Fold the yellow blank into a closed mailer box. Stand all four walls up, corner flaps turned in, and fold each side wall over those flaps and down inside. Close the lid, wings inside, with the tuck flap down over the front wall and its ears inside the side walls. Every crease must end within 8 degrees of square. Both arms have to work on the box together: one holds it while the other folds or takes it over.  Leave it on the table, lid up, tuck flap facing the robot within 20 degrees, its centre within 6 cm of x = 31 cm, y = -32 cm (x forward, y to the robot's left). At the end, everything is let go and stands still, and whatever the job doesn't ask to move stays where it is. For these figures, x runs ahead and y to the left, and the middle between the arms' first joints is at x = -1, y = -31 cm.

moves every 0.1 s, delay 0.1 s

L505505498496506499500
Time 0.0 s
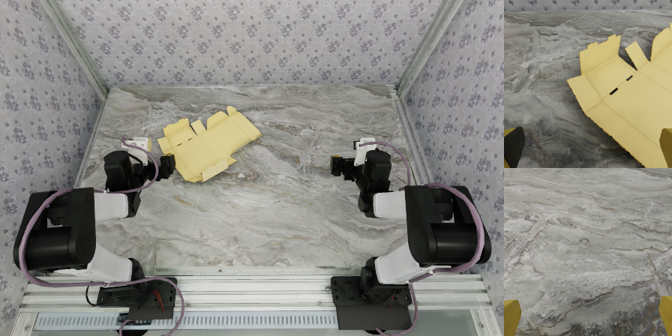C560 R578691373502549587600495500093 L424688374514544589599494487093

L509510496492513498500
L509509497491517498500
L505504502492517498500
L505502503491521497493
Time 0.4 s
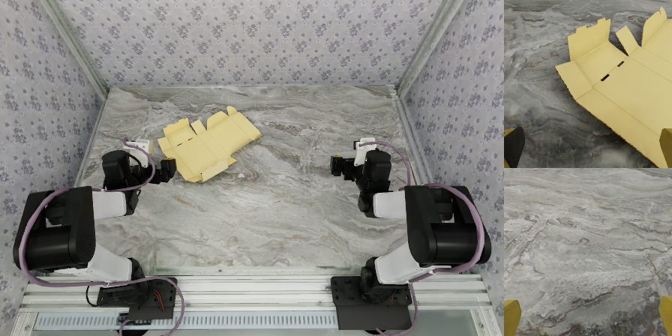C560 R578691373502549587600495500093 L425691372522550584597491480093

L508503501489524496493
L506503501487527495492
L505503500486529495495
L503502498485529494493
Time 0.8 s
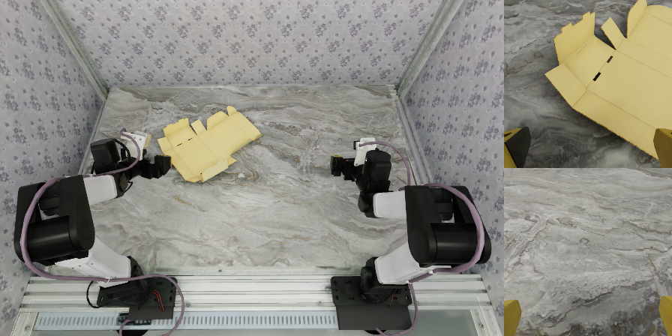C560 R578691373502549587600495500093 L424691376538556573592486463084

L504502494485528494495
L504501493485527493494
L504500494486526493500
L501499497489520494500
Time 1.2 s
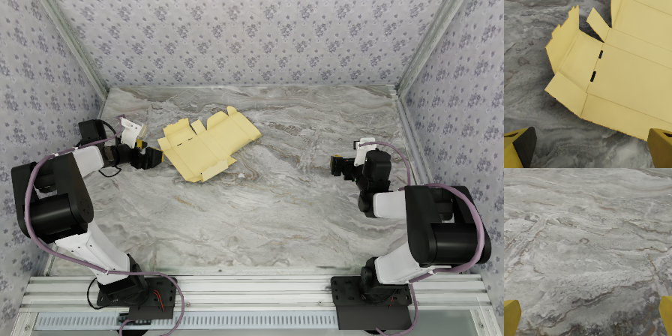C560 R578691373502549587600495500093 L422690380554563556580480444076

L500498498491515495500
L501497496492513494495
L501496497492513494495
L504496490489514493500
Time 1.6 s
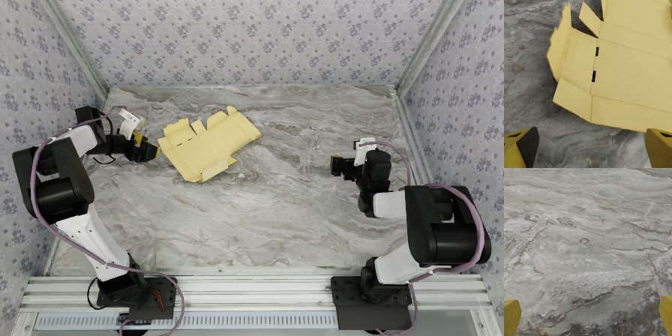C560 R578691373502549587600495500093 L420690384562566543572476434072

L507497481486515492500
L506497484489512492500
L504497489492508492500
L502497495495504493500
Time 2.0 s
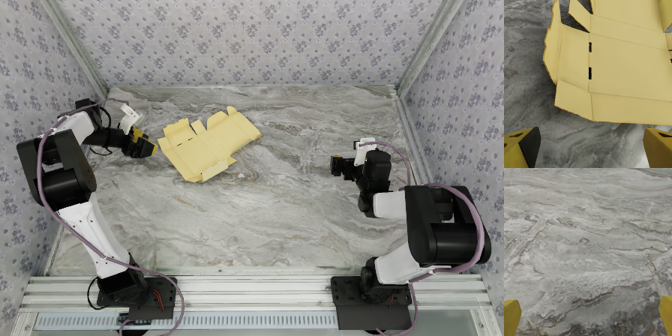C560 R578691373502549587600495500093 L419690385566568531563472428071

L501495499496502494500
L500494501497502494500
L500495502498501494500
L500496502498501494500
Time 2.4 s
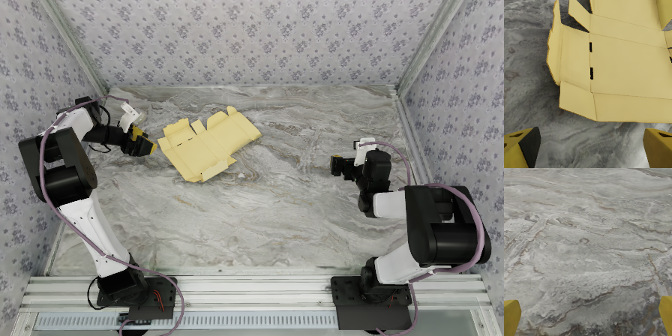C560 R578691373502549587600495500093 L418690387567568530561472426071

L500497501497501494500
L500496502498501494500
L501496499497500494500
L502496495497500494500
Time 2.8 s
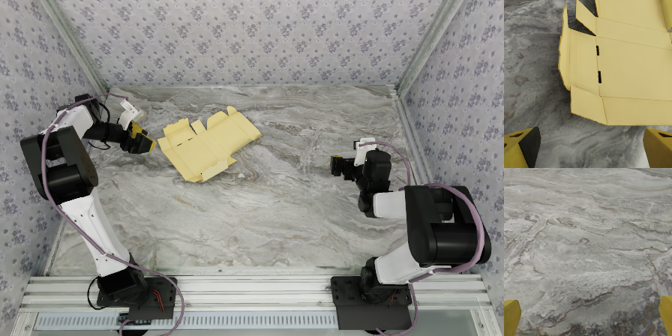C560 R578691373502549587600495500093 L417690389567568530561473425071

L502496494496500494500
L503496494496500494500
L503496494496500494500
L502497495497500494500
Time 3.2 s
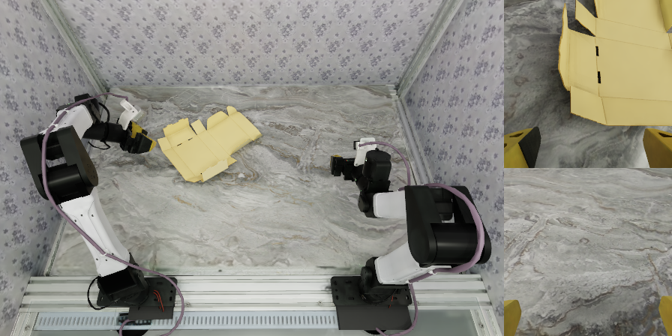C560 R578691373502549587600495500093 L418689389568567530561472426071

L502498496498500496500
L502499497498500497500
L502499499
hold
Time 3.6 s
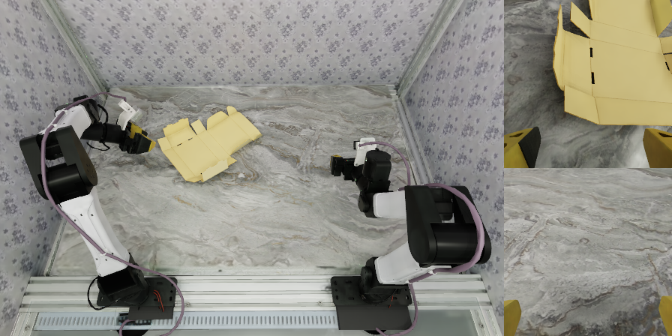C560 R578691373502549587600495500093 L418689388570565528560468426071

hold
hold
hold
L504512510503499501494
L507522521505498502494
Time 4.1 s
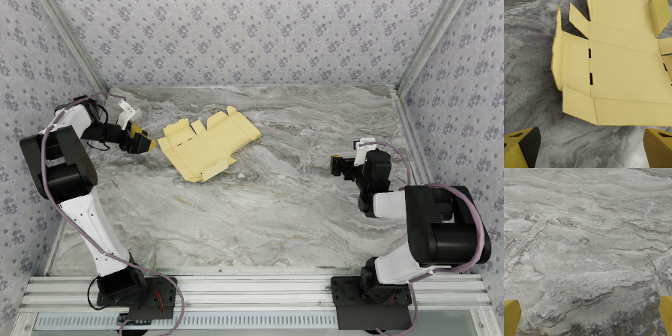C560 R578691373502549587600495500093 L418688388571565528559467427069

L510532529507496503500
L518532520503498501500
L525528509498500500500
L520516504502500503487
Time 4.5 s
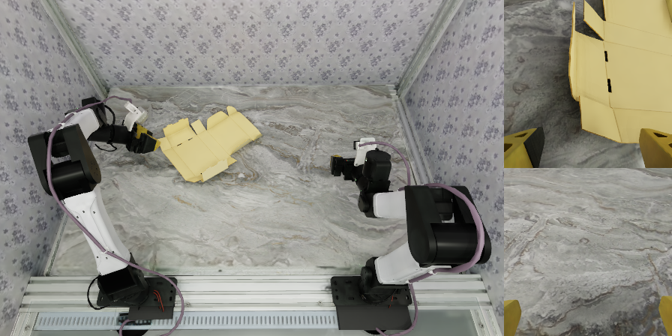C560 R578691373502549587600495500093 L420695392570564531561469427065

L512508502507500507487
L507502500510499509483
L503491502513499511490
L503481505515499511489
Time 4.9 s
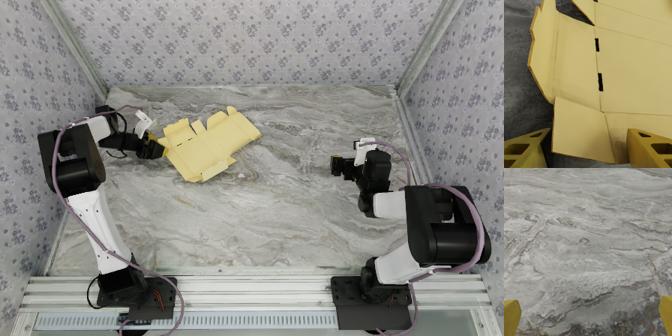C560 R578691373502549587600495500093 L425703389570565528560468427046

L504479505515499511494
L500481513519498514489
L495484521522497516492
L494484522520497514500
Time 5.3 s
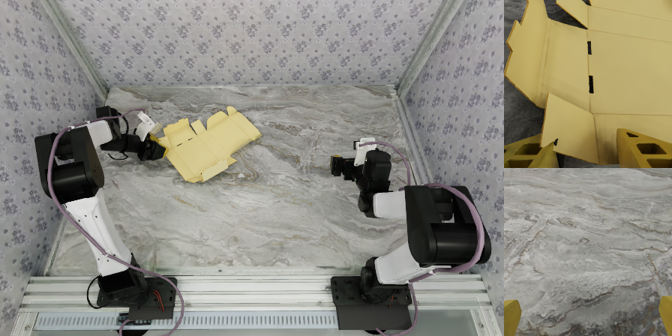C560 R578691373502549587600495500093 L427701388566567534561479424032

L497484516516497512486
L501484507511498509486
L504485501509498507493
L504485500508498506500
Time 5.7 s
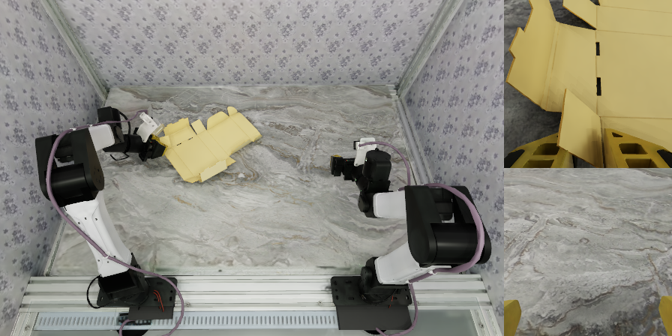C560 R578691373502549587600495500093 L426702390561568540562489422017

L503486500507498506500
L503486501507498506500
L504486501507499506500
L504487500507499505500
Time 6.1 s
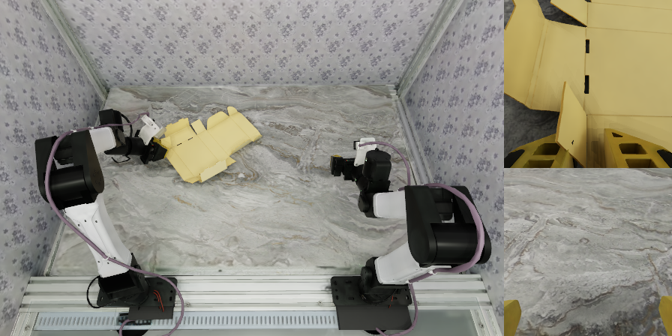C560 R578691373502549587600495500093 L428702387561569539562490422017

L502486503507499505484
L501486505508498505484
L500485506508498505500
L500485506508498505500
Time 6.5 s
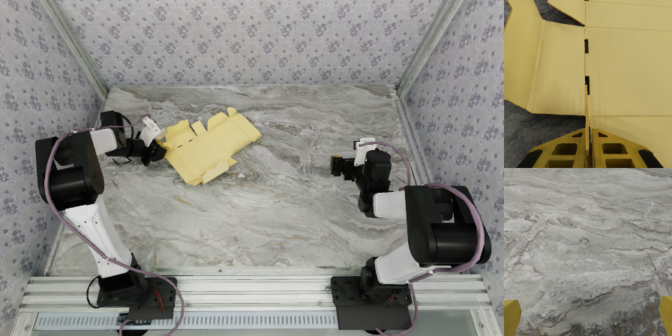C560 R578691373502549587600495500093 L429702386561569539562490422000

L500485507507498505500
L500485507507498505500
L500485507507499504500
L499490507505499503500
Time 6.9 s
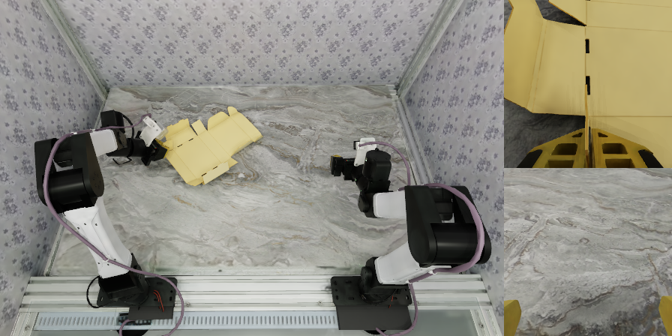C560 R578691373502549587600495500093 L429700386559569541562494422000

L498496504503499502500
L498501502
L499502500
hold
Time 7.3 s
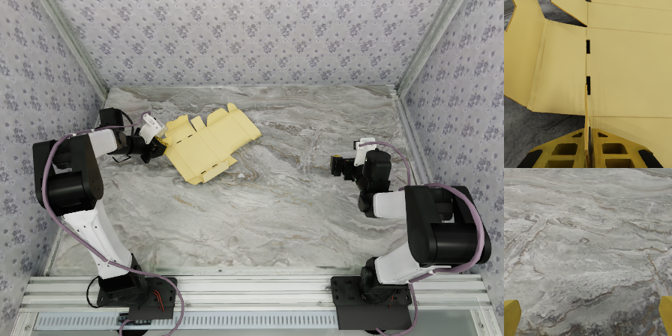C560 R578691373502549587600495500093 L429698388557569545563498422000

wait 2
L503499500501495500500
L505497501503490500500
L510496496503488500500
L512492495504487500500
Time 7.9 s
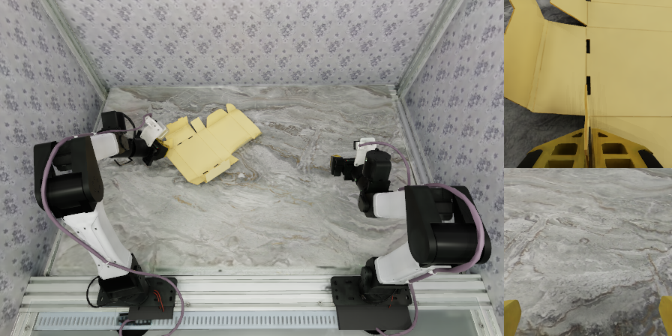C560 R578691373502549587600495500093 L430700386555570547567497426000

L515490493505482499500
R500499501 L517490490506476499500
R500501499 L520492485505477499500
R500503498498500500500 L519493485504478499500
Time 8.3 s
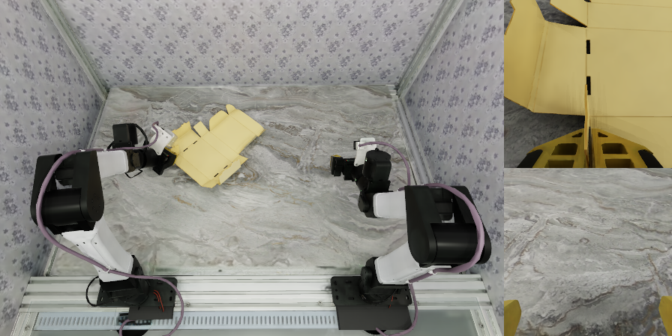C560 R578691373502549587600495500093 L437700378547570554577498436000

R500504498 L512492492504482499500
R495511493491501502500 L509496492503487500500
R490517488484501503500 L510499490502491501500
R484515487481500504495 L509499489502489501500
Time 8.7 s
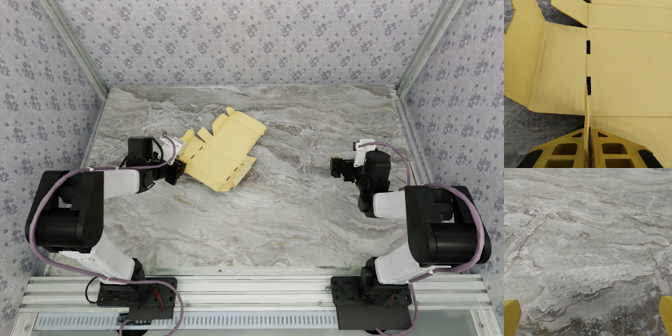C560 R578694371502553585600496501093 L444700371540570559584497446000

R481504491482501505495 L509497490503486500500
R477496491481502506494 L508495489504480500500
R474496488478502507500 L508495488505475500500
R470496487475502507493 L511496483504474500500
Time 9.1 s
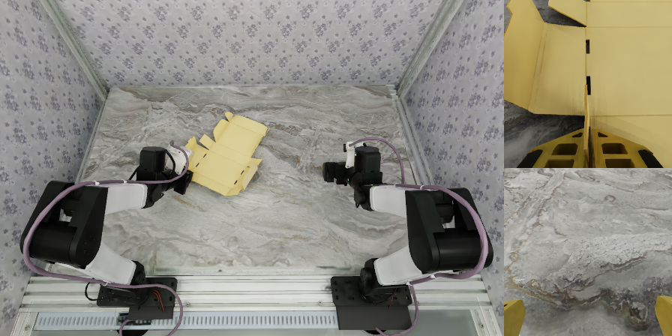C560 R570698368496569572600501505087 L450701363533571562589498455000

R468495486474501507494 L512497481504473500500
R473495487478502506500 L506496486504475500500
R472498486477501507495 L505497485505475500500
R469504484475500507495 L505498482504474501500
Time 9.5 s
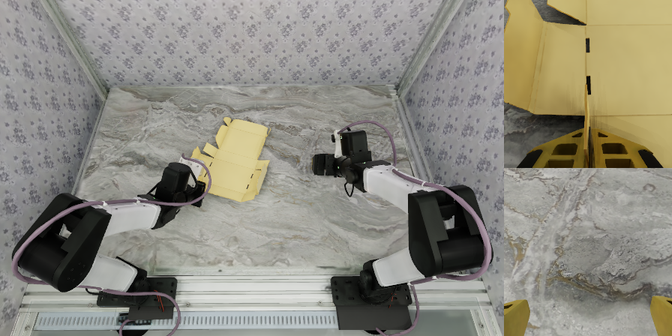C560 R560694368491580559600508506080 L459702354523571566595498470000

R473504486478500507500 L503499483504478501500
R469500486478499508495 L502501480503477502500
R467498485476499508495 L500504476501475503500
R471498487479499507500 L496505479501479504500
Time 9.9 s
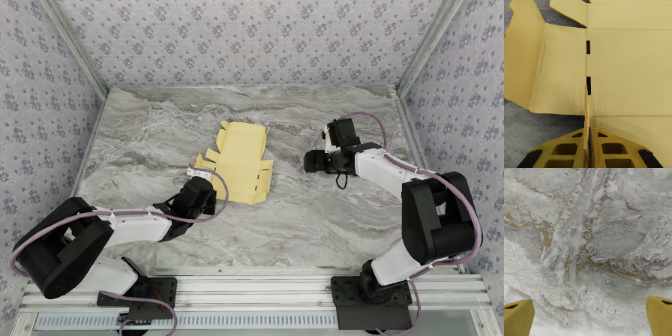C560 R552694367485589543599514505073 L466702347514569571599497483000

R469497488479498507495 L502503480501481504500
R469497486478498507495 L507501482502481505500
R472497489481498506500 L508500485502484505500
R475496492485498505500 L508502487501488506500
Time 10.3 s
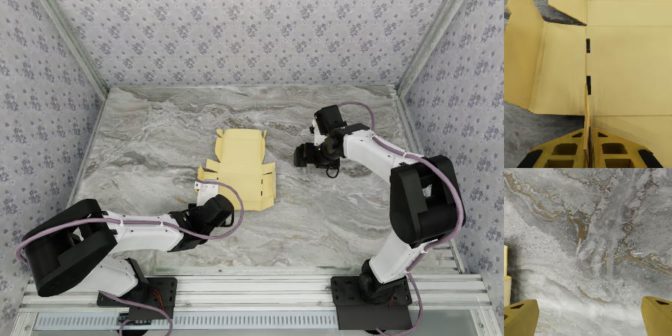C560 R542692367478594528598521505068 L472702338506570571600497494000

R479497494487499504500 L505503490500490506500
R478497495486499505500 L506503489501490507500
R475497494485499505500 L509502486501490507500
R475498485481499505494 L508502493502494506500
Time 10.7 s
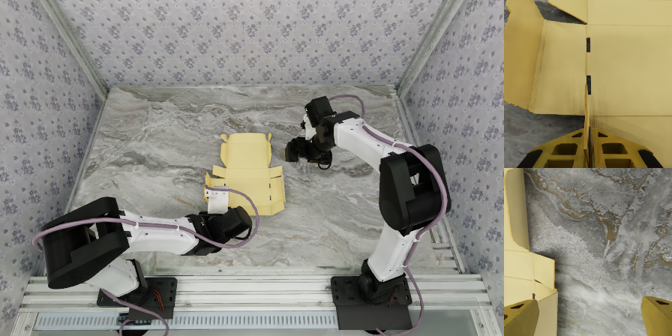C560 R536691369474595519597526506068 L479703332503571571600496500000

R477498479479499505494 L506502501503498506500
R484499477481499504500 L500502506503499506500
R488500483485500503500 L498502506503499507500
R490500489489500502500 L498502506503499506500
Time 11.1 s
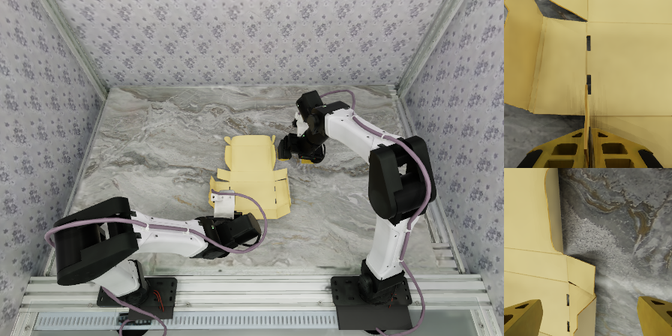C560 R530690368469595508595530504063 L482703330503571570600495501000

R490499495493500501500 L497502506503499506500
R489498497494500501500 L497502506503499506500
R490498498494500501500 L497502506503499506500
R490498499495500501500 L497502506503499506500
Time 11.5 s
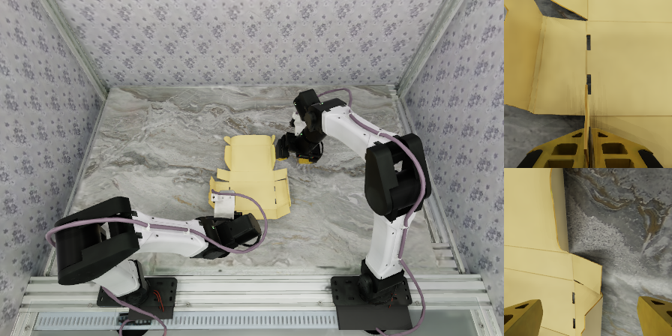C560 R528690369468595505595531504063 L482704330502571570600496501000

R491499498495500501500 L496503506503499507500
R492500495494500501500 L496503506503499506500
R494500494494500501500 L497501505503499505500
R495500493494500501500 L498499505503499504500
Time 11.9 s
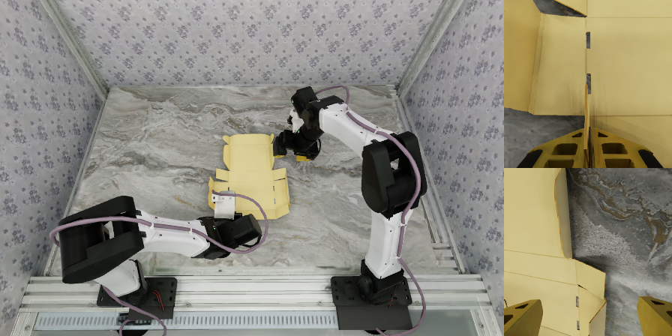C560 R526690371468595505595532505063 L481705330501571570600497501000

R496500492494500500500 L498499505503499504500
R496500492494500500500 L498498505503499504500
R496500492495500500500 L498498505503499504500
R497501493495500501500 L498498505503499504500
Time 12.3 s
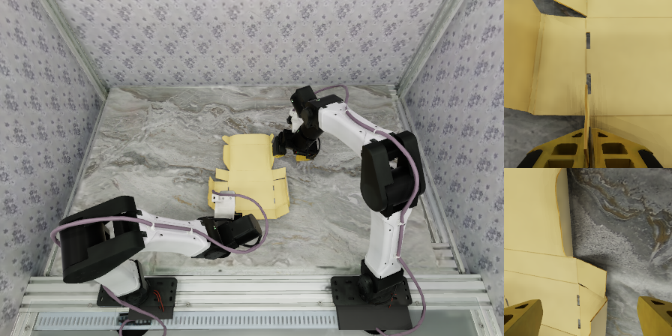C560 R526690370468595504595532504063 L481705331500571571600498502000

R498501494496500500500 L498499503502499503500
R499500497 L498499502
hold
hold
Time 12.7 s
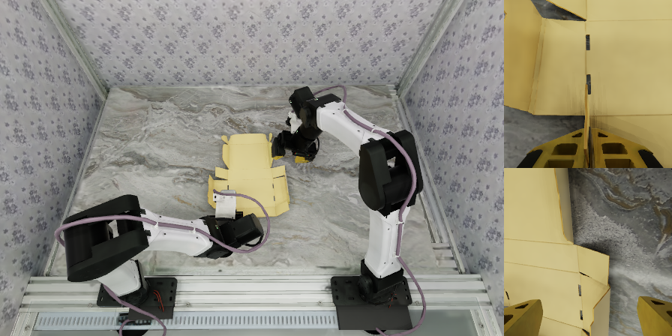C560 R525690369468595500595532503063 L481704332498569572600500503000

L498501499
L498501499
L499501499
hold
R492506505502499501500
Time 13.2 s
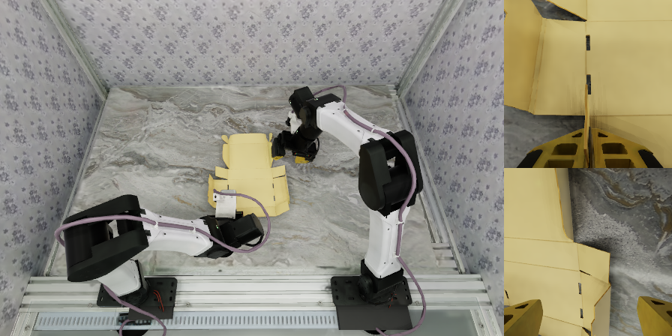C560 R525690368468595500595532503063 L481704332498569572600500503000

R484512509503497502500
R483517509504497505500
R485519510504498507500
R492519509505499508500
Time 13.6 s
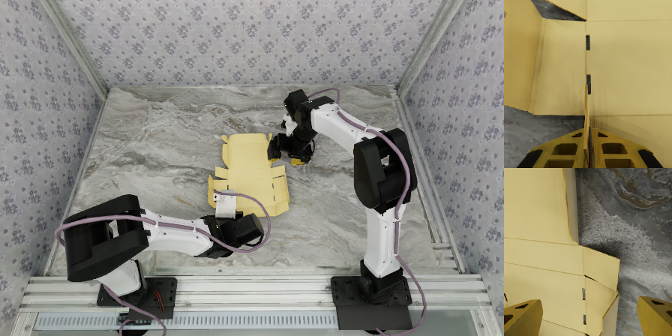C560 R522693369466594499594534505063 L481704332498569572600501503000

R496522506503500508500
R499526502502500507500
R500526502501500507500
R505521500500500503500
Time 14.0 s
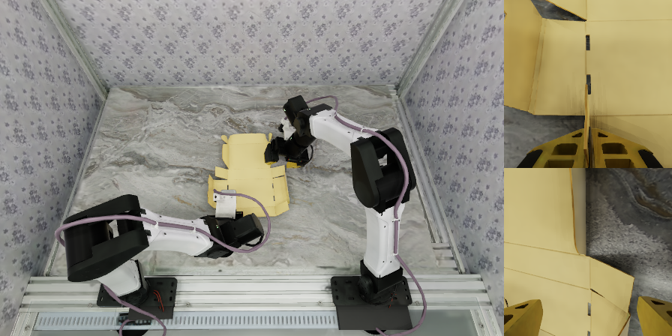C560 R519698368461592499592539506063 L481704332498569572600501503000

R509516499499501500500
R509512500500502495492
R509511499500503491492
R506511499500502489491
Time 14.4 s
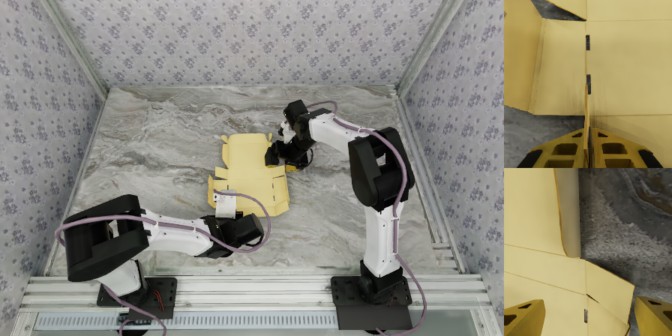C560 R519701368460591498591540505057 L481704332498569572600501503000

R504510501501502487495
R502508501501502486492
R504506500501502485494
R507506500501502482487
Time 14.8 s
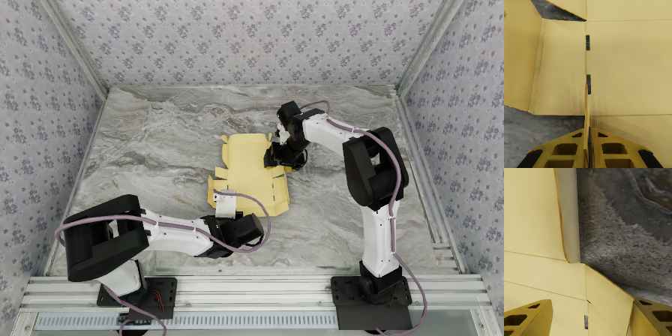C560 R518702367467594498594533505047 L481704332498569572600501503000

R509507500501502480490
R514508498501503475484
R519508494500504472489
R509507498501502477484
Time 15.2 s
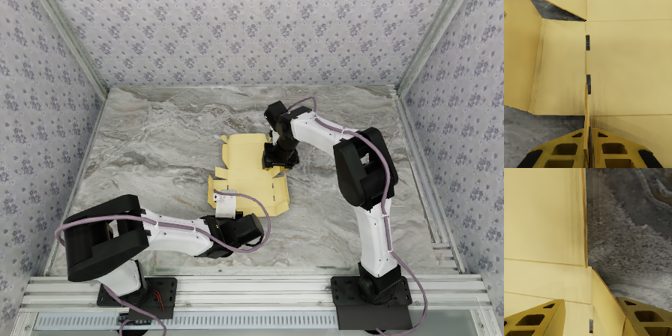C560 R516703367481598499598519505029 L481704332498569572600501503000

R497505504503499484489
R499505505503499489478
R505504504502500492483
R511504501501501493495
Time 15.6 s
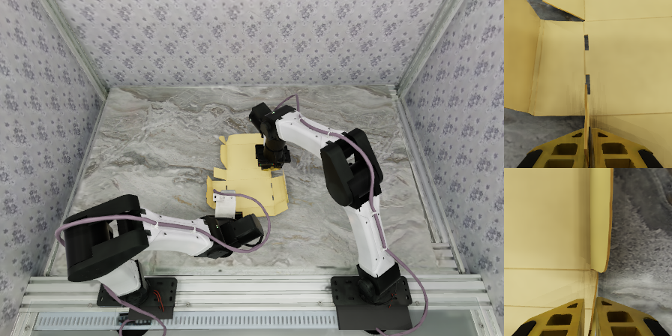C560 R513703368493600501600507507003 L480704332496569572600502503000

R508504500500501495500 L503499501
R508504500500501496500 L503499501
R508504500500501496500 L503499501
R507503500500501496520 L503499501
R507503500500501496520 L503499501
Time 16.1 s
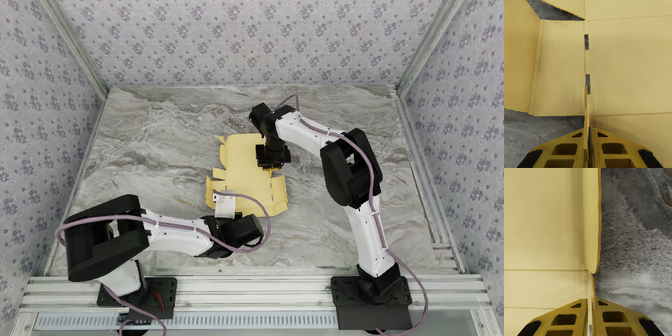C560 R514703368494600501600506507003 L480704332496569572600503503000

R506503500500501497514 L502499500
R503501501
R501500501
R501500501
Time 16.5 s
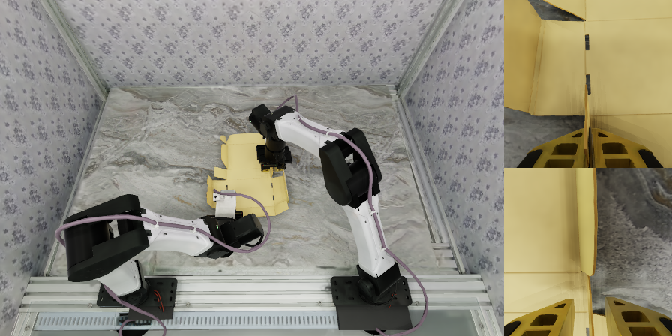C560 R515704368498600501600502506019 L481704332497569572600501503000

R503490496499500499500
R506481491496500497500
R506472492497500497500
R503465496
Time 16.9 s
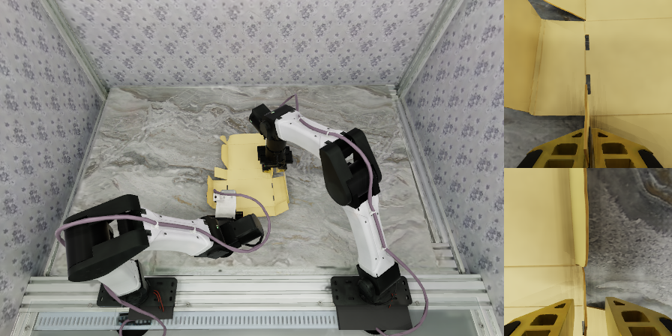C560 R516703367500600499600500506019 L481704332497569572600501503000

R500463499500500501500
R498461500501500502500
R493468500505500508507
R489476498508500514507
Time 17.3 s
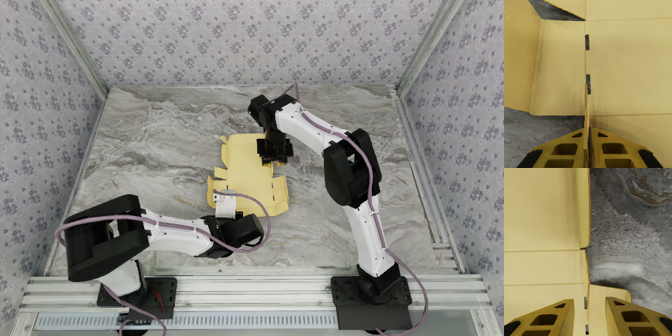C560 R516695368500600499600500506020 L481704332497569572600501503000

R490480488508500517511
R488477485509500521507
R485472479511500527515
R484471474512500531512
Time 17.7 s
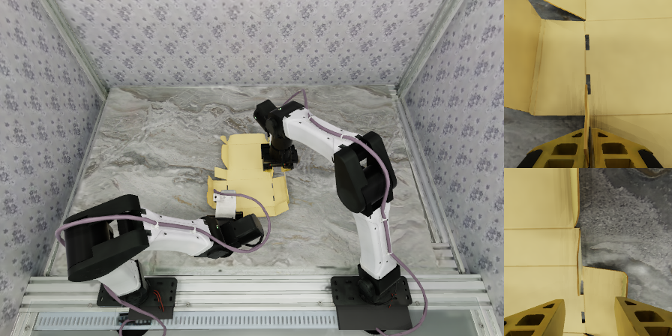C560 R518694361494600500600506505034 L481704332497569572600501503000

R488475470511501529514
R490478471511501525508
R493482473510502521505
R490484482508501517500
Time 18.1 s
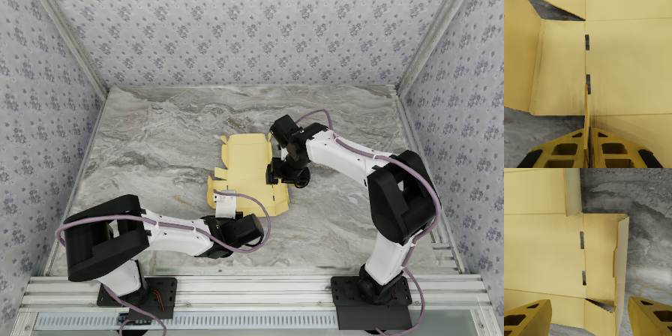C560 R521692348479598505598521503050 L481704332497569572600501503000

R491485480507500517509
R492486475507499517508
R498489464506499517505
R494486473506498515500
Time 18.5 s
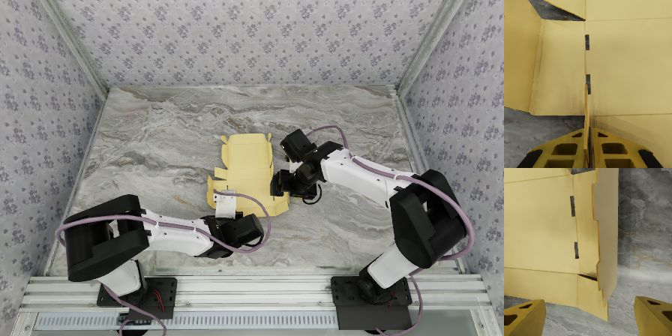C560 R524693338472596508596528501058 L481704332497569572600501503000

R490493489507497512500
R488503500506496509500
R488513502505496508500
R487516503505496508500
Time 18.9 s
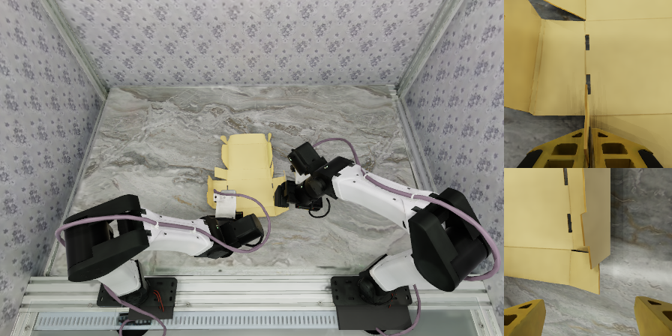C560 R526694332469594511595531502059 L481704332497569572600501503000

R488519503504497507500
R489521502503498506500
R492514499502499499494
R494508496501501492494
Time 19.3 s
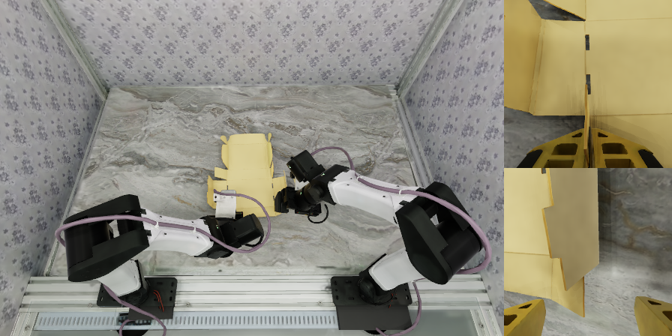C560 R526702331469595509595531502058 L481704332497569572600501503000

R490500498502500489490
R487494503503501488494
R488491507503501488492
R491492506503501486495
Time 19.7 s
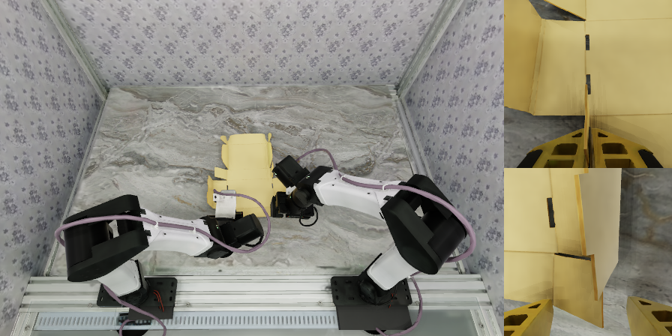C560 R523703330480598509598520504047 L481704332497569572600501503000

R494493503502501484492
R495494502502501483494
R493494502502501485492
R491493503502500486495
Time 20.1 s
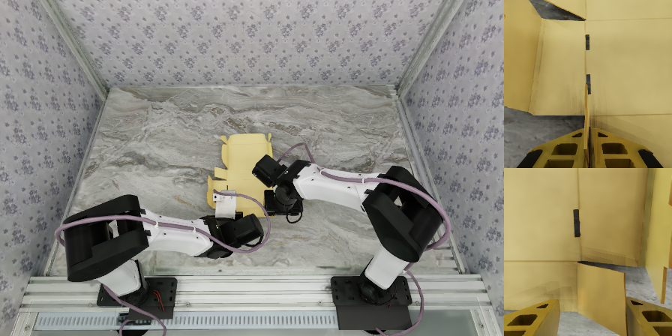C560 R518702331495599510600504505038 L481704332497569572600501503000

R496487502502500491500
R500480500502499496500
R503475501504499500500
R500471503505499503500
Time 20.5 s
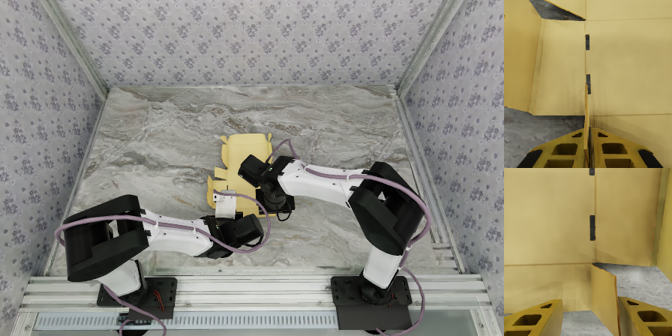C560 R516700332504599511600495506034 L481704332497569572600501503000

R496472505506499505500
R495474505506499506500
R496480504505499505500
R497484503504499504500
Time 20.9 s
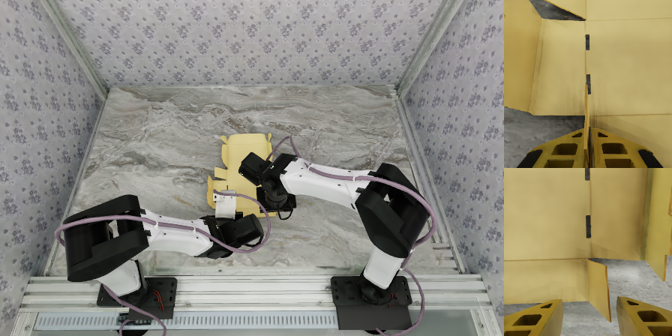C560 R516697332504599513600495506034 L481704332497569572600501503000

R497485502503499503500
R497485502503499503500
R497486503503499503500
R497490502503499503500
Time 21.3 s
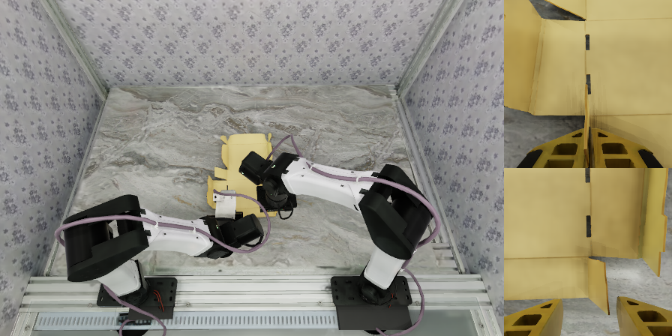C560 R516695332503599514600497506034 L481704332497569572600501503000

R498495501
hold
R500502500
R500502500
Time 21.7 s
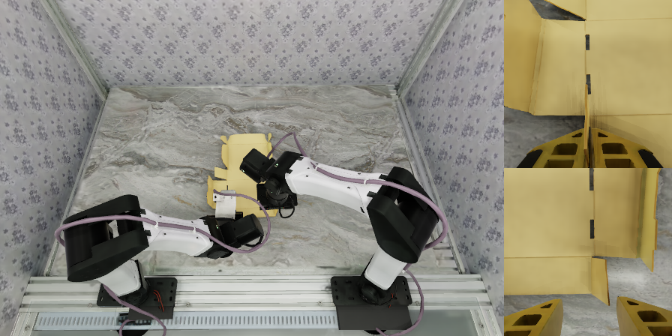C560 R516693333501599516600499506034 L481704332497569572600501503000

R500502500
R500502500
R500502500
R500502500
R500502500
R500502500
R500502500
hold
hold
R500502500
R501502499
R501502499
R501502499
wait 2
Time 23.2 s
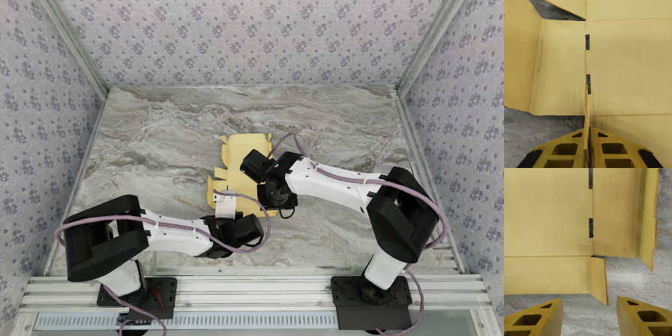C560 R516693333501599516600498506034 L481704332497569572600501503000

hold
R500497505503500503500
R500494510507500506500
R504490512509500509500 L500501500
R505484514511500511500 L500502500499501501500
R510478520516500513500 L498504496493502502500
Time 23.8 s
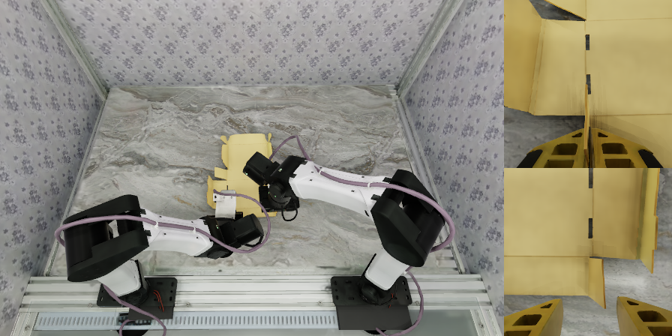C560 R517694332497598519600501508034 L481704332497569572600501503000

R514475525519501515500 L496507492486503504500
R514480526520503510500 L496506491479503503500
R508483527521506505500 L496506490473504503500
R499487528522506502500 L497505492470504503500
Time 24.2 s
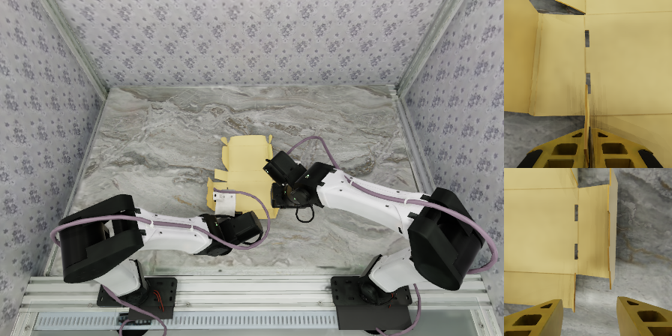C560 R522689336488593533599510507034 L481704330498576565600501502000

R497489527522505501500 L497503492468504502500
R496489524521504502500 L497503491468504502500
R494487522521504502500 L498502491469504502500
R495489514514502503500 L499501492470504501500
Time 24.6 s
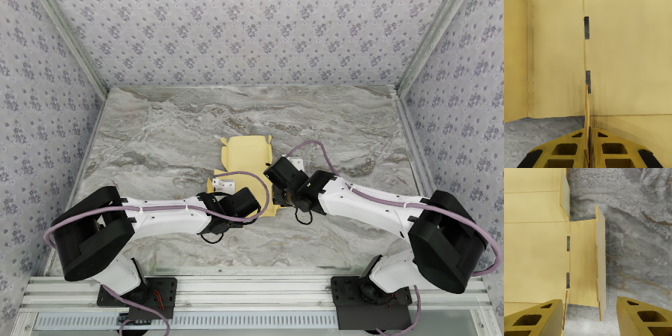C560 R524690341491587549600507506034 L480703331499590543600500502000

R496493505506501502500 L500502494470504501500
R497493503503501503500 L499504494470504501500
R497492503503501503500 L499504494470504501500
R497492503503501503500 L499503493470503501500
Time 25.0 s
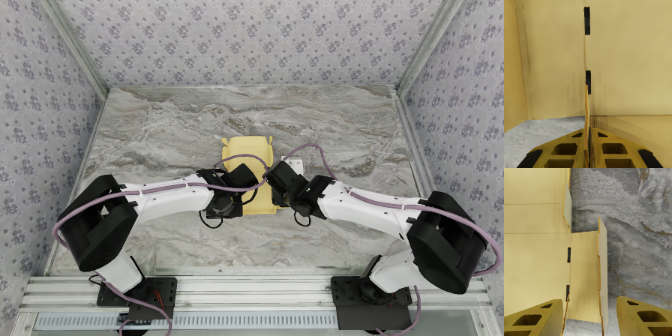C560 R523690342492584553600506506034 L480702332501598520600499502000

R497492503503501503500 L499502494470503500500
R498493504503501503500 L498502493470503500500
R498493504502501502500 L497501492470503500500
R498493504502501502500 L497501492470503500500
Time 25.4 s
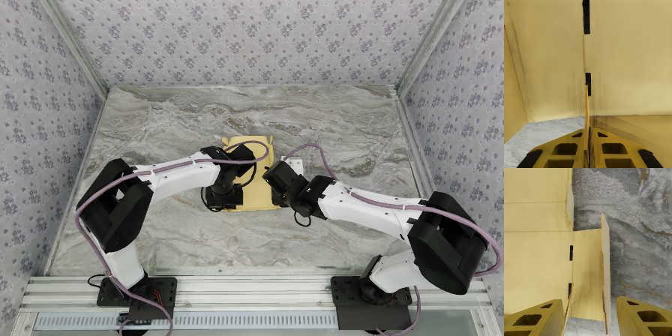C560 R523690342491584553600506506034 L481701333501600497600499503000

R498495503 L497501493470502499500
R498495503 L496500491468502499500
R498496503 L495499488466502499500
R498497502 L496500490473501500500
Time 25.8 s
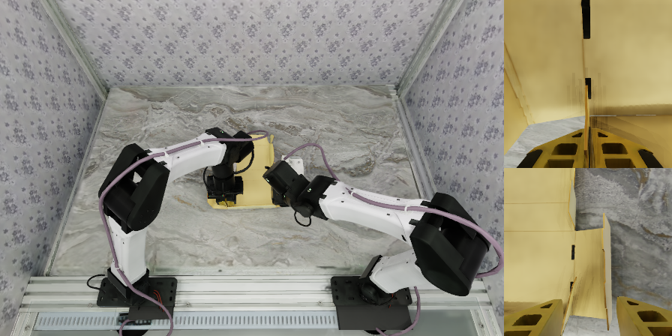C560 R523689342491583554600507506034 L481701336502597475600499503000

R498498502 L497502491481501500500
R498498502 L498503493487500500500
R498498502 L499504497490499499500
R498498502 L500506500492499499500
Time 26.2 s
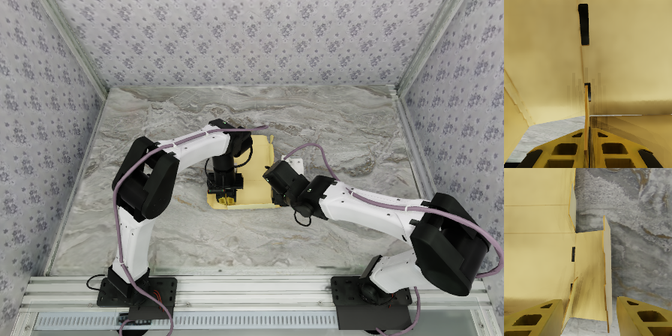C560 R523689343491583555600507506034 L481700336501593464600499502000

R498498502 L499507502493498499500
R498498501 L500508503493498500500
L500507503494499500500
L499507501493499500500
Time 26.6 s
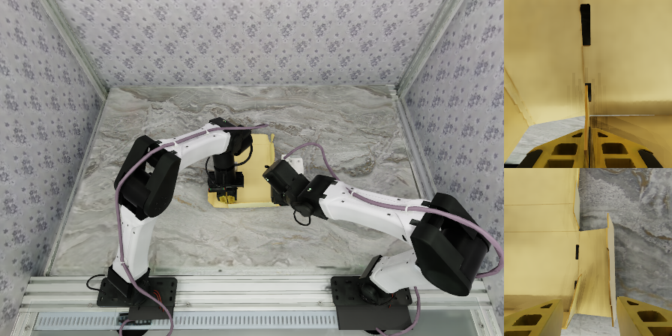C560 R523688343490583555600508506034 L482701337502593464600499503000

L498506498493499500500
L497506497493499500500
L497506497493499500500
L497506497493499500500
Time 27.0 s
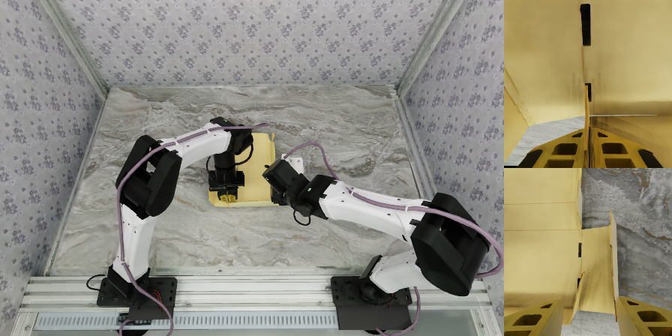C560 R522688343490583555600508506034 L482701338502593464600499503000

L498504497494499500500
L499501496495500500500
L500499496
L500499497
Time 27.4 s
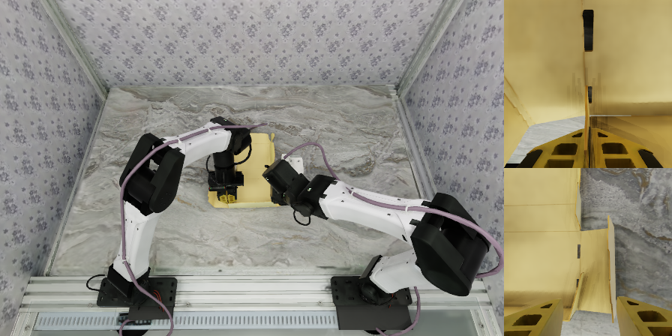C560 R522688343490583555600508506034 L481703338503591460600499504000

hold
hold
hold
hold
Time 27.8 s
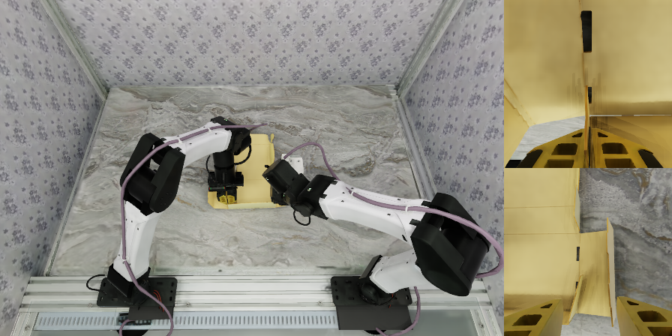C560 R522688343490583555600508506034 L481703337502591458600499503000

L500500501501500500518
L500500501501500500518
L500500501501500500513
hold
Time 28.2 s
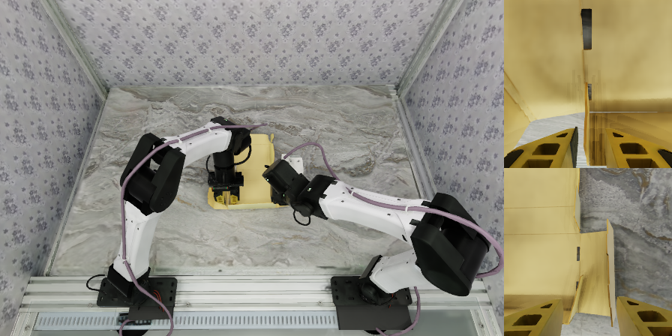C560 R522688343490583555600508506034 L481703337502591458600499503018

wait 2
L499494506507499502500
L498487512513498504500
R501501500 L497480513517498504500
R502501500 L498472514521498503500
R499503502501501497506 L502467515523499501500
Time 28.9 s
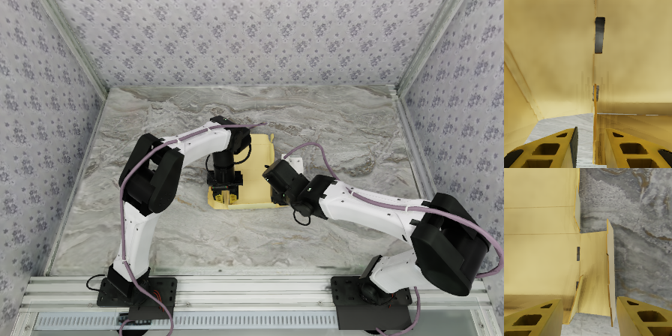C560 R522688343490583555600508506034 L480701339500593462600502505018

R495505503501501494506 L505467514523500500500
R491508504501501493507 L504477526522502492510
R491510503500501493500 L502485537521504485510
R493511502500501492506 L496489546520503482518
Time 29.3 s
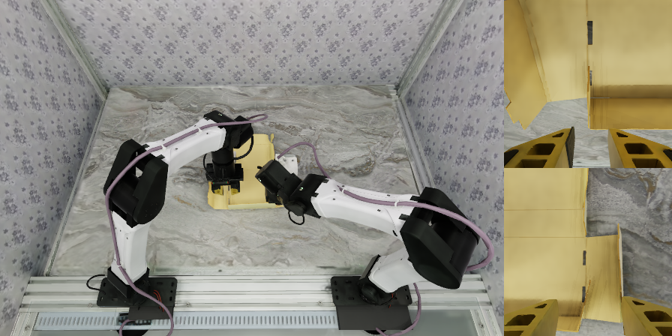C560 R519689344493582556600504506042 L481693342502597478600499504025

R492510502499501492505 L490488554520501480513
R496508500499501493500 L493487544517501483507
R500507499499501495500 L504487541518503482510
R505506497498501497500 L513488537518504481510
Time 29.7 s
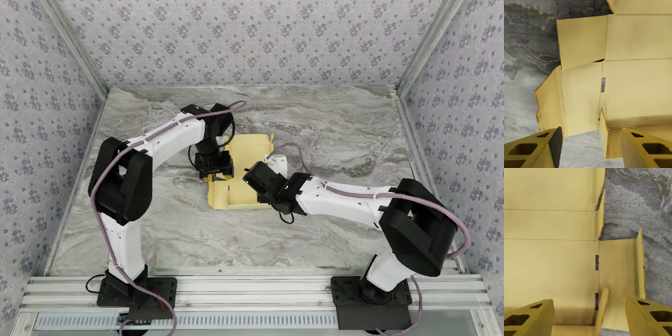C560 R515690345496582557600500507047 L475693354514598489599486505042

R505506497498501497500 L516489537517504480505
R504506497498500497500 L513488530515503483500
R504506497498500497500 L505489525512500488511
R504505497498500497500 L501493519510499491511
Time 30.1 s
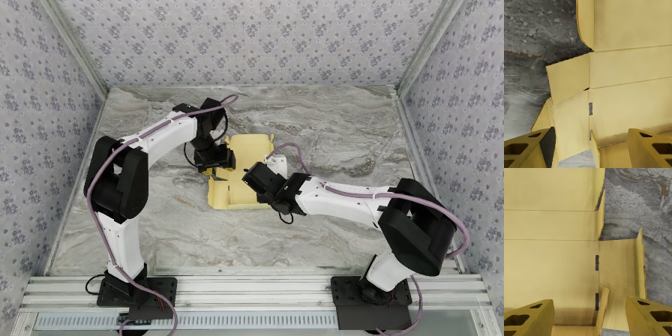C560 R515690345497582557600500506047 L477693360526596495596474502052

R504505497498500497500 L498493516508498493506
R505505497498500497500 L497494515508498494500
R505506497498500497500 L498494515508498494500
R504505498498500498500 L498495514508499495500
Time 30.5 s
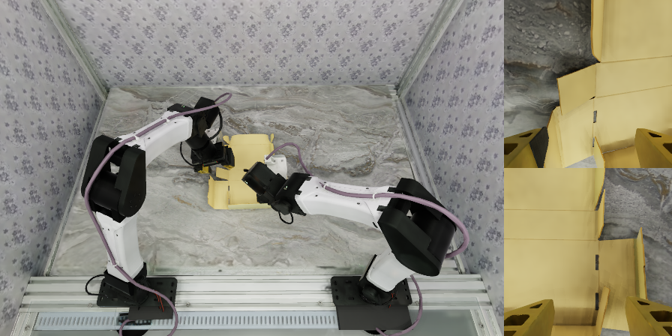C560 R515691345497582557600499506047 L474694362529596496596471505059

R503504498 L498495514507499495500
R503503499 L497495514507499495500
R502502499 L500495513507499495500
R501501499 L502495512507500496500
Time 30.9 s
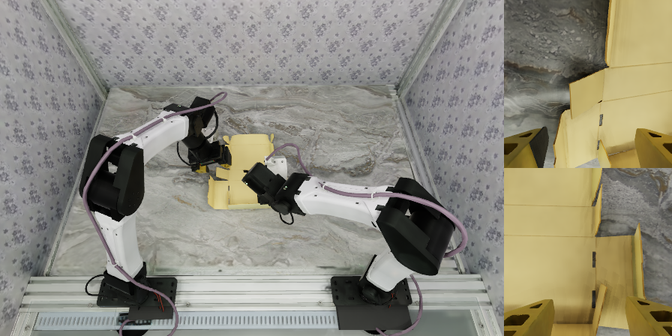C560 R515691345498583556600498506047 L472695364530595497595470507060

R501501500 L504495510507500496500
R501501500 L505495510507501496500
L505495510507501496500
L504495510507501496500
L504494509507500497500
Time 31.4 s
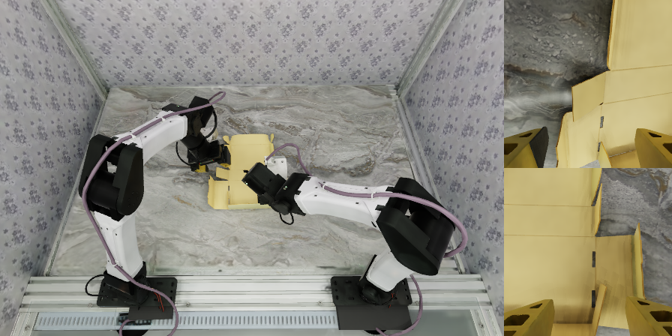C560 R515691345498583556600498506047 L472695364531595498595469507060

L503493508506500497500
L502492507505500498500
L502491505504500498500
L501494503
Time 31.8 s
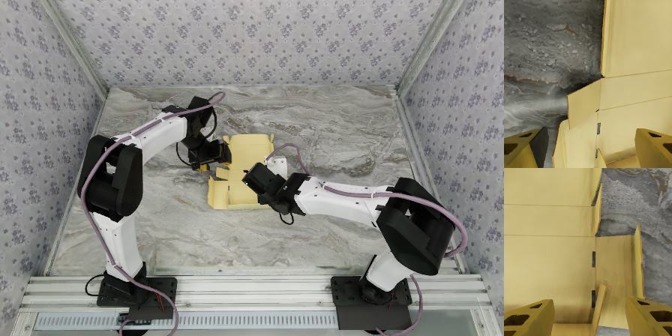C560 R515691345498583556600498506047 L473694366533594501594467505060

L500498501
hold
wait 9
R498505502501501501500 L504506503502501497500
R496509505502502502500 L508512508504502493500
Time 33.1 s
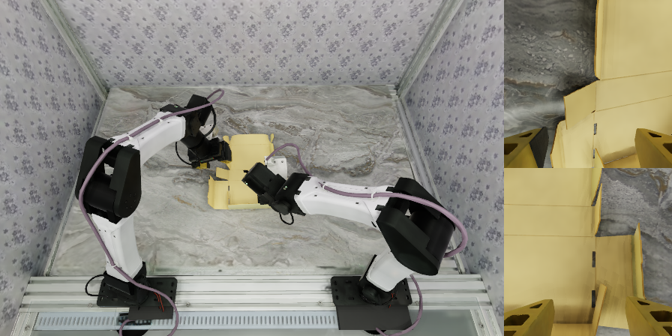C560 R515691345498583556600498506047 L473693367534594503594466504060

R497514506501502502500 L508518506504502493500
R498516507501503502500 L506522505503501493500
R497516507502503503500 L506524503502501494500
R497515508503504504500 L505526503501501494500
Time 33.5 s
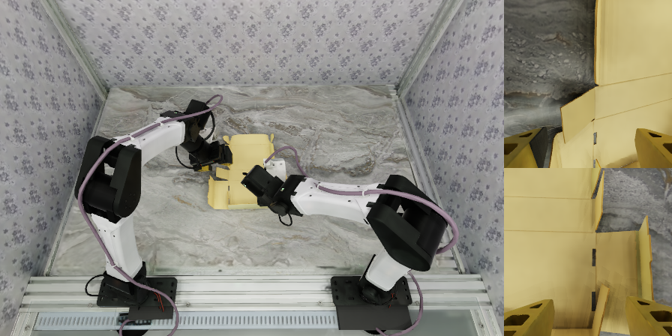C560 R515696345500584555600496506047 L474697366539592505592461503060

R498515509503504504500 L502522500499500497500
R499515509502504503500 L498520497496500500500
R501510508502504502490 L497518496495499506500
R503506506501504502490 L498518495495498510500
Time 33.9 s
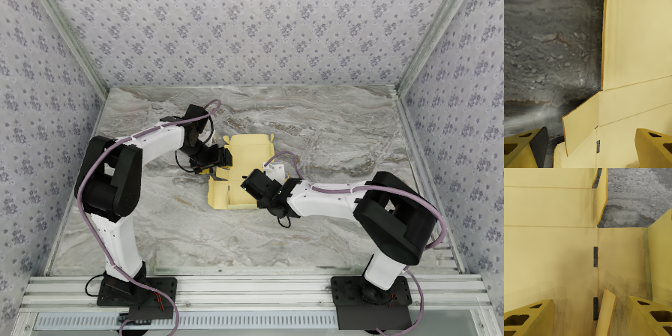C560 R515701345500584555600496506045 L474700366542591505591458502060

R504502504502503502483 L501517496495498512491
R504500504502503502489 L503514498496498513491
R503500504502503502483 L506511498496499514491
R502498505502503503488 L504511496496498515495
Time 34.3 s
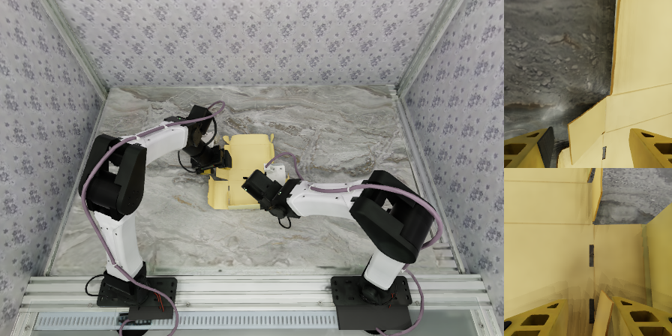C560 R516703345501584554600495505025 L475702367536593505593464503050

R502498505502503503494 L502512496496497518487
R502498505502503503500 L499513494496497521489
R501497505502502503500 L495513492495496525485
R500497505502502503500 L489513489494496528490
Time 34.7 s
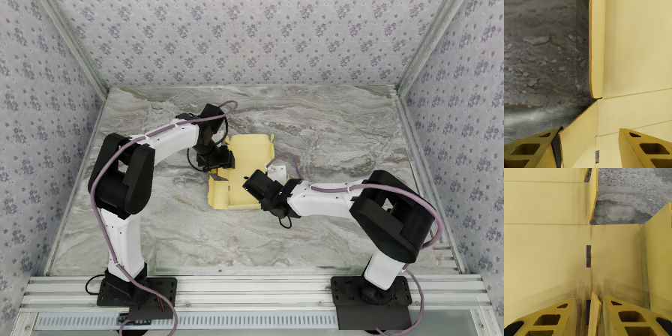C560 R517703346502584554600495504016 L477702367525597505597475502035

R499496503502501502500 L499512494495497523484
R498496502 L510512499497500517489
R499497501501500501484 L509511500498500512478
R500497501501500501484 L503510497498499509483
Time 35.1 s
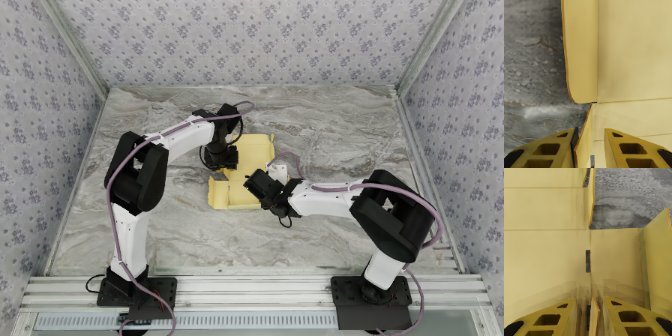C560 R517703346501584555600497503010 L480703367511599504599489502011

R500497500501500500495 L495510494497498508500
R500497500 L495510494497498507500
R500498500 L496510494497498507500
R500498500 L496510494497498507500
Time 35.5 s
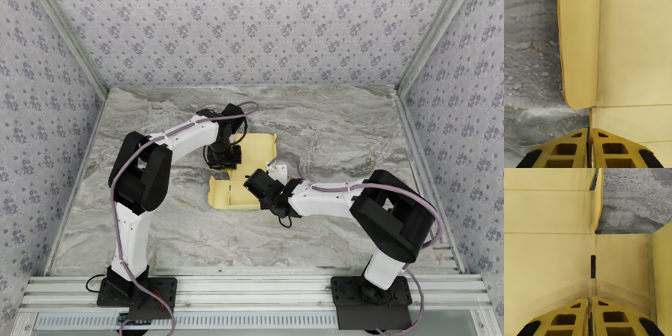C560 R517703347501583555600498503001 L481703367509599505600491502001

L497509495497499506520
L498508496497499504520
L497507496498499503514
hold
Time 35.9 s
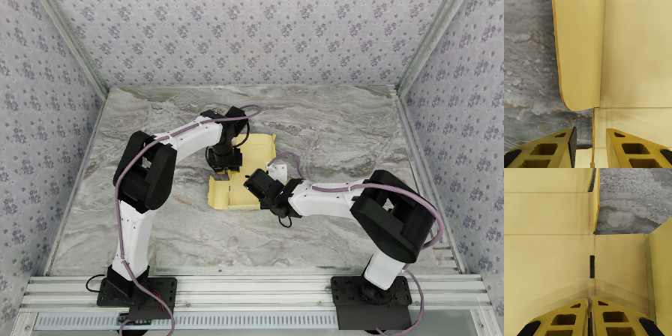C560 R517703347500583555600498503001 L480706366504600501600496503020

L501496502
L502496502
L499486497499501500500
L496477492497501501500
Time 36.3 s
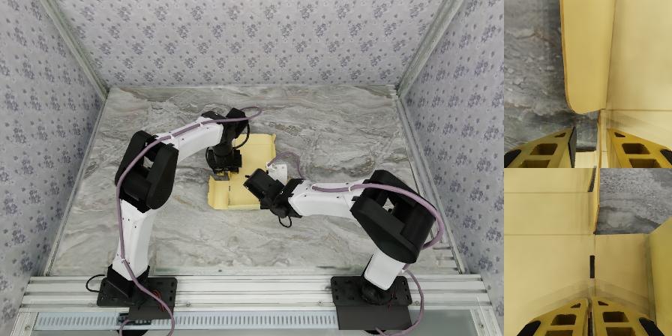C560 R517703347500583555600498503001 L480706366502600501600498504020

L496469493497500501500
L498463495
L500460499501501499500
L501457501502501498500
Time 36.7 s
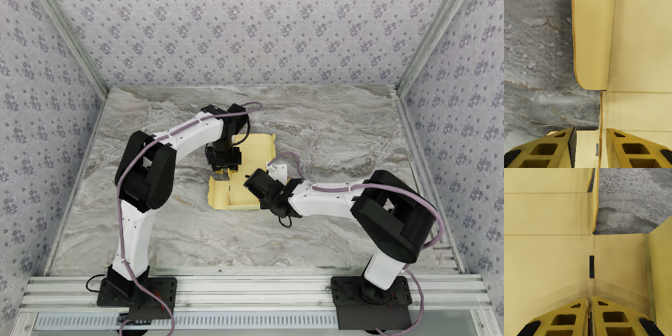C560 R517703347501583556600498502001 L479701365500600497600500504020

L503465513509501496507
L505472524515501493507
L503479528518500492510
L502484533519500492507
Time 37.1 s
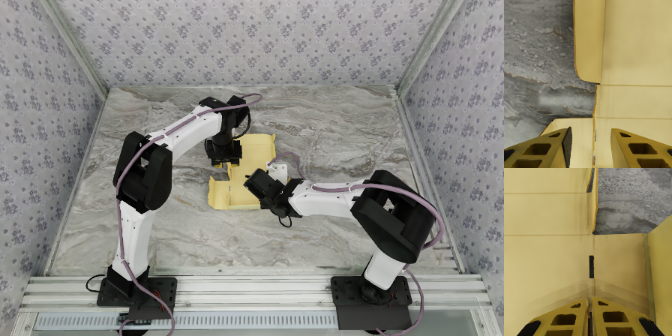C560 R517702347501583556600497502001 L480695367501600501600498504028

L499488527517500493509
L495490524514500494505
L496487529517500493508
L500482536520501492506
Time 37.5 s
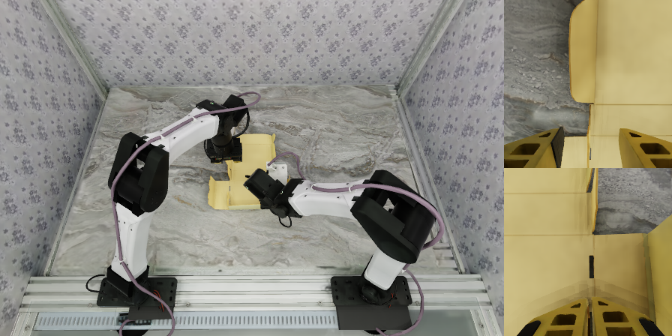C560 R517702347501583556600497502001 L480696371505599510600495504038

L503479538521501492500
L505478537520502492500
L503479530517501493500
L497483522514501495512
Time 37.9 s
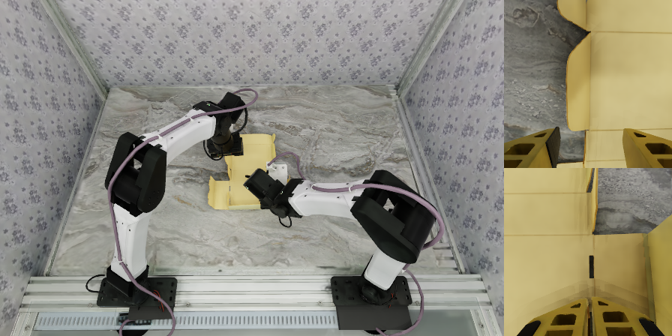C560 R517702347501583556600497502001 L481695378509597521599490503043

L492486517511500496512
L490487514510500496506
L489487514509500496500
L490487513509500496500
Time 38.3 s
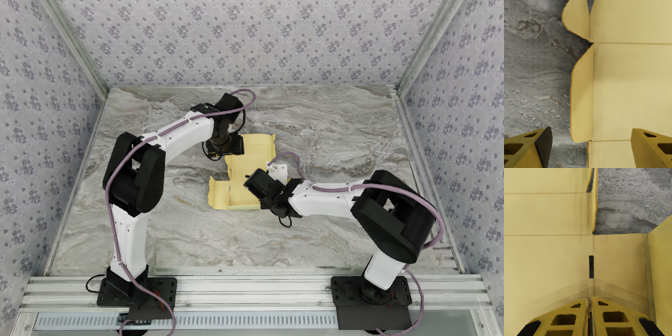C560 R517702347501583556600497502001 L480697379509597524599490504054

L491486513509500497500
L493485512509500497500
L495484513509501496500
L496483513509501496500
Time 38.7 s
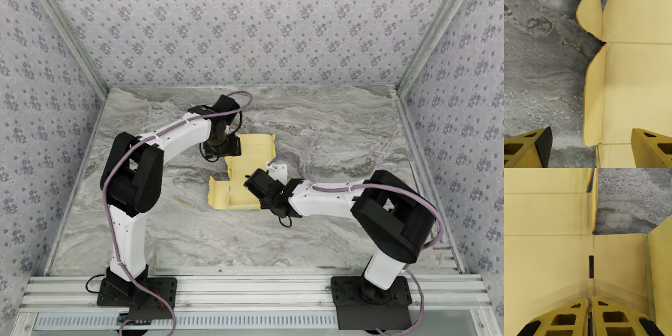C560 R517702347501583556600497502001 L478698379509597524599490504054

L497482513509501496500
L498482512509501496500
L498483512509501496500
L499484512508501497500
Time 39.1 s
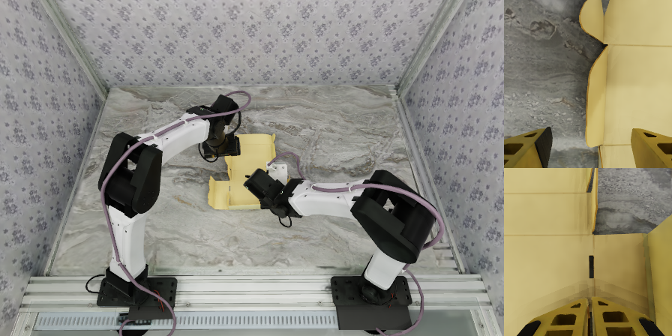C560 R517702347501583556600497502001 L477697379509596526599489504054

L500489510506500498500
L501497505503501499500
L501501501
L500502499
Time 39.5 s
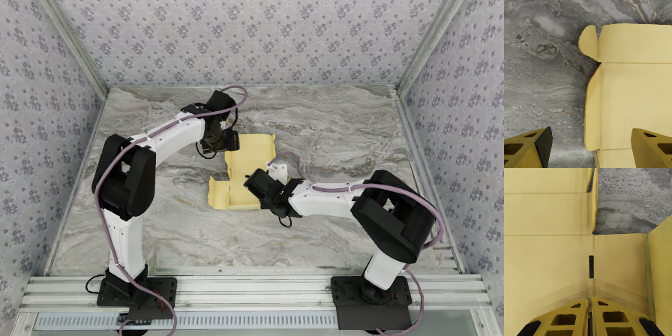C560 R517702347501583556600497502001 L477693382512594533599486503054

hold
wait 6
L503507503501499499500
L505513507503500498500
L506520506503500498500
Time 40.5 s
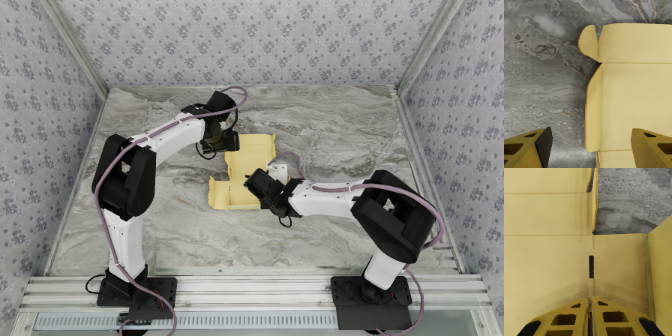C560 R517702347501583556600497502001 L477694382512594533599486502054

L506525505
L505530502500500500500
L504533501
L502532496496499507491
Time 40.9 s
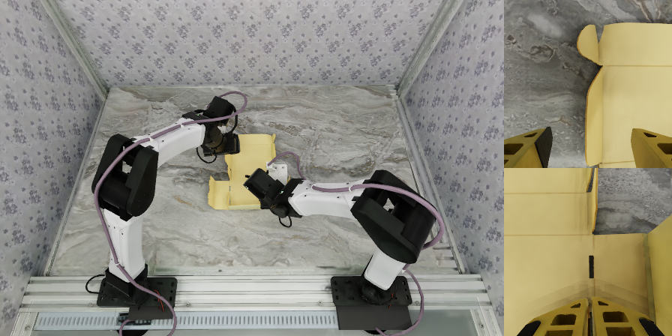C560 R517702347501583556600497502001 L477697383514592536599485502054

L499532491494498512491
L502526492494498514486
L508519492495499514491
L511512495496499511485
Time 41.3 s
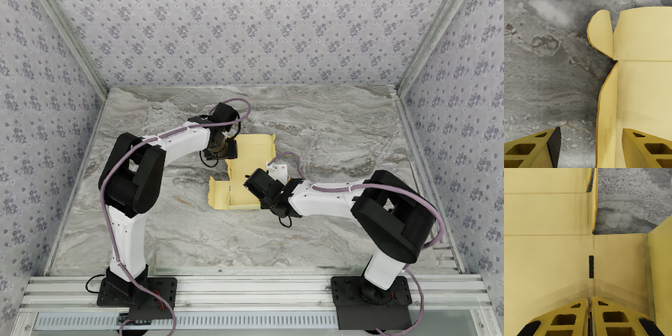C560 R517702347501583556600497502001 L477703382506594534600493502039

L509511495496499510489
L505513494495498510484
L504515493495498510490
L505515494495499507495
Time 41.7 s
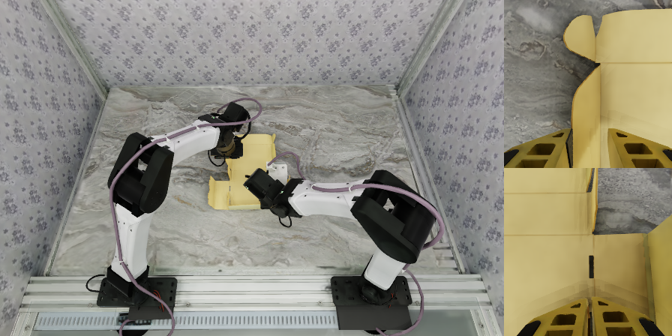C560 R517702347501583556600497502001 L480702383500593536600500502020

L506515495495499504500
L504514496496499503483
L503514496496499503483
L503514495496499503500
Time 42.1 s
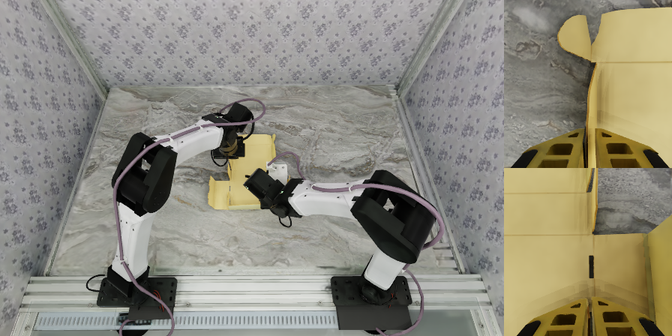C560 R517702347501583556600497502001 L481702383498593536600501501003

L501515495495499503500
L500515495495499503500
L500515495495499503500
L498509490493499504500
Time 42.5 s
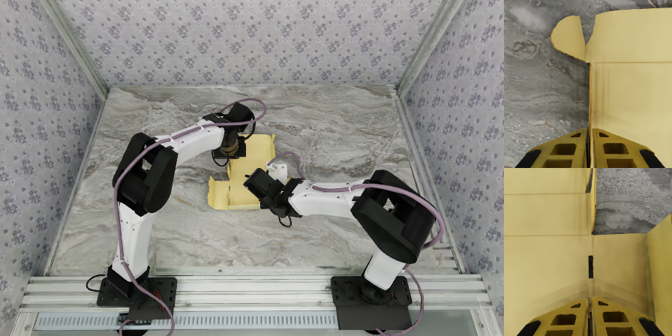C560 R517702347501583556600497502001 L482702383498594535600501502001

L494503484490499505500
L494497481488499504500
L496492478487500503500
L497491475485500502500
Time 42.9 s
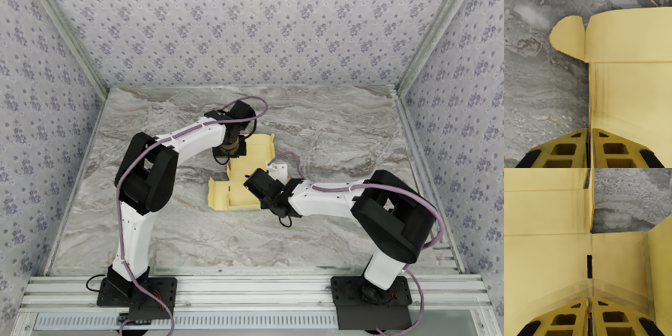C560 R517702347501583556600497502001 L482700382496594533600503503001

L497493471483500502500
L497498467481500501500
L498502466480501501500
L498507465479501500500
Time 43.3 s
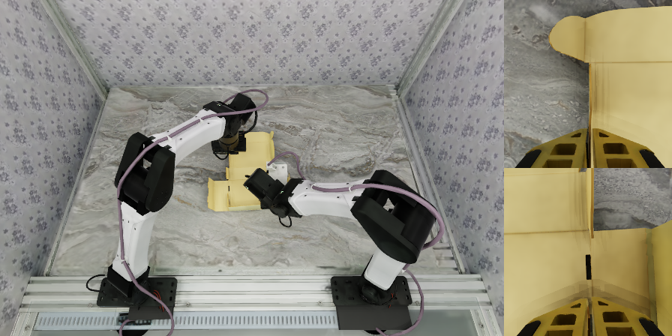C560 R517702347501583556600497502001 L481695380494596528600505504001

L498510466480501500500
L499511473483501500500
L501509482488500500500
L503506490492500499500
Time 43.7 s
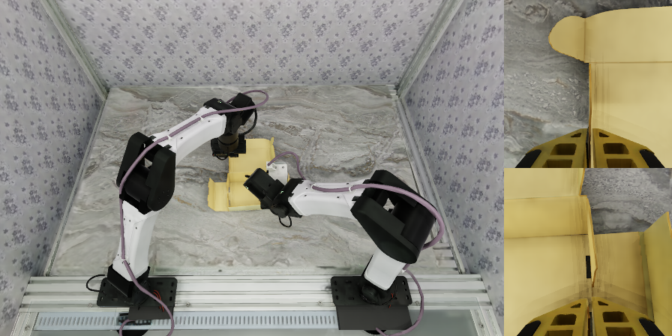C560 R517702347501583556600497502001 L481695376495598518600505503001

L504505494494500498500
L504505494494500498500
L504504494494500498500
L504504493495501498500
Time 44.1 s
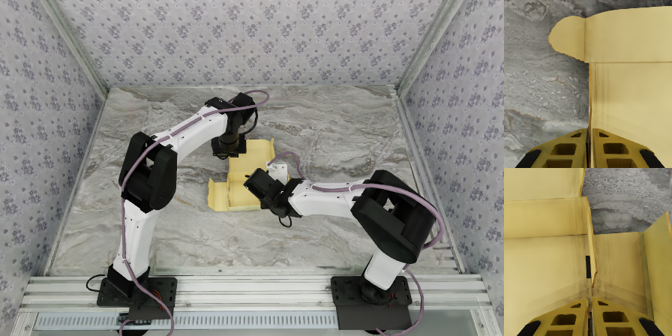C560 R517702347501583556600497502001 L481695376494598517600505503001

L504504493495501498500
L504504493495501498500
L504504493495500498500
L503504494495500498500
L503504494496500498500
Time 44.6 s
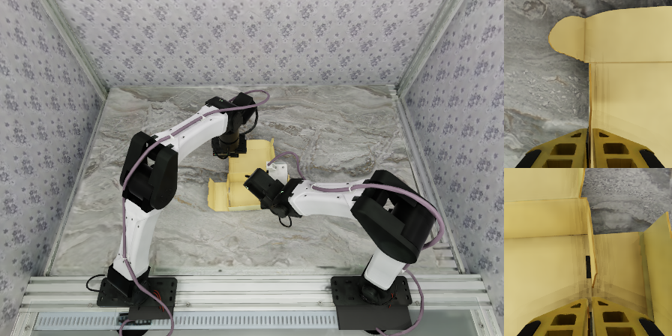C560 R517702347501583556600497502001 L481695375494599516600506503001

L503503495497500498500
L503503497
L502503498
L502503498
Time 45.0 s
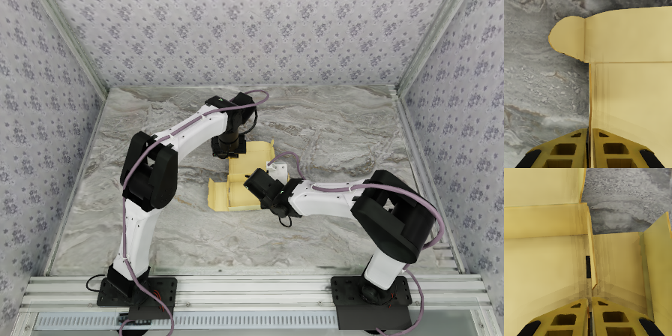C560 R517702347501583556600497502001 L481695375495599513600505503001

L502503499
L502503500
L502503500
L502503501
L502503501
L502502498
L503503496
L502503494
L501503494
L501503494500500500520
L501503494500500500520
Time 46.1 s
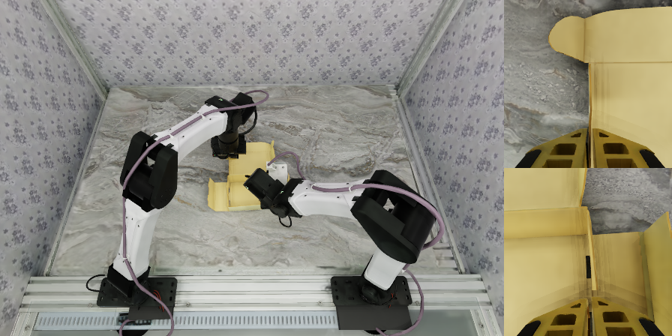C560 R517702347501583556600497502001 L482696374496599512600504503004

L500501496501500501514
L498496502503500502500
L495496504504499503500
L495496504504499503500
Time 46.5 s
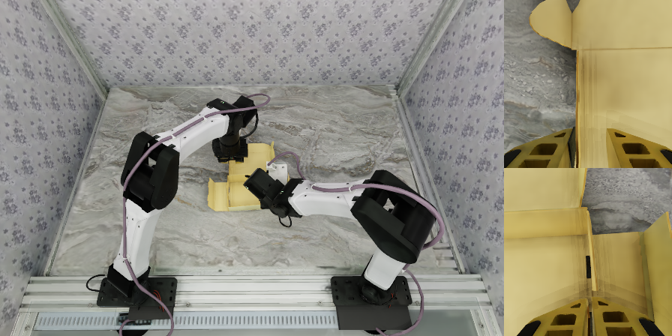C560 R517702347501583556600497502001 L483697371498600508600502502020

L491485496501499505500
L488473488498500506500
L493461491499500504500
L498450495502500501500
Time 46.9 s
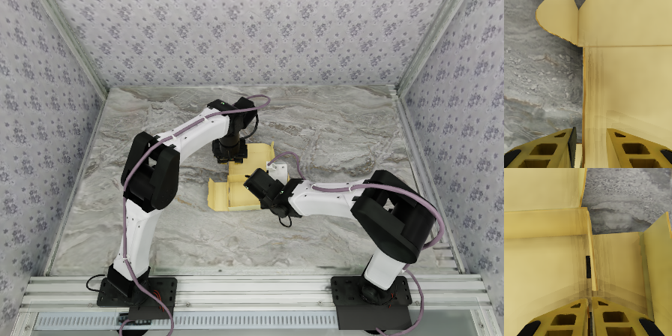C560 R517702347501583556600497502001 L482697370495600507600505502020

L494456497506500496505
L486468492507499492505
L474477481504498493508
L471482479503498493506
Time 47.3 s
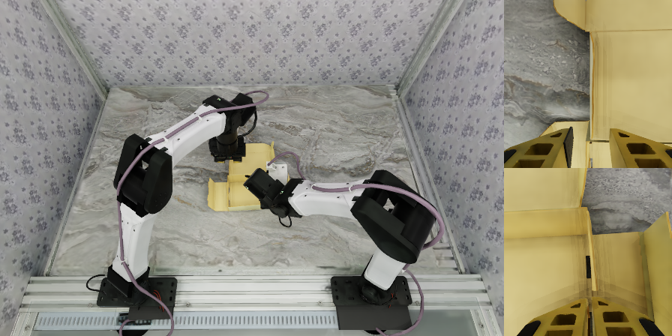C560 R517702347501583556600497502001 L480691366496600508600504503026

L476484488503498494500
L485493487503498493507
L494500484504498492507
L498499487504499493500
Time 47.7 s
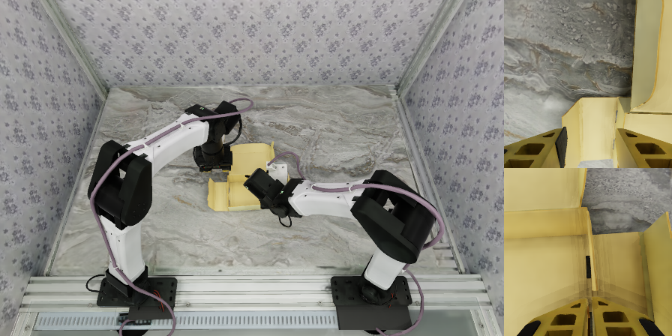C560 R517702347501583556600497502001 L472691359498600507600502506034

L499495488503499495506
L500491493503500495506
L497492489502500496500
L497492487501501497500
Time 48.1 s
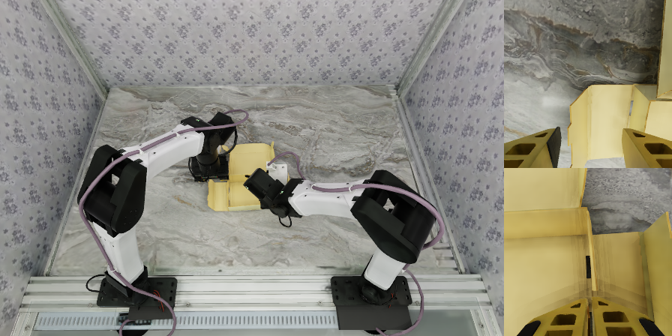C560 R517702347501583556600497502001 L470695353499600505600501507042

L498491489501501497500
L500490492501501497500
L501490493501501497500
L501490493501501497500
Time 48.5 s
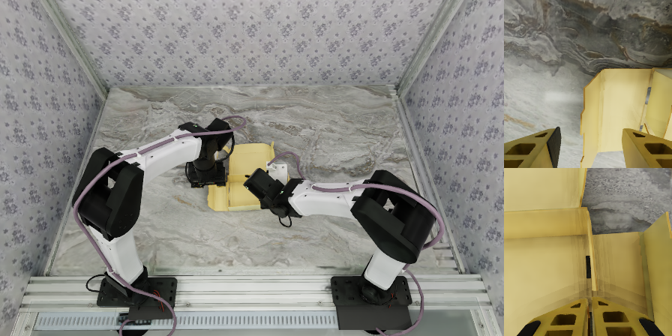C560 R517702347501583556600497502001 L467697349497600503600503507042

L500490492501501497500
L500489492501501497500
L501488494502501497500
L503488497502501497500
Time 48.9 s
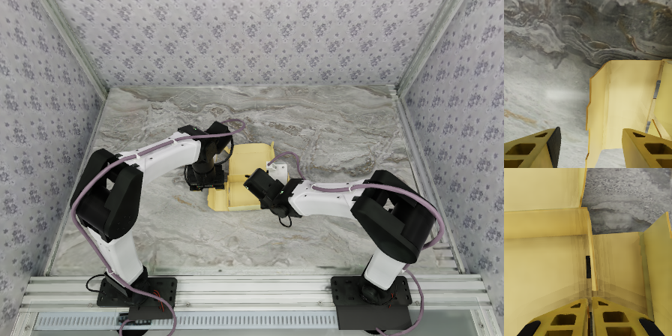C560 R517702347501583556600497502001 L466698347497600501600503507042

L504488499503501497500
L503488500503500497500
L503488500502500497500
L502487500502500497500
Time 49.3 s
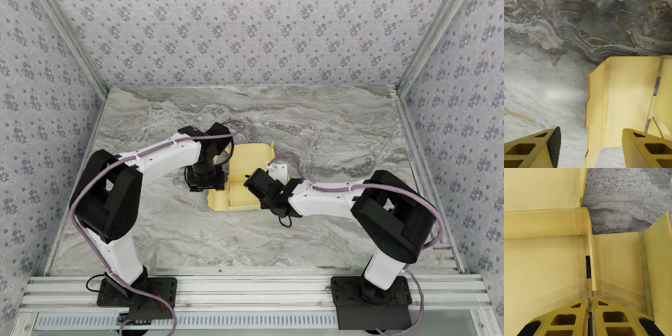C560 R517702347501583556600497502001 L467698347497600502600503506042

L502489500502500497500
L501492499
L500497499
hold
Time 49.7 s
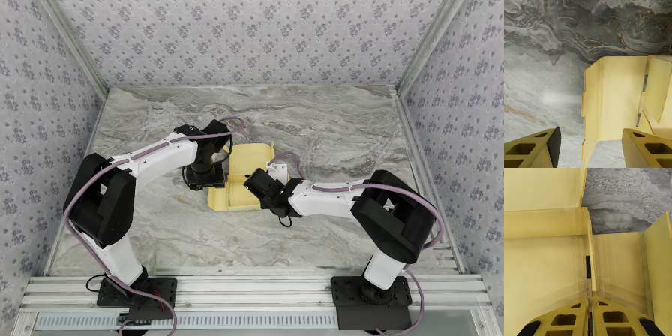C560 R517702347501583556600497502001 L468694347500600505600500506042

L499501498
L499501499
L499501499
L499501499
L499501499
L499501499
L499501499
L499501499
hold
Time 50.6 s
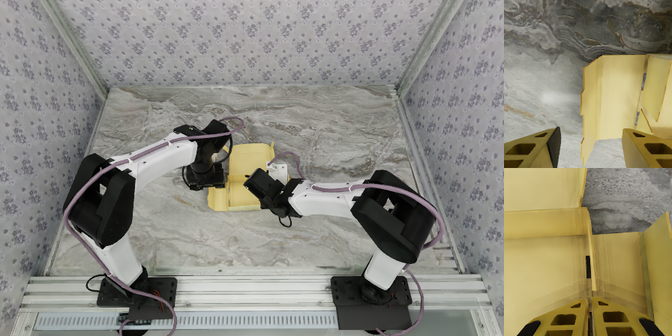C560 R517702347501583556600497502001 L468694347500600504600500506042

hold
hold
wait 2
L501503501501502500494
L502505502501504499494
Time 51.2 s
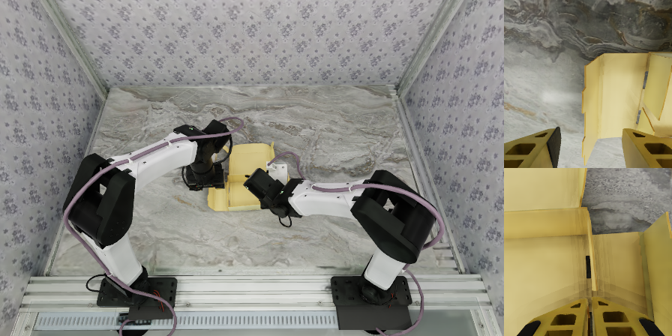C560 R517702347501583556600497502001 L467694347500600504600500506041

L504512505502504499500
L505520507504502498500
L504528505503502498500
L503533504502501499500
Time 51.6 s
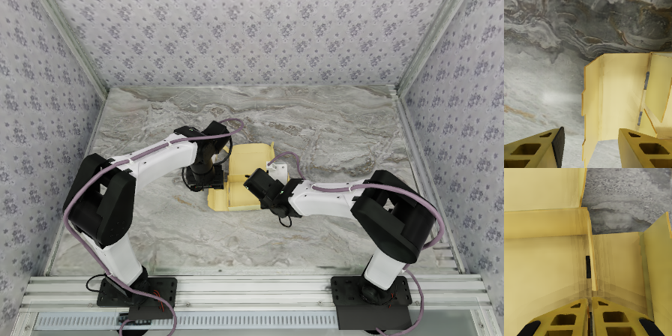C560 R517702347501583556600497502001 L467696346500600504600500505036

L504525502500501500493
L505516500500501500493
L508509501501501500491
L510507501501501500494
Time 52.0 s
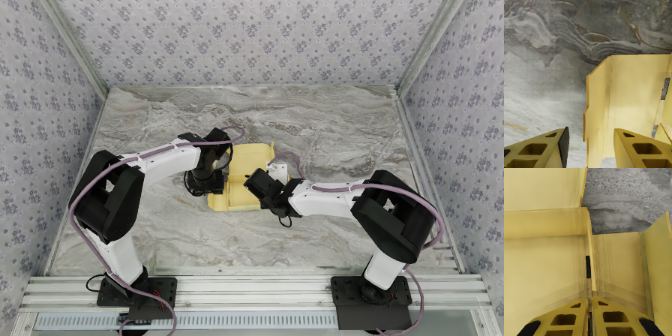C560 R517702347501583556600497502001 L467702345499600502600501505029

L511507503501501499491
L512506506502501499494
L511504507503500498479
L510502508503500498481
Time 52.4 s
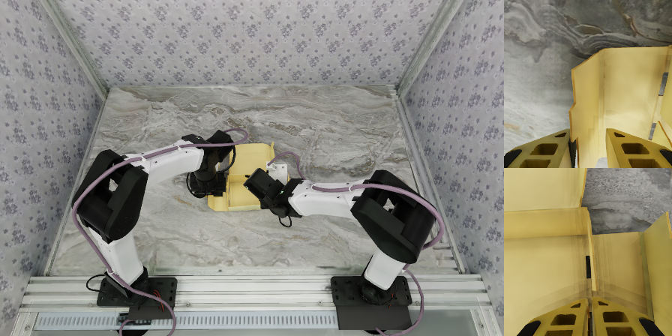C560 R517702347501583556600497502001 L468703344498600501600502504012

L509501509503500498495
L507501508503501499500
L507501508503501499500
L507501509503501499500
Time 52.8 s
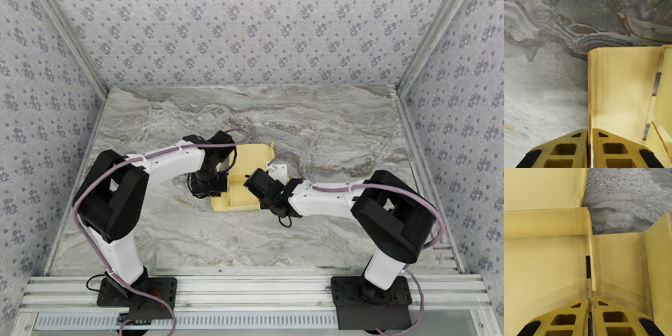C560 R517702347501583556600498503001 L469703344499600501600501504001

L503494504501500503500
L498486499499499507500
L501481499500498508500
L502480499500497508500
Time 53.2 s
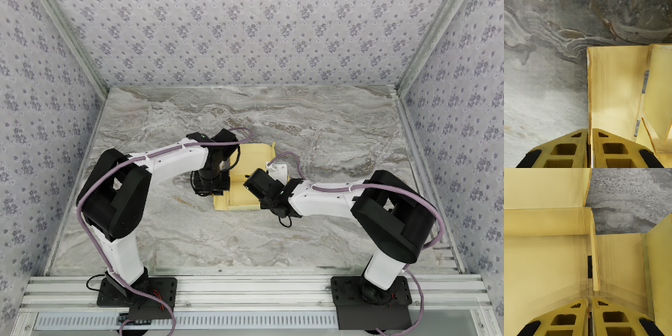C560 R517702347501583556600497503001 L471701345498600501600502502001

L504484499500497508500
L505486499500496509500
L504489498500496510500
L502491498500495510500
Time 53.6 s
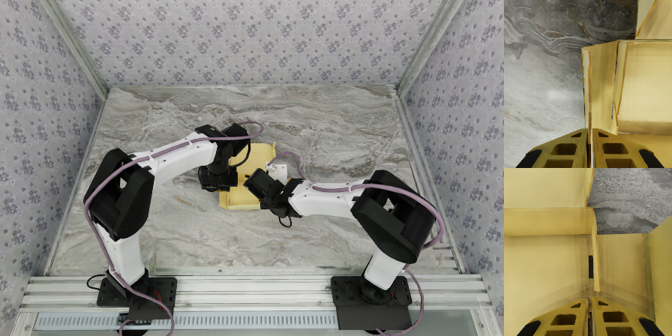C560 R517702347501583556600497503001 L477695346494600502600506501001

L496494498500495509500
L494497500500496507500
L494498501501497506500
L496498503501498505500
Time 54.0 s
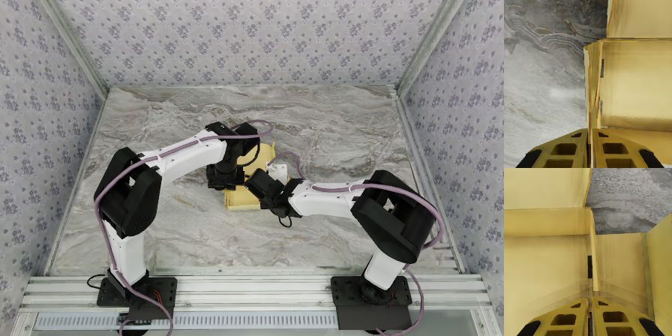C560 R517702347501583556600497503001 L480694345491600501600509502001

L499498504502498504500
L499498505502498504500
L500499505502499504500
L497499504502498504500
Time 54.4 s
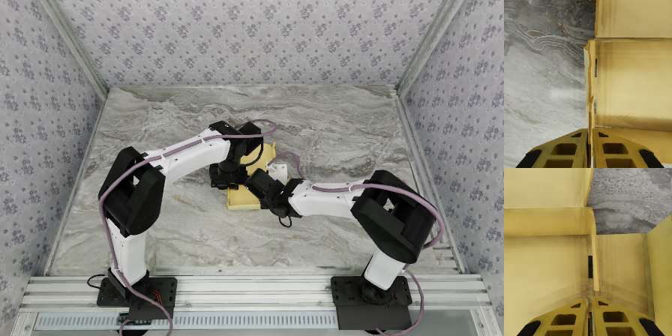C560 R517702347501583556600497502001 L482694346491600501600509502001

L495499504502498504500
L494498503502498503500
L494498503502498503500
L494498503502498503500
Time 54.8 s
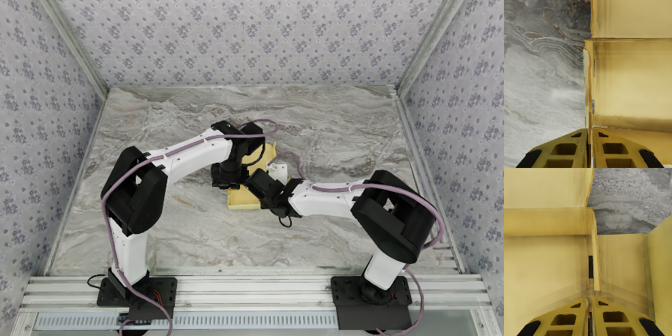C560 R517702347501583556600497502001 L482694346490600501600510501001

L494498503502498503500
L494498503502498503500
L495499503502498502500
L497499503502498502500
L498499503
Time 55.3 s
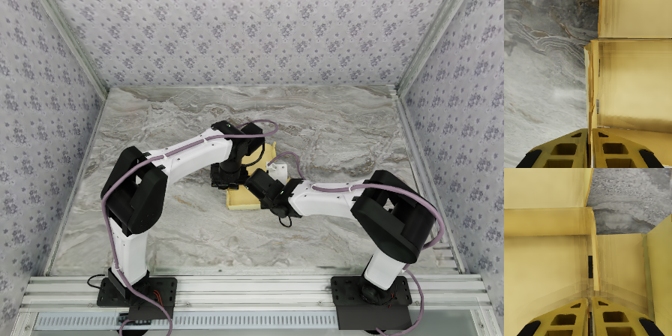C560 R517702347501583556600497502001 L481694346488599501599512502001

L500499504
L500499503
L501500503
L501500503
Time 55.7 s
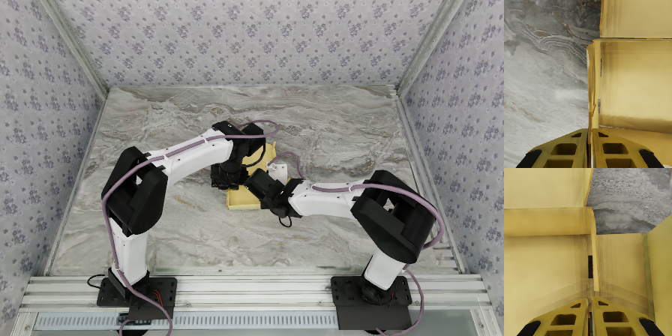C560 R517702347501583556600497502001 L481693346487599502599513502001

L501500503
L501500503
L501500502
L501500502
L501500502
L500500502
hold
L500500501501500500520
L500500501501500500520
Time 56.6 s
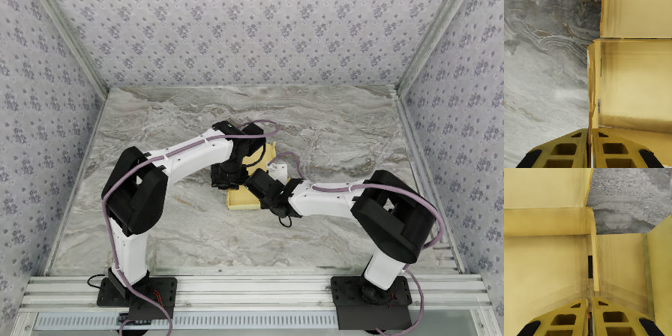C560 R517702347501583556600497502001 L481693346487599503599513503003

L500501499500501499514
L499502494496503499500
L499502492495503499500
L499502492495503499500
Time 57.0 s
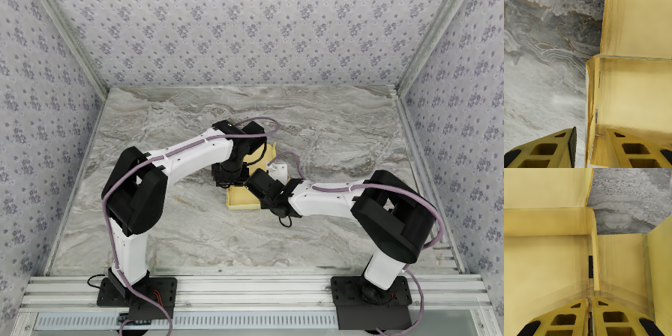C560 R517702347501583556600497502001 L482693348487599507599513506020

L510500493496503492511
L522498494496503484511
L521498495497502485506
L516497495499501489500
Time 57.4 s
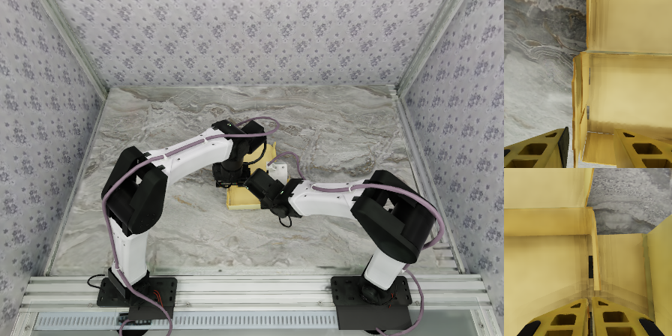C560 R517702347501583556600497502001 L484693348493600504600507504030

L514495496500501490500
L515494496500501490500
L518493497500501489500
L519492497501501489500
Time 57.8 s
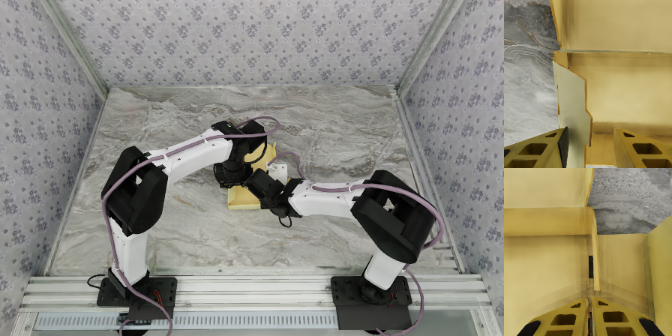C560 R517702347501583556600497502001 L488694348500600503600500504030

L518494498502501489500
L516496499502501490500
L513498497502501490500
L512498496502501491500
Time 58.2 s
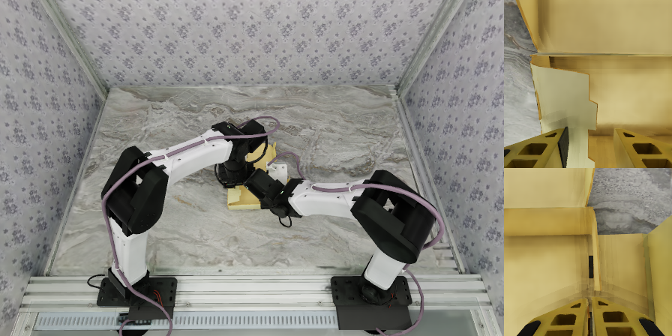C560 R517702347501583556600497502001 L491695348506600503600494504030

L509499497502501492500
L509496499503501492500
L506495498502501493500
L503495497501501494500
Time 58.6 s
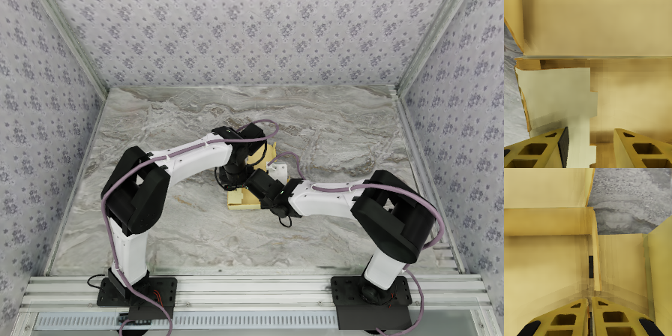C560 R517702347501583556600497502001 L491698348508600503600492504030

L501494495501501495500
L501493496501500495500
L502491497501501496500
L503490499502501495500
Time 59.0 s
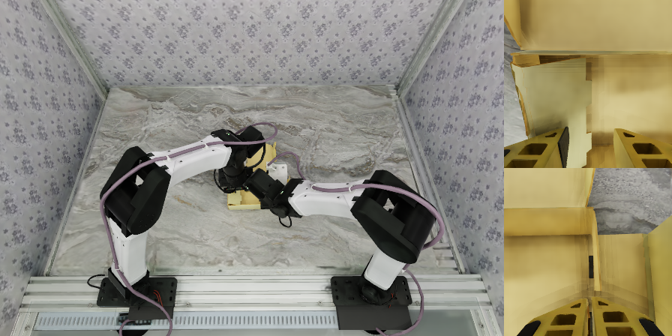C560 R517702347501583556600497502001 L491700347508600502600492504030

L503489499502501495500
L503489499502501495500
L503489499501501496500
L503491499501501496500
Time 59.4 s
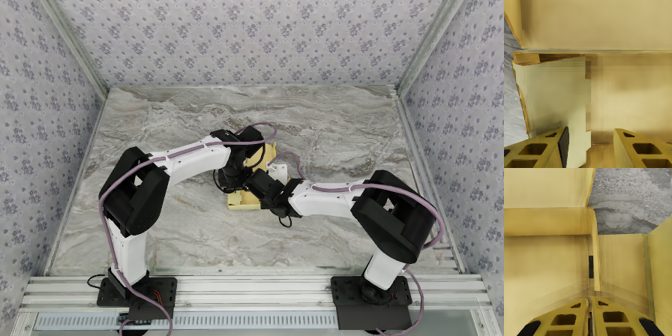C560 R517702347501583556600497502001 L491699347510599503599490504030

L502495500
hold
hold
hold
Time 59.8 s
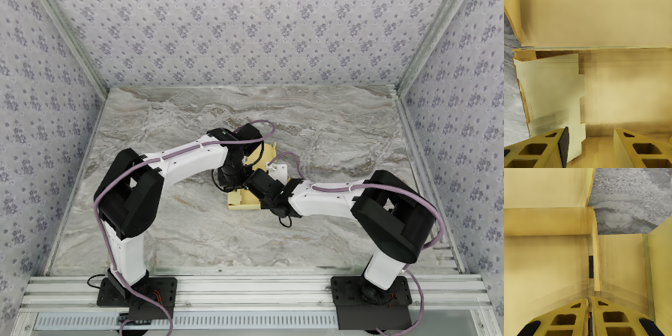C560 R517702347501583556600497502001 L492697347513599504599487503030

hold
L499496499499501500500
L497491498498502499500
L499486501499503497500
L502481505500503495500
L501480507502504488507
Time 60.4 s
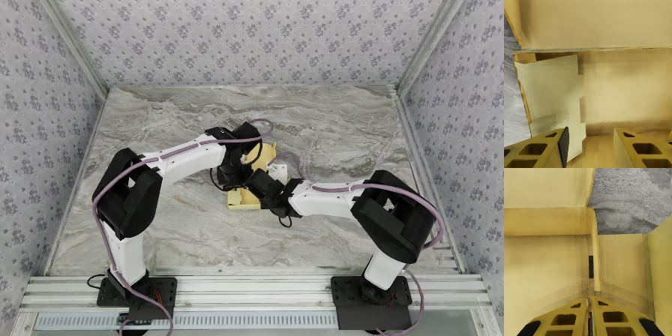C560 R517702347501583556600497502001 L491696347515599503599485502030

L499481508504505482507
L485486504503504479507
L476492501502503480500
L481498501500500488500
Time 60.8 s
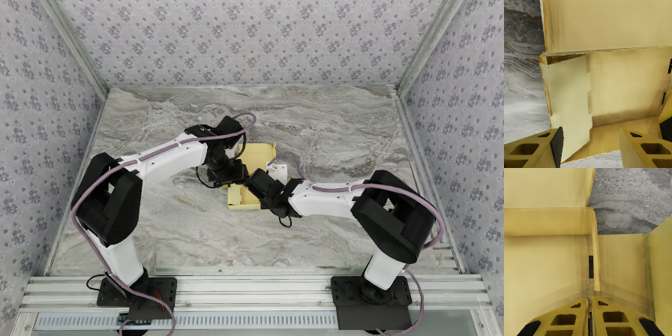C560 R517702347501583556600497502001 L486691348529596504596471500039

L490500502500499496500
L504504505502500497500
L509510505503501497500
L509515503502501497500
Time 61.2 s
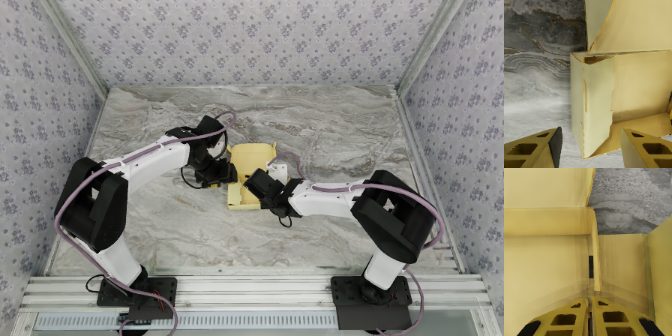C560 R517702347501583556600497502001 L480692349535594505594465503040

L509517503501501497500
L508520502
L507523501
L506525497497499504500
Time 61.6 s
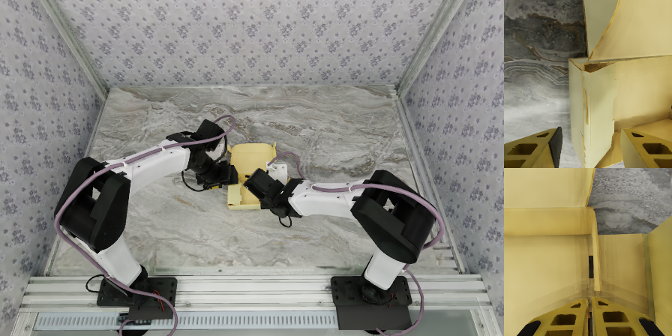C560 R517702347501583556600497502001 L481695349537593508593463502040

L505525494495498509500
L502523495495498515500
L499520496496499520500
L492515497497498526495
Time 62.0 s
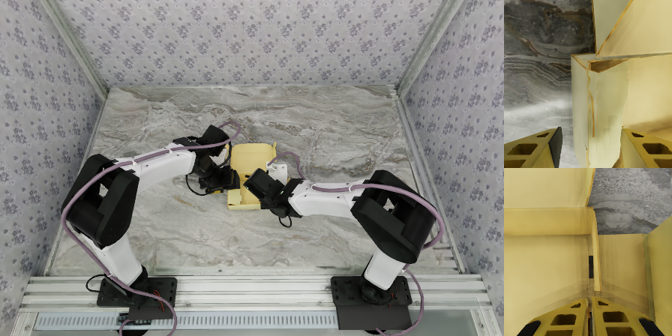C560 R517702347501583556600497502001 L482700348532595505595468502040

L484513496497496530495
L483513494496496525500
L488513495496497518500
L494511497496498513500
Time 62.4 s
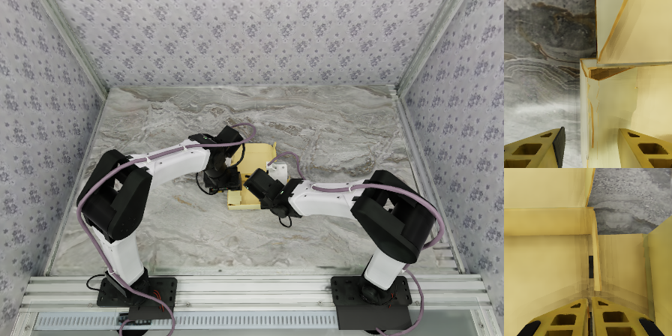C560 R517702347501583556600497502001 L481701348515599506599485502036

L501510499497499510500
L506509499498500508500
L506509498498500507500
L506509498497500507500
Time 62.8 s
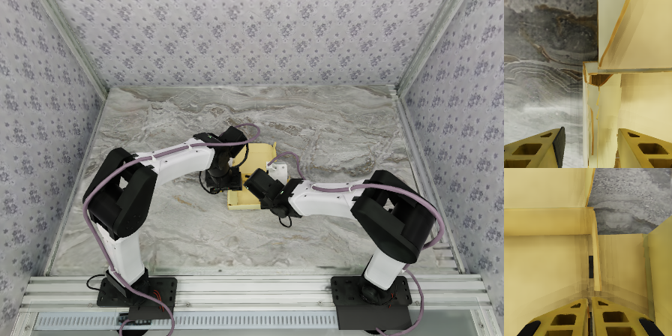C560 R517702347501583556600497502001 L482702349511599506599489502036

L505509499497500507500
L503509499497499507500
L500509497497499507500
L498509496497499507500
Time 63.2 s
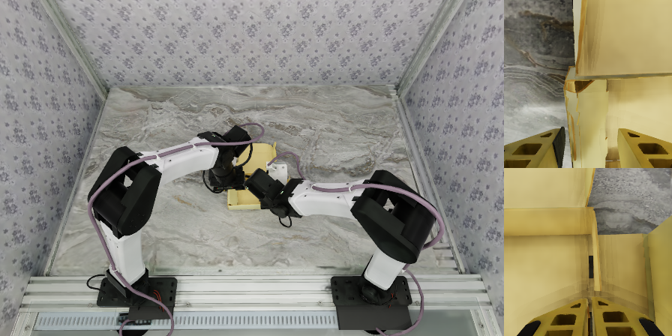C560 R517702347501583556600497502001 L484702349511599506599489500036

L498509496497499507500
L498509496497499506500
L498509496497499506500
L498508496498499505500
L498505497499499504500
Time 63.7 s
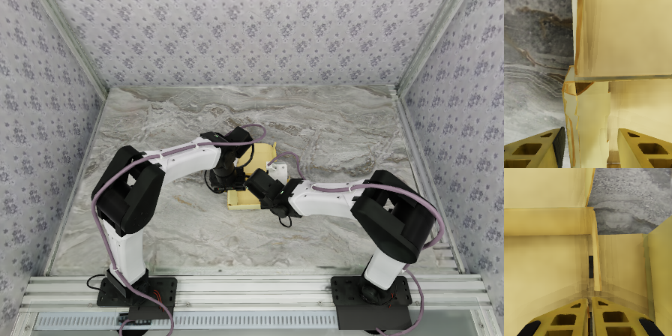C560 R517702347501583556600497502001 L484703349508600504600492501036

L499501499
hold
hold
L496501500499500502490
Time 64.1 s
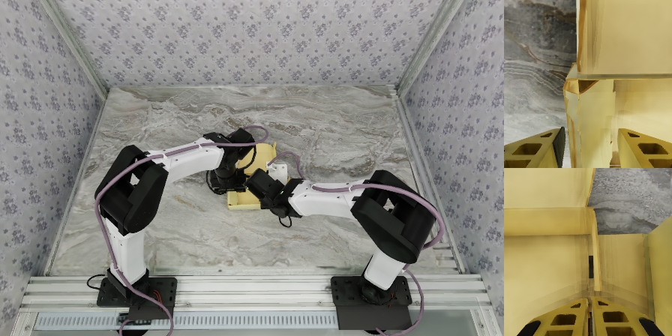C560 R517702347501583556600497502001 L484704348505600504600495502036

L493501499499500503490
L493501499499500503495
L494500500500500502492
L496500501500500502492
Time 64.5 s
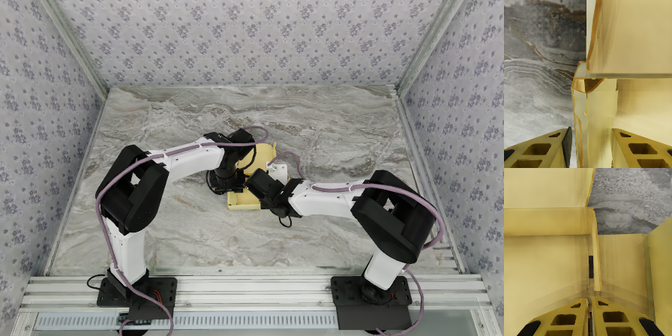C560 R517702347501583556600497502001 L483704348503600504600497502024

L497500501500500501485
L497500501500500500489
L498500501500500500495
hold
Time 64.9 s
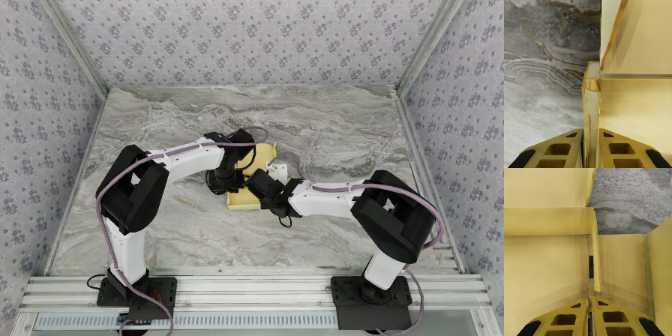C560 R517702347501583556600497502001 L481704348500600504600500502007

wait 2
L502500500500501498508
L502500499
L502500500
hold
R500500500500500501517
R500500500500500501517
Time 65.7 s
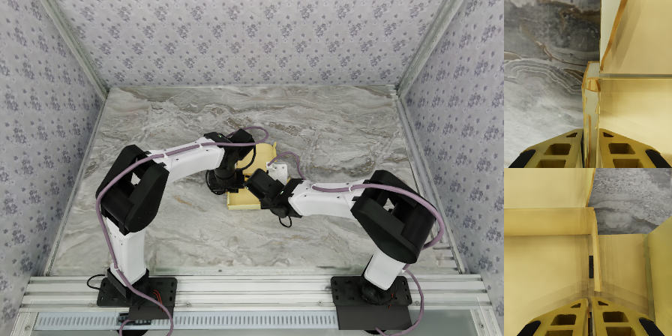C560 R517702347501583556600497502002 L481704348500600504600500502007

R500500500500500501513
hold
hold
hold
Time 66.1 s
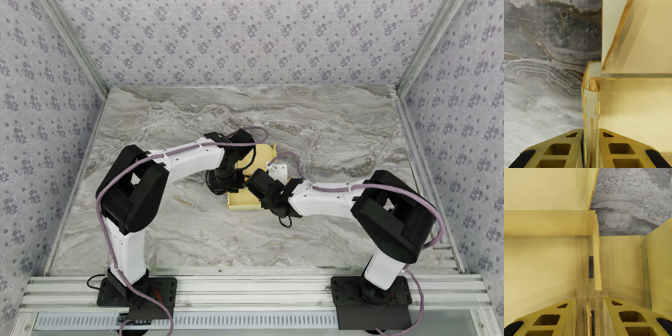C560 R517702347501583556600497502016 L481704348500600504600500501007

R504495497499500499500
R508490494498500497500
R509484493498500497500
R508478494
R505475496500500500500
R503474498
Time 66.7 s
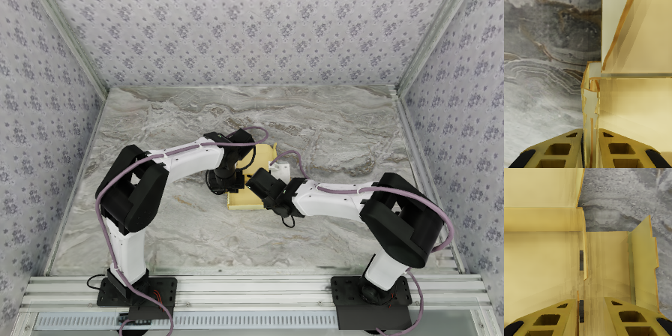C560 R519699345503584555600495502016 L481704348500600504600499501007

R505475499506502502512
R509476499512503504512
R512483496511502502517
R514492493508502500512
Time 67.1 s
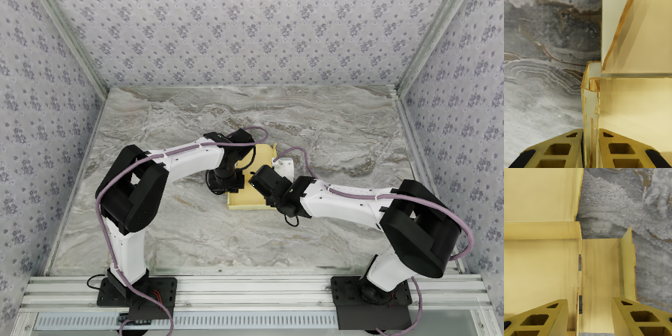C560 R521693344500581558600498502030 L481704348500600504600499501007

R509496495506502500507
R507498496505501500500
R507497496504501500500
R506495497504501500500
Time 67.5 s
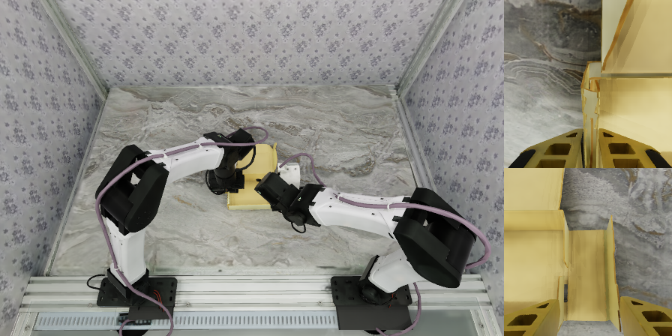C560 R524693341501580560600497503039 L481704348500600504600499501007

R505495497504501500500
R505497496504501500500
R505497498504501500500
R504497500504502500500
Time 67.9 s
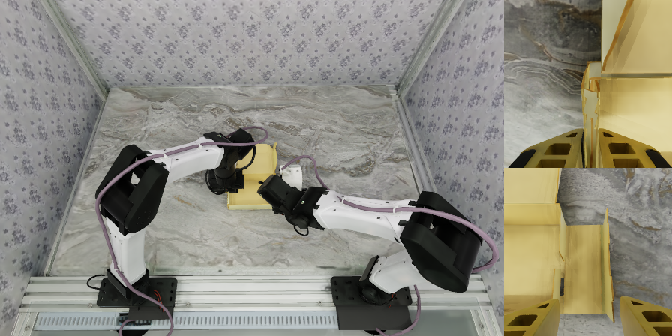C560 R525693340500580560600497504039 L481704348500600504600499501007

R502495502504502500500
R501495503504502500500
R501495503504502500500
R501495503504502500500
R501496502504502500500
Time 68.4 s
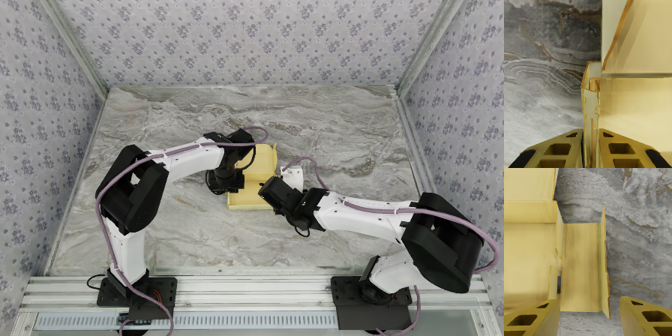C560 R526693339500580561600497503039 L481704348500600504600499501007

R501497502503502501500
R501498501
hold
hold
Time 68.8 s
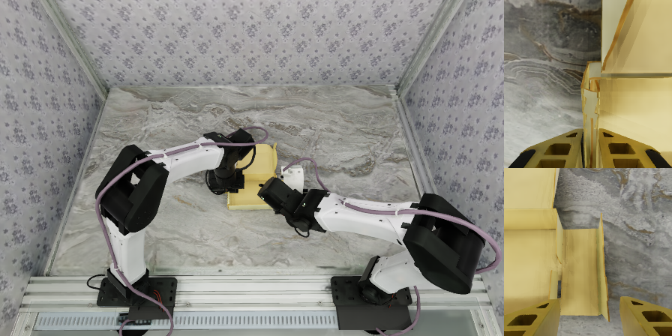C560 R526692340501578563600497502039 L481704348500600504600499501007

hold
hold
R497500513503497501494
R495498527507495503494
R499501533507496502490
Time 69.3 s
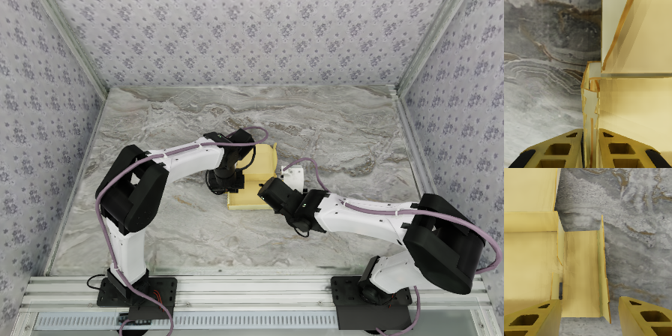C560 R525692341500576565600499502036 L481704348501600504600499501007

R505506535506498500494
R503517523502499500500
R500527512500499500500
R499533503498498499500
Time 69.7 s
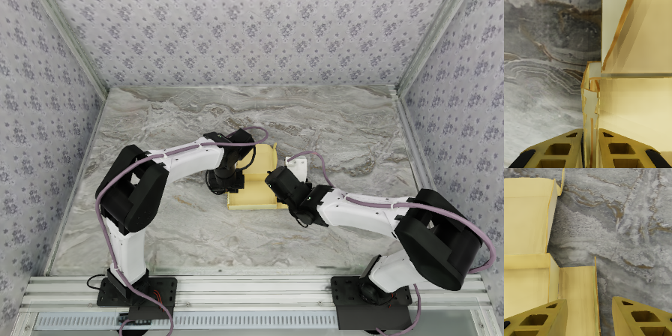C560 R528692350499571570600501500028 L481704348501600504600499501007

R500534501497498499500
R498526500496498498489
R497518499496498497489
R496511500496498498476
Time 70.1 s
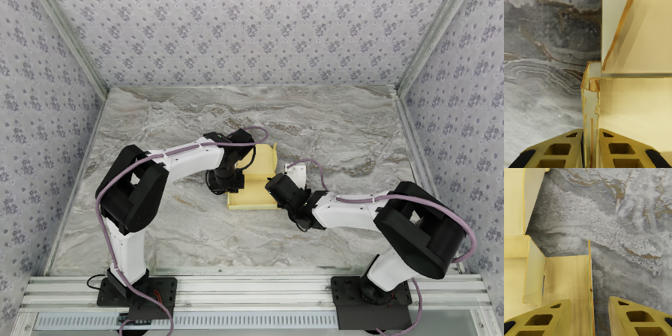C560 R529700349501573569600499499021 L481704348501600504600499501007

R497509500497498498481
R498508501497498498495
R497508501497499499500
R497508501497499499500
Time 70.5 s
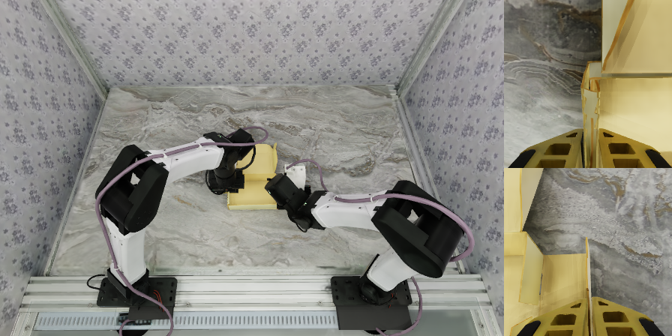C560 R529701349501573569600498500001 L481704348501600504600499501007

R497508501497499499500
R502501497495499494499
R506493493494500490499
R501486495495500491499
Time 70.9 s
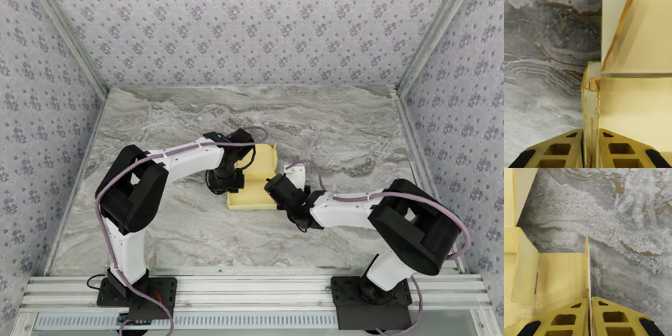C560 R529701349503574568600495500001 L481704348501600504600499501007

R496481497497501492499
R491481497498501494499
R488481497498501495499
R488485497498501494499
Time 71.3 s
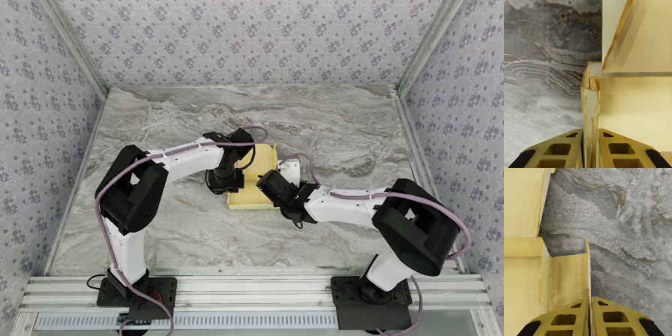C560 R526696349507574567599490501001 L481704348501600504600499501007

R491490497499502492499
R498496497499502492499
R500499498499502494499
R500499498499501495499
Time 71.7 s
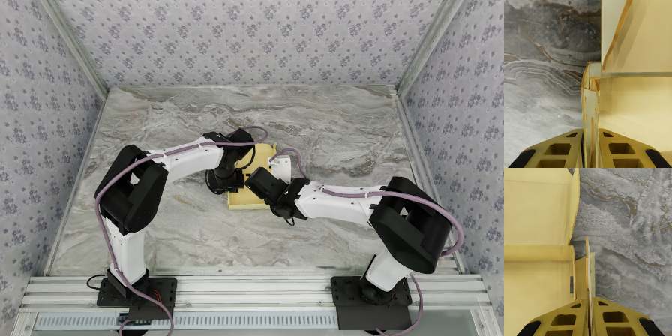C560 R521692349508574567599488501001 L481704348501600504600499501007

R497499499499501496499
R495498500
R494498500500500498499
R494498501
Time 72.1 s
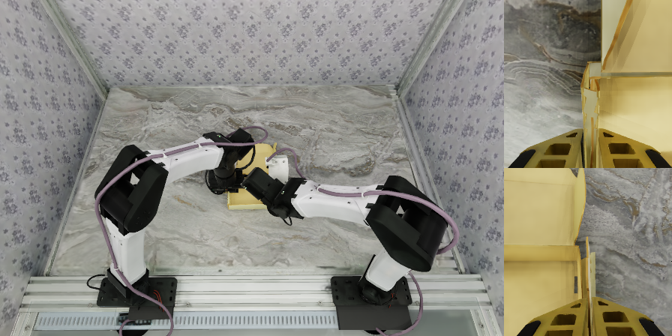C560 R519692349509574567599487501001 L481704348501600504600499501007

R496499501
R496498501
R498498501
hold
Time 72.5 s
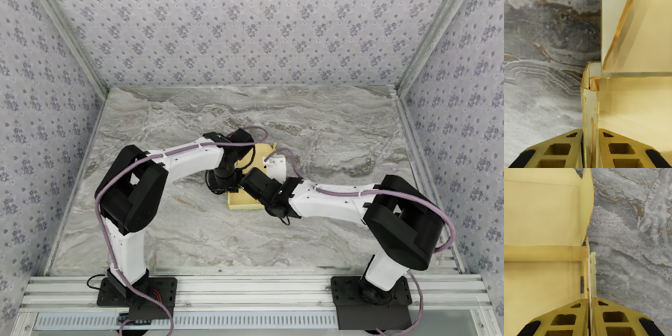C560 R518692349508574567599487502001 L481704348501600504600499501007

hold
hold
hold
R502500500
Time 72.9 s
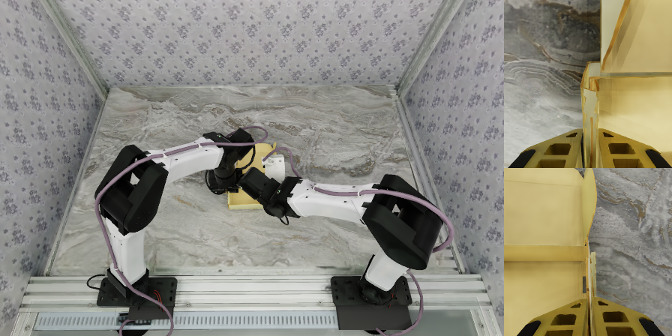C560 R517692349509574567599486502001 L482704348501600504600499502007

R503500500
R502500500
hold
hold
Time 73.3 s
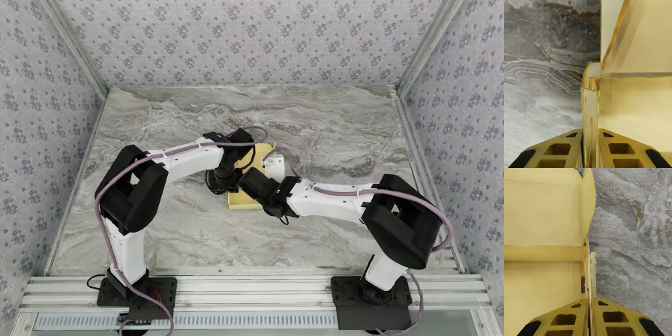C560 R517691349510574567599485502001 L482704348501600504600498502007

hold
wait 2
R501500500500500500519
R501500500500500500519
R500500500500500500514
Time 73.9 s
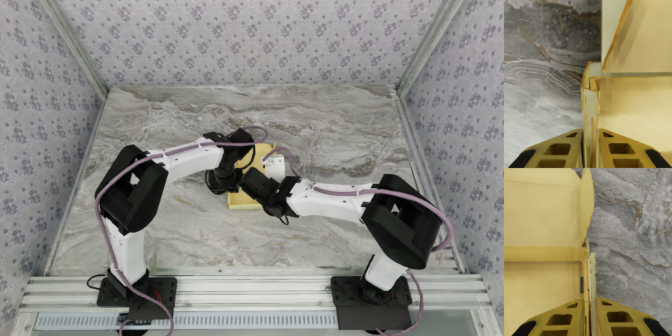C560 R518691349510574567599485501011 L482704348501600504600498502007

hold
hold
hold
R490499500499499508511
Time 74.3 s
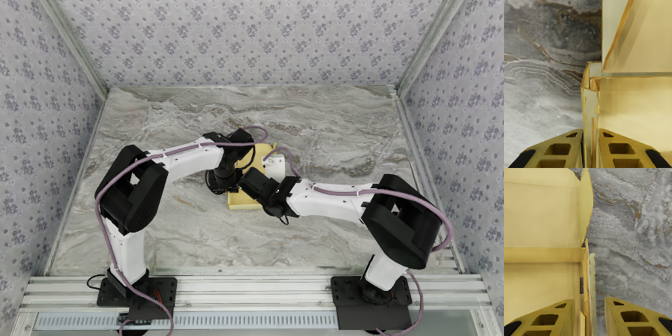C560 R518691349511573567599485500018 L482704348501600504600498502007

R480496500499499515511
R478496500499499515507
R478496499500499514500
R478496500500499513500
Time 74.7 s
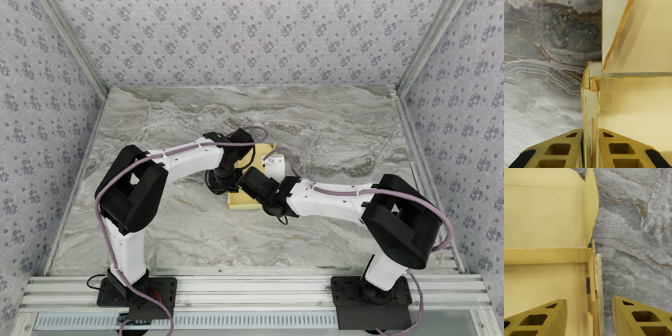C560 R516691350508574567600490499029 L482704348501600504600498502007

R475496499500498514500
R472496499499497514500
R470496499499497514500
R471498499500497514500
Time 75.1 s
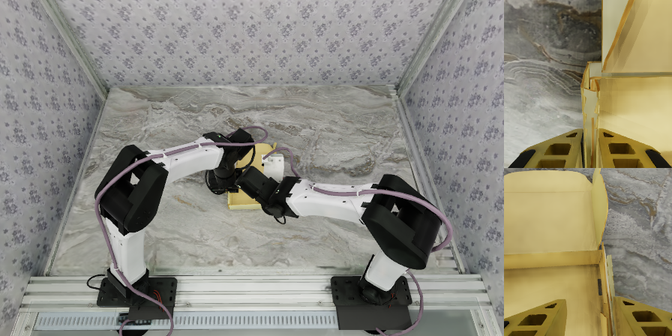C560 R513691350504574568600497498029 L482704348501600504600498502007

R473502499500496514500
R477506498499496512500
R481508497499496511500
R486511496498496509500
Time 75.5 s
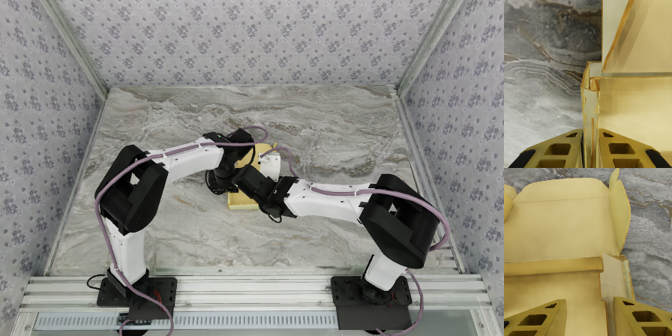C560 R509690351498572569600505498029 L482704348501600504600498502007

R489513495498496508500
R492514494497497506500
R495515493497497504500
R497515493497497503500
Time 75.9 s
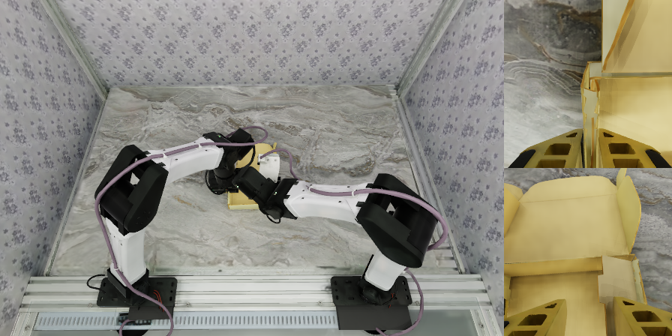C560 R508691351495572569600508499029 L482704348501600504600498502007

R498515493497497503500
R497513493497497503500
R496510494497497504500
R495509495497497504500
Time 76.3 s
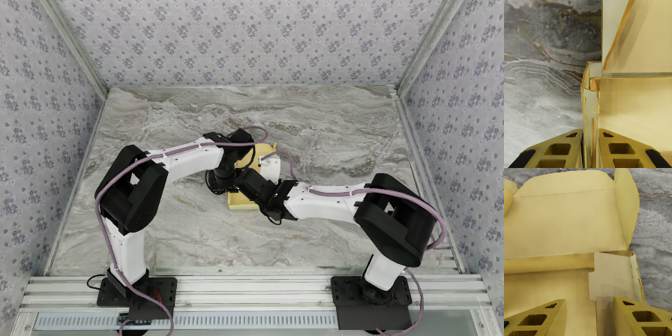C560 R508693351495572569600508499029 L482704348501600504600498502007

R495509495497497504500
R495509494497497504500
R495508494497497504500
R496507495498497503500
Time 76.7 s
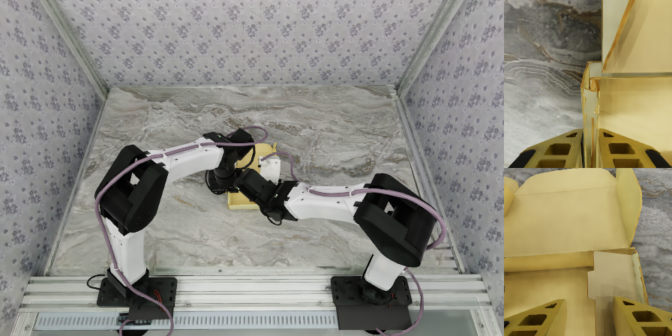C560 R508694350494573568600509499029 L482704348501600504600498502007

R496503498499498502500
R497501499
hold
hold
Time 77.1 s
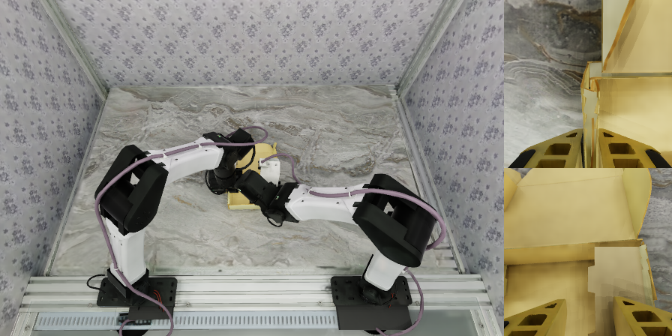C560 R507695349491574567599511501029 L482704348501600504600498502007

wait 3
R502497499499500500500
R504493498
R501487499499500502500
R498481500499499504500
R500476502500498512506
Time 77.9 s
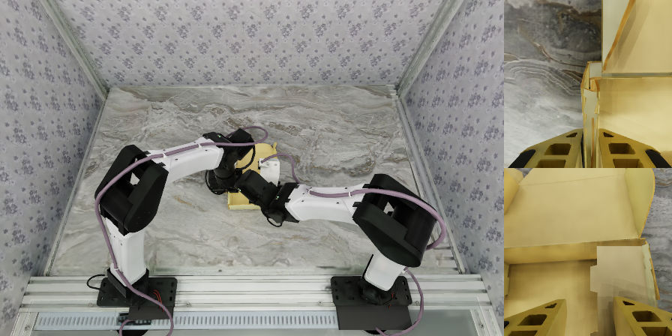C560 R507695349490574566599512501029 L482704348501600504600498502007

R502471504502496521506
R516473504503497524507
R526478505503498524505
R521483505503500515500
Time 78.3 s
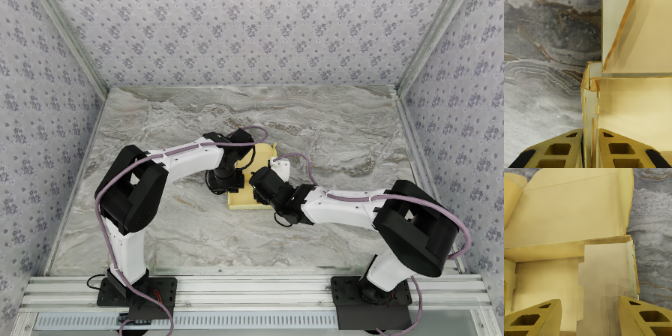C560 R512693348480574565597526501037 L482704348501600504600498502007

R512485505504501507500
R497487507505499505500
R492492508506499506500
R492498507506499506500
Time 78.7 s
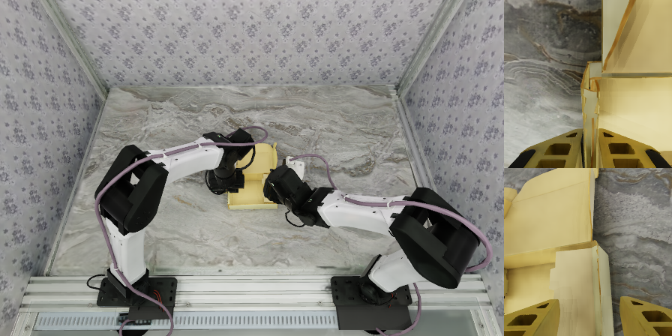C560 R517693349476572565595533498039 L482704348501600504600498502007

R493504506505499505500
R495509505503499504500
R496511504502499503500
R497510502501500498500
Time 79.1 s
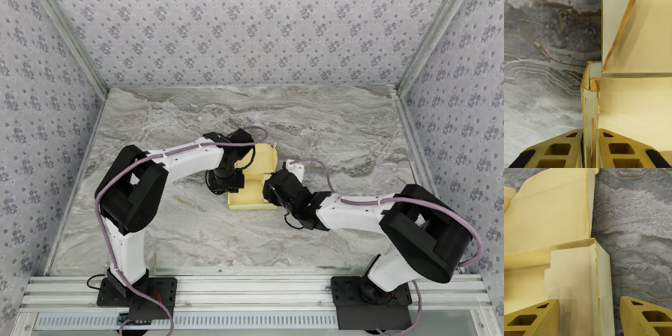C560 R517697349475570567594534499039 L482704348501600504600498502007

R497510500500501493500
R500507501501501487500
R501502502502500482500
R508498505503501477494
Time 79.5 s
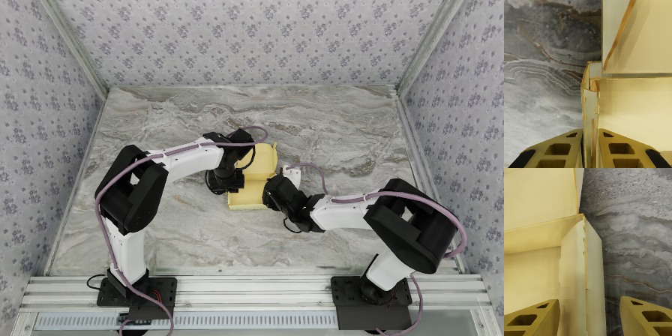C560 R517703347479574564596528499039 L482704348501600504600498502007

R514497505503502473494
R516498504503503477500
R511498504502502483500
R505496504502501489500
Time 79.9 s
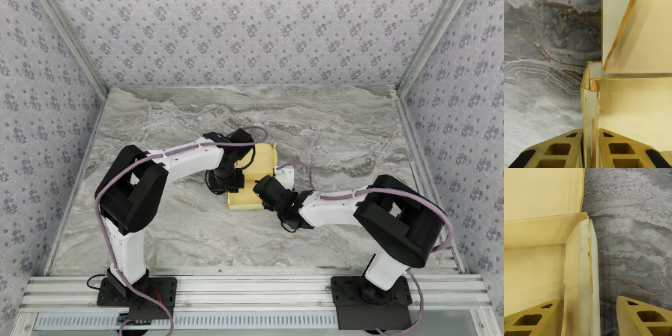C560 R517704348492576565599511500034 L482704348501600504600498502007

R500495505502500492500
R496494504502499493500
R494494504502499494500
R493494504502499495500
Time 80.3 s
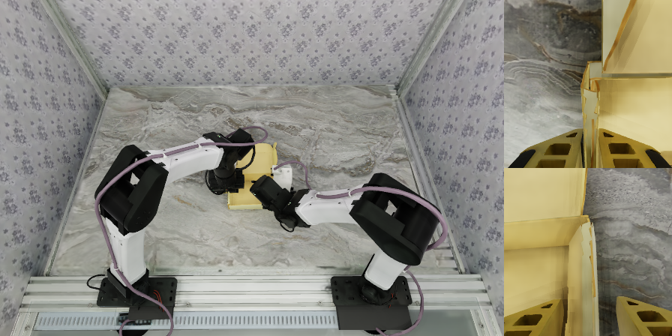C560 R517704348495576565600507500034 L482704348501600504600498502007

R496494504502500495500
R499494504502500495500
R501494504502500495500
R501494504502500495500
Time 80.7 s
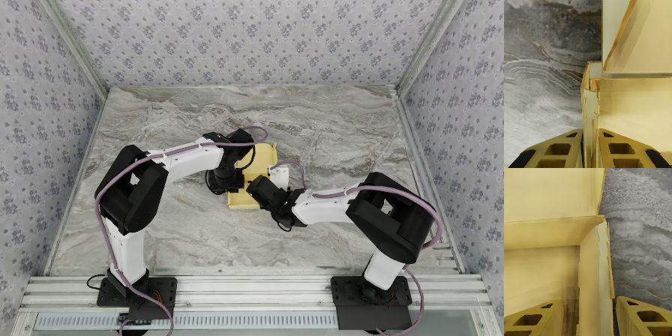C560 R515704349494576565600507501034 L482704348501600504600498502007

R501494504502500495500
R502494504502500495500
R502494503502500496500
R502496502502501497500
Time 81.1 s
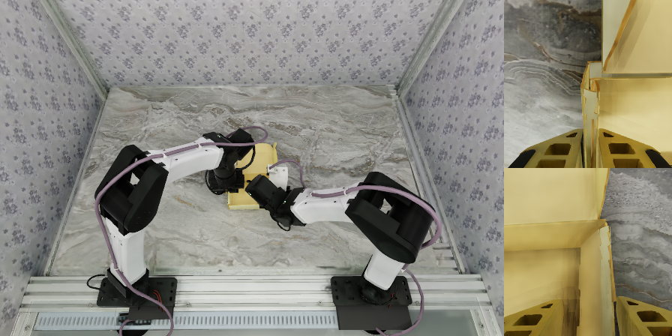C560 R515703349496575566600505501034 L482704348501600504600498502007

R501497501
R500498501
hold
hold
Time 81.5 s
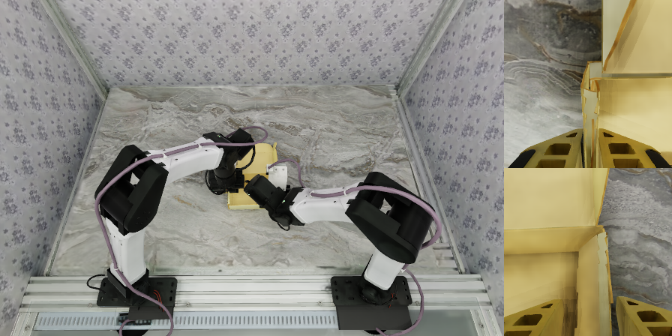C560 R515702349498574567600502501034 L482704348501600504600498502007

hold
R503500500500500499491
R506501500500500497491
R506501500500500497495
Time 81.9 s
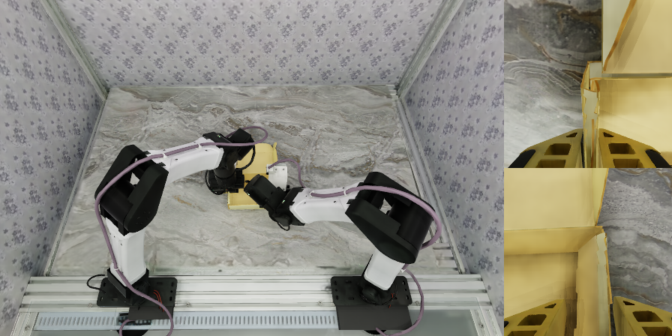C560 R516702349498574567600502501028 L482704348501600504600498502007

R506500500500500498492
R505500500500500499492
R505500500500500499484
R505500500500500499488
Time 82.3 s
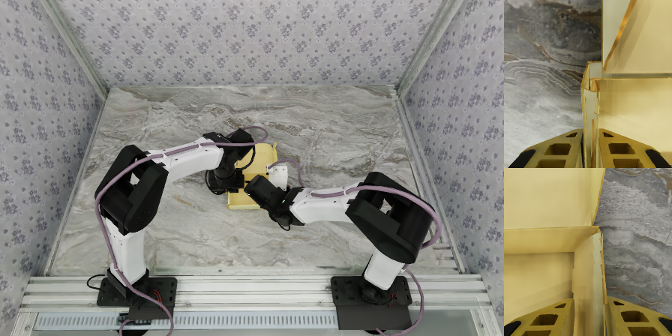C560 R517702349500574567600499501015 L482704348501600504600498502007

R502500500499500501495
R498500500499500503500
R498500500499500503500
R498500500499499503500
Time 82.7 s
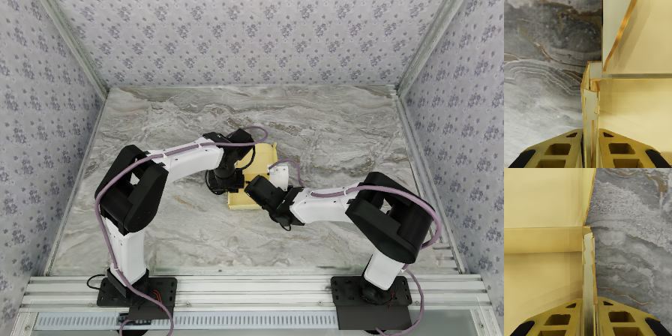C560 R518702349502574567600497501006 L482704348501600504600498502007

R498500499499499503500
R497500499499499503500
R497500499499499503500
R497500499
R497500499
R497500499
R498499499
R498499499
R498499499
R498499499
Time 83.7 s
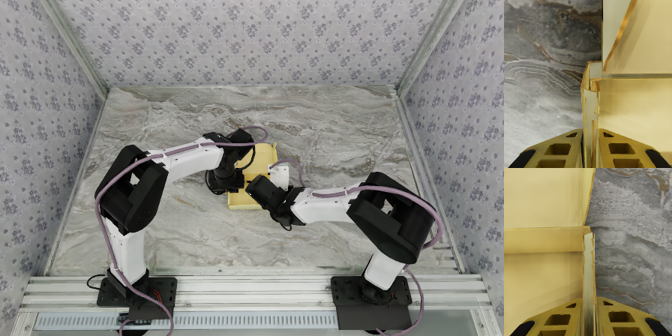C560 R518702349501574567600498501006 L482704348501600504600498502007

R498499499
hold
R499499500500500500516 L500500500500500500516
R499499500500500500516 L500500500500500500516
R502499501501501499510 L500500500500500500510
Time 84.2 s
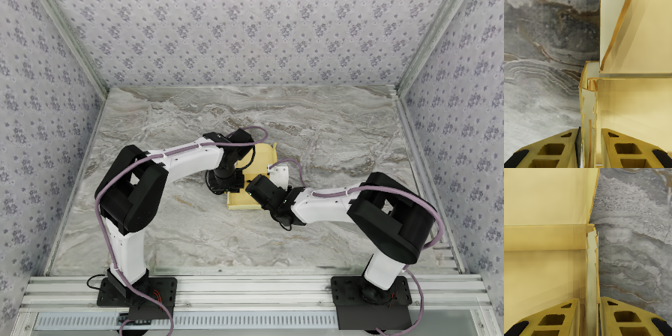C560 R517703349498575566600500502016 L482704348502600504600498502017

R505498503502502498500
R505498503502502498500
R505498503502502498500
R507493500501502496500 L498492496498500501500
R510488497499502495500 L495484492497500502500
R510480498500502496500 L495476493497500502500
R508474500501502497500 L496468495
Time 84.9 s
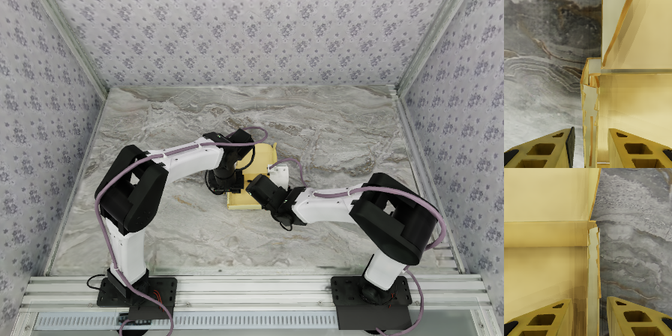C560 R517702348498576565600500503021 L481704347501600502600499502022

R504473501500501498500 L500461500500500499500
R502474501 L501458502501500497500
R503482503494499499505 L500461504506500496500
R503489505489496501505 L500465507509500494500
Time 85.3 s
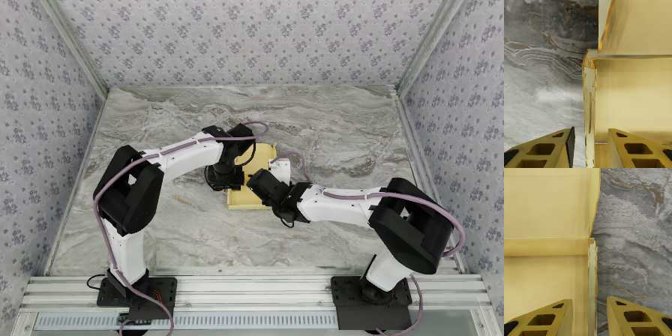C560 R517694348497576565600502503022 L482698348501600501600499502022

R506494507483495502506 L495469505511500495505
R508497506480493503500 L491473503511500495505
R509495506476492504508 L487474504514499495506
R511494505472491504506 L485471509517498495500
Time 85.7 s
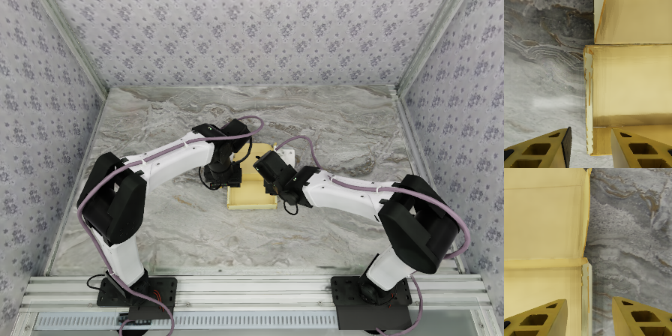C560 R519691353494582556600507502030 L481691347506600507600494501027

R510495514475494499507 L485467513523496495500
R507501521479497493500 L486463516527495496500
R504514512482497489500 L489469516524495497500
R502518505484497490500 L493474513520496498500
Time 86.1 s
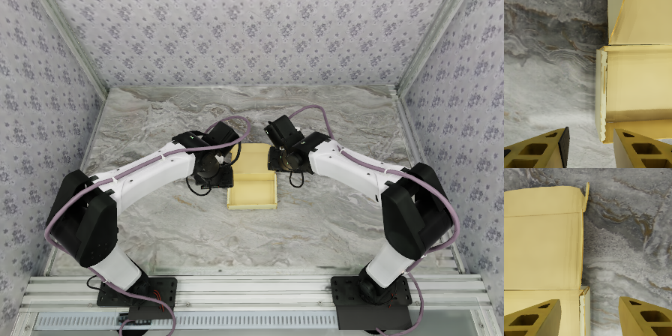C560 R521684364491589545599510500037 L476685346510597523599489501030

R502516503486497493500 L495479509516496498500
R500511508487498494500 L495480506515496498500
R498511512487498494500 L496477506517496498500
R502514505485497492500 L498479505514497497500
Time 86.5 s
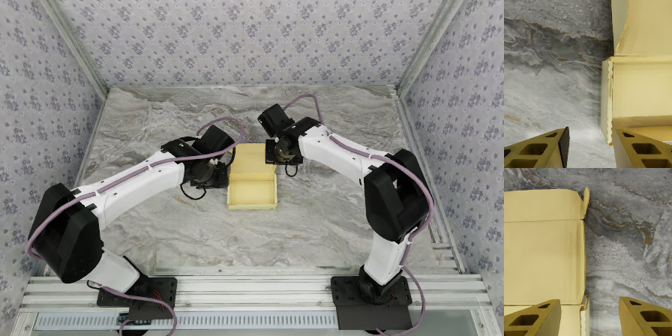C560 R520684368495592538600505500037 L474681346510594533599489501030

R506518497482496490500 L500484504509498498500
R507517496484497491506 L500488505506498498500
R504515499487498494506 L500490505506498499500
R502514500490498496500 L500490505506498499500
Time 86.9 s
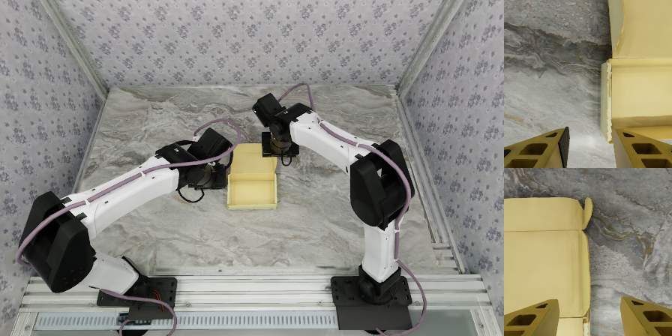C560 R519684372500595532600500500041 L473680346511592537599488500030

R501513501492498497500 L501490505506498499500
R500514501492498497500 L500490505506498499500
R500514502493498498500 L500490505506498499500
R500514502493499498500 L500491505505498498500
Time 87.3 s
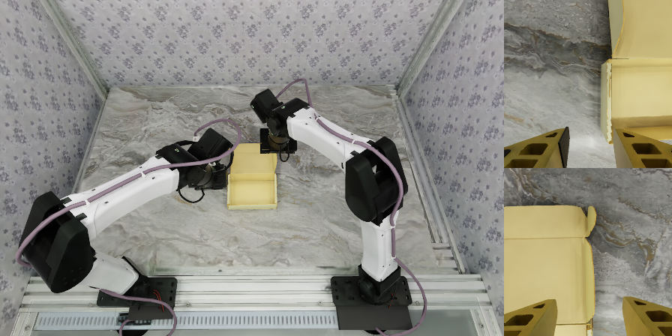C560 R517684375500595531600500500043 L473679346511592538599488500030

R500514502493499498500 L501492505504498498500
R500514501493499498500 L501495503
R501515499493498498500 L501499502
R503516496492498498500
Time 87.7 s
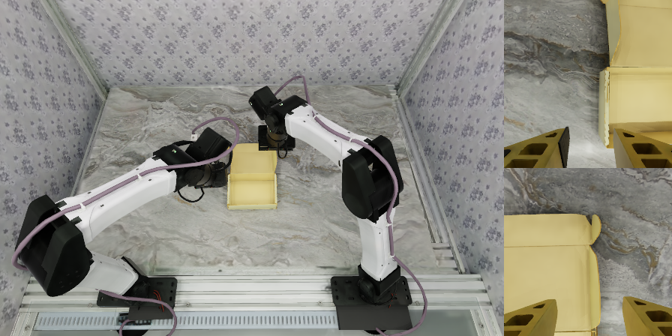C560 R516683377500595532600500500043 L473677347511590542599487502030

R503515496492498498500
R503516496492499498500
R503516496493499498500
R503514495494499498500
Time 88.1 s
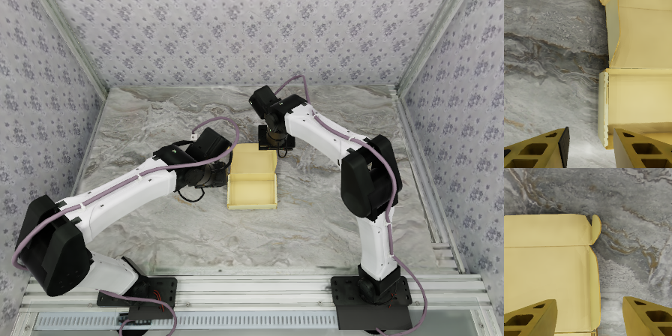C560 R516684377500595530600500500043 L474677347511590542599487502030

R502509495495499498500
R501503497
hold
hold
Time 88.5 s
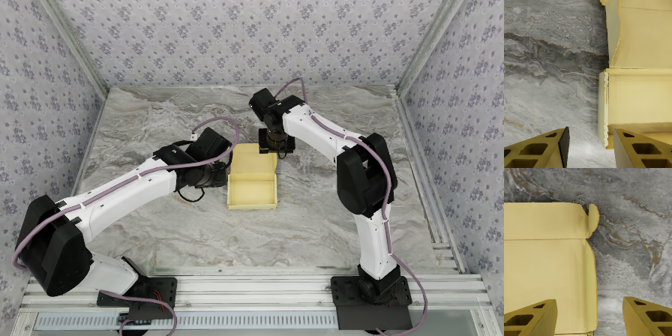C560 R517687376501597525600498501043 L474677347511590542599487502030

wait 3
R502499502
R505499503502500501500
R503506504
R501514503501500502500
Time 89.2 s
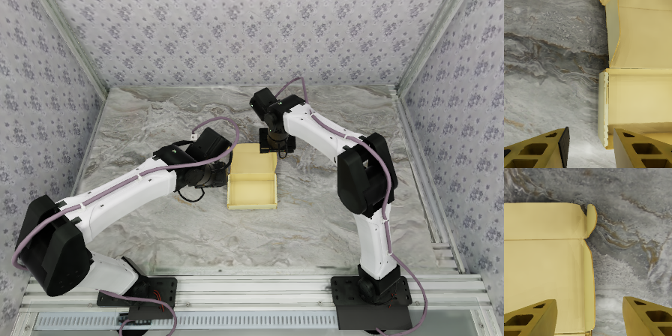C560 R518687376501597525600498501043 L474677347511590542599487502030

R499521500
R497526500500500502500
R498529500499500501500
R498530500
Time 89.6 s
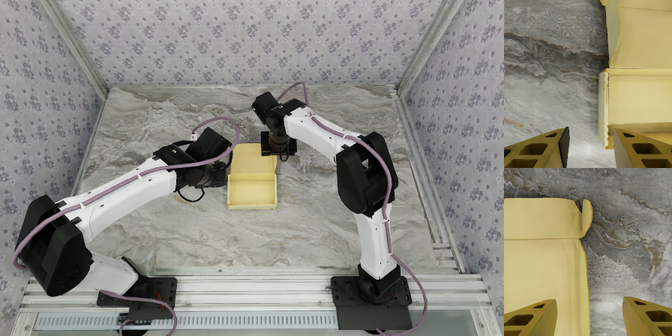C560 R519692376501597524600499501043 L474677347511590542599487502030

R501525496498501497487
R504519492497502494487
R498511496499501495478
R491505500501500496485
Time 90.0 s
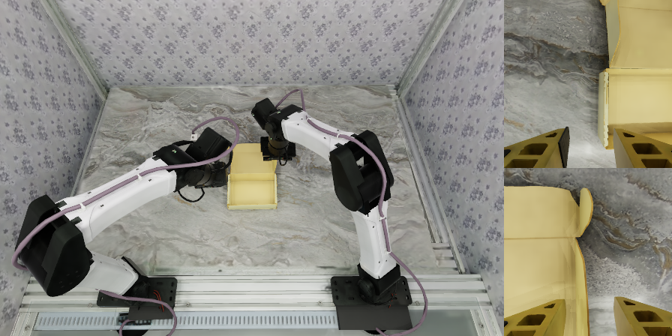C560 R519698375503598521600497501027 L474677347511590542599487502030

R492501502502501497476
R494500501502501497483
R498501498502501497500
R501502498501502497500
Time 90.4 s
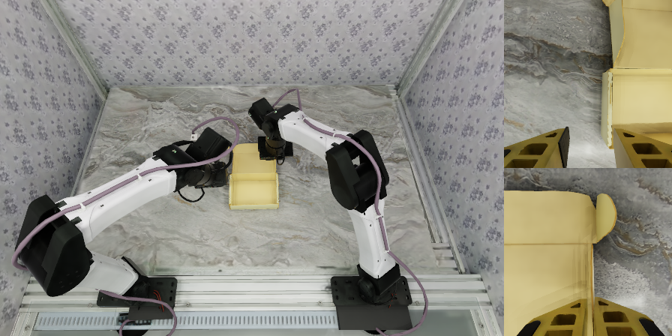C560 R517698376502598521600497502001 L474677347511590542599487502030

R501502498501502497500
R501502498501502497500
R499497505508502498499
R497493513515502499499
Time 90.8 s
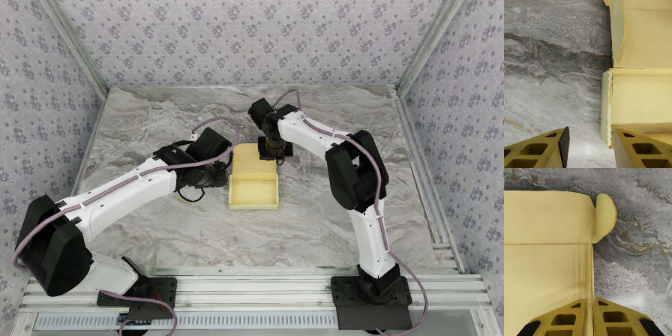C560 R517698376504598522600496501001 L474677347511590542599487502030

R498491511518502500499
R499487509519502501499
R500487506518501501499
R500487505516501501499
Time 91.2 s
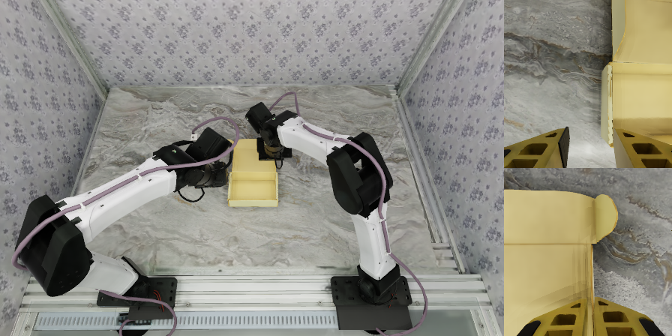C560 R517697378506594534600493500001 L474677347511590542599487502030

R500486505517501502499
R501484505518501502499
R501484504518501502499
R501484503517501502499
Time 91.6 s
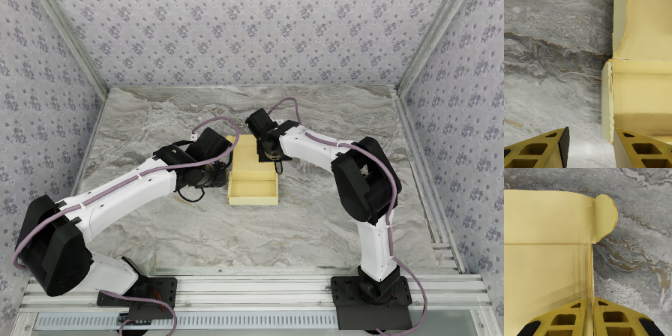C560 R517695378506588547600493499001 L474677347511590542599487502030

R502483503517501502499
R502482503518501502499
R502482502518500502499
R502482501517500502499
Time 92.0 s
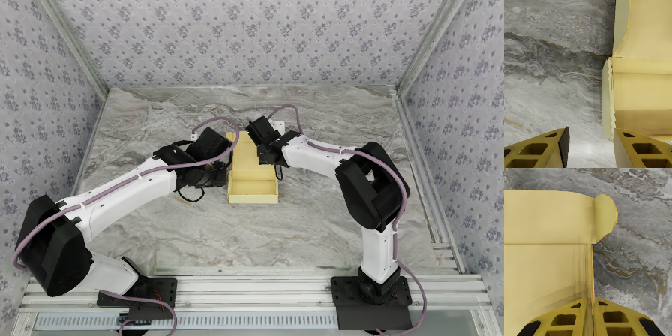C560 R517694378506581558600494498001 L474677347511590542599487502030

R502481502518500502499
R502479503519500501499
R502480502518499501499
R502481500517499501499
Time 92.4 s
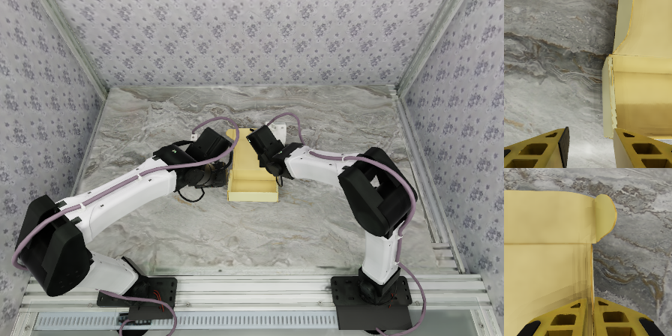C560 R518692378506572569600495496001 L474677347511590542599487502030

R502477502519499501499
R501472503522500502499
R500465504527500503499
R500458504532501504499
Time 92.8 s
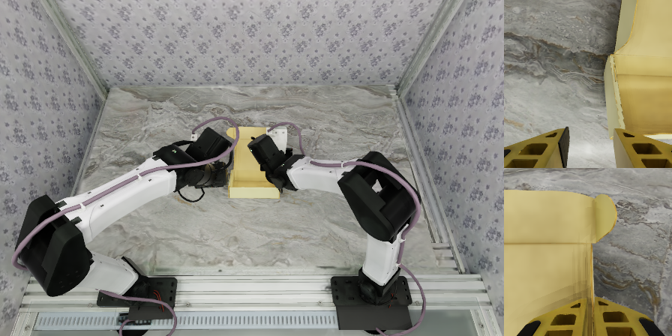C560 R518691377507563578600494496001 L474677347511590542599487502030

R500458502533501504499
R501458500533501505499
R502456500533501506499
R503456499533501506499
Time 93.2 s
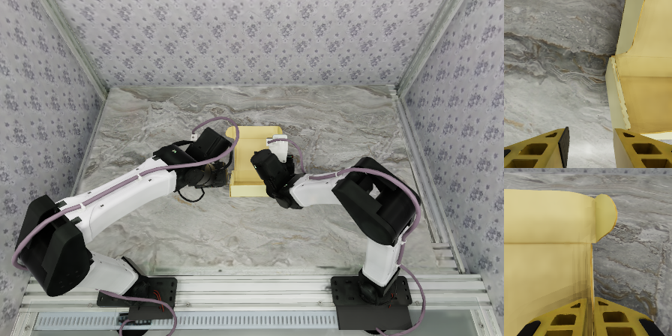C560 R519689375506544590600494496001 L474677347511590542599487502030

R503455499533502507499
R503459497532502507499
R505467494529502506499 L499500499
R507473491527501505499 L498500499500500501500
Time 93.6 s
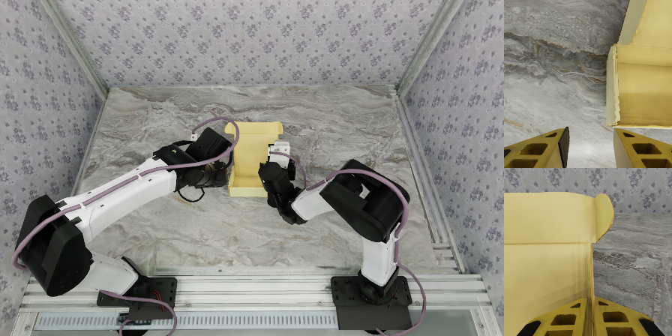C560 R519684374505521598600496496001 L474677347511590542599487502030

R506487492516500502499 L506499511499501504500
R504500494506500499499 L513499523499501507500
R503498496 L517498530497502510500
R503497496 L512499528496502513500
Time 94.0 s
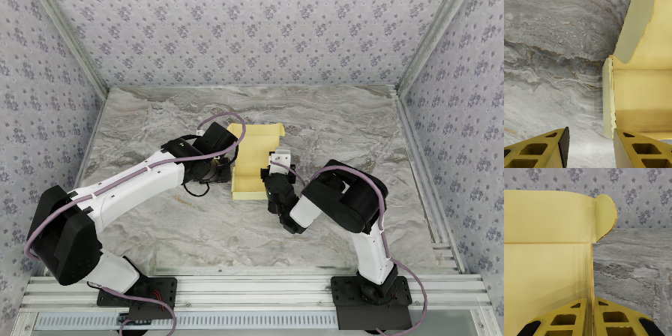C560 R519684373505510599600496495001 L478677352510591541599488502030

R503497496 L507497522497501511500
R503497496 L503497516499501509500
R503497496 L501497511500500507500
R503497497 L500497509500500506500
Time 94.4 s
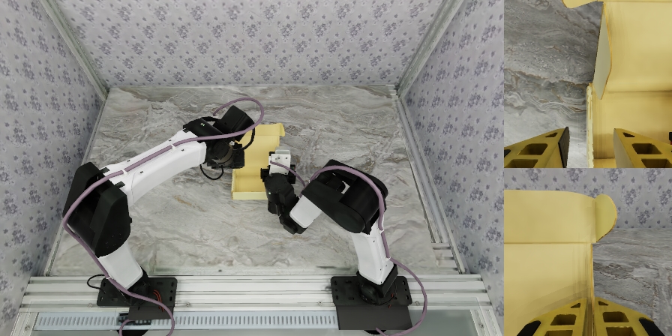C560 R519684373505510599600496495001 L484677361506592539600493500030

R503497497 L500498509501500505500
R502497498 L499499507501500505500
R501497498 L498499506501500505500
R500498499 L499498507501500505500
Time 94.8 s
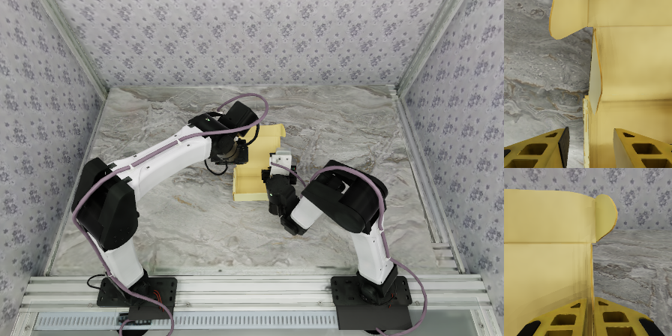C560 R520684373505510599600495495001 L486676363506592539600493500030

R500498500 L499498507501500505500
R499498500 L498498507501500504500
R499498501 L496500504500500505500
R499498500 L494500502500500505500
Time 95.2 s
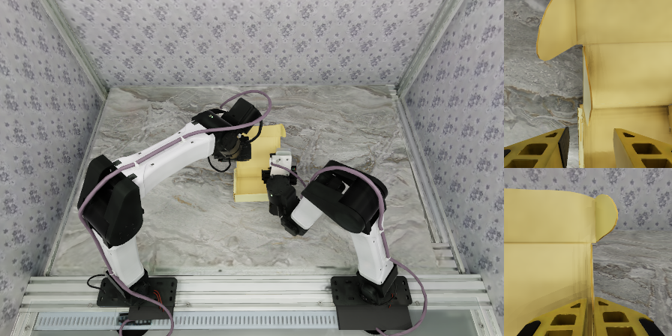C560 R520684372505510599600495496001 L488676365506591540600493500030

R499498500 L494500501500500505500
R499498500 L493500500500500505500
R499498501 L493500501500500505500
R500498501 L493500501500500505500
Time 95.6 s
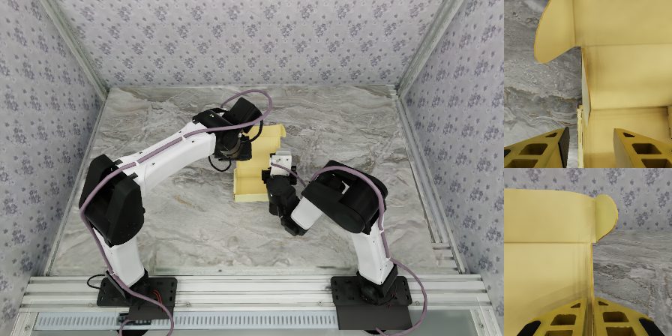C560 R520684372505510599600495495001 L488676366506591540600493500030

L494500501500500504500
L495501500
L497501500
hold
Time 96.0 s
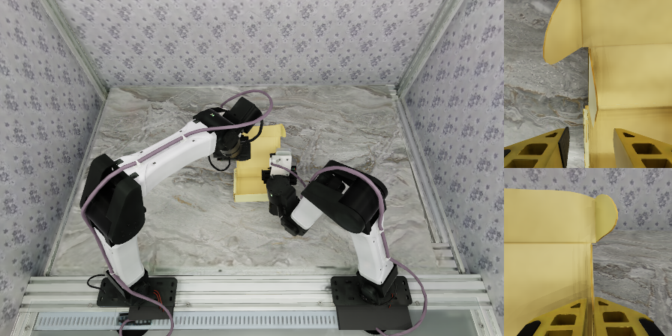C560 R520684372505510599600495495001 L487676366503592540600497500030

hold
hold
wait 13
L503504503498500498500
L504509505497500498500
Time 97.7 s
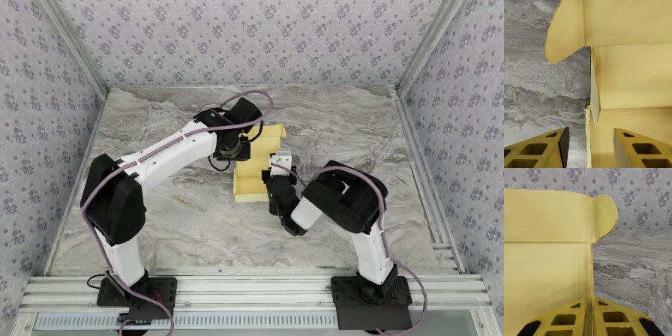C560 R520684372505510599600495495001 L487676366502592540600498500030

L505514507495500497500
L504517508494500497500
L503516510495499497495
L502514511495499497495
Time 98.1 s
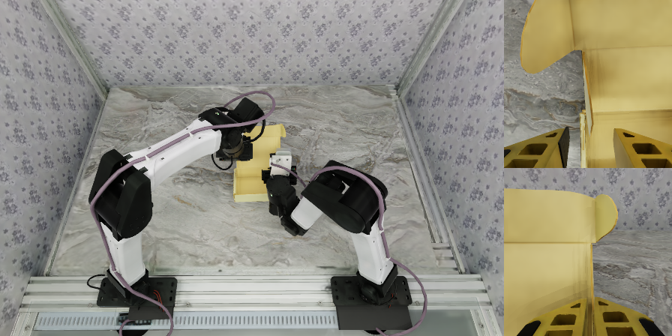C560 R520684372505510599600495495001 L488680368502593536600497500029

L501509508497499497492
L500504506498500498495
L498501503499500498493
L498500502
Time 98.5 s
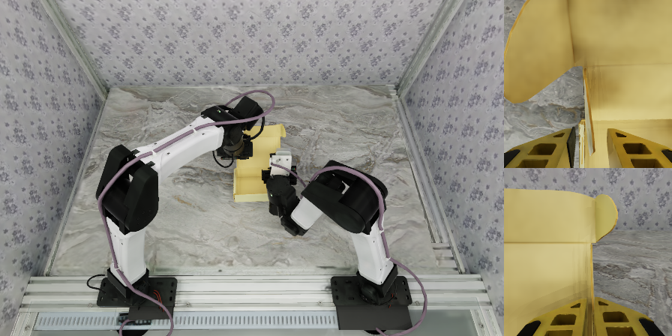C560 R520684372505510599600495495001 L488683370502594534600497502020

L498501501499500498482
L499501501499500498484
hold
hold
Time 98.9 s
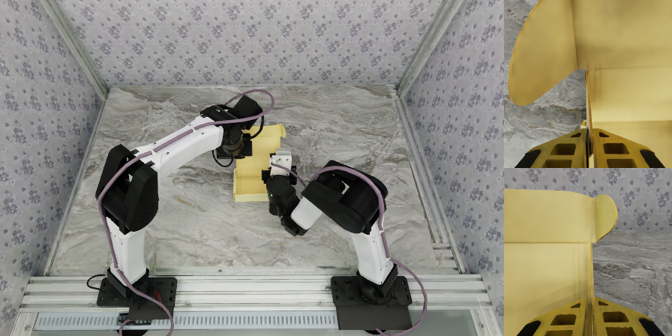C560 R520684372505509599600495495001 L488683370502594534600497502002

hold
hold
R499499500500499501525
R499499500500499501525
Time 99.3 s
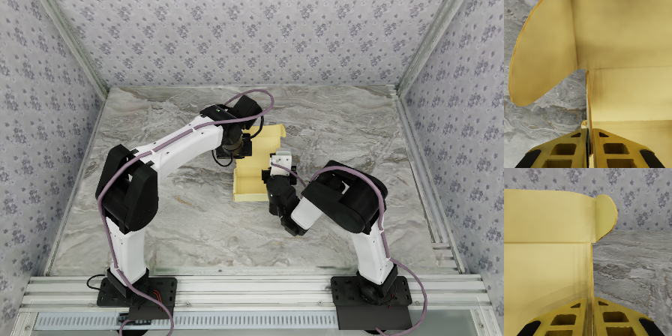C560 R520684372505509599600495495004 L487683370503594534600497501001

R499500500500500500518
hold
hold
hold
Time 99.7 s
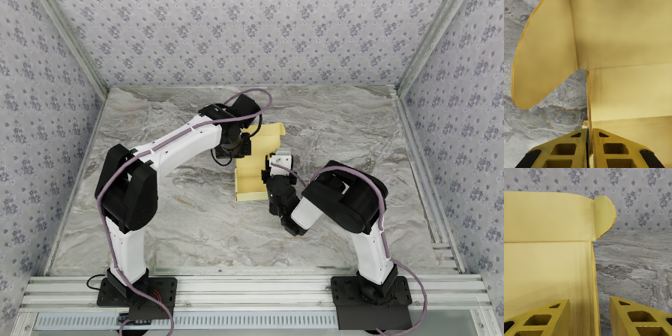C560 R520684372504509599600495496025 L487683371504594533600495501001

R503499492501502501500
R505497485501503501500
R505498477501503501500
R506500472500504500500
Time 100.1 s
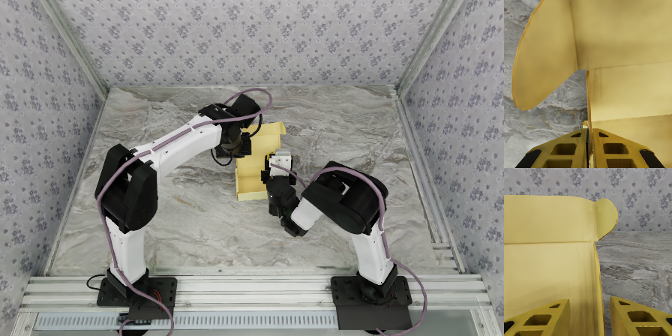C560 R519683371503508600600496497025 L488683371505594533600495501001

R507501472499504500500
R508502473499504499500 L498501499
R508504481499503499500 L498501499
R506509488498502498500 L498500499
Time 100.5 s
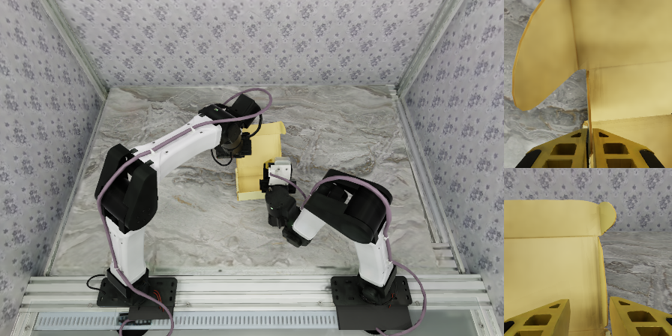C560 R518681363502508600600497498025 L488683371505594534600495502001

R512514491493502501500 L498500498
R518518488489501503500 L498500498
R523520485485499504495 L498500497
R524522484483498504495 L498500496
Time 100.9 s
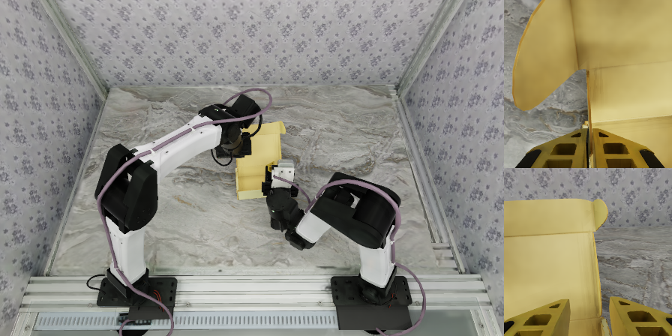C560 R520681361501511599600502498024 L488683371504594534600495502001

R526529479478496505492 L499499499
R532536476473495505495 L499498501501500500500
R538534472471494507491 L501493504509499500500
R541530470471494508493 L503489506518498499500
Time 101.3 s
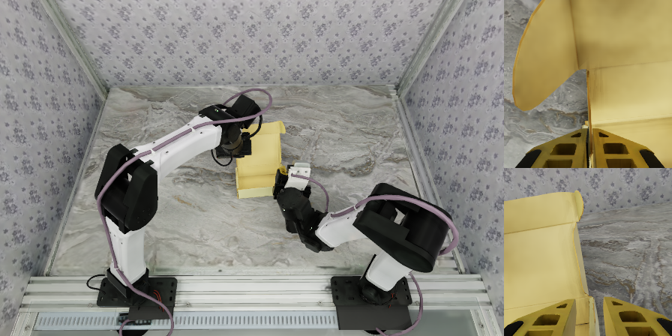C560 R526680356495524597599515502015 L487683372504593535600495502001

R530525477475494505500 L502489500517499499500
R517522485479493502500 L503488495514500500500
R507528489478492499500 L505483500515500499500
R503529490478491498500 L505481503516500498500
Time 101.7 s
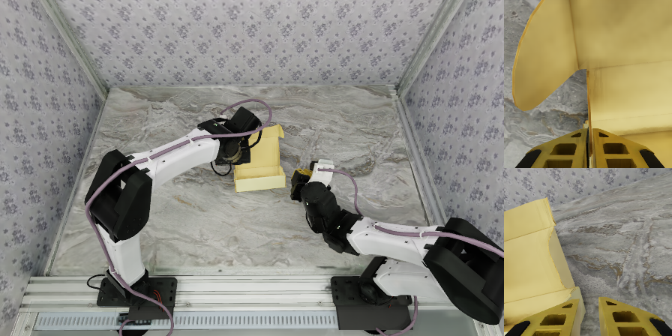C560 R535678352486536592596528504010 L486685369502590544600496502001

R500519493480492500500 L505481503516500498500
R498511495483493502500 L505481503515500498500
R498509495483493503500 L505481504516499498500
R499510494482493503500 L505480505517499498500
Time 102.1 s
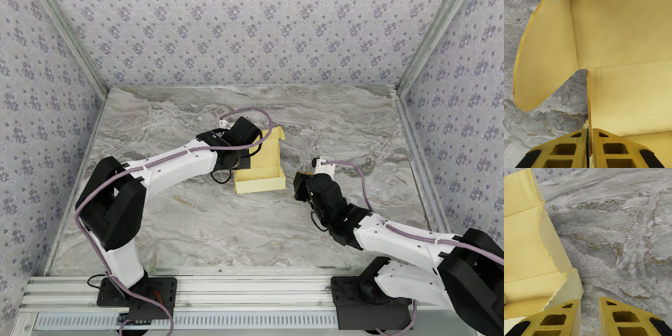C560 R535680351479549585595531506010 L486685367502585552600496501001

R500510495483493503500 L505479505518499498500
R500508495484493503500 L505479506518499497500
R499508494484492503500 L505478505519499497500
R498507493483492503500 L505478505521499497500
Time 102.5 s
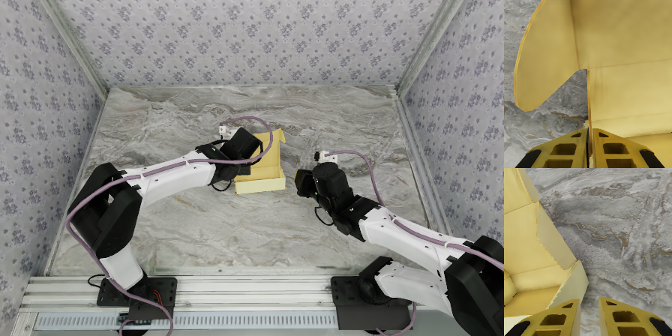C560 R535680352472557577593537507010 L486685365502579561600497501001

R498506494484492503500 L506478505520499497500
R498505494484492503500 L506478505520499497500
R499508493483492503500 L506477505520499497500
R499510492482491503500 L507476504521499497500
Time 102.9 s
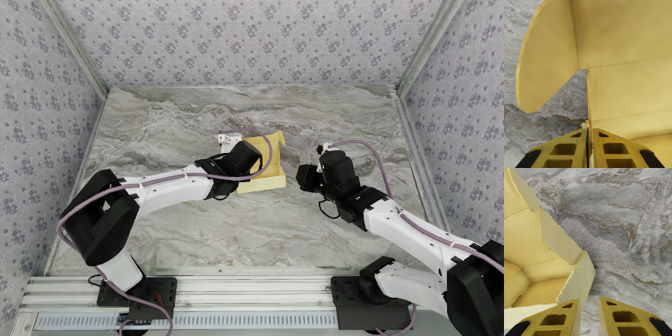C560 R535677352464563569590544507010 L486685363502571570600497501001

R499511493483491502500 L507477503519500497500
R499513493483491501500 L506479503517500498500
R498513491482490501500 L506477505517500497500
R497513488480489502500 L506475506519499497500
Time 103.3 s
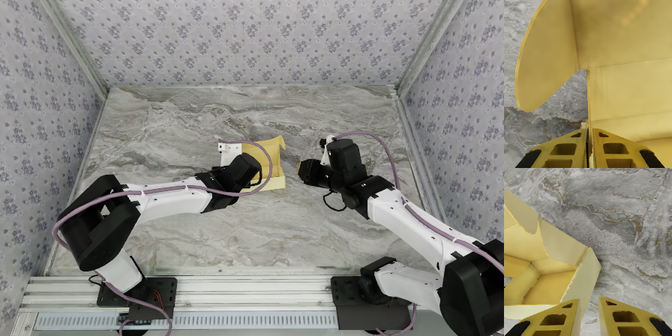C560 R535676353457567560587549506010 L486686361502562578600497500001

R497512485476486504500 L507470506523498495500
R496512481473484506500 L508465506527497493500
R497510481471483507495 L508465503530497493500
R497509479469483509495 L507466501532497492500
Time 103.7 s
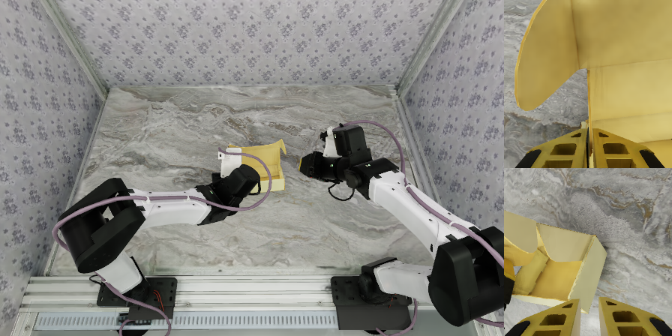C560 R535674353449573545583555506008 L486685360502551586600497499001

R498506483469483509494 L507467499532497492500
R499504487469484510500 L506471499530497492500
R499505488477489507500 L506480500522497495500
R499508486484493504500 L504486501514498497500
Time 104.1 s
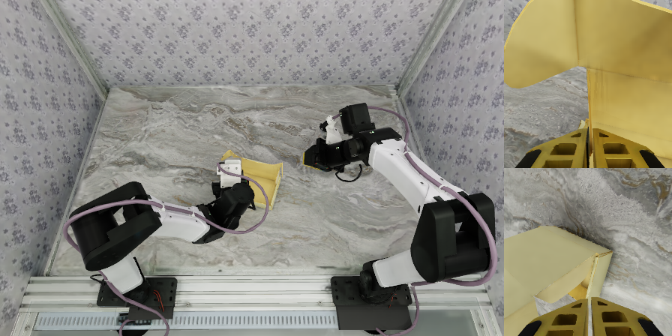C560 R536672356439576523578562503000 L487683357505529596600495497001

R499510484489496502500 L503489502509498499500
R499509489491498501500 L502495501505499500500
R500509493493498501500 L502500500503499502500
R500509495494499500500 L502504499502500503500
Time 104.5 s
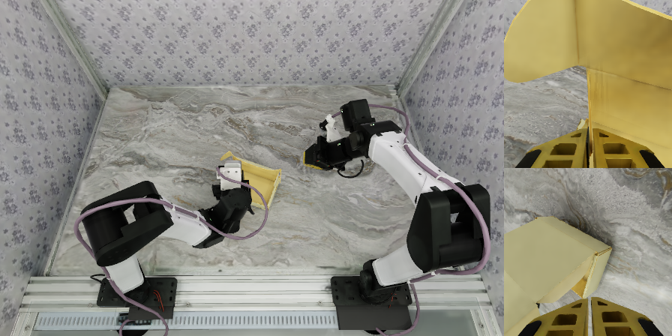C560 R536672355437576518577563502000 L487682357504523597600494497001

R501509496494499500500 L503505498502500503500
R501509498495500500500 L503506498501500503500
R501509499495500500500 L503505498
R501509499495500500500 L503503499
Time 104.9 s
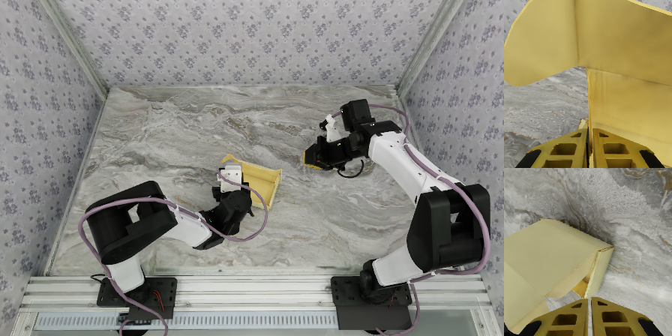C560 R536672355437576518577564502000 L487684357504523597600496497001

R501509499495500500500 L503503499
R501509499495500500500 L502502499
R501509499495500500500 L502502500
R501508499495500500500 L502502500
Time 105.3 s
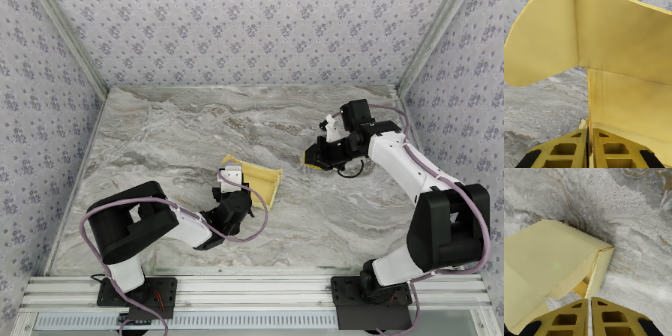C560 R536673355437576518577563501000 L487684356504523597600496497001

R501506498496500500500 L502502500
R500502497 L502502500
R500500496 L502501500
R500500496 L502499500
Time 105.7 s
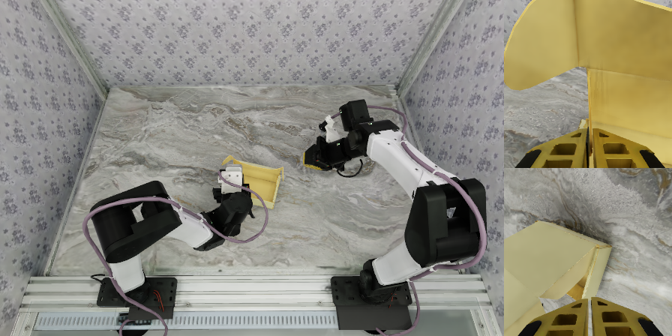C560 R536674356438577516578563500000 L487685356503523597600497497001

R500500497 L502498501
R499500497 L501497501
L501497501
L501498501
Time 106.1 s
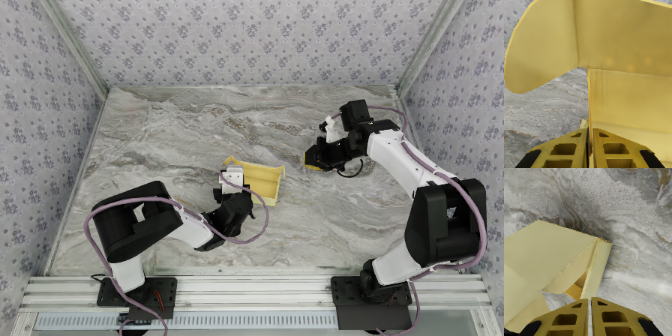C560 R536674355438577515578563499000 L487685356503522597600499497001

L501498501
L501498501
L501498501
L501498501
L501498501
L501498501
L501498501
L501498501
hold
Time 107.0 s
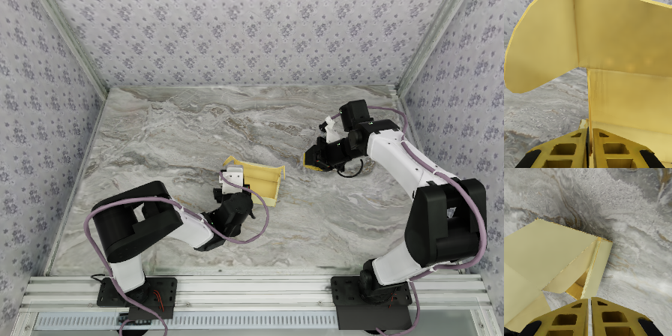C560 R536674355438577515577563499000 L487685356503522597600499497001

hold
hold
hold
hold
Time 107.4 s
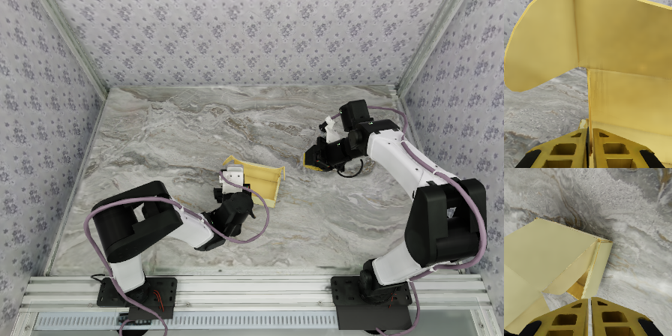C560 R536674355438577515577563499000 L487685356503522597600499497001

L500500500500500500526
L500500500500500500526
L500500500500500500517
hold
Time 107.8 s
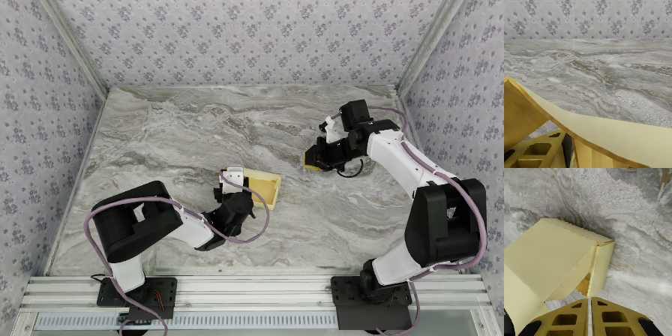C560 R536674355438577515577563499000 L487685356503522597600498497026

hold
hold
L497500494500499501500
L495500488499498501500
L495499482
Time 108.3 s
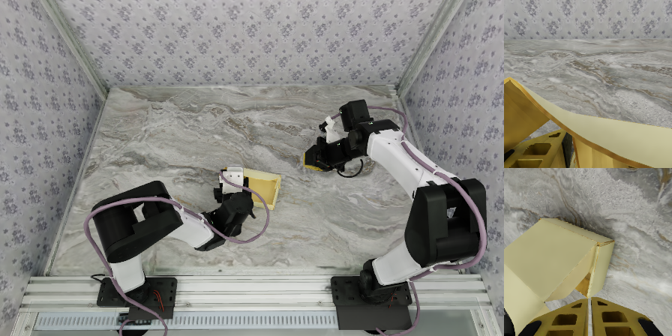C560 R536674355438577515577563499000 L487685356503522598600499497026

L494499479
L491495479
L489495479
L485501477498497503500
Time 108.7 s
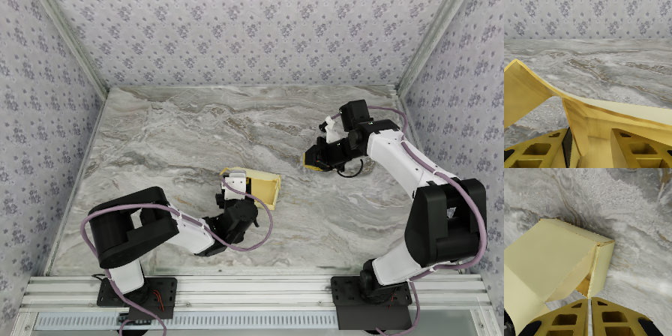C560 R536674355438577515577563499000 L489683351503521598600498497026

L482508476496497504500
L474518471493494507500
L468524467491492508500
L463527463489490510500
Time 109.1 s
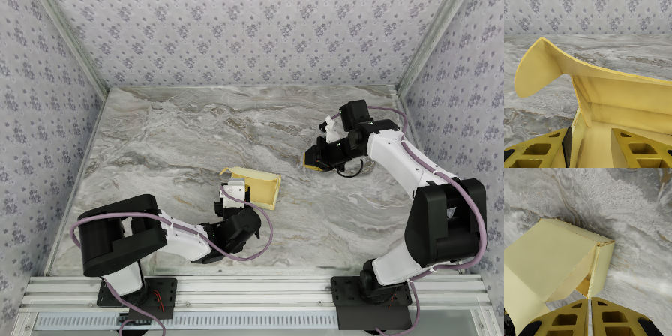C560 R536674355438577515577563499000 L488684344502524597600499499026

L464524469491491509500
L469521468489490506500
L475517467488491502500
L480514466488491500500
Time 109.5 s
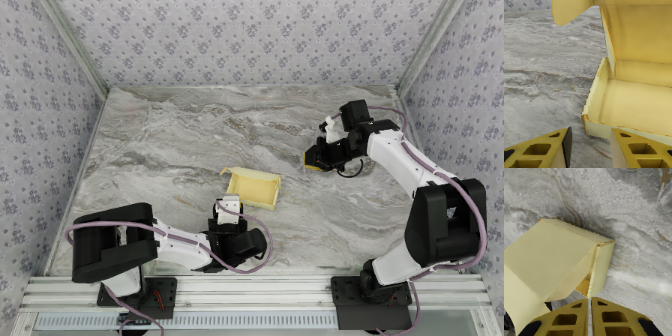C560 R536674355438577515577563499000 L483692334495534594600504504026

L476515470488492501500
L480517477490496504524
L485516484492499505524
L493514488494501505513
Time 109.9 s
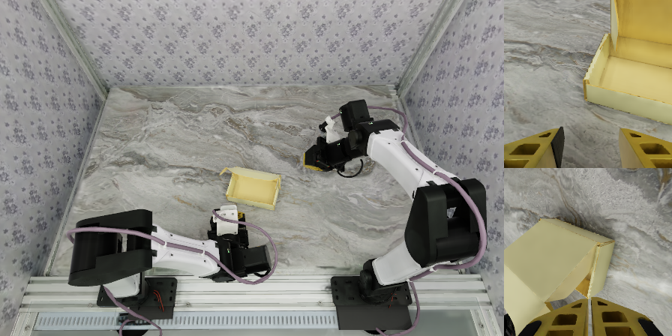C560 R536674355438577515577563499000 L483694326494542590600498508043

L496512490495502505500
L497511491496503505500
L498509492496503505500
L499508493497503504500
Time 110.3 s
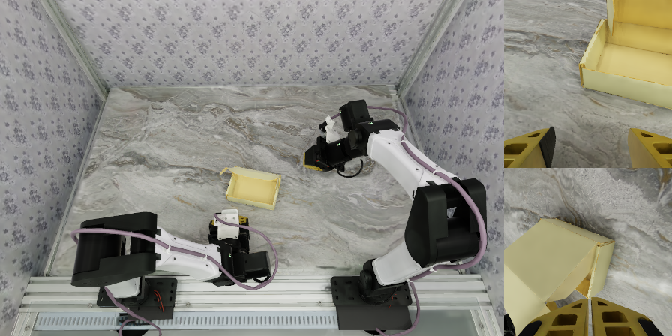C560 R536674355438577515577563499000 L484696324496545589600498505050

L500509494497503504500
L500508494497503504500
L499507496497503504500
L497505497498502505500
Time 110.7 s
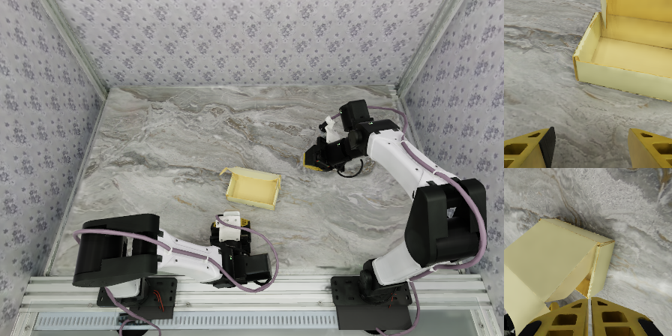C560 R536674355438577515577563499000 L485697322498547589600497503050

L496505497498502505500
L494505497498501505500
L494505497498501505500
L494505498499501505500
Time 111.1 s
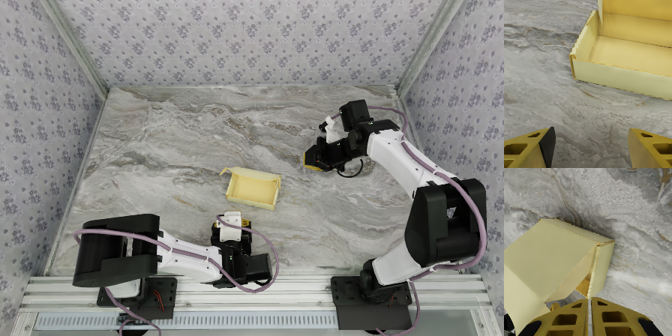C560 R536674355438577515577563499000 L486697322499547588600497503050

L495504498499501504500
L495503499499501504500
L495503499499500503500
L495502499
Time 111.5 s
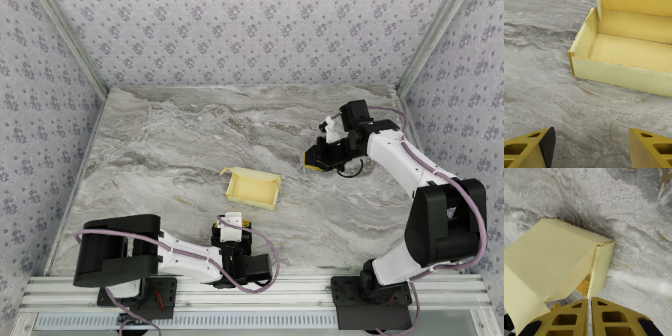C560 R536674355438577515577563499000 L486698322499548588600498502050

L495502499
L495502499
L495501500
L496501500
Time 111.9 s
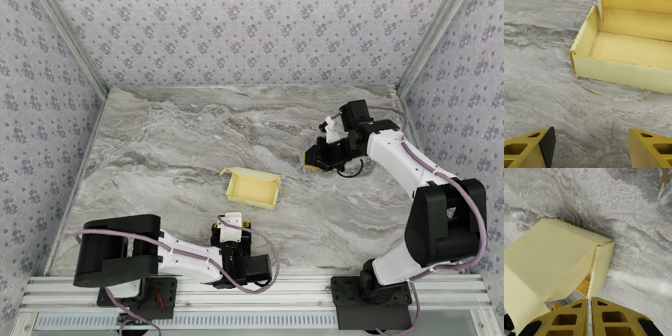C560 R536674355438577515577563499000 L485698322499548588600500502050

L497501500
L498501500
hold
hold
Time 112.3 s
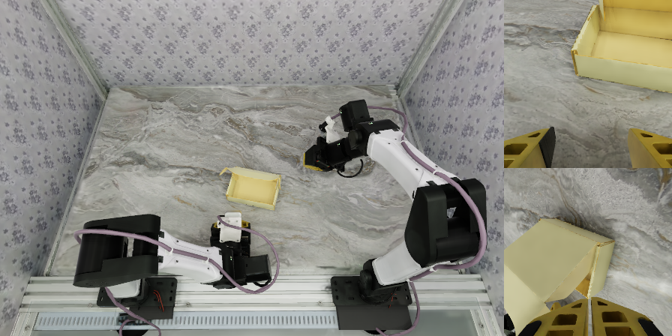C560 R536674355438577515577563499000 L485698322498548588600501502050

hold
R498501502504506501500 L502497505502500498500
R496501504508512503500 L505494509505499496500
R495504495508515503500 L506492513506499495500
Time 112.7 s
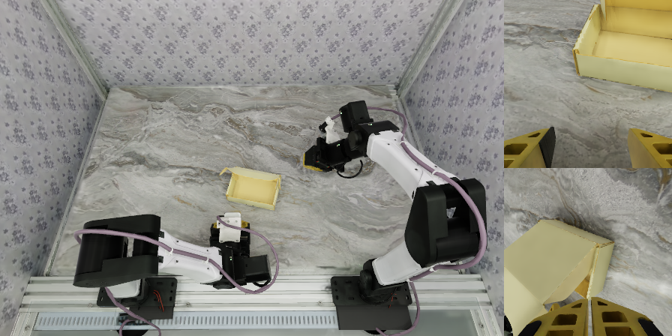C560 R536676355437576516577564498000 L484699322498548588600502502050

R494499490510515503500 L509489516507498494500
R494497490510515502500 L507488519508497494500
R496499492509515502500 L507486519509497494500
R497501493509516501500 L507486519509497493500
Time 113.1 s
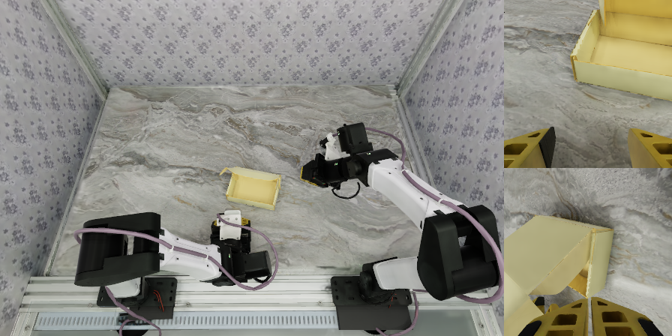C560 R534680347437574525575566493000 L485698324498546589600499503050

R498502492509518502500 L507485520510497493500
R498502491509518502500 L506485520510496493496
R499501493509518502500 L506485520509496493500
R500500496510519502500 L506484520509496493500
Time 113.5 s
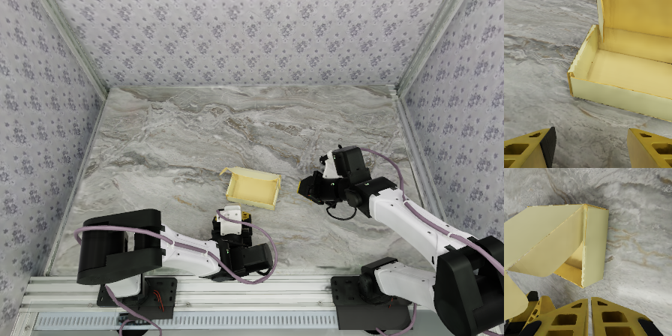C560 R532684338439572534573567488000 L486696328498542591600495504048

R500500496510521503500 L506484520510496493500
R501501495510521503500 L506484520510496493500
R503501496509521502500 L505485519509496494500
R502498498511522504500 L505483520510496493500
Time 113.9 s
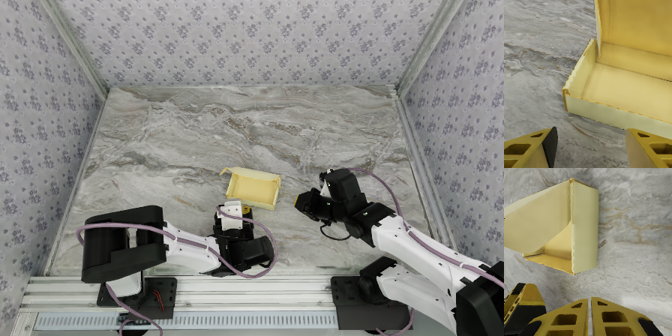C560 R530689330443570543572568484000 L487695332498538592599491506046

R500495499512523506500 L506481520511496492500
R487490508514518510500 L508478524512495490494
R475484519515514513500 L510473527514495488494
R476480526514512513500 L509474525513495488500
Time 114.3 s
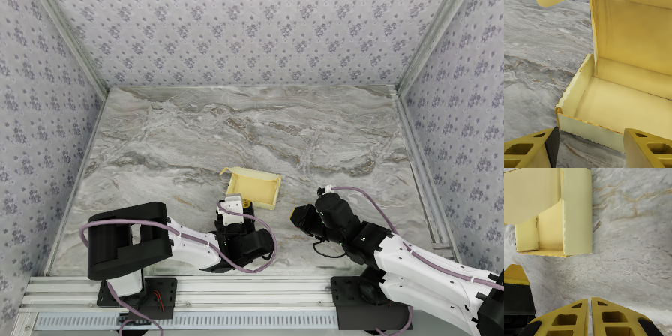C560 R526692324445566551569570483000 L488693336497533594599487507042

R476490523511511510500 L506476524512495489500
R480497519509510507500 L504478523511494490500
R482496516508509506500 L501481521510494491500
R486495516508509506500 L498488514507495495500
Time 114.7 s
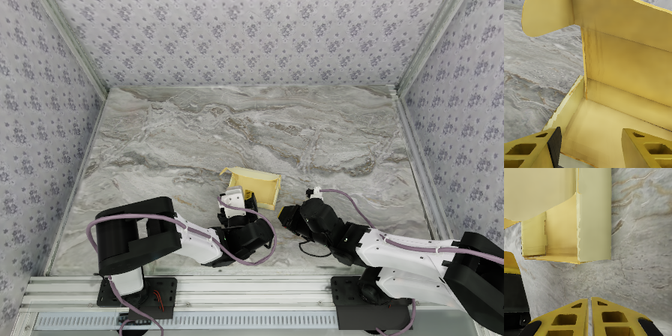C560 R519696326445563555567572484000 L490690342496526597598480509041

R487492516508509507500 L496493508504496497500
R489494514507508505500 L496494506503497498500
R492495511505507504500 L496494506503497498500
R494493511505507503500 L497494506503497498500
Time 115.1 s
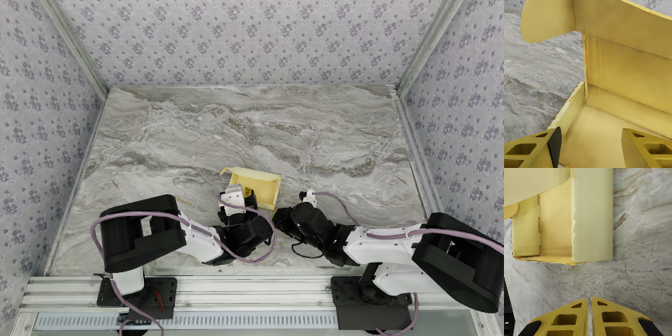C560 R516700327446563556568572484000 L489690343495524597597480510041

R495493510505506503500 L497493506503497497500
R496494510504506502500 L497493506503497497500
R496495510504506502500 L497492506503497497500
R495495510504506501500 L498492505503497497500
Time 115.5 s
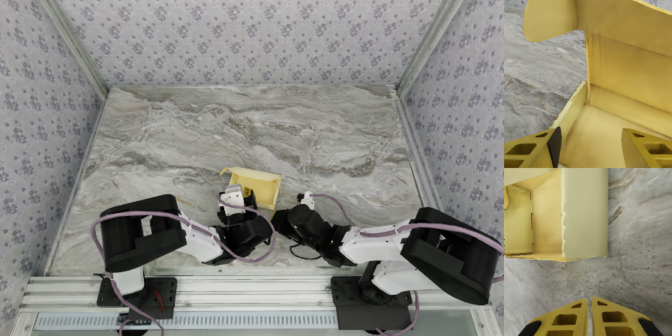C560 R515702326447564555569571484000 L489690344495524597597480511041

R495492510504506502500 L500493503502498497500
R495489512505506503500 L501495502
R495486513505506504500 L502496501
R495485513505506504500 L502497501
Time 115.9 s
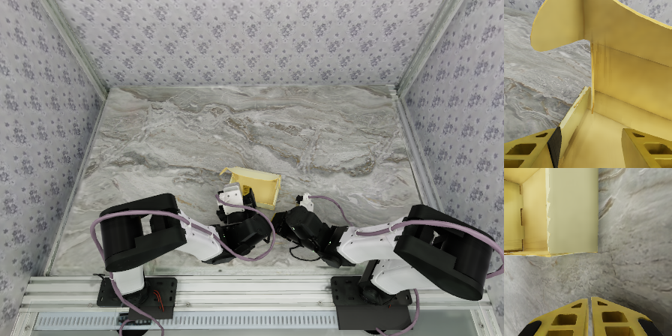C560 R515704325448566554571569484000 L488689344493523597597479512041

R495485513505506504500 L502497501
R495485513505506504500 L502497501
R496487512505506504500 L502497501
R498491508504504503500 L503497500
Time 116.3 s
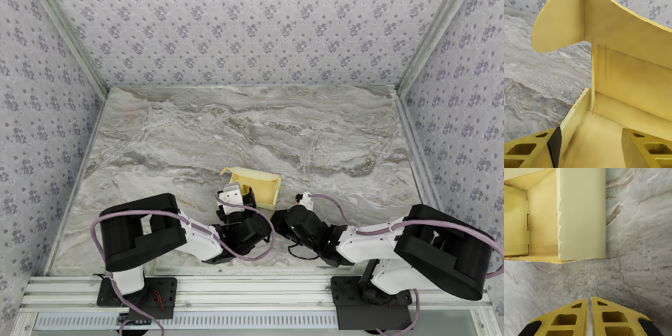C560 R514702327448564557569570483000 L488689345493523597597478512041

R499495505502503502500 L502498500
R500498502 L502498500
L502498501
L502498501
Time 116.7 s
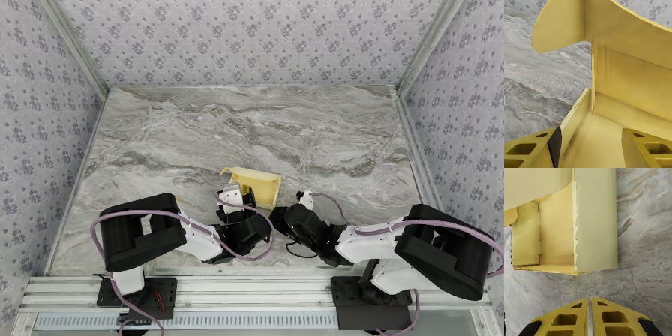C560 R514700329449562560567572483000 L488689345493523597597478512041

L502498500
L502498500
hold
hold
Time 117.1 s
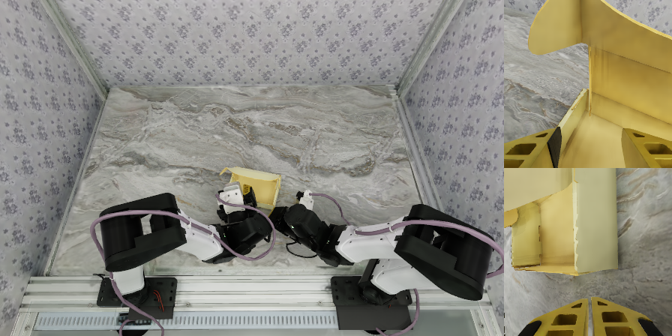C560 R514700329449561560567572483000 L488688345493523597597478512041

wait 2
R498500501 L501498505500501501494
R497500502500499500500 L503496510500502501494
R496501504 L501496514500502500493
R497502504 L502497515500502500500
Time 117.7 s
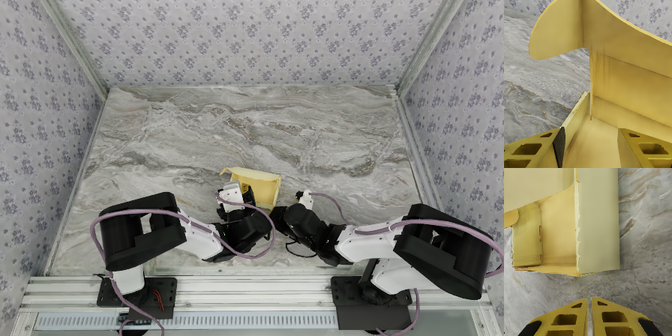C560 R513700329449561560567572483000 L488688346492522597597478513035

R497502505 L504497515500503500494
R496500505 L507498515500504500500
R497500505 L505500515500503500494
R498501506 L502502515499501500500
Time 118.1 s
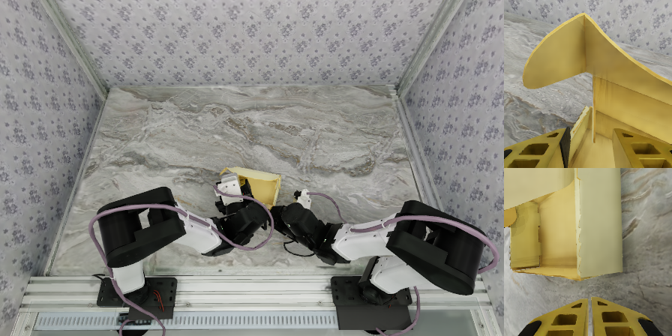C560 R512701330449562560567572483000 L487686351491522597596477514027

R500502504 L502505510499501501474
R500502503 L503507505498502502476
L505509501498503502492
L504510501498503503500
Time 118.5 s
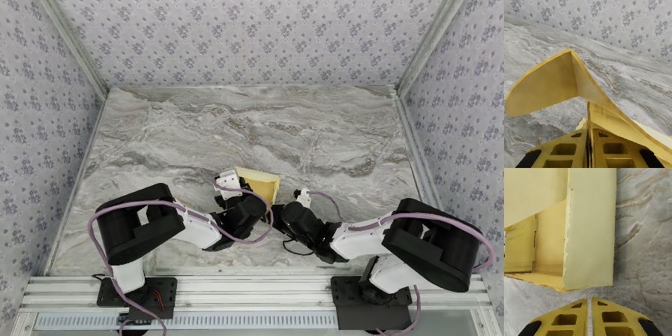C560 R512701331449561561566573482000 L486685354489521597596475516001

L504509501498503503500
L504509501498503503500
R500501502500497499500 L505506501499504504500
R501500503500496500500 L506504501500506506500
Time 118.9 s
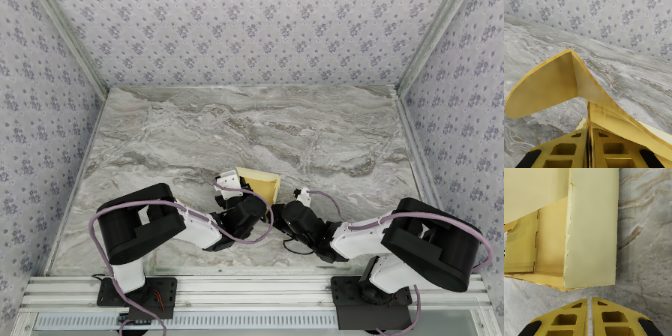C560 R512701331449561560567573483000 L486685354490521597596476515001

R504500505500496500500 L506503500501507509500
R506500506 L504503499501507510500
R507500506 L501503498501506511500
R508500505 L499504497501506512500
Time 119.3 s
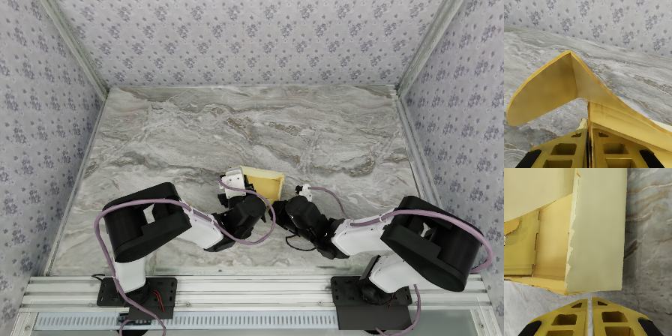C560 R514701334448561559567573484000 L489685355494519598598482510001

R509501505 L497506497500506513500
R508501504 L496508496500505512500
R506501502 L495507497500504510500
R506501501 L495507497499504509500
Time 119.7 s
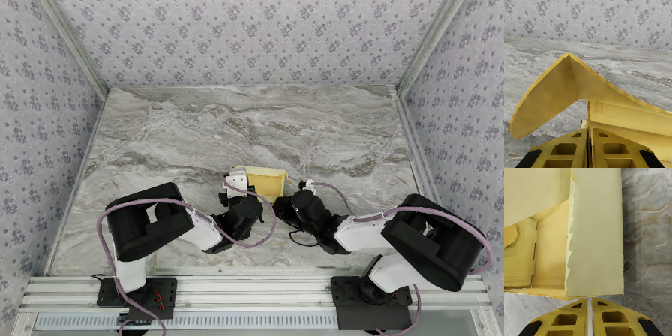C560 R516701337448561559567573484000 L490685355497518598600492504001

R506501501 L495507497499504509500
R505501500 L494507497499503507500
R505501500500500500500 L493507497499501505500
R506502501500501500500 L492508497499500503500
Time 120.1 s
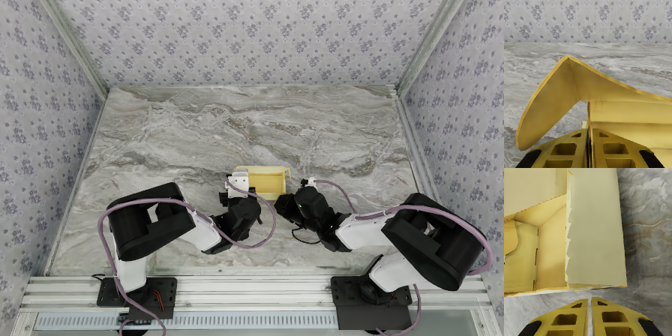C560 R518701338447561559567573484000 L490685354499518598600499501001

R506502501 L492508497
R505502499 L492508497
R503503497 L492508497
R503503496 L492508497
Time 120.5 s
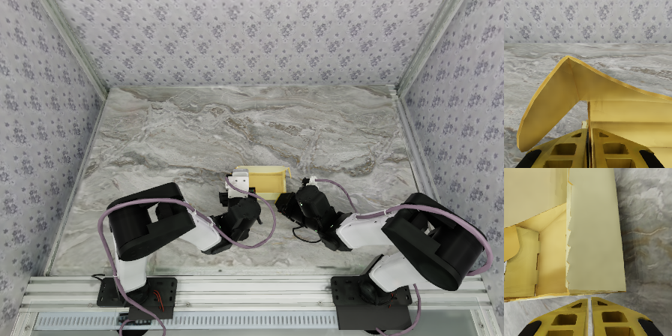C560 R519701340448561560566573484000 L490685354499518598600499501001

R503503496 L493508497
R503503496 L495507498498500503500
R503503496 L496507499498500503500
R503503497 L496507499498500504500
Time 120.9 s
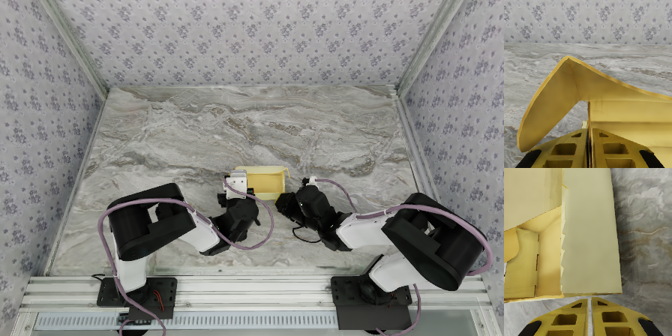C560 R519701339448561560566573484000 L489686354499517599600498501001

R503502497 L496507499498500504500
L497507499498500504500
L498506498498500504500
L498506498498500503500
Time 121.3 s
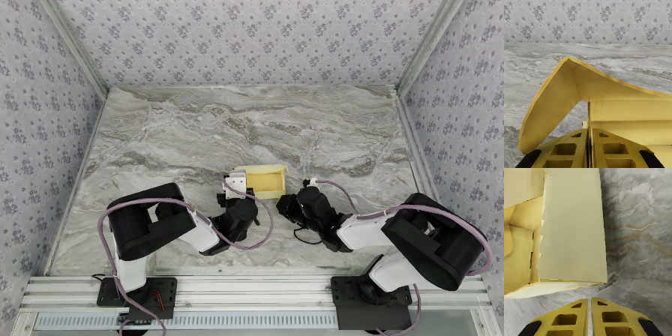C560 R519702338448562559567572483000 L488686354499517599600498501001

R500498501 L498506499498500503500
L499505499499500503500
L499505499499500503500
L499505499499500503500
L499505499499500503500
L499505499
L499505499
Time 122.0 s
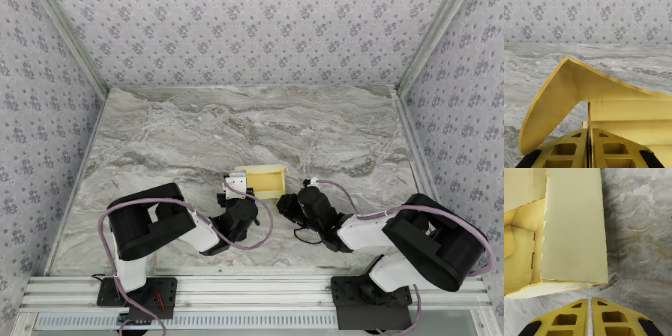C560 R519701339448561559567573483000 L488686354499517599600498501001

L499505499
R497500492499492499500 L499505499
R496500486499484499500 L499505499
R496501486499485499500 L499505499
R501506482497484498500 L498504497499500503500
R503510481496484497500 L498504496498500503500
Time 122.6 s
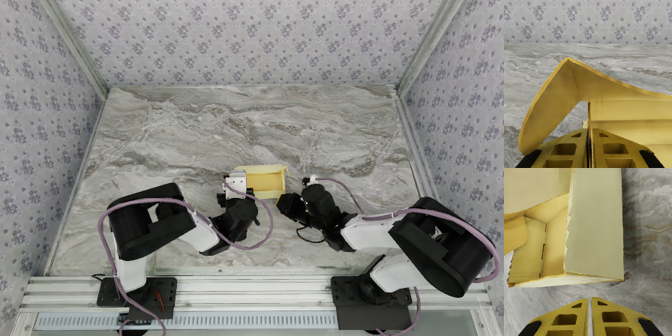C560 R518699338441559556567574492000 L488686354499517599600498501001

R504509483496487497500 L498504496498500503500
R504508484497488497500 L497504494498500503500
R504507484497488498500 L497503493498499503500
R505507486496490498500 L497503493498499503500
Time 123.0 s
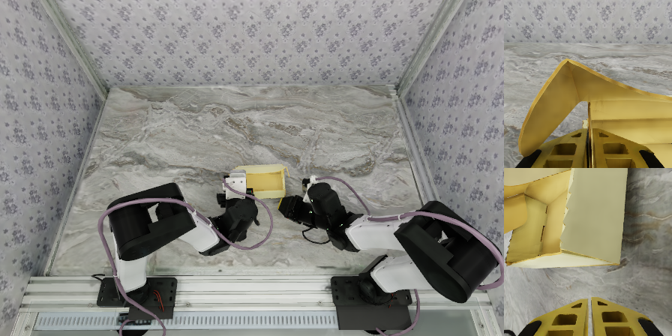C560 R520699335436559548567574499000 L488686354499517598600498501001

R504507491496495498500 L498501493499500503500
R503506495497499498500 L498500493
R504506499497503498500 L499499492
R504506499497503498500 L500498493
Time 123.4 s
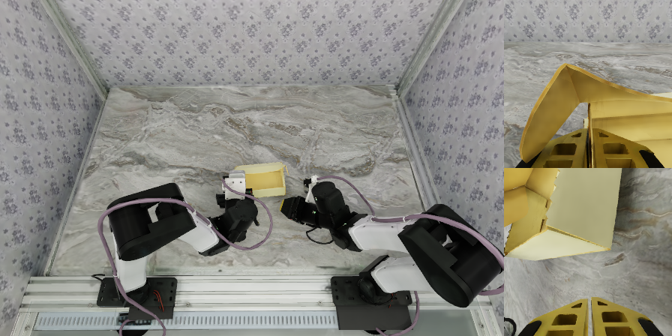C560 R521699334434559546567574502000 L488686354498518598600499502001

R504506499497503498500 L500498493
R503506498497502498500 L500498494
R503506498497502498500 L500498494
R503506498497502498500 L500498494
R503506498497502498500 L500498494
R503505498497502499500 L500498494
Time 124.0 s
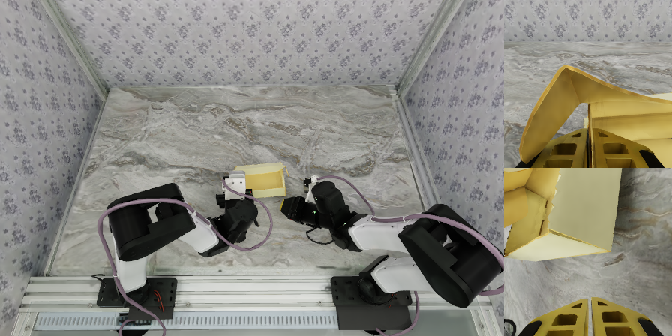C560 R521699334434559546567574502000 L488686353498518598600499502001

R503504499497502499500 L500498494
R503503500 L500498494
R502502500 L500498494
L500498494
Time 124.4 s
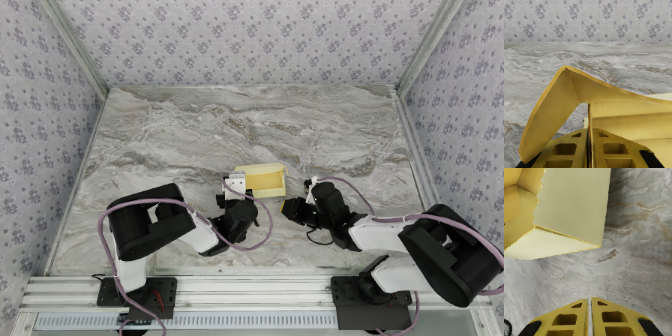C560 R521700333435561545568573499000 L488686353498518598600499502001

L500498494
L500498494
L500498494
L500496495
L500495496
L500495496499500501515
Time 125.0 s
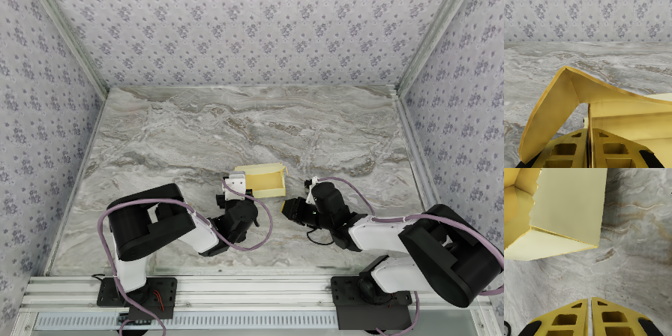C560 R521701333435562545568573498000 L488687353498518598600499502001

L500495496500500501515
L502492497501500498511
L510480501504500491500
L512476502506500489500
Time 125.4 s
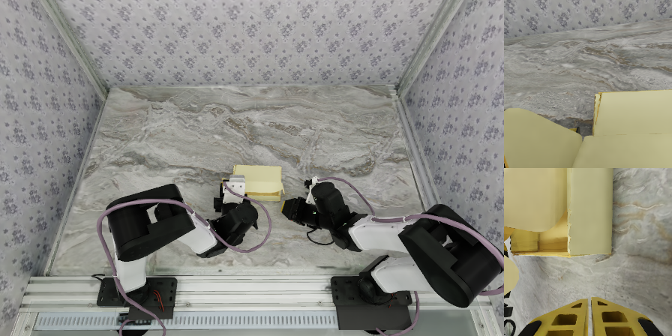C560 R521701333435562545568573498000 L484692352496523597599511502015

L512476502506500489500
L510476499506500489500
L508477497505498490500
L505481493505497491500
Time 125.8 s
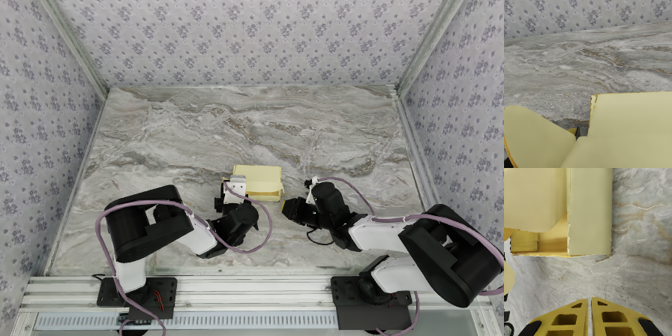C560 R522701333435562545568573498000 L486690351497522597600509501015

L502487490504497493500
L499492488502497496500
L497495487501497497500
L495497486501497499500
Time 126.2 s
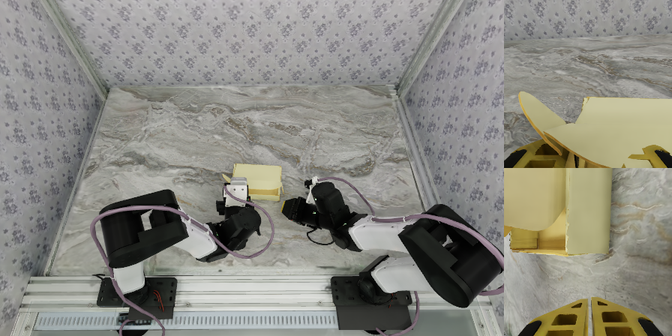C560 R522701333435562545568573498000 L488686348499520598600503501015

L493499485501497500500
L492501484500497501500
L490501484500497501500
L490503483500496501500
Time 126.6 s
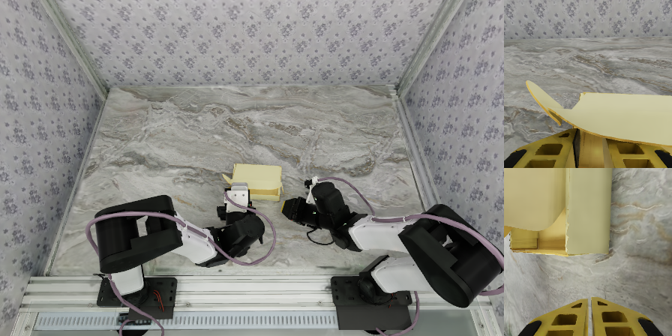C560 R522701333435562545568573498000 L489685343499519598600501500015

L489505484501496502500
L488507483500496503500
L488506484501497503500
L487506484501497503500
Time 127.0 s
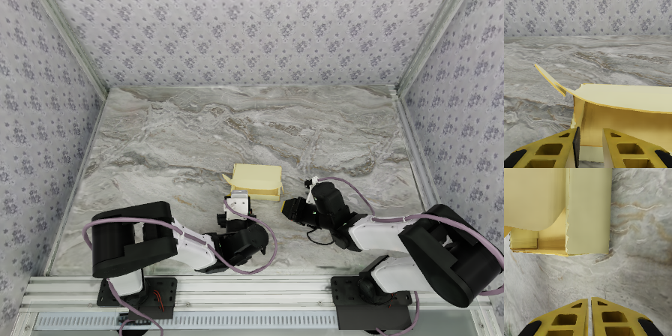C560 R522701333435562545568573498000 L489686338499519598600500501015

L487505484501496502500
L487505484501496503500
L487504484501496503500
L488502486502496502500
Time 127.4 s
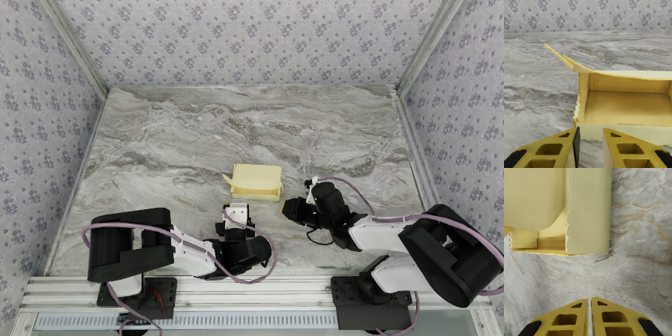C560 R522701333435562545568573498000 L488688333499520598600502501015

L489499488502496501500
L490497491502496501500
L494495494503497501500
L498494496503498500500
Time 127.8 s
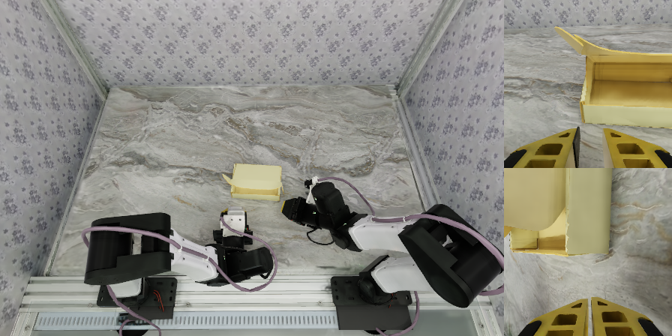C560 R522701333435562545568573498000 L487690329498521598600502501015

L502493497503499500500
L505492498503499500500
L505492499503499500500
L502494499503499501500
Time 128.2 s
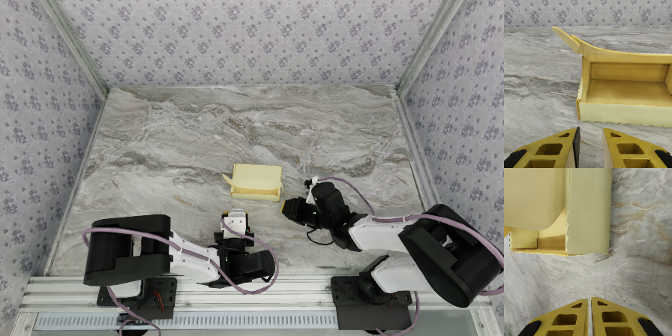C560 R522701333435562545568573498000 L488689328499521598600500501015

L498496500503499502500
L497496500503498502500
L497496500503498503500
L497496500503498503500
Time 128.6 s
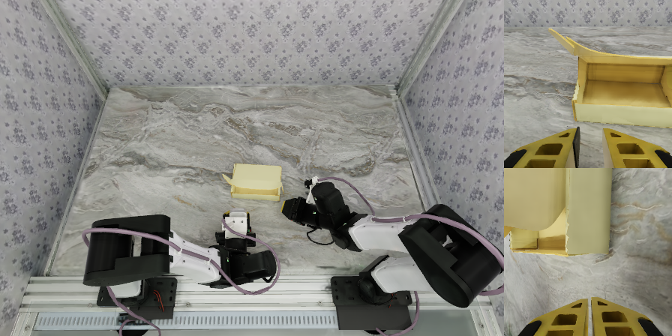C560 R522701333435562545568573498000 L489689327500521598600499501015

L498497500502499502500
L498498501
hold
hold
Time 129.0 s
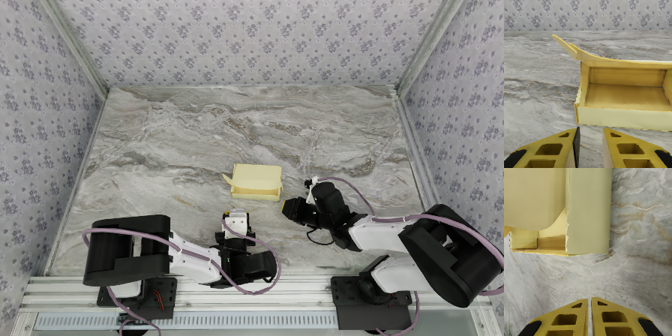C560 R522701333435562545568573498000 L488688328498519598600500502015

hold
hold
R510505490494501496500
R521510480488501491500
R522512478487501490500
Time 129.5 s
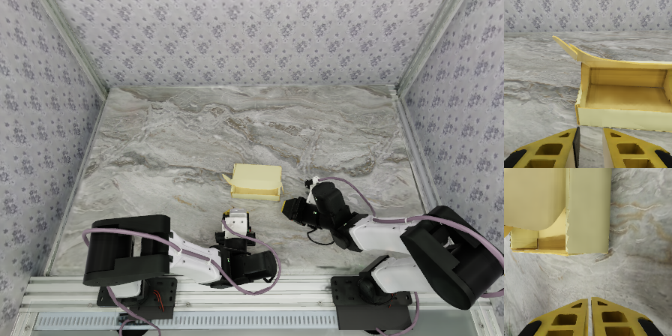C560 R522700333436562545569573497000 L488688328498519598600501502015

R521507476487499491500
R519501476488497492500
R516490482487489494500
R511484487484481495500
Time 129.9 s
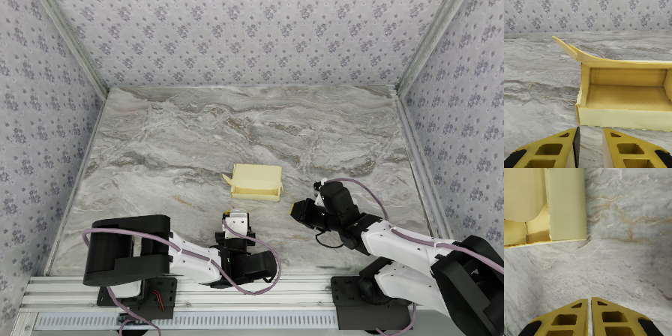C560 R529697330440568543572569491000 L488688328498519598600501502015

R509484496483480495500
R508486498482480495500
R508489497482483495500
R500495503483486495500
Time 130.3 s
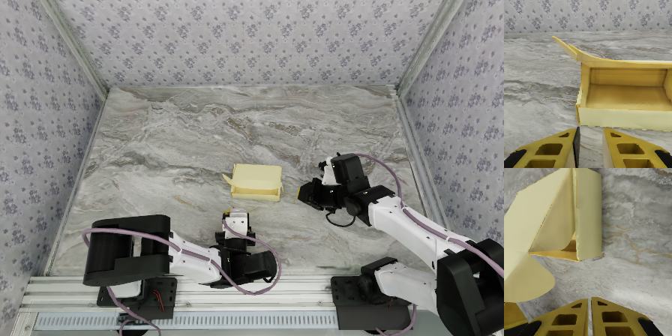C560 R533687338440573532575566492000 L488688328498519598600502501015

R493500509483488494500
R488505515483490494500
R486505519483491493500
R484504520482491493500
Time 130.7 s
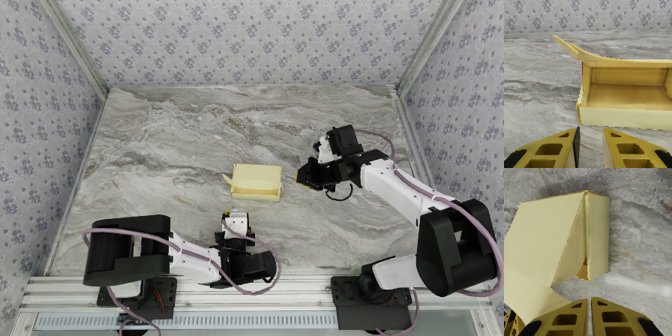C560 R531683348442579521579561492000 L488688327498519598600502501015

R486506513483492493500
R479511505485495492500
R470515496487498491500
R467517494488501490500
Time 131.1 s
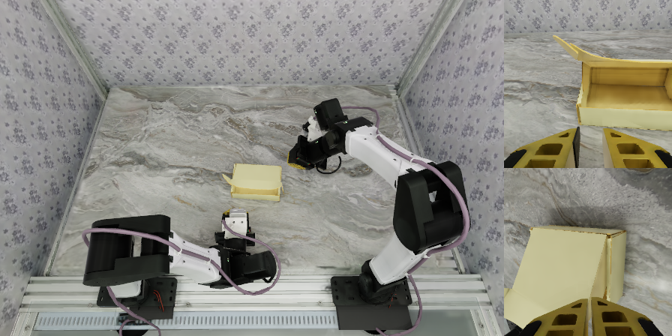C560 R525680359444582513582557492000 L488688328498519598600502501015

R464517495488501490500 L501501499
R464518494488500489500 L501501499
R469519492488499490500 L501502500
R478525490492498491500 L499505500495502501500
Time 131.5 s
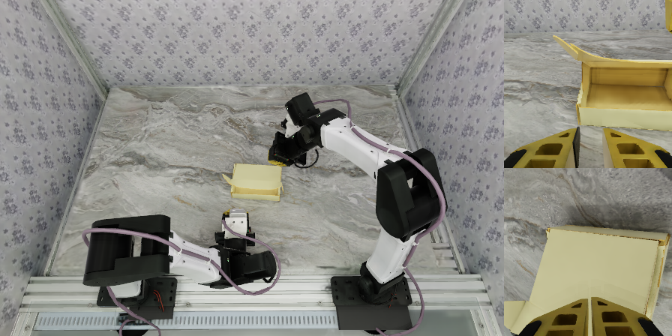C560 R511680361448585509585553492000 L488688328498519598600501501015

R487530489495499493500 L497509500490505502500
R493535486495499492500 L494510500487506502495
R494540484495499492500 L492510501487506503495
R496545482493499491500 L492510503487505503495
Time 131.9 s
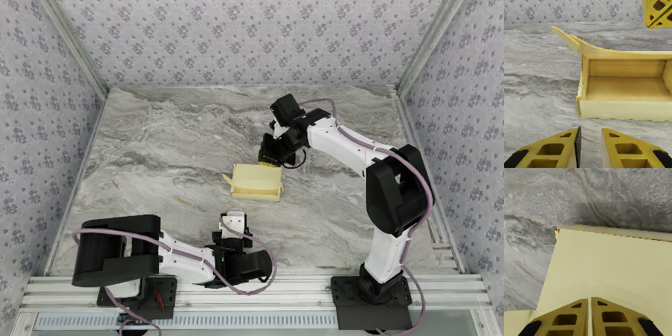C560 R506682361450586509586550494000 L487689327502526597600500498012

R498546483493499491500 L491512503487505504500
R500545485493500491500 L490512502487505505500
R501543483493500491500 L490512501486506505500
R505534488491498491500 L488512501487506506494
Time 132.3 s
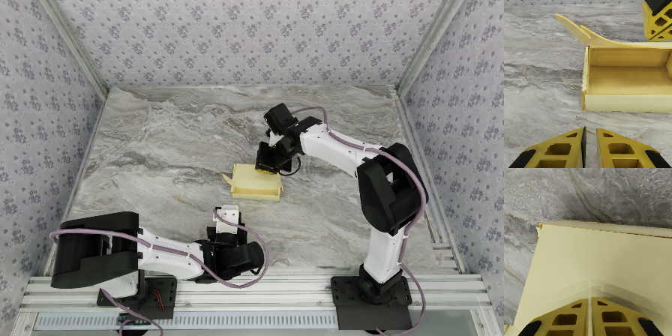C560 R505689358454588508588546494000 L484690328506536593600499494006

R509525493489496491500 L487511501487505506494
R509519505491497493500 L489509501491503506500
R507514511493497494500 L493507500495501505500
R509514511493497495500 L494506500498500505500
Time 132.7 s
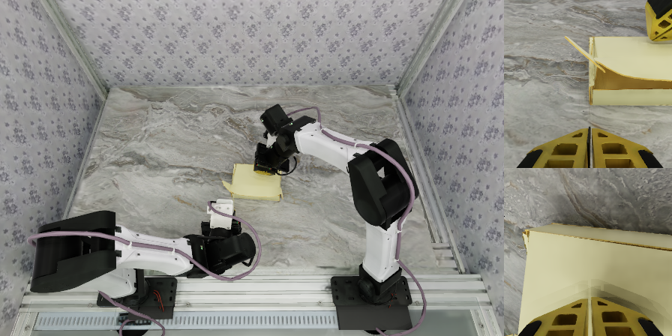C560 R504691361457590505590544494000 L482690329509544589600498491000

R508517507492497495500 L494505500499500504500
R508520498492497495500 L494505501499500504500
R505522494493498496500 L495504501499500504500
R503522493494498497500 L497503501499499503500
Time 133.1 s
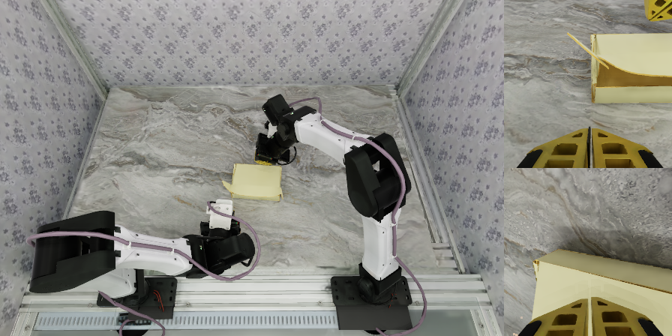C560 R505691367457590507590544494000 L481691329508544589600499491000

R501523495495499497500 L497502501
R500523496495499497500 L497502501
R502525494494499497500 L498502501
R503527491493499496500 L499501501
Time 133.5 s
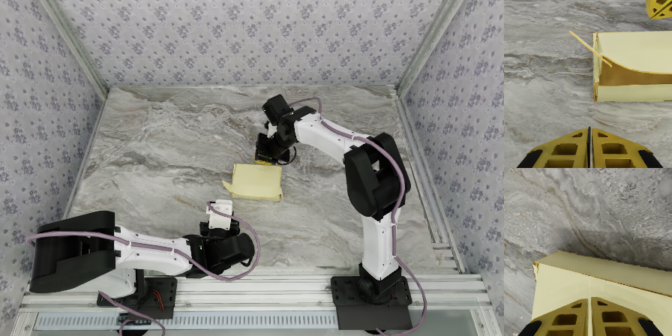C560 R505691368457590507590544494000 L480691329507545589600501491000

R504527490493499496500
R504527490493499496500
R504526489493499496500 L502499501
R505526489493499496500 L503499501
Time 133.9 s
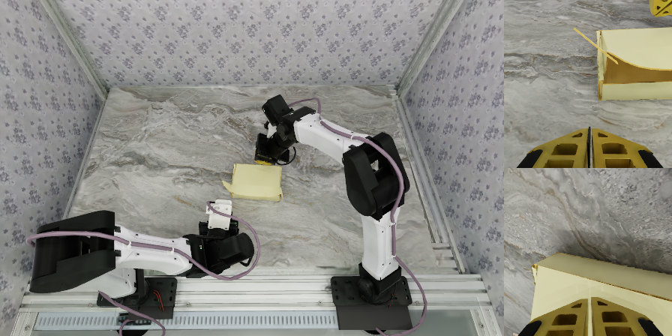C560 R504692368456590507590544494000 L479692329506545589600502492000

R505526489492499496500 L503499501
R505526488492499496500 L502500500
R505527488492499496500
R505523489493499496500
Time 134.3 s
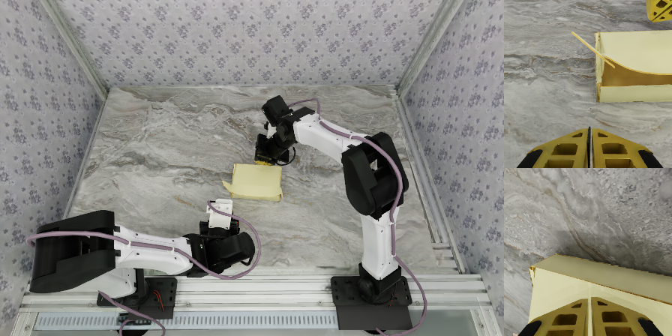C560 R505694368457590506590543494000 L480691329506545589600502492000

R504514491495499497500
R502506494497499499500
R501503495
R501503495
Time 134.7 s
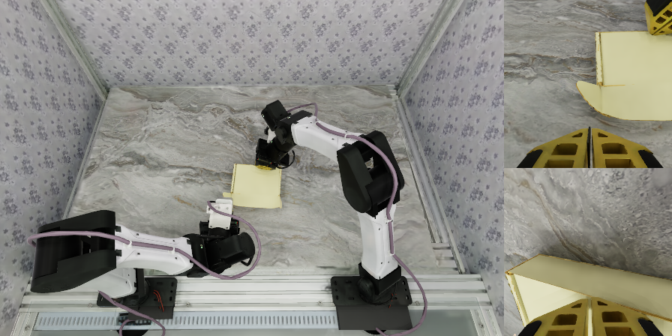C560 R505697367459591503591541492000 L480692329506545589600502492000

R501503495
R501502496
R501502496
R501502496
R501502496
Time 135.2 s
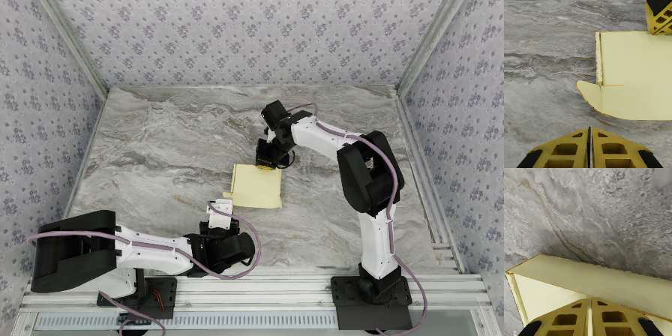C560 R505697367459591503591541493000 L480692329506545589600502492000

R501502496
R501502496
R501502497
R501502497
R501502497
R501502498
R501502498
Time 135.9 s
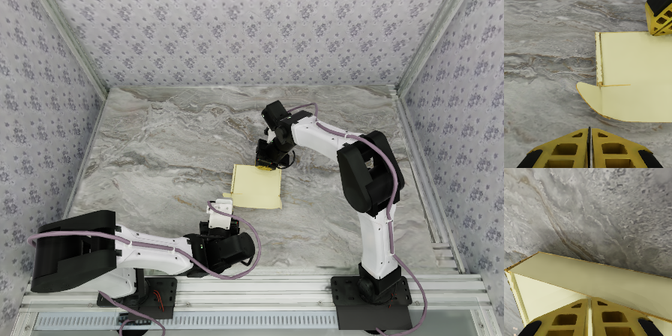C560 R505697366458591502591542493000 L480692329506545589600502492000

R501502499
R501502499
R501502499 L509493511500504501500
R501502499 L518487521500507502500
R501502499 L519485522500508501500
R501502499 L516486525502505498500
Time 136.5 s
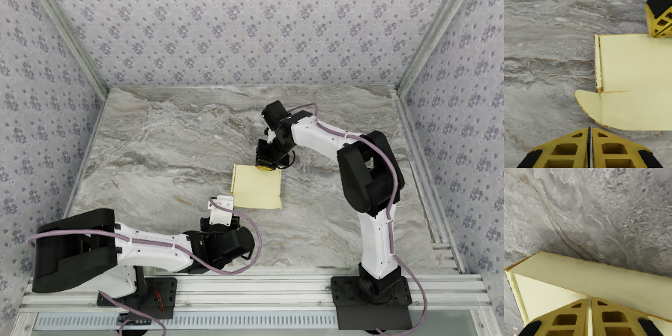C560 R505697366458591502591542493000 L481691332507546588600503491000

R501502499 L511491525502502495500
R501502499 L502498521502499496500
R501502499 L498502513502499496500
R501502499 L497504506502501496500
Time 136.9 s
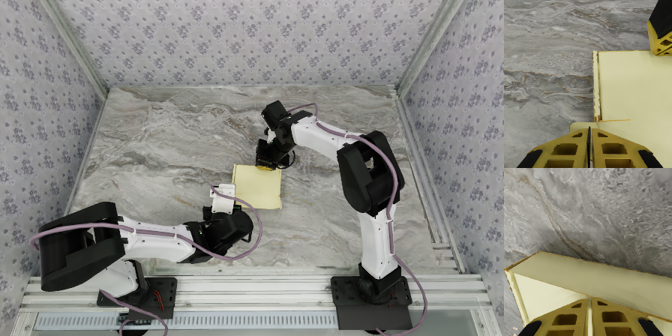C560 R505697366458591502591542493000 L482690339507546589600501492000

R501502499 L494508503502501497500
R501502499 L491513501
R501502499 L492514501
R501502499 L493512501
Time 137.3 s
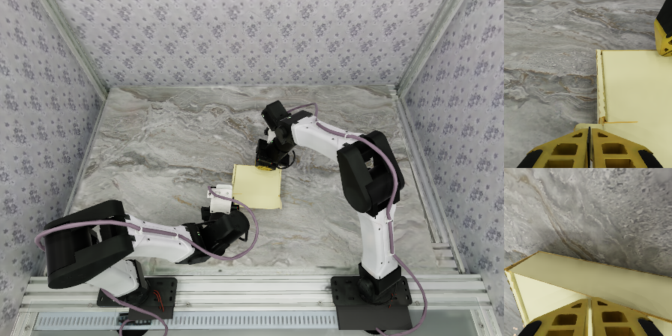C560 R505697366458591502591542493000 L480693339508545589600499492000

R501502499 L494511501
R501502499 L495511501
R501502499 L497512501
R501502499 L496513501
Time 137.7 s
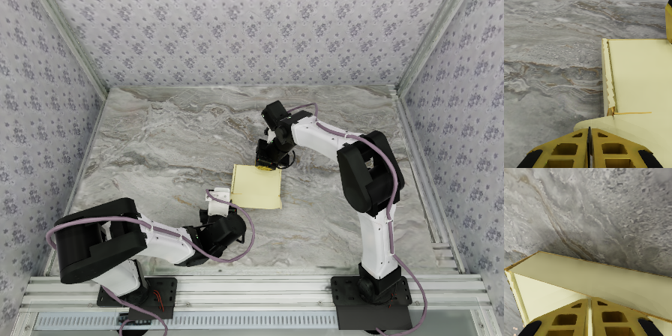C560 R505697366458591502591542493000 L479697339508544589600499492000

R501502499 L496514501
R501502499 L494514499500500500500
R501502499 L493512497500499501500
R501502499 L490509489500497502500
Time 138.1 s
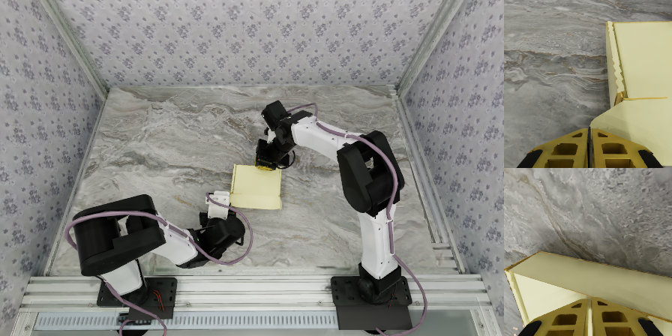C560 R505697366458591502591542493000 L477702339507545589600500492000

R501502499 L486507481500496502500
R501502499 L486505475500496502500
R501502499 L486504474500497503500
R501502499 L486501481501497503500
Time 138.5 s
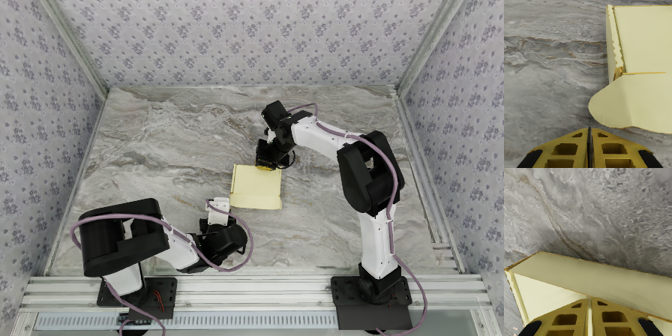C560 R505697366458591502591542493000 L478704334507546588600500492000

R501502499 L491496490503498502517
R501502499 L494494496504498501517
R501502499 L498494498504499501513
R501502499 L499494498503500501500
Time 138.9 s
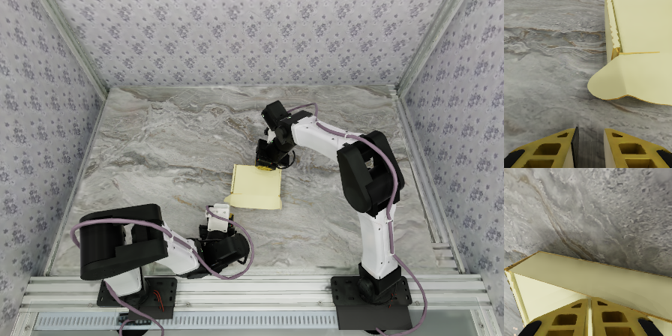C560 R505697366458591502591542493000 L477705331506546589600500493017

R501502499 L500495498504499500518
R501502499 L501495498505498500518
R501502499 L503497497505499500527
R501502499 L505498498504500501518
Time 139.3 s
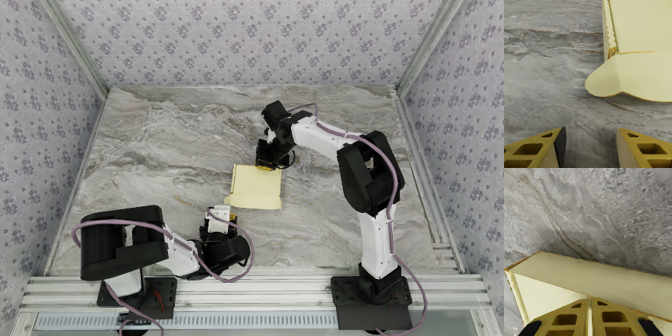C560 R505697366458591502591542493000 L478705330507545589600501492039

R501502499 L507497499503500500509
R501502499 L506495500503500499500
R501502499 L504494500503499499500
R501502499 L501496500503499500500
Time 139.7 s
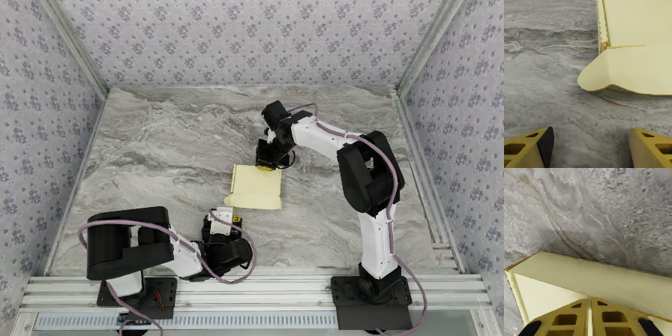C560 R505697366458591502591542493000 L479705330507545589600501491052

R501502499 L501496501503499500500
R501502499 L501496501503499500500
R501502499 L501495501503499500500
R501502499 L501495501
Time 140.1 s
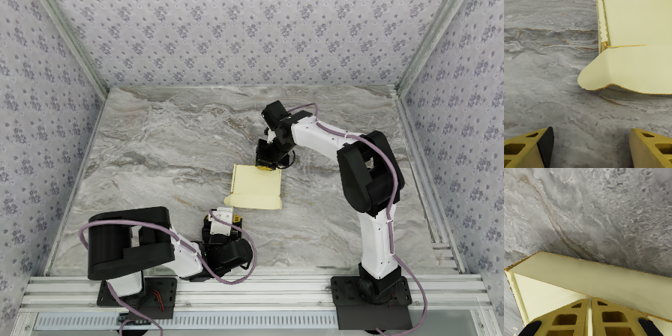C560 R505697366458591502591542493000 L479705330507544590600502492052

R501502499 L501497500
R501502499 L500498500
R501502499
R501502499
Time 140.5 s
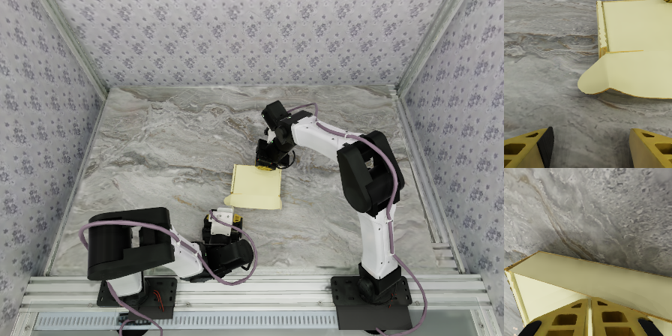C560 R505697366458591502591542493000 L479704330506542590600502492052

R501502499
R501502499 L506499506500502499500
R501502499 L512498511501503498500
R501502499 L509500514
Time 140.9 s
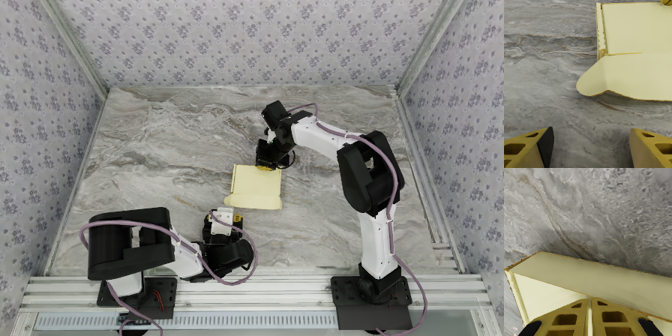C560 R505697366458591502591542493000 L480704330507541591600501492052

R501502499 L505502515499502500500
R501502499 L502503515
R501502499 L502503513497502501500
R501502499 L501503510497502502500
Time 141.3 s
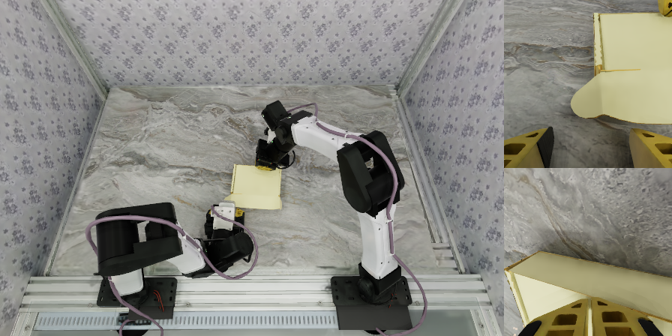C560 R505697366458591502591542493000 L481704334507540592600500492052

R501502499 L501502507497502502500
R501502499 L501500506497502502500
R501502499 L502499506497502501500
R501502499 L502497507497502501500
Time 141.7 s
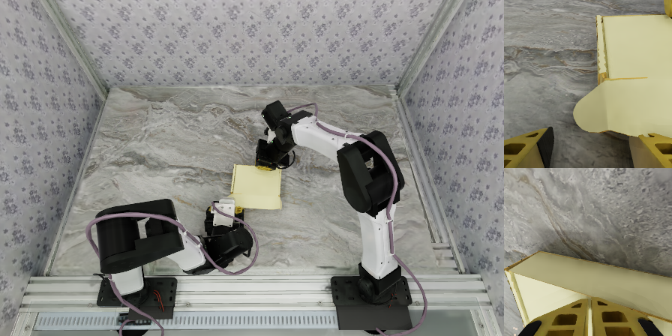C560 R505697366458591502591542493000 L481703336506540591600502493052

R501502499 L502496506497502501500
R501502499 L502495505497502500500
R501502499 L502496504498502499500
R501502499 L502497502498502500491
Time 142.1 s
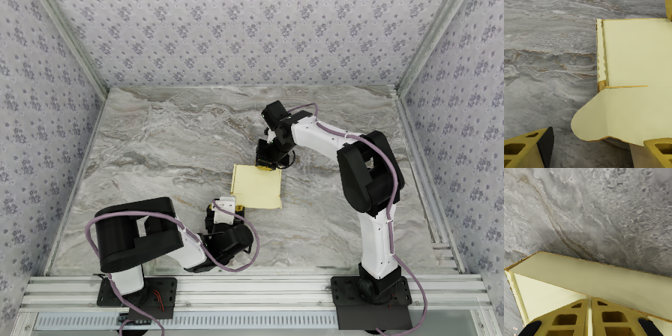C560 R505697366458591502591542493000 L481703338505540591600502493052

R501502499 L503498502498502500491
R501502499 L504498502498502500485
R501502499 L505499502498502500490
R501502499 L504500501497502500485
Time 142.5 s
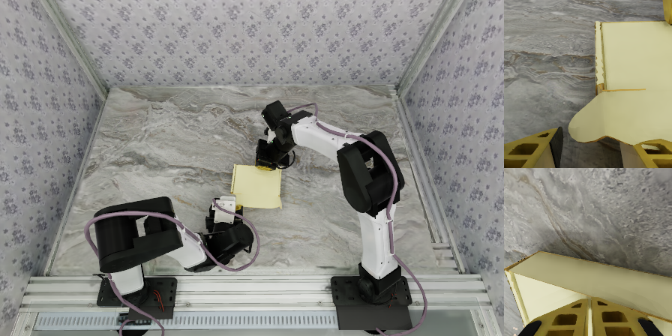C560 R505697366458591502591542493000 L481702338506540592600501493036

R501502499 L503502500497502501490
R501502499 L504503500497502501485
R501502499 L505503500497502502490
R501502499 L503504499497502502481
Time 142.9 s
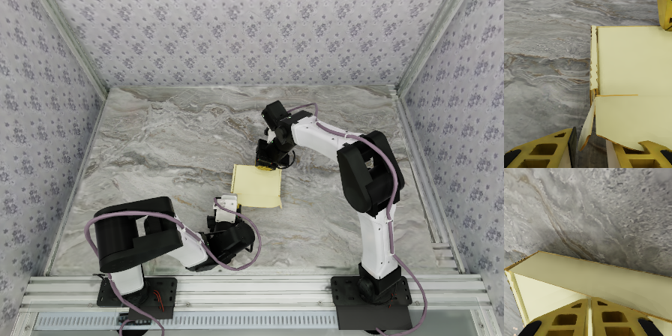C560 R505697366458591502591542493000 L483702338506539592600500493017

R501502499 L500505499497502502486
R501502499 L498507498496502503500
R501502499 L498507499496502503500
R501502499 L499507498496502503500
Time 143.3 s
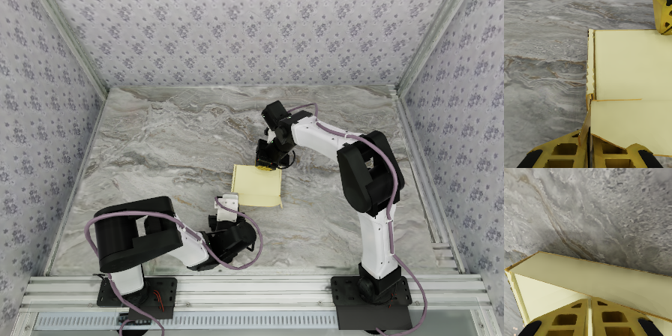C560 R505697366458591502591542493000 L484701339506539592600499494000

R501502499 L499507498497502503500
R501502499 L499506498497502503500
R501502499 L499506498496502503500
R501502499 L499506498497502503500
R501502499 L499506498497502502500
R501502499 L500506498497502502500
R501502499 L499506498497502502500
R501502499 L499506498497502502500
R501502499 L500506498497502502500
R501502499 L499505498497502502500
R501502499 L499505498497501502518
R501502499 L499505498497501502518
R501502499 L499502499499501501513
R501502499 L500494503503498498500
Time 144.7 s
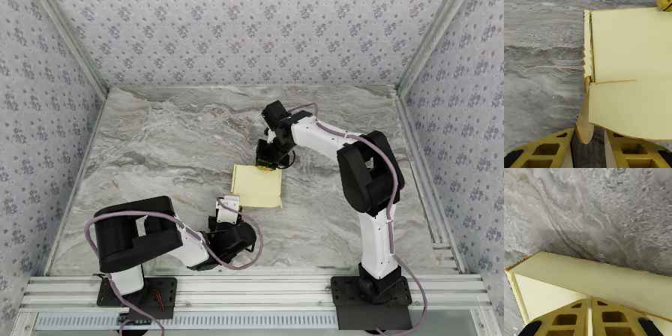C560 R505697366458591502591542493000 L483705337507545589599504490018

R501502499 L500491504504497497500
R501502499 L500491504504497496500
R501502499 L495492497504496498500
R501502499 L490493491504494499500
R501502500 L490493484503495499500
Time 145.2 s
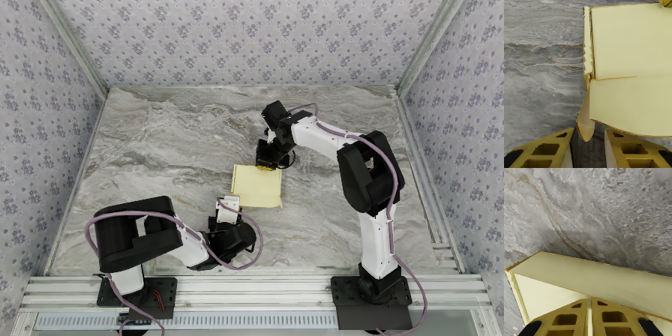C560 R505697366458591502591542493000 L483705337507545589600504491018

R501502499 L491493480503496500500
R501502499 L492492479502497499500
R501502499 L492493479502498500500
R501502500 L494493486
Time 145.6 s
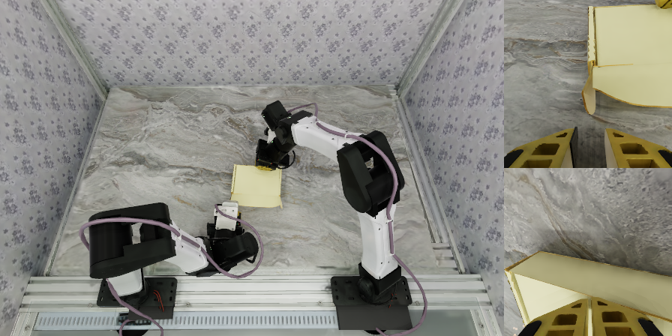C560 R505697366458591502591542493000 L482703332506544590600502492018

R501502499 L497494492502500500500
L511496495502498503500
R501502499 L526497494502497504500
R501502499 L540497494502498504507
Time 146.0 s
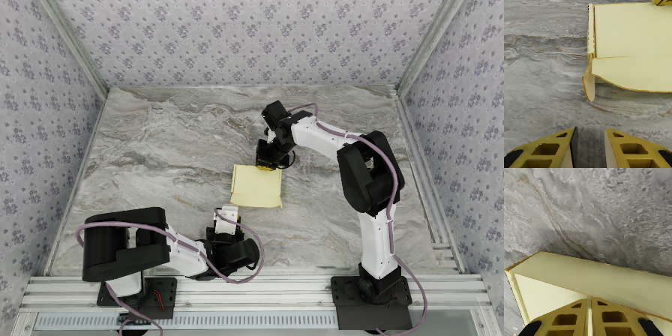C560 R505697366458591502591542493000 L484702329506544590600502493018

R501502500 L539501493501498505507
R501502500 L525504494501498507500
R501502499 L525504494502499507500
R501502499 L527503494502499506500
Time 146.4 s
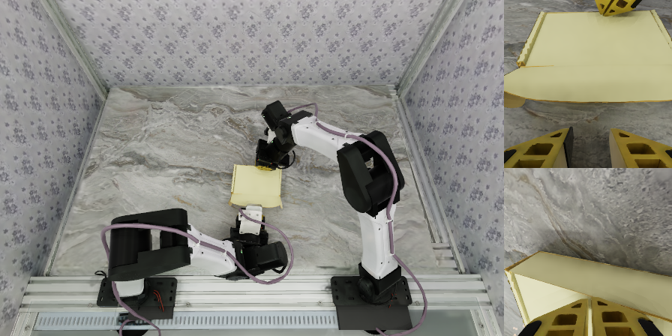C560 R505697366458591502591542493000 L500701329506544590600500493024

R501502500 L531502494502500505500
R501502499 L519502495502499505500
R501502499 L513503495502499506506
R501502500 L510505495502499507506
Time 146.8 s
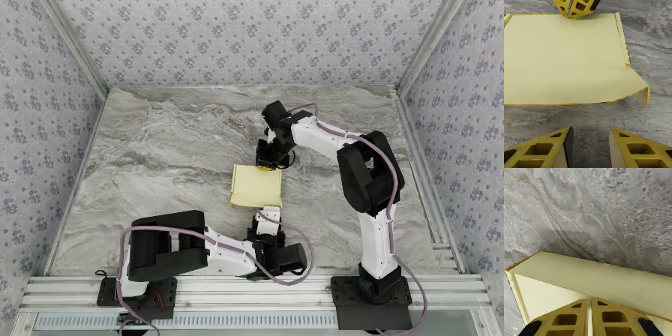C560 R505697366458591502591542493000 L511700328507544590600499493026

R501502499 L508505495502500506500
R501502499 L509503495503500504500
R501502499 L508502495503500504500
R501502500 L510502496503500503500
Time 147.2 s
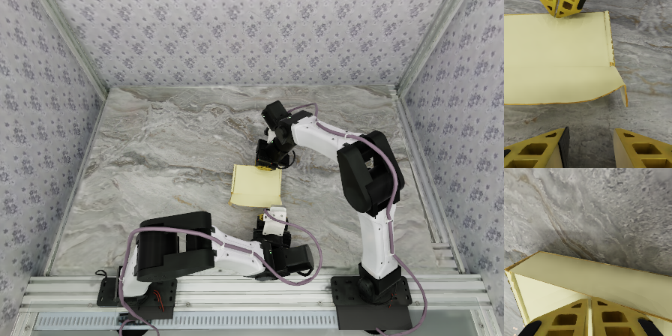C560 R505697366458591502591542493000 L515701328506544590600501493030

R501502500 L509502495503500503500
R501502499 L507503496503500503500
R501502499 L506503496502500503500
R501502499 L506503496502500503500
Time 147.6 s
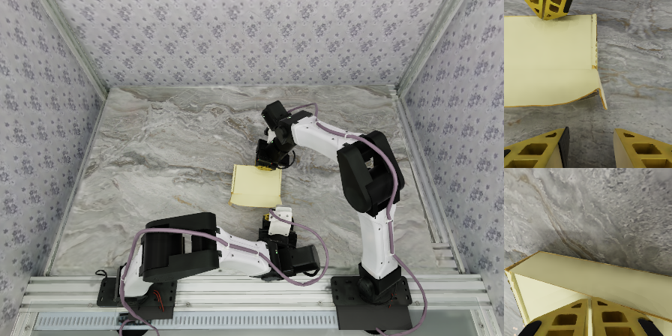C560 R505697366458591502591542493000 L518700328507544590600499493030

R501502499 L507503495502500502500
R501502500 L505504495502500503500
R501502500 L501505495502500504500
R501502500 L499506495502500504500
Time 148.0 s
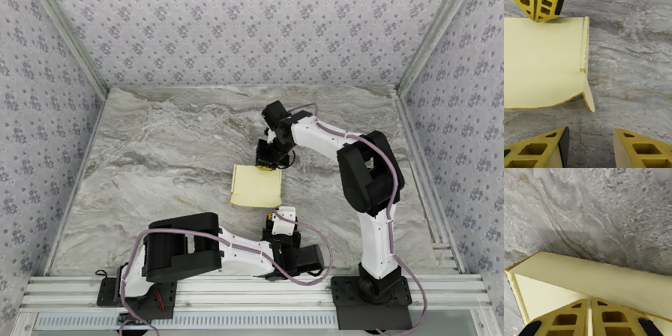C560 R505697366458591502591542493000 L521700328508543590600498492030

R501502500 L498506496502500504500
R501502500 L498505496502500504500
R501502499 L498505496502500504500
R501502499 L499504496502500503500
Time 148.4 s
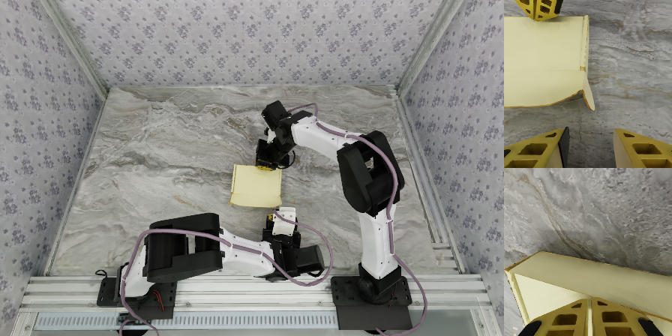C560 R505697366458591502591542493000 L521700327507543590600499492030

R501502499 L499502498
R501502499
R501502500
R501502500
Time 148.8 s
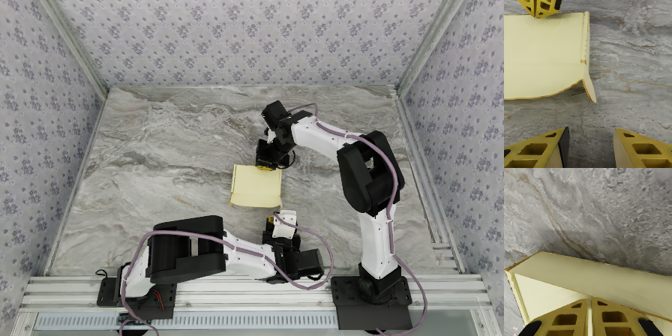C560 R505697366458591502591542493000 L520701326507542590600501492030

R501502499
R501502499
R501502500
R501502500 L504499506
R501502499 L507498511500502500500
R501502499 L507498516
R501502500 L505499519
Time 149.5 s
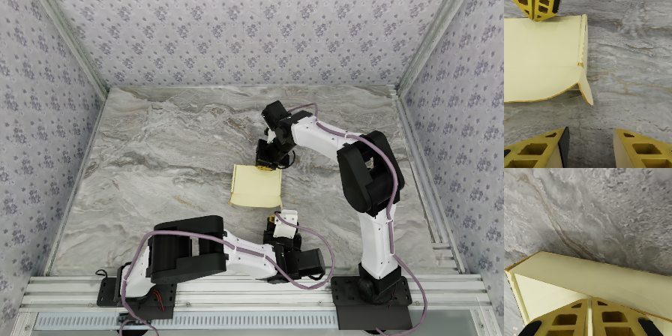C560 R505697366458591502591542493000 L521701327507541591600502491030

R501502500 L503500517
R501502500 L503502515
R501502500 L504503512498501499500
R501502500 L503504512
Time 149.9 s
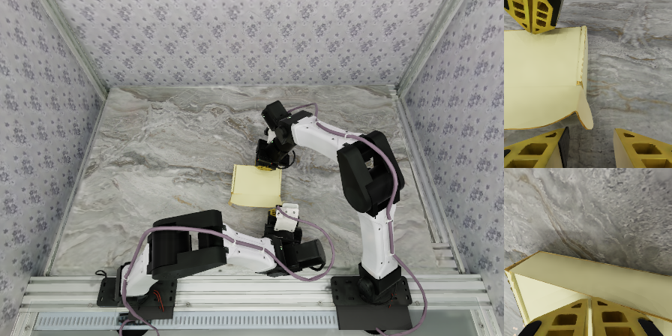C560 R505697366458591502591542493000 L522699331506540591600503492030

R501502499 L503505511
R501502499 L503504509498501498500
R501502499 L502504506498500497500
R501502500 L503504504498501497493
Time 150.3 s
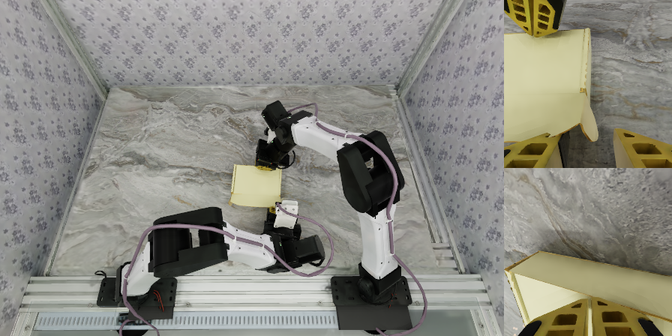C560 R505697366458591502591542493000 L521700333505540591600504493030

R501502500 L502504504498501496493
R501502500 L500505504498501497487
R501502500 L498506503497501497491
R501502499 L497507503497501498481
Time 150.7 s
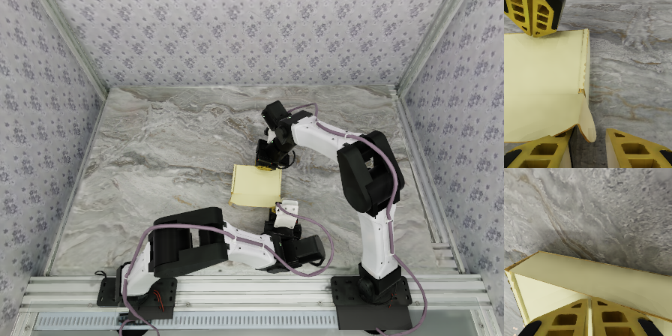C560 R505697366458591502591542493000 L521700333505540592600503493017

R501502499 L497507503497501499485
R501502500 L498506503497501498500
R501502501 L498506503497501498500
R501502501 L498506503497501498500
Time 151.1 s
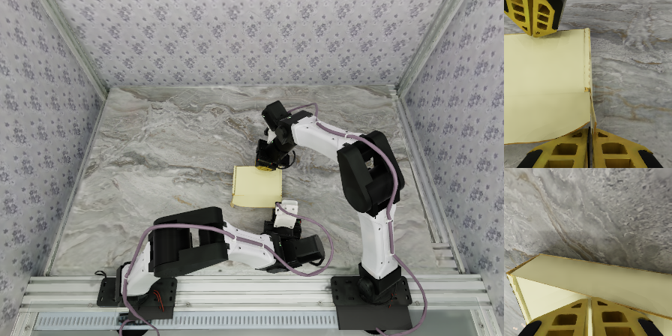C560 R505697366458591501590542493000 L521700334505540592600503493000

R501502501 L498506503497501498500
R501502501 L498506502
L498505502
L498505502
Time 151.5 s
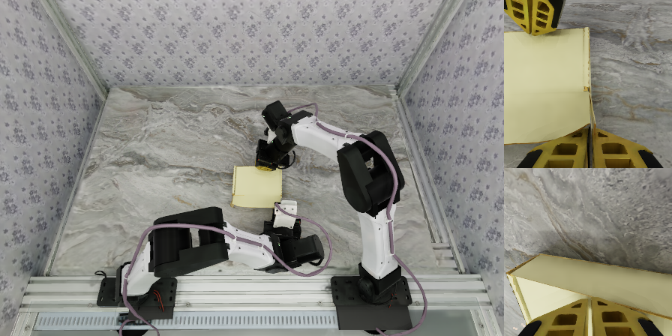C560 R505697366458591501590542493000 L521700334506540592600501493000

L498504502
L498503501
L498503501
L498503501
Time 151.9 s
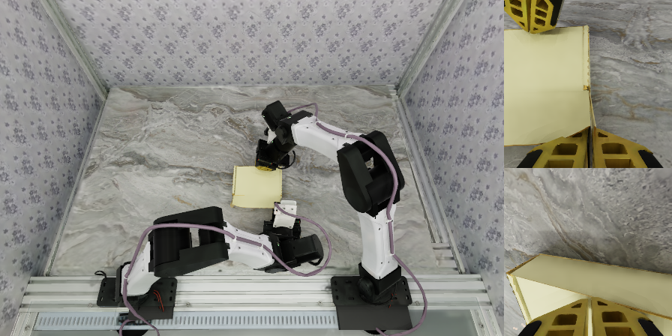C560 R505697366458591501590542493000 L521701334507540591600500493000

L498502501
L497503501498500502520
L498503501498500502520
L497501501499500502514
L499498498
L500497496
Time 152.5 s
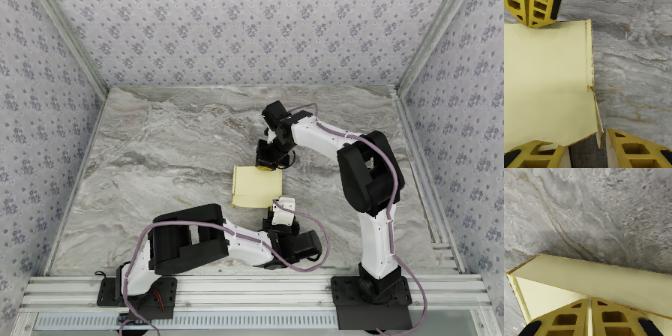C560 R505697366458591501590542493000 L521702335506543590600500493020

L500496496
L496496491502498502500
L492496487502496502500
L492495482502494501500
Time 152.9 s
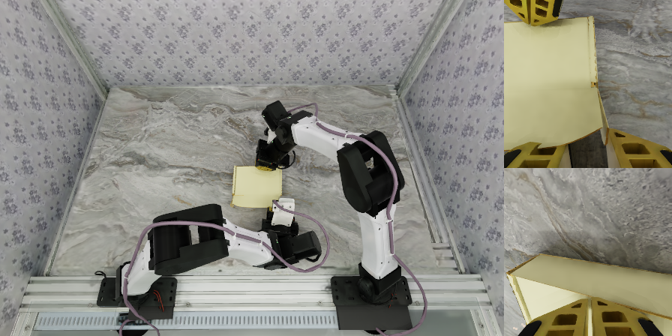C560 R505697366458591501590542493000 L519703334505544590600503493020

L493492482503494500500
L497490488503494498500
L502490493504496497500
L506490496504497496500
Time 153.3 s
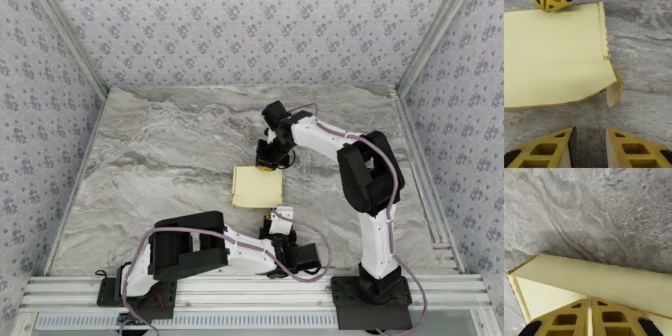C560 R505697366458591501590542493000 L517703329501545589600506496020

L510489496504498495500
L513490495504499495500
L514490494504500496500
L514491495504500496500
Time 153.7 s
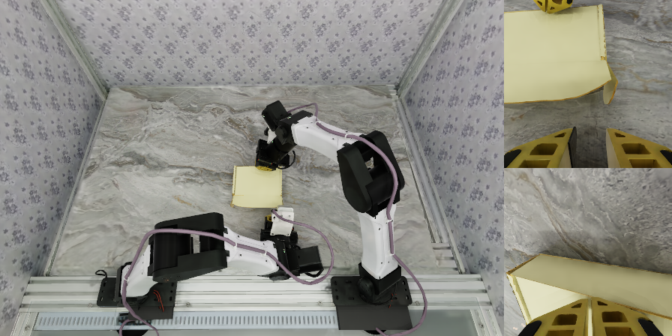C560 R505697366458591501590542493000 L518702328501545589600504496020

L511493496504500497500
L508495498504499497500
L506496499503499498500
L506496500503498498500
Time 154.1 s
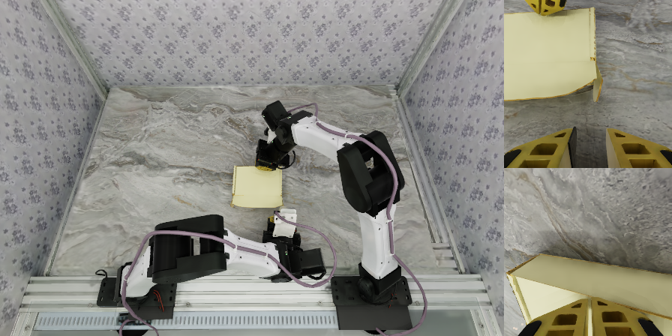C560 R505697366458591501590542493000 L520701326503545589600503495020

L506496500503498498500
L506496500504499498500
L504498500503499498500
L501499500
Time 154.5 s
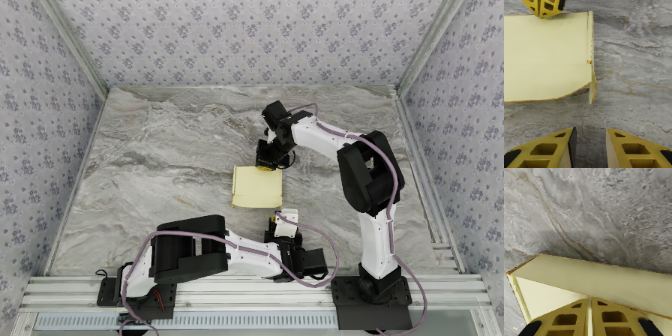C560 R505697366458591501590542493000 L521701326503543590600502496020

L502499500
L502498500
L502499500
hold
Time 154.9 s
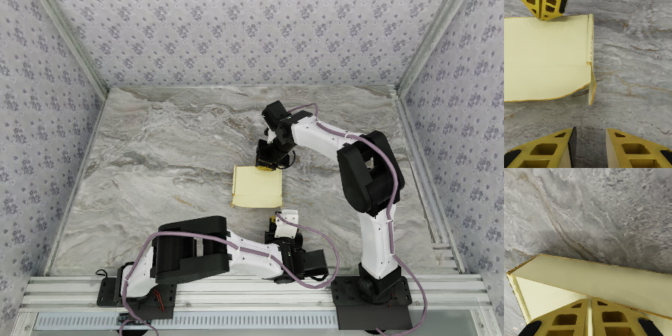C560 R505697366458591501590542493000 L521700326502542591600501497020

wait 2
L492494498495500504494
L484488495491500507494
L485477495489501505491
L490465495488502500494
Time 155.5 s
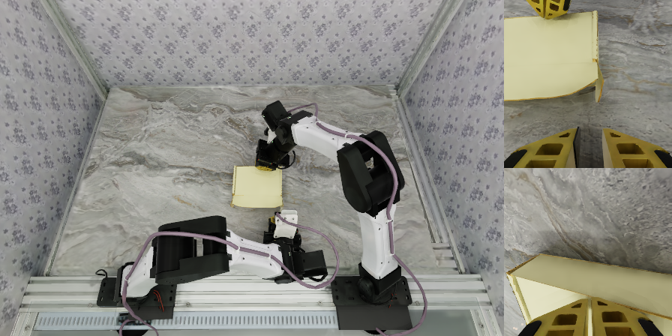C560 R505697366458591501590542493000 L519701326500544590600507497013

L486462506488503493490
L478467515488504491493
L472483523492503494500
L477495528496502496500
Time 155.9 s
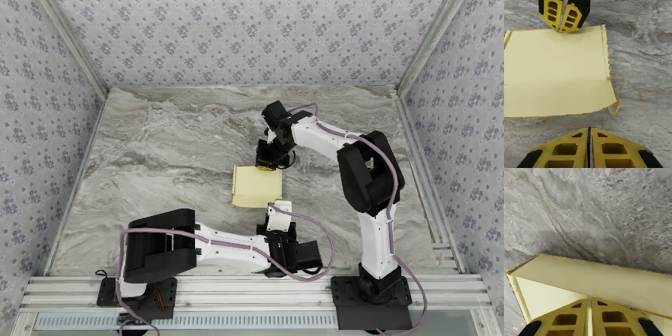C560 R505697366458591501590542493000 L514691327503551586600503495000

L487503525498502496500
L490505522498503496500
L492505514498501494500
L494506507498500493500
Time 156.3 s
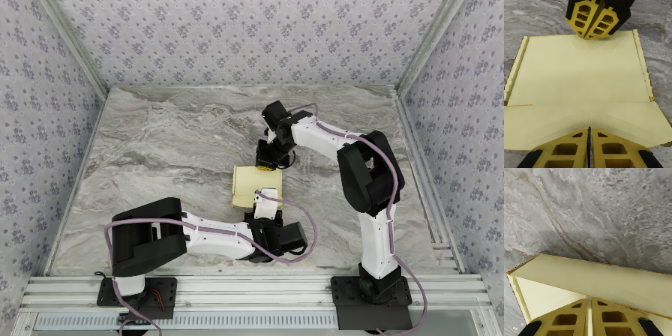C560 R505697366458591501590542493000 L506694335500553585600505497000

L499508500498501493500
L501511498498501494500
L501509498498502495500
L501511500498502496500
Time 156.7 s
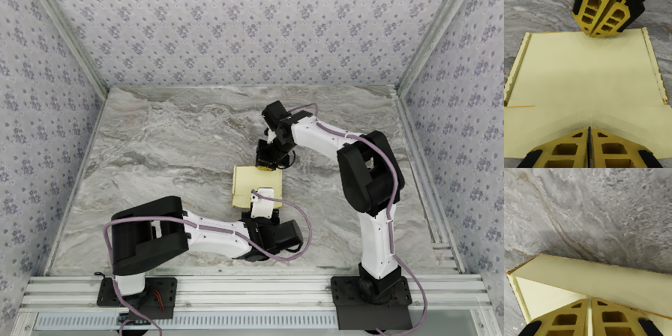C560 R505697366458591501590542493000 L505696335501552585600503497000

L499514502497502498500
L500515503497502498500
L502515504497502498500
L499515504497502499500
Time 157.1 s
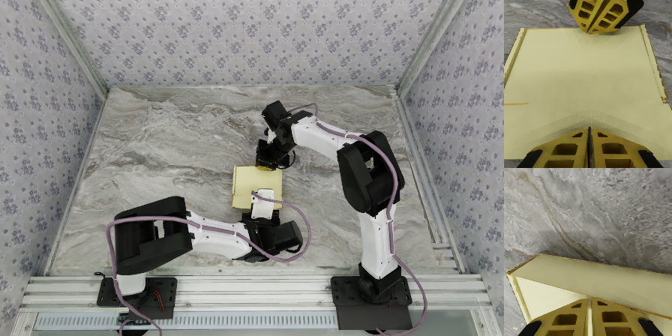C560 R505697366458591501590542493000 L506697336502552586600501497000

L496515504497501500500
L494514505497501501500
L494512504497501500500
L494510503497501500500
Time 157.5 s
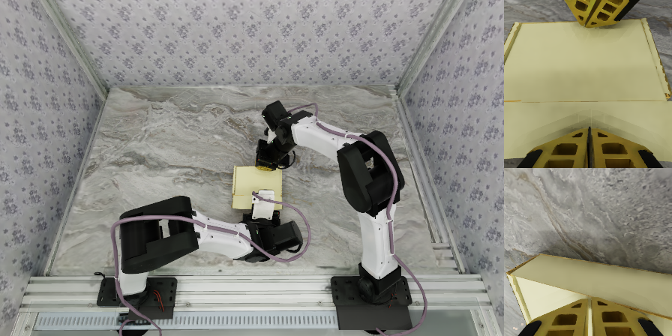C560 R505697366458591501590542493000 L506699336502552586600502497000

L494509502496501500500
L496508502497501500500
L496508502497501500500
L496508502497501500500
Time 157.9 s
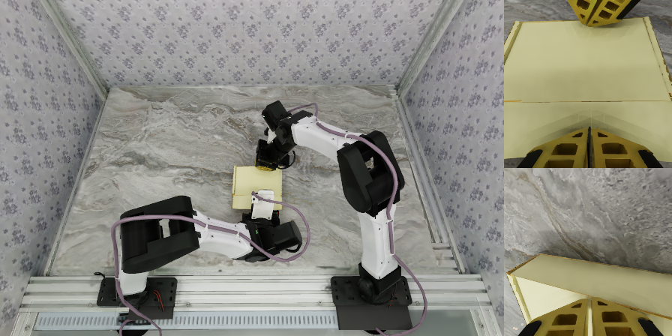C560 R505697366458591501590542493000 L506700336502552585600502497000

L496507502497501500500
L498504501
hold
L502499499
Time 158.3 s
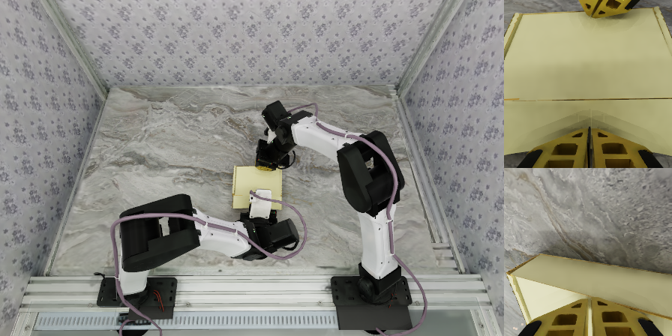C560 R505697366458591501590542493000 L504702337502554584600502496000

hold
hold
hold
L501503502501500498500
L502508504501499497500
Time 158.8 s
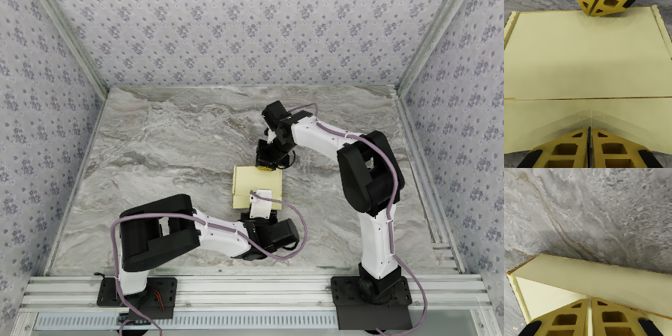C560 R505697366458591501590542493000 L505702337502554584600502496000

L502508504501499497500
L500508505500499499500
L498507505500500501500
L498506506
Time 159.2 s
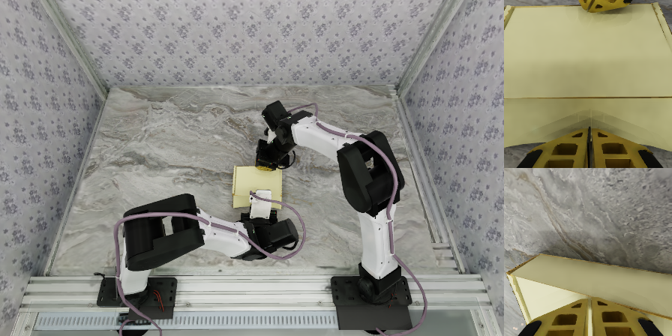C560 R505697366458591501590542493000 L505704338503554584600500496000

L499507506
L499506506
L499504505
L500503506
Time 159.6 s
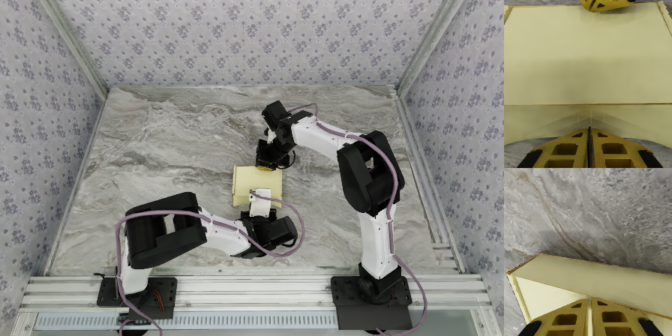C560 R505697366458591501590542493000 L505705339503554584600500496000

L500502506
L499502506
L498502506499499501500
L499503505
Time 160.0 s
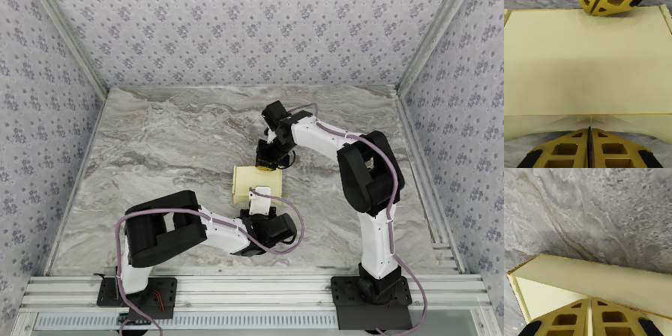C560 R505697366458591501590542493000 L504705341503554584600500496000

L499502503
L501502502
L501502502
L501502502
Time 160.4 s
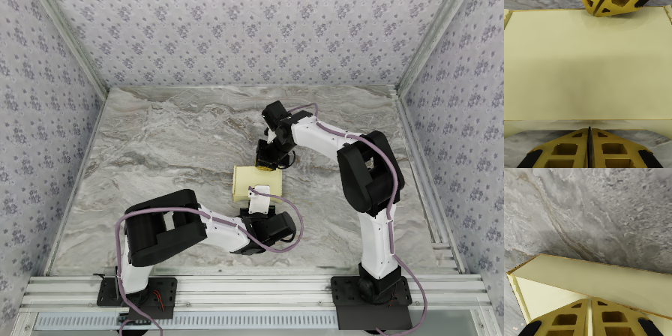C560 R505697366458591501590542493000 L504705341503554584600500497000

L501501502
L501500501
L502499501
L502499501
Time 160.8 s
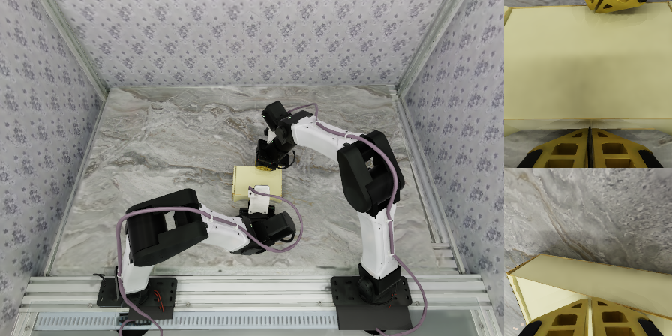C560 R505697366458591501590542493000 L504706342502555584600501497000

L502499501
L502498501
hold
hold
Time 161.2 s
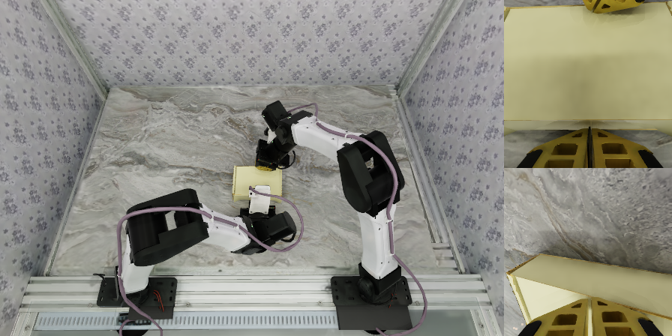C560 R505697366458591501590542493000 L504706342502555584600501497000

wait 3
L500499502
L500499503
L500499503
L500499503
L500499503
L500499503
L500499503
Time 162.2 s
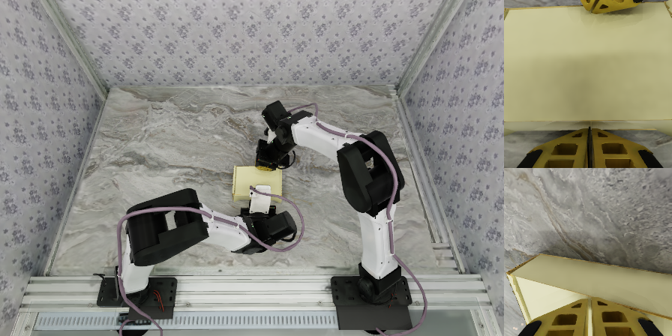C560 R505697366458591501590542493000 L504706342502555583600502496000

L500499502
L500499502
L500499502
L500499502
R505493496498500497514 L495496492501497501514
R509485492495500496508 L490494482500496502509
R508475495497500497507 L492490474500496502512
R506466501499499498500 L494486467501498502500
R511455509508500505512 L494480461501499502517
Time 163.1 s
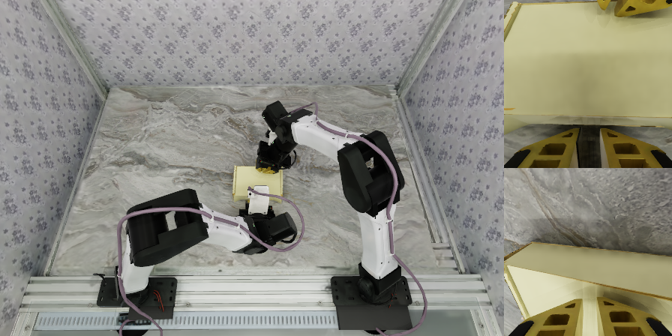C560 R507697362461592495592538490007 L503706340498556583600503500013

R517446515515500511511 L490474460502499502513
R516449514516500512506 L488474470502498501507
R516441511518499515511 L488474473503499501513
R510438507518497517511 L489476475502500501513
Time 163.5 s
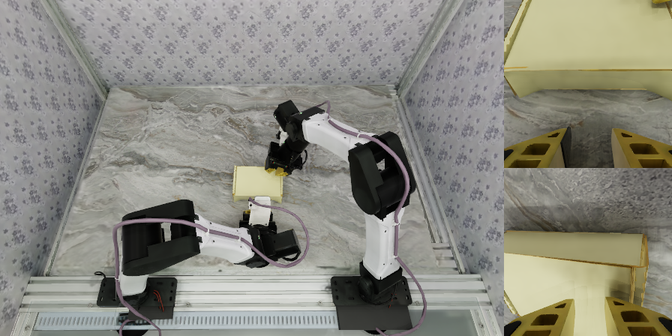C560 R516694360463593494592536487021 L503703331498556583600503500030

R510441501516496517506 L491476474502501501507
R504447506515496515500 L493478478
R502451509515498513511 L495482485503501500500
R502456509514499511511 L497485489503501500500
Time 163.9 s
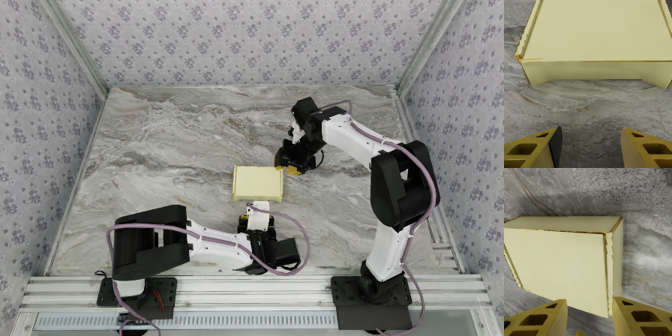C560 R522687358457590498590543489031 L502699327498556583600503500040

R505457509513501510506 L498486491503502500500
R505456511514501510500 L499487491503502500500
R502456511514501510500 L500487491502503500500
R501458509513500509500 L501487491502503500500
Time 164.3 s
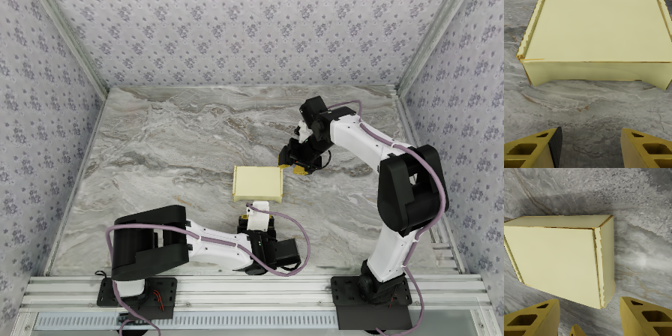C560 R526685357455589500589545488039 L502699327498556583600502501040

R500459509513500509500 L502487491503503499500
R501460509513501509500 L502486491503503499500
R501460508513501509500 L503486491502503499500
R499461509513500508500 L502487491502503499500
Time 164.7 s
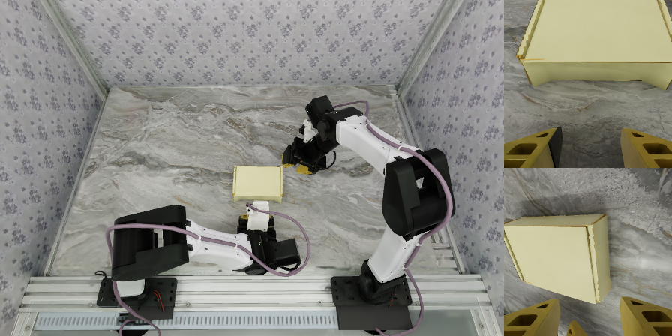C560 R528684357454589502588545487039 L502699327498556583600502501040

R496462510513499508500 L502487491502503499500
R494463510512499508500 L502487490502503500500
R494464510512499508500 L502487490502503500500
R494464510512499508500 L501488492502503500500
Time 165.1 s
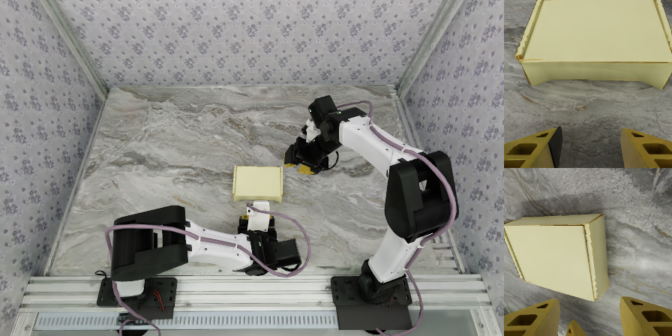C560 R529683357454589503588546487039 L503698326500556583600501500040

R494464510512499508500 L498491496
R494467510511499507500 L495497499
R494474509509499506500 L494502499501500503500
R495483508506499504500 L495504499500500503500
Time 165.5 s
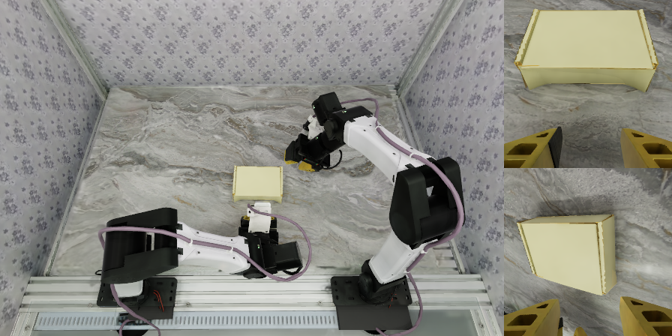C560 R529677357450586507586550489039 L504695325503554584600499498040

R497490508505500502500 L496504499
R498494507504500501500 L496504499
R499497505 L497504499
R499497504 L498504499
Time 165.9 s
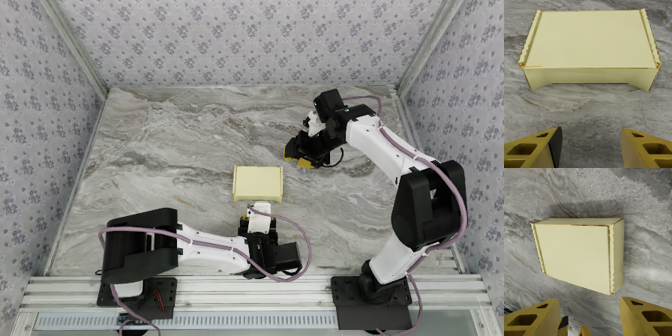C560 R528675358448585509585553491039 L504695324502554584600500498040

R499498503 L498504499
R500498502 L498504500
L498503500
L499503500
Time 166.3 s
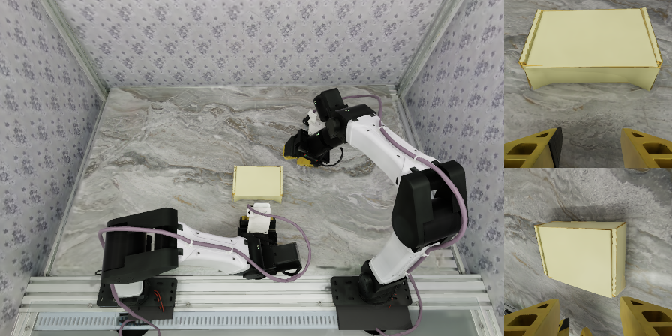C560 R528674359448585510584553492039 L503695324502554584600501498040

hold
hold
hold
hold
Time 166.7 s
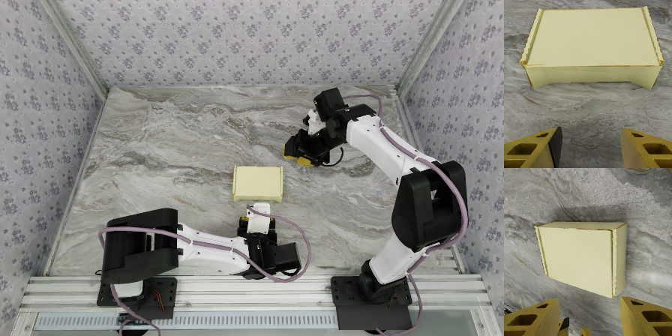C560 R528674359448584511584553493039 L503695324501554584600501498040

hold
hold
hold
hold
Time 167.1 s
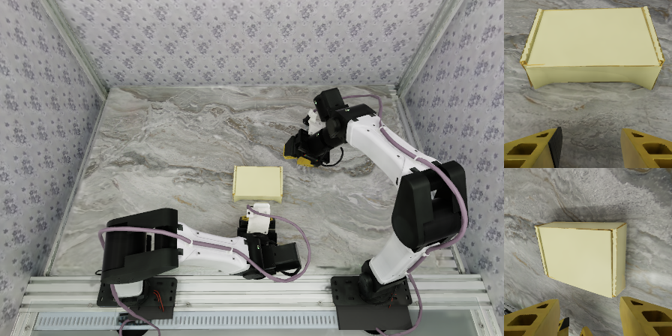C560 R528674359448584511584553493039 L503695324501554584600501498040

hold
hold
hold
hold
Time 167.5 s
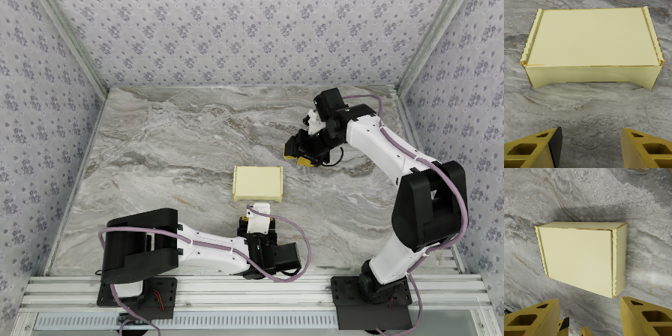C560 R528674359448584511584553493039 L503695324501554584600501498040

done
